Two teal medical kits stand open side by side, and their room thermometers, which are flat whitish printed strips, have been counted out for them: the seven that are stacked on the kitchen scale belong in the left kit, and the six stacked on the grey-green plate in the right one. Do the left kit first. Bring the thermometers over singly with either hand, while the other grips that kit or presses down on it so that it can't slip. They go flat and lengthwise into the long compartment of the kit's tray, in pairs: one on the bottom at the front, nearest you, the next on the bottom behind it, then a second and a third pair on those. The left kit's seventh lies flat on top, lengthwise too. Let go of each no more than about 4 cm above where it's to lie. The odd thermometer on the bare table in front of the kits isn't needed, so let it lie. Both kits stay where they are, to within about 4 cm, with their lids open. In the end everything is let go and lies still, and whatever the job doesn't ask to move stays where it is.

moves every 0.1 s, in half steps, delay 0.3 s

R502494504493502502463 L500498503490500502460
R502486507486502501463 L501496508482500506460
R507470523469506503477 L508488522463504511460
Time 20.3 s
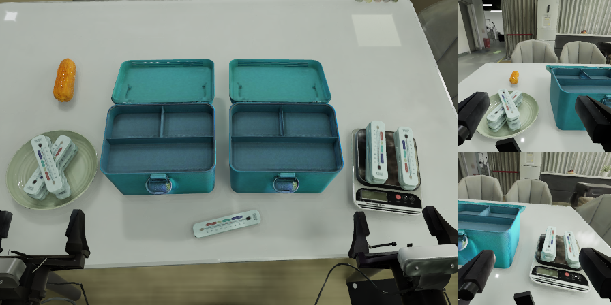C562 R571646300497518598599487506098 L424641298491506599600499509098

R511456537457510506500 L514466534450510514460
R517456565442514508500 L527450558442522515460
R520462586436518510500 L533454568440526513465
R517478565454514506500 L532458559458528507481
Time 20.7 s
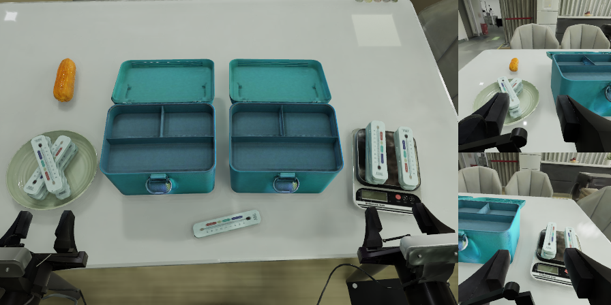C562 R571644302497529596599489506062 L425645299492523597600503508043

R523496573454514506500 L542460575463540498500
R528512587448514504500 L553460594464550491500
R531526602442516505500 L562456617470560483500
R531534602445518507500 L561458624476564478500
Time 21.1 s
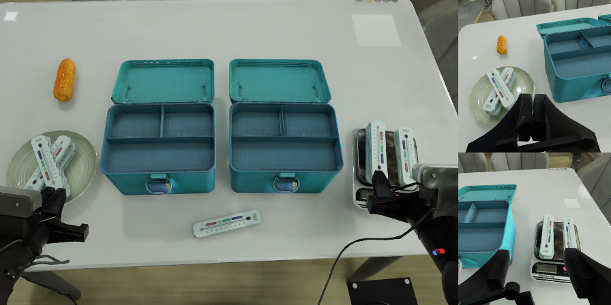C562 R573637313502557582600496500061 L428642308499554584599511494000

R533550580453518504500 L555462626488564470500
R533554560460514501500 L552462624498562465500
R525554530474510500500 L546460609509556464500
R518552507486506499500 L543456594516550461500
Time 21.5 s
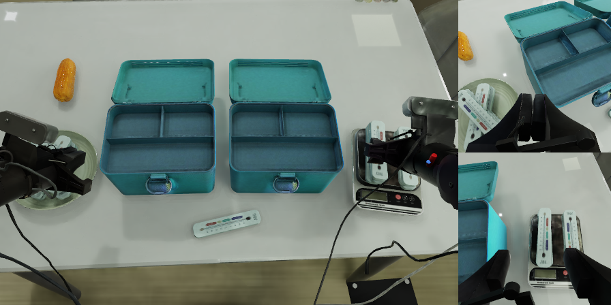C562 R577643332505580559600499493061 L434642327525571566593501464000

R512534492494504498500 L537456569519542464500
R510520490 L537454550520538465500
R510504488 L537452525520528472500
R509494486 L538448507519520477500
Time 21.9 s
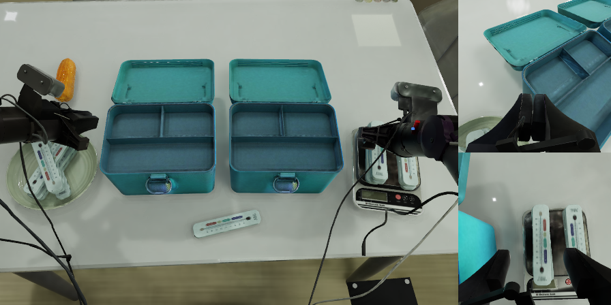C562 R579654339506589546599500487061 L436646347547568556582489444000

R509488486 L539436496516516480500
R509486486 L539428493515514479500
R509486486 L539426490514514480500
R509486486 L539426490514512480500
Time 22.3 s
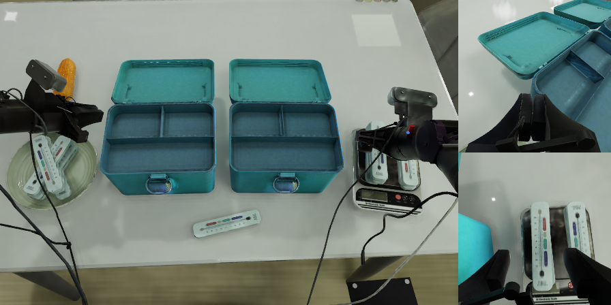C562 R579658339506589546599500487061 L435651353555564553577486437000

R506488487 L539424490514512480500
R504492488 L539424490514512480500
R503496490 L536430488512514482500
R502498494 L531444487510514485500
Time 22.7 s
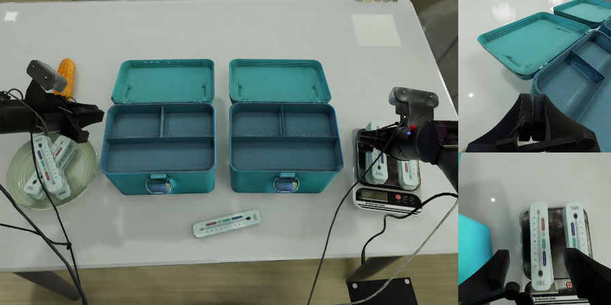C562 R580656339507588547599499487061 L436651354556563554576486437000

L524464486506512489500
L516482490501508493500
L508494493
L504498495
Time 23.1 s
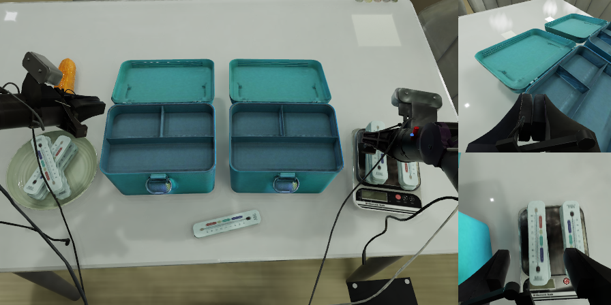C562 R580656337508588546599498486061 L439644353561557555573485434000

hold
hold
hold
hold
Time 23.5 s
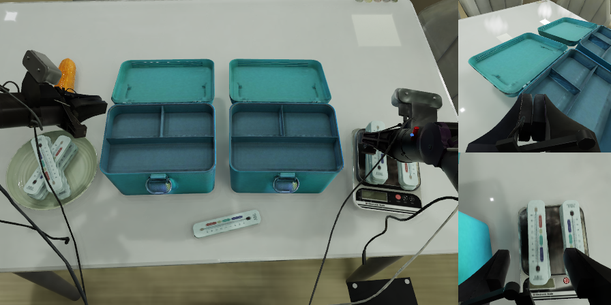C562 R580656337508589546599498486061 L440642352564556553571484432000

R501502508 L503514497499498502500
R503506515 L505524494
R505518529502498501500 L505538494
R506532541 L501548498
R504540539 L500546500
R502542532 L500544503
R500538523 L500542500
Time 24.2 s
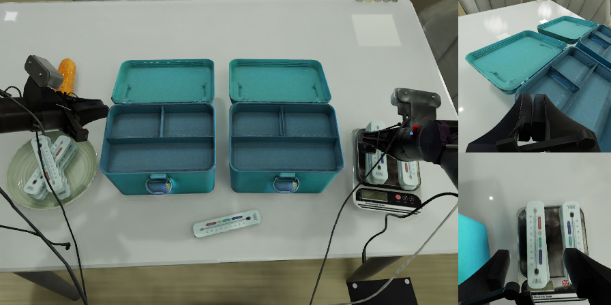C562 R581658339508589545599498487061 L441644351564555553571483432000

R499536514 L501540496
R498528509 L502540491
R498520506 L502540491
R498510506 L499538492
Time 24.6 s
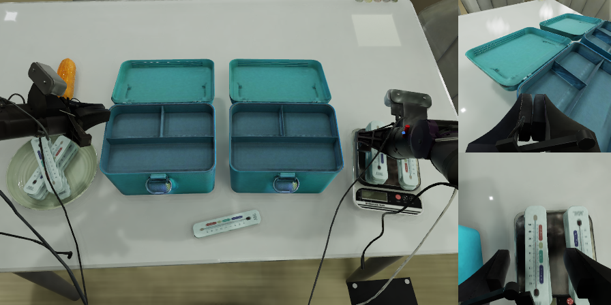C562 R582664343507589545599498488061 L440648351563555555572485432000

R498506506 L499536492
R498504506 L501532493
R498502506 L501532493493500502500
R499502504 L501530493492500504500
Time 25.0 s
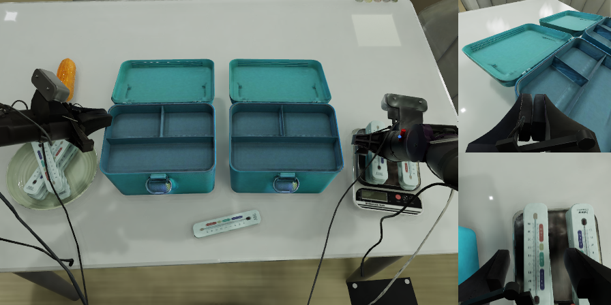C562 R582667343507589545599498488061 L441650351563554555572485432000

R497502503 L499532492492500504500
R497502503 L498532493492500504500
L498530493492500504500
L498528493493500502500
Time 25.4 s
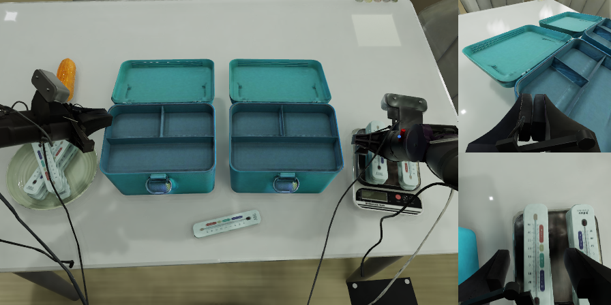C562 R582667343507589546599498488061 L441650351563554556572485432000

L498528493493500502500
L498526493493500502500
L499524494495500503500
L499524494495500503500
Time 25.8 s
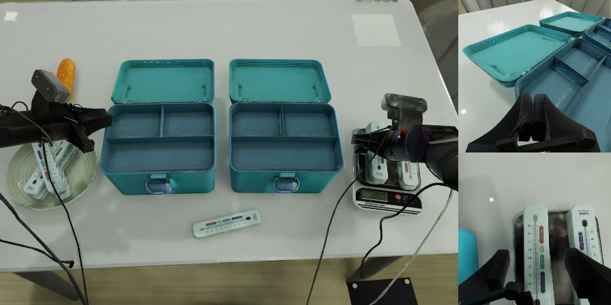C562 R582668344507588546599499487061 L441650351563554556572485432000

L499524494493500502500
L498524493495500503500
L498524493495500503500
L499524494495500503500
L499524494495502503500
L498524493495502503500
L498524493495500503500
R500500500501500498460 L499524494495500503500
R500500500501500498460 L499524494495502503500
R500500500498500499472 L498524493495502503500
R502498501500498497488 L498524493495502503500
R502498501498498499488 L498524493495500503500
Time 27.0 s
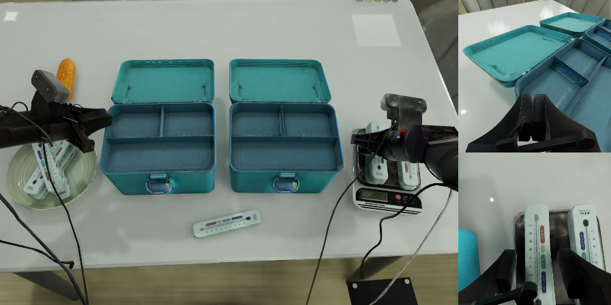C562 R581668344507588546599499487030 L441650351563553556572485433000

R502498501498498499488 L499524494495502503500
R502482501 L499524494495502503500
R501466498 L498524493495502503500
R498426499501496498490 L498524493495502503500
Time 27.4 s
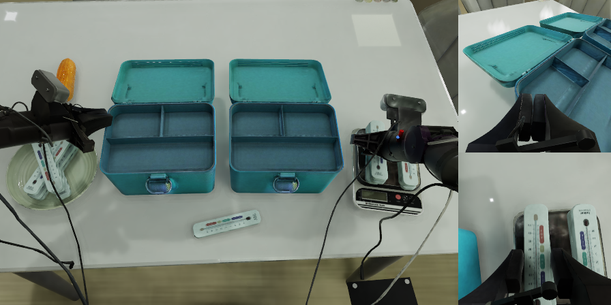C562 R581668344507588547599498487030 L441650351563553556572485433000

R494390498503492500490 L499524494495502503500
R473362499504478498490 L499524494495502503500
R453352498504468498490 L498524493495500503500
R413378494504454495490 L498524493495502503500
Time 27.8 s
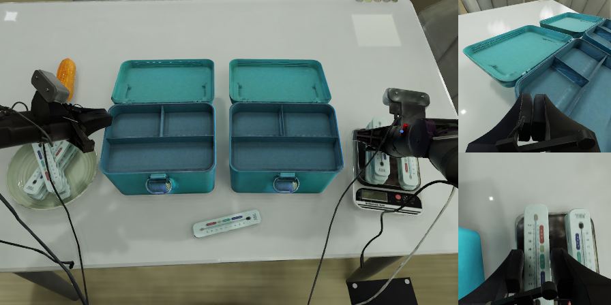C562 R581662344507588546599497489030 L441650351563553556572485433000

R381408491504444495490 L498524493495502503500
R361444488504436495490 L499524494495502503500
R356462487505434494490 L499524494495502503500
R355474485505430494490 L498524493495502503500
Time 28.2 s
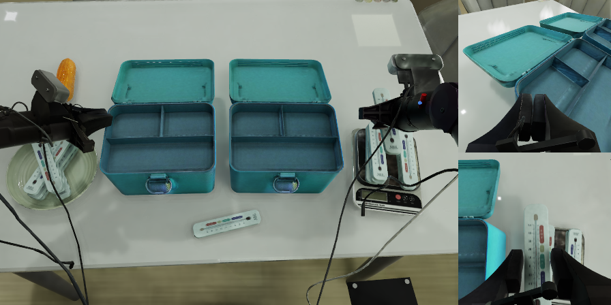C562 R573640345501587550600495508030 L441650351563553556572485433000

R356478484507428495490 L498524493495502503500
R357486482505426494490 L499524494495502503500
R359492481505426494490 L499524494495502503500
R358494478505426494490 L499524494495502503500
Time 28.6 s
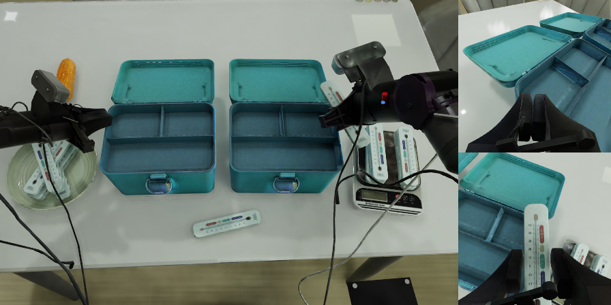C562 R550634344485586549589490545030 L441650351563553556572485433000

R358494475505424494490 L498524493495500503500
R356494471507426495490 L498524493495502503500
R356494465505428497490 L499524494495502503500
R352494460505432497490 L499524494495502503500
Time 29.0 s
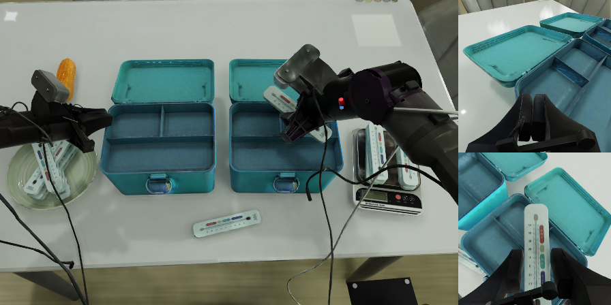C562 R527633342470585542562484577030 L441650351563553556572485433000

R350492456503434497490 L498524493495502503500
R350494450503442497490 L498524493495502503500
R349494445501450498490 L499524494495502503500
R362496445500464500490 L499524494493502502500
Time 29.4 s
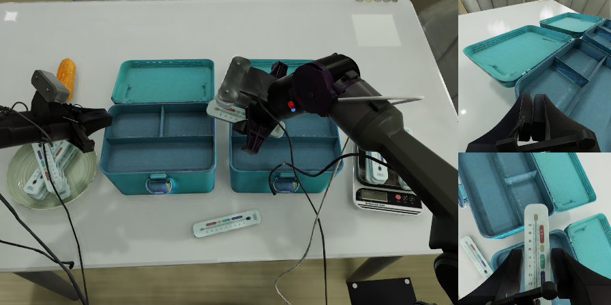C562 R504634338459586531525478594030 L441650351563553556572485433000

R376496446499474502490 L498524493495502503500
R407504456500486503490 L498524493495500503500
R432510463499494504490 L499524494495502503500
R465510477 L499524494493502505500
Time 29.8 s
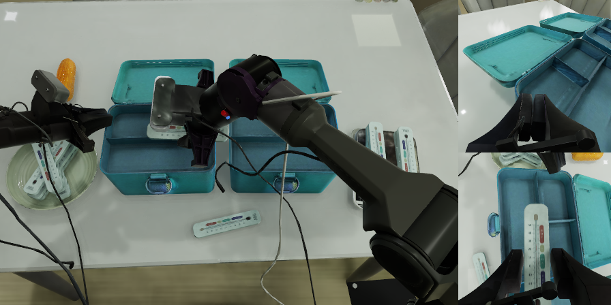C562 R476638330455587519495477597030 L441650351563553556572485433000

R482502491501500508490 L499524494495502503500
R494488495501502508490 L498524493493500502500
R498480496501502508490 L498524493493502505500
R499474494501500508490 L499524494495502503500
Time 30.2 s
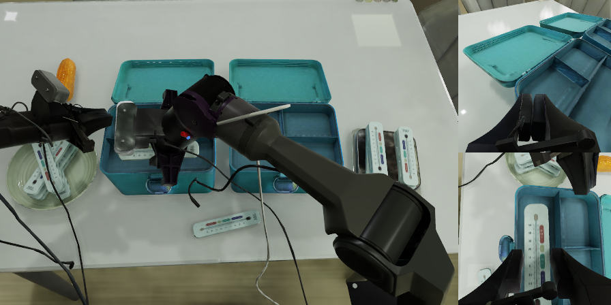C562 R468644326456588516492478597030 L441650351563553556572485433000

R498472493501500508490 L499524494493500502500
R499472494501500508490 L498524493493502505500
R498470493501500508490 L498524493493502505500
R499472494502500507490 L499524494493500502500
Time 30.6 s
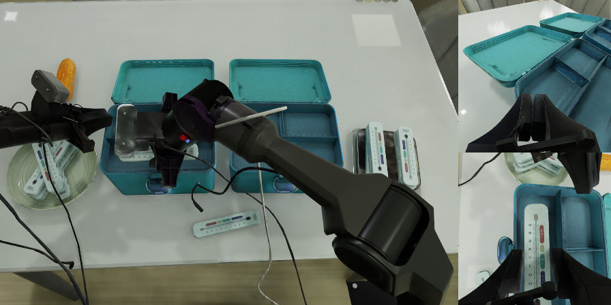C562 R468645326456588517492478597030 L441650351563553556572485433000

R498476496 L499524494493500502500
R498486499 L499524494495502503500
R498496499 L498524493495502503500
L498524493493502505500
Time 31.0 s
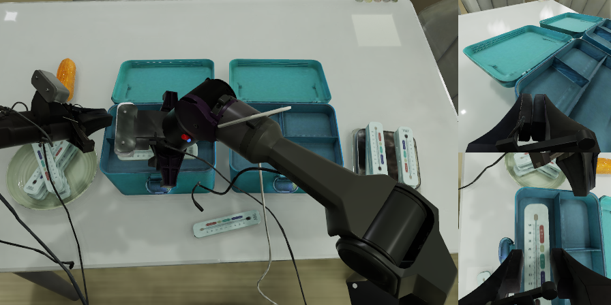C562 R468643326454587517493477597030 L441650351563553556572485433000

L499524494492502504500
L499524494493500502500
R501504498493500499490 L498524493495502503500
R503510497486498499490 L498524493495502503500
R505520497480498499490 L499524494495502503500
R507534498477498497490 L499524494493502505500
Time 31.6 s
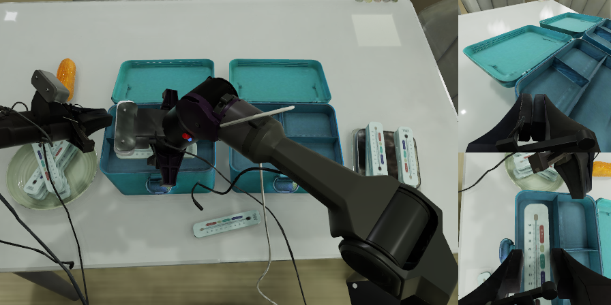C562 R467642326453587517493477597030 L441650351563553556572485433000

R508542499483498496490 L498524493493502505500
R507540498488498496490 L499524494493500502500
R505534497494498495490 L499524494495500503500
R504528498 L498524493495502503500
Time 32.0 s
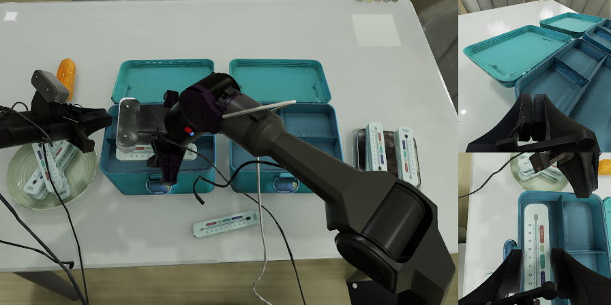C562 R467644325452587509493485599030 L441650351563553556572485433000

R502522501 L498524493492502504500
R503518500 L499524494492502504500
R503516500 L499524494493500502500
R503514500 L499524494495502503500
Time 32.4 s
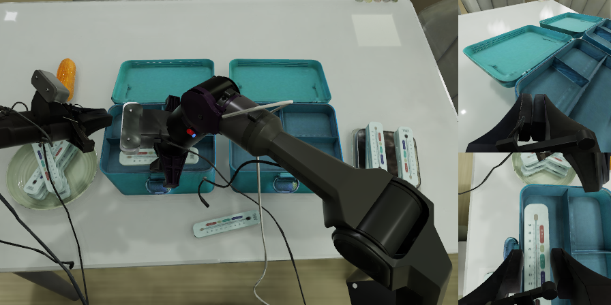C562 R468647325453588508491486599030 L441650351563553556572485433000

R503514500 L498524493493502505500
R503512500 L498524493495502503500
R503510500 L499524494493500502500
R503508500 L499524494493502505500
R503504500 L498524493493502505500
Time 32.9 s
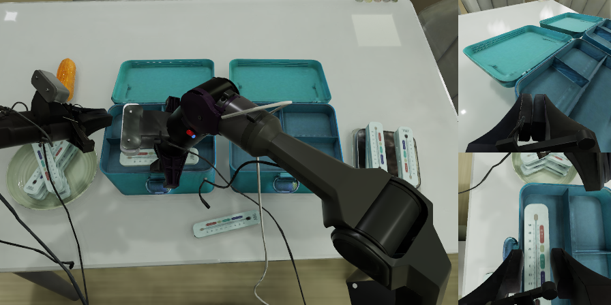C562 R468648325453588508491487599030 L441650351563553556572485433000

L498524493493500502500
L499524494495502503500
L499524494493502505500
L498524493495502503500
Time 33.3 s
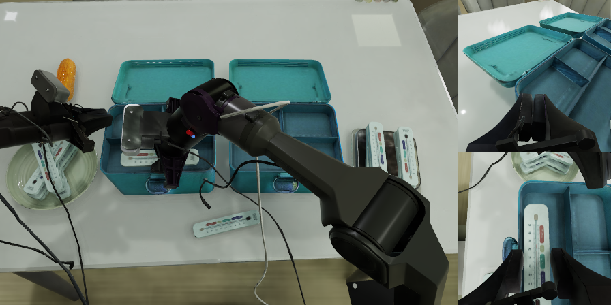C562 R468649325453588507492488599030 L441650351563553556572485433000

R501500498500500500517 L498524493493500502500
R501500498500500500517 L499524494493502505500
R501500498500500500512 L499524494493502505500
L499524494493500502500
L499524494495502503500
L498524493493502505500
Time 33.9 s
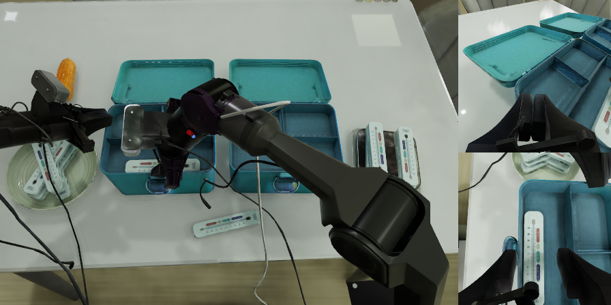C562 R468649325454588507492488599045 L441650351563553556572485433000

R507484503 L498524493495502503500
R515468507 L499524494493500502500
R552456519499506502500 L499524494495502503500
R583446531500512503500 L498524493495502503500
R621454541500528503500 L498524493493502505500
R641468545499540502500 L499524494493502505500
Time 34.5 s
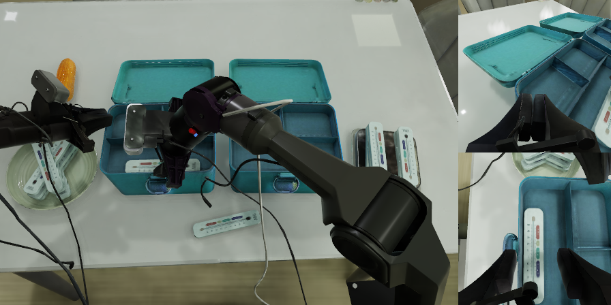C562 R470648326454589506492489599046 L441650351563553556572485433000

R645482543497554503500 L499524494493500502500
R640488544498564506500 L498524493495500503500
R634494541498572506500 L498524493493502505500
R631500542499576504500 L498524493492502504500
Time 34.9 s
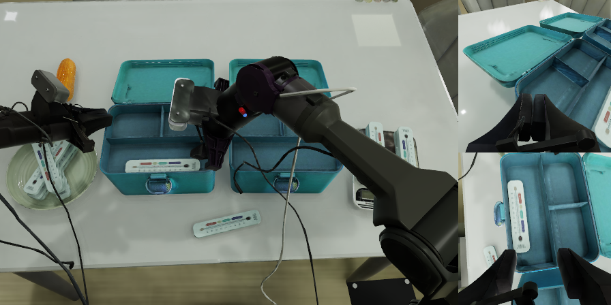C562 R493640332455588514511490599046 L441650351563553556572485433000

R632506540499580504500 L499524494493500502500
R631510539499582504500 L499524494495502503500
R632512537497582503500 L498524493495502503500
R633514536499584502500 L499524494495502503500
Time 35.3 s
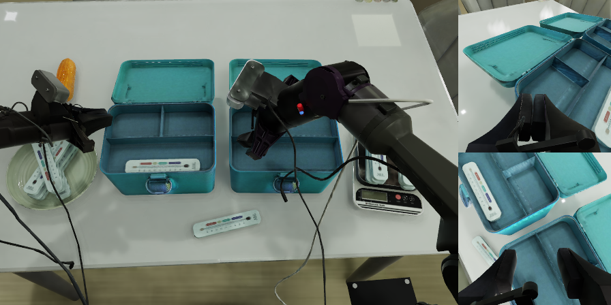C562 R513638336461587528546492589046 L441650351563553556572485433000

R636518533499582502500 L499524494493502505500
R639522532499582502500 L498524493493502505500
R643528530500578500500 L499524494493500502500
R645532527500574500500 L499524494495500503500
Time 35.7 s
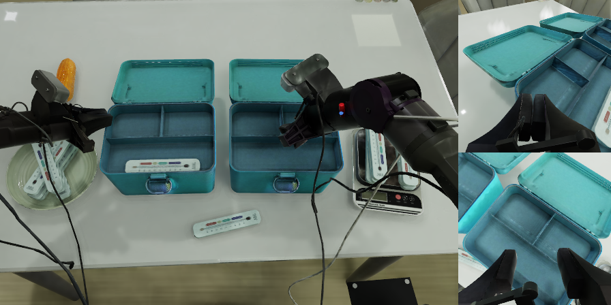C562 R535638339475588541581496558046 L441650351563553556572485433000

R645544525498566499500 L498524493493502505500
R646554523500560497500 L498524493493502505500
R629572519500546497500 L499524494493500502500
R610586517501534496500 L499524494493502502500
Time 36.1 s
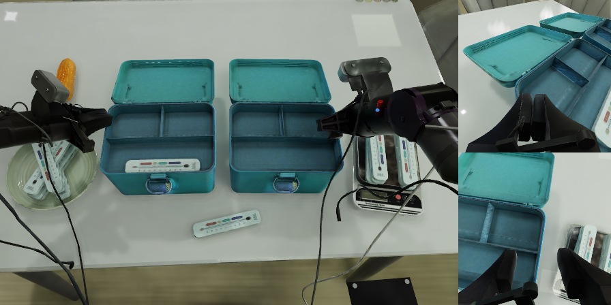C562 R557641341493588546599499517046 L441650351563553556572485433000

R576594518499520494500 L498524493495502503500
R550594517499510494500 L498524493495500503500
R529576515499502494500 L498524493493502505500
R520560514 L498524493493502505500
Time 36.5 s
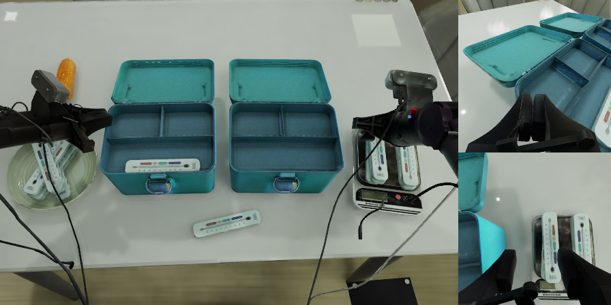C562 R578652341505588546599500488046 L441650351563553556572485433000

R513538513499498494500 L499524494493500502500
R508526512499498494500 L499524494493500502500
R508520512499498494500 L498524493493502505500
R507520511498498496500 L498524493493502505500
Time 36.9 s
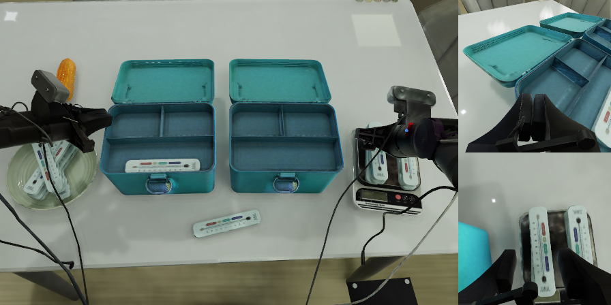C562 R580660342506588546599500486046 L441650351563553556572485433000

R507520511497496495500 L499524494493500502500
R508520509497496495500 L499524494495502503500
R507514508499496494500 L498524493495502503500
R505504507 L499524494493502505500
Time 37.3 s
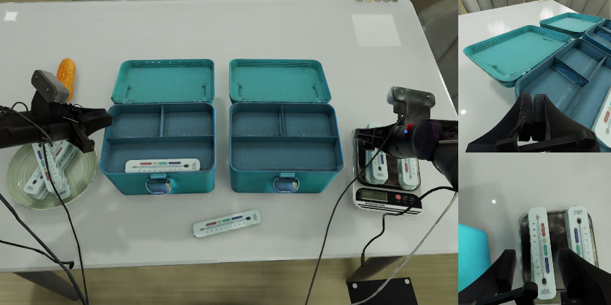C562 R580661342506588546599501486046 L441650351563553556572485433000

R503502505 L499524494493502505500
L499524494493500502500
L498524493495502503500
L498524493493502505500
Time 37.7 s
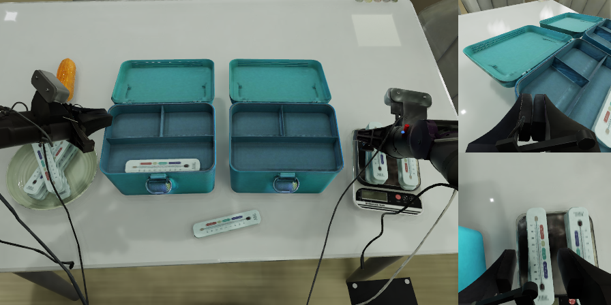C562 R581663343507588546599498487046 L441650351563553556572485433000

L499524494493502505500
R503506503498496499500 L499524494493500502500
R505512507497490500500 L498524493495502503500
R505526507497490500500 L498524493493502505500
R499534507500492503500 L499524494495502503500
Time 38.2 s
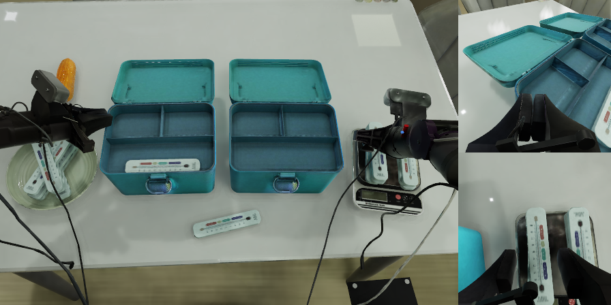C562 R581663343508588546599498488046 L441650351563553556572485433000

R498530506 L499524494493500502500
R497526500 L498524493493502505500
R497514497 L498524493493502505500
R497506497 L499524494493500502500
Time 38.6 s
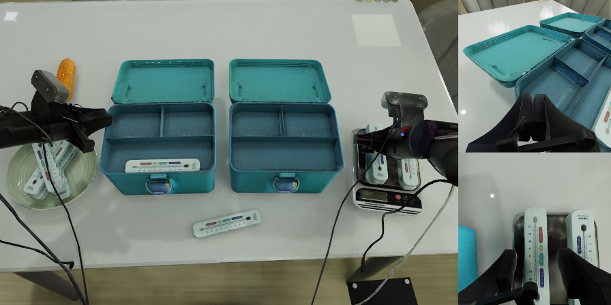C562 R582668344505589546600497494046 L441650351563553556572485433000

R497502497 L499524494495502503500
R497502497 L498524493493502505500
R497502497 L498524493493502505500
R497502497 L499524494493500502500
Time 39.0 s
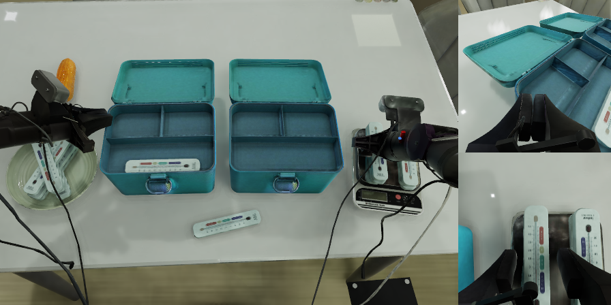C562 R582670345505589546600497494046 L441650351563553556572485433000

R497502497 L499524494493500502500
L498524493493502505500
L498524493493502505500
L499524494493500502500
L499524494495502503500
L498524493493502505500
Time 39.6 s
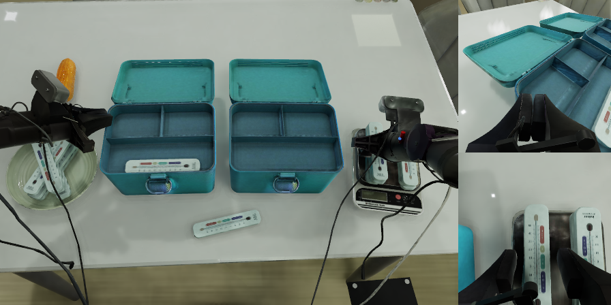C562 R582670344505589546600498494046 L441650351563553556572485433000

L498524493495502503500
R500500500500500500472 L499524494493500502500
R500500500500500500472 L499524494493502505500
R500500500500500500484 L498524493493502505500
R500500500500500500489 L498524493495500503500
R500500500500500500489 L499524494495500503500
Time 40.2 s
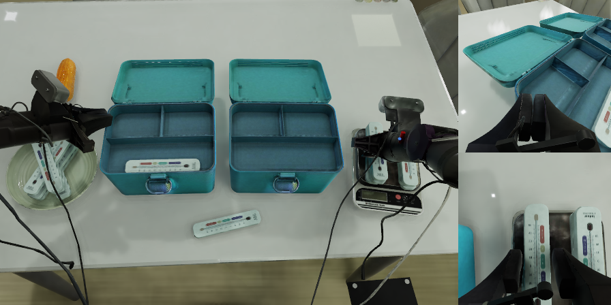C562 R582670344505589546600498494032 L441650351563553556572485433000

R500500500500500500489 L499524494493502505500
R500484500 L498524493493502505500
R500468500 L498524493493500502500
R490430500500496500490 L499524494495502503500
R480394502501492498490 L499524494493502505500
R451372504503480497490 L498524493493502505500
R425368504502468494490 L499524494493500502500
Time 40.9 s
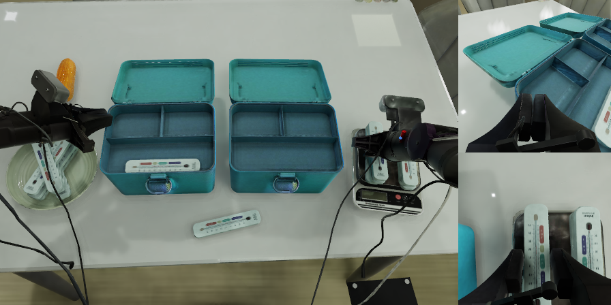C562 R582668344504589545600498494030 L441650351563553556572485433000

R396388498503454493490 L499524494495502503500
R382406497505444491490 L498524493495502503500
R370432495506438489490 L498524493493502505500
R366446494506434489490 L499524494493502505500
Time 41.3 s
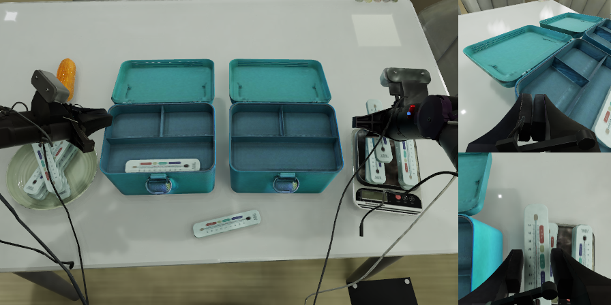C562 R574649346500588548600498505030 L441650351563553556572485433000

R364458493506430489490 L499524494493500502500
R364466493506428489490 L498524493493500502500
R365476491506426489490 L498524493493502505500
R365482489508424491490 L499524494493502505500
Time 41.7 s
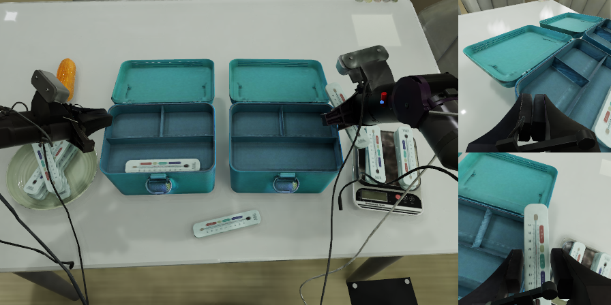C562 R553638346487586549592491539030 L441650351563553556572485433000

R363486485508424491490 L499524494493500502500
R360486482508426491490 L499524494495502503500
R358488478508428491490 L498524493493502505500
R356490474506428492490 L498524493493502505500
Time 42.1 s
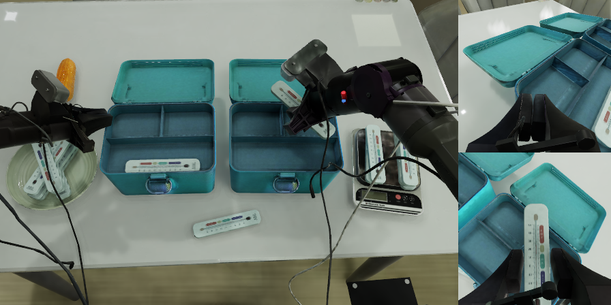C562 R531635346473586544567485572030 L441650351563553556572485433000

R356492468505430494490 L499524494493500502500
R352492463507434495490 L499524494495502503500
R353496459505442497490 L498524493493502505500
R354498454505450497490 L498524493493502505500
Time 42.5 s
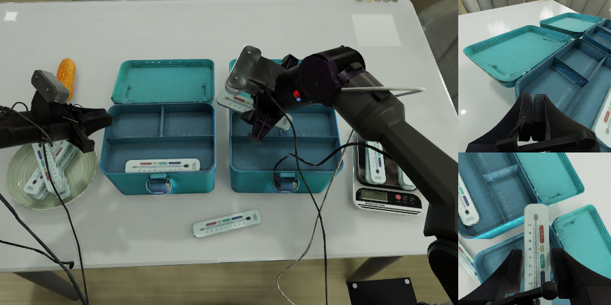C562 R508635344462586534532478592030 L441650351563553556572485433000

R368502453503464497490 L499524494493500502500
R383506454503474500490 L499524494495500503500
R415512462502484501490 L498524493493502505500
R440518469500492503490 L498524493492502504500
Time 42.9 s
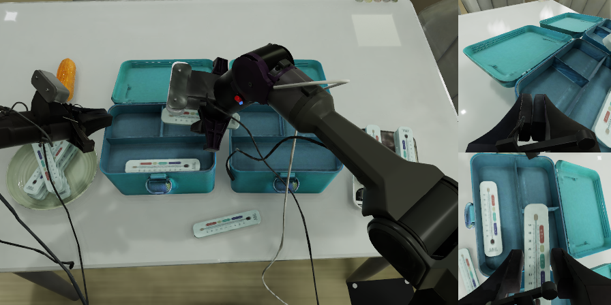C562 R483639340456587523501475597030 L441650351563553556572485433000

R467510484 L499524494493502502500
R484498495505500507490 L499524494495502503500
R494484495505500507490 L499524494495502503500
R497476495503500505490 L498524493493502505500
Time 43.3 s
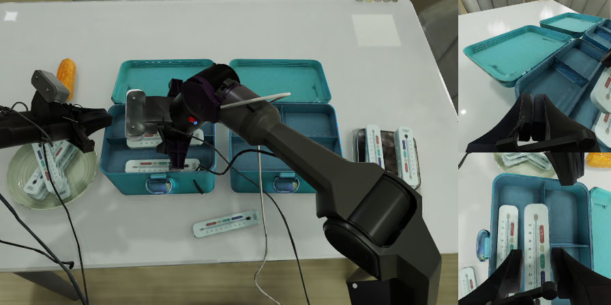C562 R468648334456588517490477597030 L441650351563553556572485433000

R498468493503500505490 L498524493493502505500
R498466493503500505490 L499524494493500502500
R498466493503500505490 L499524494493500502500
R499466494503500505490 L498524493493502505500
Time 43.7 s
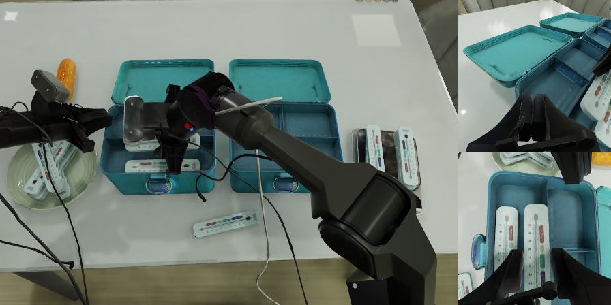C562 R468650334456588517491476597030 L441650351563553556572485433000

R499468494503500505490 L498524493493502505500
R500472497 L499524494493500502500
R500484497 L499524494495502503500
R500492497 L498524493493502505500
L498524493495502503500
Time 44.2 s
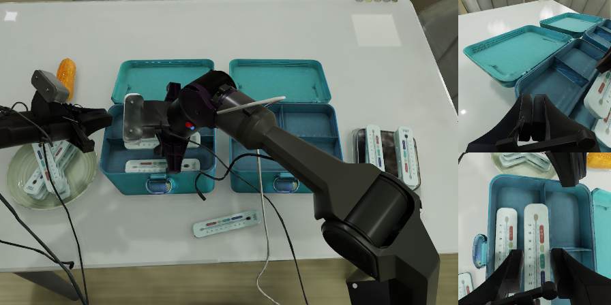C562 R468647334455587519492475596030 L441650351563553556572485433000

L499524494493500502500
L499524494493502505500
L498524493493502505500
R498504499492500501490 L499524494493500502500
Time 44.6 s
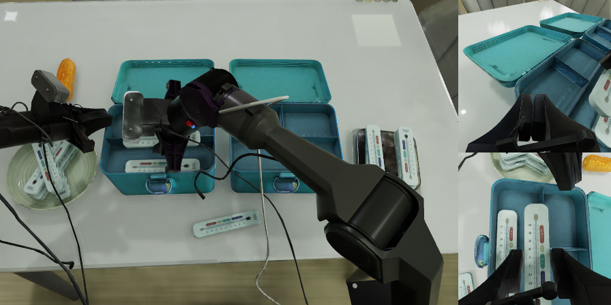C562 R468646334454587519492474596030 L441650351563553556572485433000

R497508497486500501490 L499524494495502503500
R498520496484498500490 L498524493493502505500
R500534497484500500490 L499524494493502505500
R503536503490500500490 L499524494493500502500
R503532503493500499490 L498524493495502503500
R503526503 L498524493493502505500
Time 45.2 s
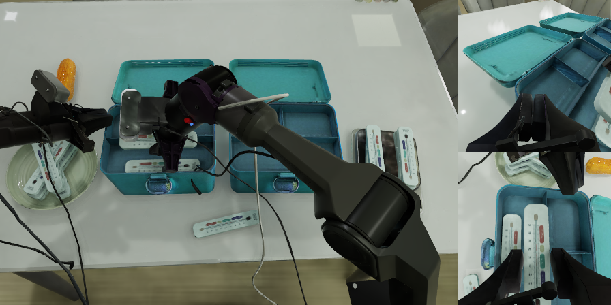C562 R467646333453587515492479597030 L441650351563553556572485433000

R501520506 L499524494495502503500
R501516506 L499524494493500502500
R502516507 L498524493493502505500
R501514506 L498524493493502505500
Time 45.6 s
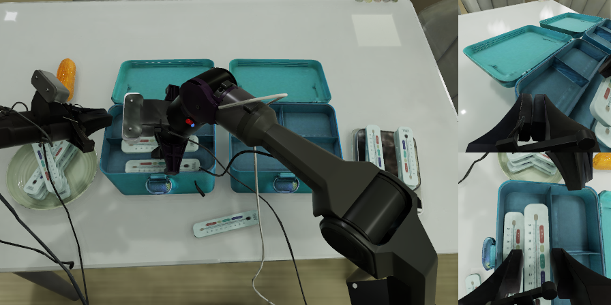C562 R467648332453588512491482598030 L441650351563553556572485433000

R501514506 L499524494493500502500
R501514506 L499524494495502503500
R500510503 L498524493493502505500
R502504501 L498524493493500505500
L499524494493500502500
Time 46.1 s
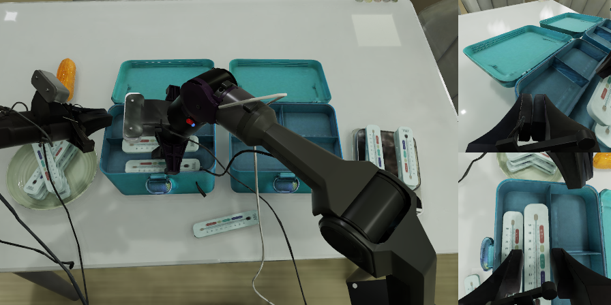C562 R467649333453588512492482598030 L441650351563553556572485433000

L499524494495502503500
L498524493493502505500
L498524493493502505500
R500498500500500500517 L499524494493500502500
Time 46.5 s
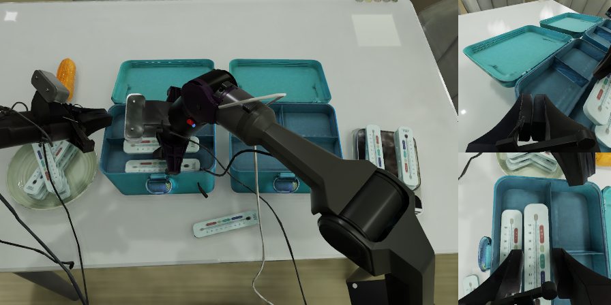C562 R467651333453588511492483598030 L441650351563553556572485433000

R500498500500500500517 L499524494495500503500
R500498500500500500511 L498524493493502505500
L498524493493502505500
L499524494493500502500
L499524494495502503500
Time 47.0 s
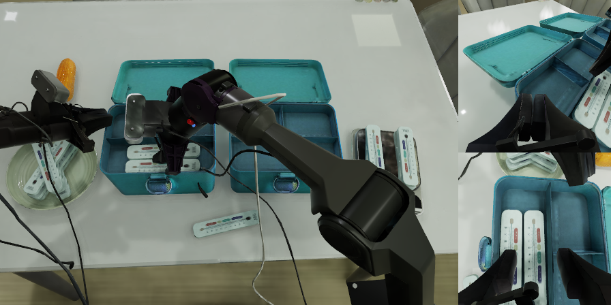C562 R467651333453588511492483598046 L441650351563553556572485433000

R507484501 L499524494493502505500
R515470504 L498524493493502505500
R554460513500504500500 L499524494493500502500
R590452519500508500500 L499524494495502503500
R626458525499520502519 L498524493493502505500
R648472527496530502519 L498524493493502505500
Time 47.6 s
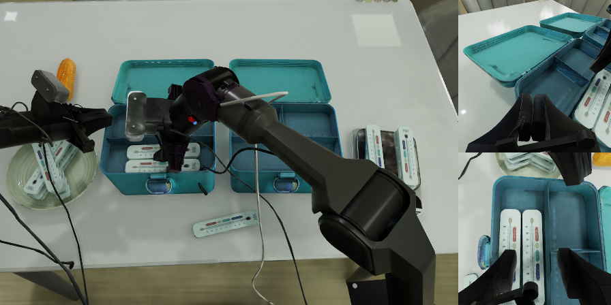C562 R470648334453588512493483598046 L441650351563553556572485433000

R653486524495542503509 L499524494493500502500
R649492525496552505500 L499524494495500503500
R643498523495560506500 L498524493493502505500
R639502522494566508500 L498524493493502505500
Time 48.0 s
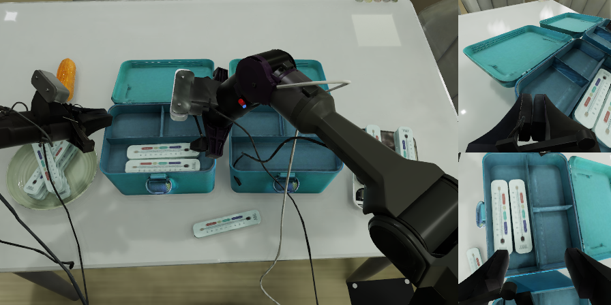C562 R493641339454587518508484598064 L441650351563553556572485433000

R639508519493570505500 L499524494493500502500
R639514519493572505500 L499524494495500503500
R638518517492574504500 L498524493493502505500
R638520517492574504500 L498524493493502505500
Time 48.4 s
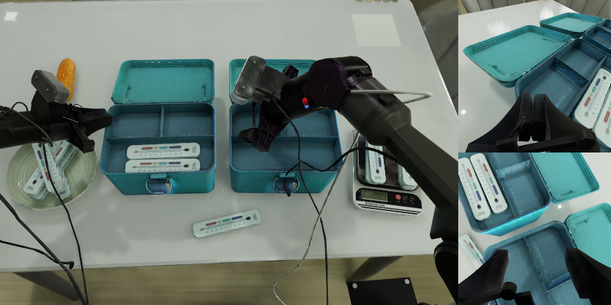C562 R517638342460586532543487589064 L441650351563553556572485433000

R640522515492574504500 L499524494493500502500
R641526514492574504500 L499524494495502503500
R643530510492574504500 L498524493493502505500
R646532507492572504500 L498524493493502505500
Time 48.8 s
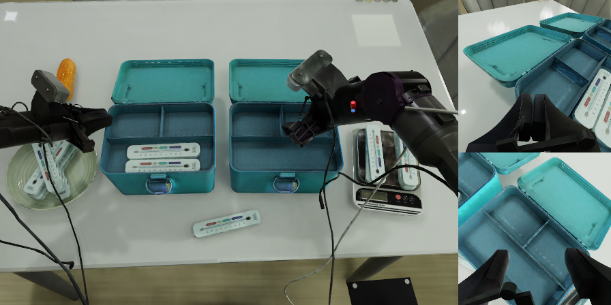C562 R537638343471586543573491568064 L441650351563553556572485433000

R650538505493568502500 L499524494493500502500
R654542504492564501500 L499524494495500503500
R654552501492556501500 L498524493493502505500
R651562498493550499500 L498524493493502505500
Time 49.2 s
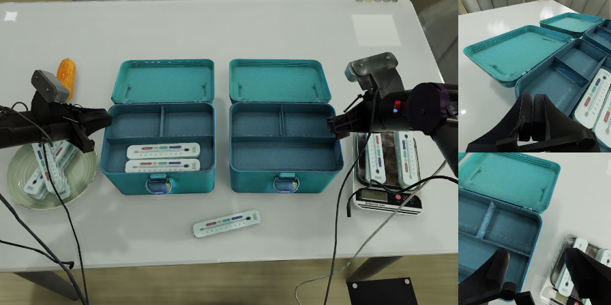C562 R560639343487586549595497532064 L441650351563553556572485433000

R631580498493536499500 L499524494493500502500
R611594497493526499500 L499524494495502503500
R575600499493514499500 L498524493493502505500
R551598500493506499500 L498524493493500505500
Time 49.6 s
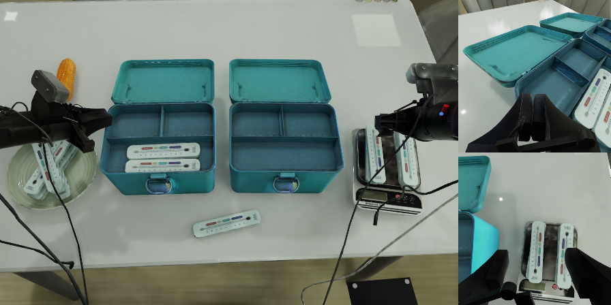C562 R584644342502587550600498500064 L441650351563553556572485433000

R529584503493502499500 L499524494493500502500
R516568503493500499500 L499524494495502503500
R509550502494500498500 L499524494493502505500
R507538501494498498500 L498524493493502505500
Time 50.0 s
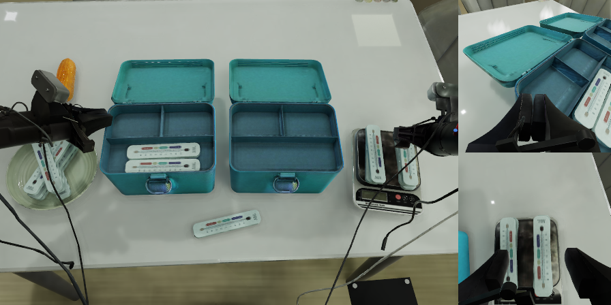C562 R596655341506587549599499490064 L441650351563553556572485433000

R506530499493498499500 L499524494493500502500
R504528498493498499500 L499524494495502503500
R504530498493498499500 L498524493493502505500
R504530498493498499500 L498524493493502505500
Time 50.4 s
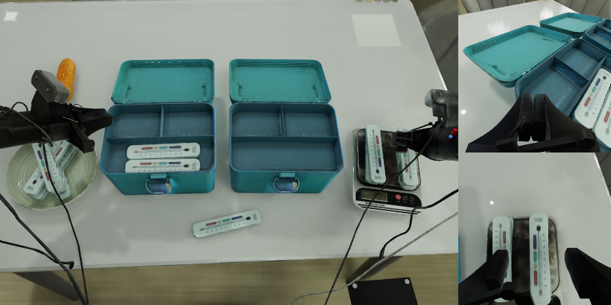C562 R597659341506587549599499490064 L441650351563553556572485433000

R504524498493498499500 L499524494493500502500
R504514498 L499524494495502503500
R501506498 L498524493493502505500
L498524493493502505500
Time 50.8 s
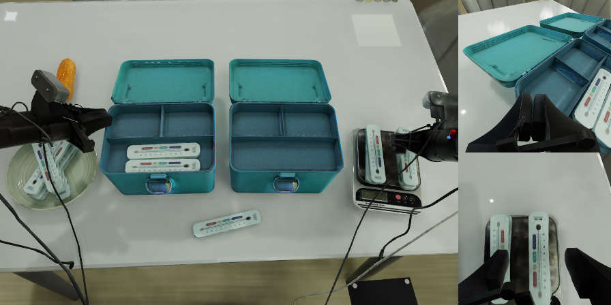C562 R597662341506588548600499490064 L441650351563553556572485433000

L499524494493500502500
L499524494495502503500
L498524493493502505500
R500510500 L498524493493502505500
R502520501500502500500 L499524494493500502500
R502530501 L499524494495500503500
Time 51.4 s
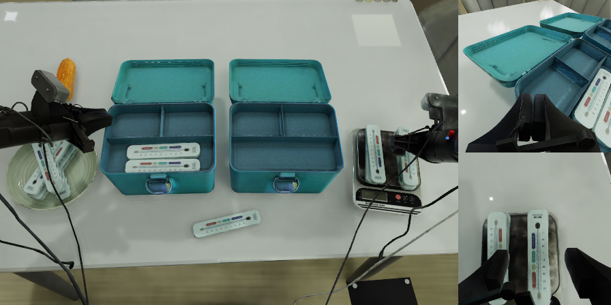C562 R597663341505588546600499490064 L441650351563553556572485433000

R500538500 L498524493493502505500
R499530502 L499524494493502505500
R497522503 L499524494495500503500
R496510502 L499524494495502503500
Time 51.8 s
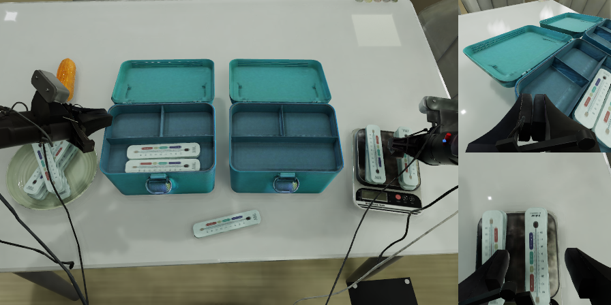C562 R598666341506589546599498490064 L441650351563553556572485433000

R496504502 L498524493493502505500
R496502499 L498524493493502505500
R496502499 L499524494493500502500
R494502501 L499524494495500503500
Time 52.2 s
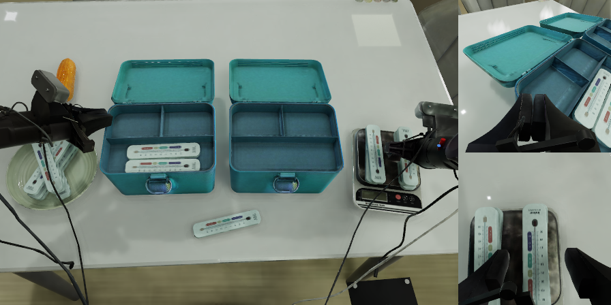C562 R598670341507589546599498490064 L441650351563553556572485433000

R496500502 L498524493493502505500
L498524493493502505500
L499524494493500502500
L499524494495502503500
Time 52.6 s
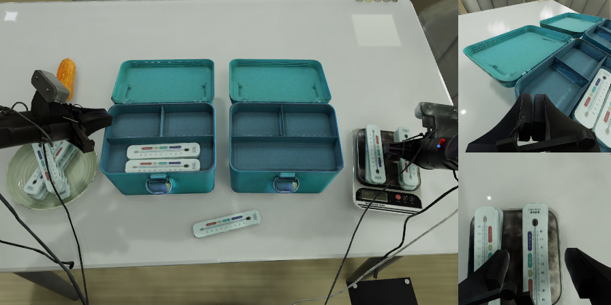C562 R598670341506588546599498490064 L441650351563553556572485433000

L498524493493502505500
L498524493495502503500
L499524494493500502500
L499524494493502505500
R500500500500500500460 L498524493493502505500
R500500500500500500460 L498524493493500502500
R500500500500500500468 L499524494495502503500
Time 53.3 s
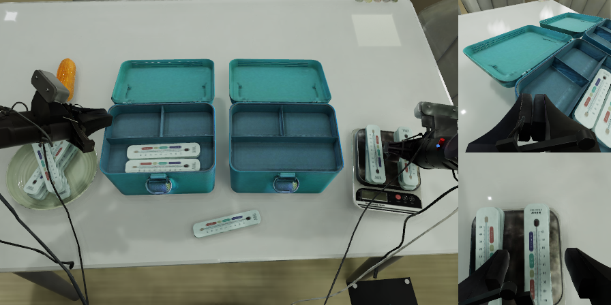C562 R598670341506588546599499490064 L441650351563553556572485433000

R500500500500500500488 L499524494493502505500
R500500500500500500489 L498524493493502505500
R500500500500500500489 L499524494493500502500
R500500500500500500489 L499524494495502503500
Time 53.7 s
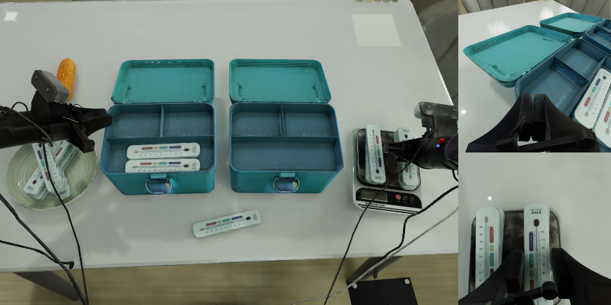C562 R598670341506588546599499490030 L441650351563553556572485433000

R496484499 L498524493493502505500
R493466499 L498524493493502505500
R466434501501494498490 L499524494493500502500
R443404503501490498490 L499524494495502503500
R406394501503478497490 L498524493493502505500
R383398498504468495490 L498524493493502505500
R369414494503456493490 L499524494493500502500
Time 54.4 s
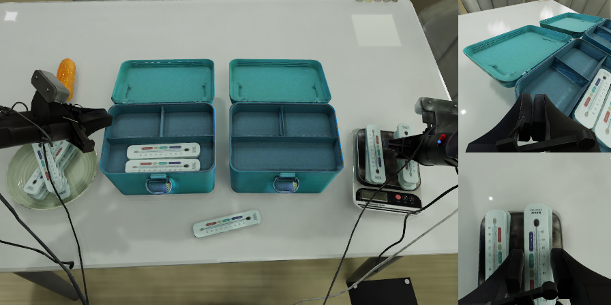C562 R595664342505588547600499491030 L441650351563553556572485433000

R364424493503448493490 L499524494495502503500
R363436492505442491490 L498524493493502505500
R365442491506436489490 L498524493493502505500
R367452490506432489490 L499524494493500502500
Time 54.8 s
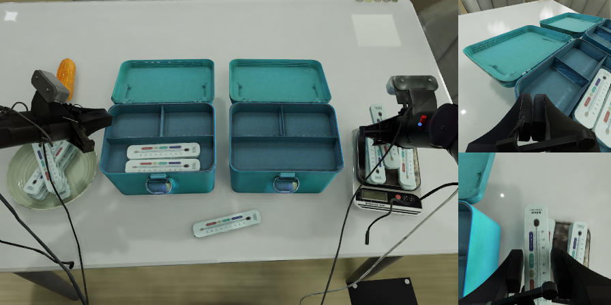C562 R575649342497587549599497511030 L441650351563553556572485433000

R365458489508428491490 L499524494495502503500
R365466486508426491490 L498524493493502505500
R362474483505426491490 L498524493493502505500
R361480481505426491490 L499524494493500502500
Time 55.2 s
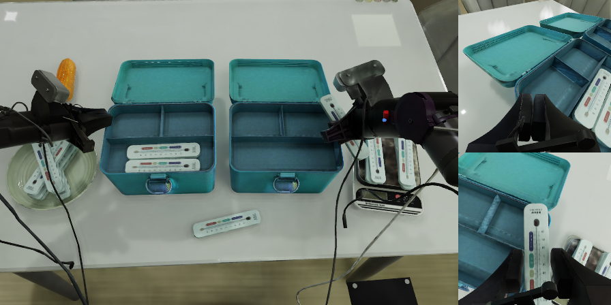C562 R549640341481586548585490551030 L441650351563553556572485433000

R360482479505426491490 L499524494493500502500
R358486475506428492490 L498524493493502505500
R358486472506430492490 L498524493493502505500
R354490467505432494490 L499524494495500503500
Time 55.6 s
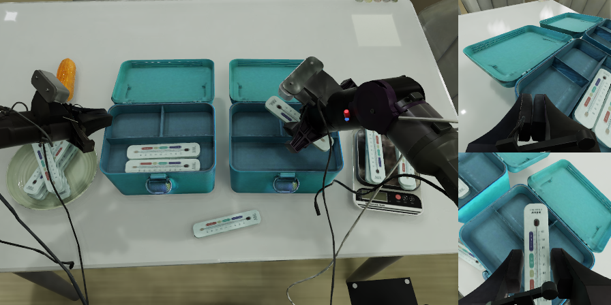C562 R529637339468586541560485579030 L441650351563553556572485433000

R352490463505436494490 L499524494495500503500
R350492456504444495490 L498524493493502505500
R351492452503450497490 L498524493493502505500
R364494452501464498490 L499524494493500502500
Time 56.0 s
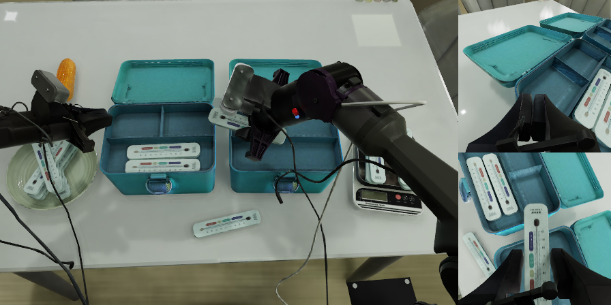C562 R505637336458586528524480595030 L441650351563553556572485433000

R378496453501474498490 L499524494493500502500
R409506463501486498490 L498524493493502505500
R433512472 L498524493493502505500
R465512482 L499524494493500502500
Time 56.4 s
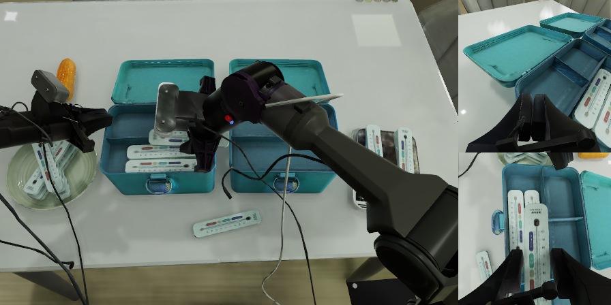C562 R479639330454587517496479598030 L441650351563553556572485433000

R488504496503502505490 L499524494495502503500
R497488503505504507490 L498524493493502505500
R502478501505502507490 L499524494493502505500
R502470501505502507490 L499524494493500502500
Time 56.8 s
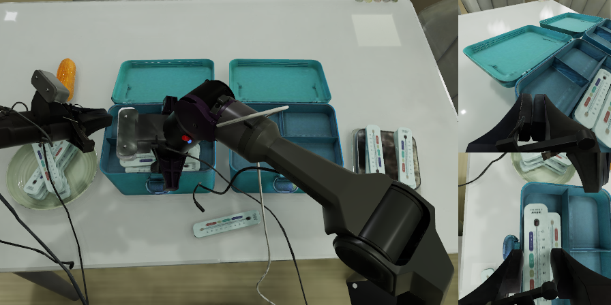C562 R468647324456589513490481598030 L441650351563553556572485433000

R503470500503502505490 L499524494495502503500
R503468500503502505490 L498524493493502505500
R503468500503502505490 L498524493493502505500
R503470500503500505490 L499524494493500502500
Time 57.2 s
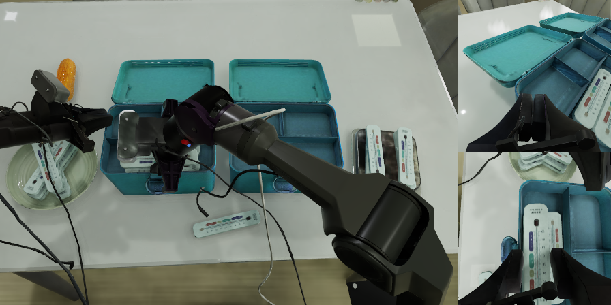C562 R468648325456589514491480598030 L441650351563553556572485433000

R503476500 L499524494495502503500
R503486500 L498524493493502505500
R502494501 L499524494493502505500
L499524494493500502500
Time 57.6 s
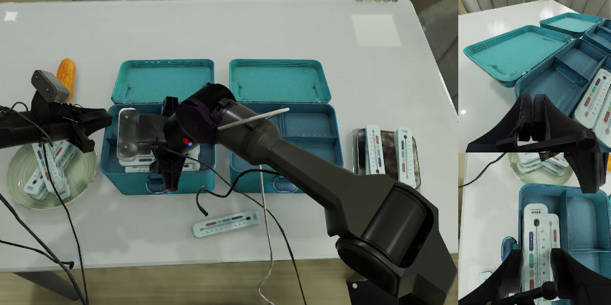C562 R468646325455588515491479597030 L441650351563553556572485433000

L499524494495502503500
L498524493493502505500
R502504501493502499490 L498524493493502505500
R500508503486502499490 L499524494493500502500
R502518501483502499490 L499524494495502503500
R502528501483500499490 L498524493493502505500
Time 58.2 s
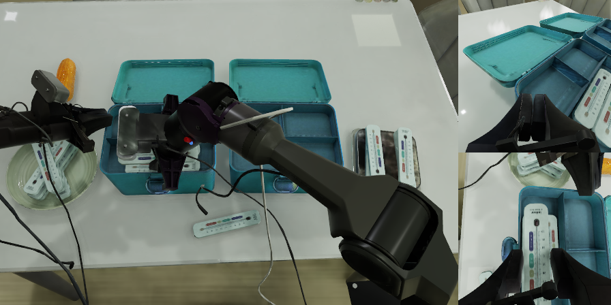C562 R468644325454587515492478597030 L441650351563553556572485433000

R501530498488500498490 L498524493493502505500
R500526497491498498490 L499524494493500502500
R498518496 L499524494495500503500
R499516494 L498524493493502505500
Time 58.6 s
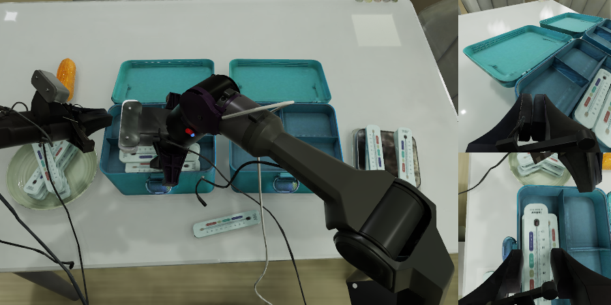C562 R468646326454588510493486599030 L441650351563553556572485433000

R501514496 L498524493493502505500
R501512496 L499524494493500502500
R501512496 L499524494495502503500
R501512496 L498524493493502505500
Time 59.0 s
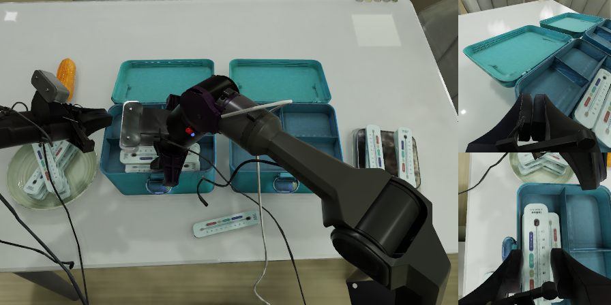C562 R468647326454588509493487599030 L441650351563553556572485433000

R501510496 L498524493493502505500
R503510497 L499524494493500502500
R503506497 L499524494493500502500
R501504498 L498524493493502505500
L498524493493502505500
L499524494493500502500
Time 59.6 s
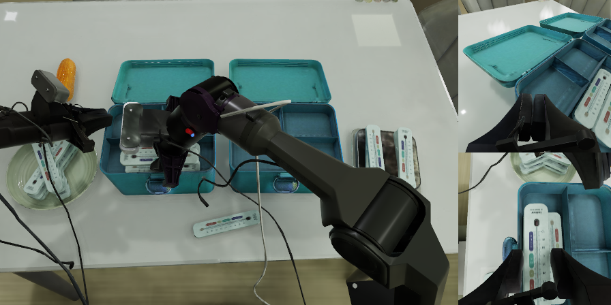C562 R468648325454588508493488599030 L441650351563553556572485433000

L499524494495502503500
L498524493493502505500
R500498500502500501517 L498524493493502505500
R500498500502500501517 L499524494493500502500
R500498500502500501512 L499524494495502503500
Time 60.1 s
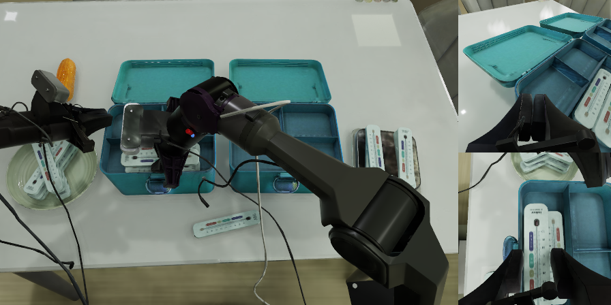C562 R468648325454589507492488599030 L441650351563553556572485433000

R499496502 L498524493493502505500
R499496502 L498524493493502505500
R499494502 L499524494493500502500
R506482505 L499524494493502502500
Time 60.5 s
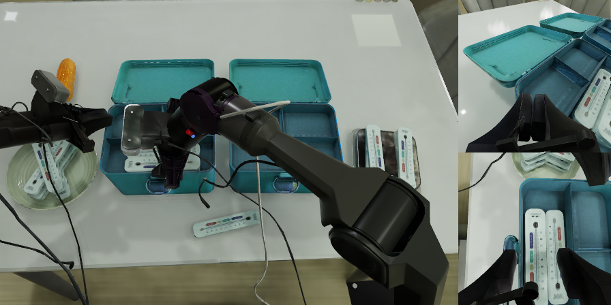C562 R468649325455589507492489599046 L441650351563553556572485433000

R517470508 L498524493493502505500
R556466522500506500500 L498524493493500505500
R594468533498512499500 L499524494493500502500
R629478540497526500500 L499524494495502503500
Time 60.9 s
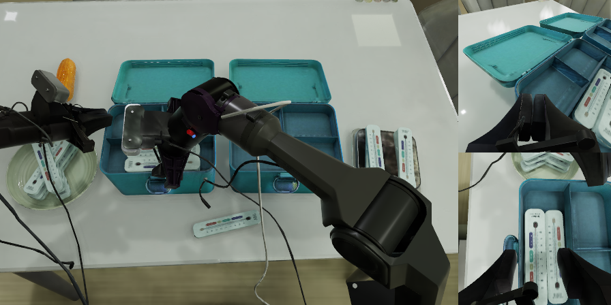C562 R469648325454589507492488599046 L441650351563553556572485433000

R648490543497538500500 L498524493493502505500
R649498541496552502500 L498524493493502505500
R645500543496560505500 L499524494493500502500
R641502539495570506500 L499524494495502503500
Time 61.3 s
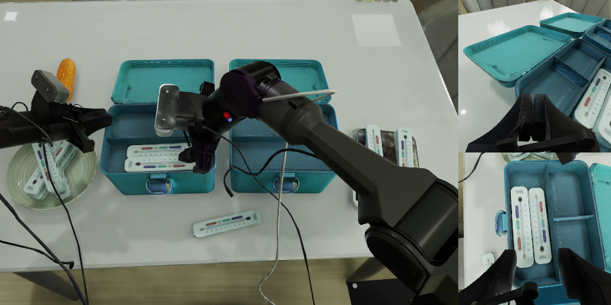C562 R485642331454588512502488599046 L441650351563553556572485433000

R638508537495574503500 L498524493493502505500
R636512535495578503500 L498524493495502503500
R637514534493580502500 L499524494493500502500
R637516531493580502500 L499524494493502505500
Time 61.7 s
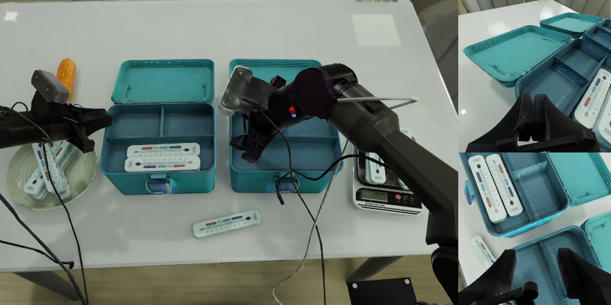C562 R512640337459587528541490591046 L441650351563553556572485433000

R638518529493582502500 L498524493493502505500
R639520528494580501500 L498524493493500502500
R644522526494580501500 L499524494495502503500
R648526524494576501500 L499524494493502505500
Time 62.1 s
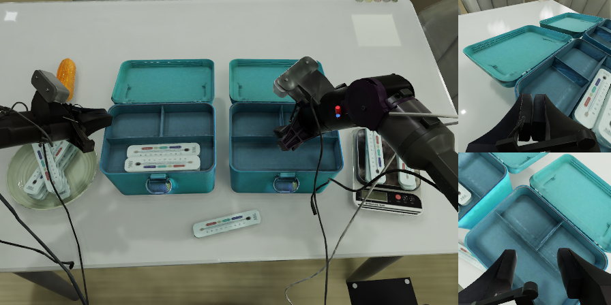C562 R532639340470587540573494568046 L441650351563553556572485433000

R652528522496574499500 L498524493493502505500
R653542518496566499500 L498524493493500502500
R652552515496560499500 L499524494495502503500
R624580513495544496500 L498524493493502505500
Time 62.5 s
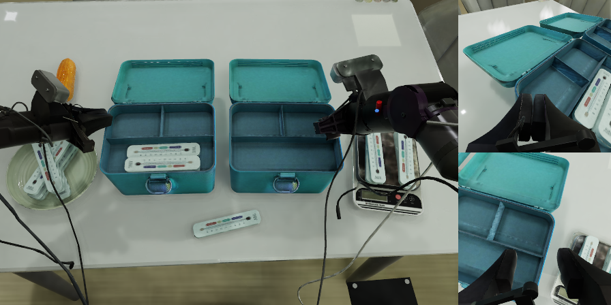C562 R557641342490588547597498524046 L441650351563553556572485433000

R594604511495532496500 L498524493493502505500
R555614511494518495500 L499524494493500502500
R532610511495510496500 L499524494493500502500
R520586511497504495500 L498524493493502505500
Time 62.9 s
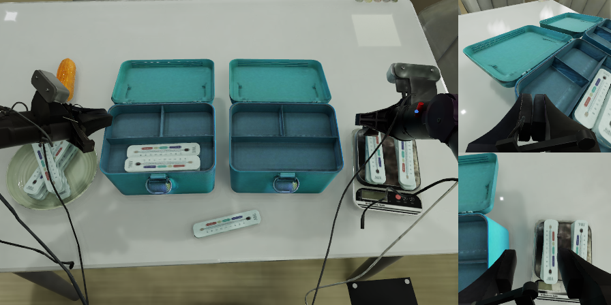C562 R576647343501588548600500496046 L441650351563553556572485433000

R515568510497502495500 L498524493493502505500
R512546507497500495500 L499524494493500502500
R511532506497498495500 L499524494495502503500
R509526505494498495500 L498524493493502505500
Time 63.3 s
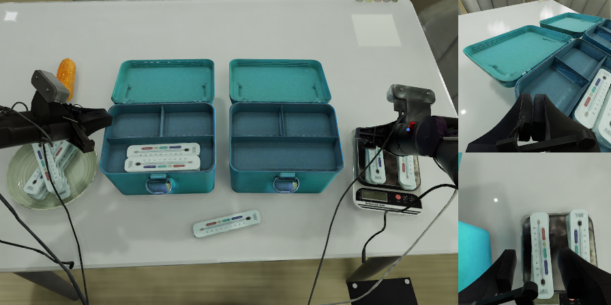C562 R580661343505588547599501489046 L441650351563553556572485433000

R509524505494498495500 L498524493493502505500
R509524505494498495500 L499524494493500502500
R509524505494498495500 L499524494495502503500
R508516506497498495500 L498524493493502505500
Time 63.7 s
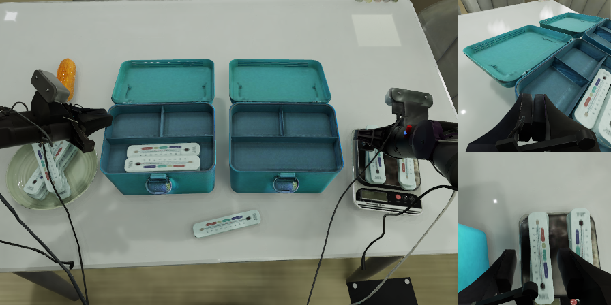C562 R580662343505588548599501489046 L441650351563553556572485433000

R506508505 L498524493493502505500
R503502505 L499524494493500502500
L499524494495500503500
L498524493493502505500
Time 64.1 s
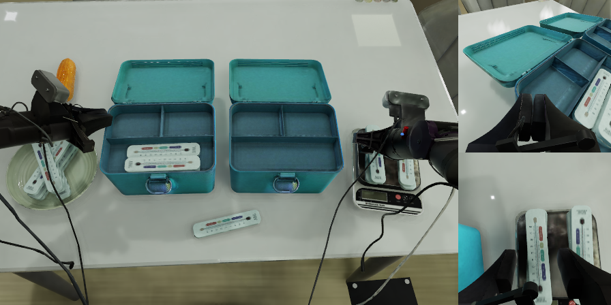C562 R581665343506589545599498490046 L441650351563553556572485433000

L498524493493502505500
L499524494493502502500
L499524494495502503500
R498508499500496500500 L498524493493502505500
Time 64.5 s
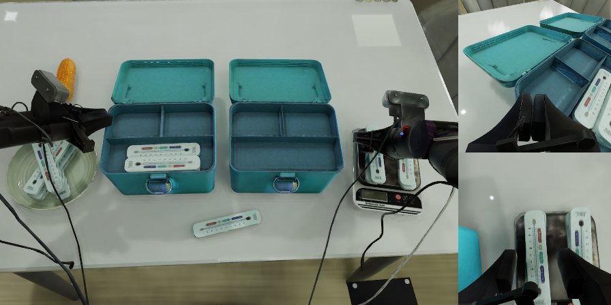C562 R582665344507589546599498490046 L441650351563553556572485433000

R498516499500490500500 L498524493493502505500
R498530499500492500500 L499524494493500502500
R497542495499494502500 L499524494495502503500
R497538495 L498524493493502505500
R498530493 L498524493493502505500
R499518494 L499524494493500502500
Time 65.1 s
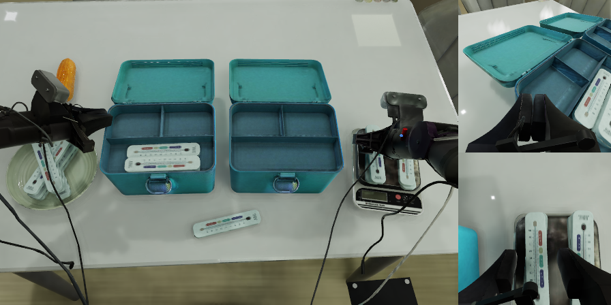C562 R582667344506588547600497493046 L441650351563553556572485433000

R498510493 L499524494495500503500
R498506493 L499524494493502505500
R498506493 L498524493492502504500
R498506493 L499524494493500502500
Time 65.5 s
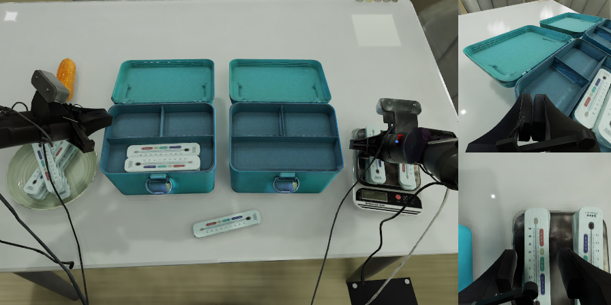C562 R582671344505588547600497495046 L441650351563553556572485433000

R498506493 L499524494495502503500
R498506493 L498524493493502505500
R499504494 L498524493493502505500
L499524494493502502500
L499524494495502503500
L499524494495502503500
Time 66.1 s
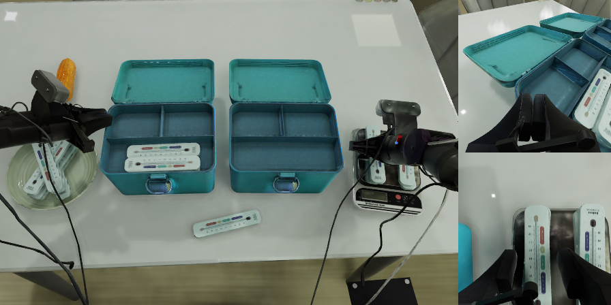C562 R581672344505589546600498495046 L441650351563553556572485433000

L498524493493502505500
L498524493493502505500
R500498500500500500472 L499524494493500502500
R500498500500500500472 L499524494495502503500
R500498500500500500485 L498524493493502505500
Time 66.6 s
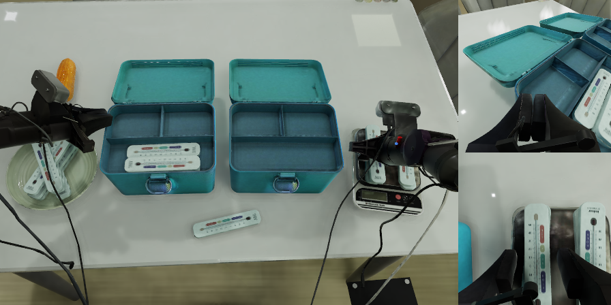C562 R581672343505589546600498495046 L441650351563553556572485433000

R500498500500500500489 L498524493493502505500
R500498500500500500489 L499524494493500502500
R500498500500500500489 L499524494495500503500
R499482502 L498524493493502505500
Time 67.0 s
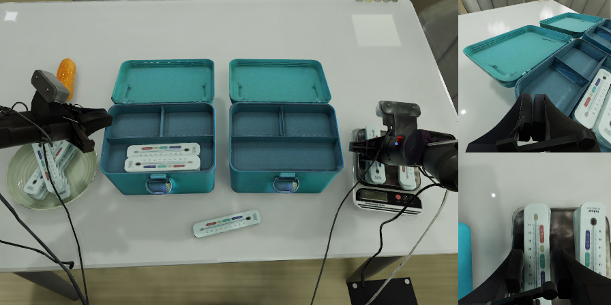C562 R582672343505589546600498495030 L441650351563553556572485433000

R499466502 L498524493493502505500
R496426502500496500490 L499524494493500502500
R494394501500492500490 L499524494495502503500
R479366501501480496490 L499524494493502505500
R462354500501468496490 L498524493493502505500
R420378500502454494490 L499524494493500502500
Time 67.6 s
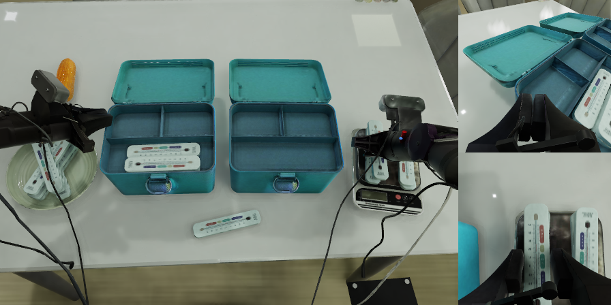C562 R581665344504588546600498496030 L441650351563553556572485433000

R385404499502446494490 L499524494495502503500
R360442498503438493490 L498524493495502503500
R353462497503434493490 L498524493493502505500
R353476497506430492490 L499524494493502505500
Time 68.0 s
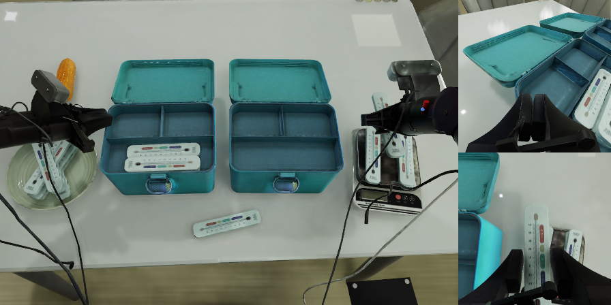C562 R572642346497587549598494517030 L441650351563553556572485433000

R353482497506428492490 L499524494493500502500
R354492495505428491490 L498524493495500503500
R354496493505426491490 L498524493493502505500
R354496487505426491490 L499524494493502505500
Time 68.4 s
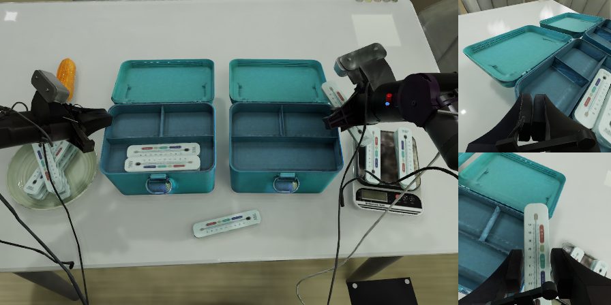C562 R551636346483585549587489549030 L441650351563553556572485433000

R352496483506426492490 L499524494493500502500
R350498479506428492490 L499524494495502503500
R350498476506430492490 L498524493493502505500
R346498471503432493490 L498524493493502505500
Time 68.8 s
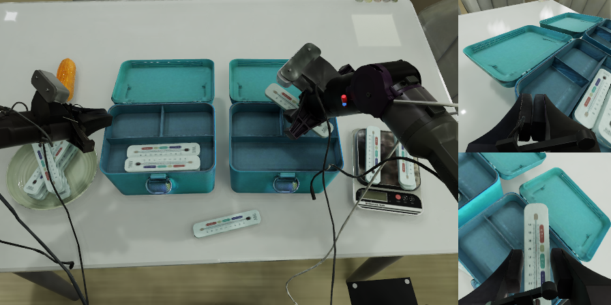C562 R529636345469585542559482579030 L441650351563553556572485433000

R344498467503436493490 L499524494493500502500
R342498460504444495490 L499524494495502503500
R344498454503450497490 L498524493493502505500
R358498452501464498490 L499524494495502503500
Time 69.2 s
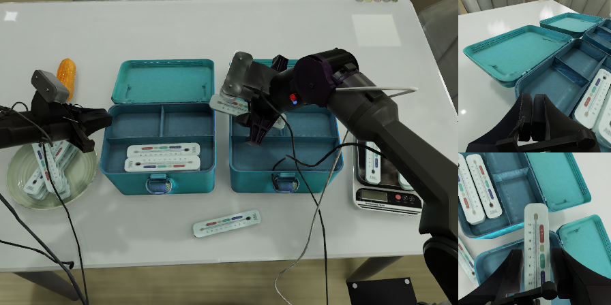C562 R505636344459586532523476594030 L441650351563553556572485433000

R373500454501474498490 L499524494493500502500
R403508460500486500490 L499524494493502505500
R427516467500494500490 L498524493493502505500
R459516474 L499524494493500502500
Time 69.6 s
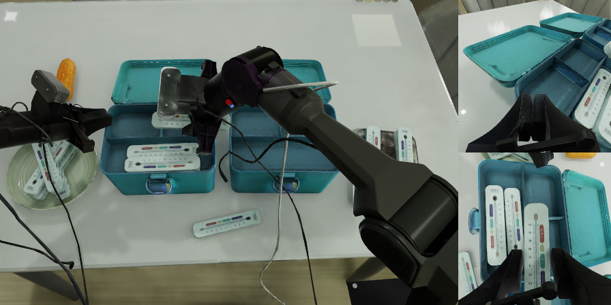C562 R480639339455586522497474597030 L441650351563553556572485433000

R479508488 L499524494495502503500
R491490495502500507490 L498524493493502505500
R494482495502500507490 L498524493493502505500
R495478493502500507490 L499524494493500502500
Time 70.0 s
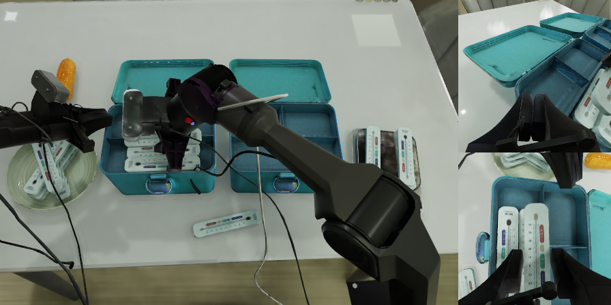C562 R469646334456588518491475597030 L441650351563553556572485433000

R496476492502500507490 L499524494495502503500
R496476492 L498524493493502505500
R496472492501500506490 L498524493493502505500
R495472493 L499524494493500502500
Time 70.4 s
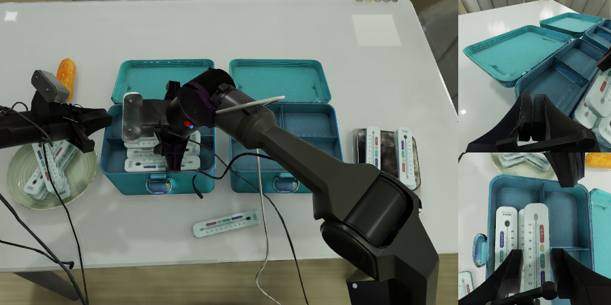C562 R468648334456588519491475596030 L441650351563553556572485433000

R495476493 L499524494495500503500
R497484495 L498524493493502505500
R499492494 L498524493493502505500
R501498496 L499524494493500502500
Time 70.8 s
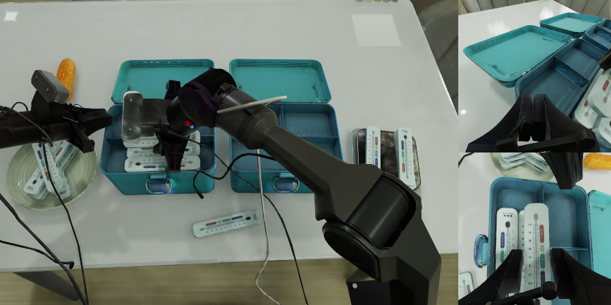C562 R468646334455587519492475596030 L441650351563553556572485433000

L499524494495502503500
L498524493493502505500
L498524493493502505500
L499524494493500502500
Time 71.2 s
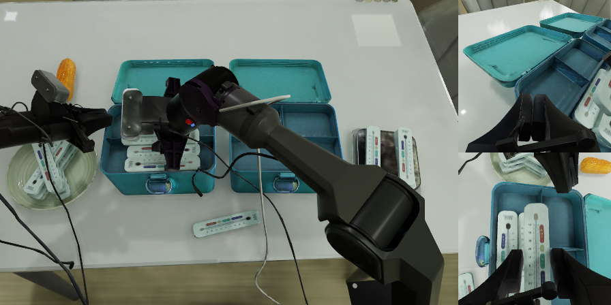C562 R468645334454587520492474596030 L441650351563553556572485433000

L499524494495500503500
R497506500494498501490 L498524493493502505500
R497512500489498501490 L498524493493502505500
R496524499489498501490 L499524494493500502500
R500540503490500500490 L499524494495502503500
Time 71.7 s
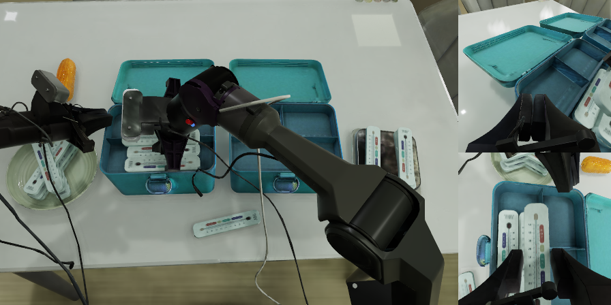C562 R468644334454587519492475596030 L441650351563553556572485433000

R503540505494500498490 L498524493493502505500
R505536507 L499524494493502505500
R504526508 L499524494493500502500
R502520510 L499524494495502503500
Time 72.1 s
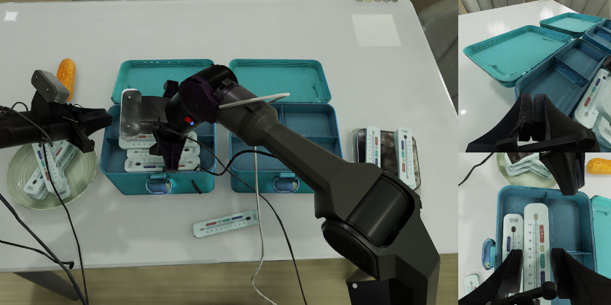C562 R467646333453587514491480598030 L441650351563553556572485433000

R501516508 L498524493493502505500
R501514508 L498524493493502505500
R502514507 L499524494493500502500
R502516507 L499524494495502503500
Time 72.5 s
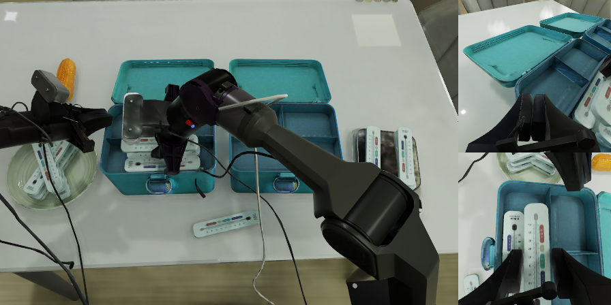C562 R467648332453587513491480598030 L441650351563553556572485433000

R502514507 L498524493493502505500
R502510504 L498524493493502505500
R500504503 L499524494493500502500
L499524494495500503500
L498524493493502505500
L498524493493502505500
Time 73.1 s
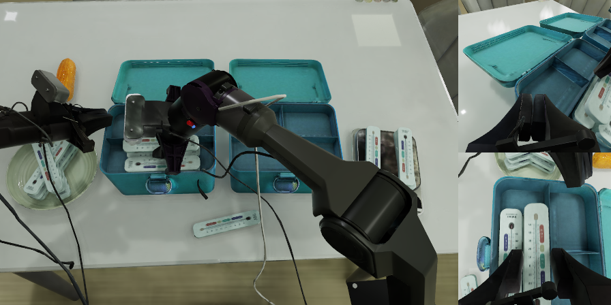C562 R467650333453587513492481598030 L441650351563553556572485433000

L499524494493500502500
R500498500500500500517 L499524494495502503500
R500498500500500500517 L498524493493502505500
R500498500500500500511 L498524493493502505500
L499524494493500502500
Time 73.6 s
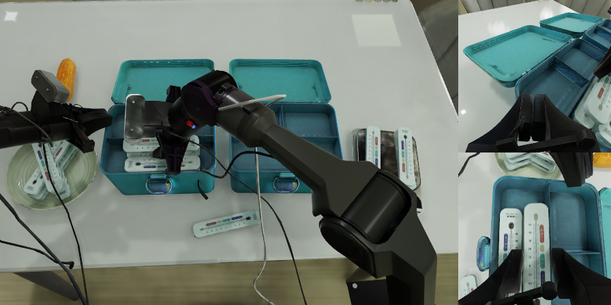C562 R467650333453588513492481598032 L441650351563553556572485433000

L499524494495500503500
L498524493493502505500
R509486502 L498524493493502505500
R517472504 L499524494493500502500
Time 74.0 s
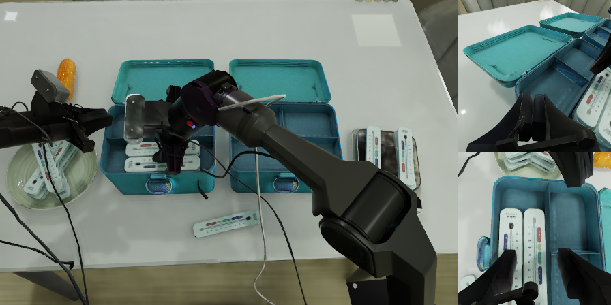C562 R467650333453587513492481598046 L441650351563553556572485433000

R555462511500504500500 L499524494495502503500
R591454517499508502500 L498524493493502505500
R630458523497520503519 L499524494493502505500
R651470527496530502519 L499524494493500502500
R656484523495542503509 L498524493495502503500
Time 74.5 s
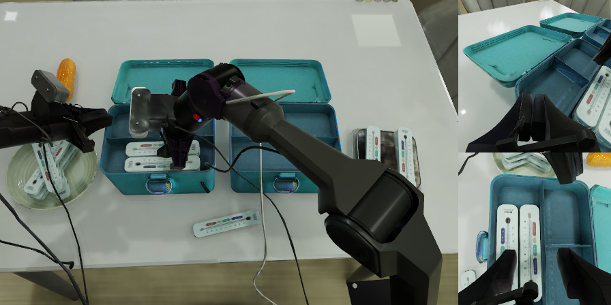C562 R472646335453587514493480598046 L441650351563553556572485433000

R652492525496552505500 L498524493493502505500
R647498521495560506500 L499524494495502503500
R643504520492566507500 L499524494495500503500
R641510519492570507500 L498524493493502505500
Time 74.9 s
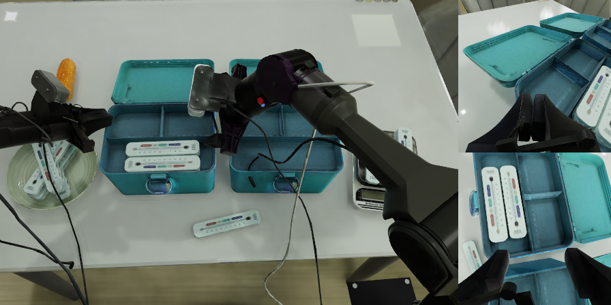C562 R497640340455587522511481598064 L441650351563553556572485433000

R643514518492572507500 L498524493493502505500
R642518515491574505500 L499524494493500502500
R641520514492574504500 L499524494495502503500
R641524511492576504500 L498524493493502505500
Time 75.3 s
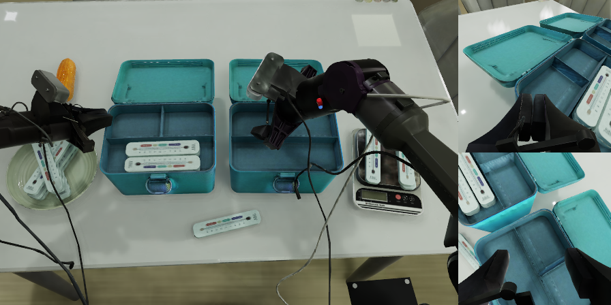C562 R524638343463585537551486585064 L441650351563553556572485433000

R643528508492574504500 L498524493493502505500
R646534507492574504500 L499524494493500502500
R647536506492572504500 L499524494495500503500
R650544503490568502500 L498524493493502505500
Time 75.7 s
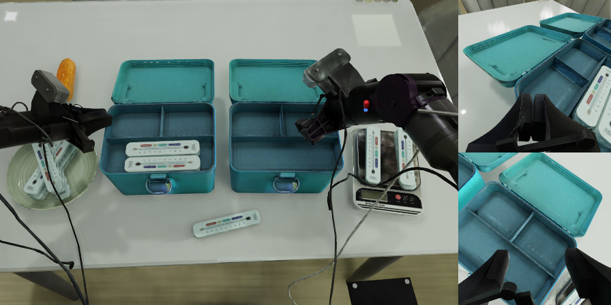C562 R547638343478586547583492555064 L441650351563553556572485433000

R654548501490564502500 L498524493493502505500
R652562497492556501500 L499524494493500502500
R649572494492550501500 L499524494495502503500
R626594494492538501500 L499524494493502505500
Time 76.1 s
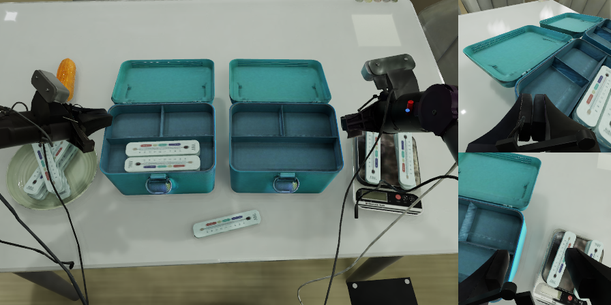C562 R570641343493587549598497518064 L441650351563553556572485433000

R605610495492528501500 L498524493493502505500
R569616497493516499500 L499524494493500502500
R545616498493508499500 L499524494495502503500
R524604499494502498500 L498524493493502505500
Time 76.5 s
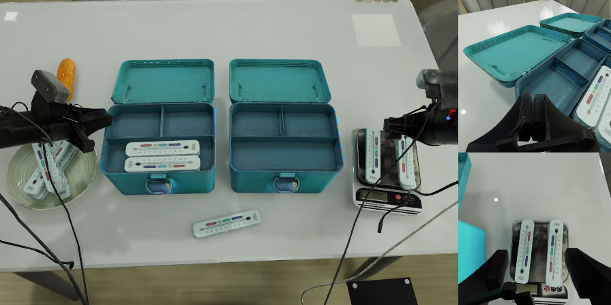C562 R590649342504587549600498495064 L441650351563553556572485433000

R514594499 L499524494495502503500
R508574499 L499524494495500503500
R505560497 L499524494493502505500
R504544495 L498524493493502505500
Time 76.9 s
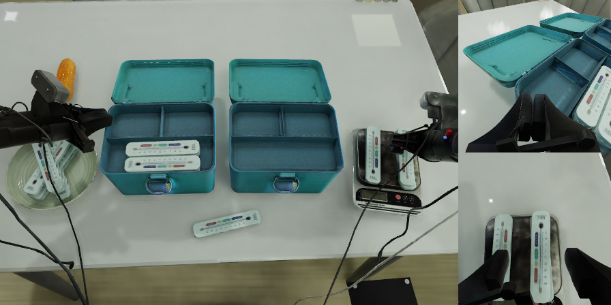C562 R597663341506588548599499489064 L441650351563553556572485433000

R502534494494498501500 L498524493493500502500
R502530494493498499500 L499524494495502503500
R503530493493498499500 L499524494493502505500
R502530491493500499500 L499524494493502505500
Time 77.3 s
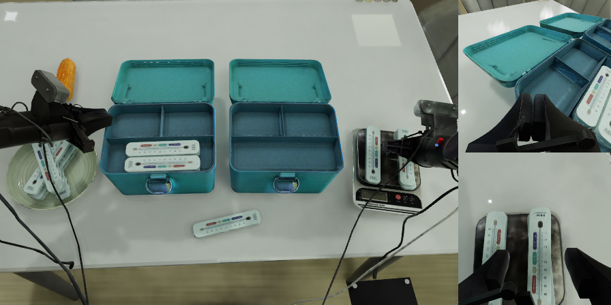C562 R597669342507587549599498489064 L441650351563553556572485433000

R502528491493498499500 L499524494493500502500
R501522493493500499500 L498524493495502503500
R501514496 L498524493493502505500
R501506498 L499524494493502505500
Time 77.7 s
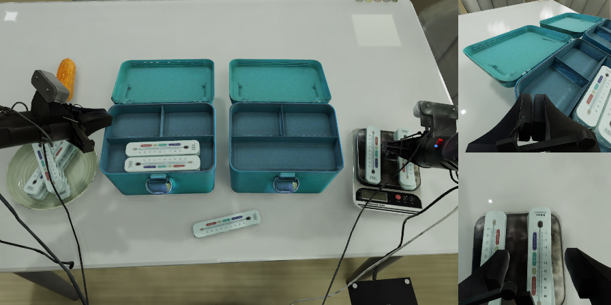C562 R597670342506587548599499489064 L441650351563553556572485433000

L499524494493500502500
L499524494495502503500
L498524493493502505500
L498524493493500505500
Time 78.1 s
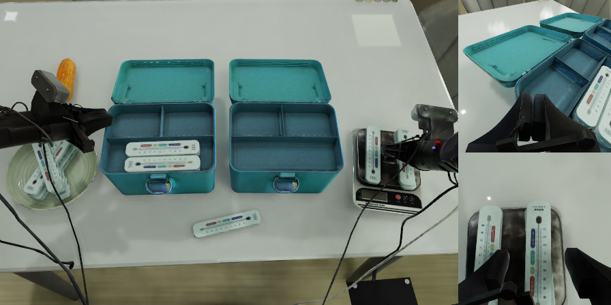C562 R598672341507589546599498489064 L441650351563553556572485433000

R497500500500498500460 L499524494493500502500
R497500500500498500460 L499524494495502503500
R497500500500498500468 L498524493493502505500
R498500499500498500487 L498524493493502505500
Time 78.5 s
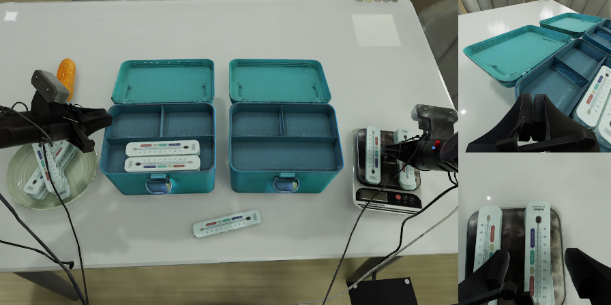C562 R598672341507589546599498489057 L441650351563553556572485433000

R500500500500500500488 L499524494493500502500
R500500500500500500488 L499524494495502503500
L498524493493502505500
R496484499 L498524493493502505500
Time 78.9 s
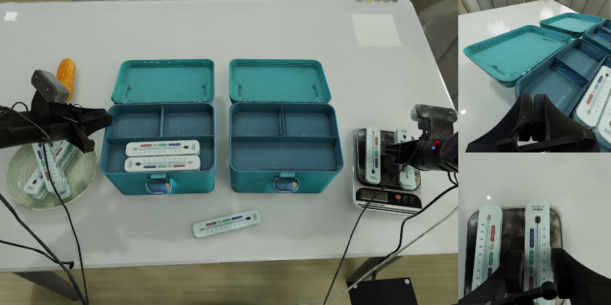C562 R598672341507589546599498490030 L441650351563553556572485433000

R493466499 L499524494493502502500
R469432500502496501490 L499524494493500502500
R448402504503490500490 L499524494495502503500
R412390504503478497490 L498524493493502505500
R385392502503468497490 L498524493493502505500
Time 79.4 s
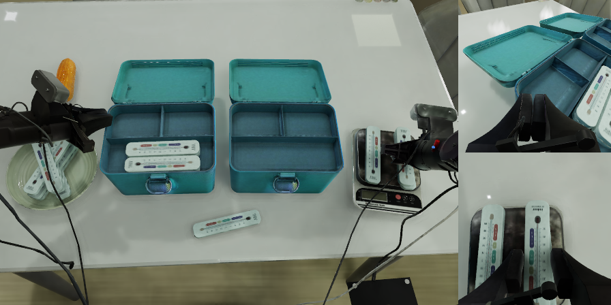C562 R596669341506589545599498490030 L441650351563553556572485433000

R369406497502456494490 L499524494493500502500
R364418496503448493490 L499524494495500503500
R364432493505442494490 L498524493493502505500
R365440491506436492490 L498524493493502505500
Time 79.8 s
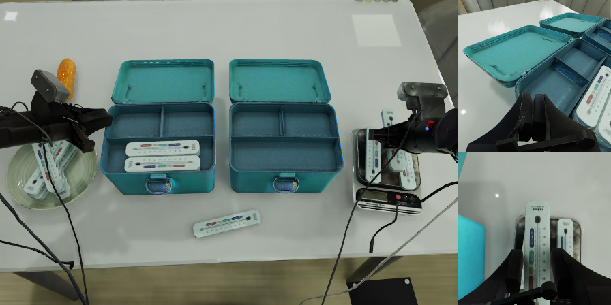C562 R581654342501588548600497504030 L441650351563553556572485433000

R365448491506432492490 L499524494495502503500
R362454489506428492490 L499524494495502503500
R362462486508426493490 L498524493493502505500
R360470485505426494490 L498524493493502505500
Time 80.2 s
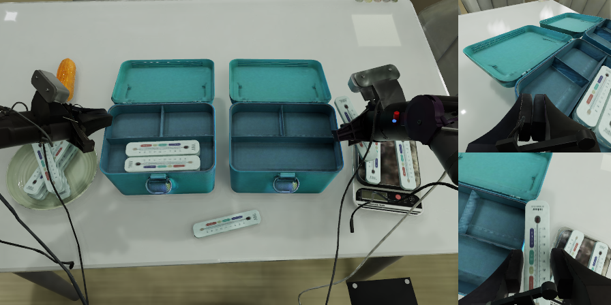C562 R558644341487587547592493538030 L441650351563553556572485433000

R360478482505426494490 L499524494493500502500
R357480480505426494490 L499524494493500502500
R356484474505428494490 L499524494493502505500
R353486471504430495490 L498524493493502505500
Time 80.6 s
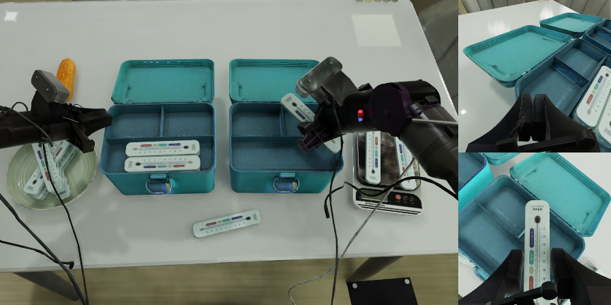C562 R536638340472586542568487572030 L441650351563553556572485433000

R353488466504434495490 L499524494493500502500
R351488462504436495490 L499524494495502503500
R349490458503444497490 L498524493493502505500
R348492452501450498490 L498524493495502503500
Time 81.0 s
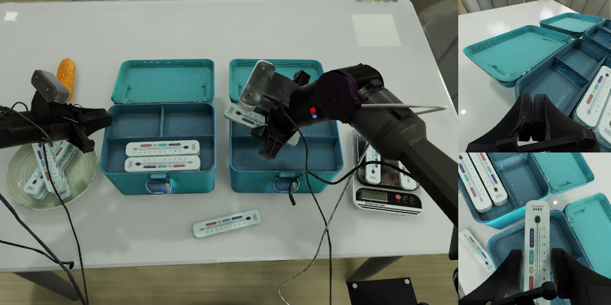C562 R512637337460587530533482593030 L441650351563553556572485433000

R361496452500464500490 L499524494493500502500
R374496452502474501490 L499524494493502505500
R405504462502486501490 L498524493493502505500
R430512469502494501490 L498524493495500503500
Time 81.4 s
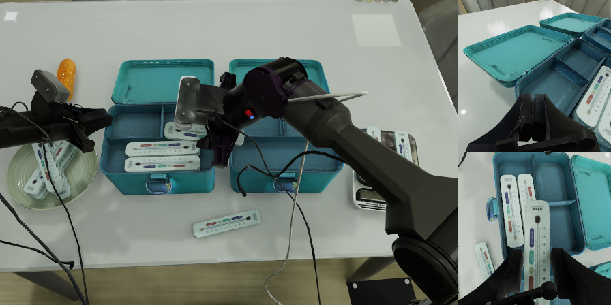C562 R487639332455588518501481598030 L441650351563553556572485433000

R463510483 L499524494495502503500
R484504495503502505490 L499524494493502505500
R495488503504504508490 L498524493493502505500
R499480502504502508490 L498524493493500502500
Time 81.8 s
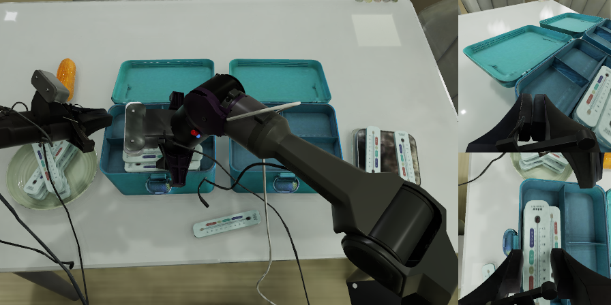C562 R470645325456589512490482598030 L441650351563553556572485433000

R500472500502502507490 L499524494495502503500
R500470500502502507490 L499524494493502505500
R500470500502502507490 L499524494493502505500
R500470500502502507490 L499524494493500502500
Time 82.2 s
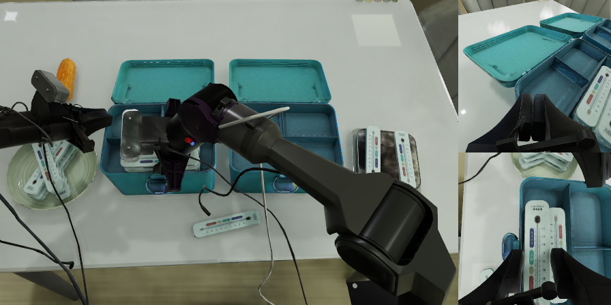C562 R469648325456589513491481598030 L441650351563553556572485433000

R500472500502502507490 L498524493495502503500
R500476500 L498524493493502505500
R500482500 L499524494493502505500
R500492500 L499524494493500502500
L499524494495502503500
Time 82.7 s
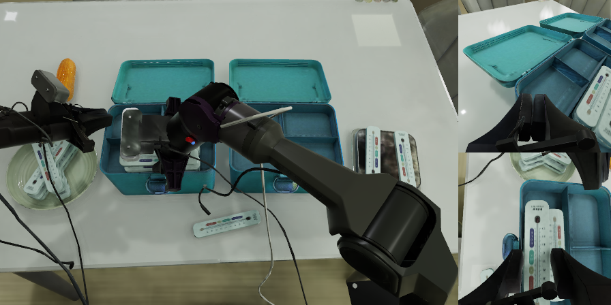C562 R469646324455588513491481598030 L441650351563553556572485433000

L498524493493502505500
L498524493495502503500
L499524494493500502500
L499524494493502505500
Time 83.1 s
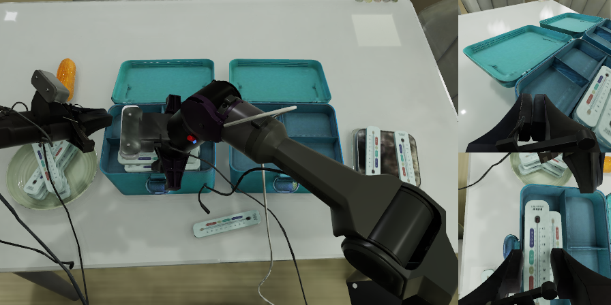C562 R469644324454588514491480598030 L441650351563553556572485433000

L498524493493502505500
R500506503493498497490 L499524494493502502500
R502508504485498496490 L499524494495502503500
R503518503483496496490 L499524494495502503500
R504530498484496495490 L498524493493502505500
R501530496489494494490 L498524493493502505500
R501526493494496495490 L499524494493500502500
R501518493495496496490 L499524494495502503500
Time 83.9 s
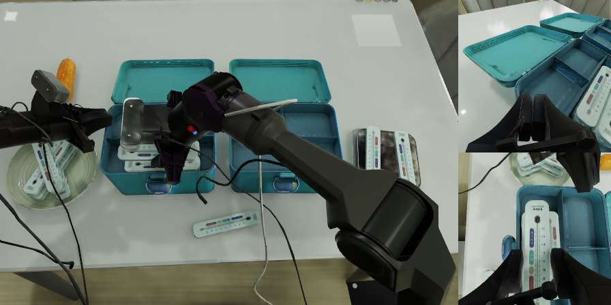C562 R469645326453588510493485599030 L441650351563553556572485433000

R501512493 L498524493493502505500
R502510494 L498524493493502505500
R502512494 L499524494493500502500
R502512494 L499524494495500503500
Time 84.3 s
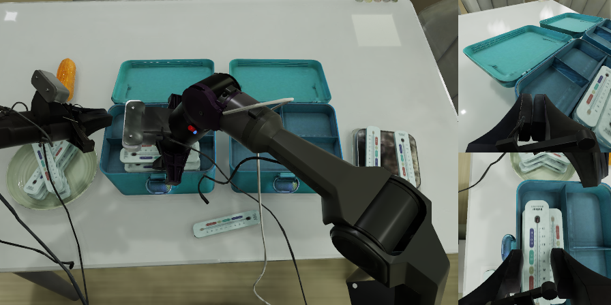C562 R469647326454589507492488599030 L441650351563553556572485433000

R502512494 L498524493493502505500
R502510494 L498524493493502505500
R502508494 L499524494493500502500
R504506495 L499524494495502503500
R503504497 L498524493493502505500
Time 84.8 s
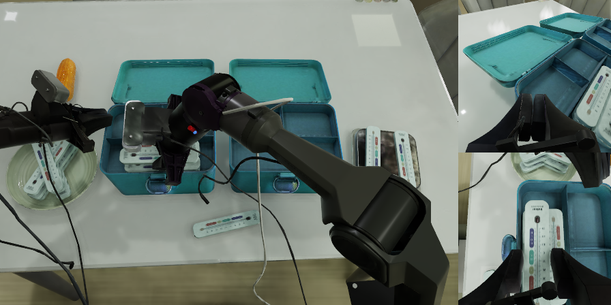C562 R469648326454589507491488599030 L441650351563553556572485433000

L498524493493502505500
L499524494493500502500
L499524494495502503500
L498524493493502505500
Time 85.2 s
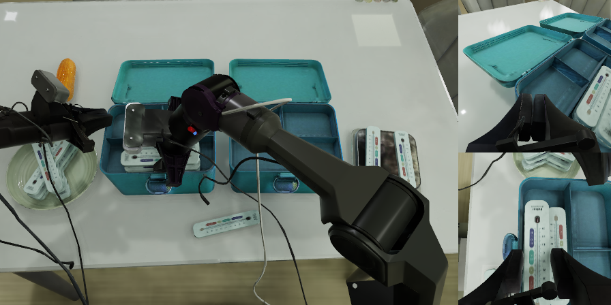C562 R469649325455589506491489599030 L441650351563553556572485433000

R500498500500500500517 L498524493493502505500
R500498500500500500517 L499524494495500503500
R500498500500500500512 L499524494495502503500
L498524493493502505500
L498524493493502505500
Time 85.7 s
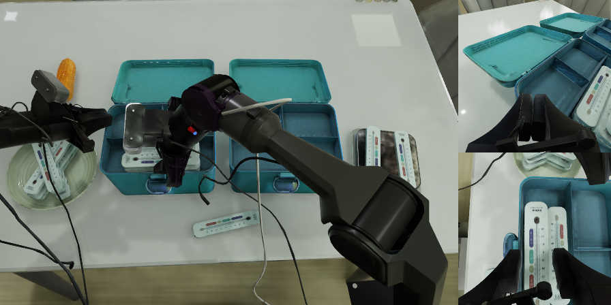C562 R469649325455589505490489599040 L441650351563553556572485433000

L499524494493500502500
R506486505 L499524494495502503500
R515474507 L498524493493502505500
R550470520502504501500 L499524494493502505500
R583468531500508503500 L499524494493502502500
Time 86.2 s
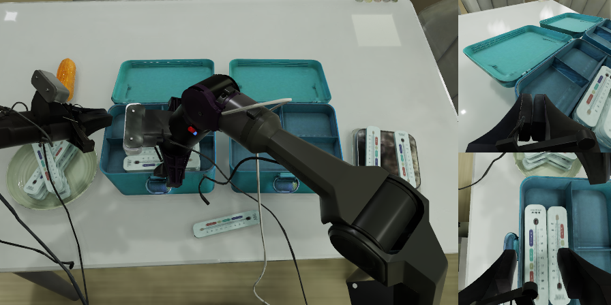C562 R469648325455589505490490599046 L441650351563553556572485433000

R619472540502520504500 L499524494495502503500
R638480542500532503500 L499524494495502503500
R643488543500544503500 L498524493493502505500
R638490542501554506500 L498524493493502505500
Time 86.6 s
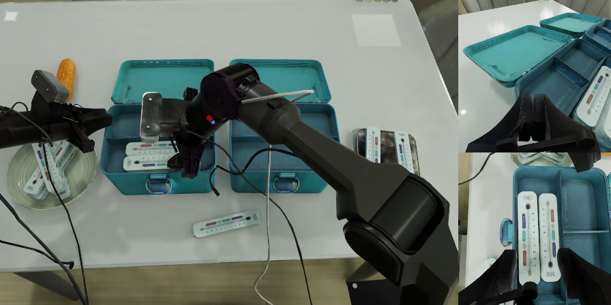C562 R478645329455589506494490599046 L441650351563553556572485433000

R633496539501562506500 L499524494495500503500
R632500537499568507500 L499524494495502503500
R630504536499570504500 L498524493493502505500
R630506536499572504500 L498524493493502505500
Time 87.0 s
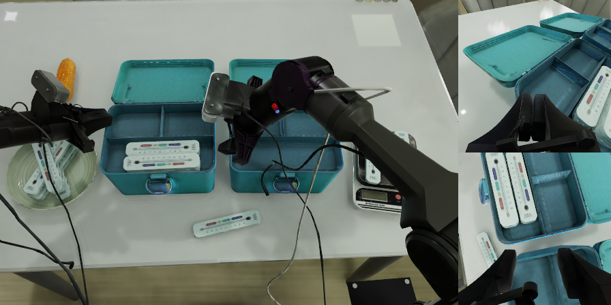C562 R503642335457589516518491598046 L441650351563553556572485433000

R630508533499576502500 L499524494493502502500
R633510530499576502500 L499524494495502503500
R634512529499576502500 L498524493493502505500
R635512527499576502500 L499524494493502505500
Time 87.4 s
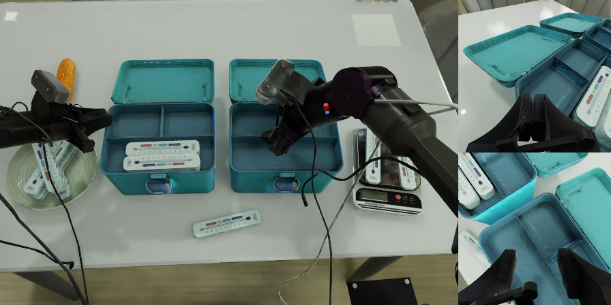C562 R527640339465588533559494580046 L441650351563553556572485433000

R636514525499574502500 L499524494493500502500
R640514524500572500500 L498524493495502503500
R645518522500568500500 L498524493493502505500
R649522520500566500500 L499524494493502505500
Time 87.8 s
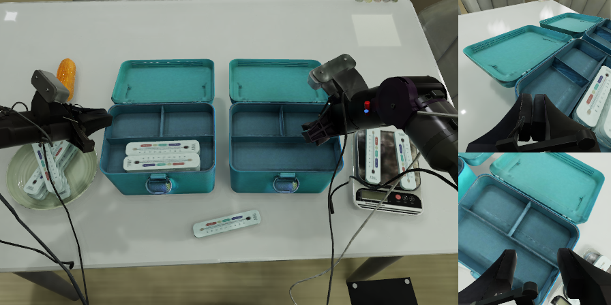C562 R546640341478588542585496553046 L441650351563553556572485433000

R640546515500558497500 L499524494493500502500
R626568512500550497500 L499524494495502503500
R584596511500536497500 L498524493493502505500
R548616513498526496500 L499524494493502505500
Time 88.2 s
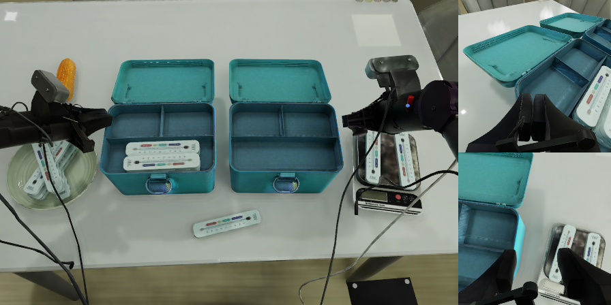C562 R568642343493589546599500516046 L441650351563553556572485433000

R521614512499516494500 L499524494493500502500
R513600513499508494500 L499524494495502503500
R506574512502502494500 L498524493493502505500
R503556513502496494500 L498524493493502505500
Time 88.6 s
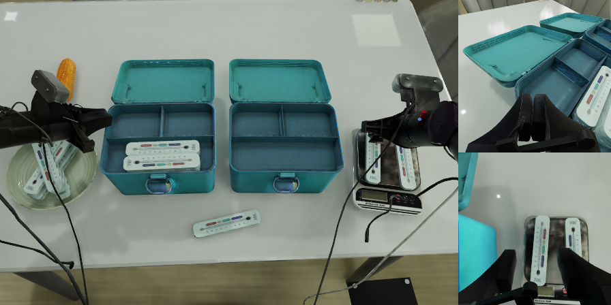C562 R581657342503589545600500492046 L441650351563553556572485433000

R504536511502496494500 L499524494493500502500
R502526510499494494500 L499524494495502503500
R501520508499494494500 L498524493493502505500
R502518507499494494500 L498524493493502505500
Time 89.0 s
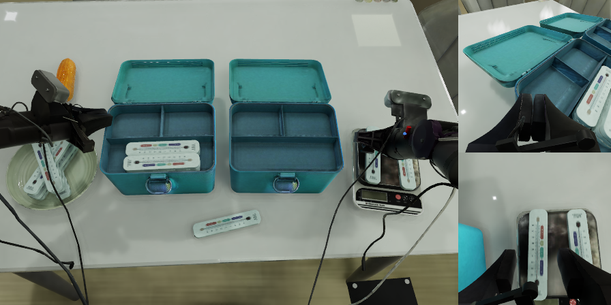C562 R581665343505589546599500489046 L441650351563553556572485433000

R502516507499496494500 L499524494493500502500
R502516507499496494500 L499524494495502503500
R501514506499496494500 L498524493493502505500
R500510503 L498524493493502505500
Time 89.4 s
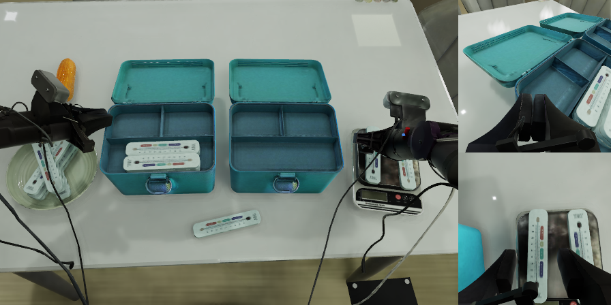C562 R581666343505589546599500490046 L441650351563553556572485433000

R502504501 L499524494493500502500
L499524494495502503500
L498524493493502505500
L498524493493502505500
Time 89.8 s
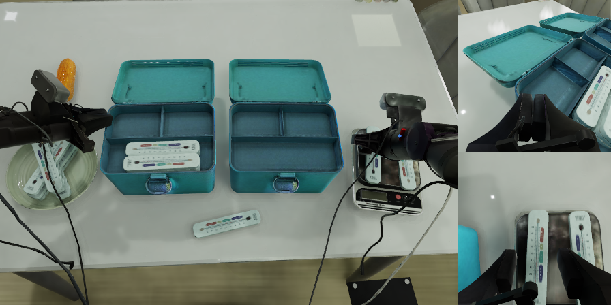C562 R581667344506589546600498491046 L441650351563553556572485433000

L499524494493500502500
R500504500500504503505 L499524494495500503500
R499508502501506506505 L498524493493502505500
R497518503501510511500 L498524493493502505500
R497526503501512514500 L499524494493500502500
R500530503501510511500 L499524494495502503500
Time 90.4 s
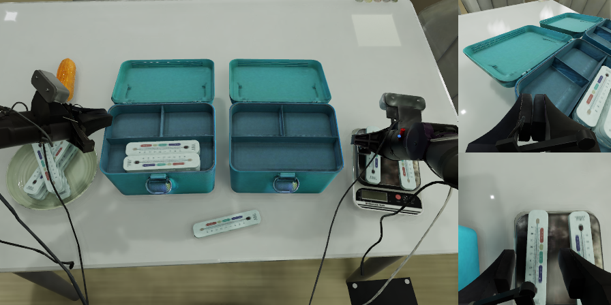C562 R581668344506589546600498491049 L441650351563553556572485433000

R503530503502506507500 L498524493493502505500
R504522501 L499524494493502505500
R504514501 L499524494493500502500
R504506501 L498524493495502503500
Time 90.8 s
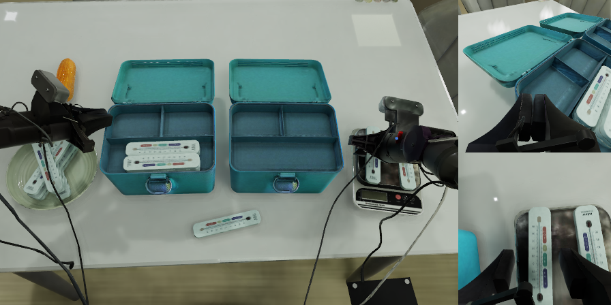C562 R581673344503589546599504486051 L441650351563553556572485433000

R503504500 L498524493493502505500
R503504497 L499524494493502505500
R503504497 L499524494495500503500
R503504497 L499524494495502503500
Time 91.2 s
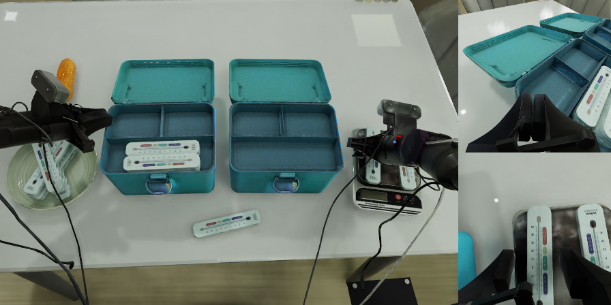C562 R581674345503588547599504487051 L441650351563553556572485433000

R503504497 L498524493493502505500
R503504497 L498524493493502505500
R503504497 L499524494493500502500
R503504497 L499524494495502503500
R501504496 L498524493493502505500
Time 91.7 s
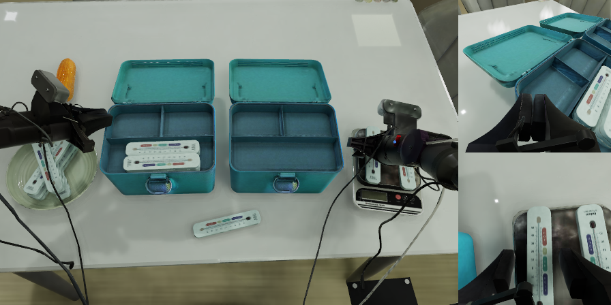C562 R581674345503588547599504486051 L441650351563553556572485433000

R501504496 L499524494493502505500
R501504496 L499524494493500502500
R501502496 L499524494495502503500
R501502496497502500467 L498524493493502505500
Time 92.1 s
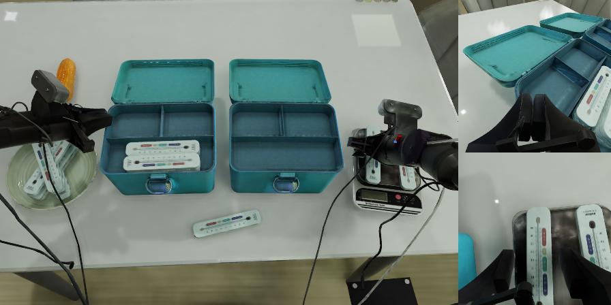C562 R581674345503588547599504486051 L441650351563553556572485433000

R501502496497500500467 L498524493493502505500
R497502497497500500481 L499524494493500502500
R496502499497500500488 L499524494495500503500
R496500499499500502488 L498524493493502505500
R496500499497498500488 L498524493493502505500
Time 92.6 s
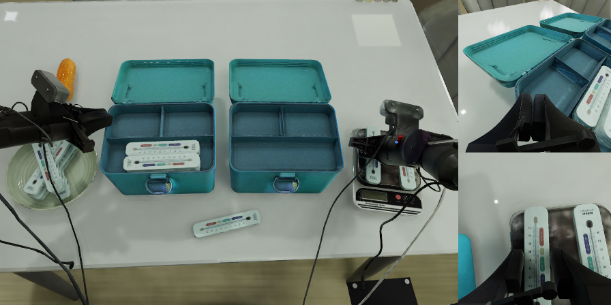C562 R582674345503588547599504485030 L441650351563553556572485433000

R496484499 L499524494493502502500
R496466499 L499524494495502503500
R494422501501494498490 L499524494495502503500
R493380505505490497490 L498524493493502505500
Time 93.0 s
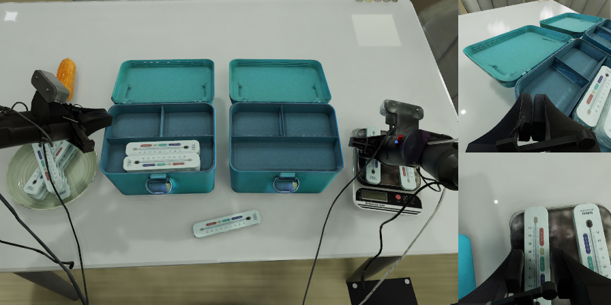C562 R582674345503588547599504485030 L441650351563553556572485433000

R483340515512476494490 L498524493493502505500
R472322516515464491490 L499524494493500502500
R435340514516450490490 L499524494495502503500
R402364510516442490490 L499524494493502505500
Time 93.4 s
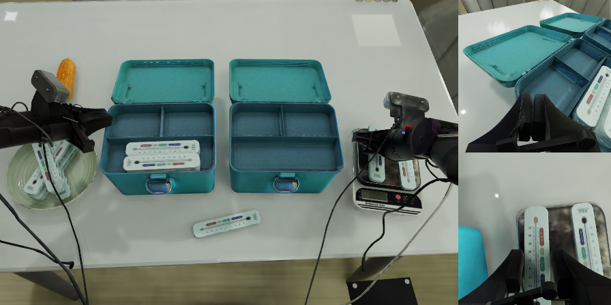C562 R580664343501590543599505487030 L441650351563553556572485433000

R372402509517434488490 L498524493493502505500
R359426509519430489490 L498524493493500502500
R356444507519428489490 L499524494495502503500
R354452505520426491490 L499524494493502505500
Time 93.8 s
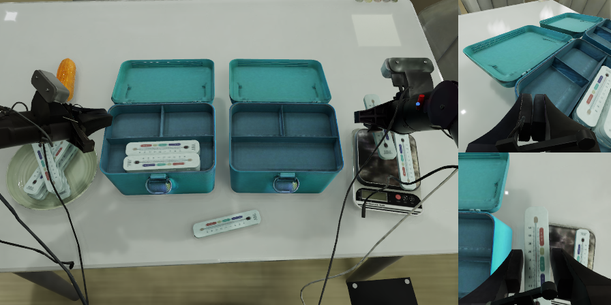C562 R570643345494589546599499514030 L441650351563553556572485433000

R354462505520424491490 L498524493493502505500
R355468504520422491490 L498524493493500502500
R354470500520422491490 L499524494495502503500
R352468496519424492490 L499524494493502505500
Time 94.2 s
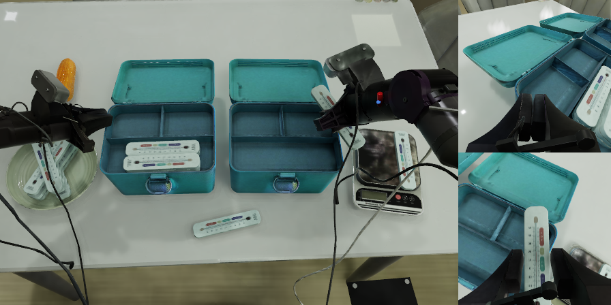C562 R547637345480587545584491553030 L441650351563553556572485433000

R350468492519426492490 L498524493493502505500
R348470488518426494490 L499524494493500502500
R345470482517430495490 L499524494495502503500
R341472477515434497490 L498524493493502505500
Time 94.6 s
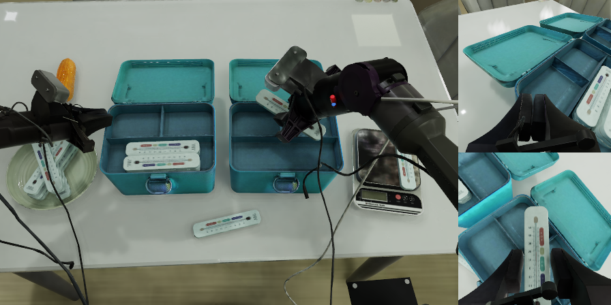C562 R524637344468587538553483583030 L441650351563553556572485433000

R339470470516442500490 L498524493493502505500
R338470464514448501490 L499524494493500502500
R351470465513460503490 L499524494495502503500
R366472466512470504490 L498524493493502505500
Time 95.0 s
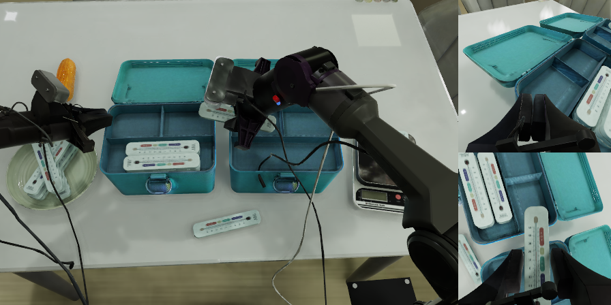C562 R499638342460588527516477596030 L441650351563553556572485433000

R396480473511484506490 L498524493493502505500
R419486476509492508490 L499524494493500502500
R453486488510498510490 L499524494495502503500
R474480497510500513490 L498524493493502505500
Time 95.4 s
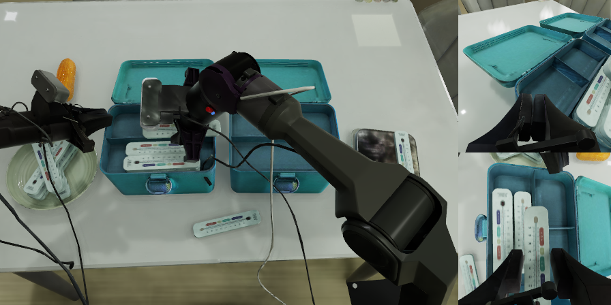C562 R475642336458589520492475596030 L441650351563553556572485433000

R486462504510502516490 L498524493493502505500
R489452507510502516490 L499524494493502502500
R491446505510500516490 L499524494495502503500
R491444505511500514490 L498524493495502503500
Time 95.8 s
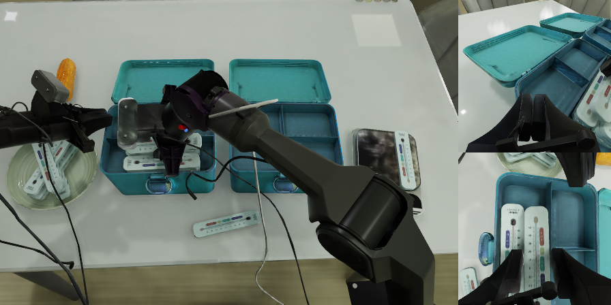C562 R468649332460590518489476596030 L441650351563553556572485433000

R491444505510500513490 L498524493493502505500
R491442505510500516490 L499524494493502505500
R492446504510500513490 L499524494495500503500
R492458504507500511490 L499524494495502503500
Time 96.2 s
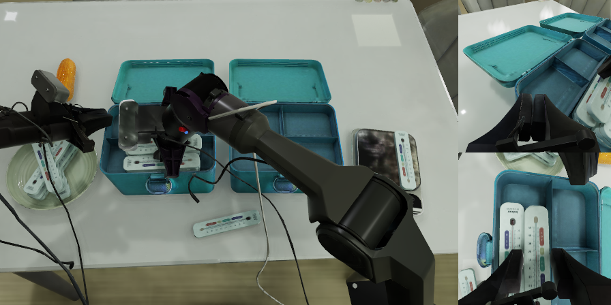C562 R468649333460590518489475596030 L441650351563553556572485433000

R494478501503500505490 L498524493493502505500
R497492500 L498524493493502505500
L499524494495502503500
L499524494495502503500
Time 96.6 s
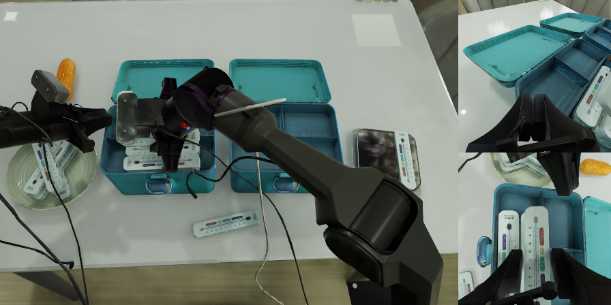C562 R467643333455587522491471595030 L441650351563553556572485433000

L498524493493502505500
L498524493495502503500
R499504502493500502490 L499524494493500502500
R497508503486500504490 L499524494493502505500
R499520504487500503490 L498524493493502505500
R505536504487500500490 L498524493495502503500
R507540501491500495490 L499524494495502503500
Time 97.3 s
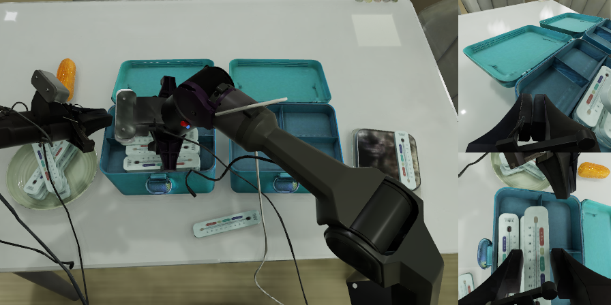C562 R466642333453586522492471595030 L441650351563553556572485433000

R507538501493500497490 L499524494493502505500
R506528502 L499524494493502505500
R505522504 L499524494493500502500
R505518504 L498524493495502503500
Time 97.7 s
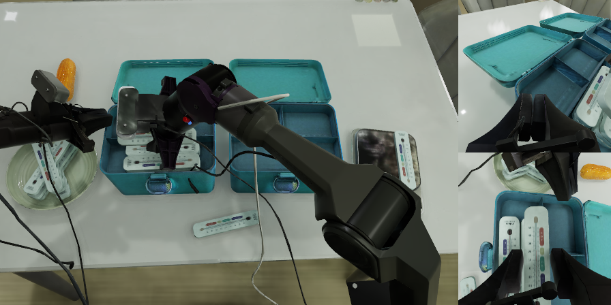C562 R466643333451586518492475597030 L441650351563553556572485433000

R506518502 L498524493493502505500
R506518502 L499524494493502505500
R505518504 L499524494493500502500
R505516504 L499524494495502503500
R504512501 L498524493493502505500
R503506500 L498524493493502505500
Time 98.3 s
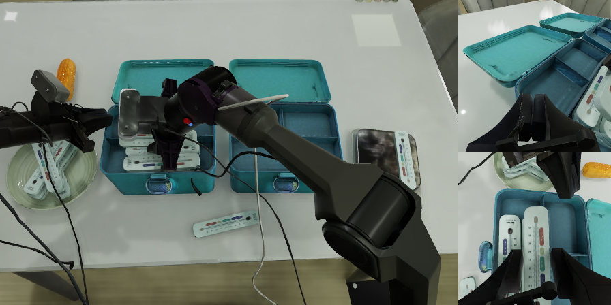C562 R466645334452586517492476597030 L441650351563553556572485433000

L499524494495500503500
L499524494495502503500
L498524493493502505500
L499524494493502505500
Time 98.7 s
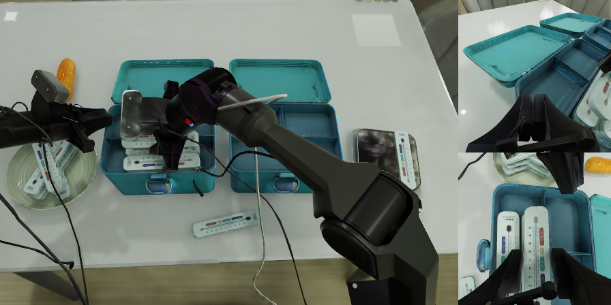C562 R467647334452587516492478597030 L441650351563553556572485433000

R500500500500500500517 L499524494493502502500
R500500500501500498517 L499524494495502503500
R498500499500500500511 L498524493495502503500
L498524493493502505500
L499524494493502505500
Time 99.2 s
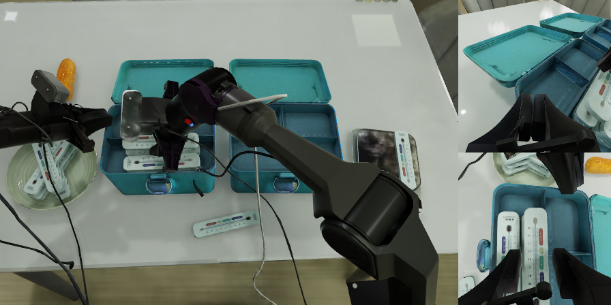C562 R467647334452586516492478597040 L441650351563553556572485433000

L499524494493500502500
R509486502 L499524494495502503500
R519474505 L498524493493502505500
R561468513500504500500 L499524494495502503500
R598462522500508500500 L499524494493500502500
R637470528499520502519 L498524493493502505500
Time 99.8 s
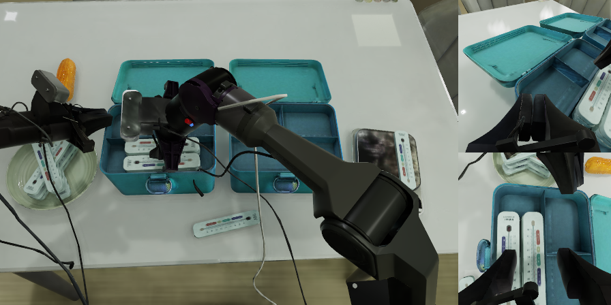C562 R467647334453587516492478597046 L441650351563553556572485433000

R654480532497532503519 L498524493493502505500
R658490530495544506509 L499524494495500503500
R654494529497552507500 L499524494495502503500
R648498524494560508500 L498524493493502505500
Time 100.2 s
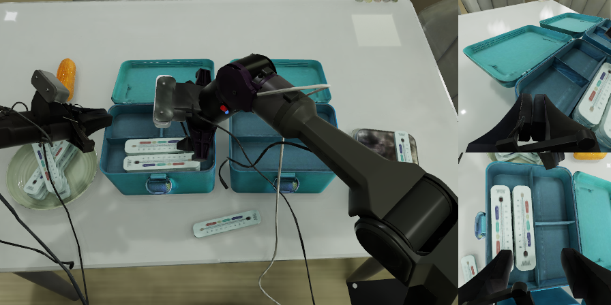C562 R483642338454587519500478598059 L441650351563553556572485433000

R643502520492566509500 L498524493493502505500
R643508518491570508500 L499524494493500502500
R643512518492572507500 L499524494495502503500
R643516518492574507500 L498524493493502505500
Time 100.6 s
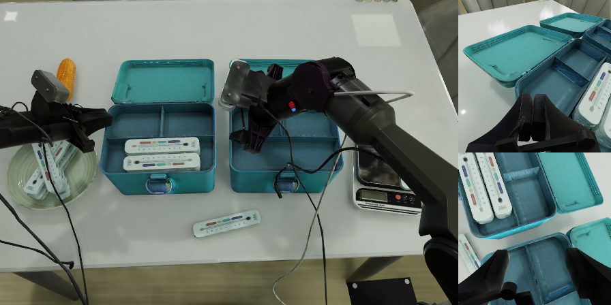C562 R509639342458585531529480594064 L441650351563553556572485433000

R644518516492576507500 L498524493493502505500
R644522513489576507500 L499524494493500502500
R645526512489576507500 L499524494495502503500
R647530509491574505500 L498524493493502505500
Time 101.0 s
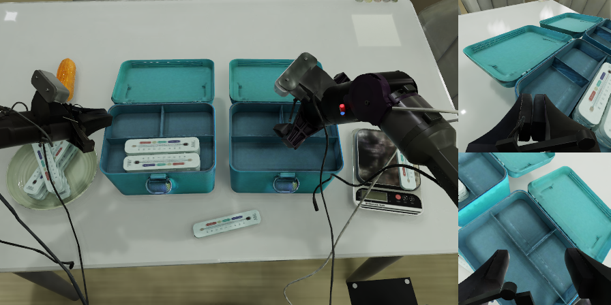C562 R536638343471585544569487571064 L441650351563553556572485433000

R648534504491572505500 L498524493493502505500
R652542502492568504500 L499524494493500502500
R655548499490566502500 L499524494495502503500
R651562498490558502500 L498524493493502505500
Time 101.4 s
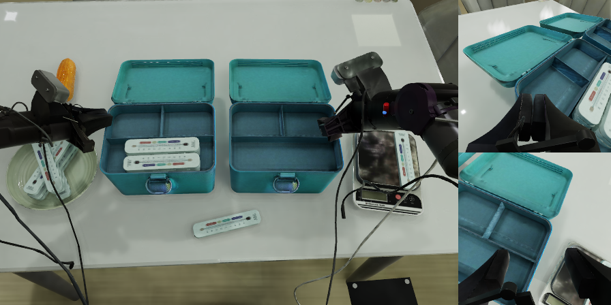C562 R556640344485586549591493541064 L441650351563553556572485433000

R647572496490552502500 L498524493493502505500
R626596494492538501500 L499524494493502502500
R603612493492528501500 L499524494495502503500
R569618497492516501500 L498524493495502503500
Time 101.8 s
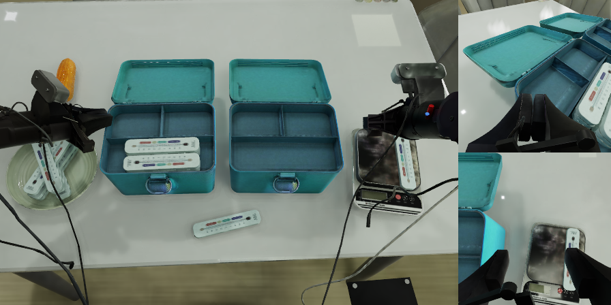C562 R580645343500587550600497505064 L441650351563553556572485433000

R547616499494508501500 L498524493493502505500
R526602500494504501500 L499524494493502505500
R516590500 L499524494493500502500
R508570499 L498524493495502503500
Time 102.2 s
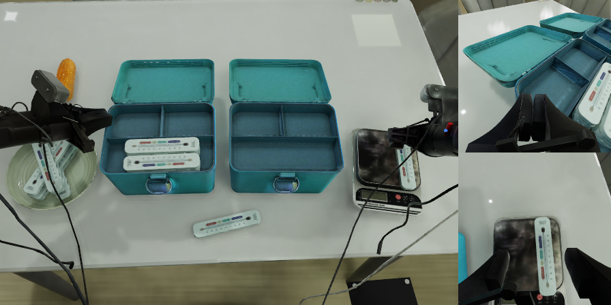C562 R595659342507588548599498488064 L441650351563553556572485433000

R507558498 L498524493493502505500
R505542497494498498500 L499524494493502505500
R504532495494498498500 L499524494493500502500
R502526494493498499500 L499524494495502503500
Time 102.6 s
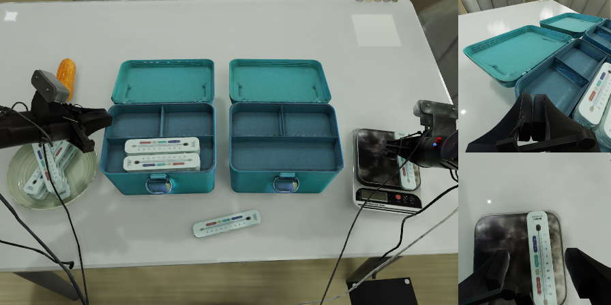C562 R597670342507588548599499487064 L441650351563553556572485433000

R502526494493498499500 L498524493493502505500
R502526494493498499500 L499524494493502505500
R502526494493498499500 L499524494493500502500
R502520494494498501500 L499524494495502503500
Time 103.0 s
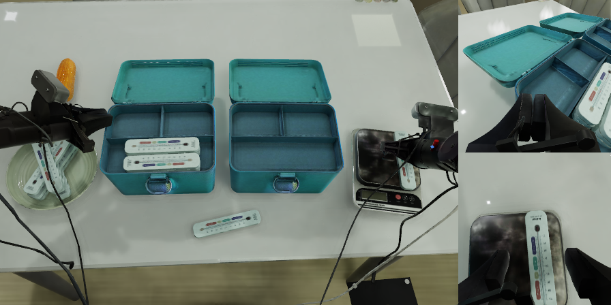C562 R597671342508587548599498487064 L441650351563553556572485433000

R501512496 L498524493493502505500
R503506497 L498524493493502505500
L499524494493500502500
L499524494495502503500
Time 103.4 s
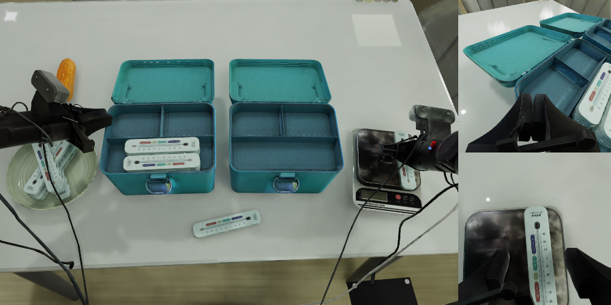C562 R597674342507589546599498488064 L441650351563553556572485433000

L498524493493502505500
L498524493495502503500
L499524494493500502500
R498500499499494494483 L498524493493502505500
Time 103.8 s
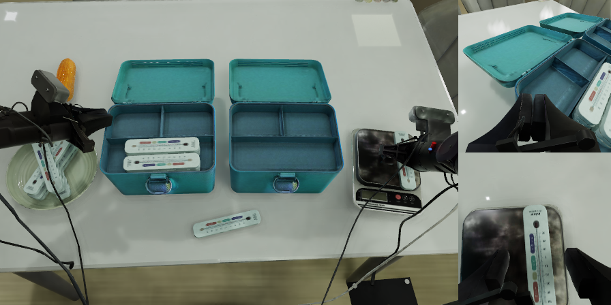C562 R598674342507589546599498488064 L441650351563553556572485433000

R498500499499486492483 L498524493493502505500
R497500500498488493462 L499524494493500502500
R499498502499490494470 L499524494495502503500
R499498502500496497484 L498524493493502505500
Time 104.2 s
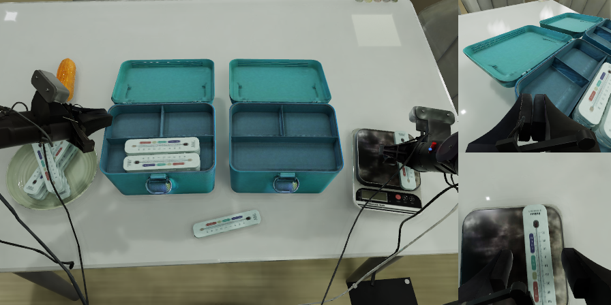C562 R598674341507589546599498488052 L441650351563553556572485433000

R497498503500496497488 L498524493493502505500
R497498503501498498488 L499524494495500503500
R497498503501498498488 L499524494495500503500
R495480503 L498524493493502505500
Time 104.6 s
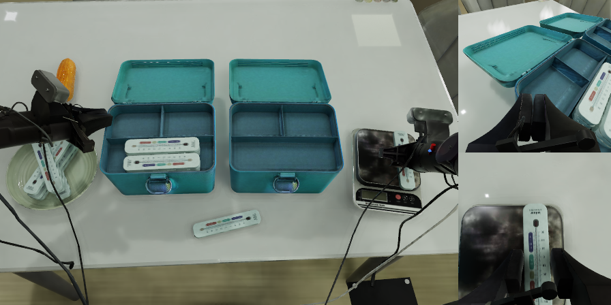C562 R598675341508589546600495492030 L441650351563553556572485433000

R492464501 L498524493493502505500
R469428503500494500490 L499524494495502503500
R448396504500490500490 L499524494493502502500
R411384505501478498490 L498524493493502505500
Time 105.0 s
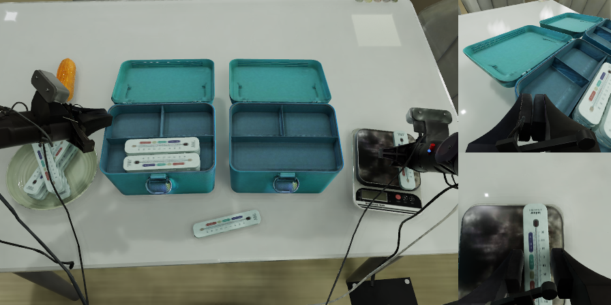C562 R597673341508589545600494493030 L441650351563553556572485433000

R387384503503468497490 L498524493493502505500
R368400501504456495490 L499524494493500502500
R362412499504450495490 L499524494495502503500
R360426498505442494490 L498524493493502505500
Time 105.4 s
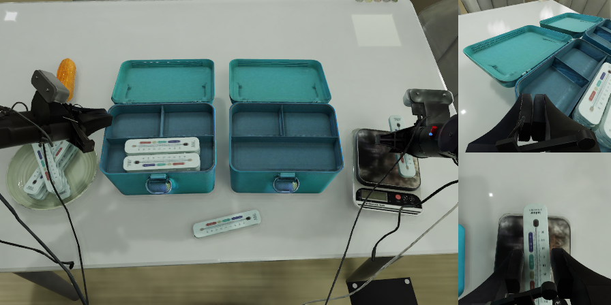C562 R586657343504588547600494504030 L441650351563553556572485433000

R360434495505436494490 L498524493493502505500
R360444492506432492490 L499524494493502502500
R358450491506430492490 L499524494495502503500
R355458488508428493490 L498524493495502503500
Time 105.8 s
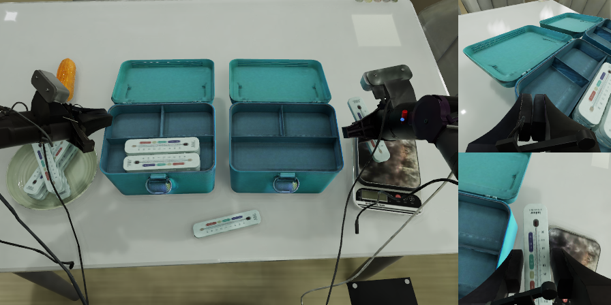C562 R565646344493587549595491531030 L441650351563553556572485433000

R355466488505426494490 L498524493493502505500
R353476484505426494490 L499524494493502505500
R352478483504426495490 L499524494493500502500
R348482478504428495490 L498524493495502503500
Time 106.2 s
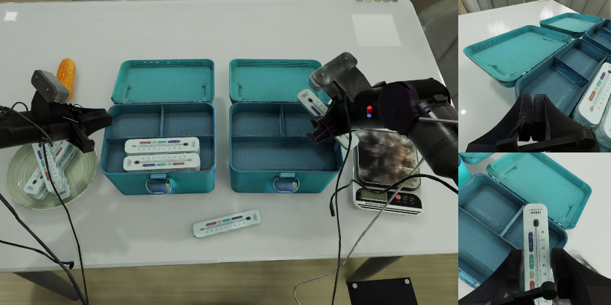C562 R542638343478586547574484565030 L441650351563553556572485433000

R346484474504430495490 L498524493493502505500
R344488467504434495490 L499524494493502505500
R342488463503436497490 L499524494495502503500
R342490457504444498490 L499524494495502503500
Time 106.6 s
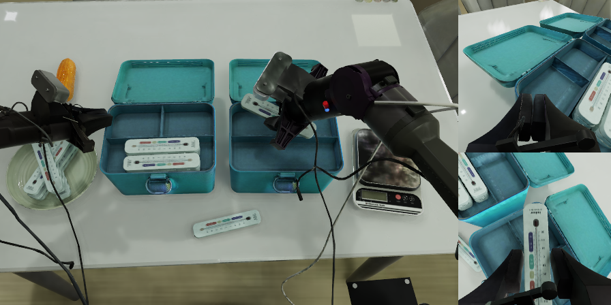C562 R519635341464586537541479589030 L441650351563553556572485433000

R340492453503450500490 L498524493493502505500
R354494451502464501490 L498524493493502505500
R368496453500474500490 L499524494495500503500
R401504461500486500490 L499524494495502503500
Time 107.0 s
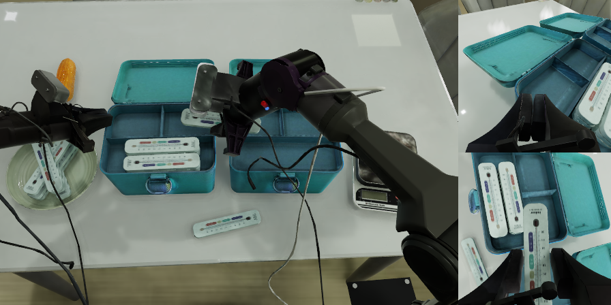C562 R492636338456587525507476597030 L441650351563553556572485433000

R426510468500494503490 L498524493493502505500
R461510479 L498524493493502505500
R482504491502500507490 L499524494493500502500
R493486497504502508490 L499524494493500502500
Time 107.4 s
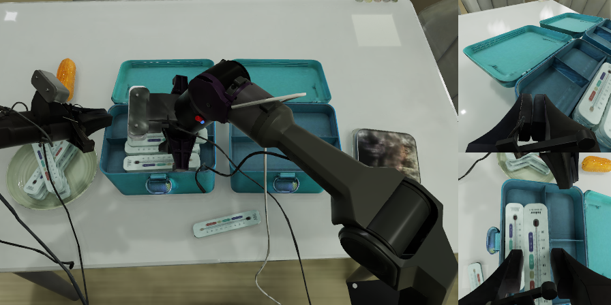C562 R471642331455588517491476597030 L441650351563553556572485433000

R497478497502502507490 L498524493493502505500
R497470495502500507490 L498524493493502505500
R498470496502500507490 L499524494493500502500
R497468495502500507490 L499524494495502503500
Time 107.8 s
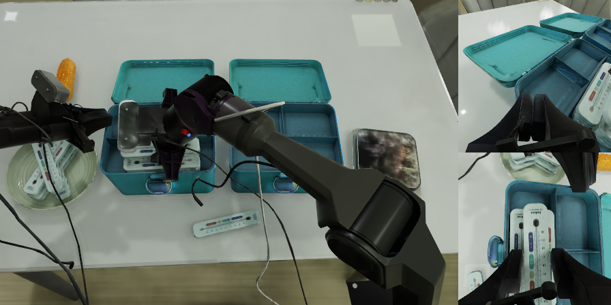C562 R467647330456588517490477597030 L441650351563553556572485433000

R497468495502500507490 L498524493493502505500
R498470496502500507490 L498524493493502505500
R498472496502500507490 L499524494493502502500
R498480496 L499524494495502503500
R497490497 L499524494495502503500
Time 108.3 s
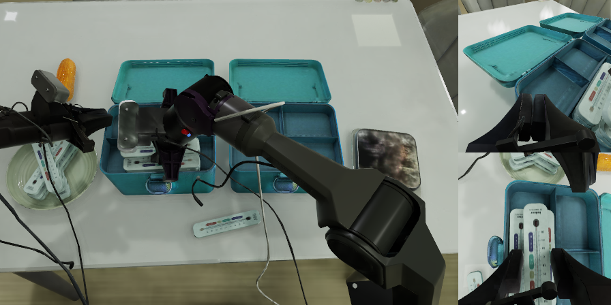C562 R467646330456588517490476597030 L441650351563553556572485433000

L498524493493502505500
L498524493493502505500
L499524494493502502500
R502506501492502501490 L499524494495502503500
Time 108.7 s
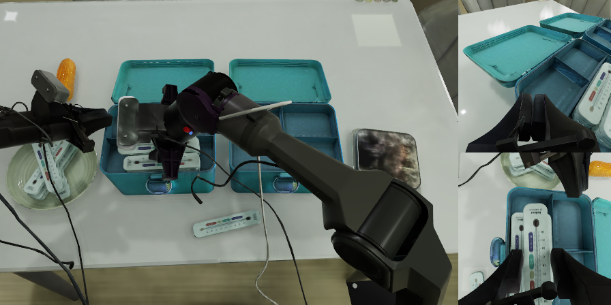C562 R467643329454587518491476597030 L441650351563553556572485433000

R503510503484504500490 L498524493493502505500
R505522504483504499490 L498524493495502503500
R509536502484504497490 L499524494493500502500
R509538502488502496490 L499524494493502505500
R508534499493500497490 L498524493493502505500
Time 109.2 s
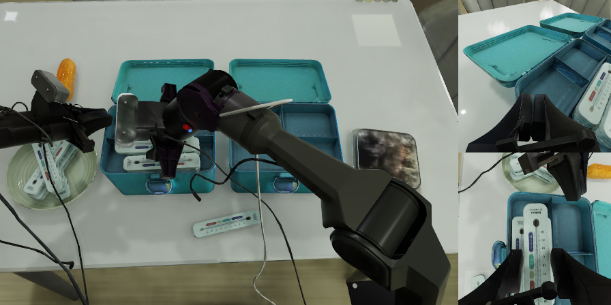C562 R466643329452586515492478597030 L441650351563553556572485433000

R507526501 L499524494493502502500
R506520502 L499524494495502503500
R506514502 L498524493493502505500
R506514502 L498524493493502505500
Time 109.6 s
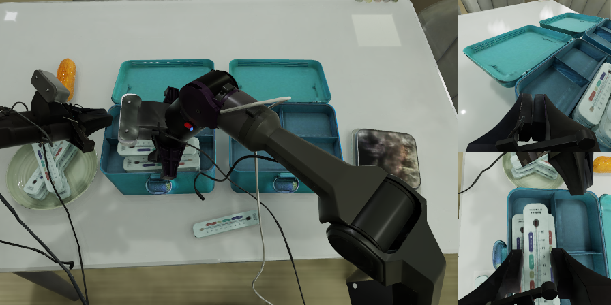C562 R467646329452587512494483598030 L441650351563553556572485433000

R506514502 L499524494495500503500
R506512502 L499524494495502503500
R506510502 L498524493493502505500
R504510501 L498524493493502505500
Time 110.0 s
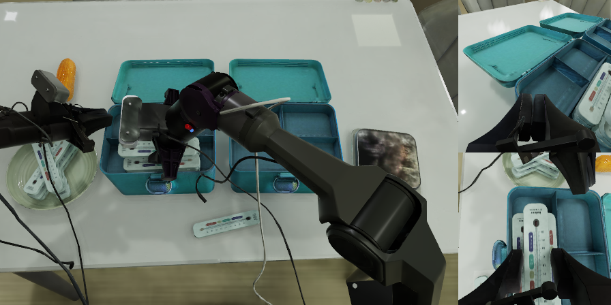C562 R467647329452587512493483598030 L441650351563553556572485433000

R503508500 L499524494493500502500
R501504498 L499524494495502503500
L498524493493502505500
L498524493493502505500
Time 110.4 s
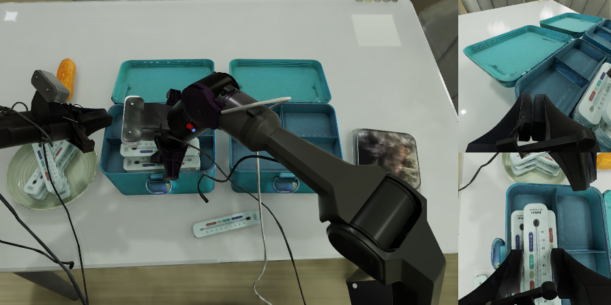C562 R468648329452587511493484598030 L441650351563553556572485433000

L499524494495502503500
R500500500498500499517 L499524494495502503500
R500500500498500499517 L499524494493502505500
R500500500500500500512 L498524493493502505500
L499524494493502502500
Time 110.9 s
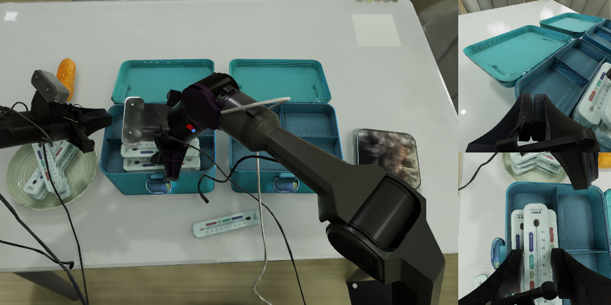C562 R468648329453587511493484599032 L441650351563553556572485433000

L499524494495502503500
L499524494493502505500
L499524494495502503500
L499524494495500503500
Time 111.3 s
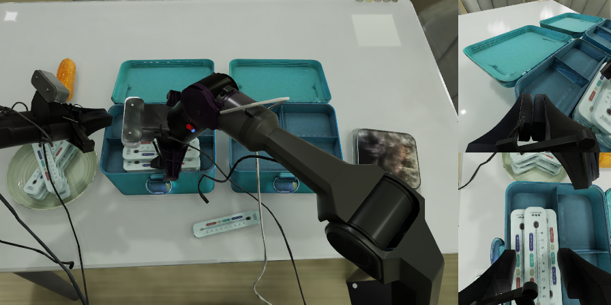C562 R467648329453587511493484599046 L441650351563553556572485433000

L498524493493502505500
L498524493493502505500
L499524494495500503500
L499524494495502503500
L498524493493502505500
L498524493493502505500
L499524494493500502500
L499524494495502503500
L498524493493502505500
L498524493493502505500
L499524494495500503500
R500484500 L499508494495502503500
R500468500 L498492493493502505500
R531452515500504500500 L489456491492500504500
R566446533500506503500 L481420492493498505500
R609458552498516512460 L446418484489474507540
R636472561495524519460 L417420479485450509540
R643490559493534528469 L405448477479428514540
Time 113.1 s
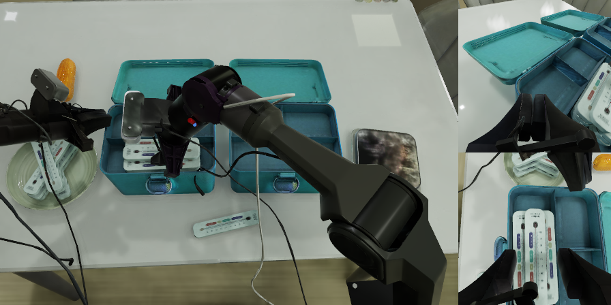C562 R470643330453587511494485599046 L440650350562557554573483434000

R637496559494540533489 L404478479473412517529
R632502553494544539500 L410504481472404519516
R629504550492548542500 L414518482472400521505
R630508546492548542500 L417524485474400523500
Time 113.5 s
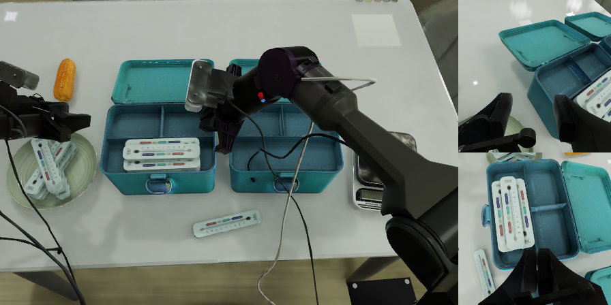C562 R493638339446583516511488599000 L427643346542568560589481459050

R631510544490548544500 L418524487477402525500
R633514539490544541500 L419522491486414524500
R633516533490540538500 L423520497493426525500
R622518524492530532500 L434522506500448523500
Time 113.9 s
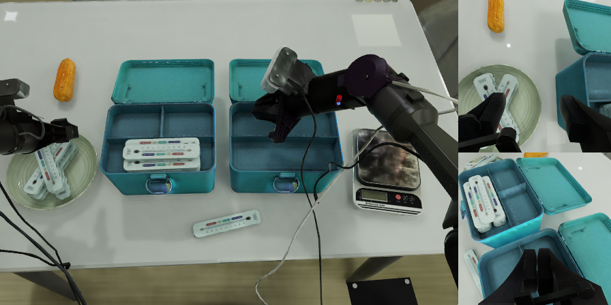C562 R520638347435569532542498591000 L415652337500587549597489519060

R608518516490520528500 L444526512505466519500
R585520507490508522500 L459518519510484516500
R566524502491502518500 L471508526514496514500
R540530499490496515500 L480494531516504513500
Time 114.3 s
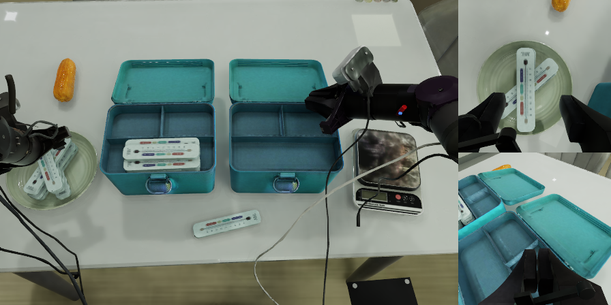C562 R544639353435559548563506578000 L405660331477592533584501555060

R518530497490494515500 L484484533516506513500
R499524494490492515500 L484478533514508511500
R488516493490492515500 L485476531514508511500
R482514493490492515500 L485476531514508511500
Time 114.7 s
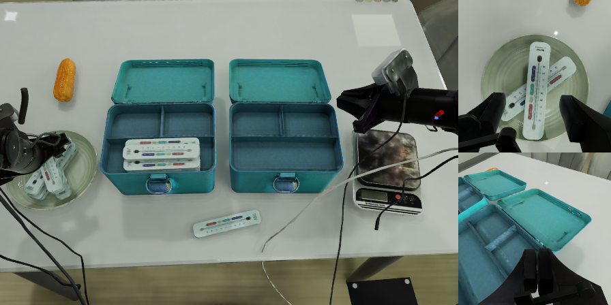C562 R555640354436558551566507575000 L404664330475592531581503558060

R481512492490492515500 L486474533514508511500
R481512492490492515500 L487476528512508510500
R482512493490492515500 L490480522509506508500
R484510495493494512500 L494486513506502505500
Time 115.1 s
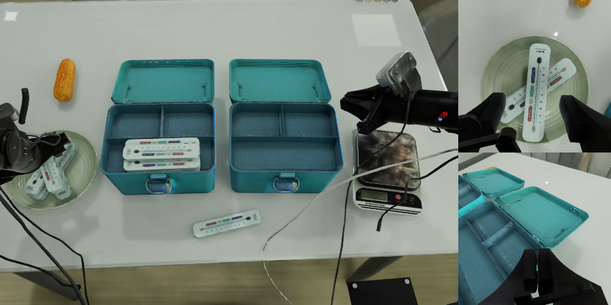C562 R557641354436558551566507575000 L403664331474591532582503558060

R490504497497496507500 L498492509
R494500498 L499496504
R497500497
hold
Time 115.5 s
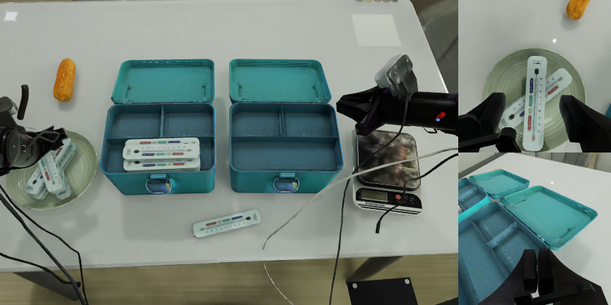C562 R555643353432556547563513576000 L402662334471589537583504556060

hold
hold
hold
R498508493 L503506500
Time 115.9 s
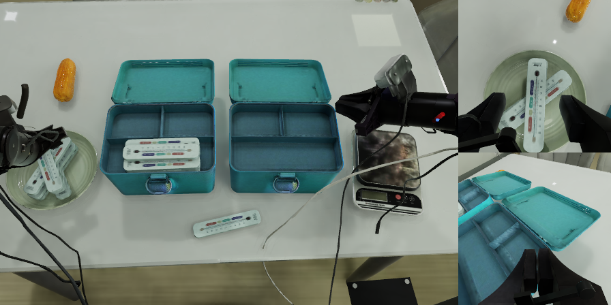C562 R555643353431556546563514577000 L402661334471588537583504556060

R496518489500498497500 L506512499
R496530489 L506524499500502500500
R498536493 L505536497
R498534499 L503544493
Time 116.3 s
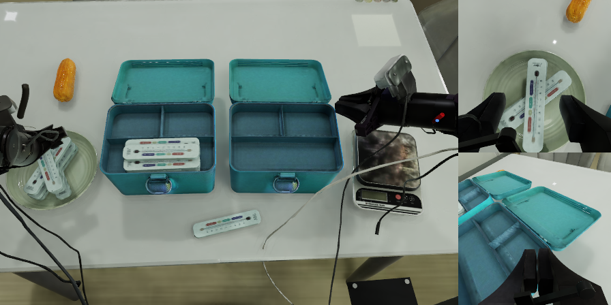C562 R554644353431555546562514577000 L402661335471588537583504556060

R500532503 L503546493
R500526500 L502538494
R500524497 L502532494
R499524494 L502524491
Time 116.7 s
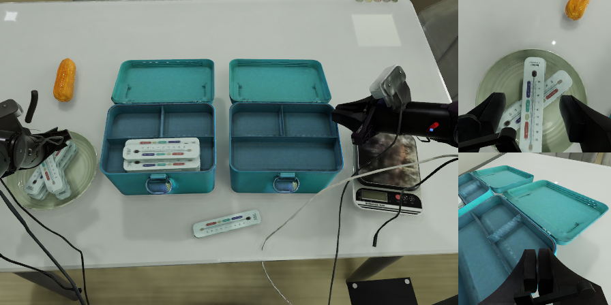C562 R554648351430556545561514578000 L402666335471588538583503556060

R501526493 L503520490
R502530488 L503514490
R502534488495500496500 L503510490
R502534488493500497500 L502510488
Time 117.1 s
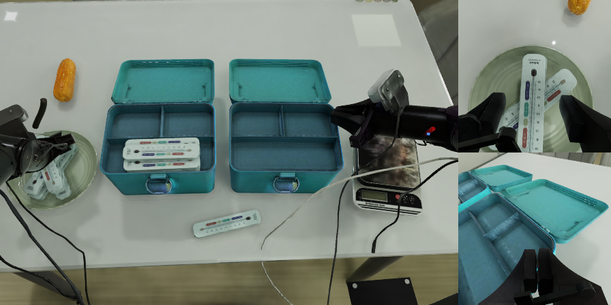C562 R554650351430554546562513578000 L402669336471588538583503556060

R500534487491500495500 L502510488
R500534487491500495500 L500508490
R502534488491500495500 L501506493
R502534488491500495500 L501504496
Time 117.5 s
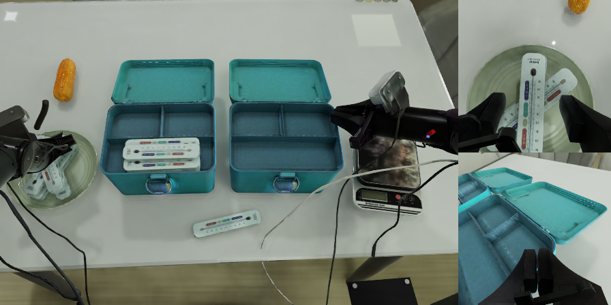C562 R554650351430553548562512578000 L402670336471588539583503555060

R500534487491500495500 L501502496
R502532488491500495500
R502532488491500495500
R502532488492500494500
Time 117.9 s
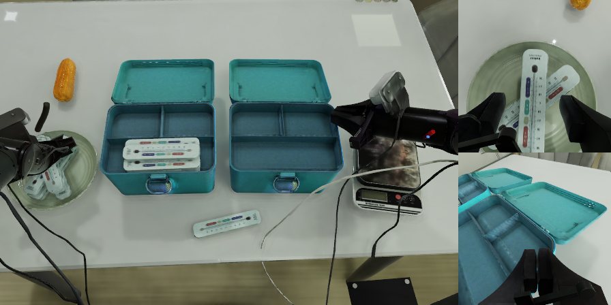C562 R554650351430552548562512577000 L403671335471588538583504555060

R502532488492500494500
R502532488491500495500
R502532488491500495500
R502532488491500495500
R502532488491500495500
R502532488491500495500 L498500499500502500460
R502532488491500495500 L498500499500502500460
R502532488491500495500 L498500499500500500472
R502532488491500495500 L500500500501500498489
R502532488491500495500 L500500500501500498489
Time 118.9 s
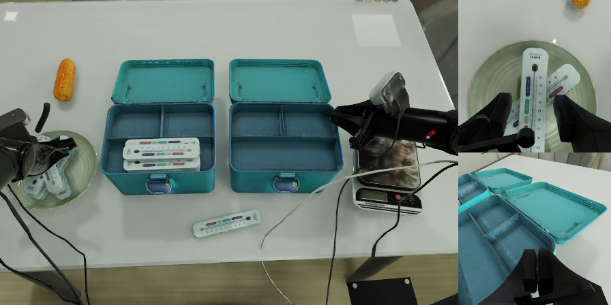C562 R554650351430552548562512577000 L403671334471588537583504555037

R502532488491500495500 L500500500501500498489
R502532488491500495500 L502484501
R502532488491500495500 L504468501
R502532488491500495500 L522434502502504501490
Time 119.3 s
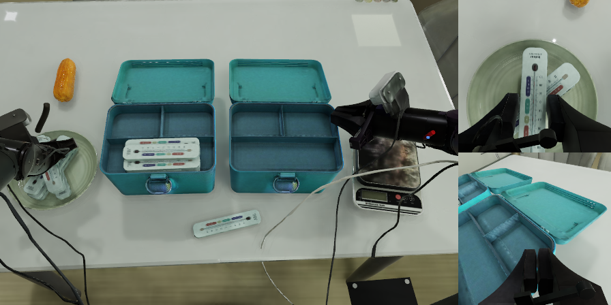C562 R554650351430552548562512577000 L403671334471588538584504554029

R502532488491500495500 L536402506503508503490
R502532488491500495500 L568384511503522505490
R502532488491500495500 L592380513503536505490
R502532488491500495500 L611394510504550508490
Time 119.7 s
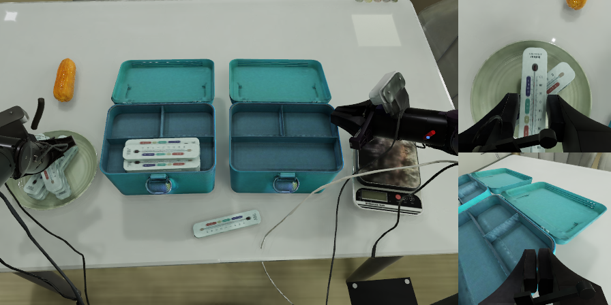C562 R554650351430552548562512577000 L405664334472588538584504553029

R502532488491500495500 L616404509504558508490
R502532488491500495500 L622418508505566509490
R502532488491500495500 L622426508507570511490
R502532488491500495500 L623436507508574512490
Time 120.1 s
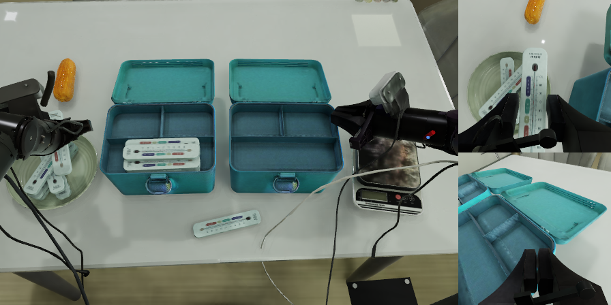C562 R554650351430552548562512577000 L420649337479587545593505536029

R502532488491500495500 L623442504508576512490
R502532488491500495500 L624448503508578512490
R502532488491500495500 L627454502510580510490
R502532488491500495500 L630464502508582509490
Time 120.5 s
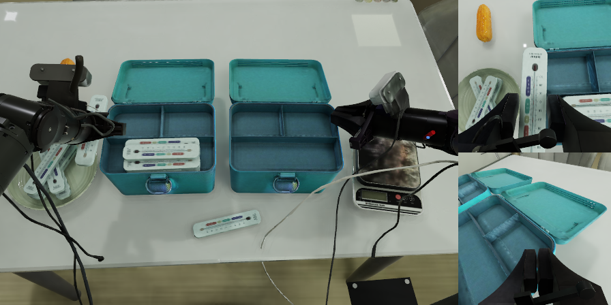C562 R554650351430552548562512577000 L443637338496585553599511491029

R502532488492500494500 L631472500507582511490
R502532488491500495500 L633476497507580511490
R502532488491500495500 L636478494508580509490
R502532488491500495500 L638482491508578506490
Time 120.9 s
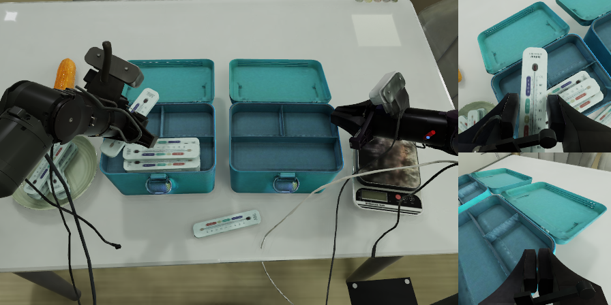C562 R554650351430552548562512577000 L461632338513583554587517454029

R502532488491500495500 L641484485506576505490
R502532488489500494500 L646488482506572505490
R502532488491500495500 L650490477506570505490
R502532488491500495500 L652494471504560501490
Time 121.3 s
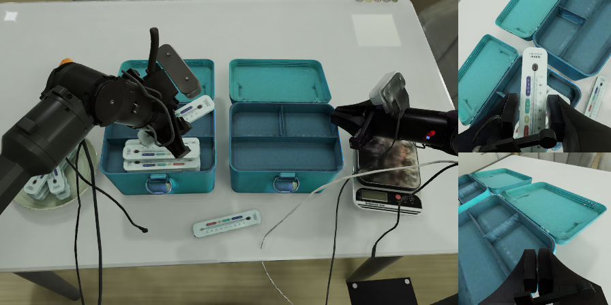C562 R554650351430552548562512577000 L486630337532584545552524418029

R502532488492498494500 L651496466503552500490
R502532488491500495500 L640502464501538498490
R502532488491500495500 L625506463503528497490
R502532488489500494500 L594514470501516496490
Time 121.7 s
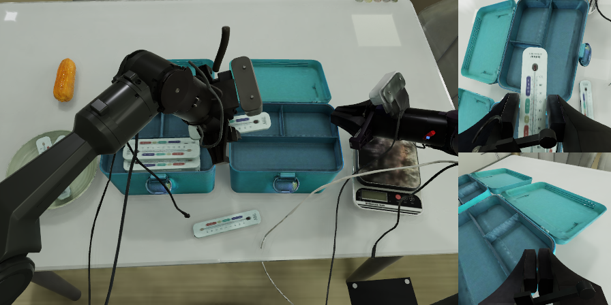C562 R554650351430552548562512577000 L507633335541585534521528406029

R502532488491500495500 L567518477502506494490
R502532488491500495500 L540510489502500491490
R502532488492498494500 L524500496504498488490
R502532488491500495500 L514488499503498490490
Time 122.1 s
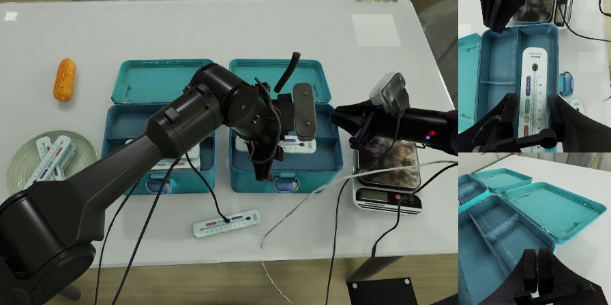C562 R554650351430552548562512577000 L526640330543587526505527404029

R502532488491500495500 L510478498503498490490
R502532488491500495500 L510470498503498490490
R502532488489500494500 L511468496503498490490
R502532488491500495500 L509468495503498490490
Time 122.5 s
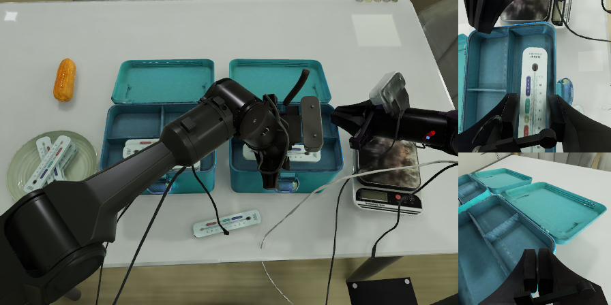C562 R554650351430552548562512577000 L528645329543587526504527404029

R502532488491500495500 L509468495503498490490
R502532488492498494500 L508470496502500491490
R502532488491500495500 L505474497501500493490
R502532488491500495500 L503480497
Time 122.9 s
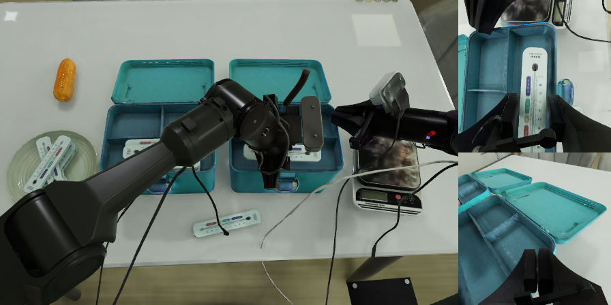C562 R554650351430552548562512577000 L529645329543586527505527404029

R502532488491498495500 L503484500
R502532488491500495500 L502490501
R502532488491500495500 L502494501
R502532488491498495500
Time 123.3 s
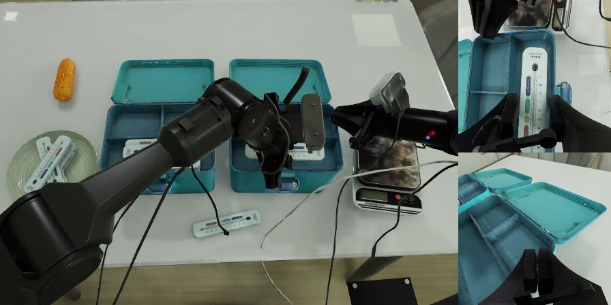C562 R554650351430552548562512577000 L529642329546585527506527404029

R502532488491500495500
R502532488491500495500
R502532488491500495500
R502532488491500495500 L498504499
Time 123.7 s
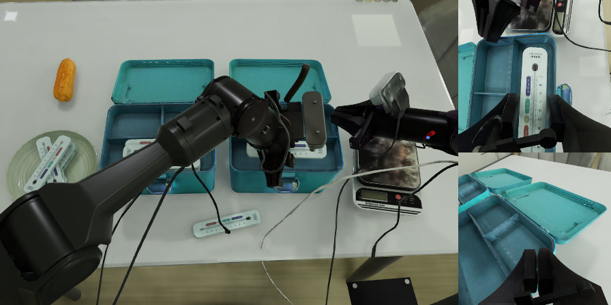C562 R554650351430552548562512577000 L530641329546584528506528404029

R502532488489498494500 L498508499494500501490
R502532488491500495500 L501514498487500500490
R502532488491500495500 L503524497483500499490
R502532488492498494500 L501538498482500501490
R502532488491498495500 L500548500486500501490
R502532488491500495500 L500548500490500502490
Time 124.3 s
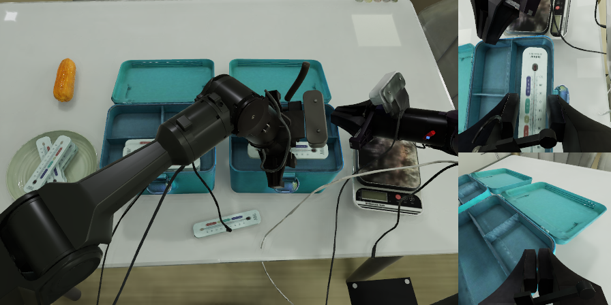C562 R554650351430552548562512577000 L530641328547584525507525403029

R502532488491500495500 L500542497495500503490
R502532488489498494500 L500536500
R502532488491500495500 L502528501
R502532488491500495500 L502524501
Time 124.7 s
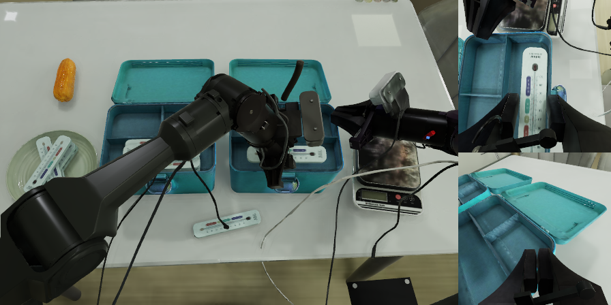C562 R554650351430552548562512577000 L530645328548586520507519402029

R502532488492498494500 L502522501
R502532488491498495500 L500522503
R502532488491500495500 L499522502
R502532488491500495500 L500518500
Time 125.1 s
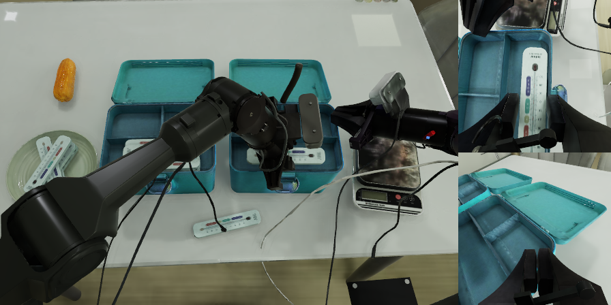C562 R554650351430552548562512577000 L530646328548586520508519402029

R502532488491500495500 L500512500
R502532488489500494500 L500504500
R502532488489500494500
R502532488491500495500
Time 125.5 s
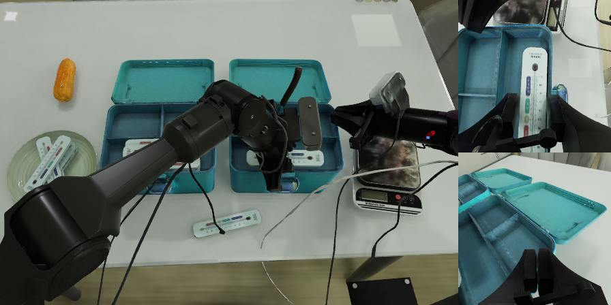C562 R554650351430552548562512577000 L530649328547586519507518402029

R502532488492498494500
R502532488492498494500
R502532488491500495500
R502532488491500495500 L500500500500500500518
R502532488489500494500 L500500500500500500518
R502532488491500495500 L500500500500500500512
R502532488491500495500
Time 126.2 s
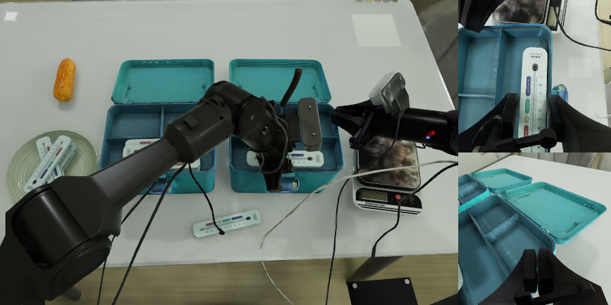C562 R554650351430552548562512577000 L530649328547586519507518402034

R502532488492498494500
R502532488491498495500
R502532488491500495500 L493486502
R502532488491500495500 L485472503
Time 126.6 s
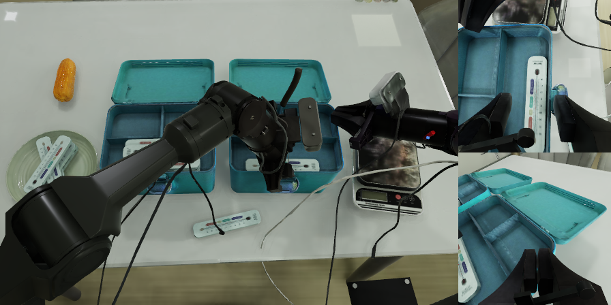C562 R554650351430552548562512577000 L530649328547586519507518402046

R502532488489498494500 L447460511500498500500
R502532488491500495500 L411446518500496500500
R502532488491500495500 L369448525498486499519
R502532488492498494500 L345460526496478499519
R502532488491498495500 L337476523494468498509
R502532488491500495500 L338486519494462498500
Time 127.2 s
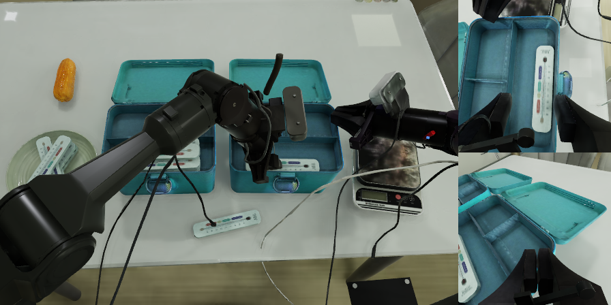C562 R554650351430552548562512577000 L521644331547586521510518402050

R502532488491500495500 L344494515493454497500
R502532488489498494500 L348498516493450497500
R502532488491498495500 L352504514491446495500
R502532488491500495500 L351508513491444495500
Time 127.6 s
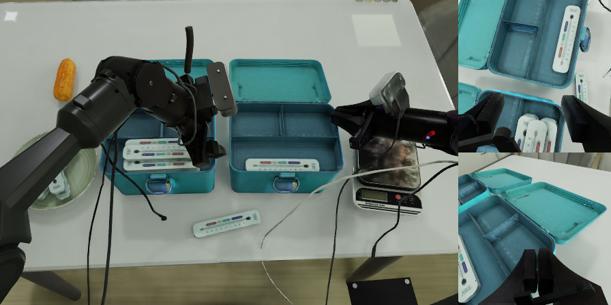C562 R554650351430552548562512577000 L490639336542586529532516407064

R502532488492498494500 L352514509489442494500
R502532488491500495500 L353516507489440494500
R502532488491500495500 L353524504489442494500
R502532488489500494500 L352528501489442494500
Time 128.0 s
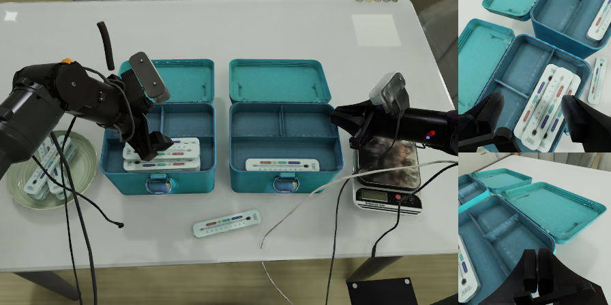C562 R554650351430552548562512577000 L463638338533586539559513421064

R502532488489498494500 L352538499489446494500
R502532488491500495500 L349546496491448492500
R502532488492498494500 L356562494491456492500
R502532488492498494500 L364576493492462494500
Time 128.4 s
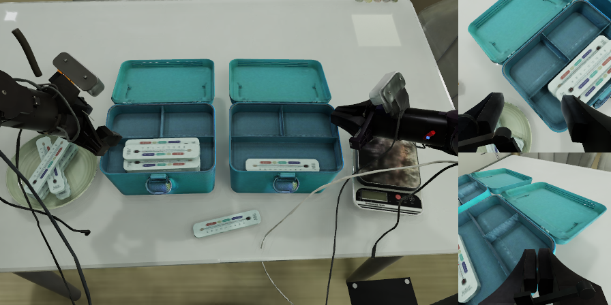C562 R554650351430552548562512577000 L440639338523586545580510441064

R502532488491500495500 L391594494491474495500
R502532488491500495500 L413612494489480494500
R502532488489500494500 L444618496489488494500
R502532488489498494500 L470616496492494494500
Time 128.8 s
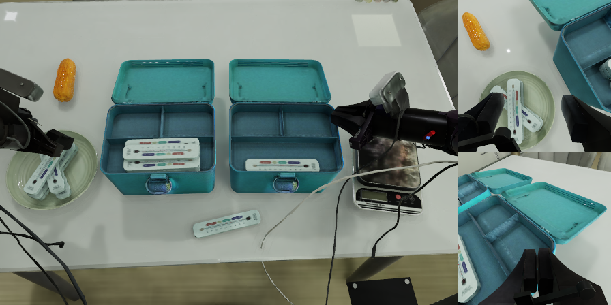C562 R554650351430552548562512577000 L416646337512586549593508464064

R502532488491500495500 L488602498494498495500
R502532488492498494500 L498592496492500494500
R502532488492498494500 L503572497492502494500
R502532488491500495500 L507558495492502494500
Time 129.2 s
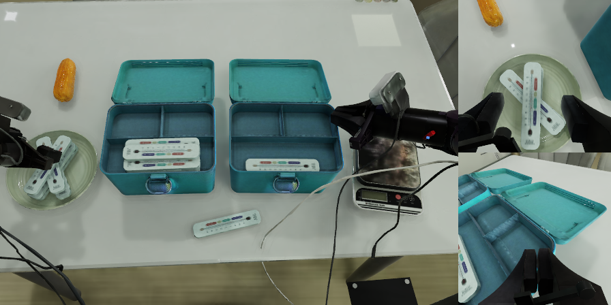C562 R554650351430552548562512577000 L406661337508587549595507471064

R502532488491500495500 L508542493492502494500
R502532488491500495500 L509532492491502492500
R502532488491498495500 L510526490491502492500
R502532488489498494500 L512526489491502492500
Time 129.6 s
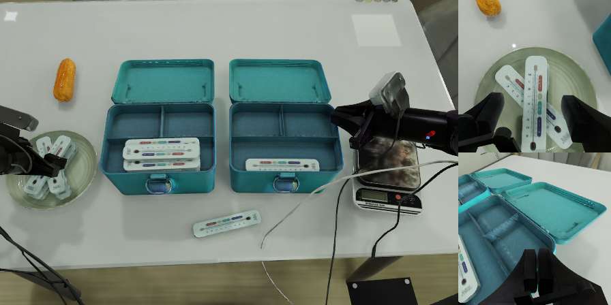C562 R554650351430552548562512577000 L405669337508586550596508472064

R502532488491500495500 L512526489491502492500
R502532488491500495500 L512524489489502491500
R502532488492498494500 L510520490491502492500
R502532488491498495500 L511512493494502495500
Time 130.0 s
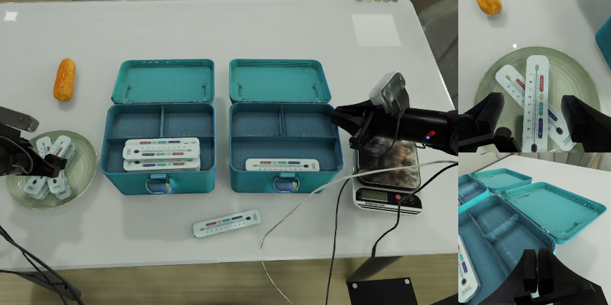C562 R554650351430552548562512577000 L404671337508586550596508472064

R502532488491500495500 L507506495
R502532488491500495500 L505502497
R502532488492498494500 L505502497
R502532488489498494500 L504502498
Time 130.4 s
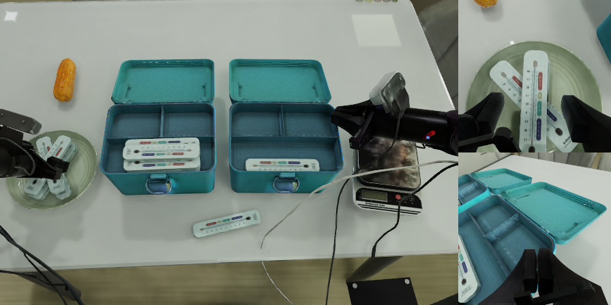C562 R554650351430552548562512577000 L405673337509587548596506472064

R502532488491500495500
R502532488491500495500
R502532488492498494500 L498500499498500499460
R502532488491498495500 L500500500498500499460
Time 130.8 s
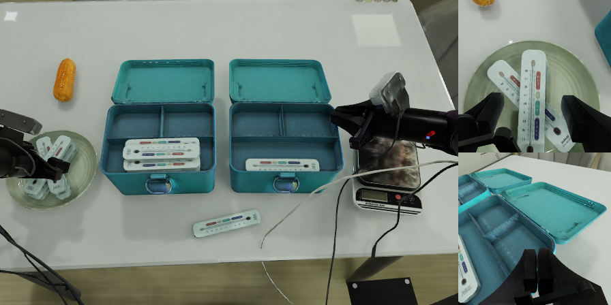C562 R554650351430552548562512577000 L405673336510587548596505471064

R502532488491500495500 L500500500500500500468
R502532488491500495500 L499498502502500501487
R502532488491498495500 L499498502502500501489
R502532488491498495500 L499498502502500501489
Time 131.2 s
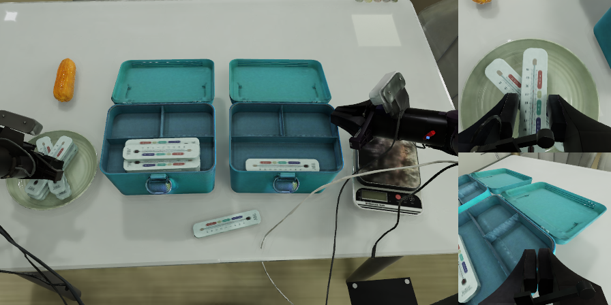C562 R554650351430552548562512577000 L406673336510588547596504471030

R502532488491500495500 L499498502502500501489
R502532488491500495500 L499482502
R502532488489498494500 L502466501
R502532488489498494500 L507428503502502501490
R502532488491500495500 L515392507504506501490
R502532488492498494500 L542366511506514502490
R502532488492498494500 L570358513506520502490
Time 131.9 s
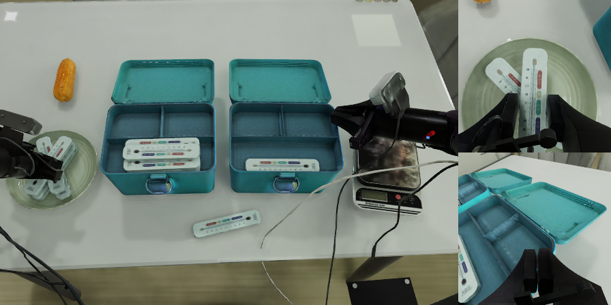C562 R554650351430552548562512577000 L406670336510588546596504471029

R502532488491500495500 L601372515507528503490
R502532488491500495500 L621390516509534505490
R502532488489498494500 L634414519511540506490
R502532488491498495500 L641430519511544506490
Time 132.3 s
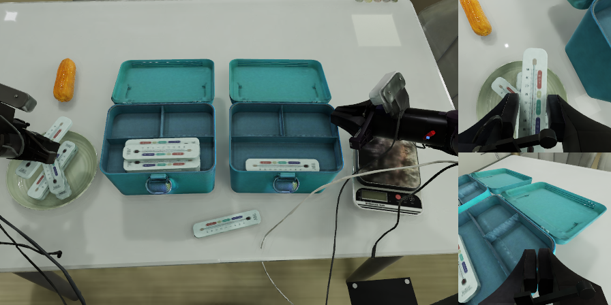C562 R554650351430552548562512577000 L413652337514588546593505462029

R502532488491500495500 L643444518513546506490
R502532488492498494500 L645454517516548505490
R502532488489500494500 L647466516516548505490
R502532488491500495500 L648474517513550506490
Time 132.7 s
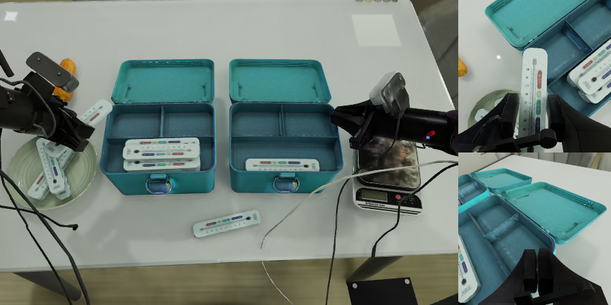C562 R554650351430552548562512577000 L436639340523587544580509441029

R502532488491500495500 L650480515515550504490
R502532488492498494500 L651480514516552505490
R502532488489498494500 L653484508517550504490
R502532488491500495500 L656484505517550504490
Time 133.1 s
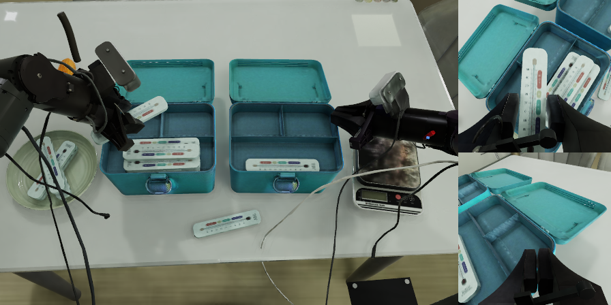C562 R554650351430552548562512577000 L462635341533586540559514420029

R502532488491500495500 L656486501516546503490
R502532488491498492500 L659486497516542503490
R502532488491498495500 L657488493516536500490
R502532488491500495500 L657490491516530500490
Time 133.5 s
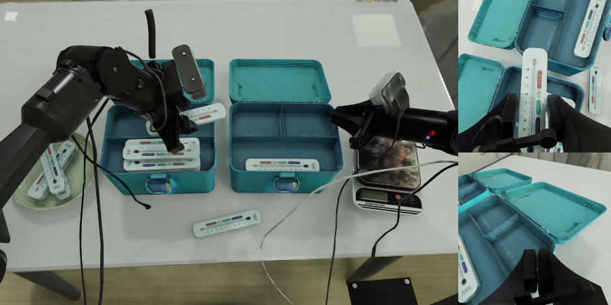C562 R554650351430552548562512577000 L488636341541586532533519407029

R502532488491500495500 L641494488514520496490
R502532488489498494500 L625496488512512494490
R502532488491498495500 L593502493511504493490
R500532490491500495500 L568504498512500492490
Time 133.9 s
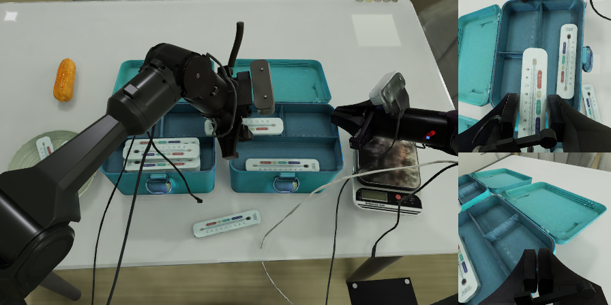C562 R554650351430552548562512577000 L517641338544586524508523403029

R502532488492498494500 L540498504510498490490
R502532488491500495500 L526486513513496487490
R502532488491500495500 L514472514514496486490
R502532488491498495500 L511464512513496487490
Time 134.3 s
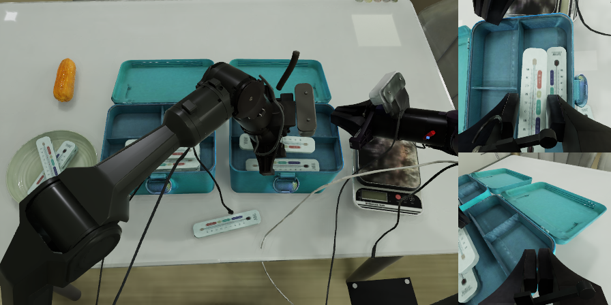C562 R554650351430552548562512577000 L528649335542588521504522402029

R502532488491498495500 L511458512514498489490
R502532488491500495500 L511454512513498487490
R502532488491500495500 L512454510513498487490
R502532488489498494500 L511454512513498487490
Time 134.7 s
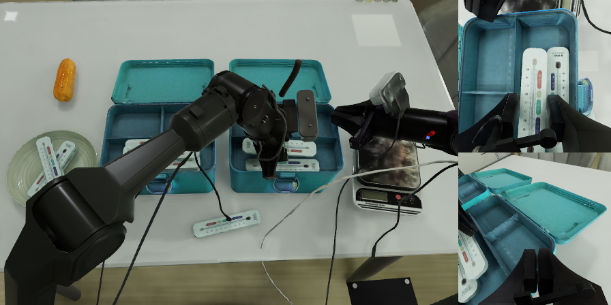C562 R554650351430552548562512577000 L529652335542588522505522403029

R502532488491498495500 L509456508512498489490
R502532488491500495500 L506464505509498492490
R502532488492498494500 L503478503507500495490
R502532488491498495500 L502490501
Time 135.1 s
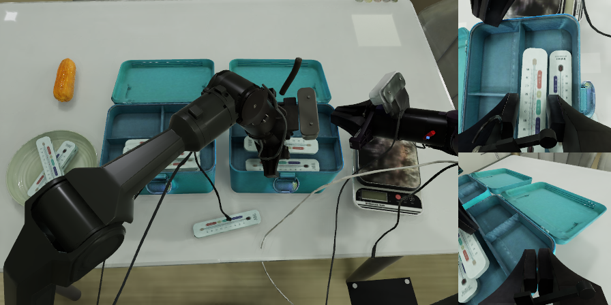C562 R554650351430552548562512577000 L530650336544586524506524403029

R502532488491500495500
R502532488491500495500
R502532488489498494500
R502532488489500494500 L499506502494500501490
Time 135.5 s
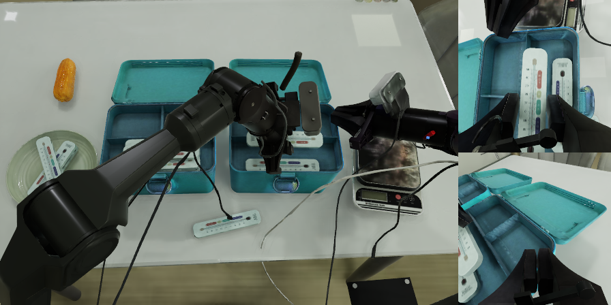C562 R554650351430552548562512577000 L530646337547584527507527404029

R502532488491500495500 L499512502486498501490
R502532488492498494500 L496520502486498501490
R502532488492498494500 L497532500486500501490
R502532488491500495500 L497532500489500501490
R502532488491500495500 L496532499492500501490
R502532488489498494500 L497526497493500502490
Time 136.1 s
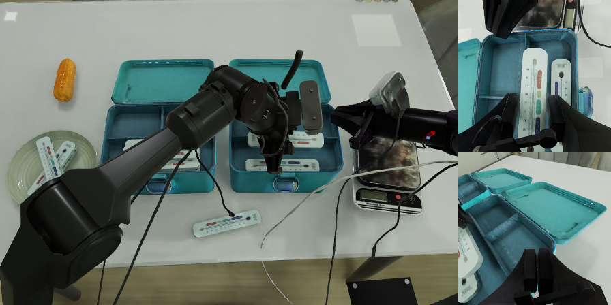C562 R554650351430552548562512577000 L531646337547584525507525403029

R502532488489498494500 L497520500
R502532488491500495500 L500512503
R502532488492498494500 L500512503
R502532488492498494500 L499512502
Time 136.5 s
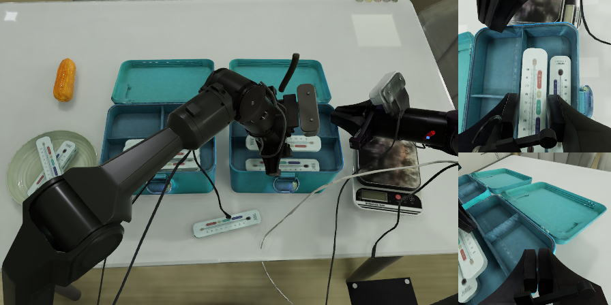C562 R554650351430552548562512577000 L530649336547585523507522403029

R502532488491500495500 L500512503
R502532488491500495500 L499510502
R502532488491498495500 L500506500
R502532488491498495500
R502532488492500494500
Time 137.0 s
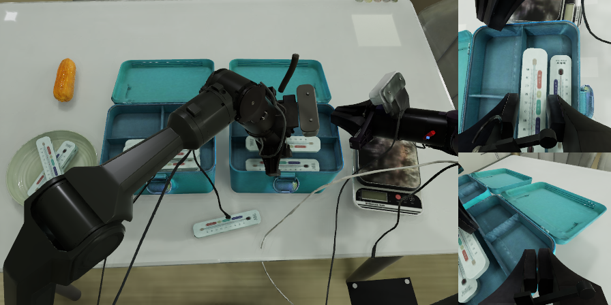C562 R554650351430552548562512577000 L530650337546586522507521403029

R502532488491500495500
R502532488489498494500
R502532488489498494500
R502532488491500495500 L500498500500500500518
R502532488492498494500 L500500500500500500518
R502532488492498494500 L500500500500500500512
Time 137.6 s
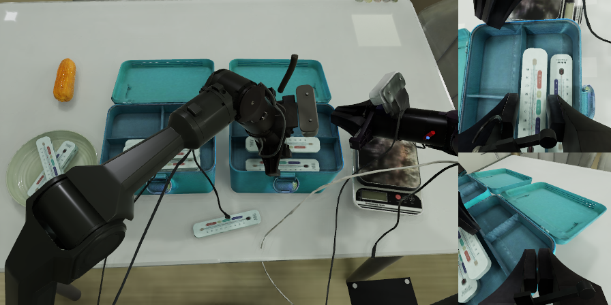C562 R554650351430552548562512577000 L530651337546586522507521402029

R502532488491500495500
R502532488489500494500
R502532488489498494500
R502532488491498495500 L493486499
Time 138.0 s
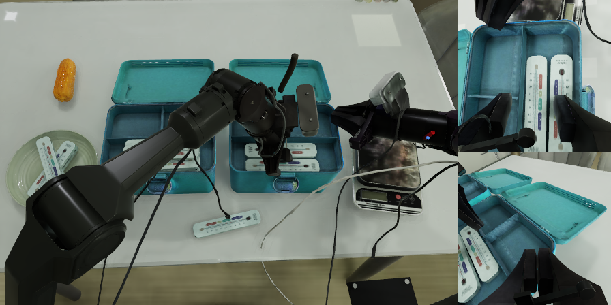C562 R554650351430552548562512577000 L530651337547586522508521403045

R500532490492498494500 L486472501
R502532488492498494500 L455452508500496500500
R502532488489500494500 L425436514500492500500
R502532488489500494500 L385434518500478497519
R502532488491500495500 L360444518498468496519
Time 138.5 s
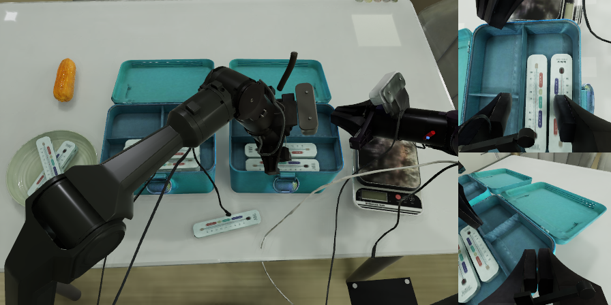C562 R554650351430552548562512577000 L529649337546586521508520402045

R502532488492498494500 L351464516497454495509
R502532488492498494500 L355476517498446493500
R502532488489500494500 L361486516496436492500
R502532488489500494500 L364494516496430492500
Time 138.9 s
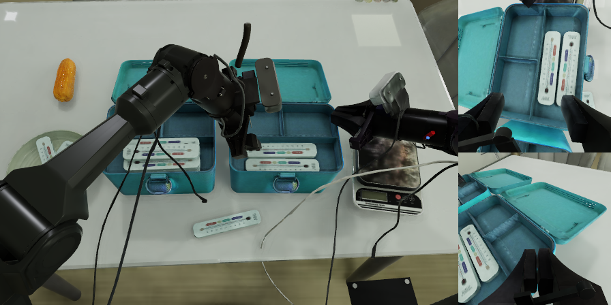C562 R554650351430552548562512577000 L507638341543586528522520405064

R502532488491498495500 L365502514498426493500
R502532488492498494500 L367506516498424493500
R502532488492498494500 L367512516497422495500
R502532488489500494500 L366516513497420495500
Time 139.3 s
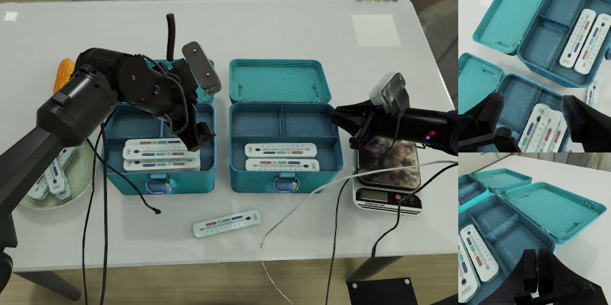C562 R554650351430552548562512577000 L486635342536585539552516416064

R502532488489500494500 L366520510497420495500
R502532488491498495500 L367522508497420495500
R502532488492498494500 L366526507497420495500
R502532488492498494500 L364532506495420496500
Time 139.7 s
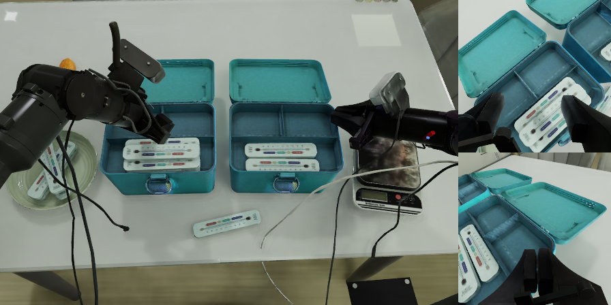C562 R554650351430552548562512577000 L464634342520585549583512446064

R502532488491498495500 L361538503495422496500
R502532488489498494500 L359544502496426499500
R502532488489500494500 L358556498496430499500
R502532488491500495500 L357564495494434501500
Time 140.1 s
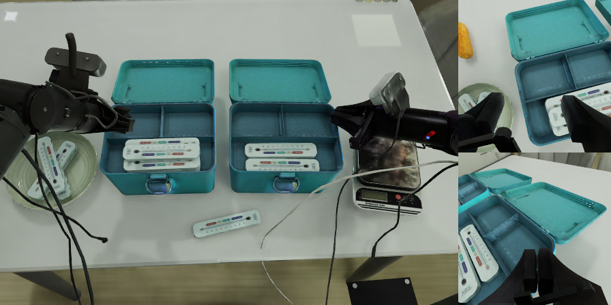C562 R554650351430552548562512577000 L442636341501586552599506488064

R502532488492498494500 L367582493494442501500
R502532488492498494500 L378598492495450503500
R502532488489498494500 L403616496495464503500
R502532488489498494500 L423628497493474505500
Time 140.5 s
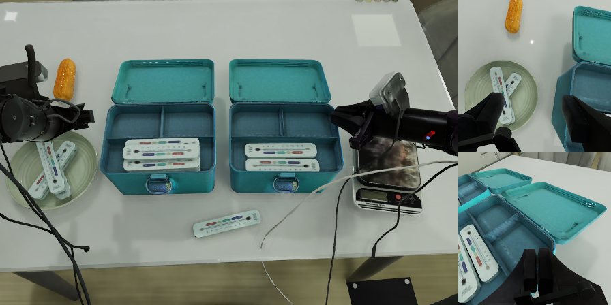C562 R554650351430552548562512577000 L420642338485587547596501529064

R502532488491500495500 L449624500493486505500
R502532488492498494500 L466618501493494505500
R502532488492498494500 L480602502495500506500
R502532488491498495500 L486590501495502506500
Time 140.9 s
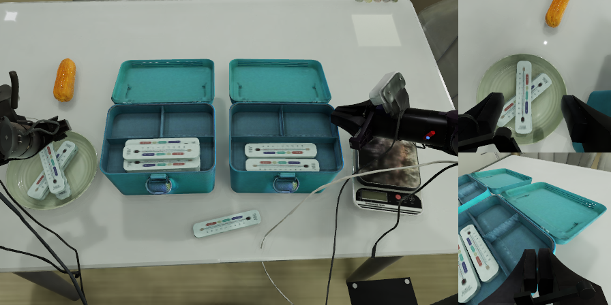C562 R554650351430552548562512577000 L406656336476588542587500550064

R502532488489500494500 L490572500495504506500
R502532488489500494500 L494560498493506505500
R502532488491498495500 L495544496493506505500
R502532488492498494500 L497536495493506505500
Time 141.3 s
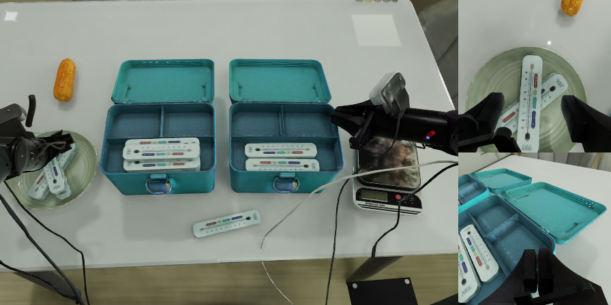C562 R554650351430552548562512577000 L403669336474587541585500553064

R502532488492498494500 L497530495493506505500
R502532488489500494500 L498530493492506504500
R502532488489498494500 L498530493492506504500
R502532488491498495500 L498530493492506504500
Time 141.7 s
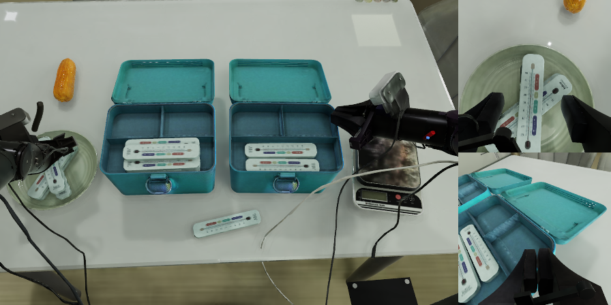C562 R554650351430552548562512577000 L403672337473587542585500553064

R502532488492498494500 L498524493493504502500
R502532488492498494500 L498514496
R502532488491498495500 L498506499
R502532488489498494500
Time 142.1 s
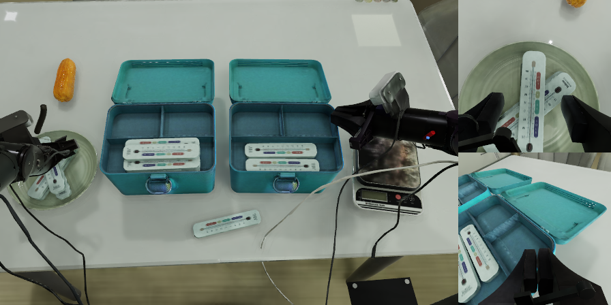C562 R554650351430552548562512577000 L403674336473588540586502552064

R502532488491498495500
R502532488491500495500
R502532488492498494500
R502532488489498494500 L500500500500500500460
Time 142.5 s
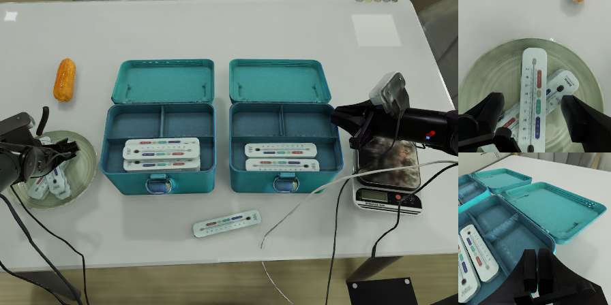C562 R554650351430552548562512577000 L402675336473588539586503551064

R502532488489500494500 L500500500500500500460
R502532488491500495500 L500500500500500500468
R502532488492498494500 L500500500500500500487
R502532488492498494500 L500500500500500500489
R502532488489498494500 L500500500500500500489
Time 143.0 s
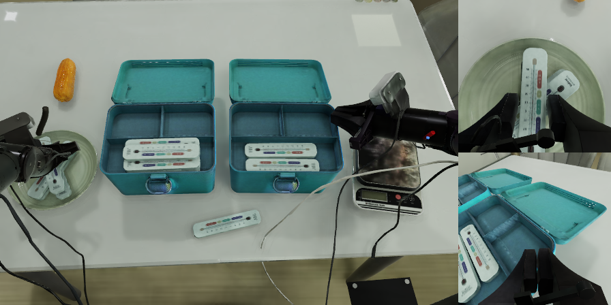C562 R554650351430552549562512577000 L402675336473588539586503551030

R502532488489498494500 L500500500500500500489
R502532488491500495500 L503484500
R502532488492498494500 L503466500
R502532488492498494500 L510428500500506503490
R502532488491498495500 L517390504502508501490
R502532488489498494500 L546364506503522503490
R502532488489498494500 L573358508503534503490
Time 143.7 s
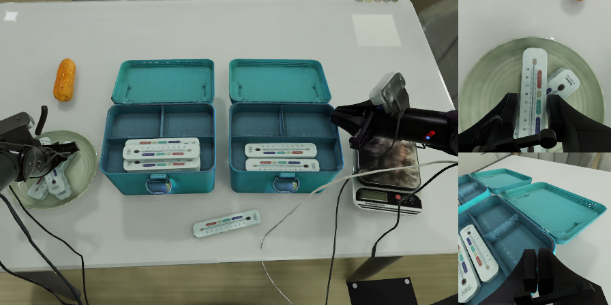C562 R554650351430552549562512577000 L402674335473588539586504551029

R502532488491500495500 L603376506503548505490
R502532488492498494500 L619392506505556507490
R502532488492498494500 L631416503505564507490
R502532488491498495500 L634432503505570507490
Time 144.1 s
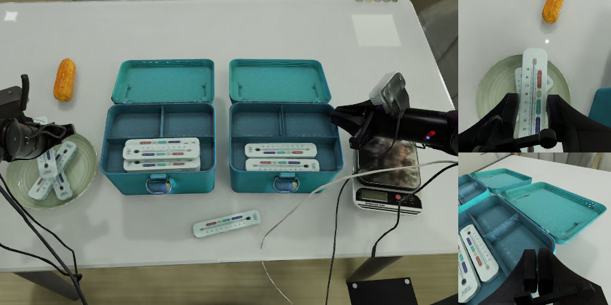C562 R554650351430552549562512577000 L409654337477587543592505540029

R502532488489500494500 L638446501506574505490
R502532488491498495500 L638454501508576506490
R502532488491498495500 L638460498508578506490
R502532488492498494500 L639464497509580508490
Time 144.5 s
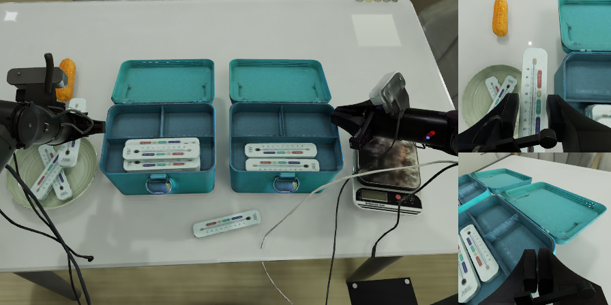C562 R554650351430552549562512577000 L430643339490586550599509505029

R502532488491498495500 L640472495508580506490
R502532488489498494500 L642480494506580505490
R502532488489500494500 L642482489505580507490
R502532488491500495500 L645484486506580505490
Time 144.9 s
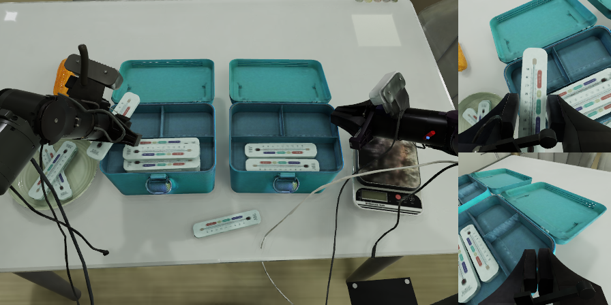C562 R554650351430552549562512577000 L452637340509584554591515462029

R502532488492498494500 L648484483505578504490
R502532488492498494500 L651484478505576504490
R502532488491498495500 L654484472503570503490
R502532488491498495500 L656484466503566500490
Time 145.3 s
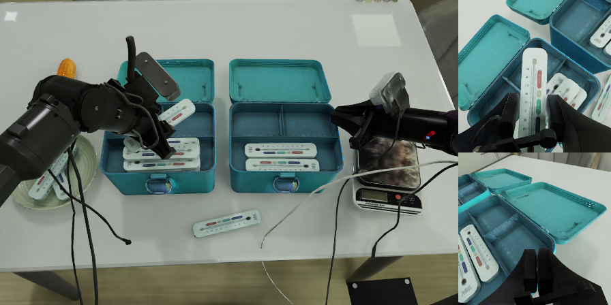C562 R554650351430552549562512577000 L474637339527584547564521426029

R502532488491498495500 L658486461501558498490
R502532488489498494500 L657484455501552498490
R502532488489498494500 L646486453500540497490
R502532488491500495500 L633486453499528494490
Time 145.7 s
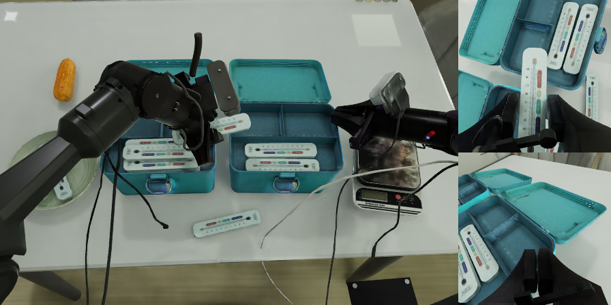C562 R554650351430552549562512577000 L499638337539585535530525408029

R502532488492498494500 L601494461499516494490
R502532488492498494500 L576502466501506493490
R502532488491500495500 L544500474499502492490
R502532488489498494500 L527492486500500490490
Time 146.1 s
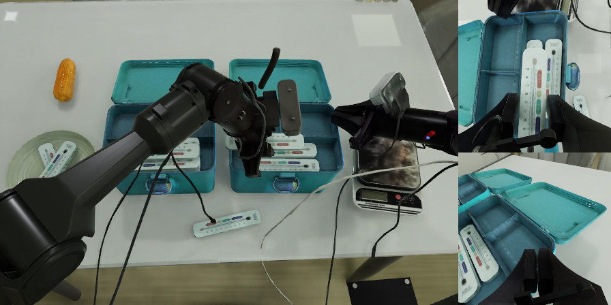C562 R554650351430552549562512577000 L524643332543586525507525403029

R502532488489498494500 L516480490502498488490
R502532488491500495500 L512472489502498488490
R502532488492498494500 L510468488502500488490
R502532488492498494500 L510464488500500490490
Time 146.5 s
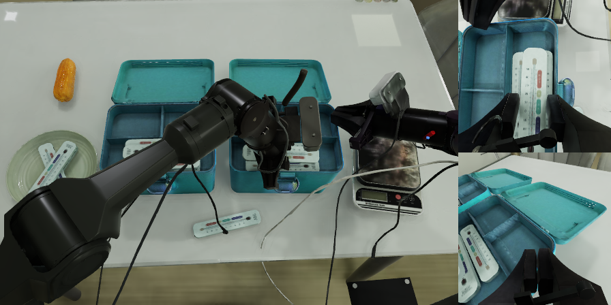C562 R554650351430552549562512577000 L528648330542587524505524403029

R502532488491498495500 L510462488500500490490
R502532488491498495500 L510460488500500490490
R502532488491498495500 L510462488500500490490
R502532488491498495500 L508466491502500491490
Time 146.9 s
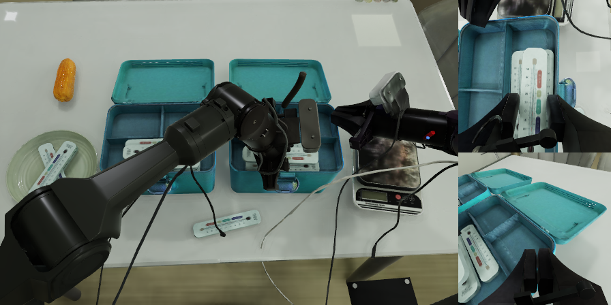C562 R554650351430552549562512577000 L528649330542587525506524403029

R502532488489498494500 L505474494501500493490
R502532488491498495500 L504486498
R500532490491500495500 L503494500
R502532488492498494500
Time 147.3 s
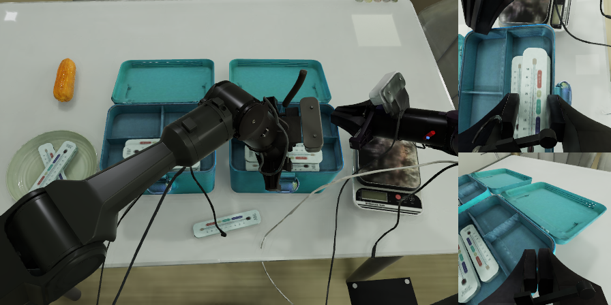C562 R554650351430552549562512577000 L529646329545586525506525403029

R502532488489498494500
R502532488491498495500
R502532488491500495500
R502532488492498494500 L497506500493500502490
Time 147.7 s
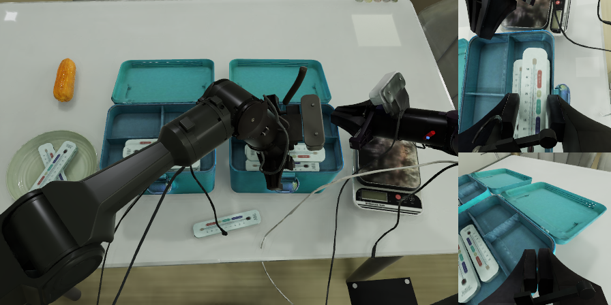C562 R554650351430552549562512577000 L530644328546585525507525403029

R502532488489498494500 L497510500486500501490
R502532488489498494500 L497520500483500502490
R500532490491500495500 L497536500485500503490
R502532488492498494500 L496540502489500504490
R502532488492498494500 L494536501493502505490
R502532488491498495500 L494528501495502503490
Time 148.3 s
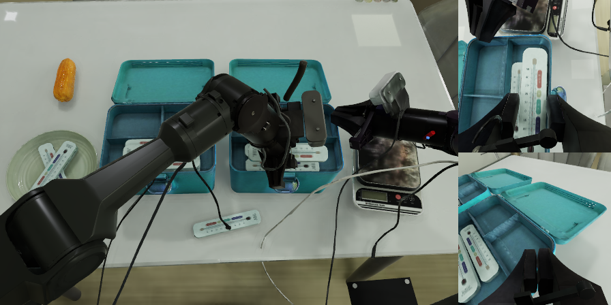C562 R554650351430552549562512577000 L531644328548585521508520402029

R502532488491498495500 L494526501
R502532488491498495500 L494524501
R502532488489498494500 L494524501
R502532488492498494500 L494524501
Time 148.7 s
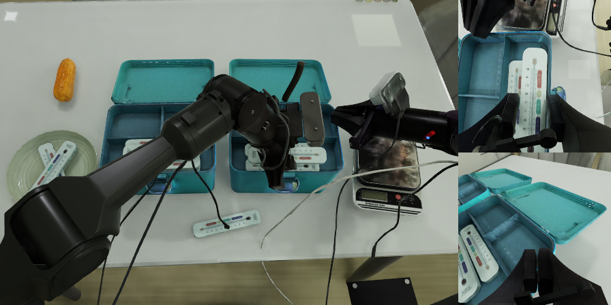C562 R554650351430552549562512577000 L531645328548586519508517402029

R502532488491500495500 L496524502
R502532488491498495500 L497520500
R502532488489498494500 L499512502
R502532488489500494500 L500504500
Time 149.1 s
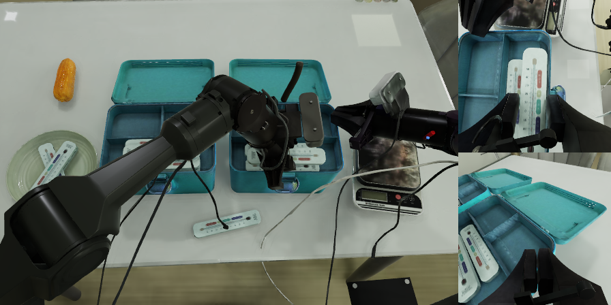C562 R554650351430552549562512577000 L530646328547586518507516402029

R502532488491500495500
R502532488492498494500
R502532488492498494500
R502532488491498495500
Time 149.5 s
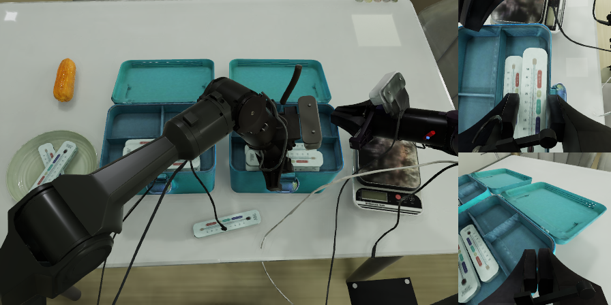C562 R554650351430552549562512577000 L530649328546587517507516401029

R502532488489498494500 L500500500500500500518
R502532488489500494500 L500500500500500500518
R502532488491500495500 L500500500500500500512
R502532488492498494500
R502532488492498494500
R502532488491498495500
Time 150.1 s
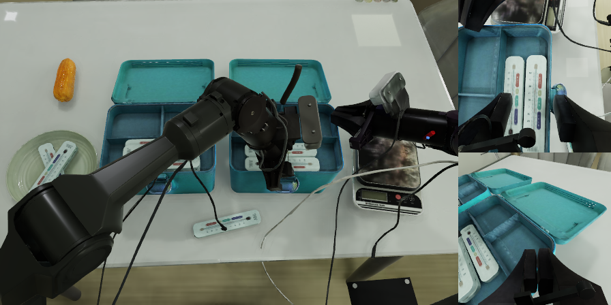C562 R554650351430552549562512577000 L530649328546587517507516401045

R502532488489498494500 L493486502
R502532488491500495500 L483472505
R500532490491500495500 L445458514500496500500
R502532488492498494500 L408446521500494500500
R502532488489498494500 L366448526498486499519
R502532488489498494500 L343460525498478499519
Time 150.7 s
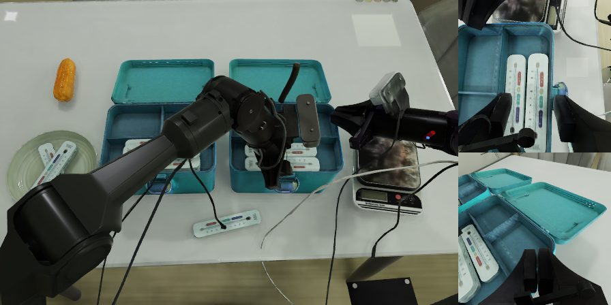C562 R554650351430552549562512577000 L529648329546587517508515401045

R500532490491500495500 L334476520496468499509
R500532490492498494500 L337486520494462498500
R502532488492498494500 L343492519495454496500
R502532488491498495500 L346496519495450496500
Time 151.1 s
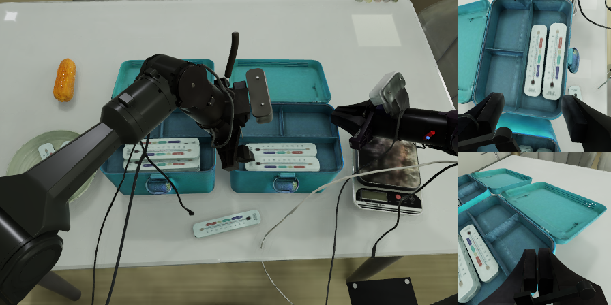C562 R554650351430552549562512577000 L507640334545587522518515403064

R502532488491498495500 L347502515495446496500
R502532488491498495500 L348508513494444495500
R502532488489498494500 L349514509492442494500
R502532488491498495500 L350518507489442494500
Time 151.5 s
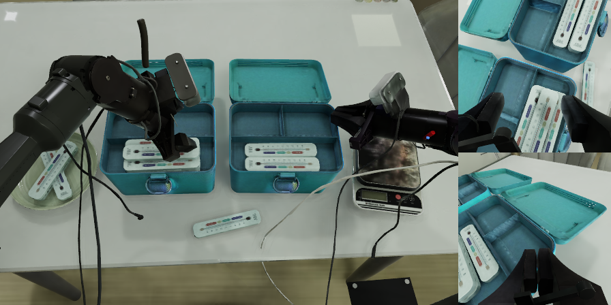C562 R554650351430552549562512577000 L475637338538586534546514412064

R502532488491500495500 L350526505489442494500
R502532488492498494500 L349532502489442494500
R502532488489498494500 L348544498492444494500
R502532488491498495500 L348552498492448494500
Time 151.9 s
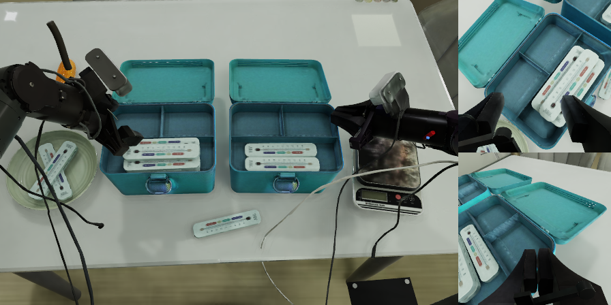C562 R554650351430552549562512577000 L452638339529586542570511429064

R502532488491500495500 L356570494492456494500
R502532488492498494500 L364588493491464495500
R502532488489498494500 L397610494491474495500
R502532488489498494500 L421624496491480495500
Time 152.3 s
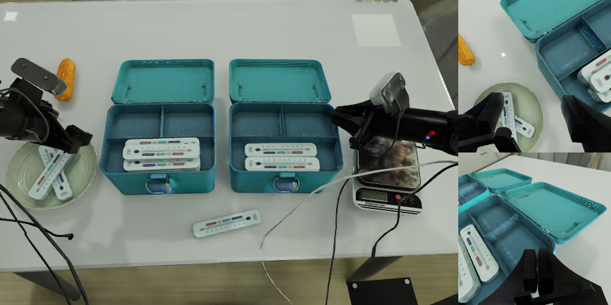C562 R554650351430552549562512577000 L425643339516586548589508455064

R502532488491500495500 L454620496492488494500
R502532488492498494500 L476608498492494494500
R502532488492498494500 L491584498494500495500
R502532488491498495500 L498566496494502495500
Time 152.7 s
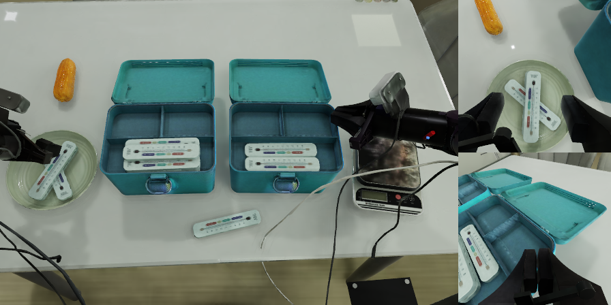C562 R554650351430552549562512577000 L407657337509586550595508470064

R502532488489498494500 L505546494492502494500
R502532488491498495500 L506534492492502494500
R500532490491500495500 L509528492491502492500
R502532488492498494500 L510526490491502492500
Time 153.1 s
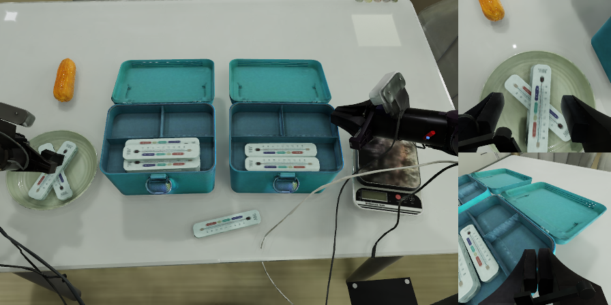C562 R554650351430552549562512577000 L404667338507586551596508472064

R502532488489498494500 L510526490491502492500
R502532488491500495500 L510526490491502492500
R500532490491500495500 L509520492492502494500
R502532488492498494500 L508512493494502495500
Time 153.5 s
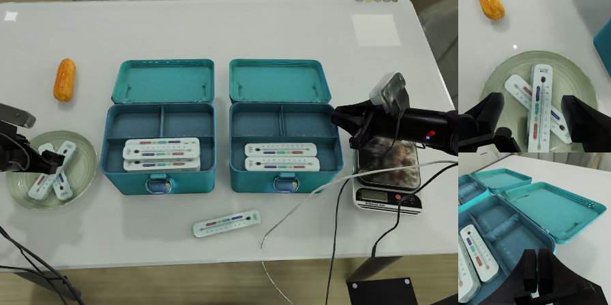C562 R554650351430552549562512577000 L404668338507586551596508472064

R502532488489498494500 L507506495
R502532488491498495500 L505502497
R502532488491500495500 L503500497
R502532488492498494500
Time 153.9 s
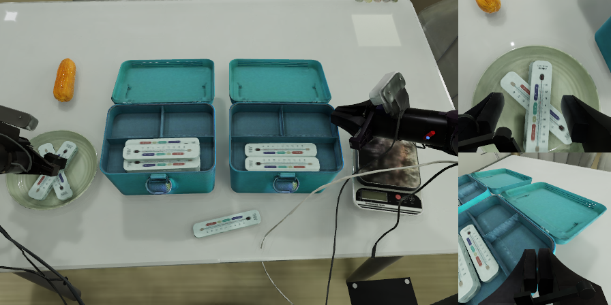C562 R554650351430552549562512577000 L404670338509587548596506472064

R502532488489498494500
R502532488491498495500
R502532488491500495500
R502532488492498494500 L502506494502502501500
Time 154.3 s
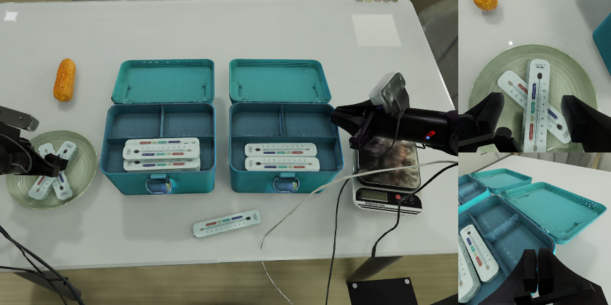C562 R554650351430552549562512577000 L405671337510587548596505471064

R502532488489498494500 L506514487502506501500
R502532488489498494500 L506528487500506500500
R502532488491500495500 L505536491
R502532488492498494500 L500532497
R502532488492498494500 L497528500
R502532488489498494500 L496516502
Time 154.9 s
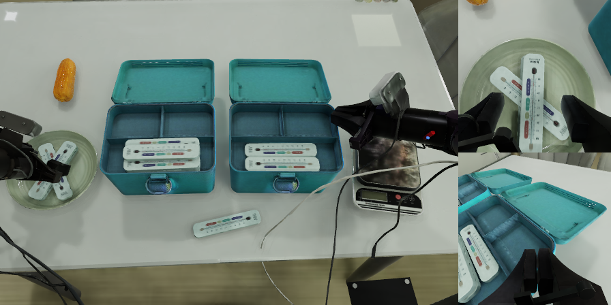C562 R554650351430552549562512577000 L407674335513588546595503468064

R502532488491498495500 L497508500
R502532488491500495500 L497504500
R502532488492498494500 L498504499
R502532488489498494500 L498504499
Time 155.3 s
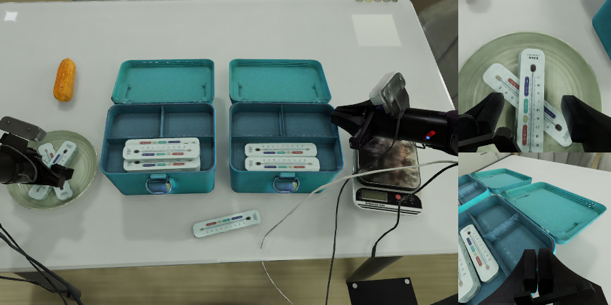C562 R554650351430552549562512577000 L406677335513587547595503468064

R502532488491498495500 L498504499
R500532490491500495500
R502532488492498494500
R502532488489498494500
R502532488491498495500
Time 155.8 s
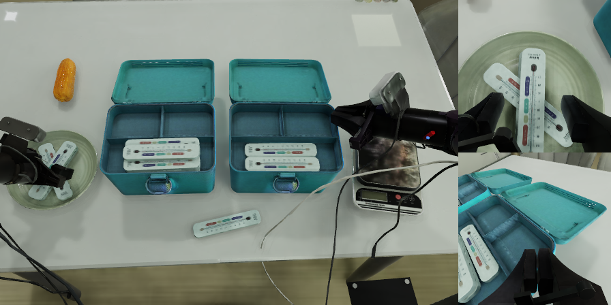C562 R554650351430552549562512577000 L406677335512587547595504468064

R502532488491500495500
R502532488492498494500
R502532488489498494500
R502532488489498494500 L500500500500502500460
R502532488491500495500 L500500500500502500460
R502532488492498494500 L500500500500500500468
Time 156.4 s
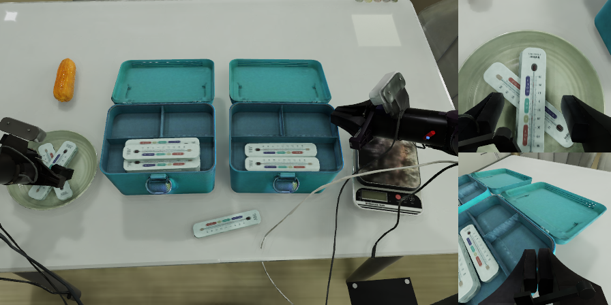C562 R554650351430552549562512577000 L406677335512587547595504469064

R502532488492498494500 L500500500500500500487
R502532488491500495500 L500500500500500500489
R502532488489498494500 L500500500500500500489
R502532488489498494500 L500500500500500500489
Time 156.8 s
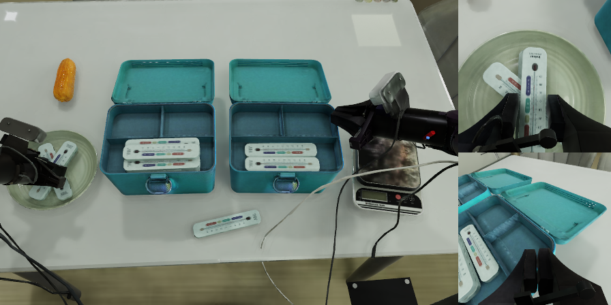C562 R554650351430552549562512577000 L406677335512587547595504468029

R502532488492500494500 L500482500
R500532490492498494500 L502466501
R502532488492498494500 L506426502502502501490
R502532488491498495500 L513388506503506503490
R502532488489498494500 L536358509505514504490
R502532488491498495500 L558346508505522504490
R500532490491500495500 L589356510506530505490
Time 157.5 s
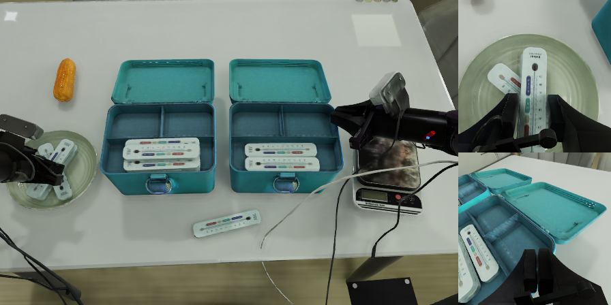C562 R554650351430552549562512577000 L406672335512588547595504468029

R502532488492498494500 L611370512506534505490
R502532488489498494500 L628396516509540508490
R502532488489498494500 L638414517512542507490
R502532488491500495500 L645432517512546507490
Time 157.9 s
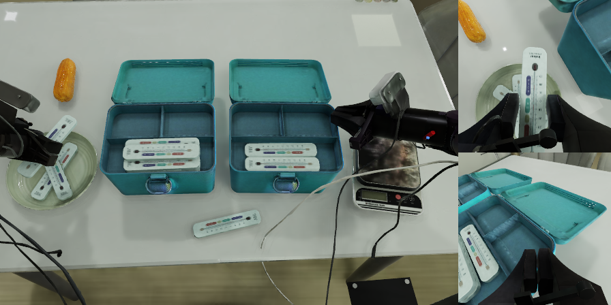C562 R554650351430552549562512577000 L419648337518587546588506453029

R502532488492498494500 L648442517515548507490
R502532488492498494500 L650452515515548507490
R502532488489498494500 L651464517515548507490
R502532488489498494500 L652474515515548507490
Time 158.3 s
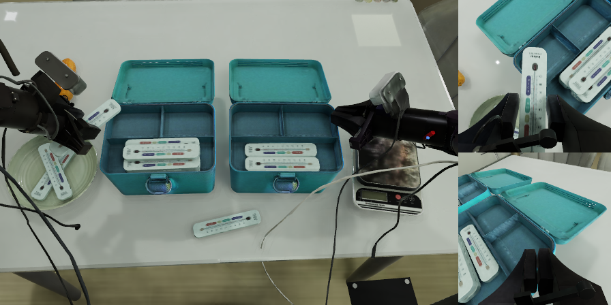C562 R554650351430552549562512577000 L440638339526586544575511434029

R500532490491500495500 L654478514515548507490
R500532490492498494500 L655480509516548505490
R502532488492498494500 L656482508516548505490
R502532488489500494500 L660484503517544504490
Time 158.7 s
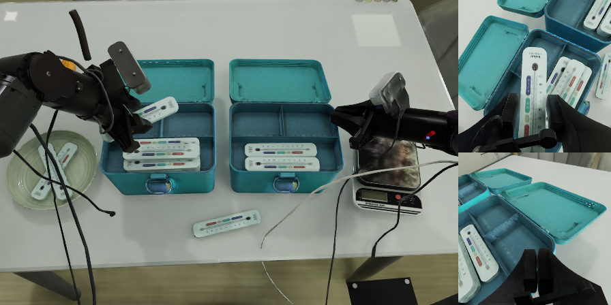C562 R554650351430552549562512577000 L466634340535585539551517416029

R502532488491498495500 L662484500517542504490
R502532488491498495500 L662486494517534501490
R502532488492498494500 L660488490516530500490
R502532488491498495500 L642492489514518499490
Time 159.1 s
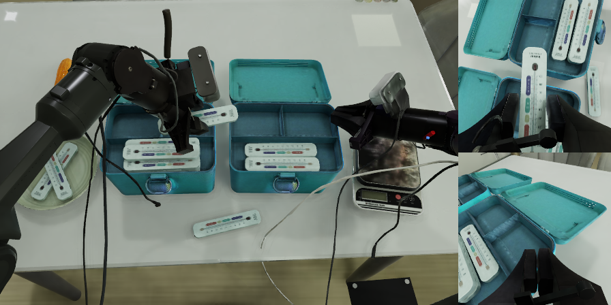C562 R554650351430552549562512577000 L493635340542585531526522406029

R502532488491498495500 L628494488514512496490
R502532488489498494500 L596498493512504494490
R502532488489498494500 L571502498513500493490
R502532488491500495500 L540494504513498490490
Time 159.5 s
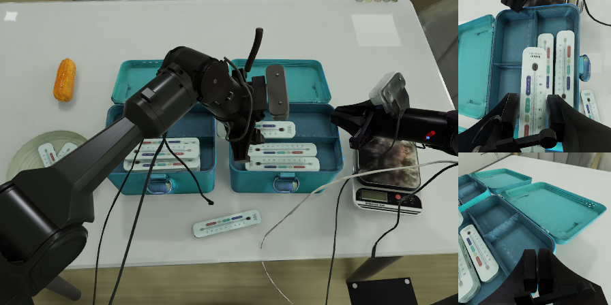C562 R554650351430552549562512577000 L519641338544586525507524403029

R502532488492498494500 L524482512516496487490
R502532488492498494500 L514468514516496487490
R502532488491498495500 L511460514514498489490
R502532488489498494500 L511452512514498489490
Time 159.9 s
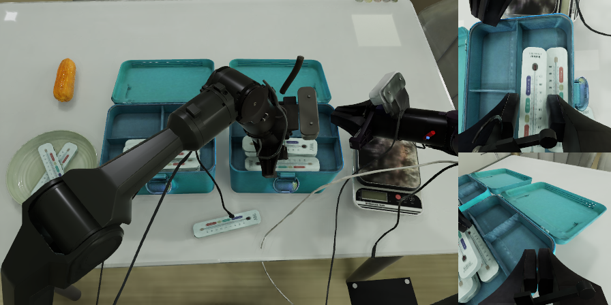C562 R554650351430552549562512577000 L528649335542588523504523403029

R502532488489498494500 L511452512514498489490
R500532490491500495500 L511450512514498489490
R502532488492498494500 L511450512514498489490
R502532488492498494500 L508454509513498490490
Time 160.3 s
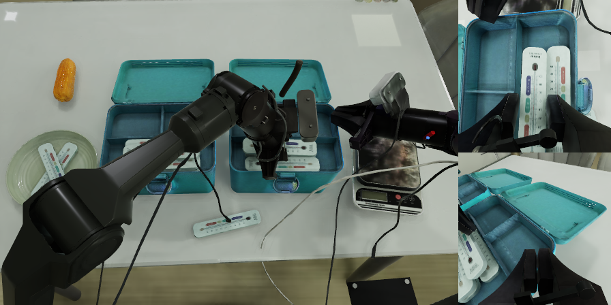C562 R554650351430552549562512577000 L528651335542588523505523403029

R502532488491498495500 L508460506510498490490
R502532488489498494500 L505470504508498493490
R502532488491498495500 L503484503
R502532488491500495500 L502494501
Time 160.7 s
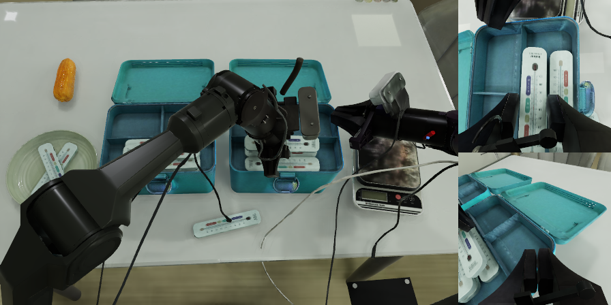C562 R554650351430552549562512577000 L529648336544586527506527404029

R502532488492498494500
R502532488489498494500
R502532488489498494500
R502532488491500495500
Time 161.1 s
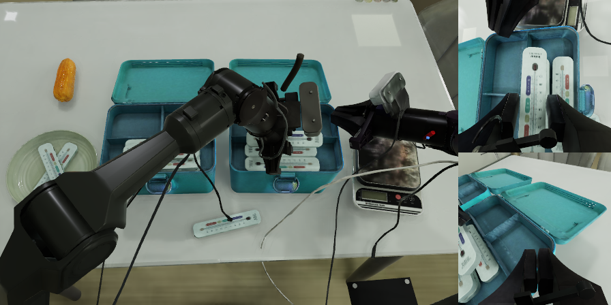C562 R554650351430552549562512577000 L530645337546584529507529405029

R500532490492498494500 L499506502493502499490
R502532488492498494500 L500510503484502500490
R502532488489498494500 L499522502483504502490
R502532488489498494500 L496542499482504503490
R502532488491500495500 L493546497486504504490
R502532488492498494500 L494540495489502504490
R502532488492498494500 L494532495492502504490
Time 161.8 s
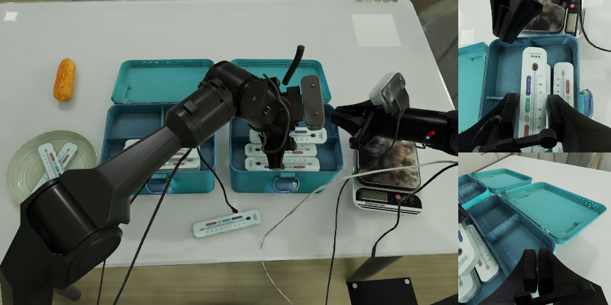C562 R554650351430552549562512577000 L531644337548584526508526404029

R502532488491498495500 L495528496493502502490
R502532488491498495500 L495524496493502502490
R502532488489498494500 L495524496493500502490
R502532488489500494500 L495522496493500502490
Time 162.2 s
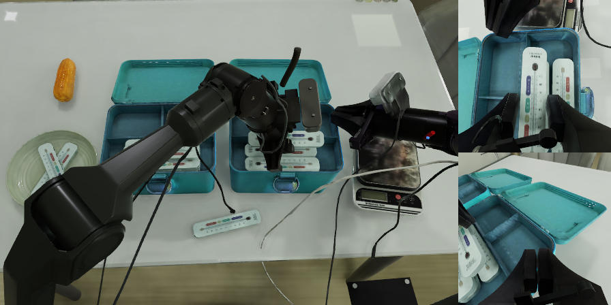C562 R554650351430552549562512577000 L531647337547585524507524403029

R502532488491500495500 L495522496493500502490
R502532488492498494500 L497518497
R502532488492498494500 L498514499
R502532488491498495500 L498508499
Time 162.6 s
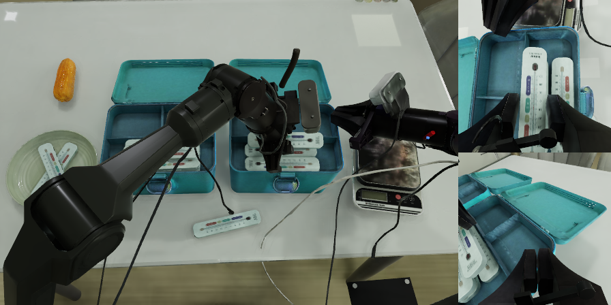C562 R554650351430552549562512577000 L531648337547585523507523403029

R502532488489498494500
R502532488491498495500
R500532490491500495500
R502532488492498494500
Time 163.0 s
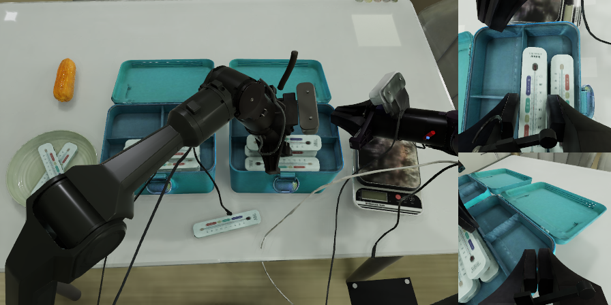C562 R554650351430552549562512577000 L530650337547586522506521402029

R502532488489498494500 L500500500500500500518
R502532488491498495500 L500500500500500500518
R502532488491500495500 L500500500500500500512
R502532488492498494500
R502532488489498494500
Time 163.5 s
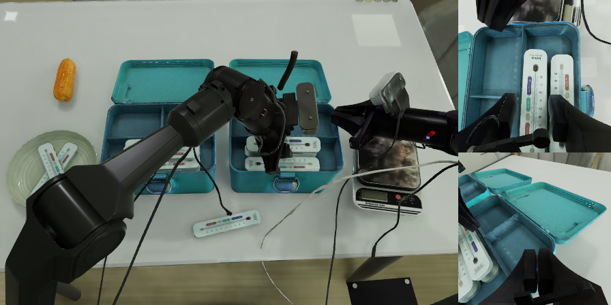C562 R554650351430552549562512577000 L530650337547586521506521402039

R502532488489498494500
R502532488491500495500 L494484501
R502532488492498494500 L489470501
R502532488492498494500 L454450506500496500500
R502532488491498495500 L422432511500492500500
R502532488489498494500 L383428514500480497519
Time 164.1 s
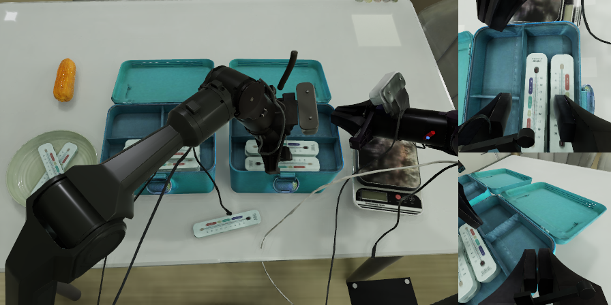C562 R554650351430552549562512577000 L530649337547586521507521402046

R502532488491498495500 L358438514498468496519
R502532488491500495500 L350458510497456495509
R502532488492498494500 L353470513497446495500
R502532488489498494500 L361480513496436492500
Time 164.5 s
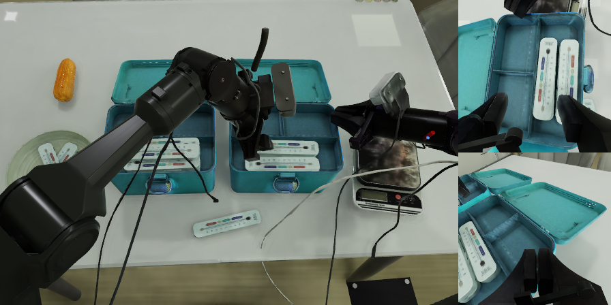C562 R554650351430552549562512577000 L516641340546586525514520403059

R502532488491498495500 L363488513496430492500
R500532490491498495500 L365496511498426493500
R502532488492498494500 L365502511497424495500
R502532488489498494500 L366508510497422495500
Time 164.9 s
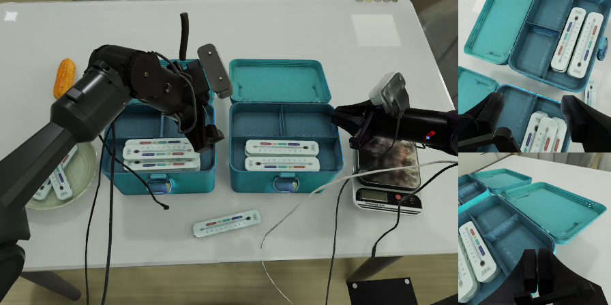C562 R554650351430552549562512577000 L488634341538585537547517414064

R502532488489498494500 L366510510497422495500
R502532488491500495500 L367516508497420495500
R502532488492498494500 L366518507497420495500
R502532488492498494500 L365524504495420496500
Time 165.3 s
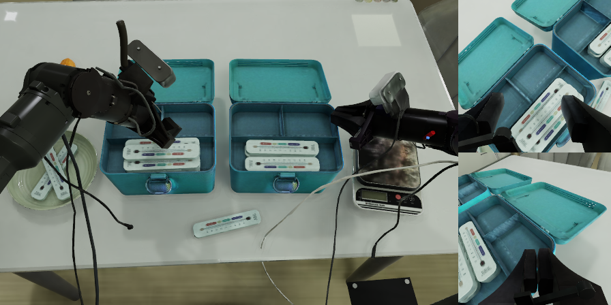C562 R554650351430552549562512577000 L468633341525584548577513437064

R502532488491498495500 L364528503495422496500
R502532488489498494500 L361538501495424496500
R502532488489498494500 L359544499494424498500
R502532488491500495500 L360558495496430499500
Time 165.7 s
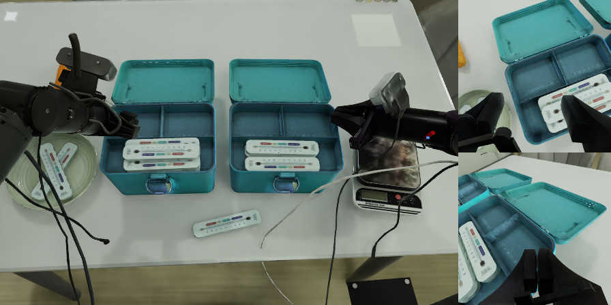C562 R554650351430552549562512577000 L446635339506585552597508477064

R502532488492498494500 L360568495494434501500
R502532488492498494500 L371588494494442501500
R502532488491498495500 L383604493493450502500
R502532488491498495500 L410622497492462504500
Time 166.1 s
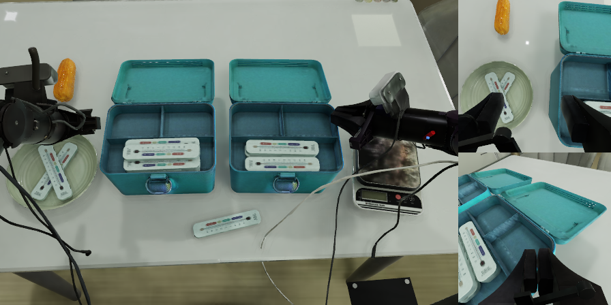C562 R554650351430552549562512577000 L424641337488587549598502519064

R502532488491498495500 L432630499493474505500
R502532488491498495500 L455618502493486505500
R502532488491498495500 L471604505495494506500
R502532488491498495500 L481580505495500506500
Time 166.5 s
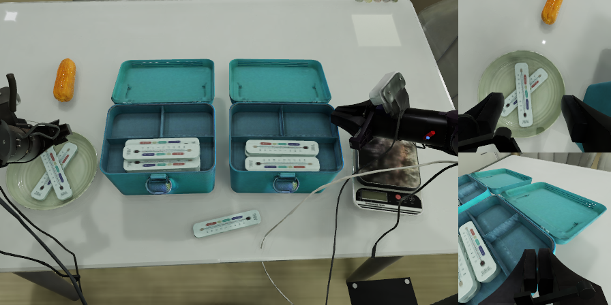C562 R554650351430552549562512577000 L407655334477587543588500547064

R502532488491498495500 L487562503495502506500
R502532488491498495500 L490542502493504505500
R502532488491498495500 L492532501493504505500
R502532488489498494500 L493526499492506507500
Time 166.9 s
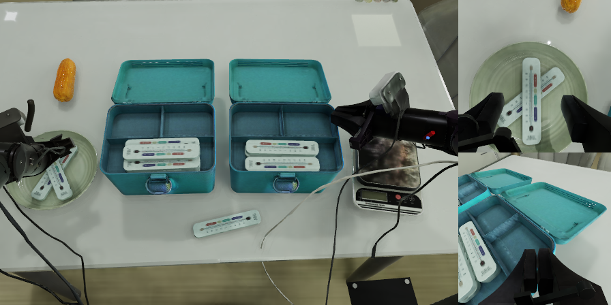C562 R554650351430552549562512577000 L404668334474587542585500552064

R502532488491498495500 L494526498491506505500
R502532488491500495500 L494526498491506505500
R502532488492498494500 L494526498491506505500
R502532488489498494500 L496518499495504503500
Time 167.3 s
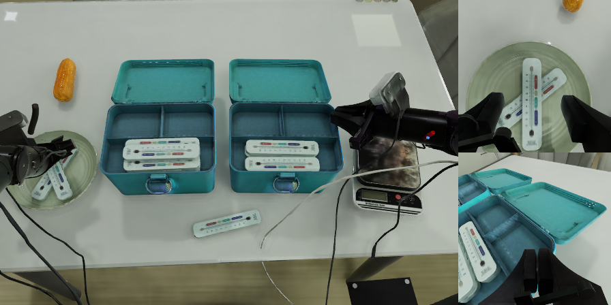C562 R554650351430552549562512577000 L403669334474587542585500553064

R502532488491498495500 L497510500
R502532488491500495500 L498504499
R502532488492498494500
R502532488489498494500
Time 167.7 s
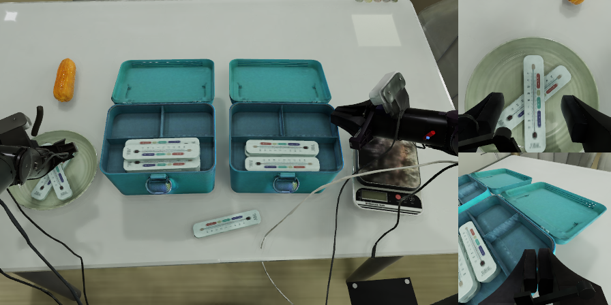C562 R554650351430552549562512577000 L403672334473588540586503551064

R502532488491498495500
R502532488491500495500
R502532488492498494500 L502508501500494500500
R502532488489498494500 L502516504500488500500
R502532488489498494500 L503530505500488500500
R502532488491500495500 L503540505500492500500
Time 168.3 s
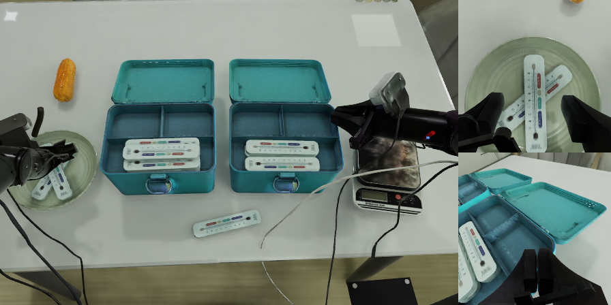C562 R554650351430552549562512577000 L403673334473588540586503551064

R500532490492498494500 L505534504
R502532488492498494500 L504526501
R502532488491498495500 L504512501
R502532488491498495500 L503506500
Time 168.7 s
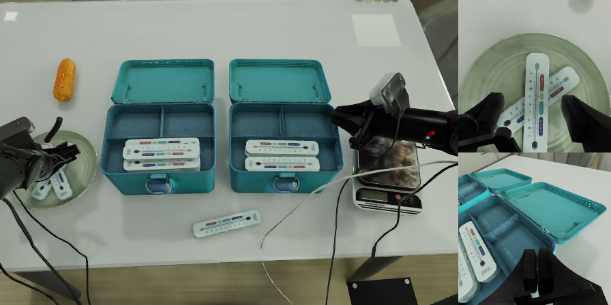C562 R554650351430552549562512577000 L402678334470588538583504556064

R502532488491498495500 L504502498
R502532488489498494500 L504500498
R502532488489498494500 L503500497
R502532488491500495500 L503500497
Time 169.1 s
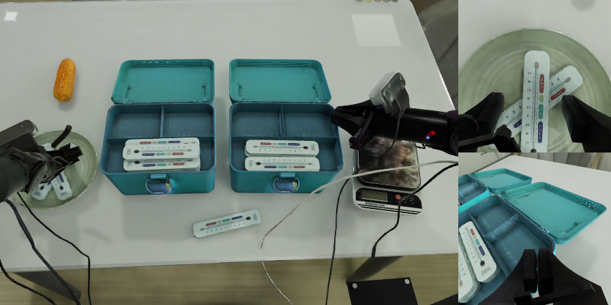C562 R554650351430552549562512577000 L402680335470587539583503556064

R500532490492498494500
R502532488492498494500
R502532488489498494500
R502532488491498495500 L498500496
R500532490491498495500 L498500496
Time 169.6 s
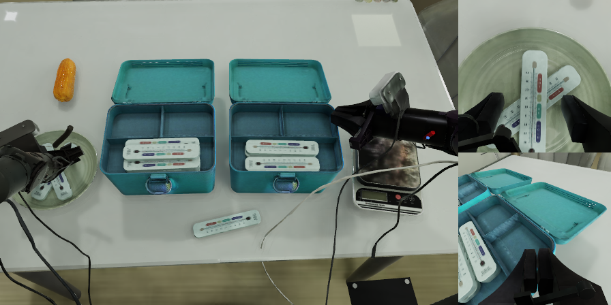C562 R554650351430552549562512577000 L403680335471587539583503556064

R502532488492498494500
R502532488491498495500
R502532488489498494500
R502532488491498495500
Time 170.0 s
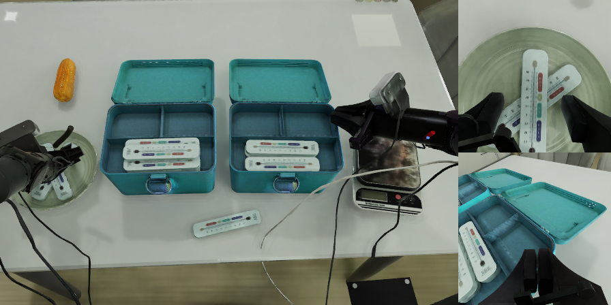C562 R554650351430552549562512577000 L403680334470587538583504556064

R502532488491500495500 L500500500500500500460
R502532488492498494500 L500500500500500500460
R502532488489498494500 L500500500500500500468
R502532488489498494500 L500500500500500500487
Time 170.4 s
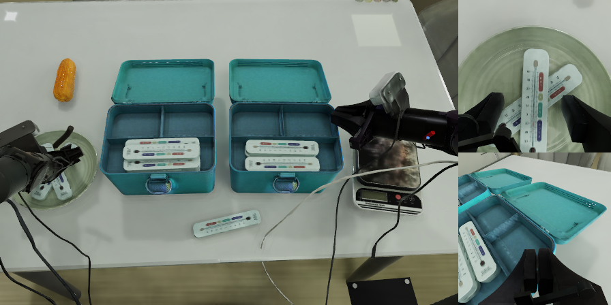C562 R554650351430552549562512577000 L403680334470588538583504556057

R500532490491500495500 L500498500500500500489
R502532488492498494500 L500500500500500500489
R502532488492498494500 L500500500500500500489
R502532488491498495500 L500482500
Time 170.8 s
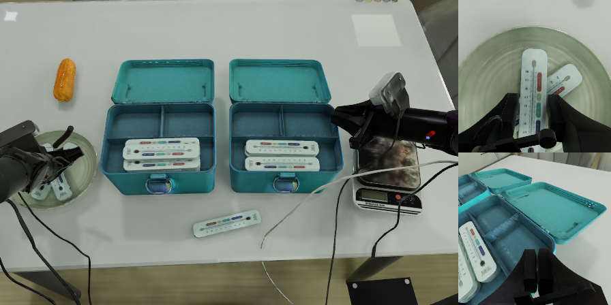C562 R554650351430552549562512577000 L403680334470588538583504556029

R502532488491498495500 L502466501
R502532488489498494500 L507424503502506501490
R502532488489498494500 L515388510504510501490
R502532488491500495500 L539360516506526502490
R502532488492498494500 L561352516505538504490
R502532488492498494500 L587364516505552507490
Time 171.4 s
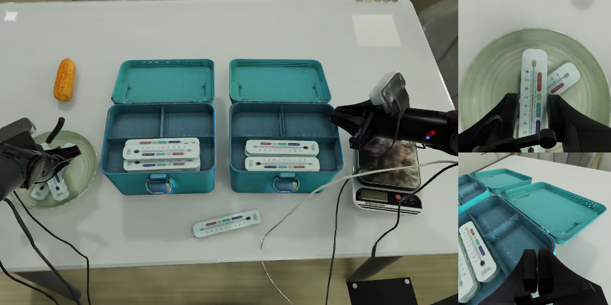C562 R554650351430552549562512577000 L403672333470588537583505556029

R502532488491498495500 L604380517507560508490
R502532488491498495500 L620406517509568508490
R502532488489498494500 L627422518509572508490
R502532488489498494500 L630438518511576509490
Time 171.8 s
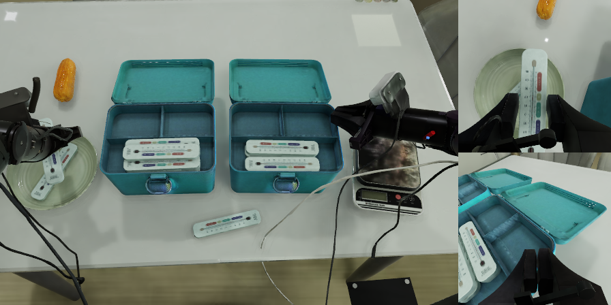C562 R554650351430552549562512577000 L416651335479587543594506534029

R502532488491500495500 L633444517512578507490
R502532488492498494500 L635452514512580507490
R502532488492498494500 L635458514513582506490
R502532488491498495500 L639468512513582506490
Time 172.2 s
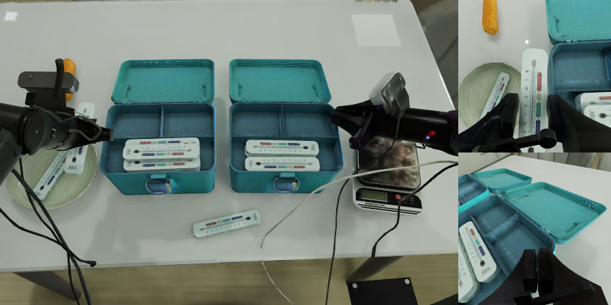C562 R554650351430552549562512577000 L434642337492587550599510498029

R502532488491498495500 L639476512511582506490
R502532488489498494500 L642480509511580506490
R502532488489498494500 L644480506510580503490
R502532488491500495500 L646482500510578503490
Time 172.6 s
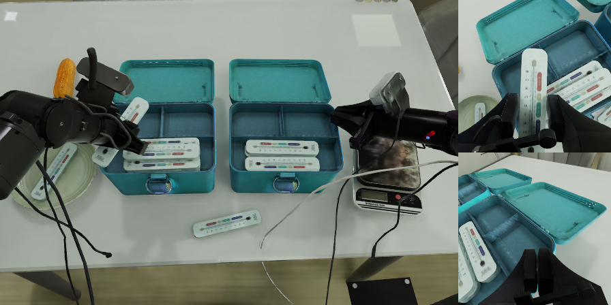C562 R554650351430552549562512577000 L456637337513585551588515454029

R502532488492498494500 L651482498509576502490
R502532488492498494500 L654484491510572500490
R502532488491498495500 L658486486508568499490
R502532488491498495500 L660486480507558498490
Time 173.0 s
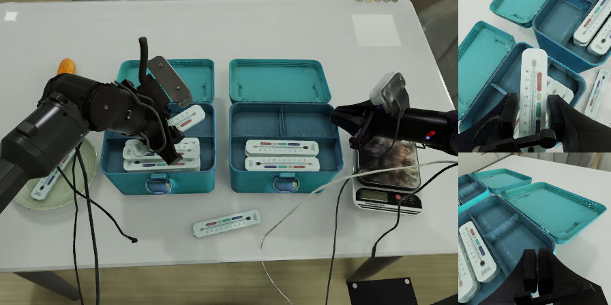C562 R554650351430552549562512577000 L479637337530585543557520420029

R502532488489498494500 L663486477505552497490
R502532488489498494500 L652488474505538494490
R502532488491500495500 L639490474505528494490
R502532488492498494500 L609498477505514491490
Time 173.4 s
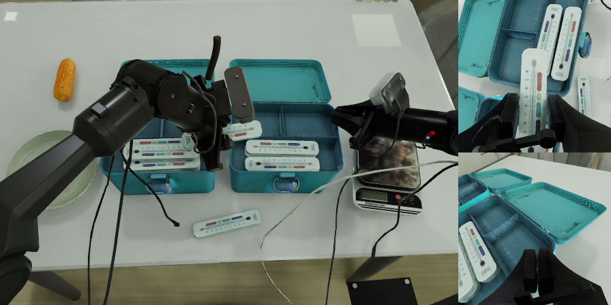C562 R554650351430552549562512577000 L505638334540587530522523405029

R502532488492498494500 L583504483503506490490
R502532488491498495500 L550502492504500488490
R502532488489498494500 L533494504506496487490
R502532488491498495500 L521480509507496485490
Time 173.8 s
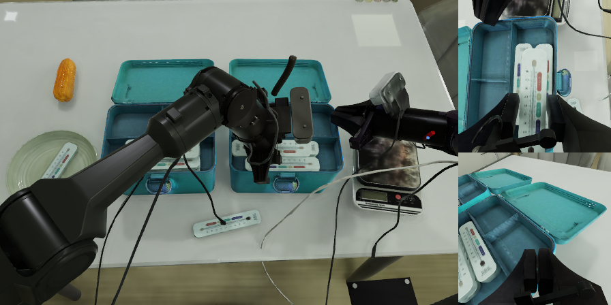C562 R554650351430552549562512577000 L526645328541588522504522403029

R502532488491498495500 L515474507507496485490
R502532488492498494500 L513470506506498487490
R502532488491498495500 L513468506506498487490
R502532488489498494500 L513464506506498487490
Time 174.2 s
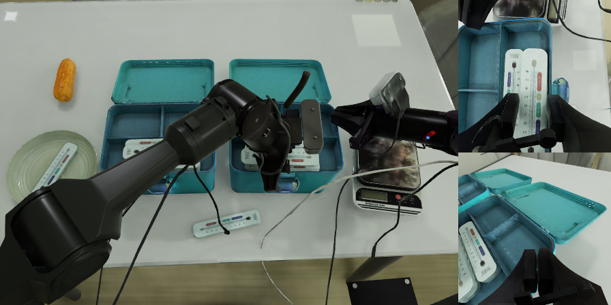C562 R554650351430552549562512577000 L528648328542588522504522403029

R502532488491498495500 L513464506506498487490
R502532488491500495500 L512466504504498488490
R502532488492498494500 L510470503503498490490
R502532488489498494500 L506474502503498493490
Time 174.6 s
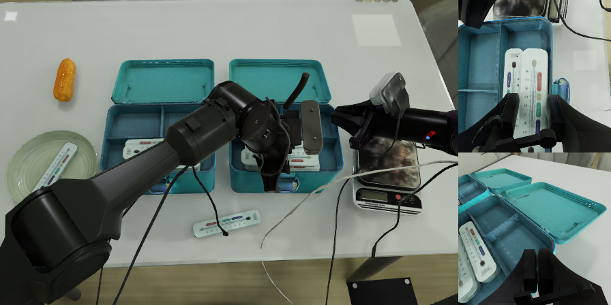C562 R554650351430552549562512577000 L529648328542588523505523403029

R502532488491498495500 L503480503504498495490
R502532488491500495500 L502488501
R502532488492498494500 L502496501
R502532488491498495500
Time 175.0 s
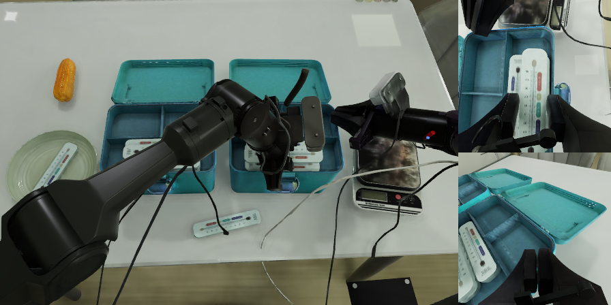C562 R554650351430552549562512577000 L530646329545586524506524403029

R502532488489498494500
R502532488489498494500
R502532488491500495500 L501506498493502499490
R502532488492498494500 L504510498486504499490
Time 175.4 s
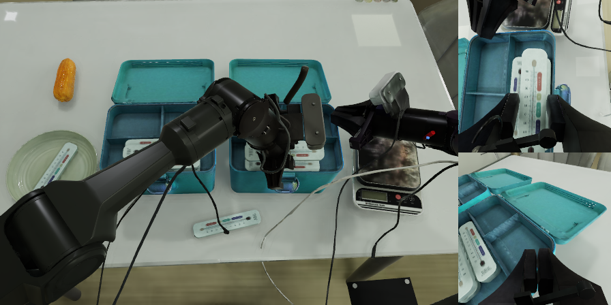C562 R554650351430552549562512577000 L530644329546585525507524403029

R502532488492498494500 L503520497484504500490
R500532490491498495500 L497538495482504503490
R502532488491498495500 L494542495486502504490
R502532488491498495500 L494538495491502505490
R502532488491498495500 L494532495493502505490
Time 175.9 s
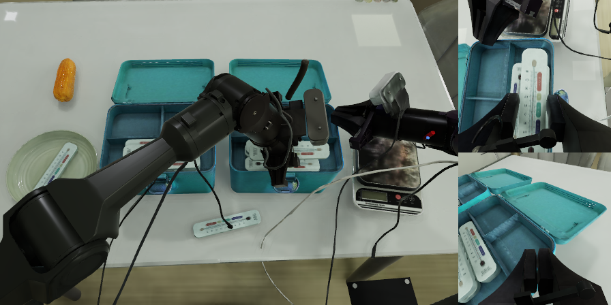C562 R554650351430552549562512577000 L532643329549585522508521402029

R502532488489498494500 L493528497493502505490
R502532488492498494500 L494526498493502505490
R502532488491500495500 L495524496495502503490
R502532488491498495500 L495524496495502503490
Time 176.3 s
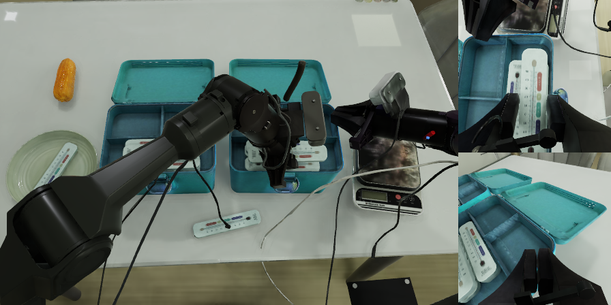C562 R554650351430552549562512577000 L531645329548585520508518402029

R502532488491498495500 L495522496495502503490
R502532488489498494500 L497518497495502503490
R502532488489498494500 L496514499
R502532488491500495500 L497508497
R500532490492498494500 L497502497
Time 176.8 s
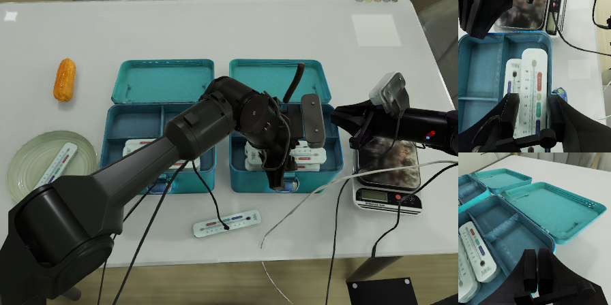C562 R554650351430552549562512577000 L531647328548586518507517402029

R502532488492498494500
R502532488491498495500 L498500496
R502532488489498494500
R502532488491498495500
R502532488491500495500
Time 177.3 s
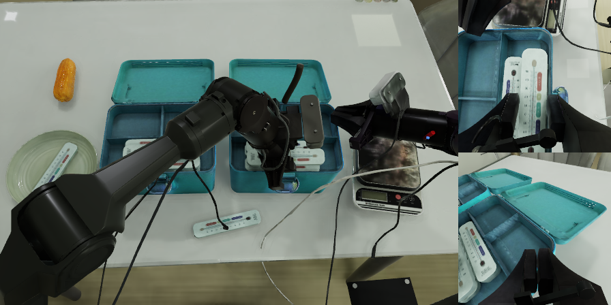C562 R554650351430552549562512577000 L531648328547586517506516402029

R502532488492498494500
R502532488489498494500
R502532488491498495500 L500500500500500500517
R500532490491500495500 L500500500500500500517
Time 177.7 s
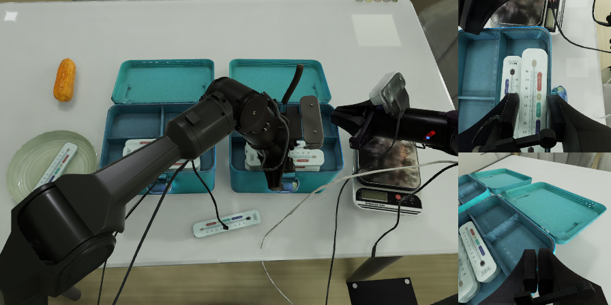C562 R554650351430552549562512577000 L531649328547587517506516401029

R502532488492498494500 L500500500500500500512
R502532488489498494500
R502532488489498494500
R502532488491500495500
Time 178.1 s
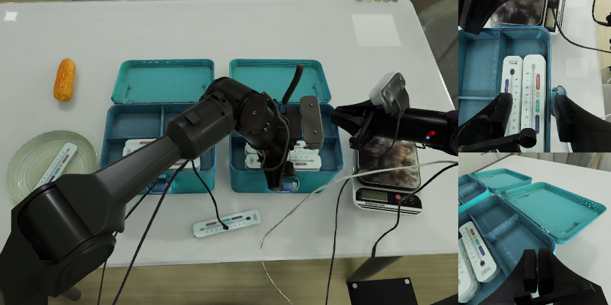C562 R554650351430552549562512577000 L531649328547587517506516401045

R500532490492498494500
R502532488492498494500 L492488504
R502532488491498495500 L483476505
R502532488489498494500 L446468516501498498500
R502532488489498494500 L414462523503496497500
R502532488491498495500 L374464529503488497519
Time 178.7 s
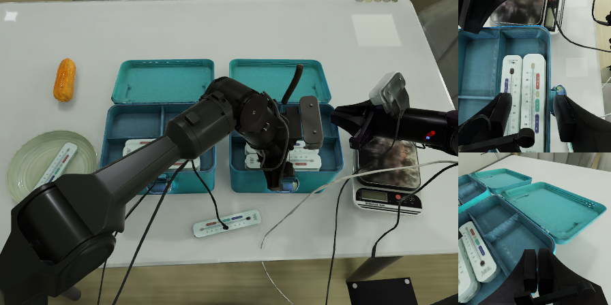C562 R554650351430552549562512577000 L530649328546587516506515401046

R500532490492498494500 L352474530500480497519
R502532488492498494500 L344486528498472499509
R502532488491498495500 L344490528498466496500
R502532488491498495500 L348496526498460496500
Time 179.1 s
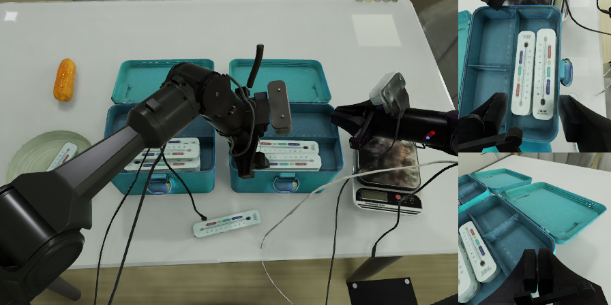C562 R554650351430552549562512577000 L515644332546587518511515402059

R502532488489498494500 L350498523499456494500
R502532488489498494500 L351502519498452496500
R502532488491500495500 L354506515497450495500
R500532490492498494500 L353510513495448496500
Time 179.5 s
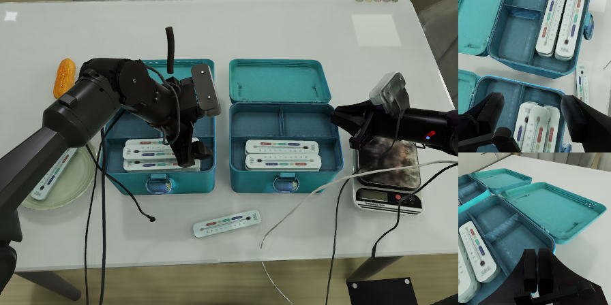C562 R554650351430552549562512577000 L487641336543587526530513406064

R502532488492498494500 L355514511494448495500
R502532488491498495500 L354518508494446495500
R502532488489498494500 L353520507494446495500
R502532488489498494500 L351526503492446494500
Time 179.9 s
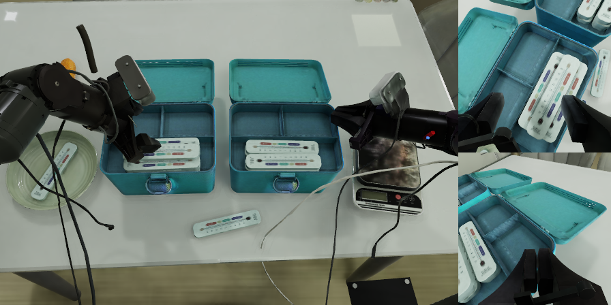C562 R554650351430552549562512577000 L461640338535586536556512418064

R502532488491500495500 L349530502492448494500
R500532490492498494500 L352546499491452495500
R502532488492498494500 L354558495493456497500
R502532488491498495500 L380592496494464495500
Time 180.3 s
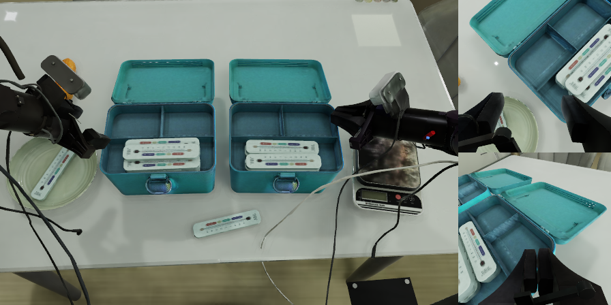C562 R554650351430552549562512577000 L435641338525586544578509438064

R502532488489498494500 L406624496492470494500
R502532488491498495500 L440644498492478494500
R502532488491500495500 L467646499492484494500
R502532488492498494500 L484632500493490497500
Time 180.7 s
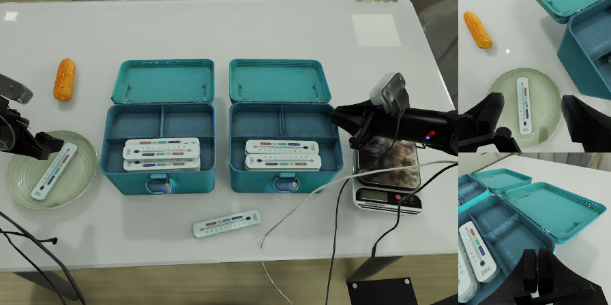C562 R554650351430552549562512577000 L412648337514586549591508460064

R502532488489498494500 L493620499494494498500
R502532488489498494500 L500600497494496498500
R500532490491500495500 L502588494495500496500
R502532488492498494500 L505570494494500495500
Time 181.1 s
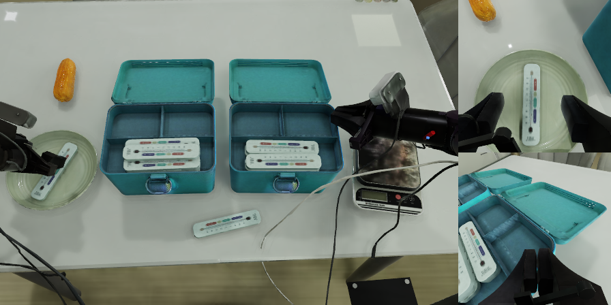C562 R554650351430552549562512577000 L406668337511587549594506468064

R502532488492498494500 L508558491494502495500
R502532488491498495500 L509542489491502495500
R502532488489498494500 L510534488491502495500
R502532488489498494500 L513528487491504495500
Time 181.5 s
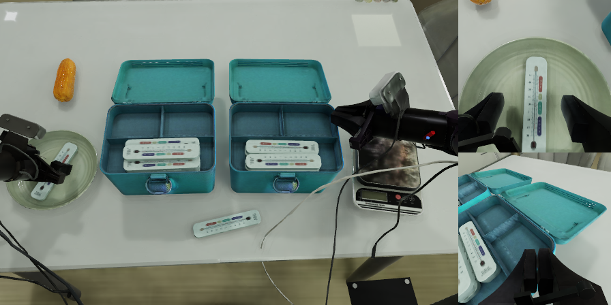C562 R554650351430552549562512577000 L404678338509586550595508470064

R502532488491500495500 L513528487489504494500
R502532488492498494500 L514528486491504492500
R502532488492498494500 L514526486491504492500
R502532488491498495500 L512520489494504495500
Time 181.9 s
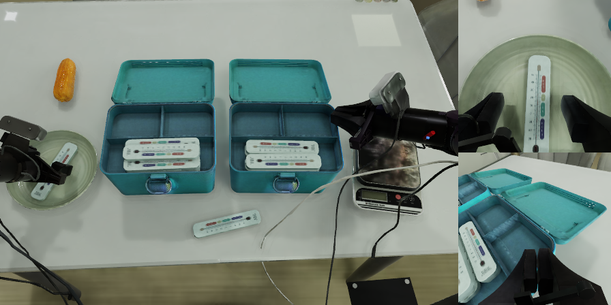C562 R554650351430552549562512577000 L404679338508586551595509470064

R502532488489498494500 L509512492495502496500
R502532488491498495500 L507506495
R500532490491498495500 L505502497
R502532488492498494500 L507502498
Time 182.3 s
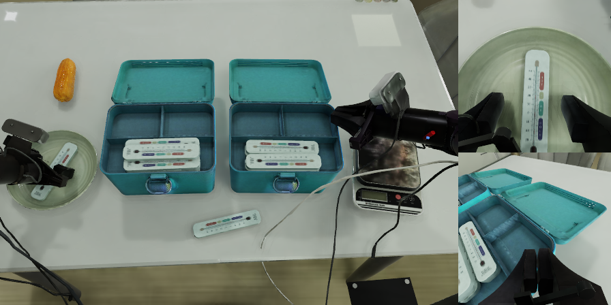C562 R554650351430552549562512577000 L404682337509587548595506470064

R502532488491498495500 L504500498
R502532488489498494500 L504500498
R502532488489498494500
R500532490491500495500
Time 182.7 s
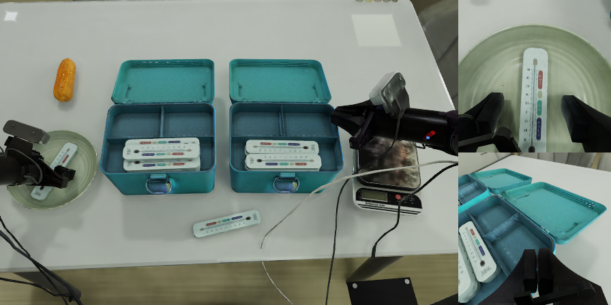C562 R554650351430552549562512577000 L405682337510587548595506469064

R500532490492498494500
R502532488492498494500 L500500500500500500460
R502532488489498494500 L500500500500500500460
R502532488491498495500 L500500500500500500468
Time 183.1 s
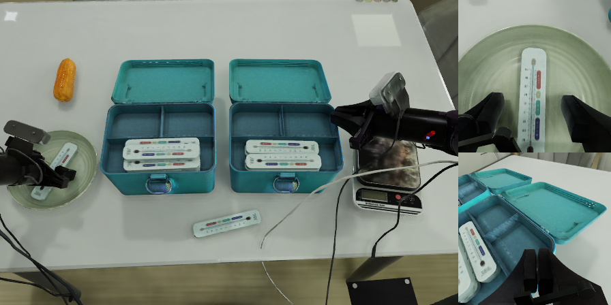C562 R554650351430552549562512577000 L405682336511587547595505469064

R502532488491500495500 L500500500500500500487
R502532488492498494500 L500500500500500500489
R502532488489498494500 L500500500500500500489
R502532488489498494500 L500500500500500500489
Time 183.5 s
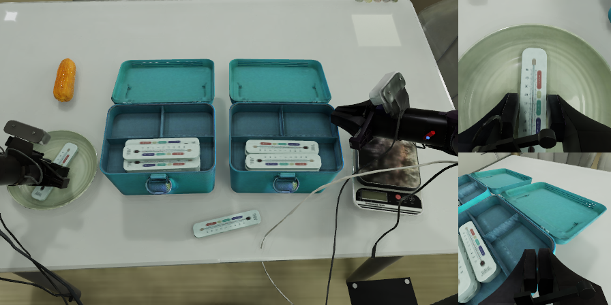C562 R554650351430552549562512577000 L405682336511587547595505469029

R502532488491500495500 L500484500
R502532488492498494500 L500466500
R502532488492498494500 L506424502
R502532488491498495500 L509384508
R502532488489498494500 L529350515
R502532488491498495500 L547334515
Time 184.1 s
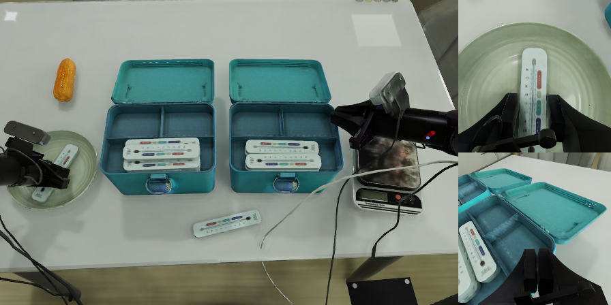C562 R554650351430552549562512577000 L406680335512588545595503469029

R500532490491500495500 L580344519
R502532488492498494500 L602356521505498504490
R502532488489498494500 L624384525509508505490
R502532488491498495500 L634402529512518504490
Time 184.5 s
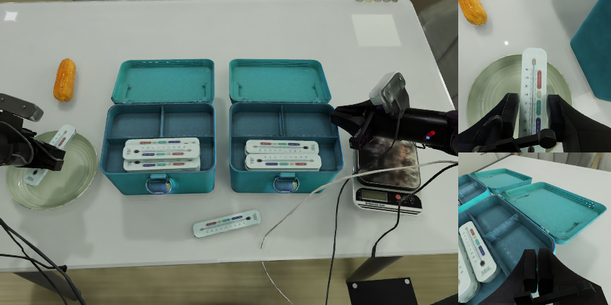C562 R554650351430552549562512577000 L413659337513589545594503466029

R502532488491500495500 L641424529516530505490
R502532488492498494500 L644434529521540506490
R502532488489498494500 L644448529523548506490
R502532488491498495500 L644458529523552506490
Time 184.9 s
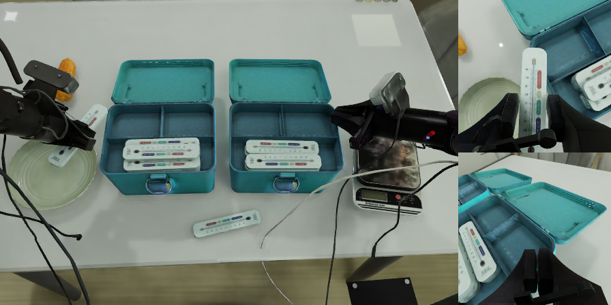C562 R554650351430552549562512577000 L435643338515589542590504457029

R502532488491500495500 L645466527525558507490
R502532488492498494500 L645470525525562507490
R502532488489498494500 L646472523526562506490
R502532488491498495500 L647472519527562504490
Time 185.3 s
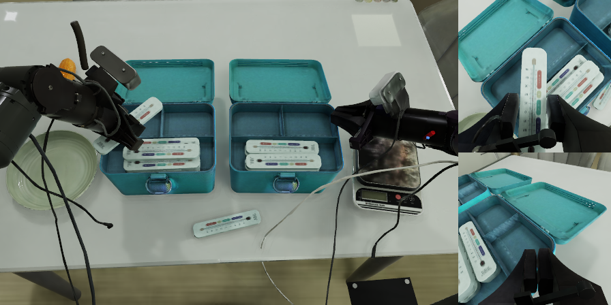C562 R554650351430552549562512577000 L460637339525588541574510434029

R502532488491500495500 L652474515527560504490
R502532488492498494500 L655474512526558503490
R502532488489498494500 L657474506526552500490
R502532488491498495500 L658474502524546499490
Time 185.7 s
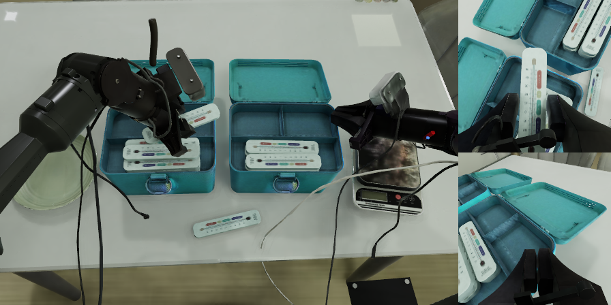C562 R554650351430552549562512577000 L485637340535587535544518412029

R502532488491500495500 L646476500521534496490
R502532488492498494500 L635476499518524494490
R502532488489498494500 L605484500518510491490
R502532488489498494500 L582490504516502490490
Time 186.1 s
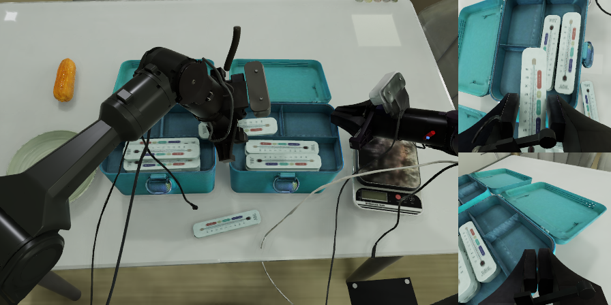C562 R554650351430552549562512577000 L511639338541587527513524404029

R502532488491500495500 L550488512516498487490
R500532490492498494500 L532480521517496483490
R502532488492498494500 L521462525518494481490
R502532488491498495500 L514454524517494483490
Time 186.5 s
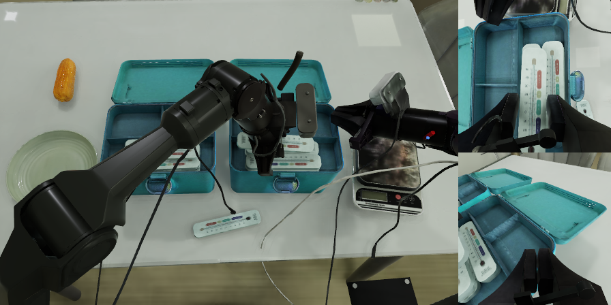C562 R554650351430552549562512577000 L527646334540589523502524403029

R502532488491498495500 L514450521515496484490
R502532488491498495500 L514448521515496484490
R502532488489498494500 L514448521515496484490
R502532488491498495500 L514448521515496484490
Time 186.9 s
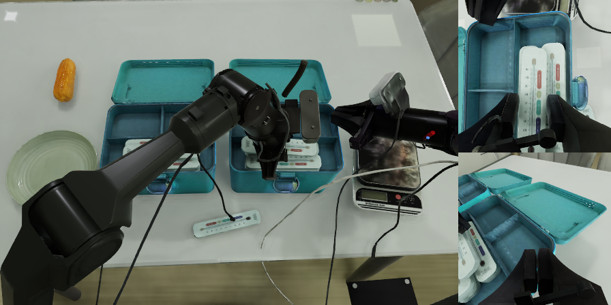C562 R554650351430552549562512577000 L528649334540588524503525403029

R502532488491500495500 L512452520515496484490
R502532488492498494500 L509456515513496487490
R502532488489498494500 L505466509509498492490
R502532488491498495500 L501484506
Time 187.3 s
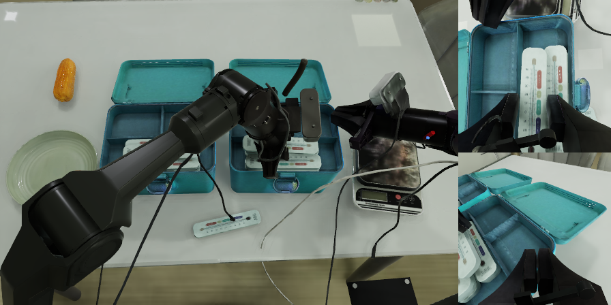C562 R554650351430552549562512577000 L529647336543586527504527404029

R502532488491500495500 L500496503
R502532488492498494500
R502532488489498494500
R502532488491498495500 L500504503494500498490
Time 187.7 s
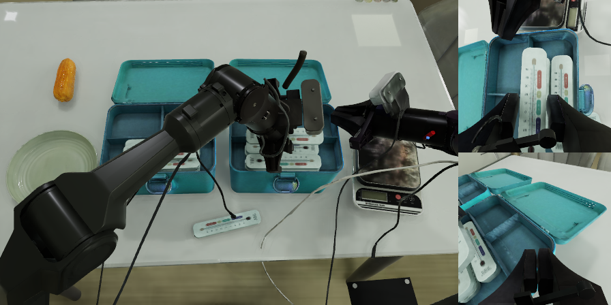C562 R554650351430552549562512577000 L530643337546584530506531405029

R502532488491498495500 L500510503488502498490
R502532488492498494500 L502520501487502497490
R502532488491498495500 L500536497486502501490
R502532488489498494500 L499542494489504504490
R502532488491498495500 L499540492491504505490
R502532488491500495500 L499534492492504504490
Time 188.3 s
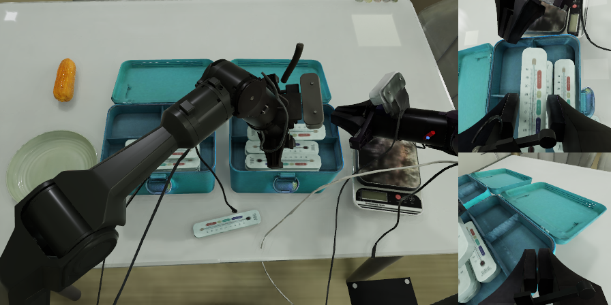C562 R554650351430552549562512577000 L530642338548583529508529405029

R502532488492498494500 L499530492492502504490
R502532488489498494500 L501528493493502502490
R502532488489498494500 L501526493493502502490
R500532490491500495500 L501524493493502502490
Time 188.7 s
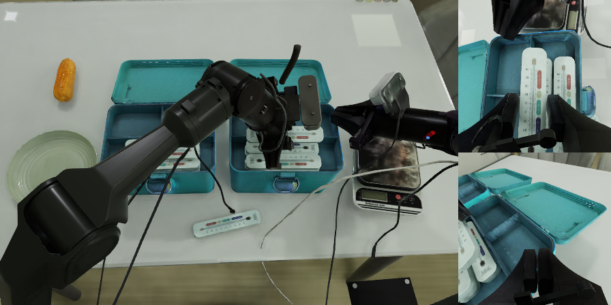C562 R554650351430552549562512577000 L530644338548584527507527404029

R500532490492498494500 L501522493493502502490
R502532488492498494500 L501520496
R502532488491498495500 L500514497
R502532488491498495500 L500508497
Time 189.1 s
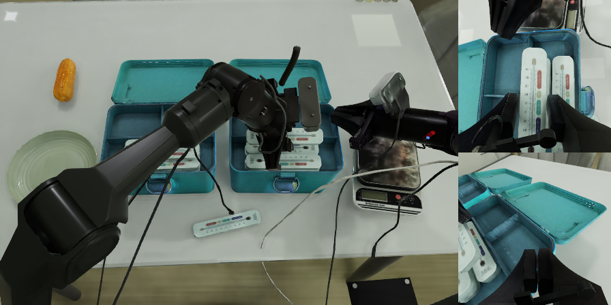C562 R554650351430552549562512577000 L530645337548584526507526404029

R502532488489498494500 L500504497
R502532488491498495500 L498500499
R502532488491498495500
R502532488492498494500
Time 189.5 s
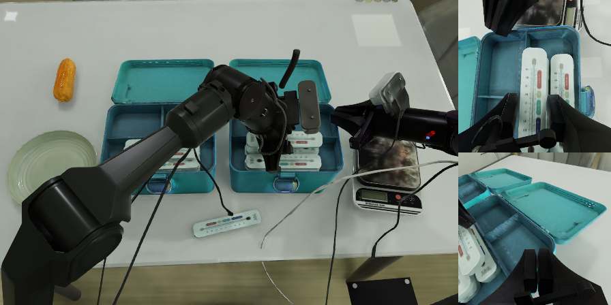C562 R554650351430552549562512577000 L530647337547585525506525403029

R502532488491498495500 L498500499500500500517
R502532488491498495500 L500500497500500500517
R502532488491498495500 L500500497500500500512
R502532488489498494500
R502532488489498494500
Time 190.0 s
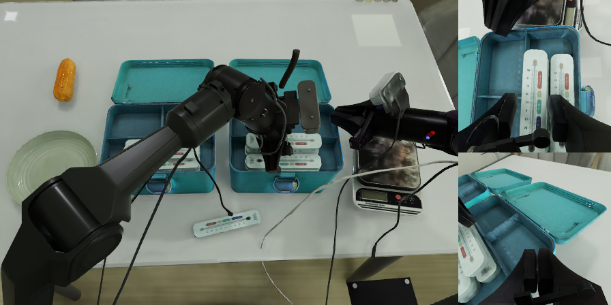C562 R554650351430552549562512577000 L530647337547585524506524403044

R502532488491498495500
R500532490492498494500
R502532488492498494500
R502532488491498495500 L500496500
R502532488491498495500 L500496503
R502532488489500494500 L500496503
R502532488491498495500 L502496501
R502532488491498495500 L502494501
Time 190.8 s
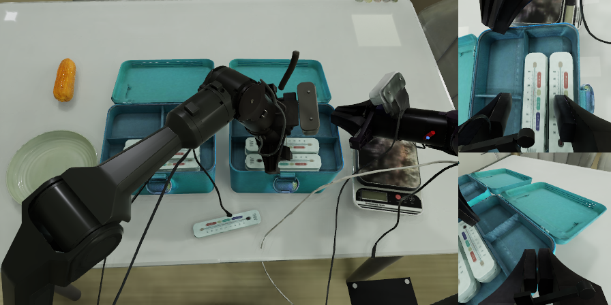C562 R554650351430552549562512577000 L530648337547585524506524403046

R502532488492498494500 L502496501
R502532488489498494500 L502496501
R502532488489498494500 L502496501
R500532490491500495500
R500532490492498494500
R502532488492498494500
R502532488489498494500
R501518493489498494500 L500486500
R500502497491500495500 L498474499
R499468494492498494500 L491450492504500495500
R499434492494498495500 L481436485505500494500
R501416480498498496529 L473438476506500492500
R498408468501496498529 L467456471505500494500
R501430467503496500520 L470480476
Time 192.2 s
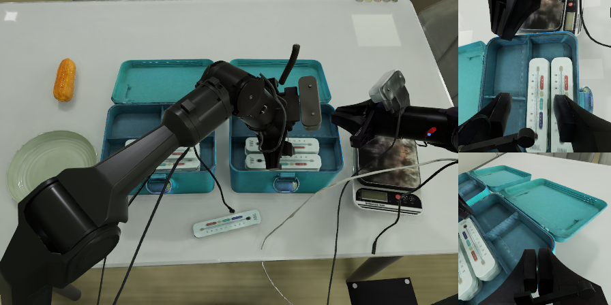C562 R555649351431556546563515576000 L530642337549583526507527404046

R503450474 L481494485
R503468487 L492504494
R504478495 L497512497
R503484500 L500514500
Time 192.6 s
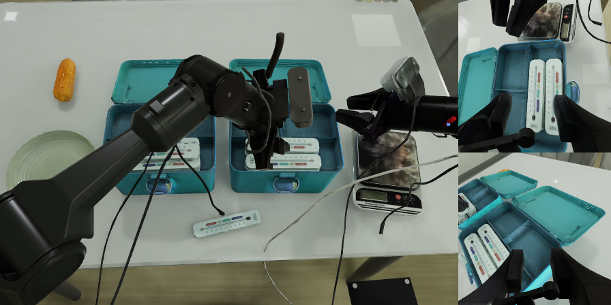C562 R555638346431557544562515577029 L525632333553580530508530405046

R503486503 L499514502
R502486501 L500514503
R502484501 L500514503
R500486503 L502512501
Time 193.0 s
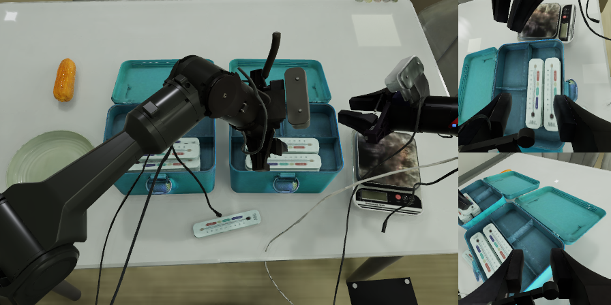C562 R555637345431557544562515577029 L525631332553580530508530405046

R500492503 L502510501
R502496501 L502510501
L502508501
L502508501
L500506500
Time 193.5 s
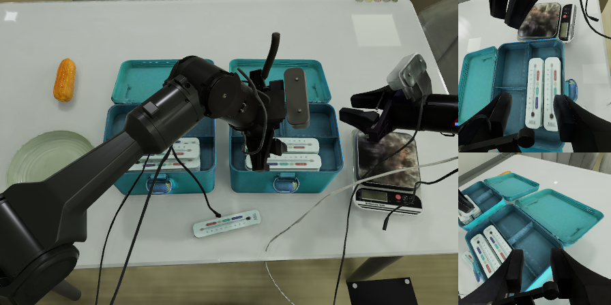C562 R555635345431556545562514577029 L525632332553580530508530405046

L500506500
hold
hold
hold
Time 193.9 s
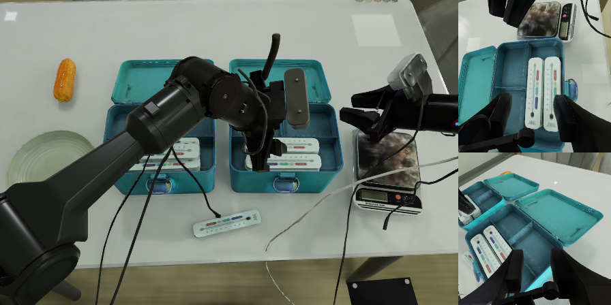C562 R555635345431556545562514577029 L525632332553580529508530405046

hold
hold
hold
hold
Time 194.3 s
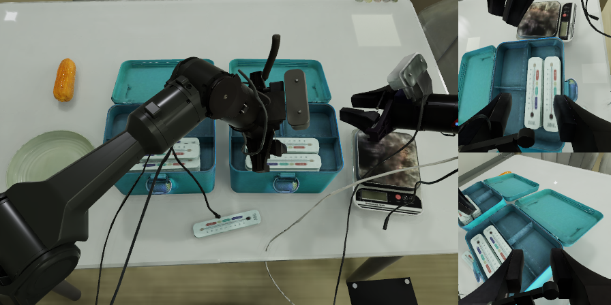C562 R555635345431556545562514577029 L525633332553580529508530405046

hold
hold
hold
hold
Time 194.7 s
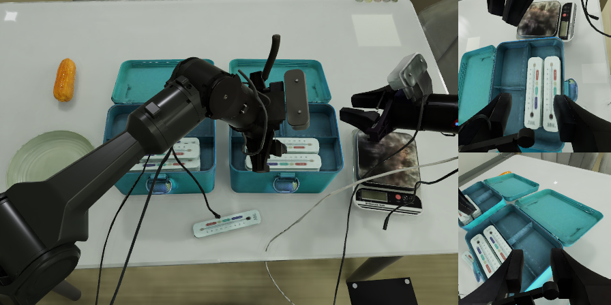C562 R555635345431556545562514577029 L525633332552580529508530405046

hold
hold
hold
hold
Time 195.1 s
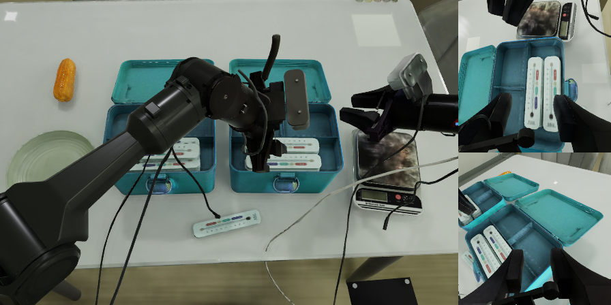C562 R555635345431556545562514577029 L525633332552580529508530405046

done
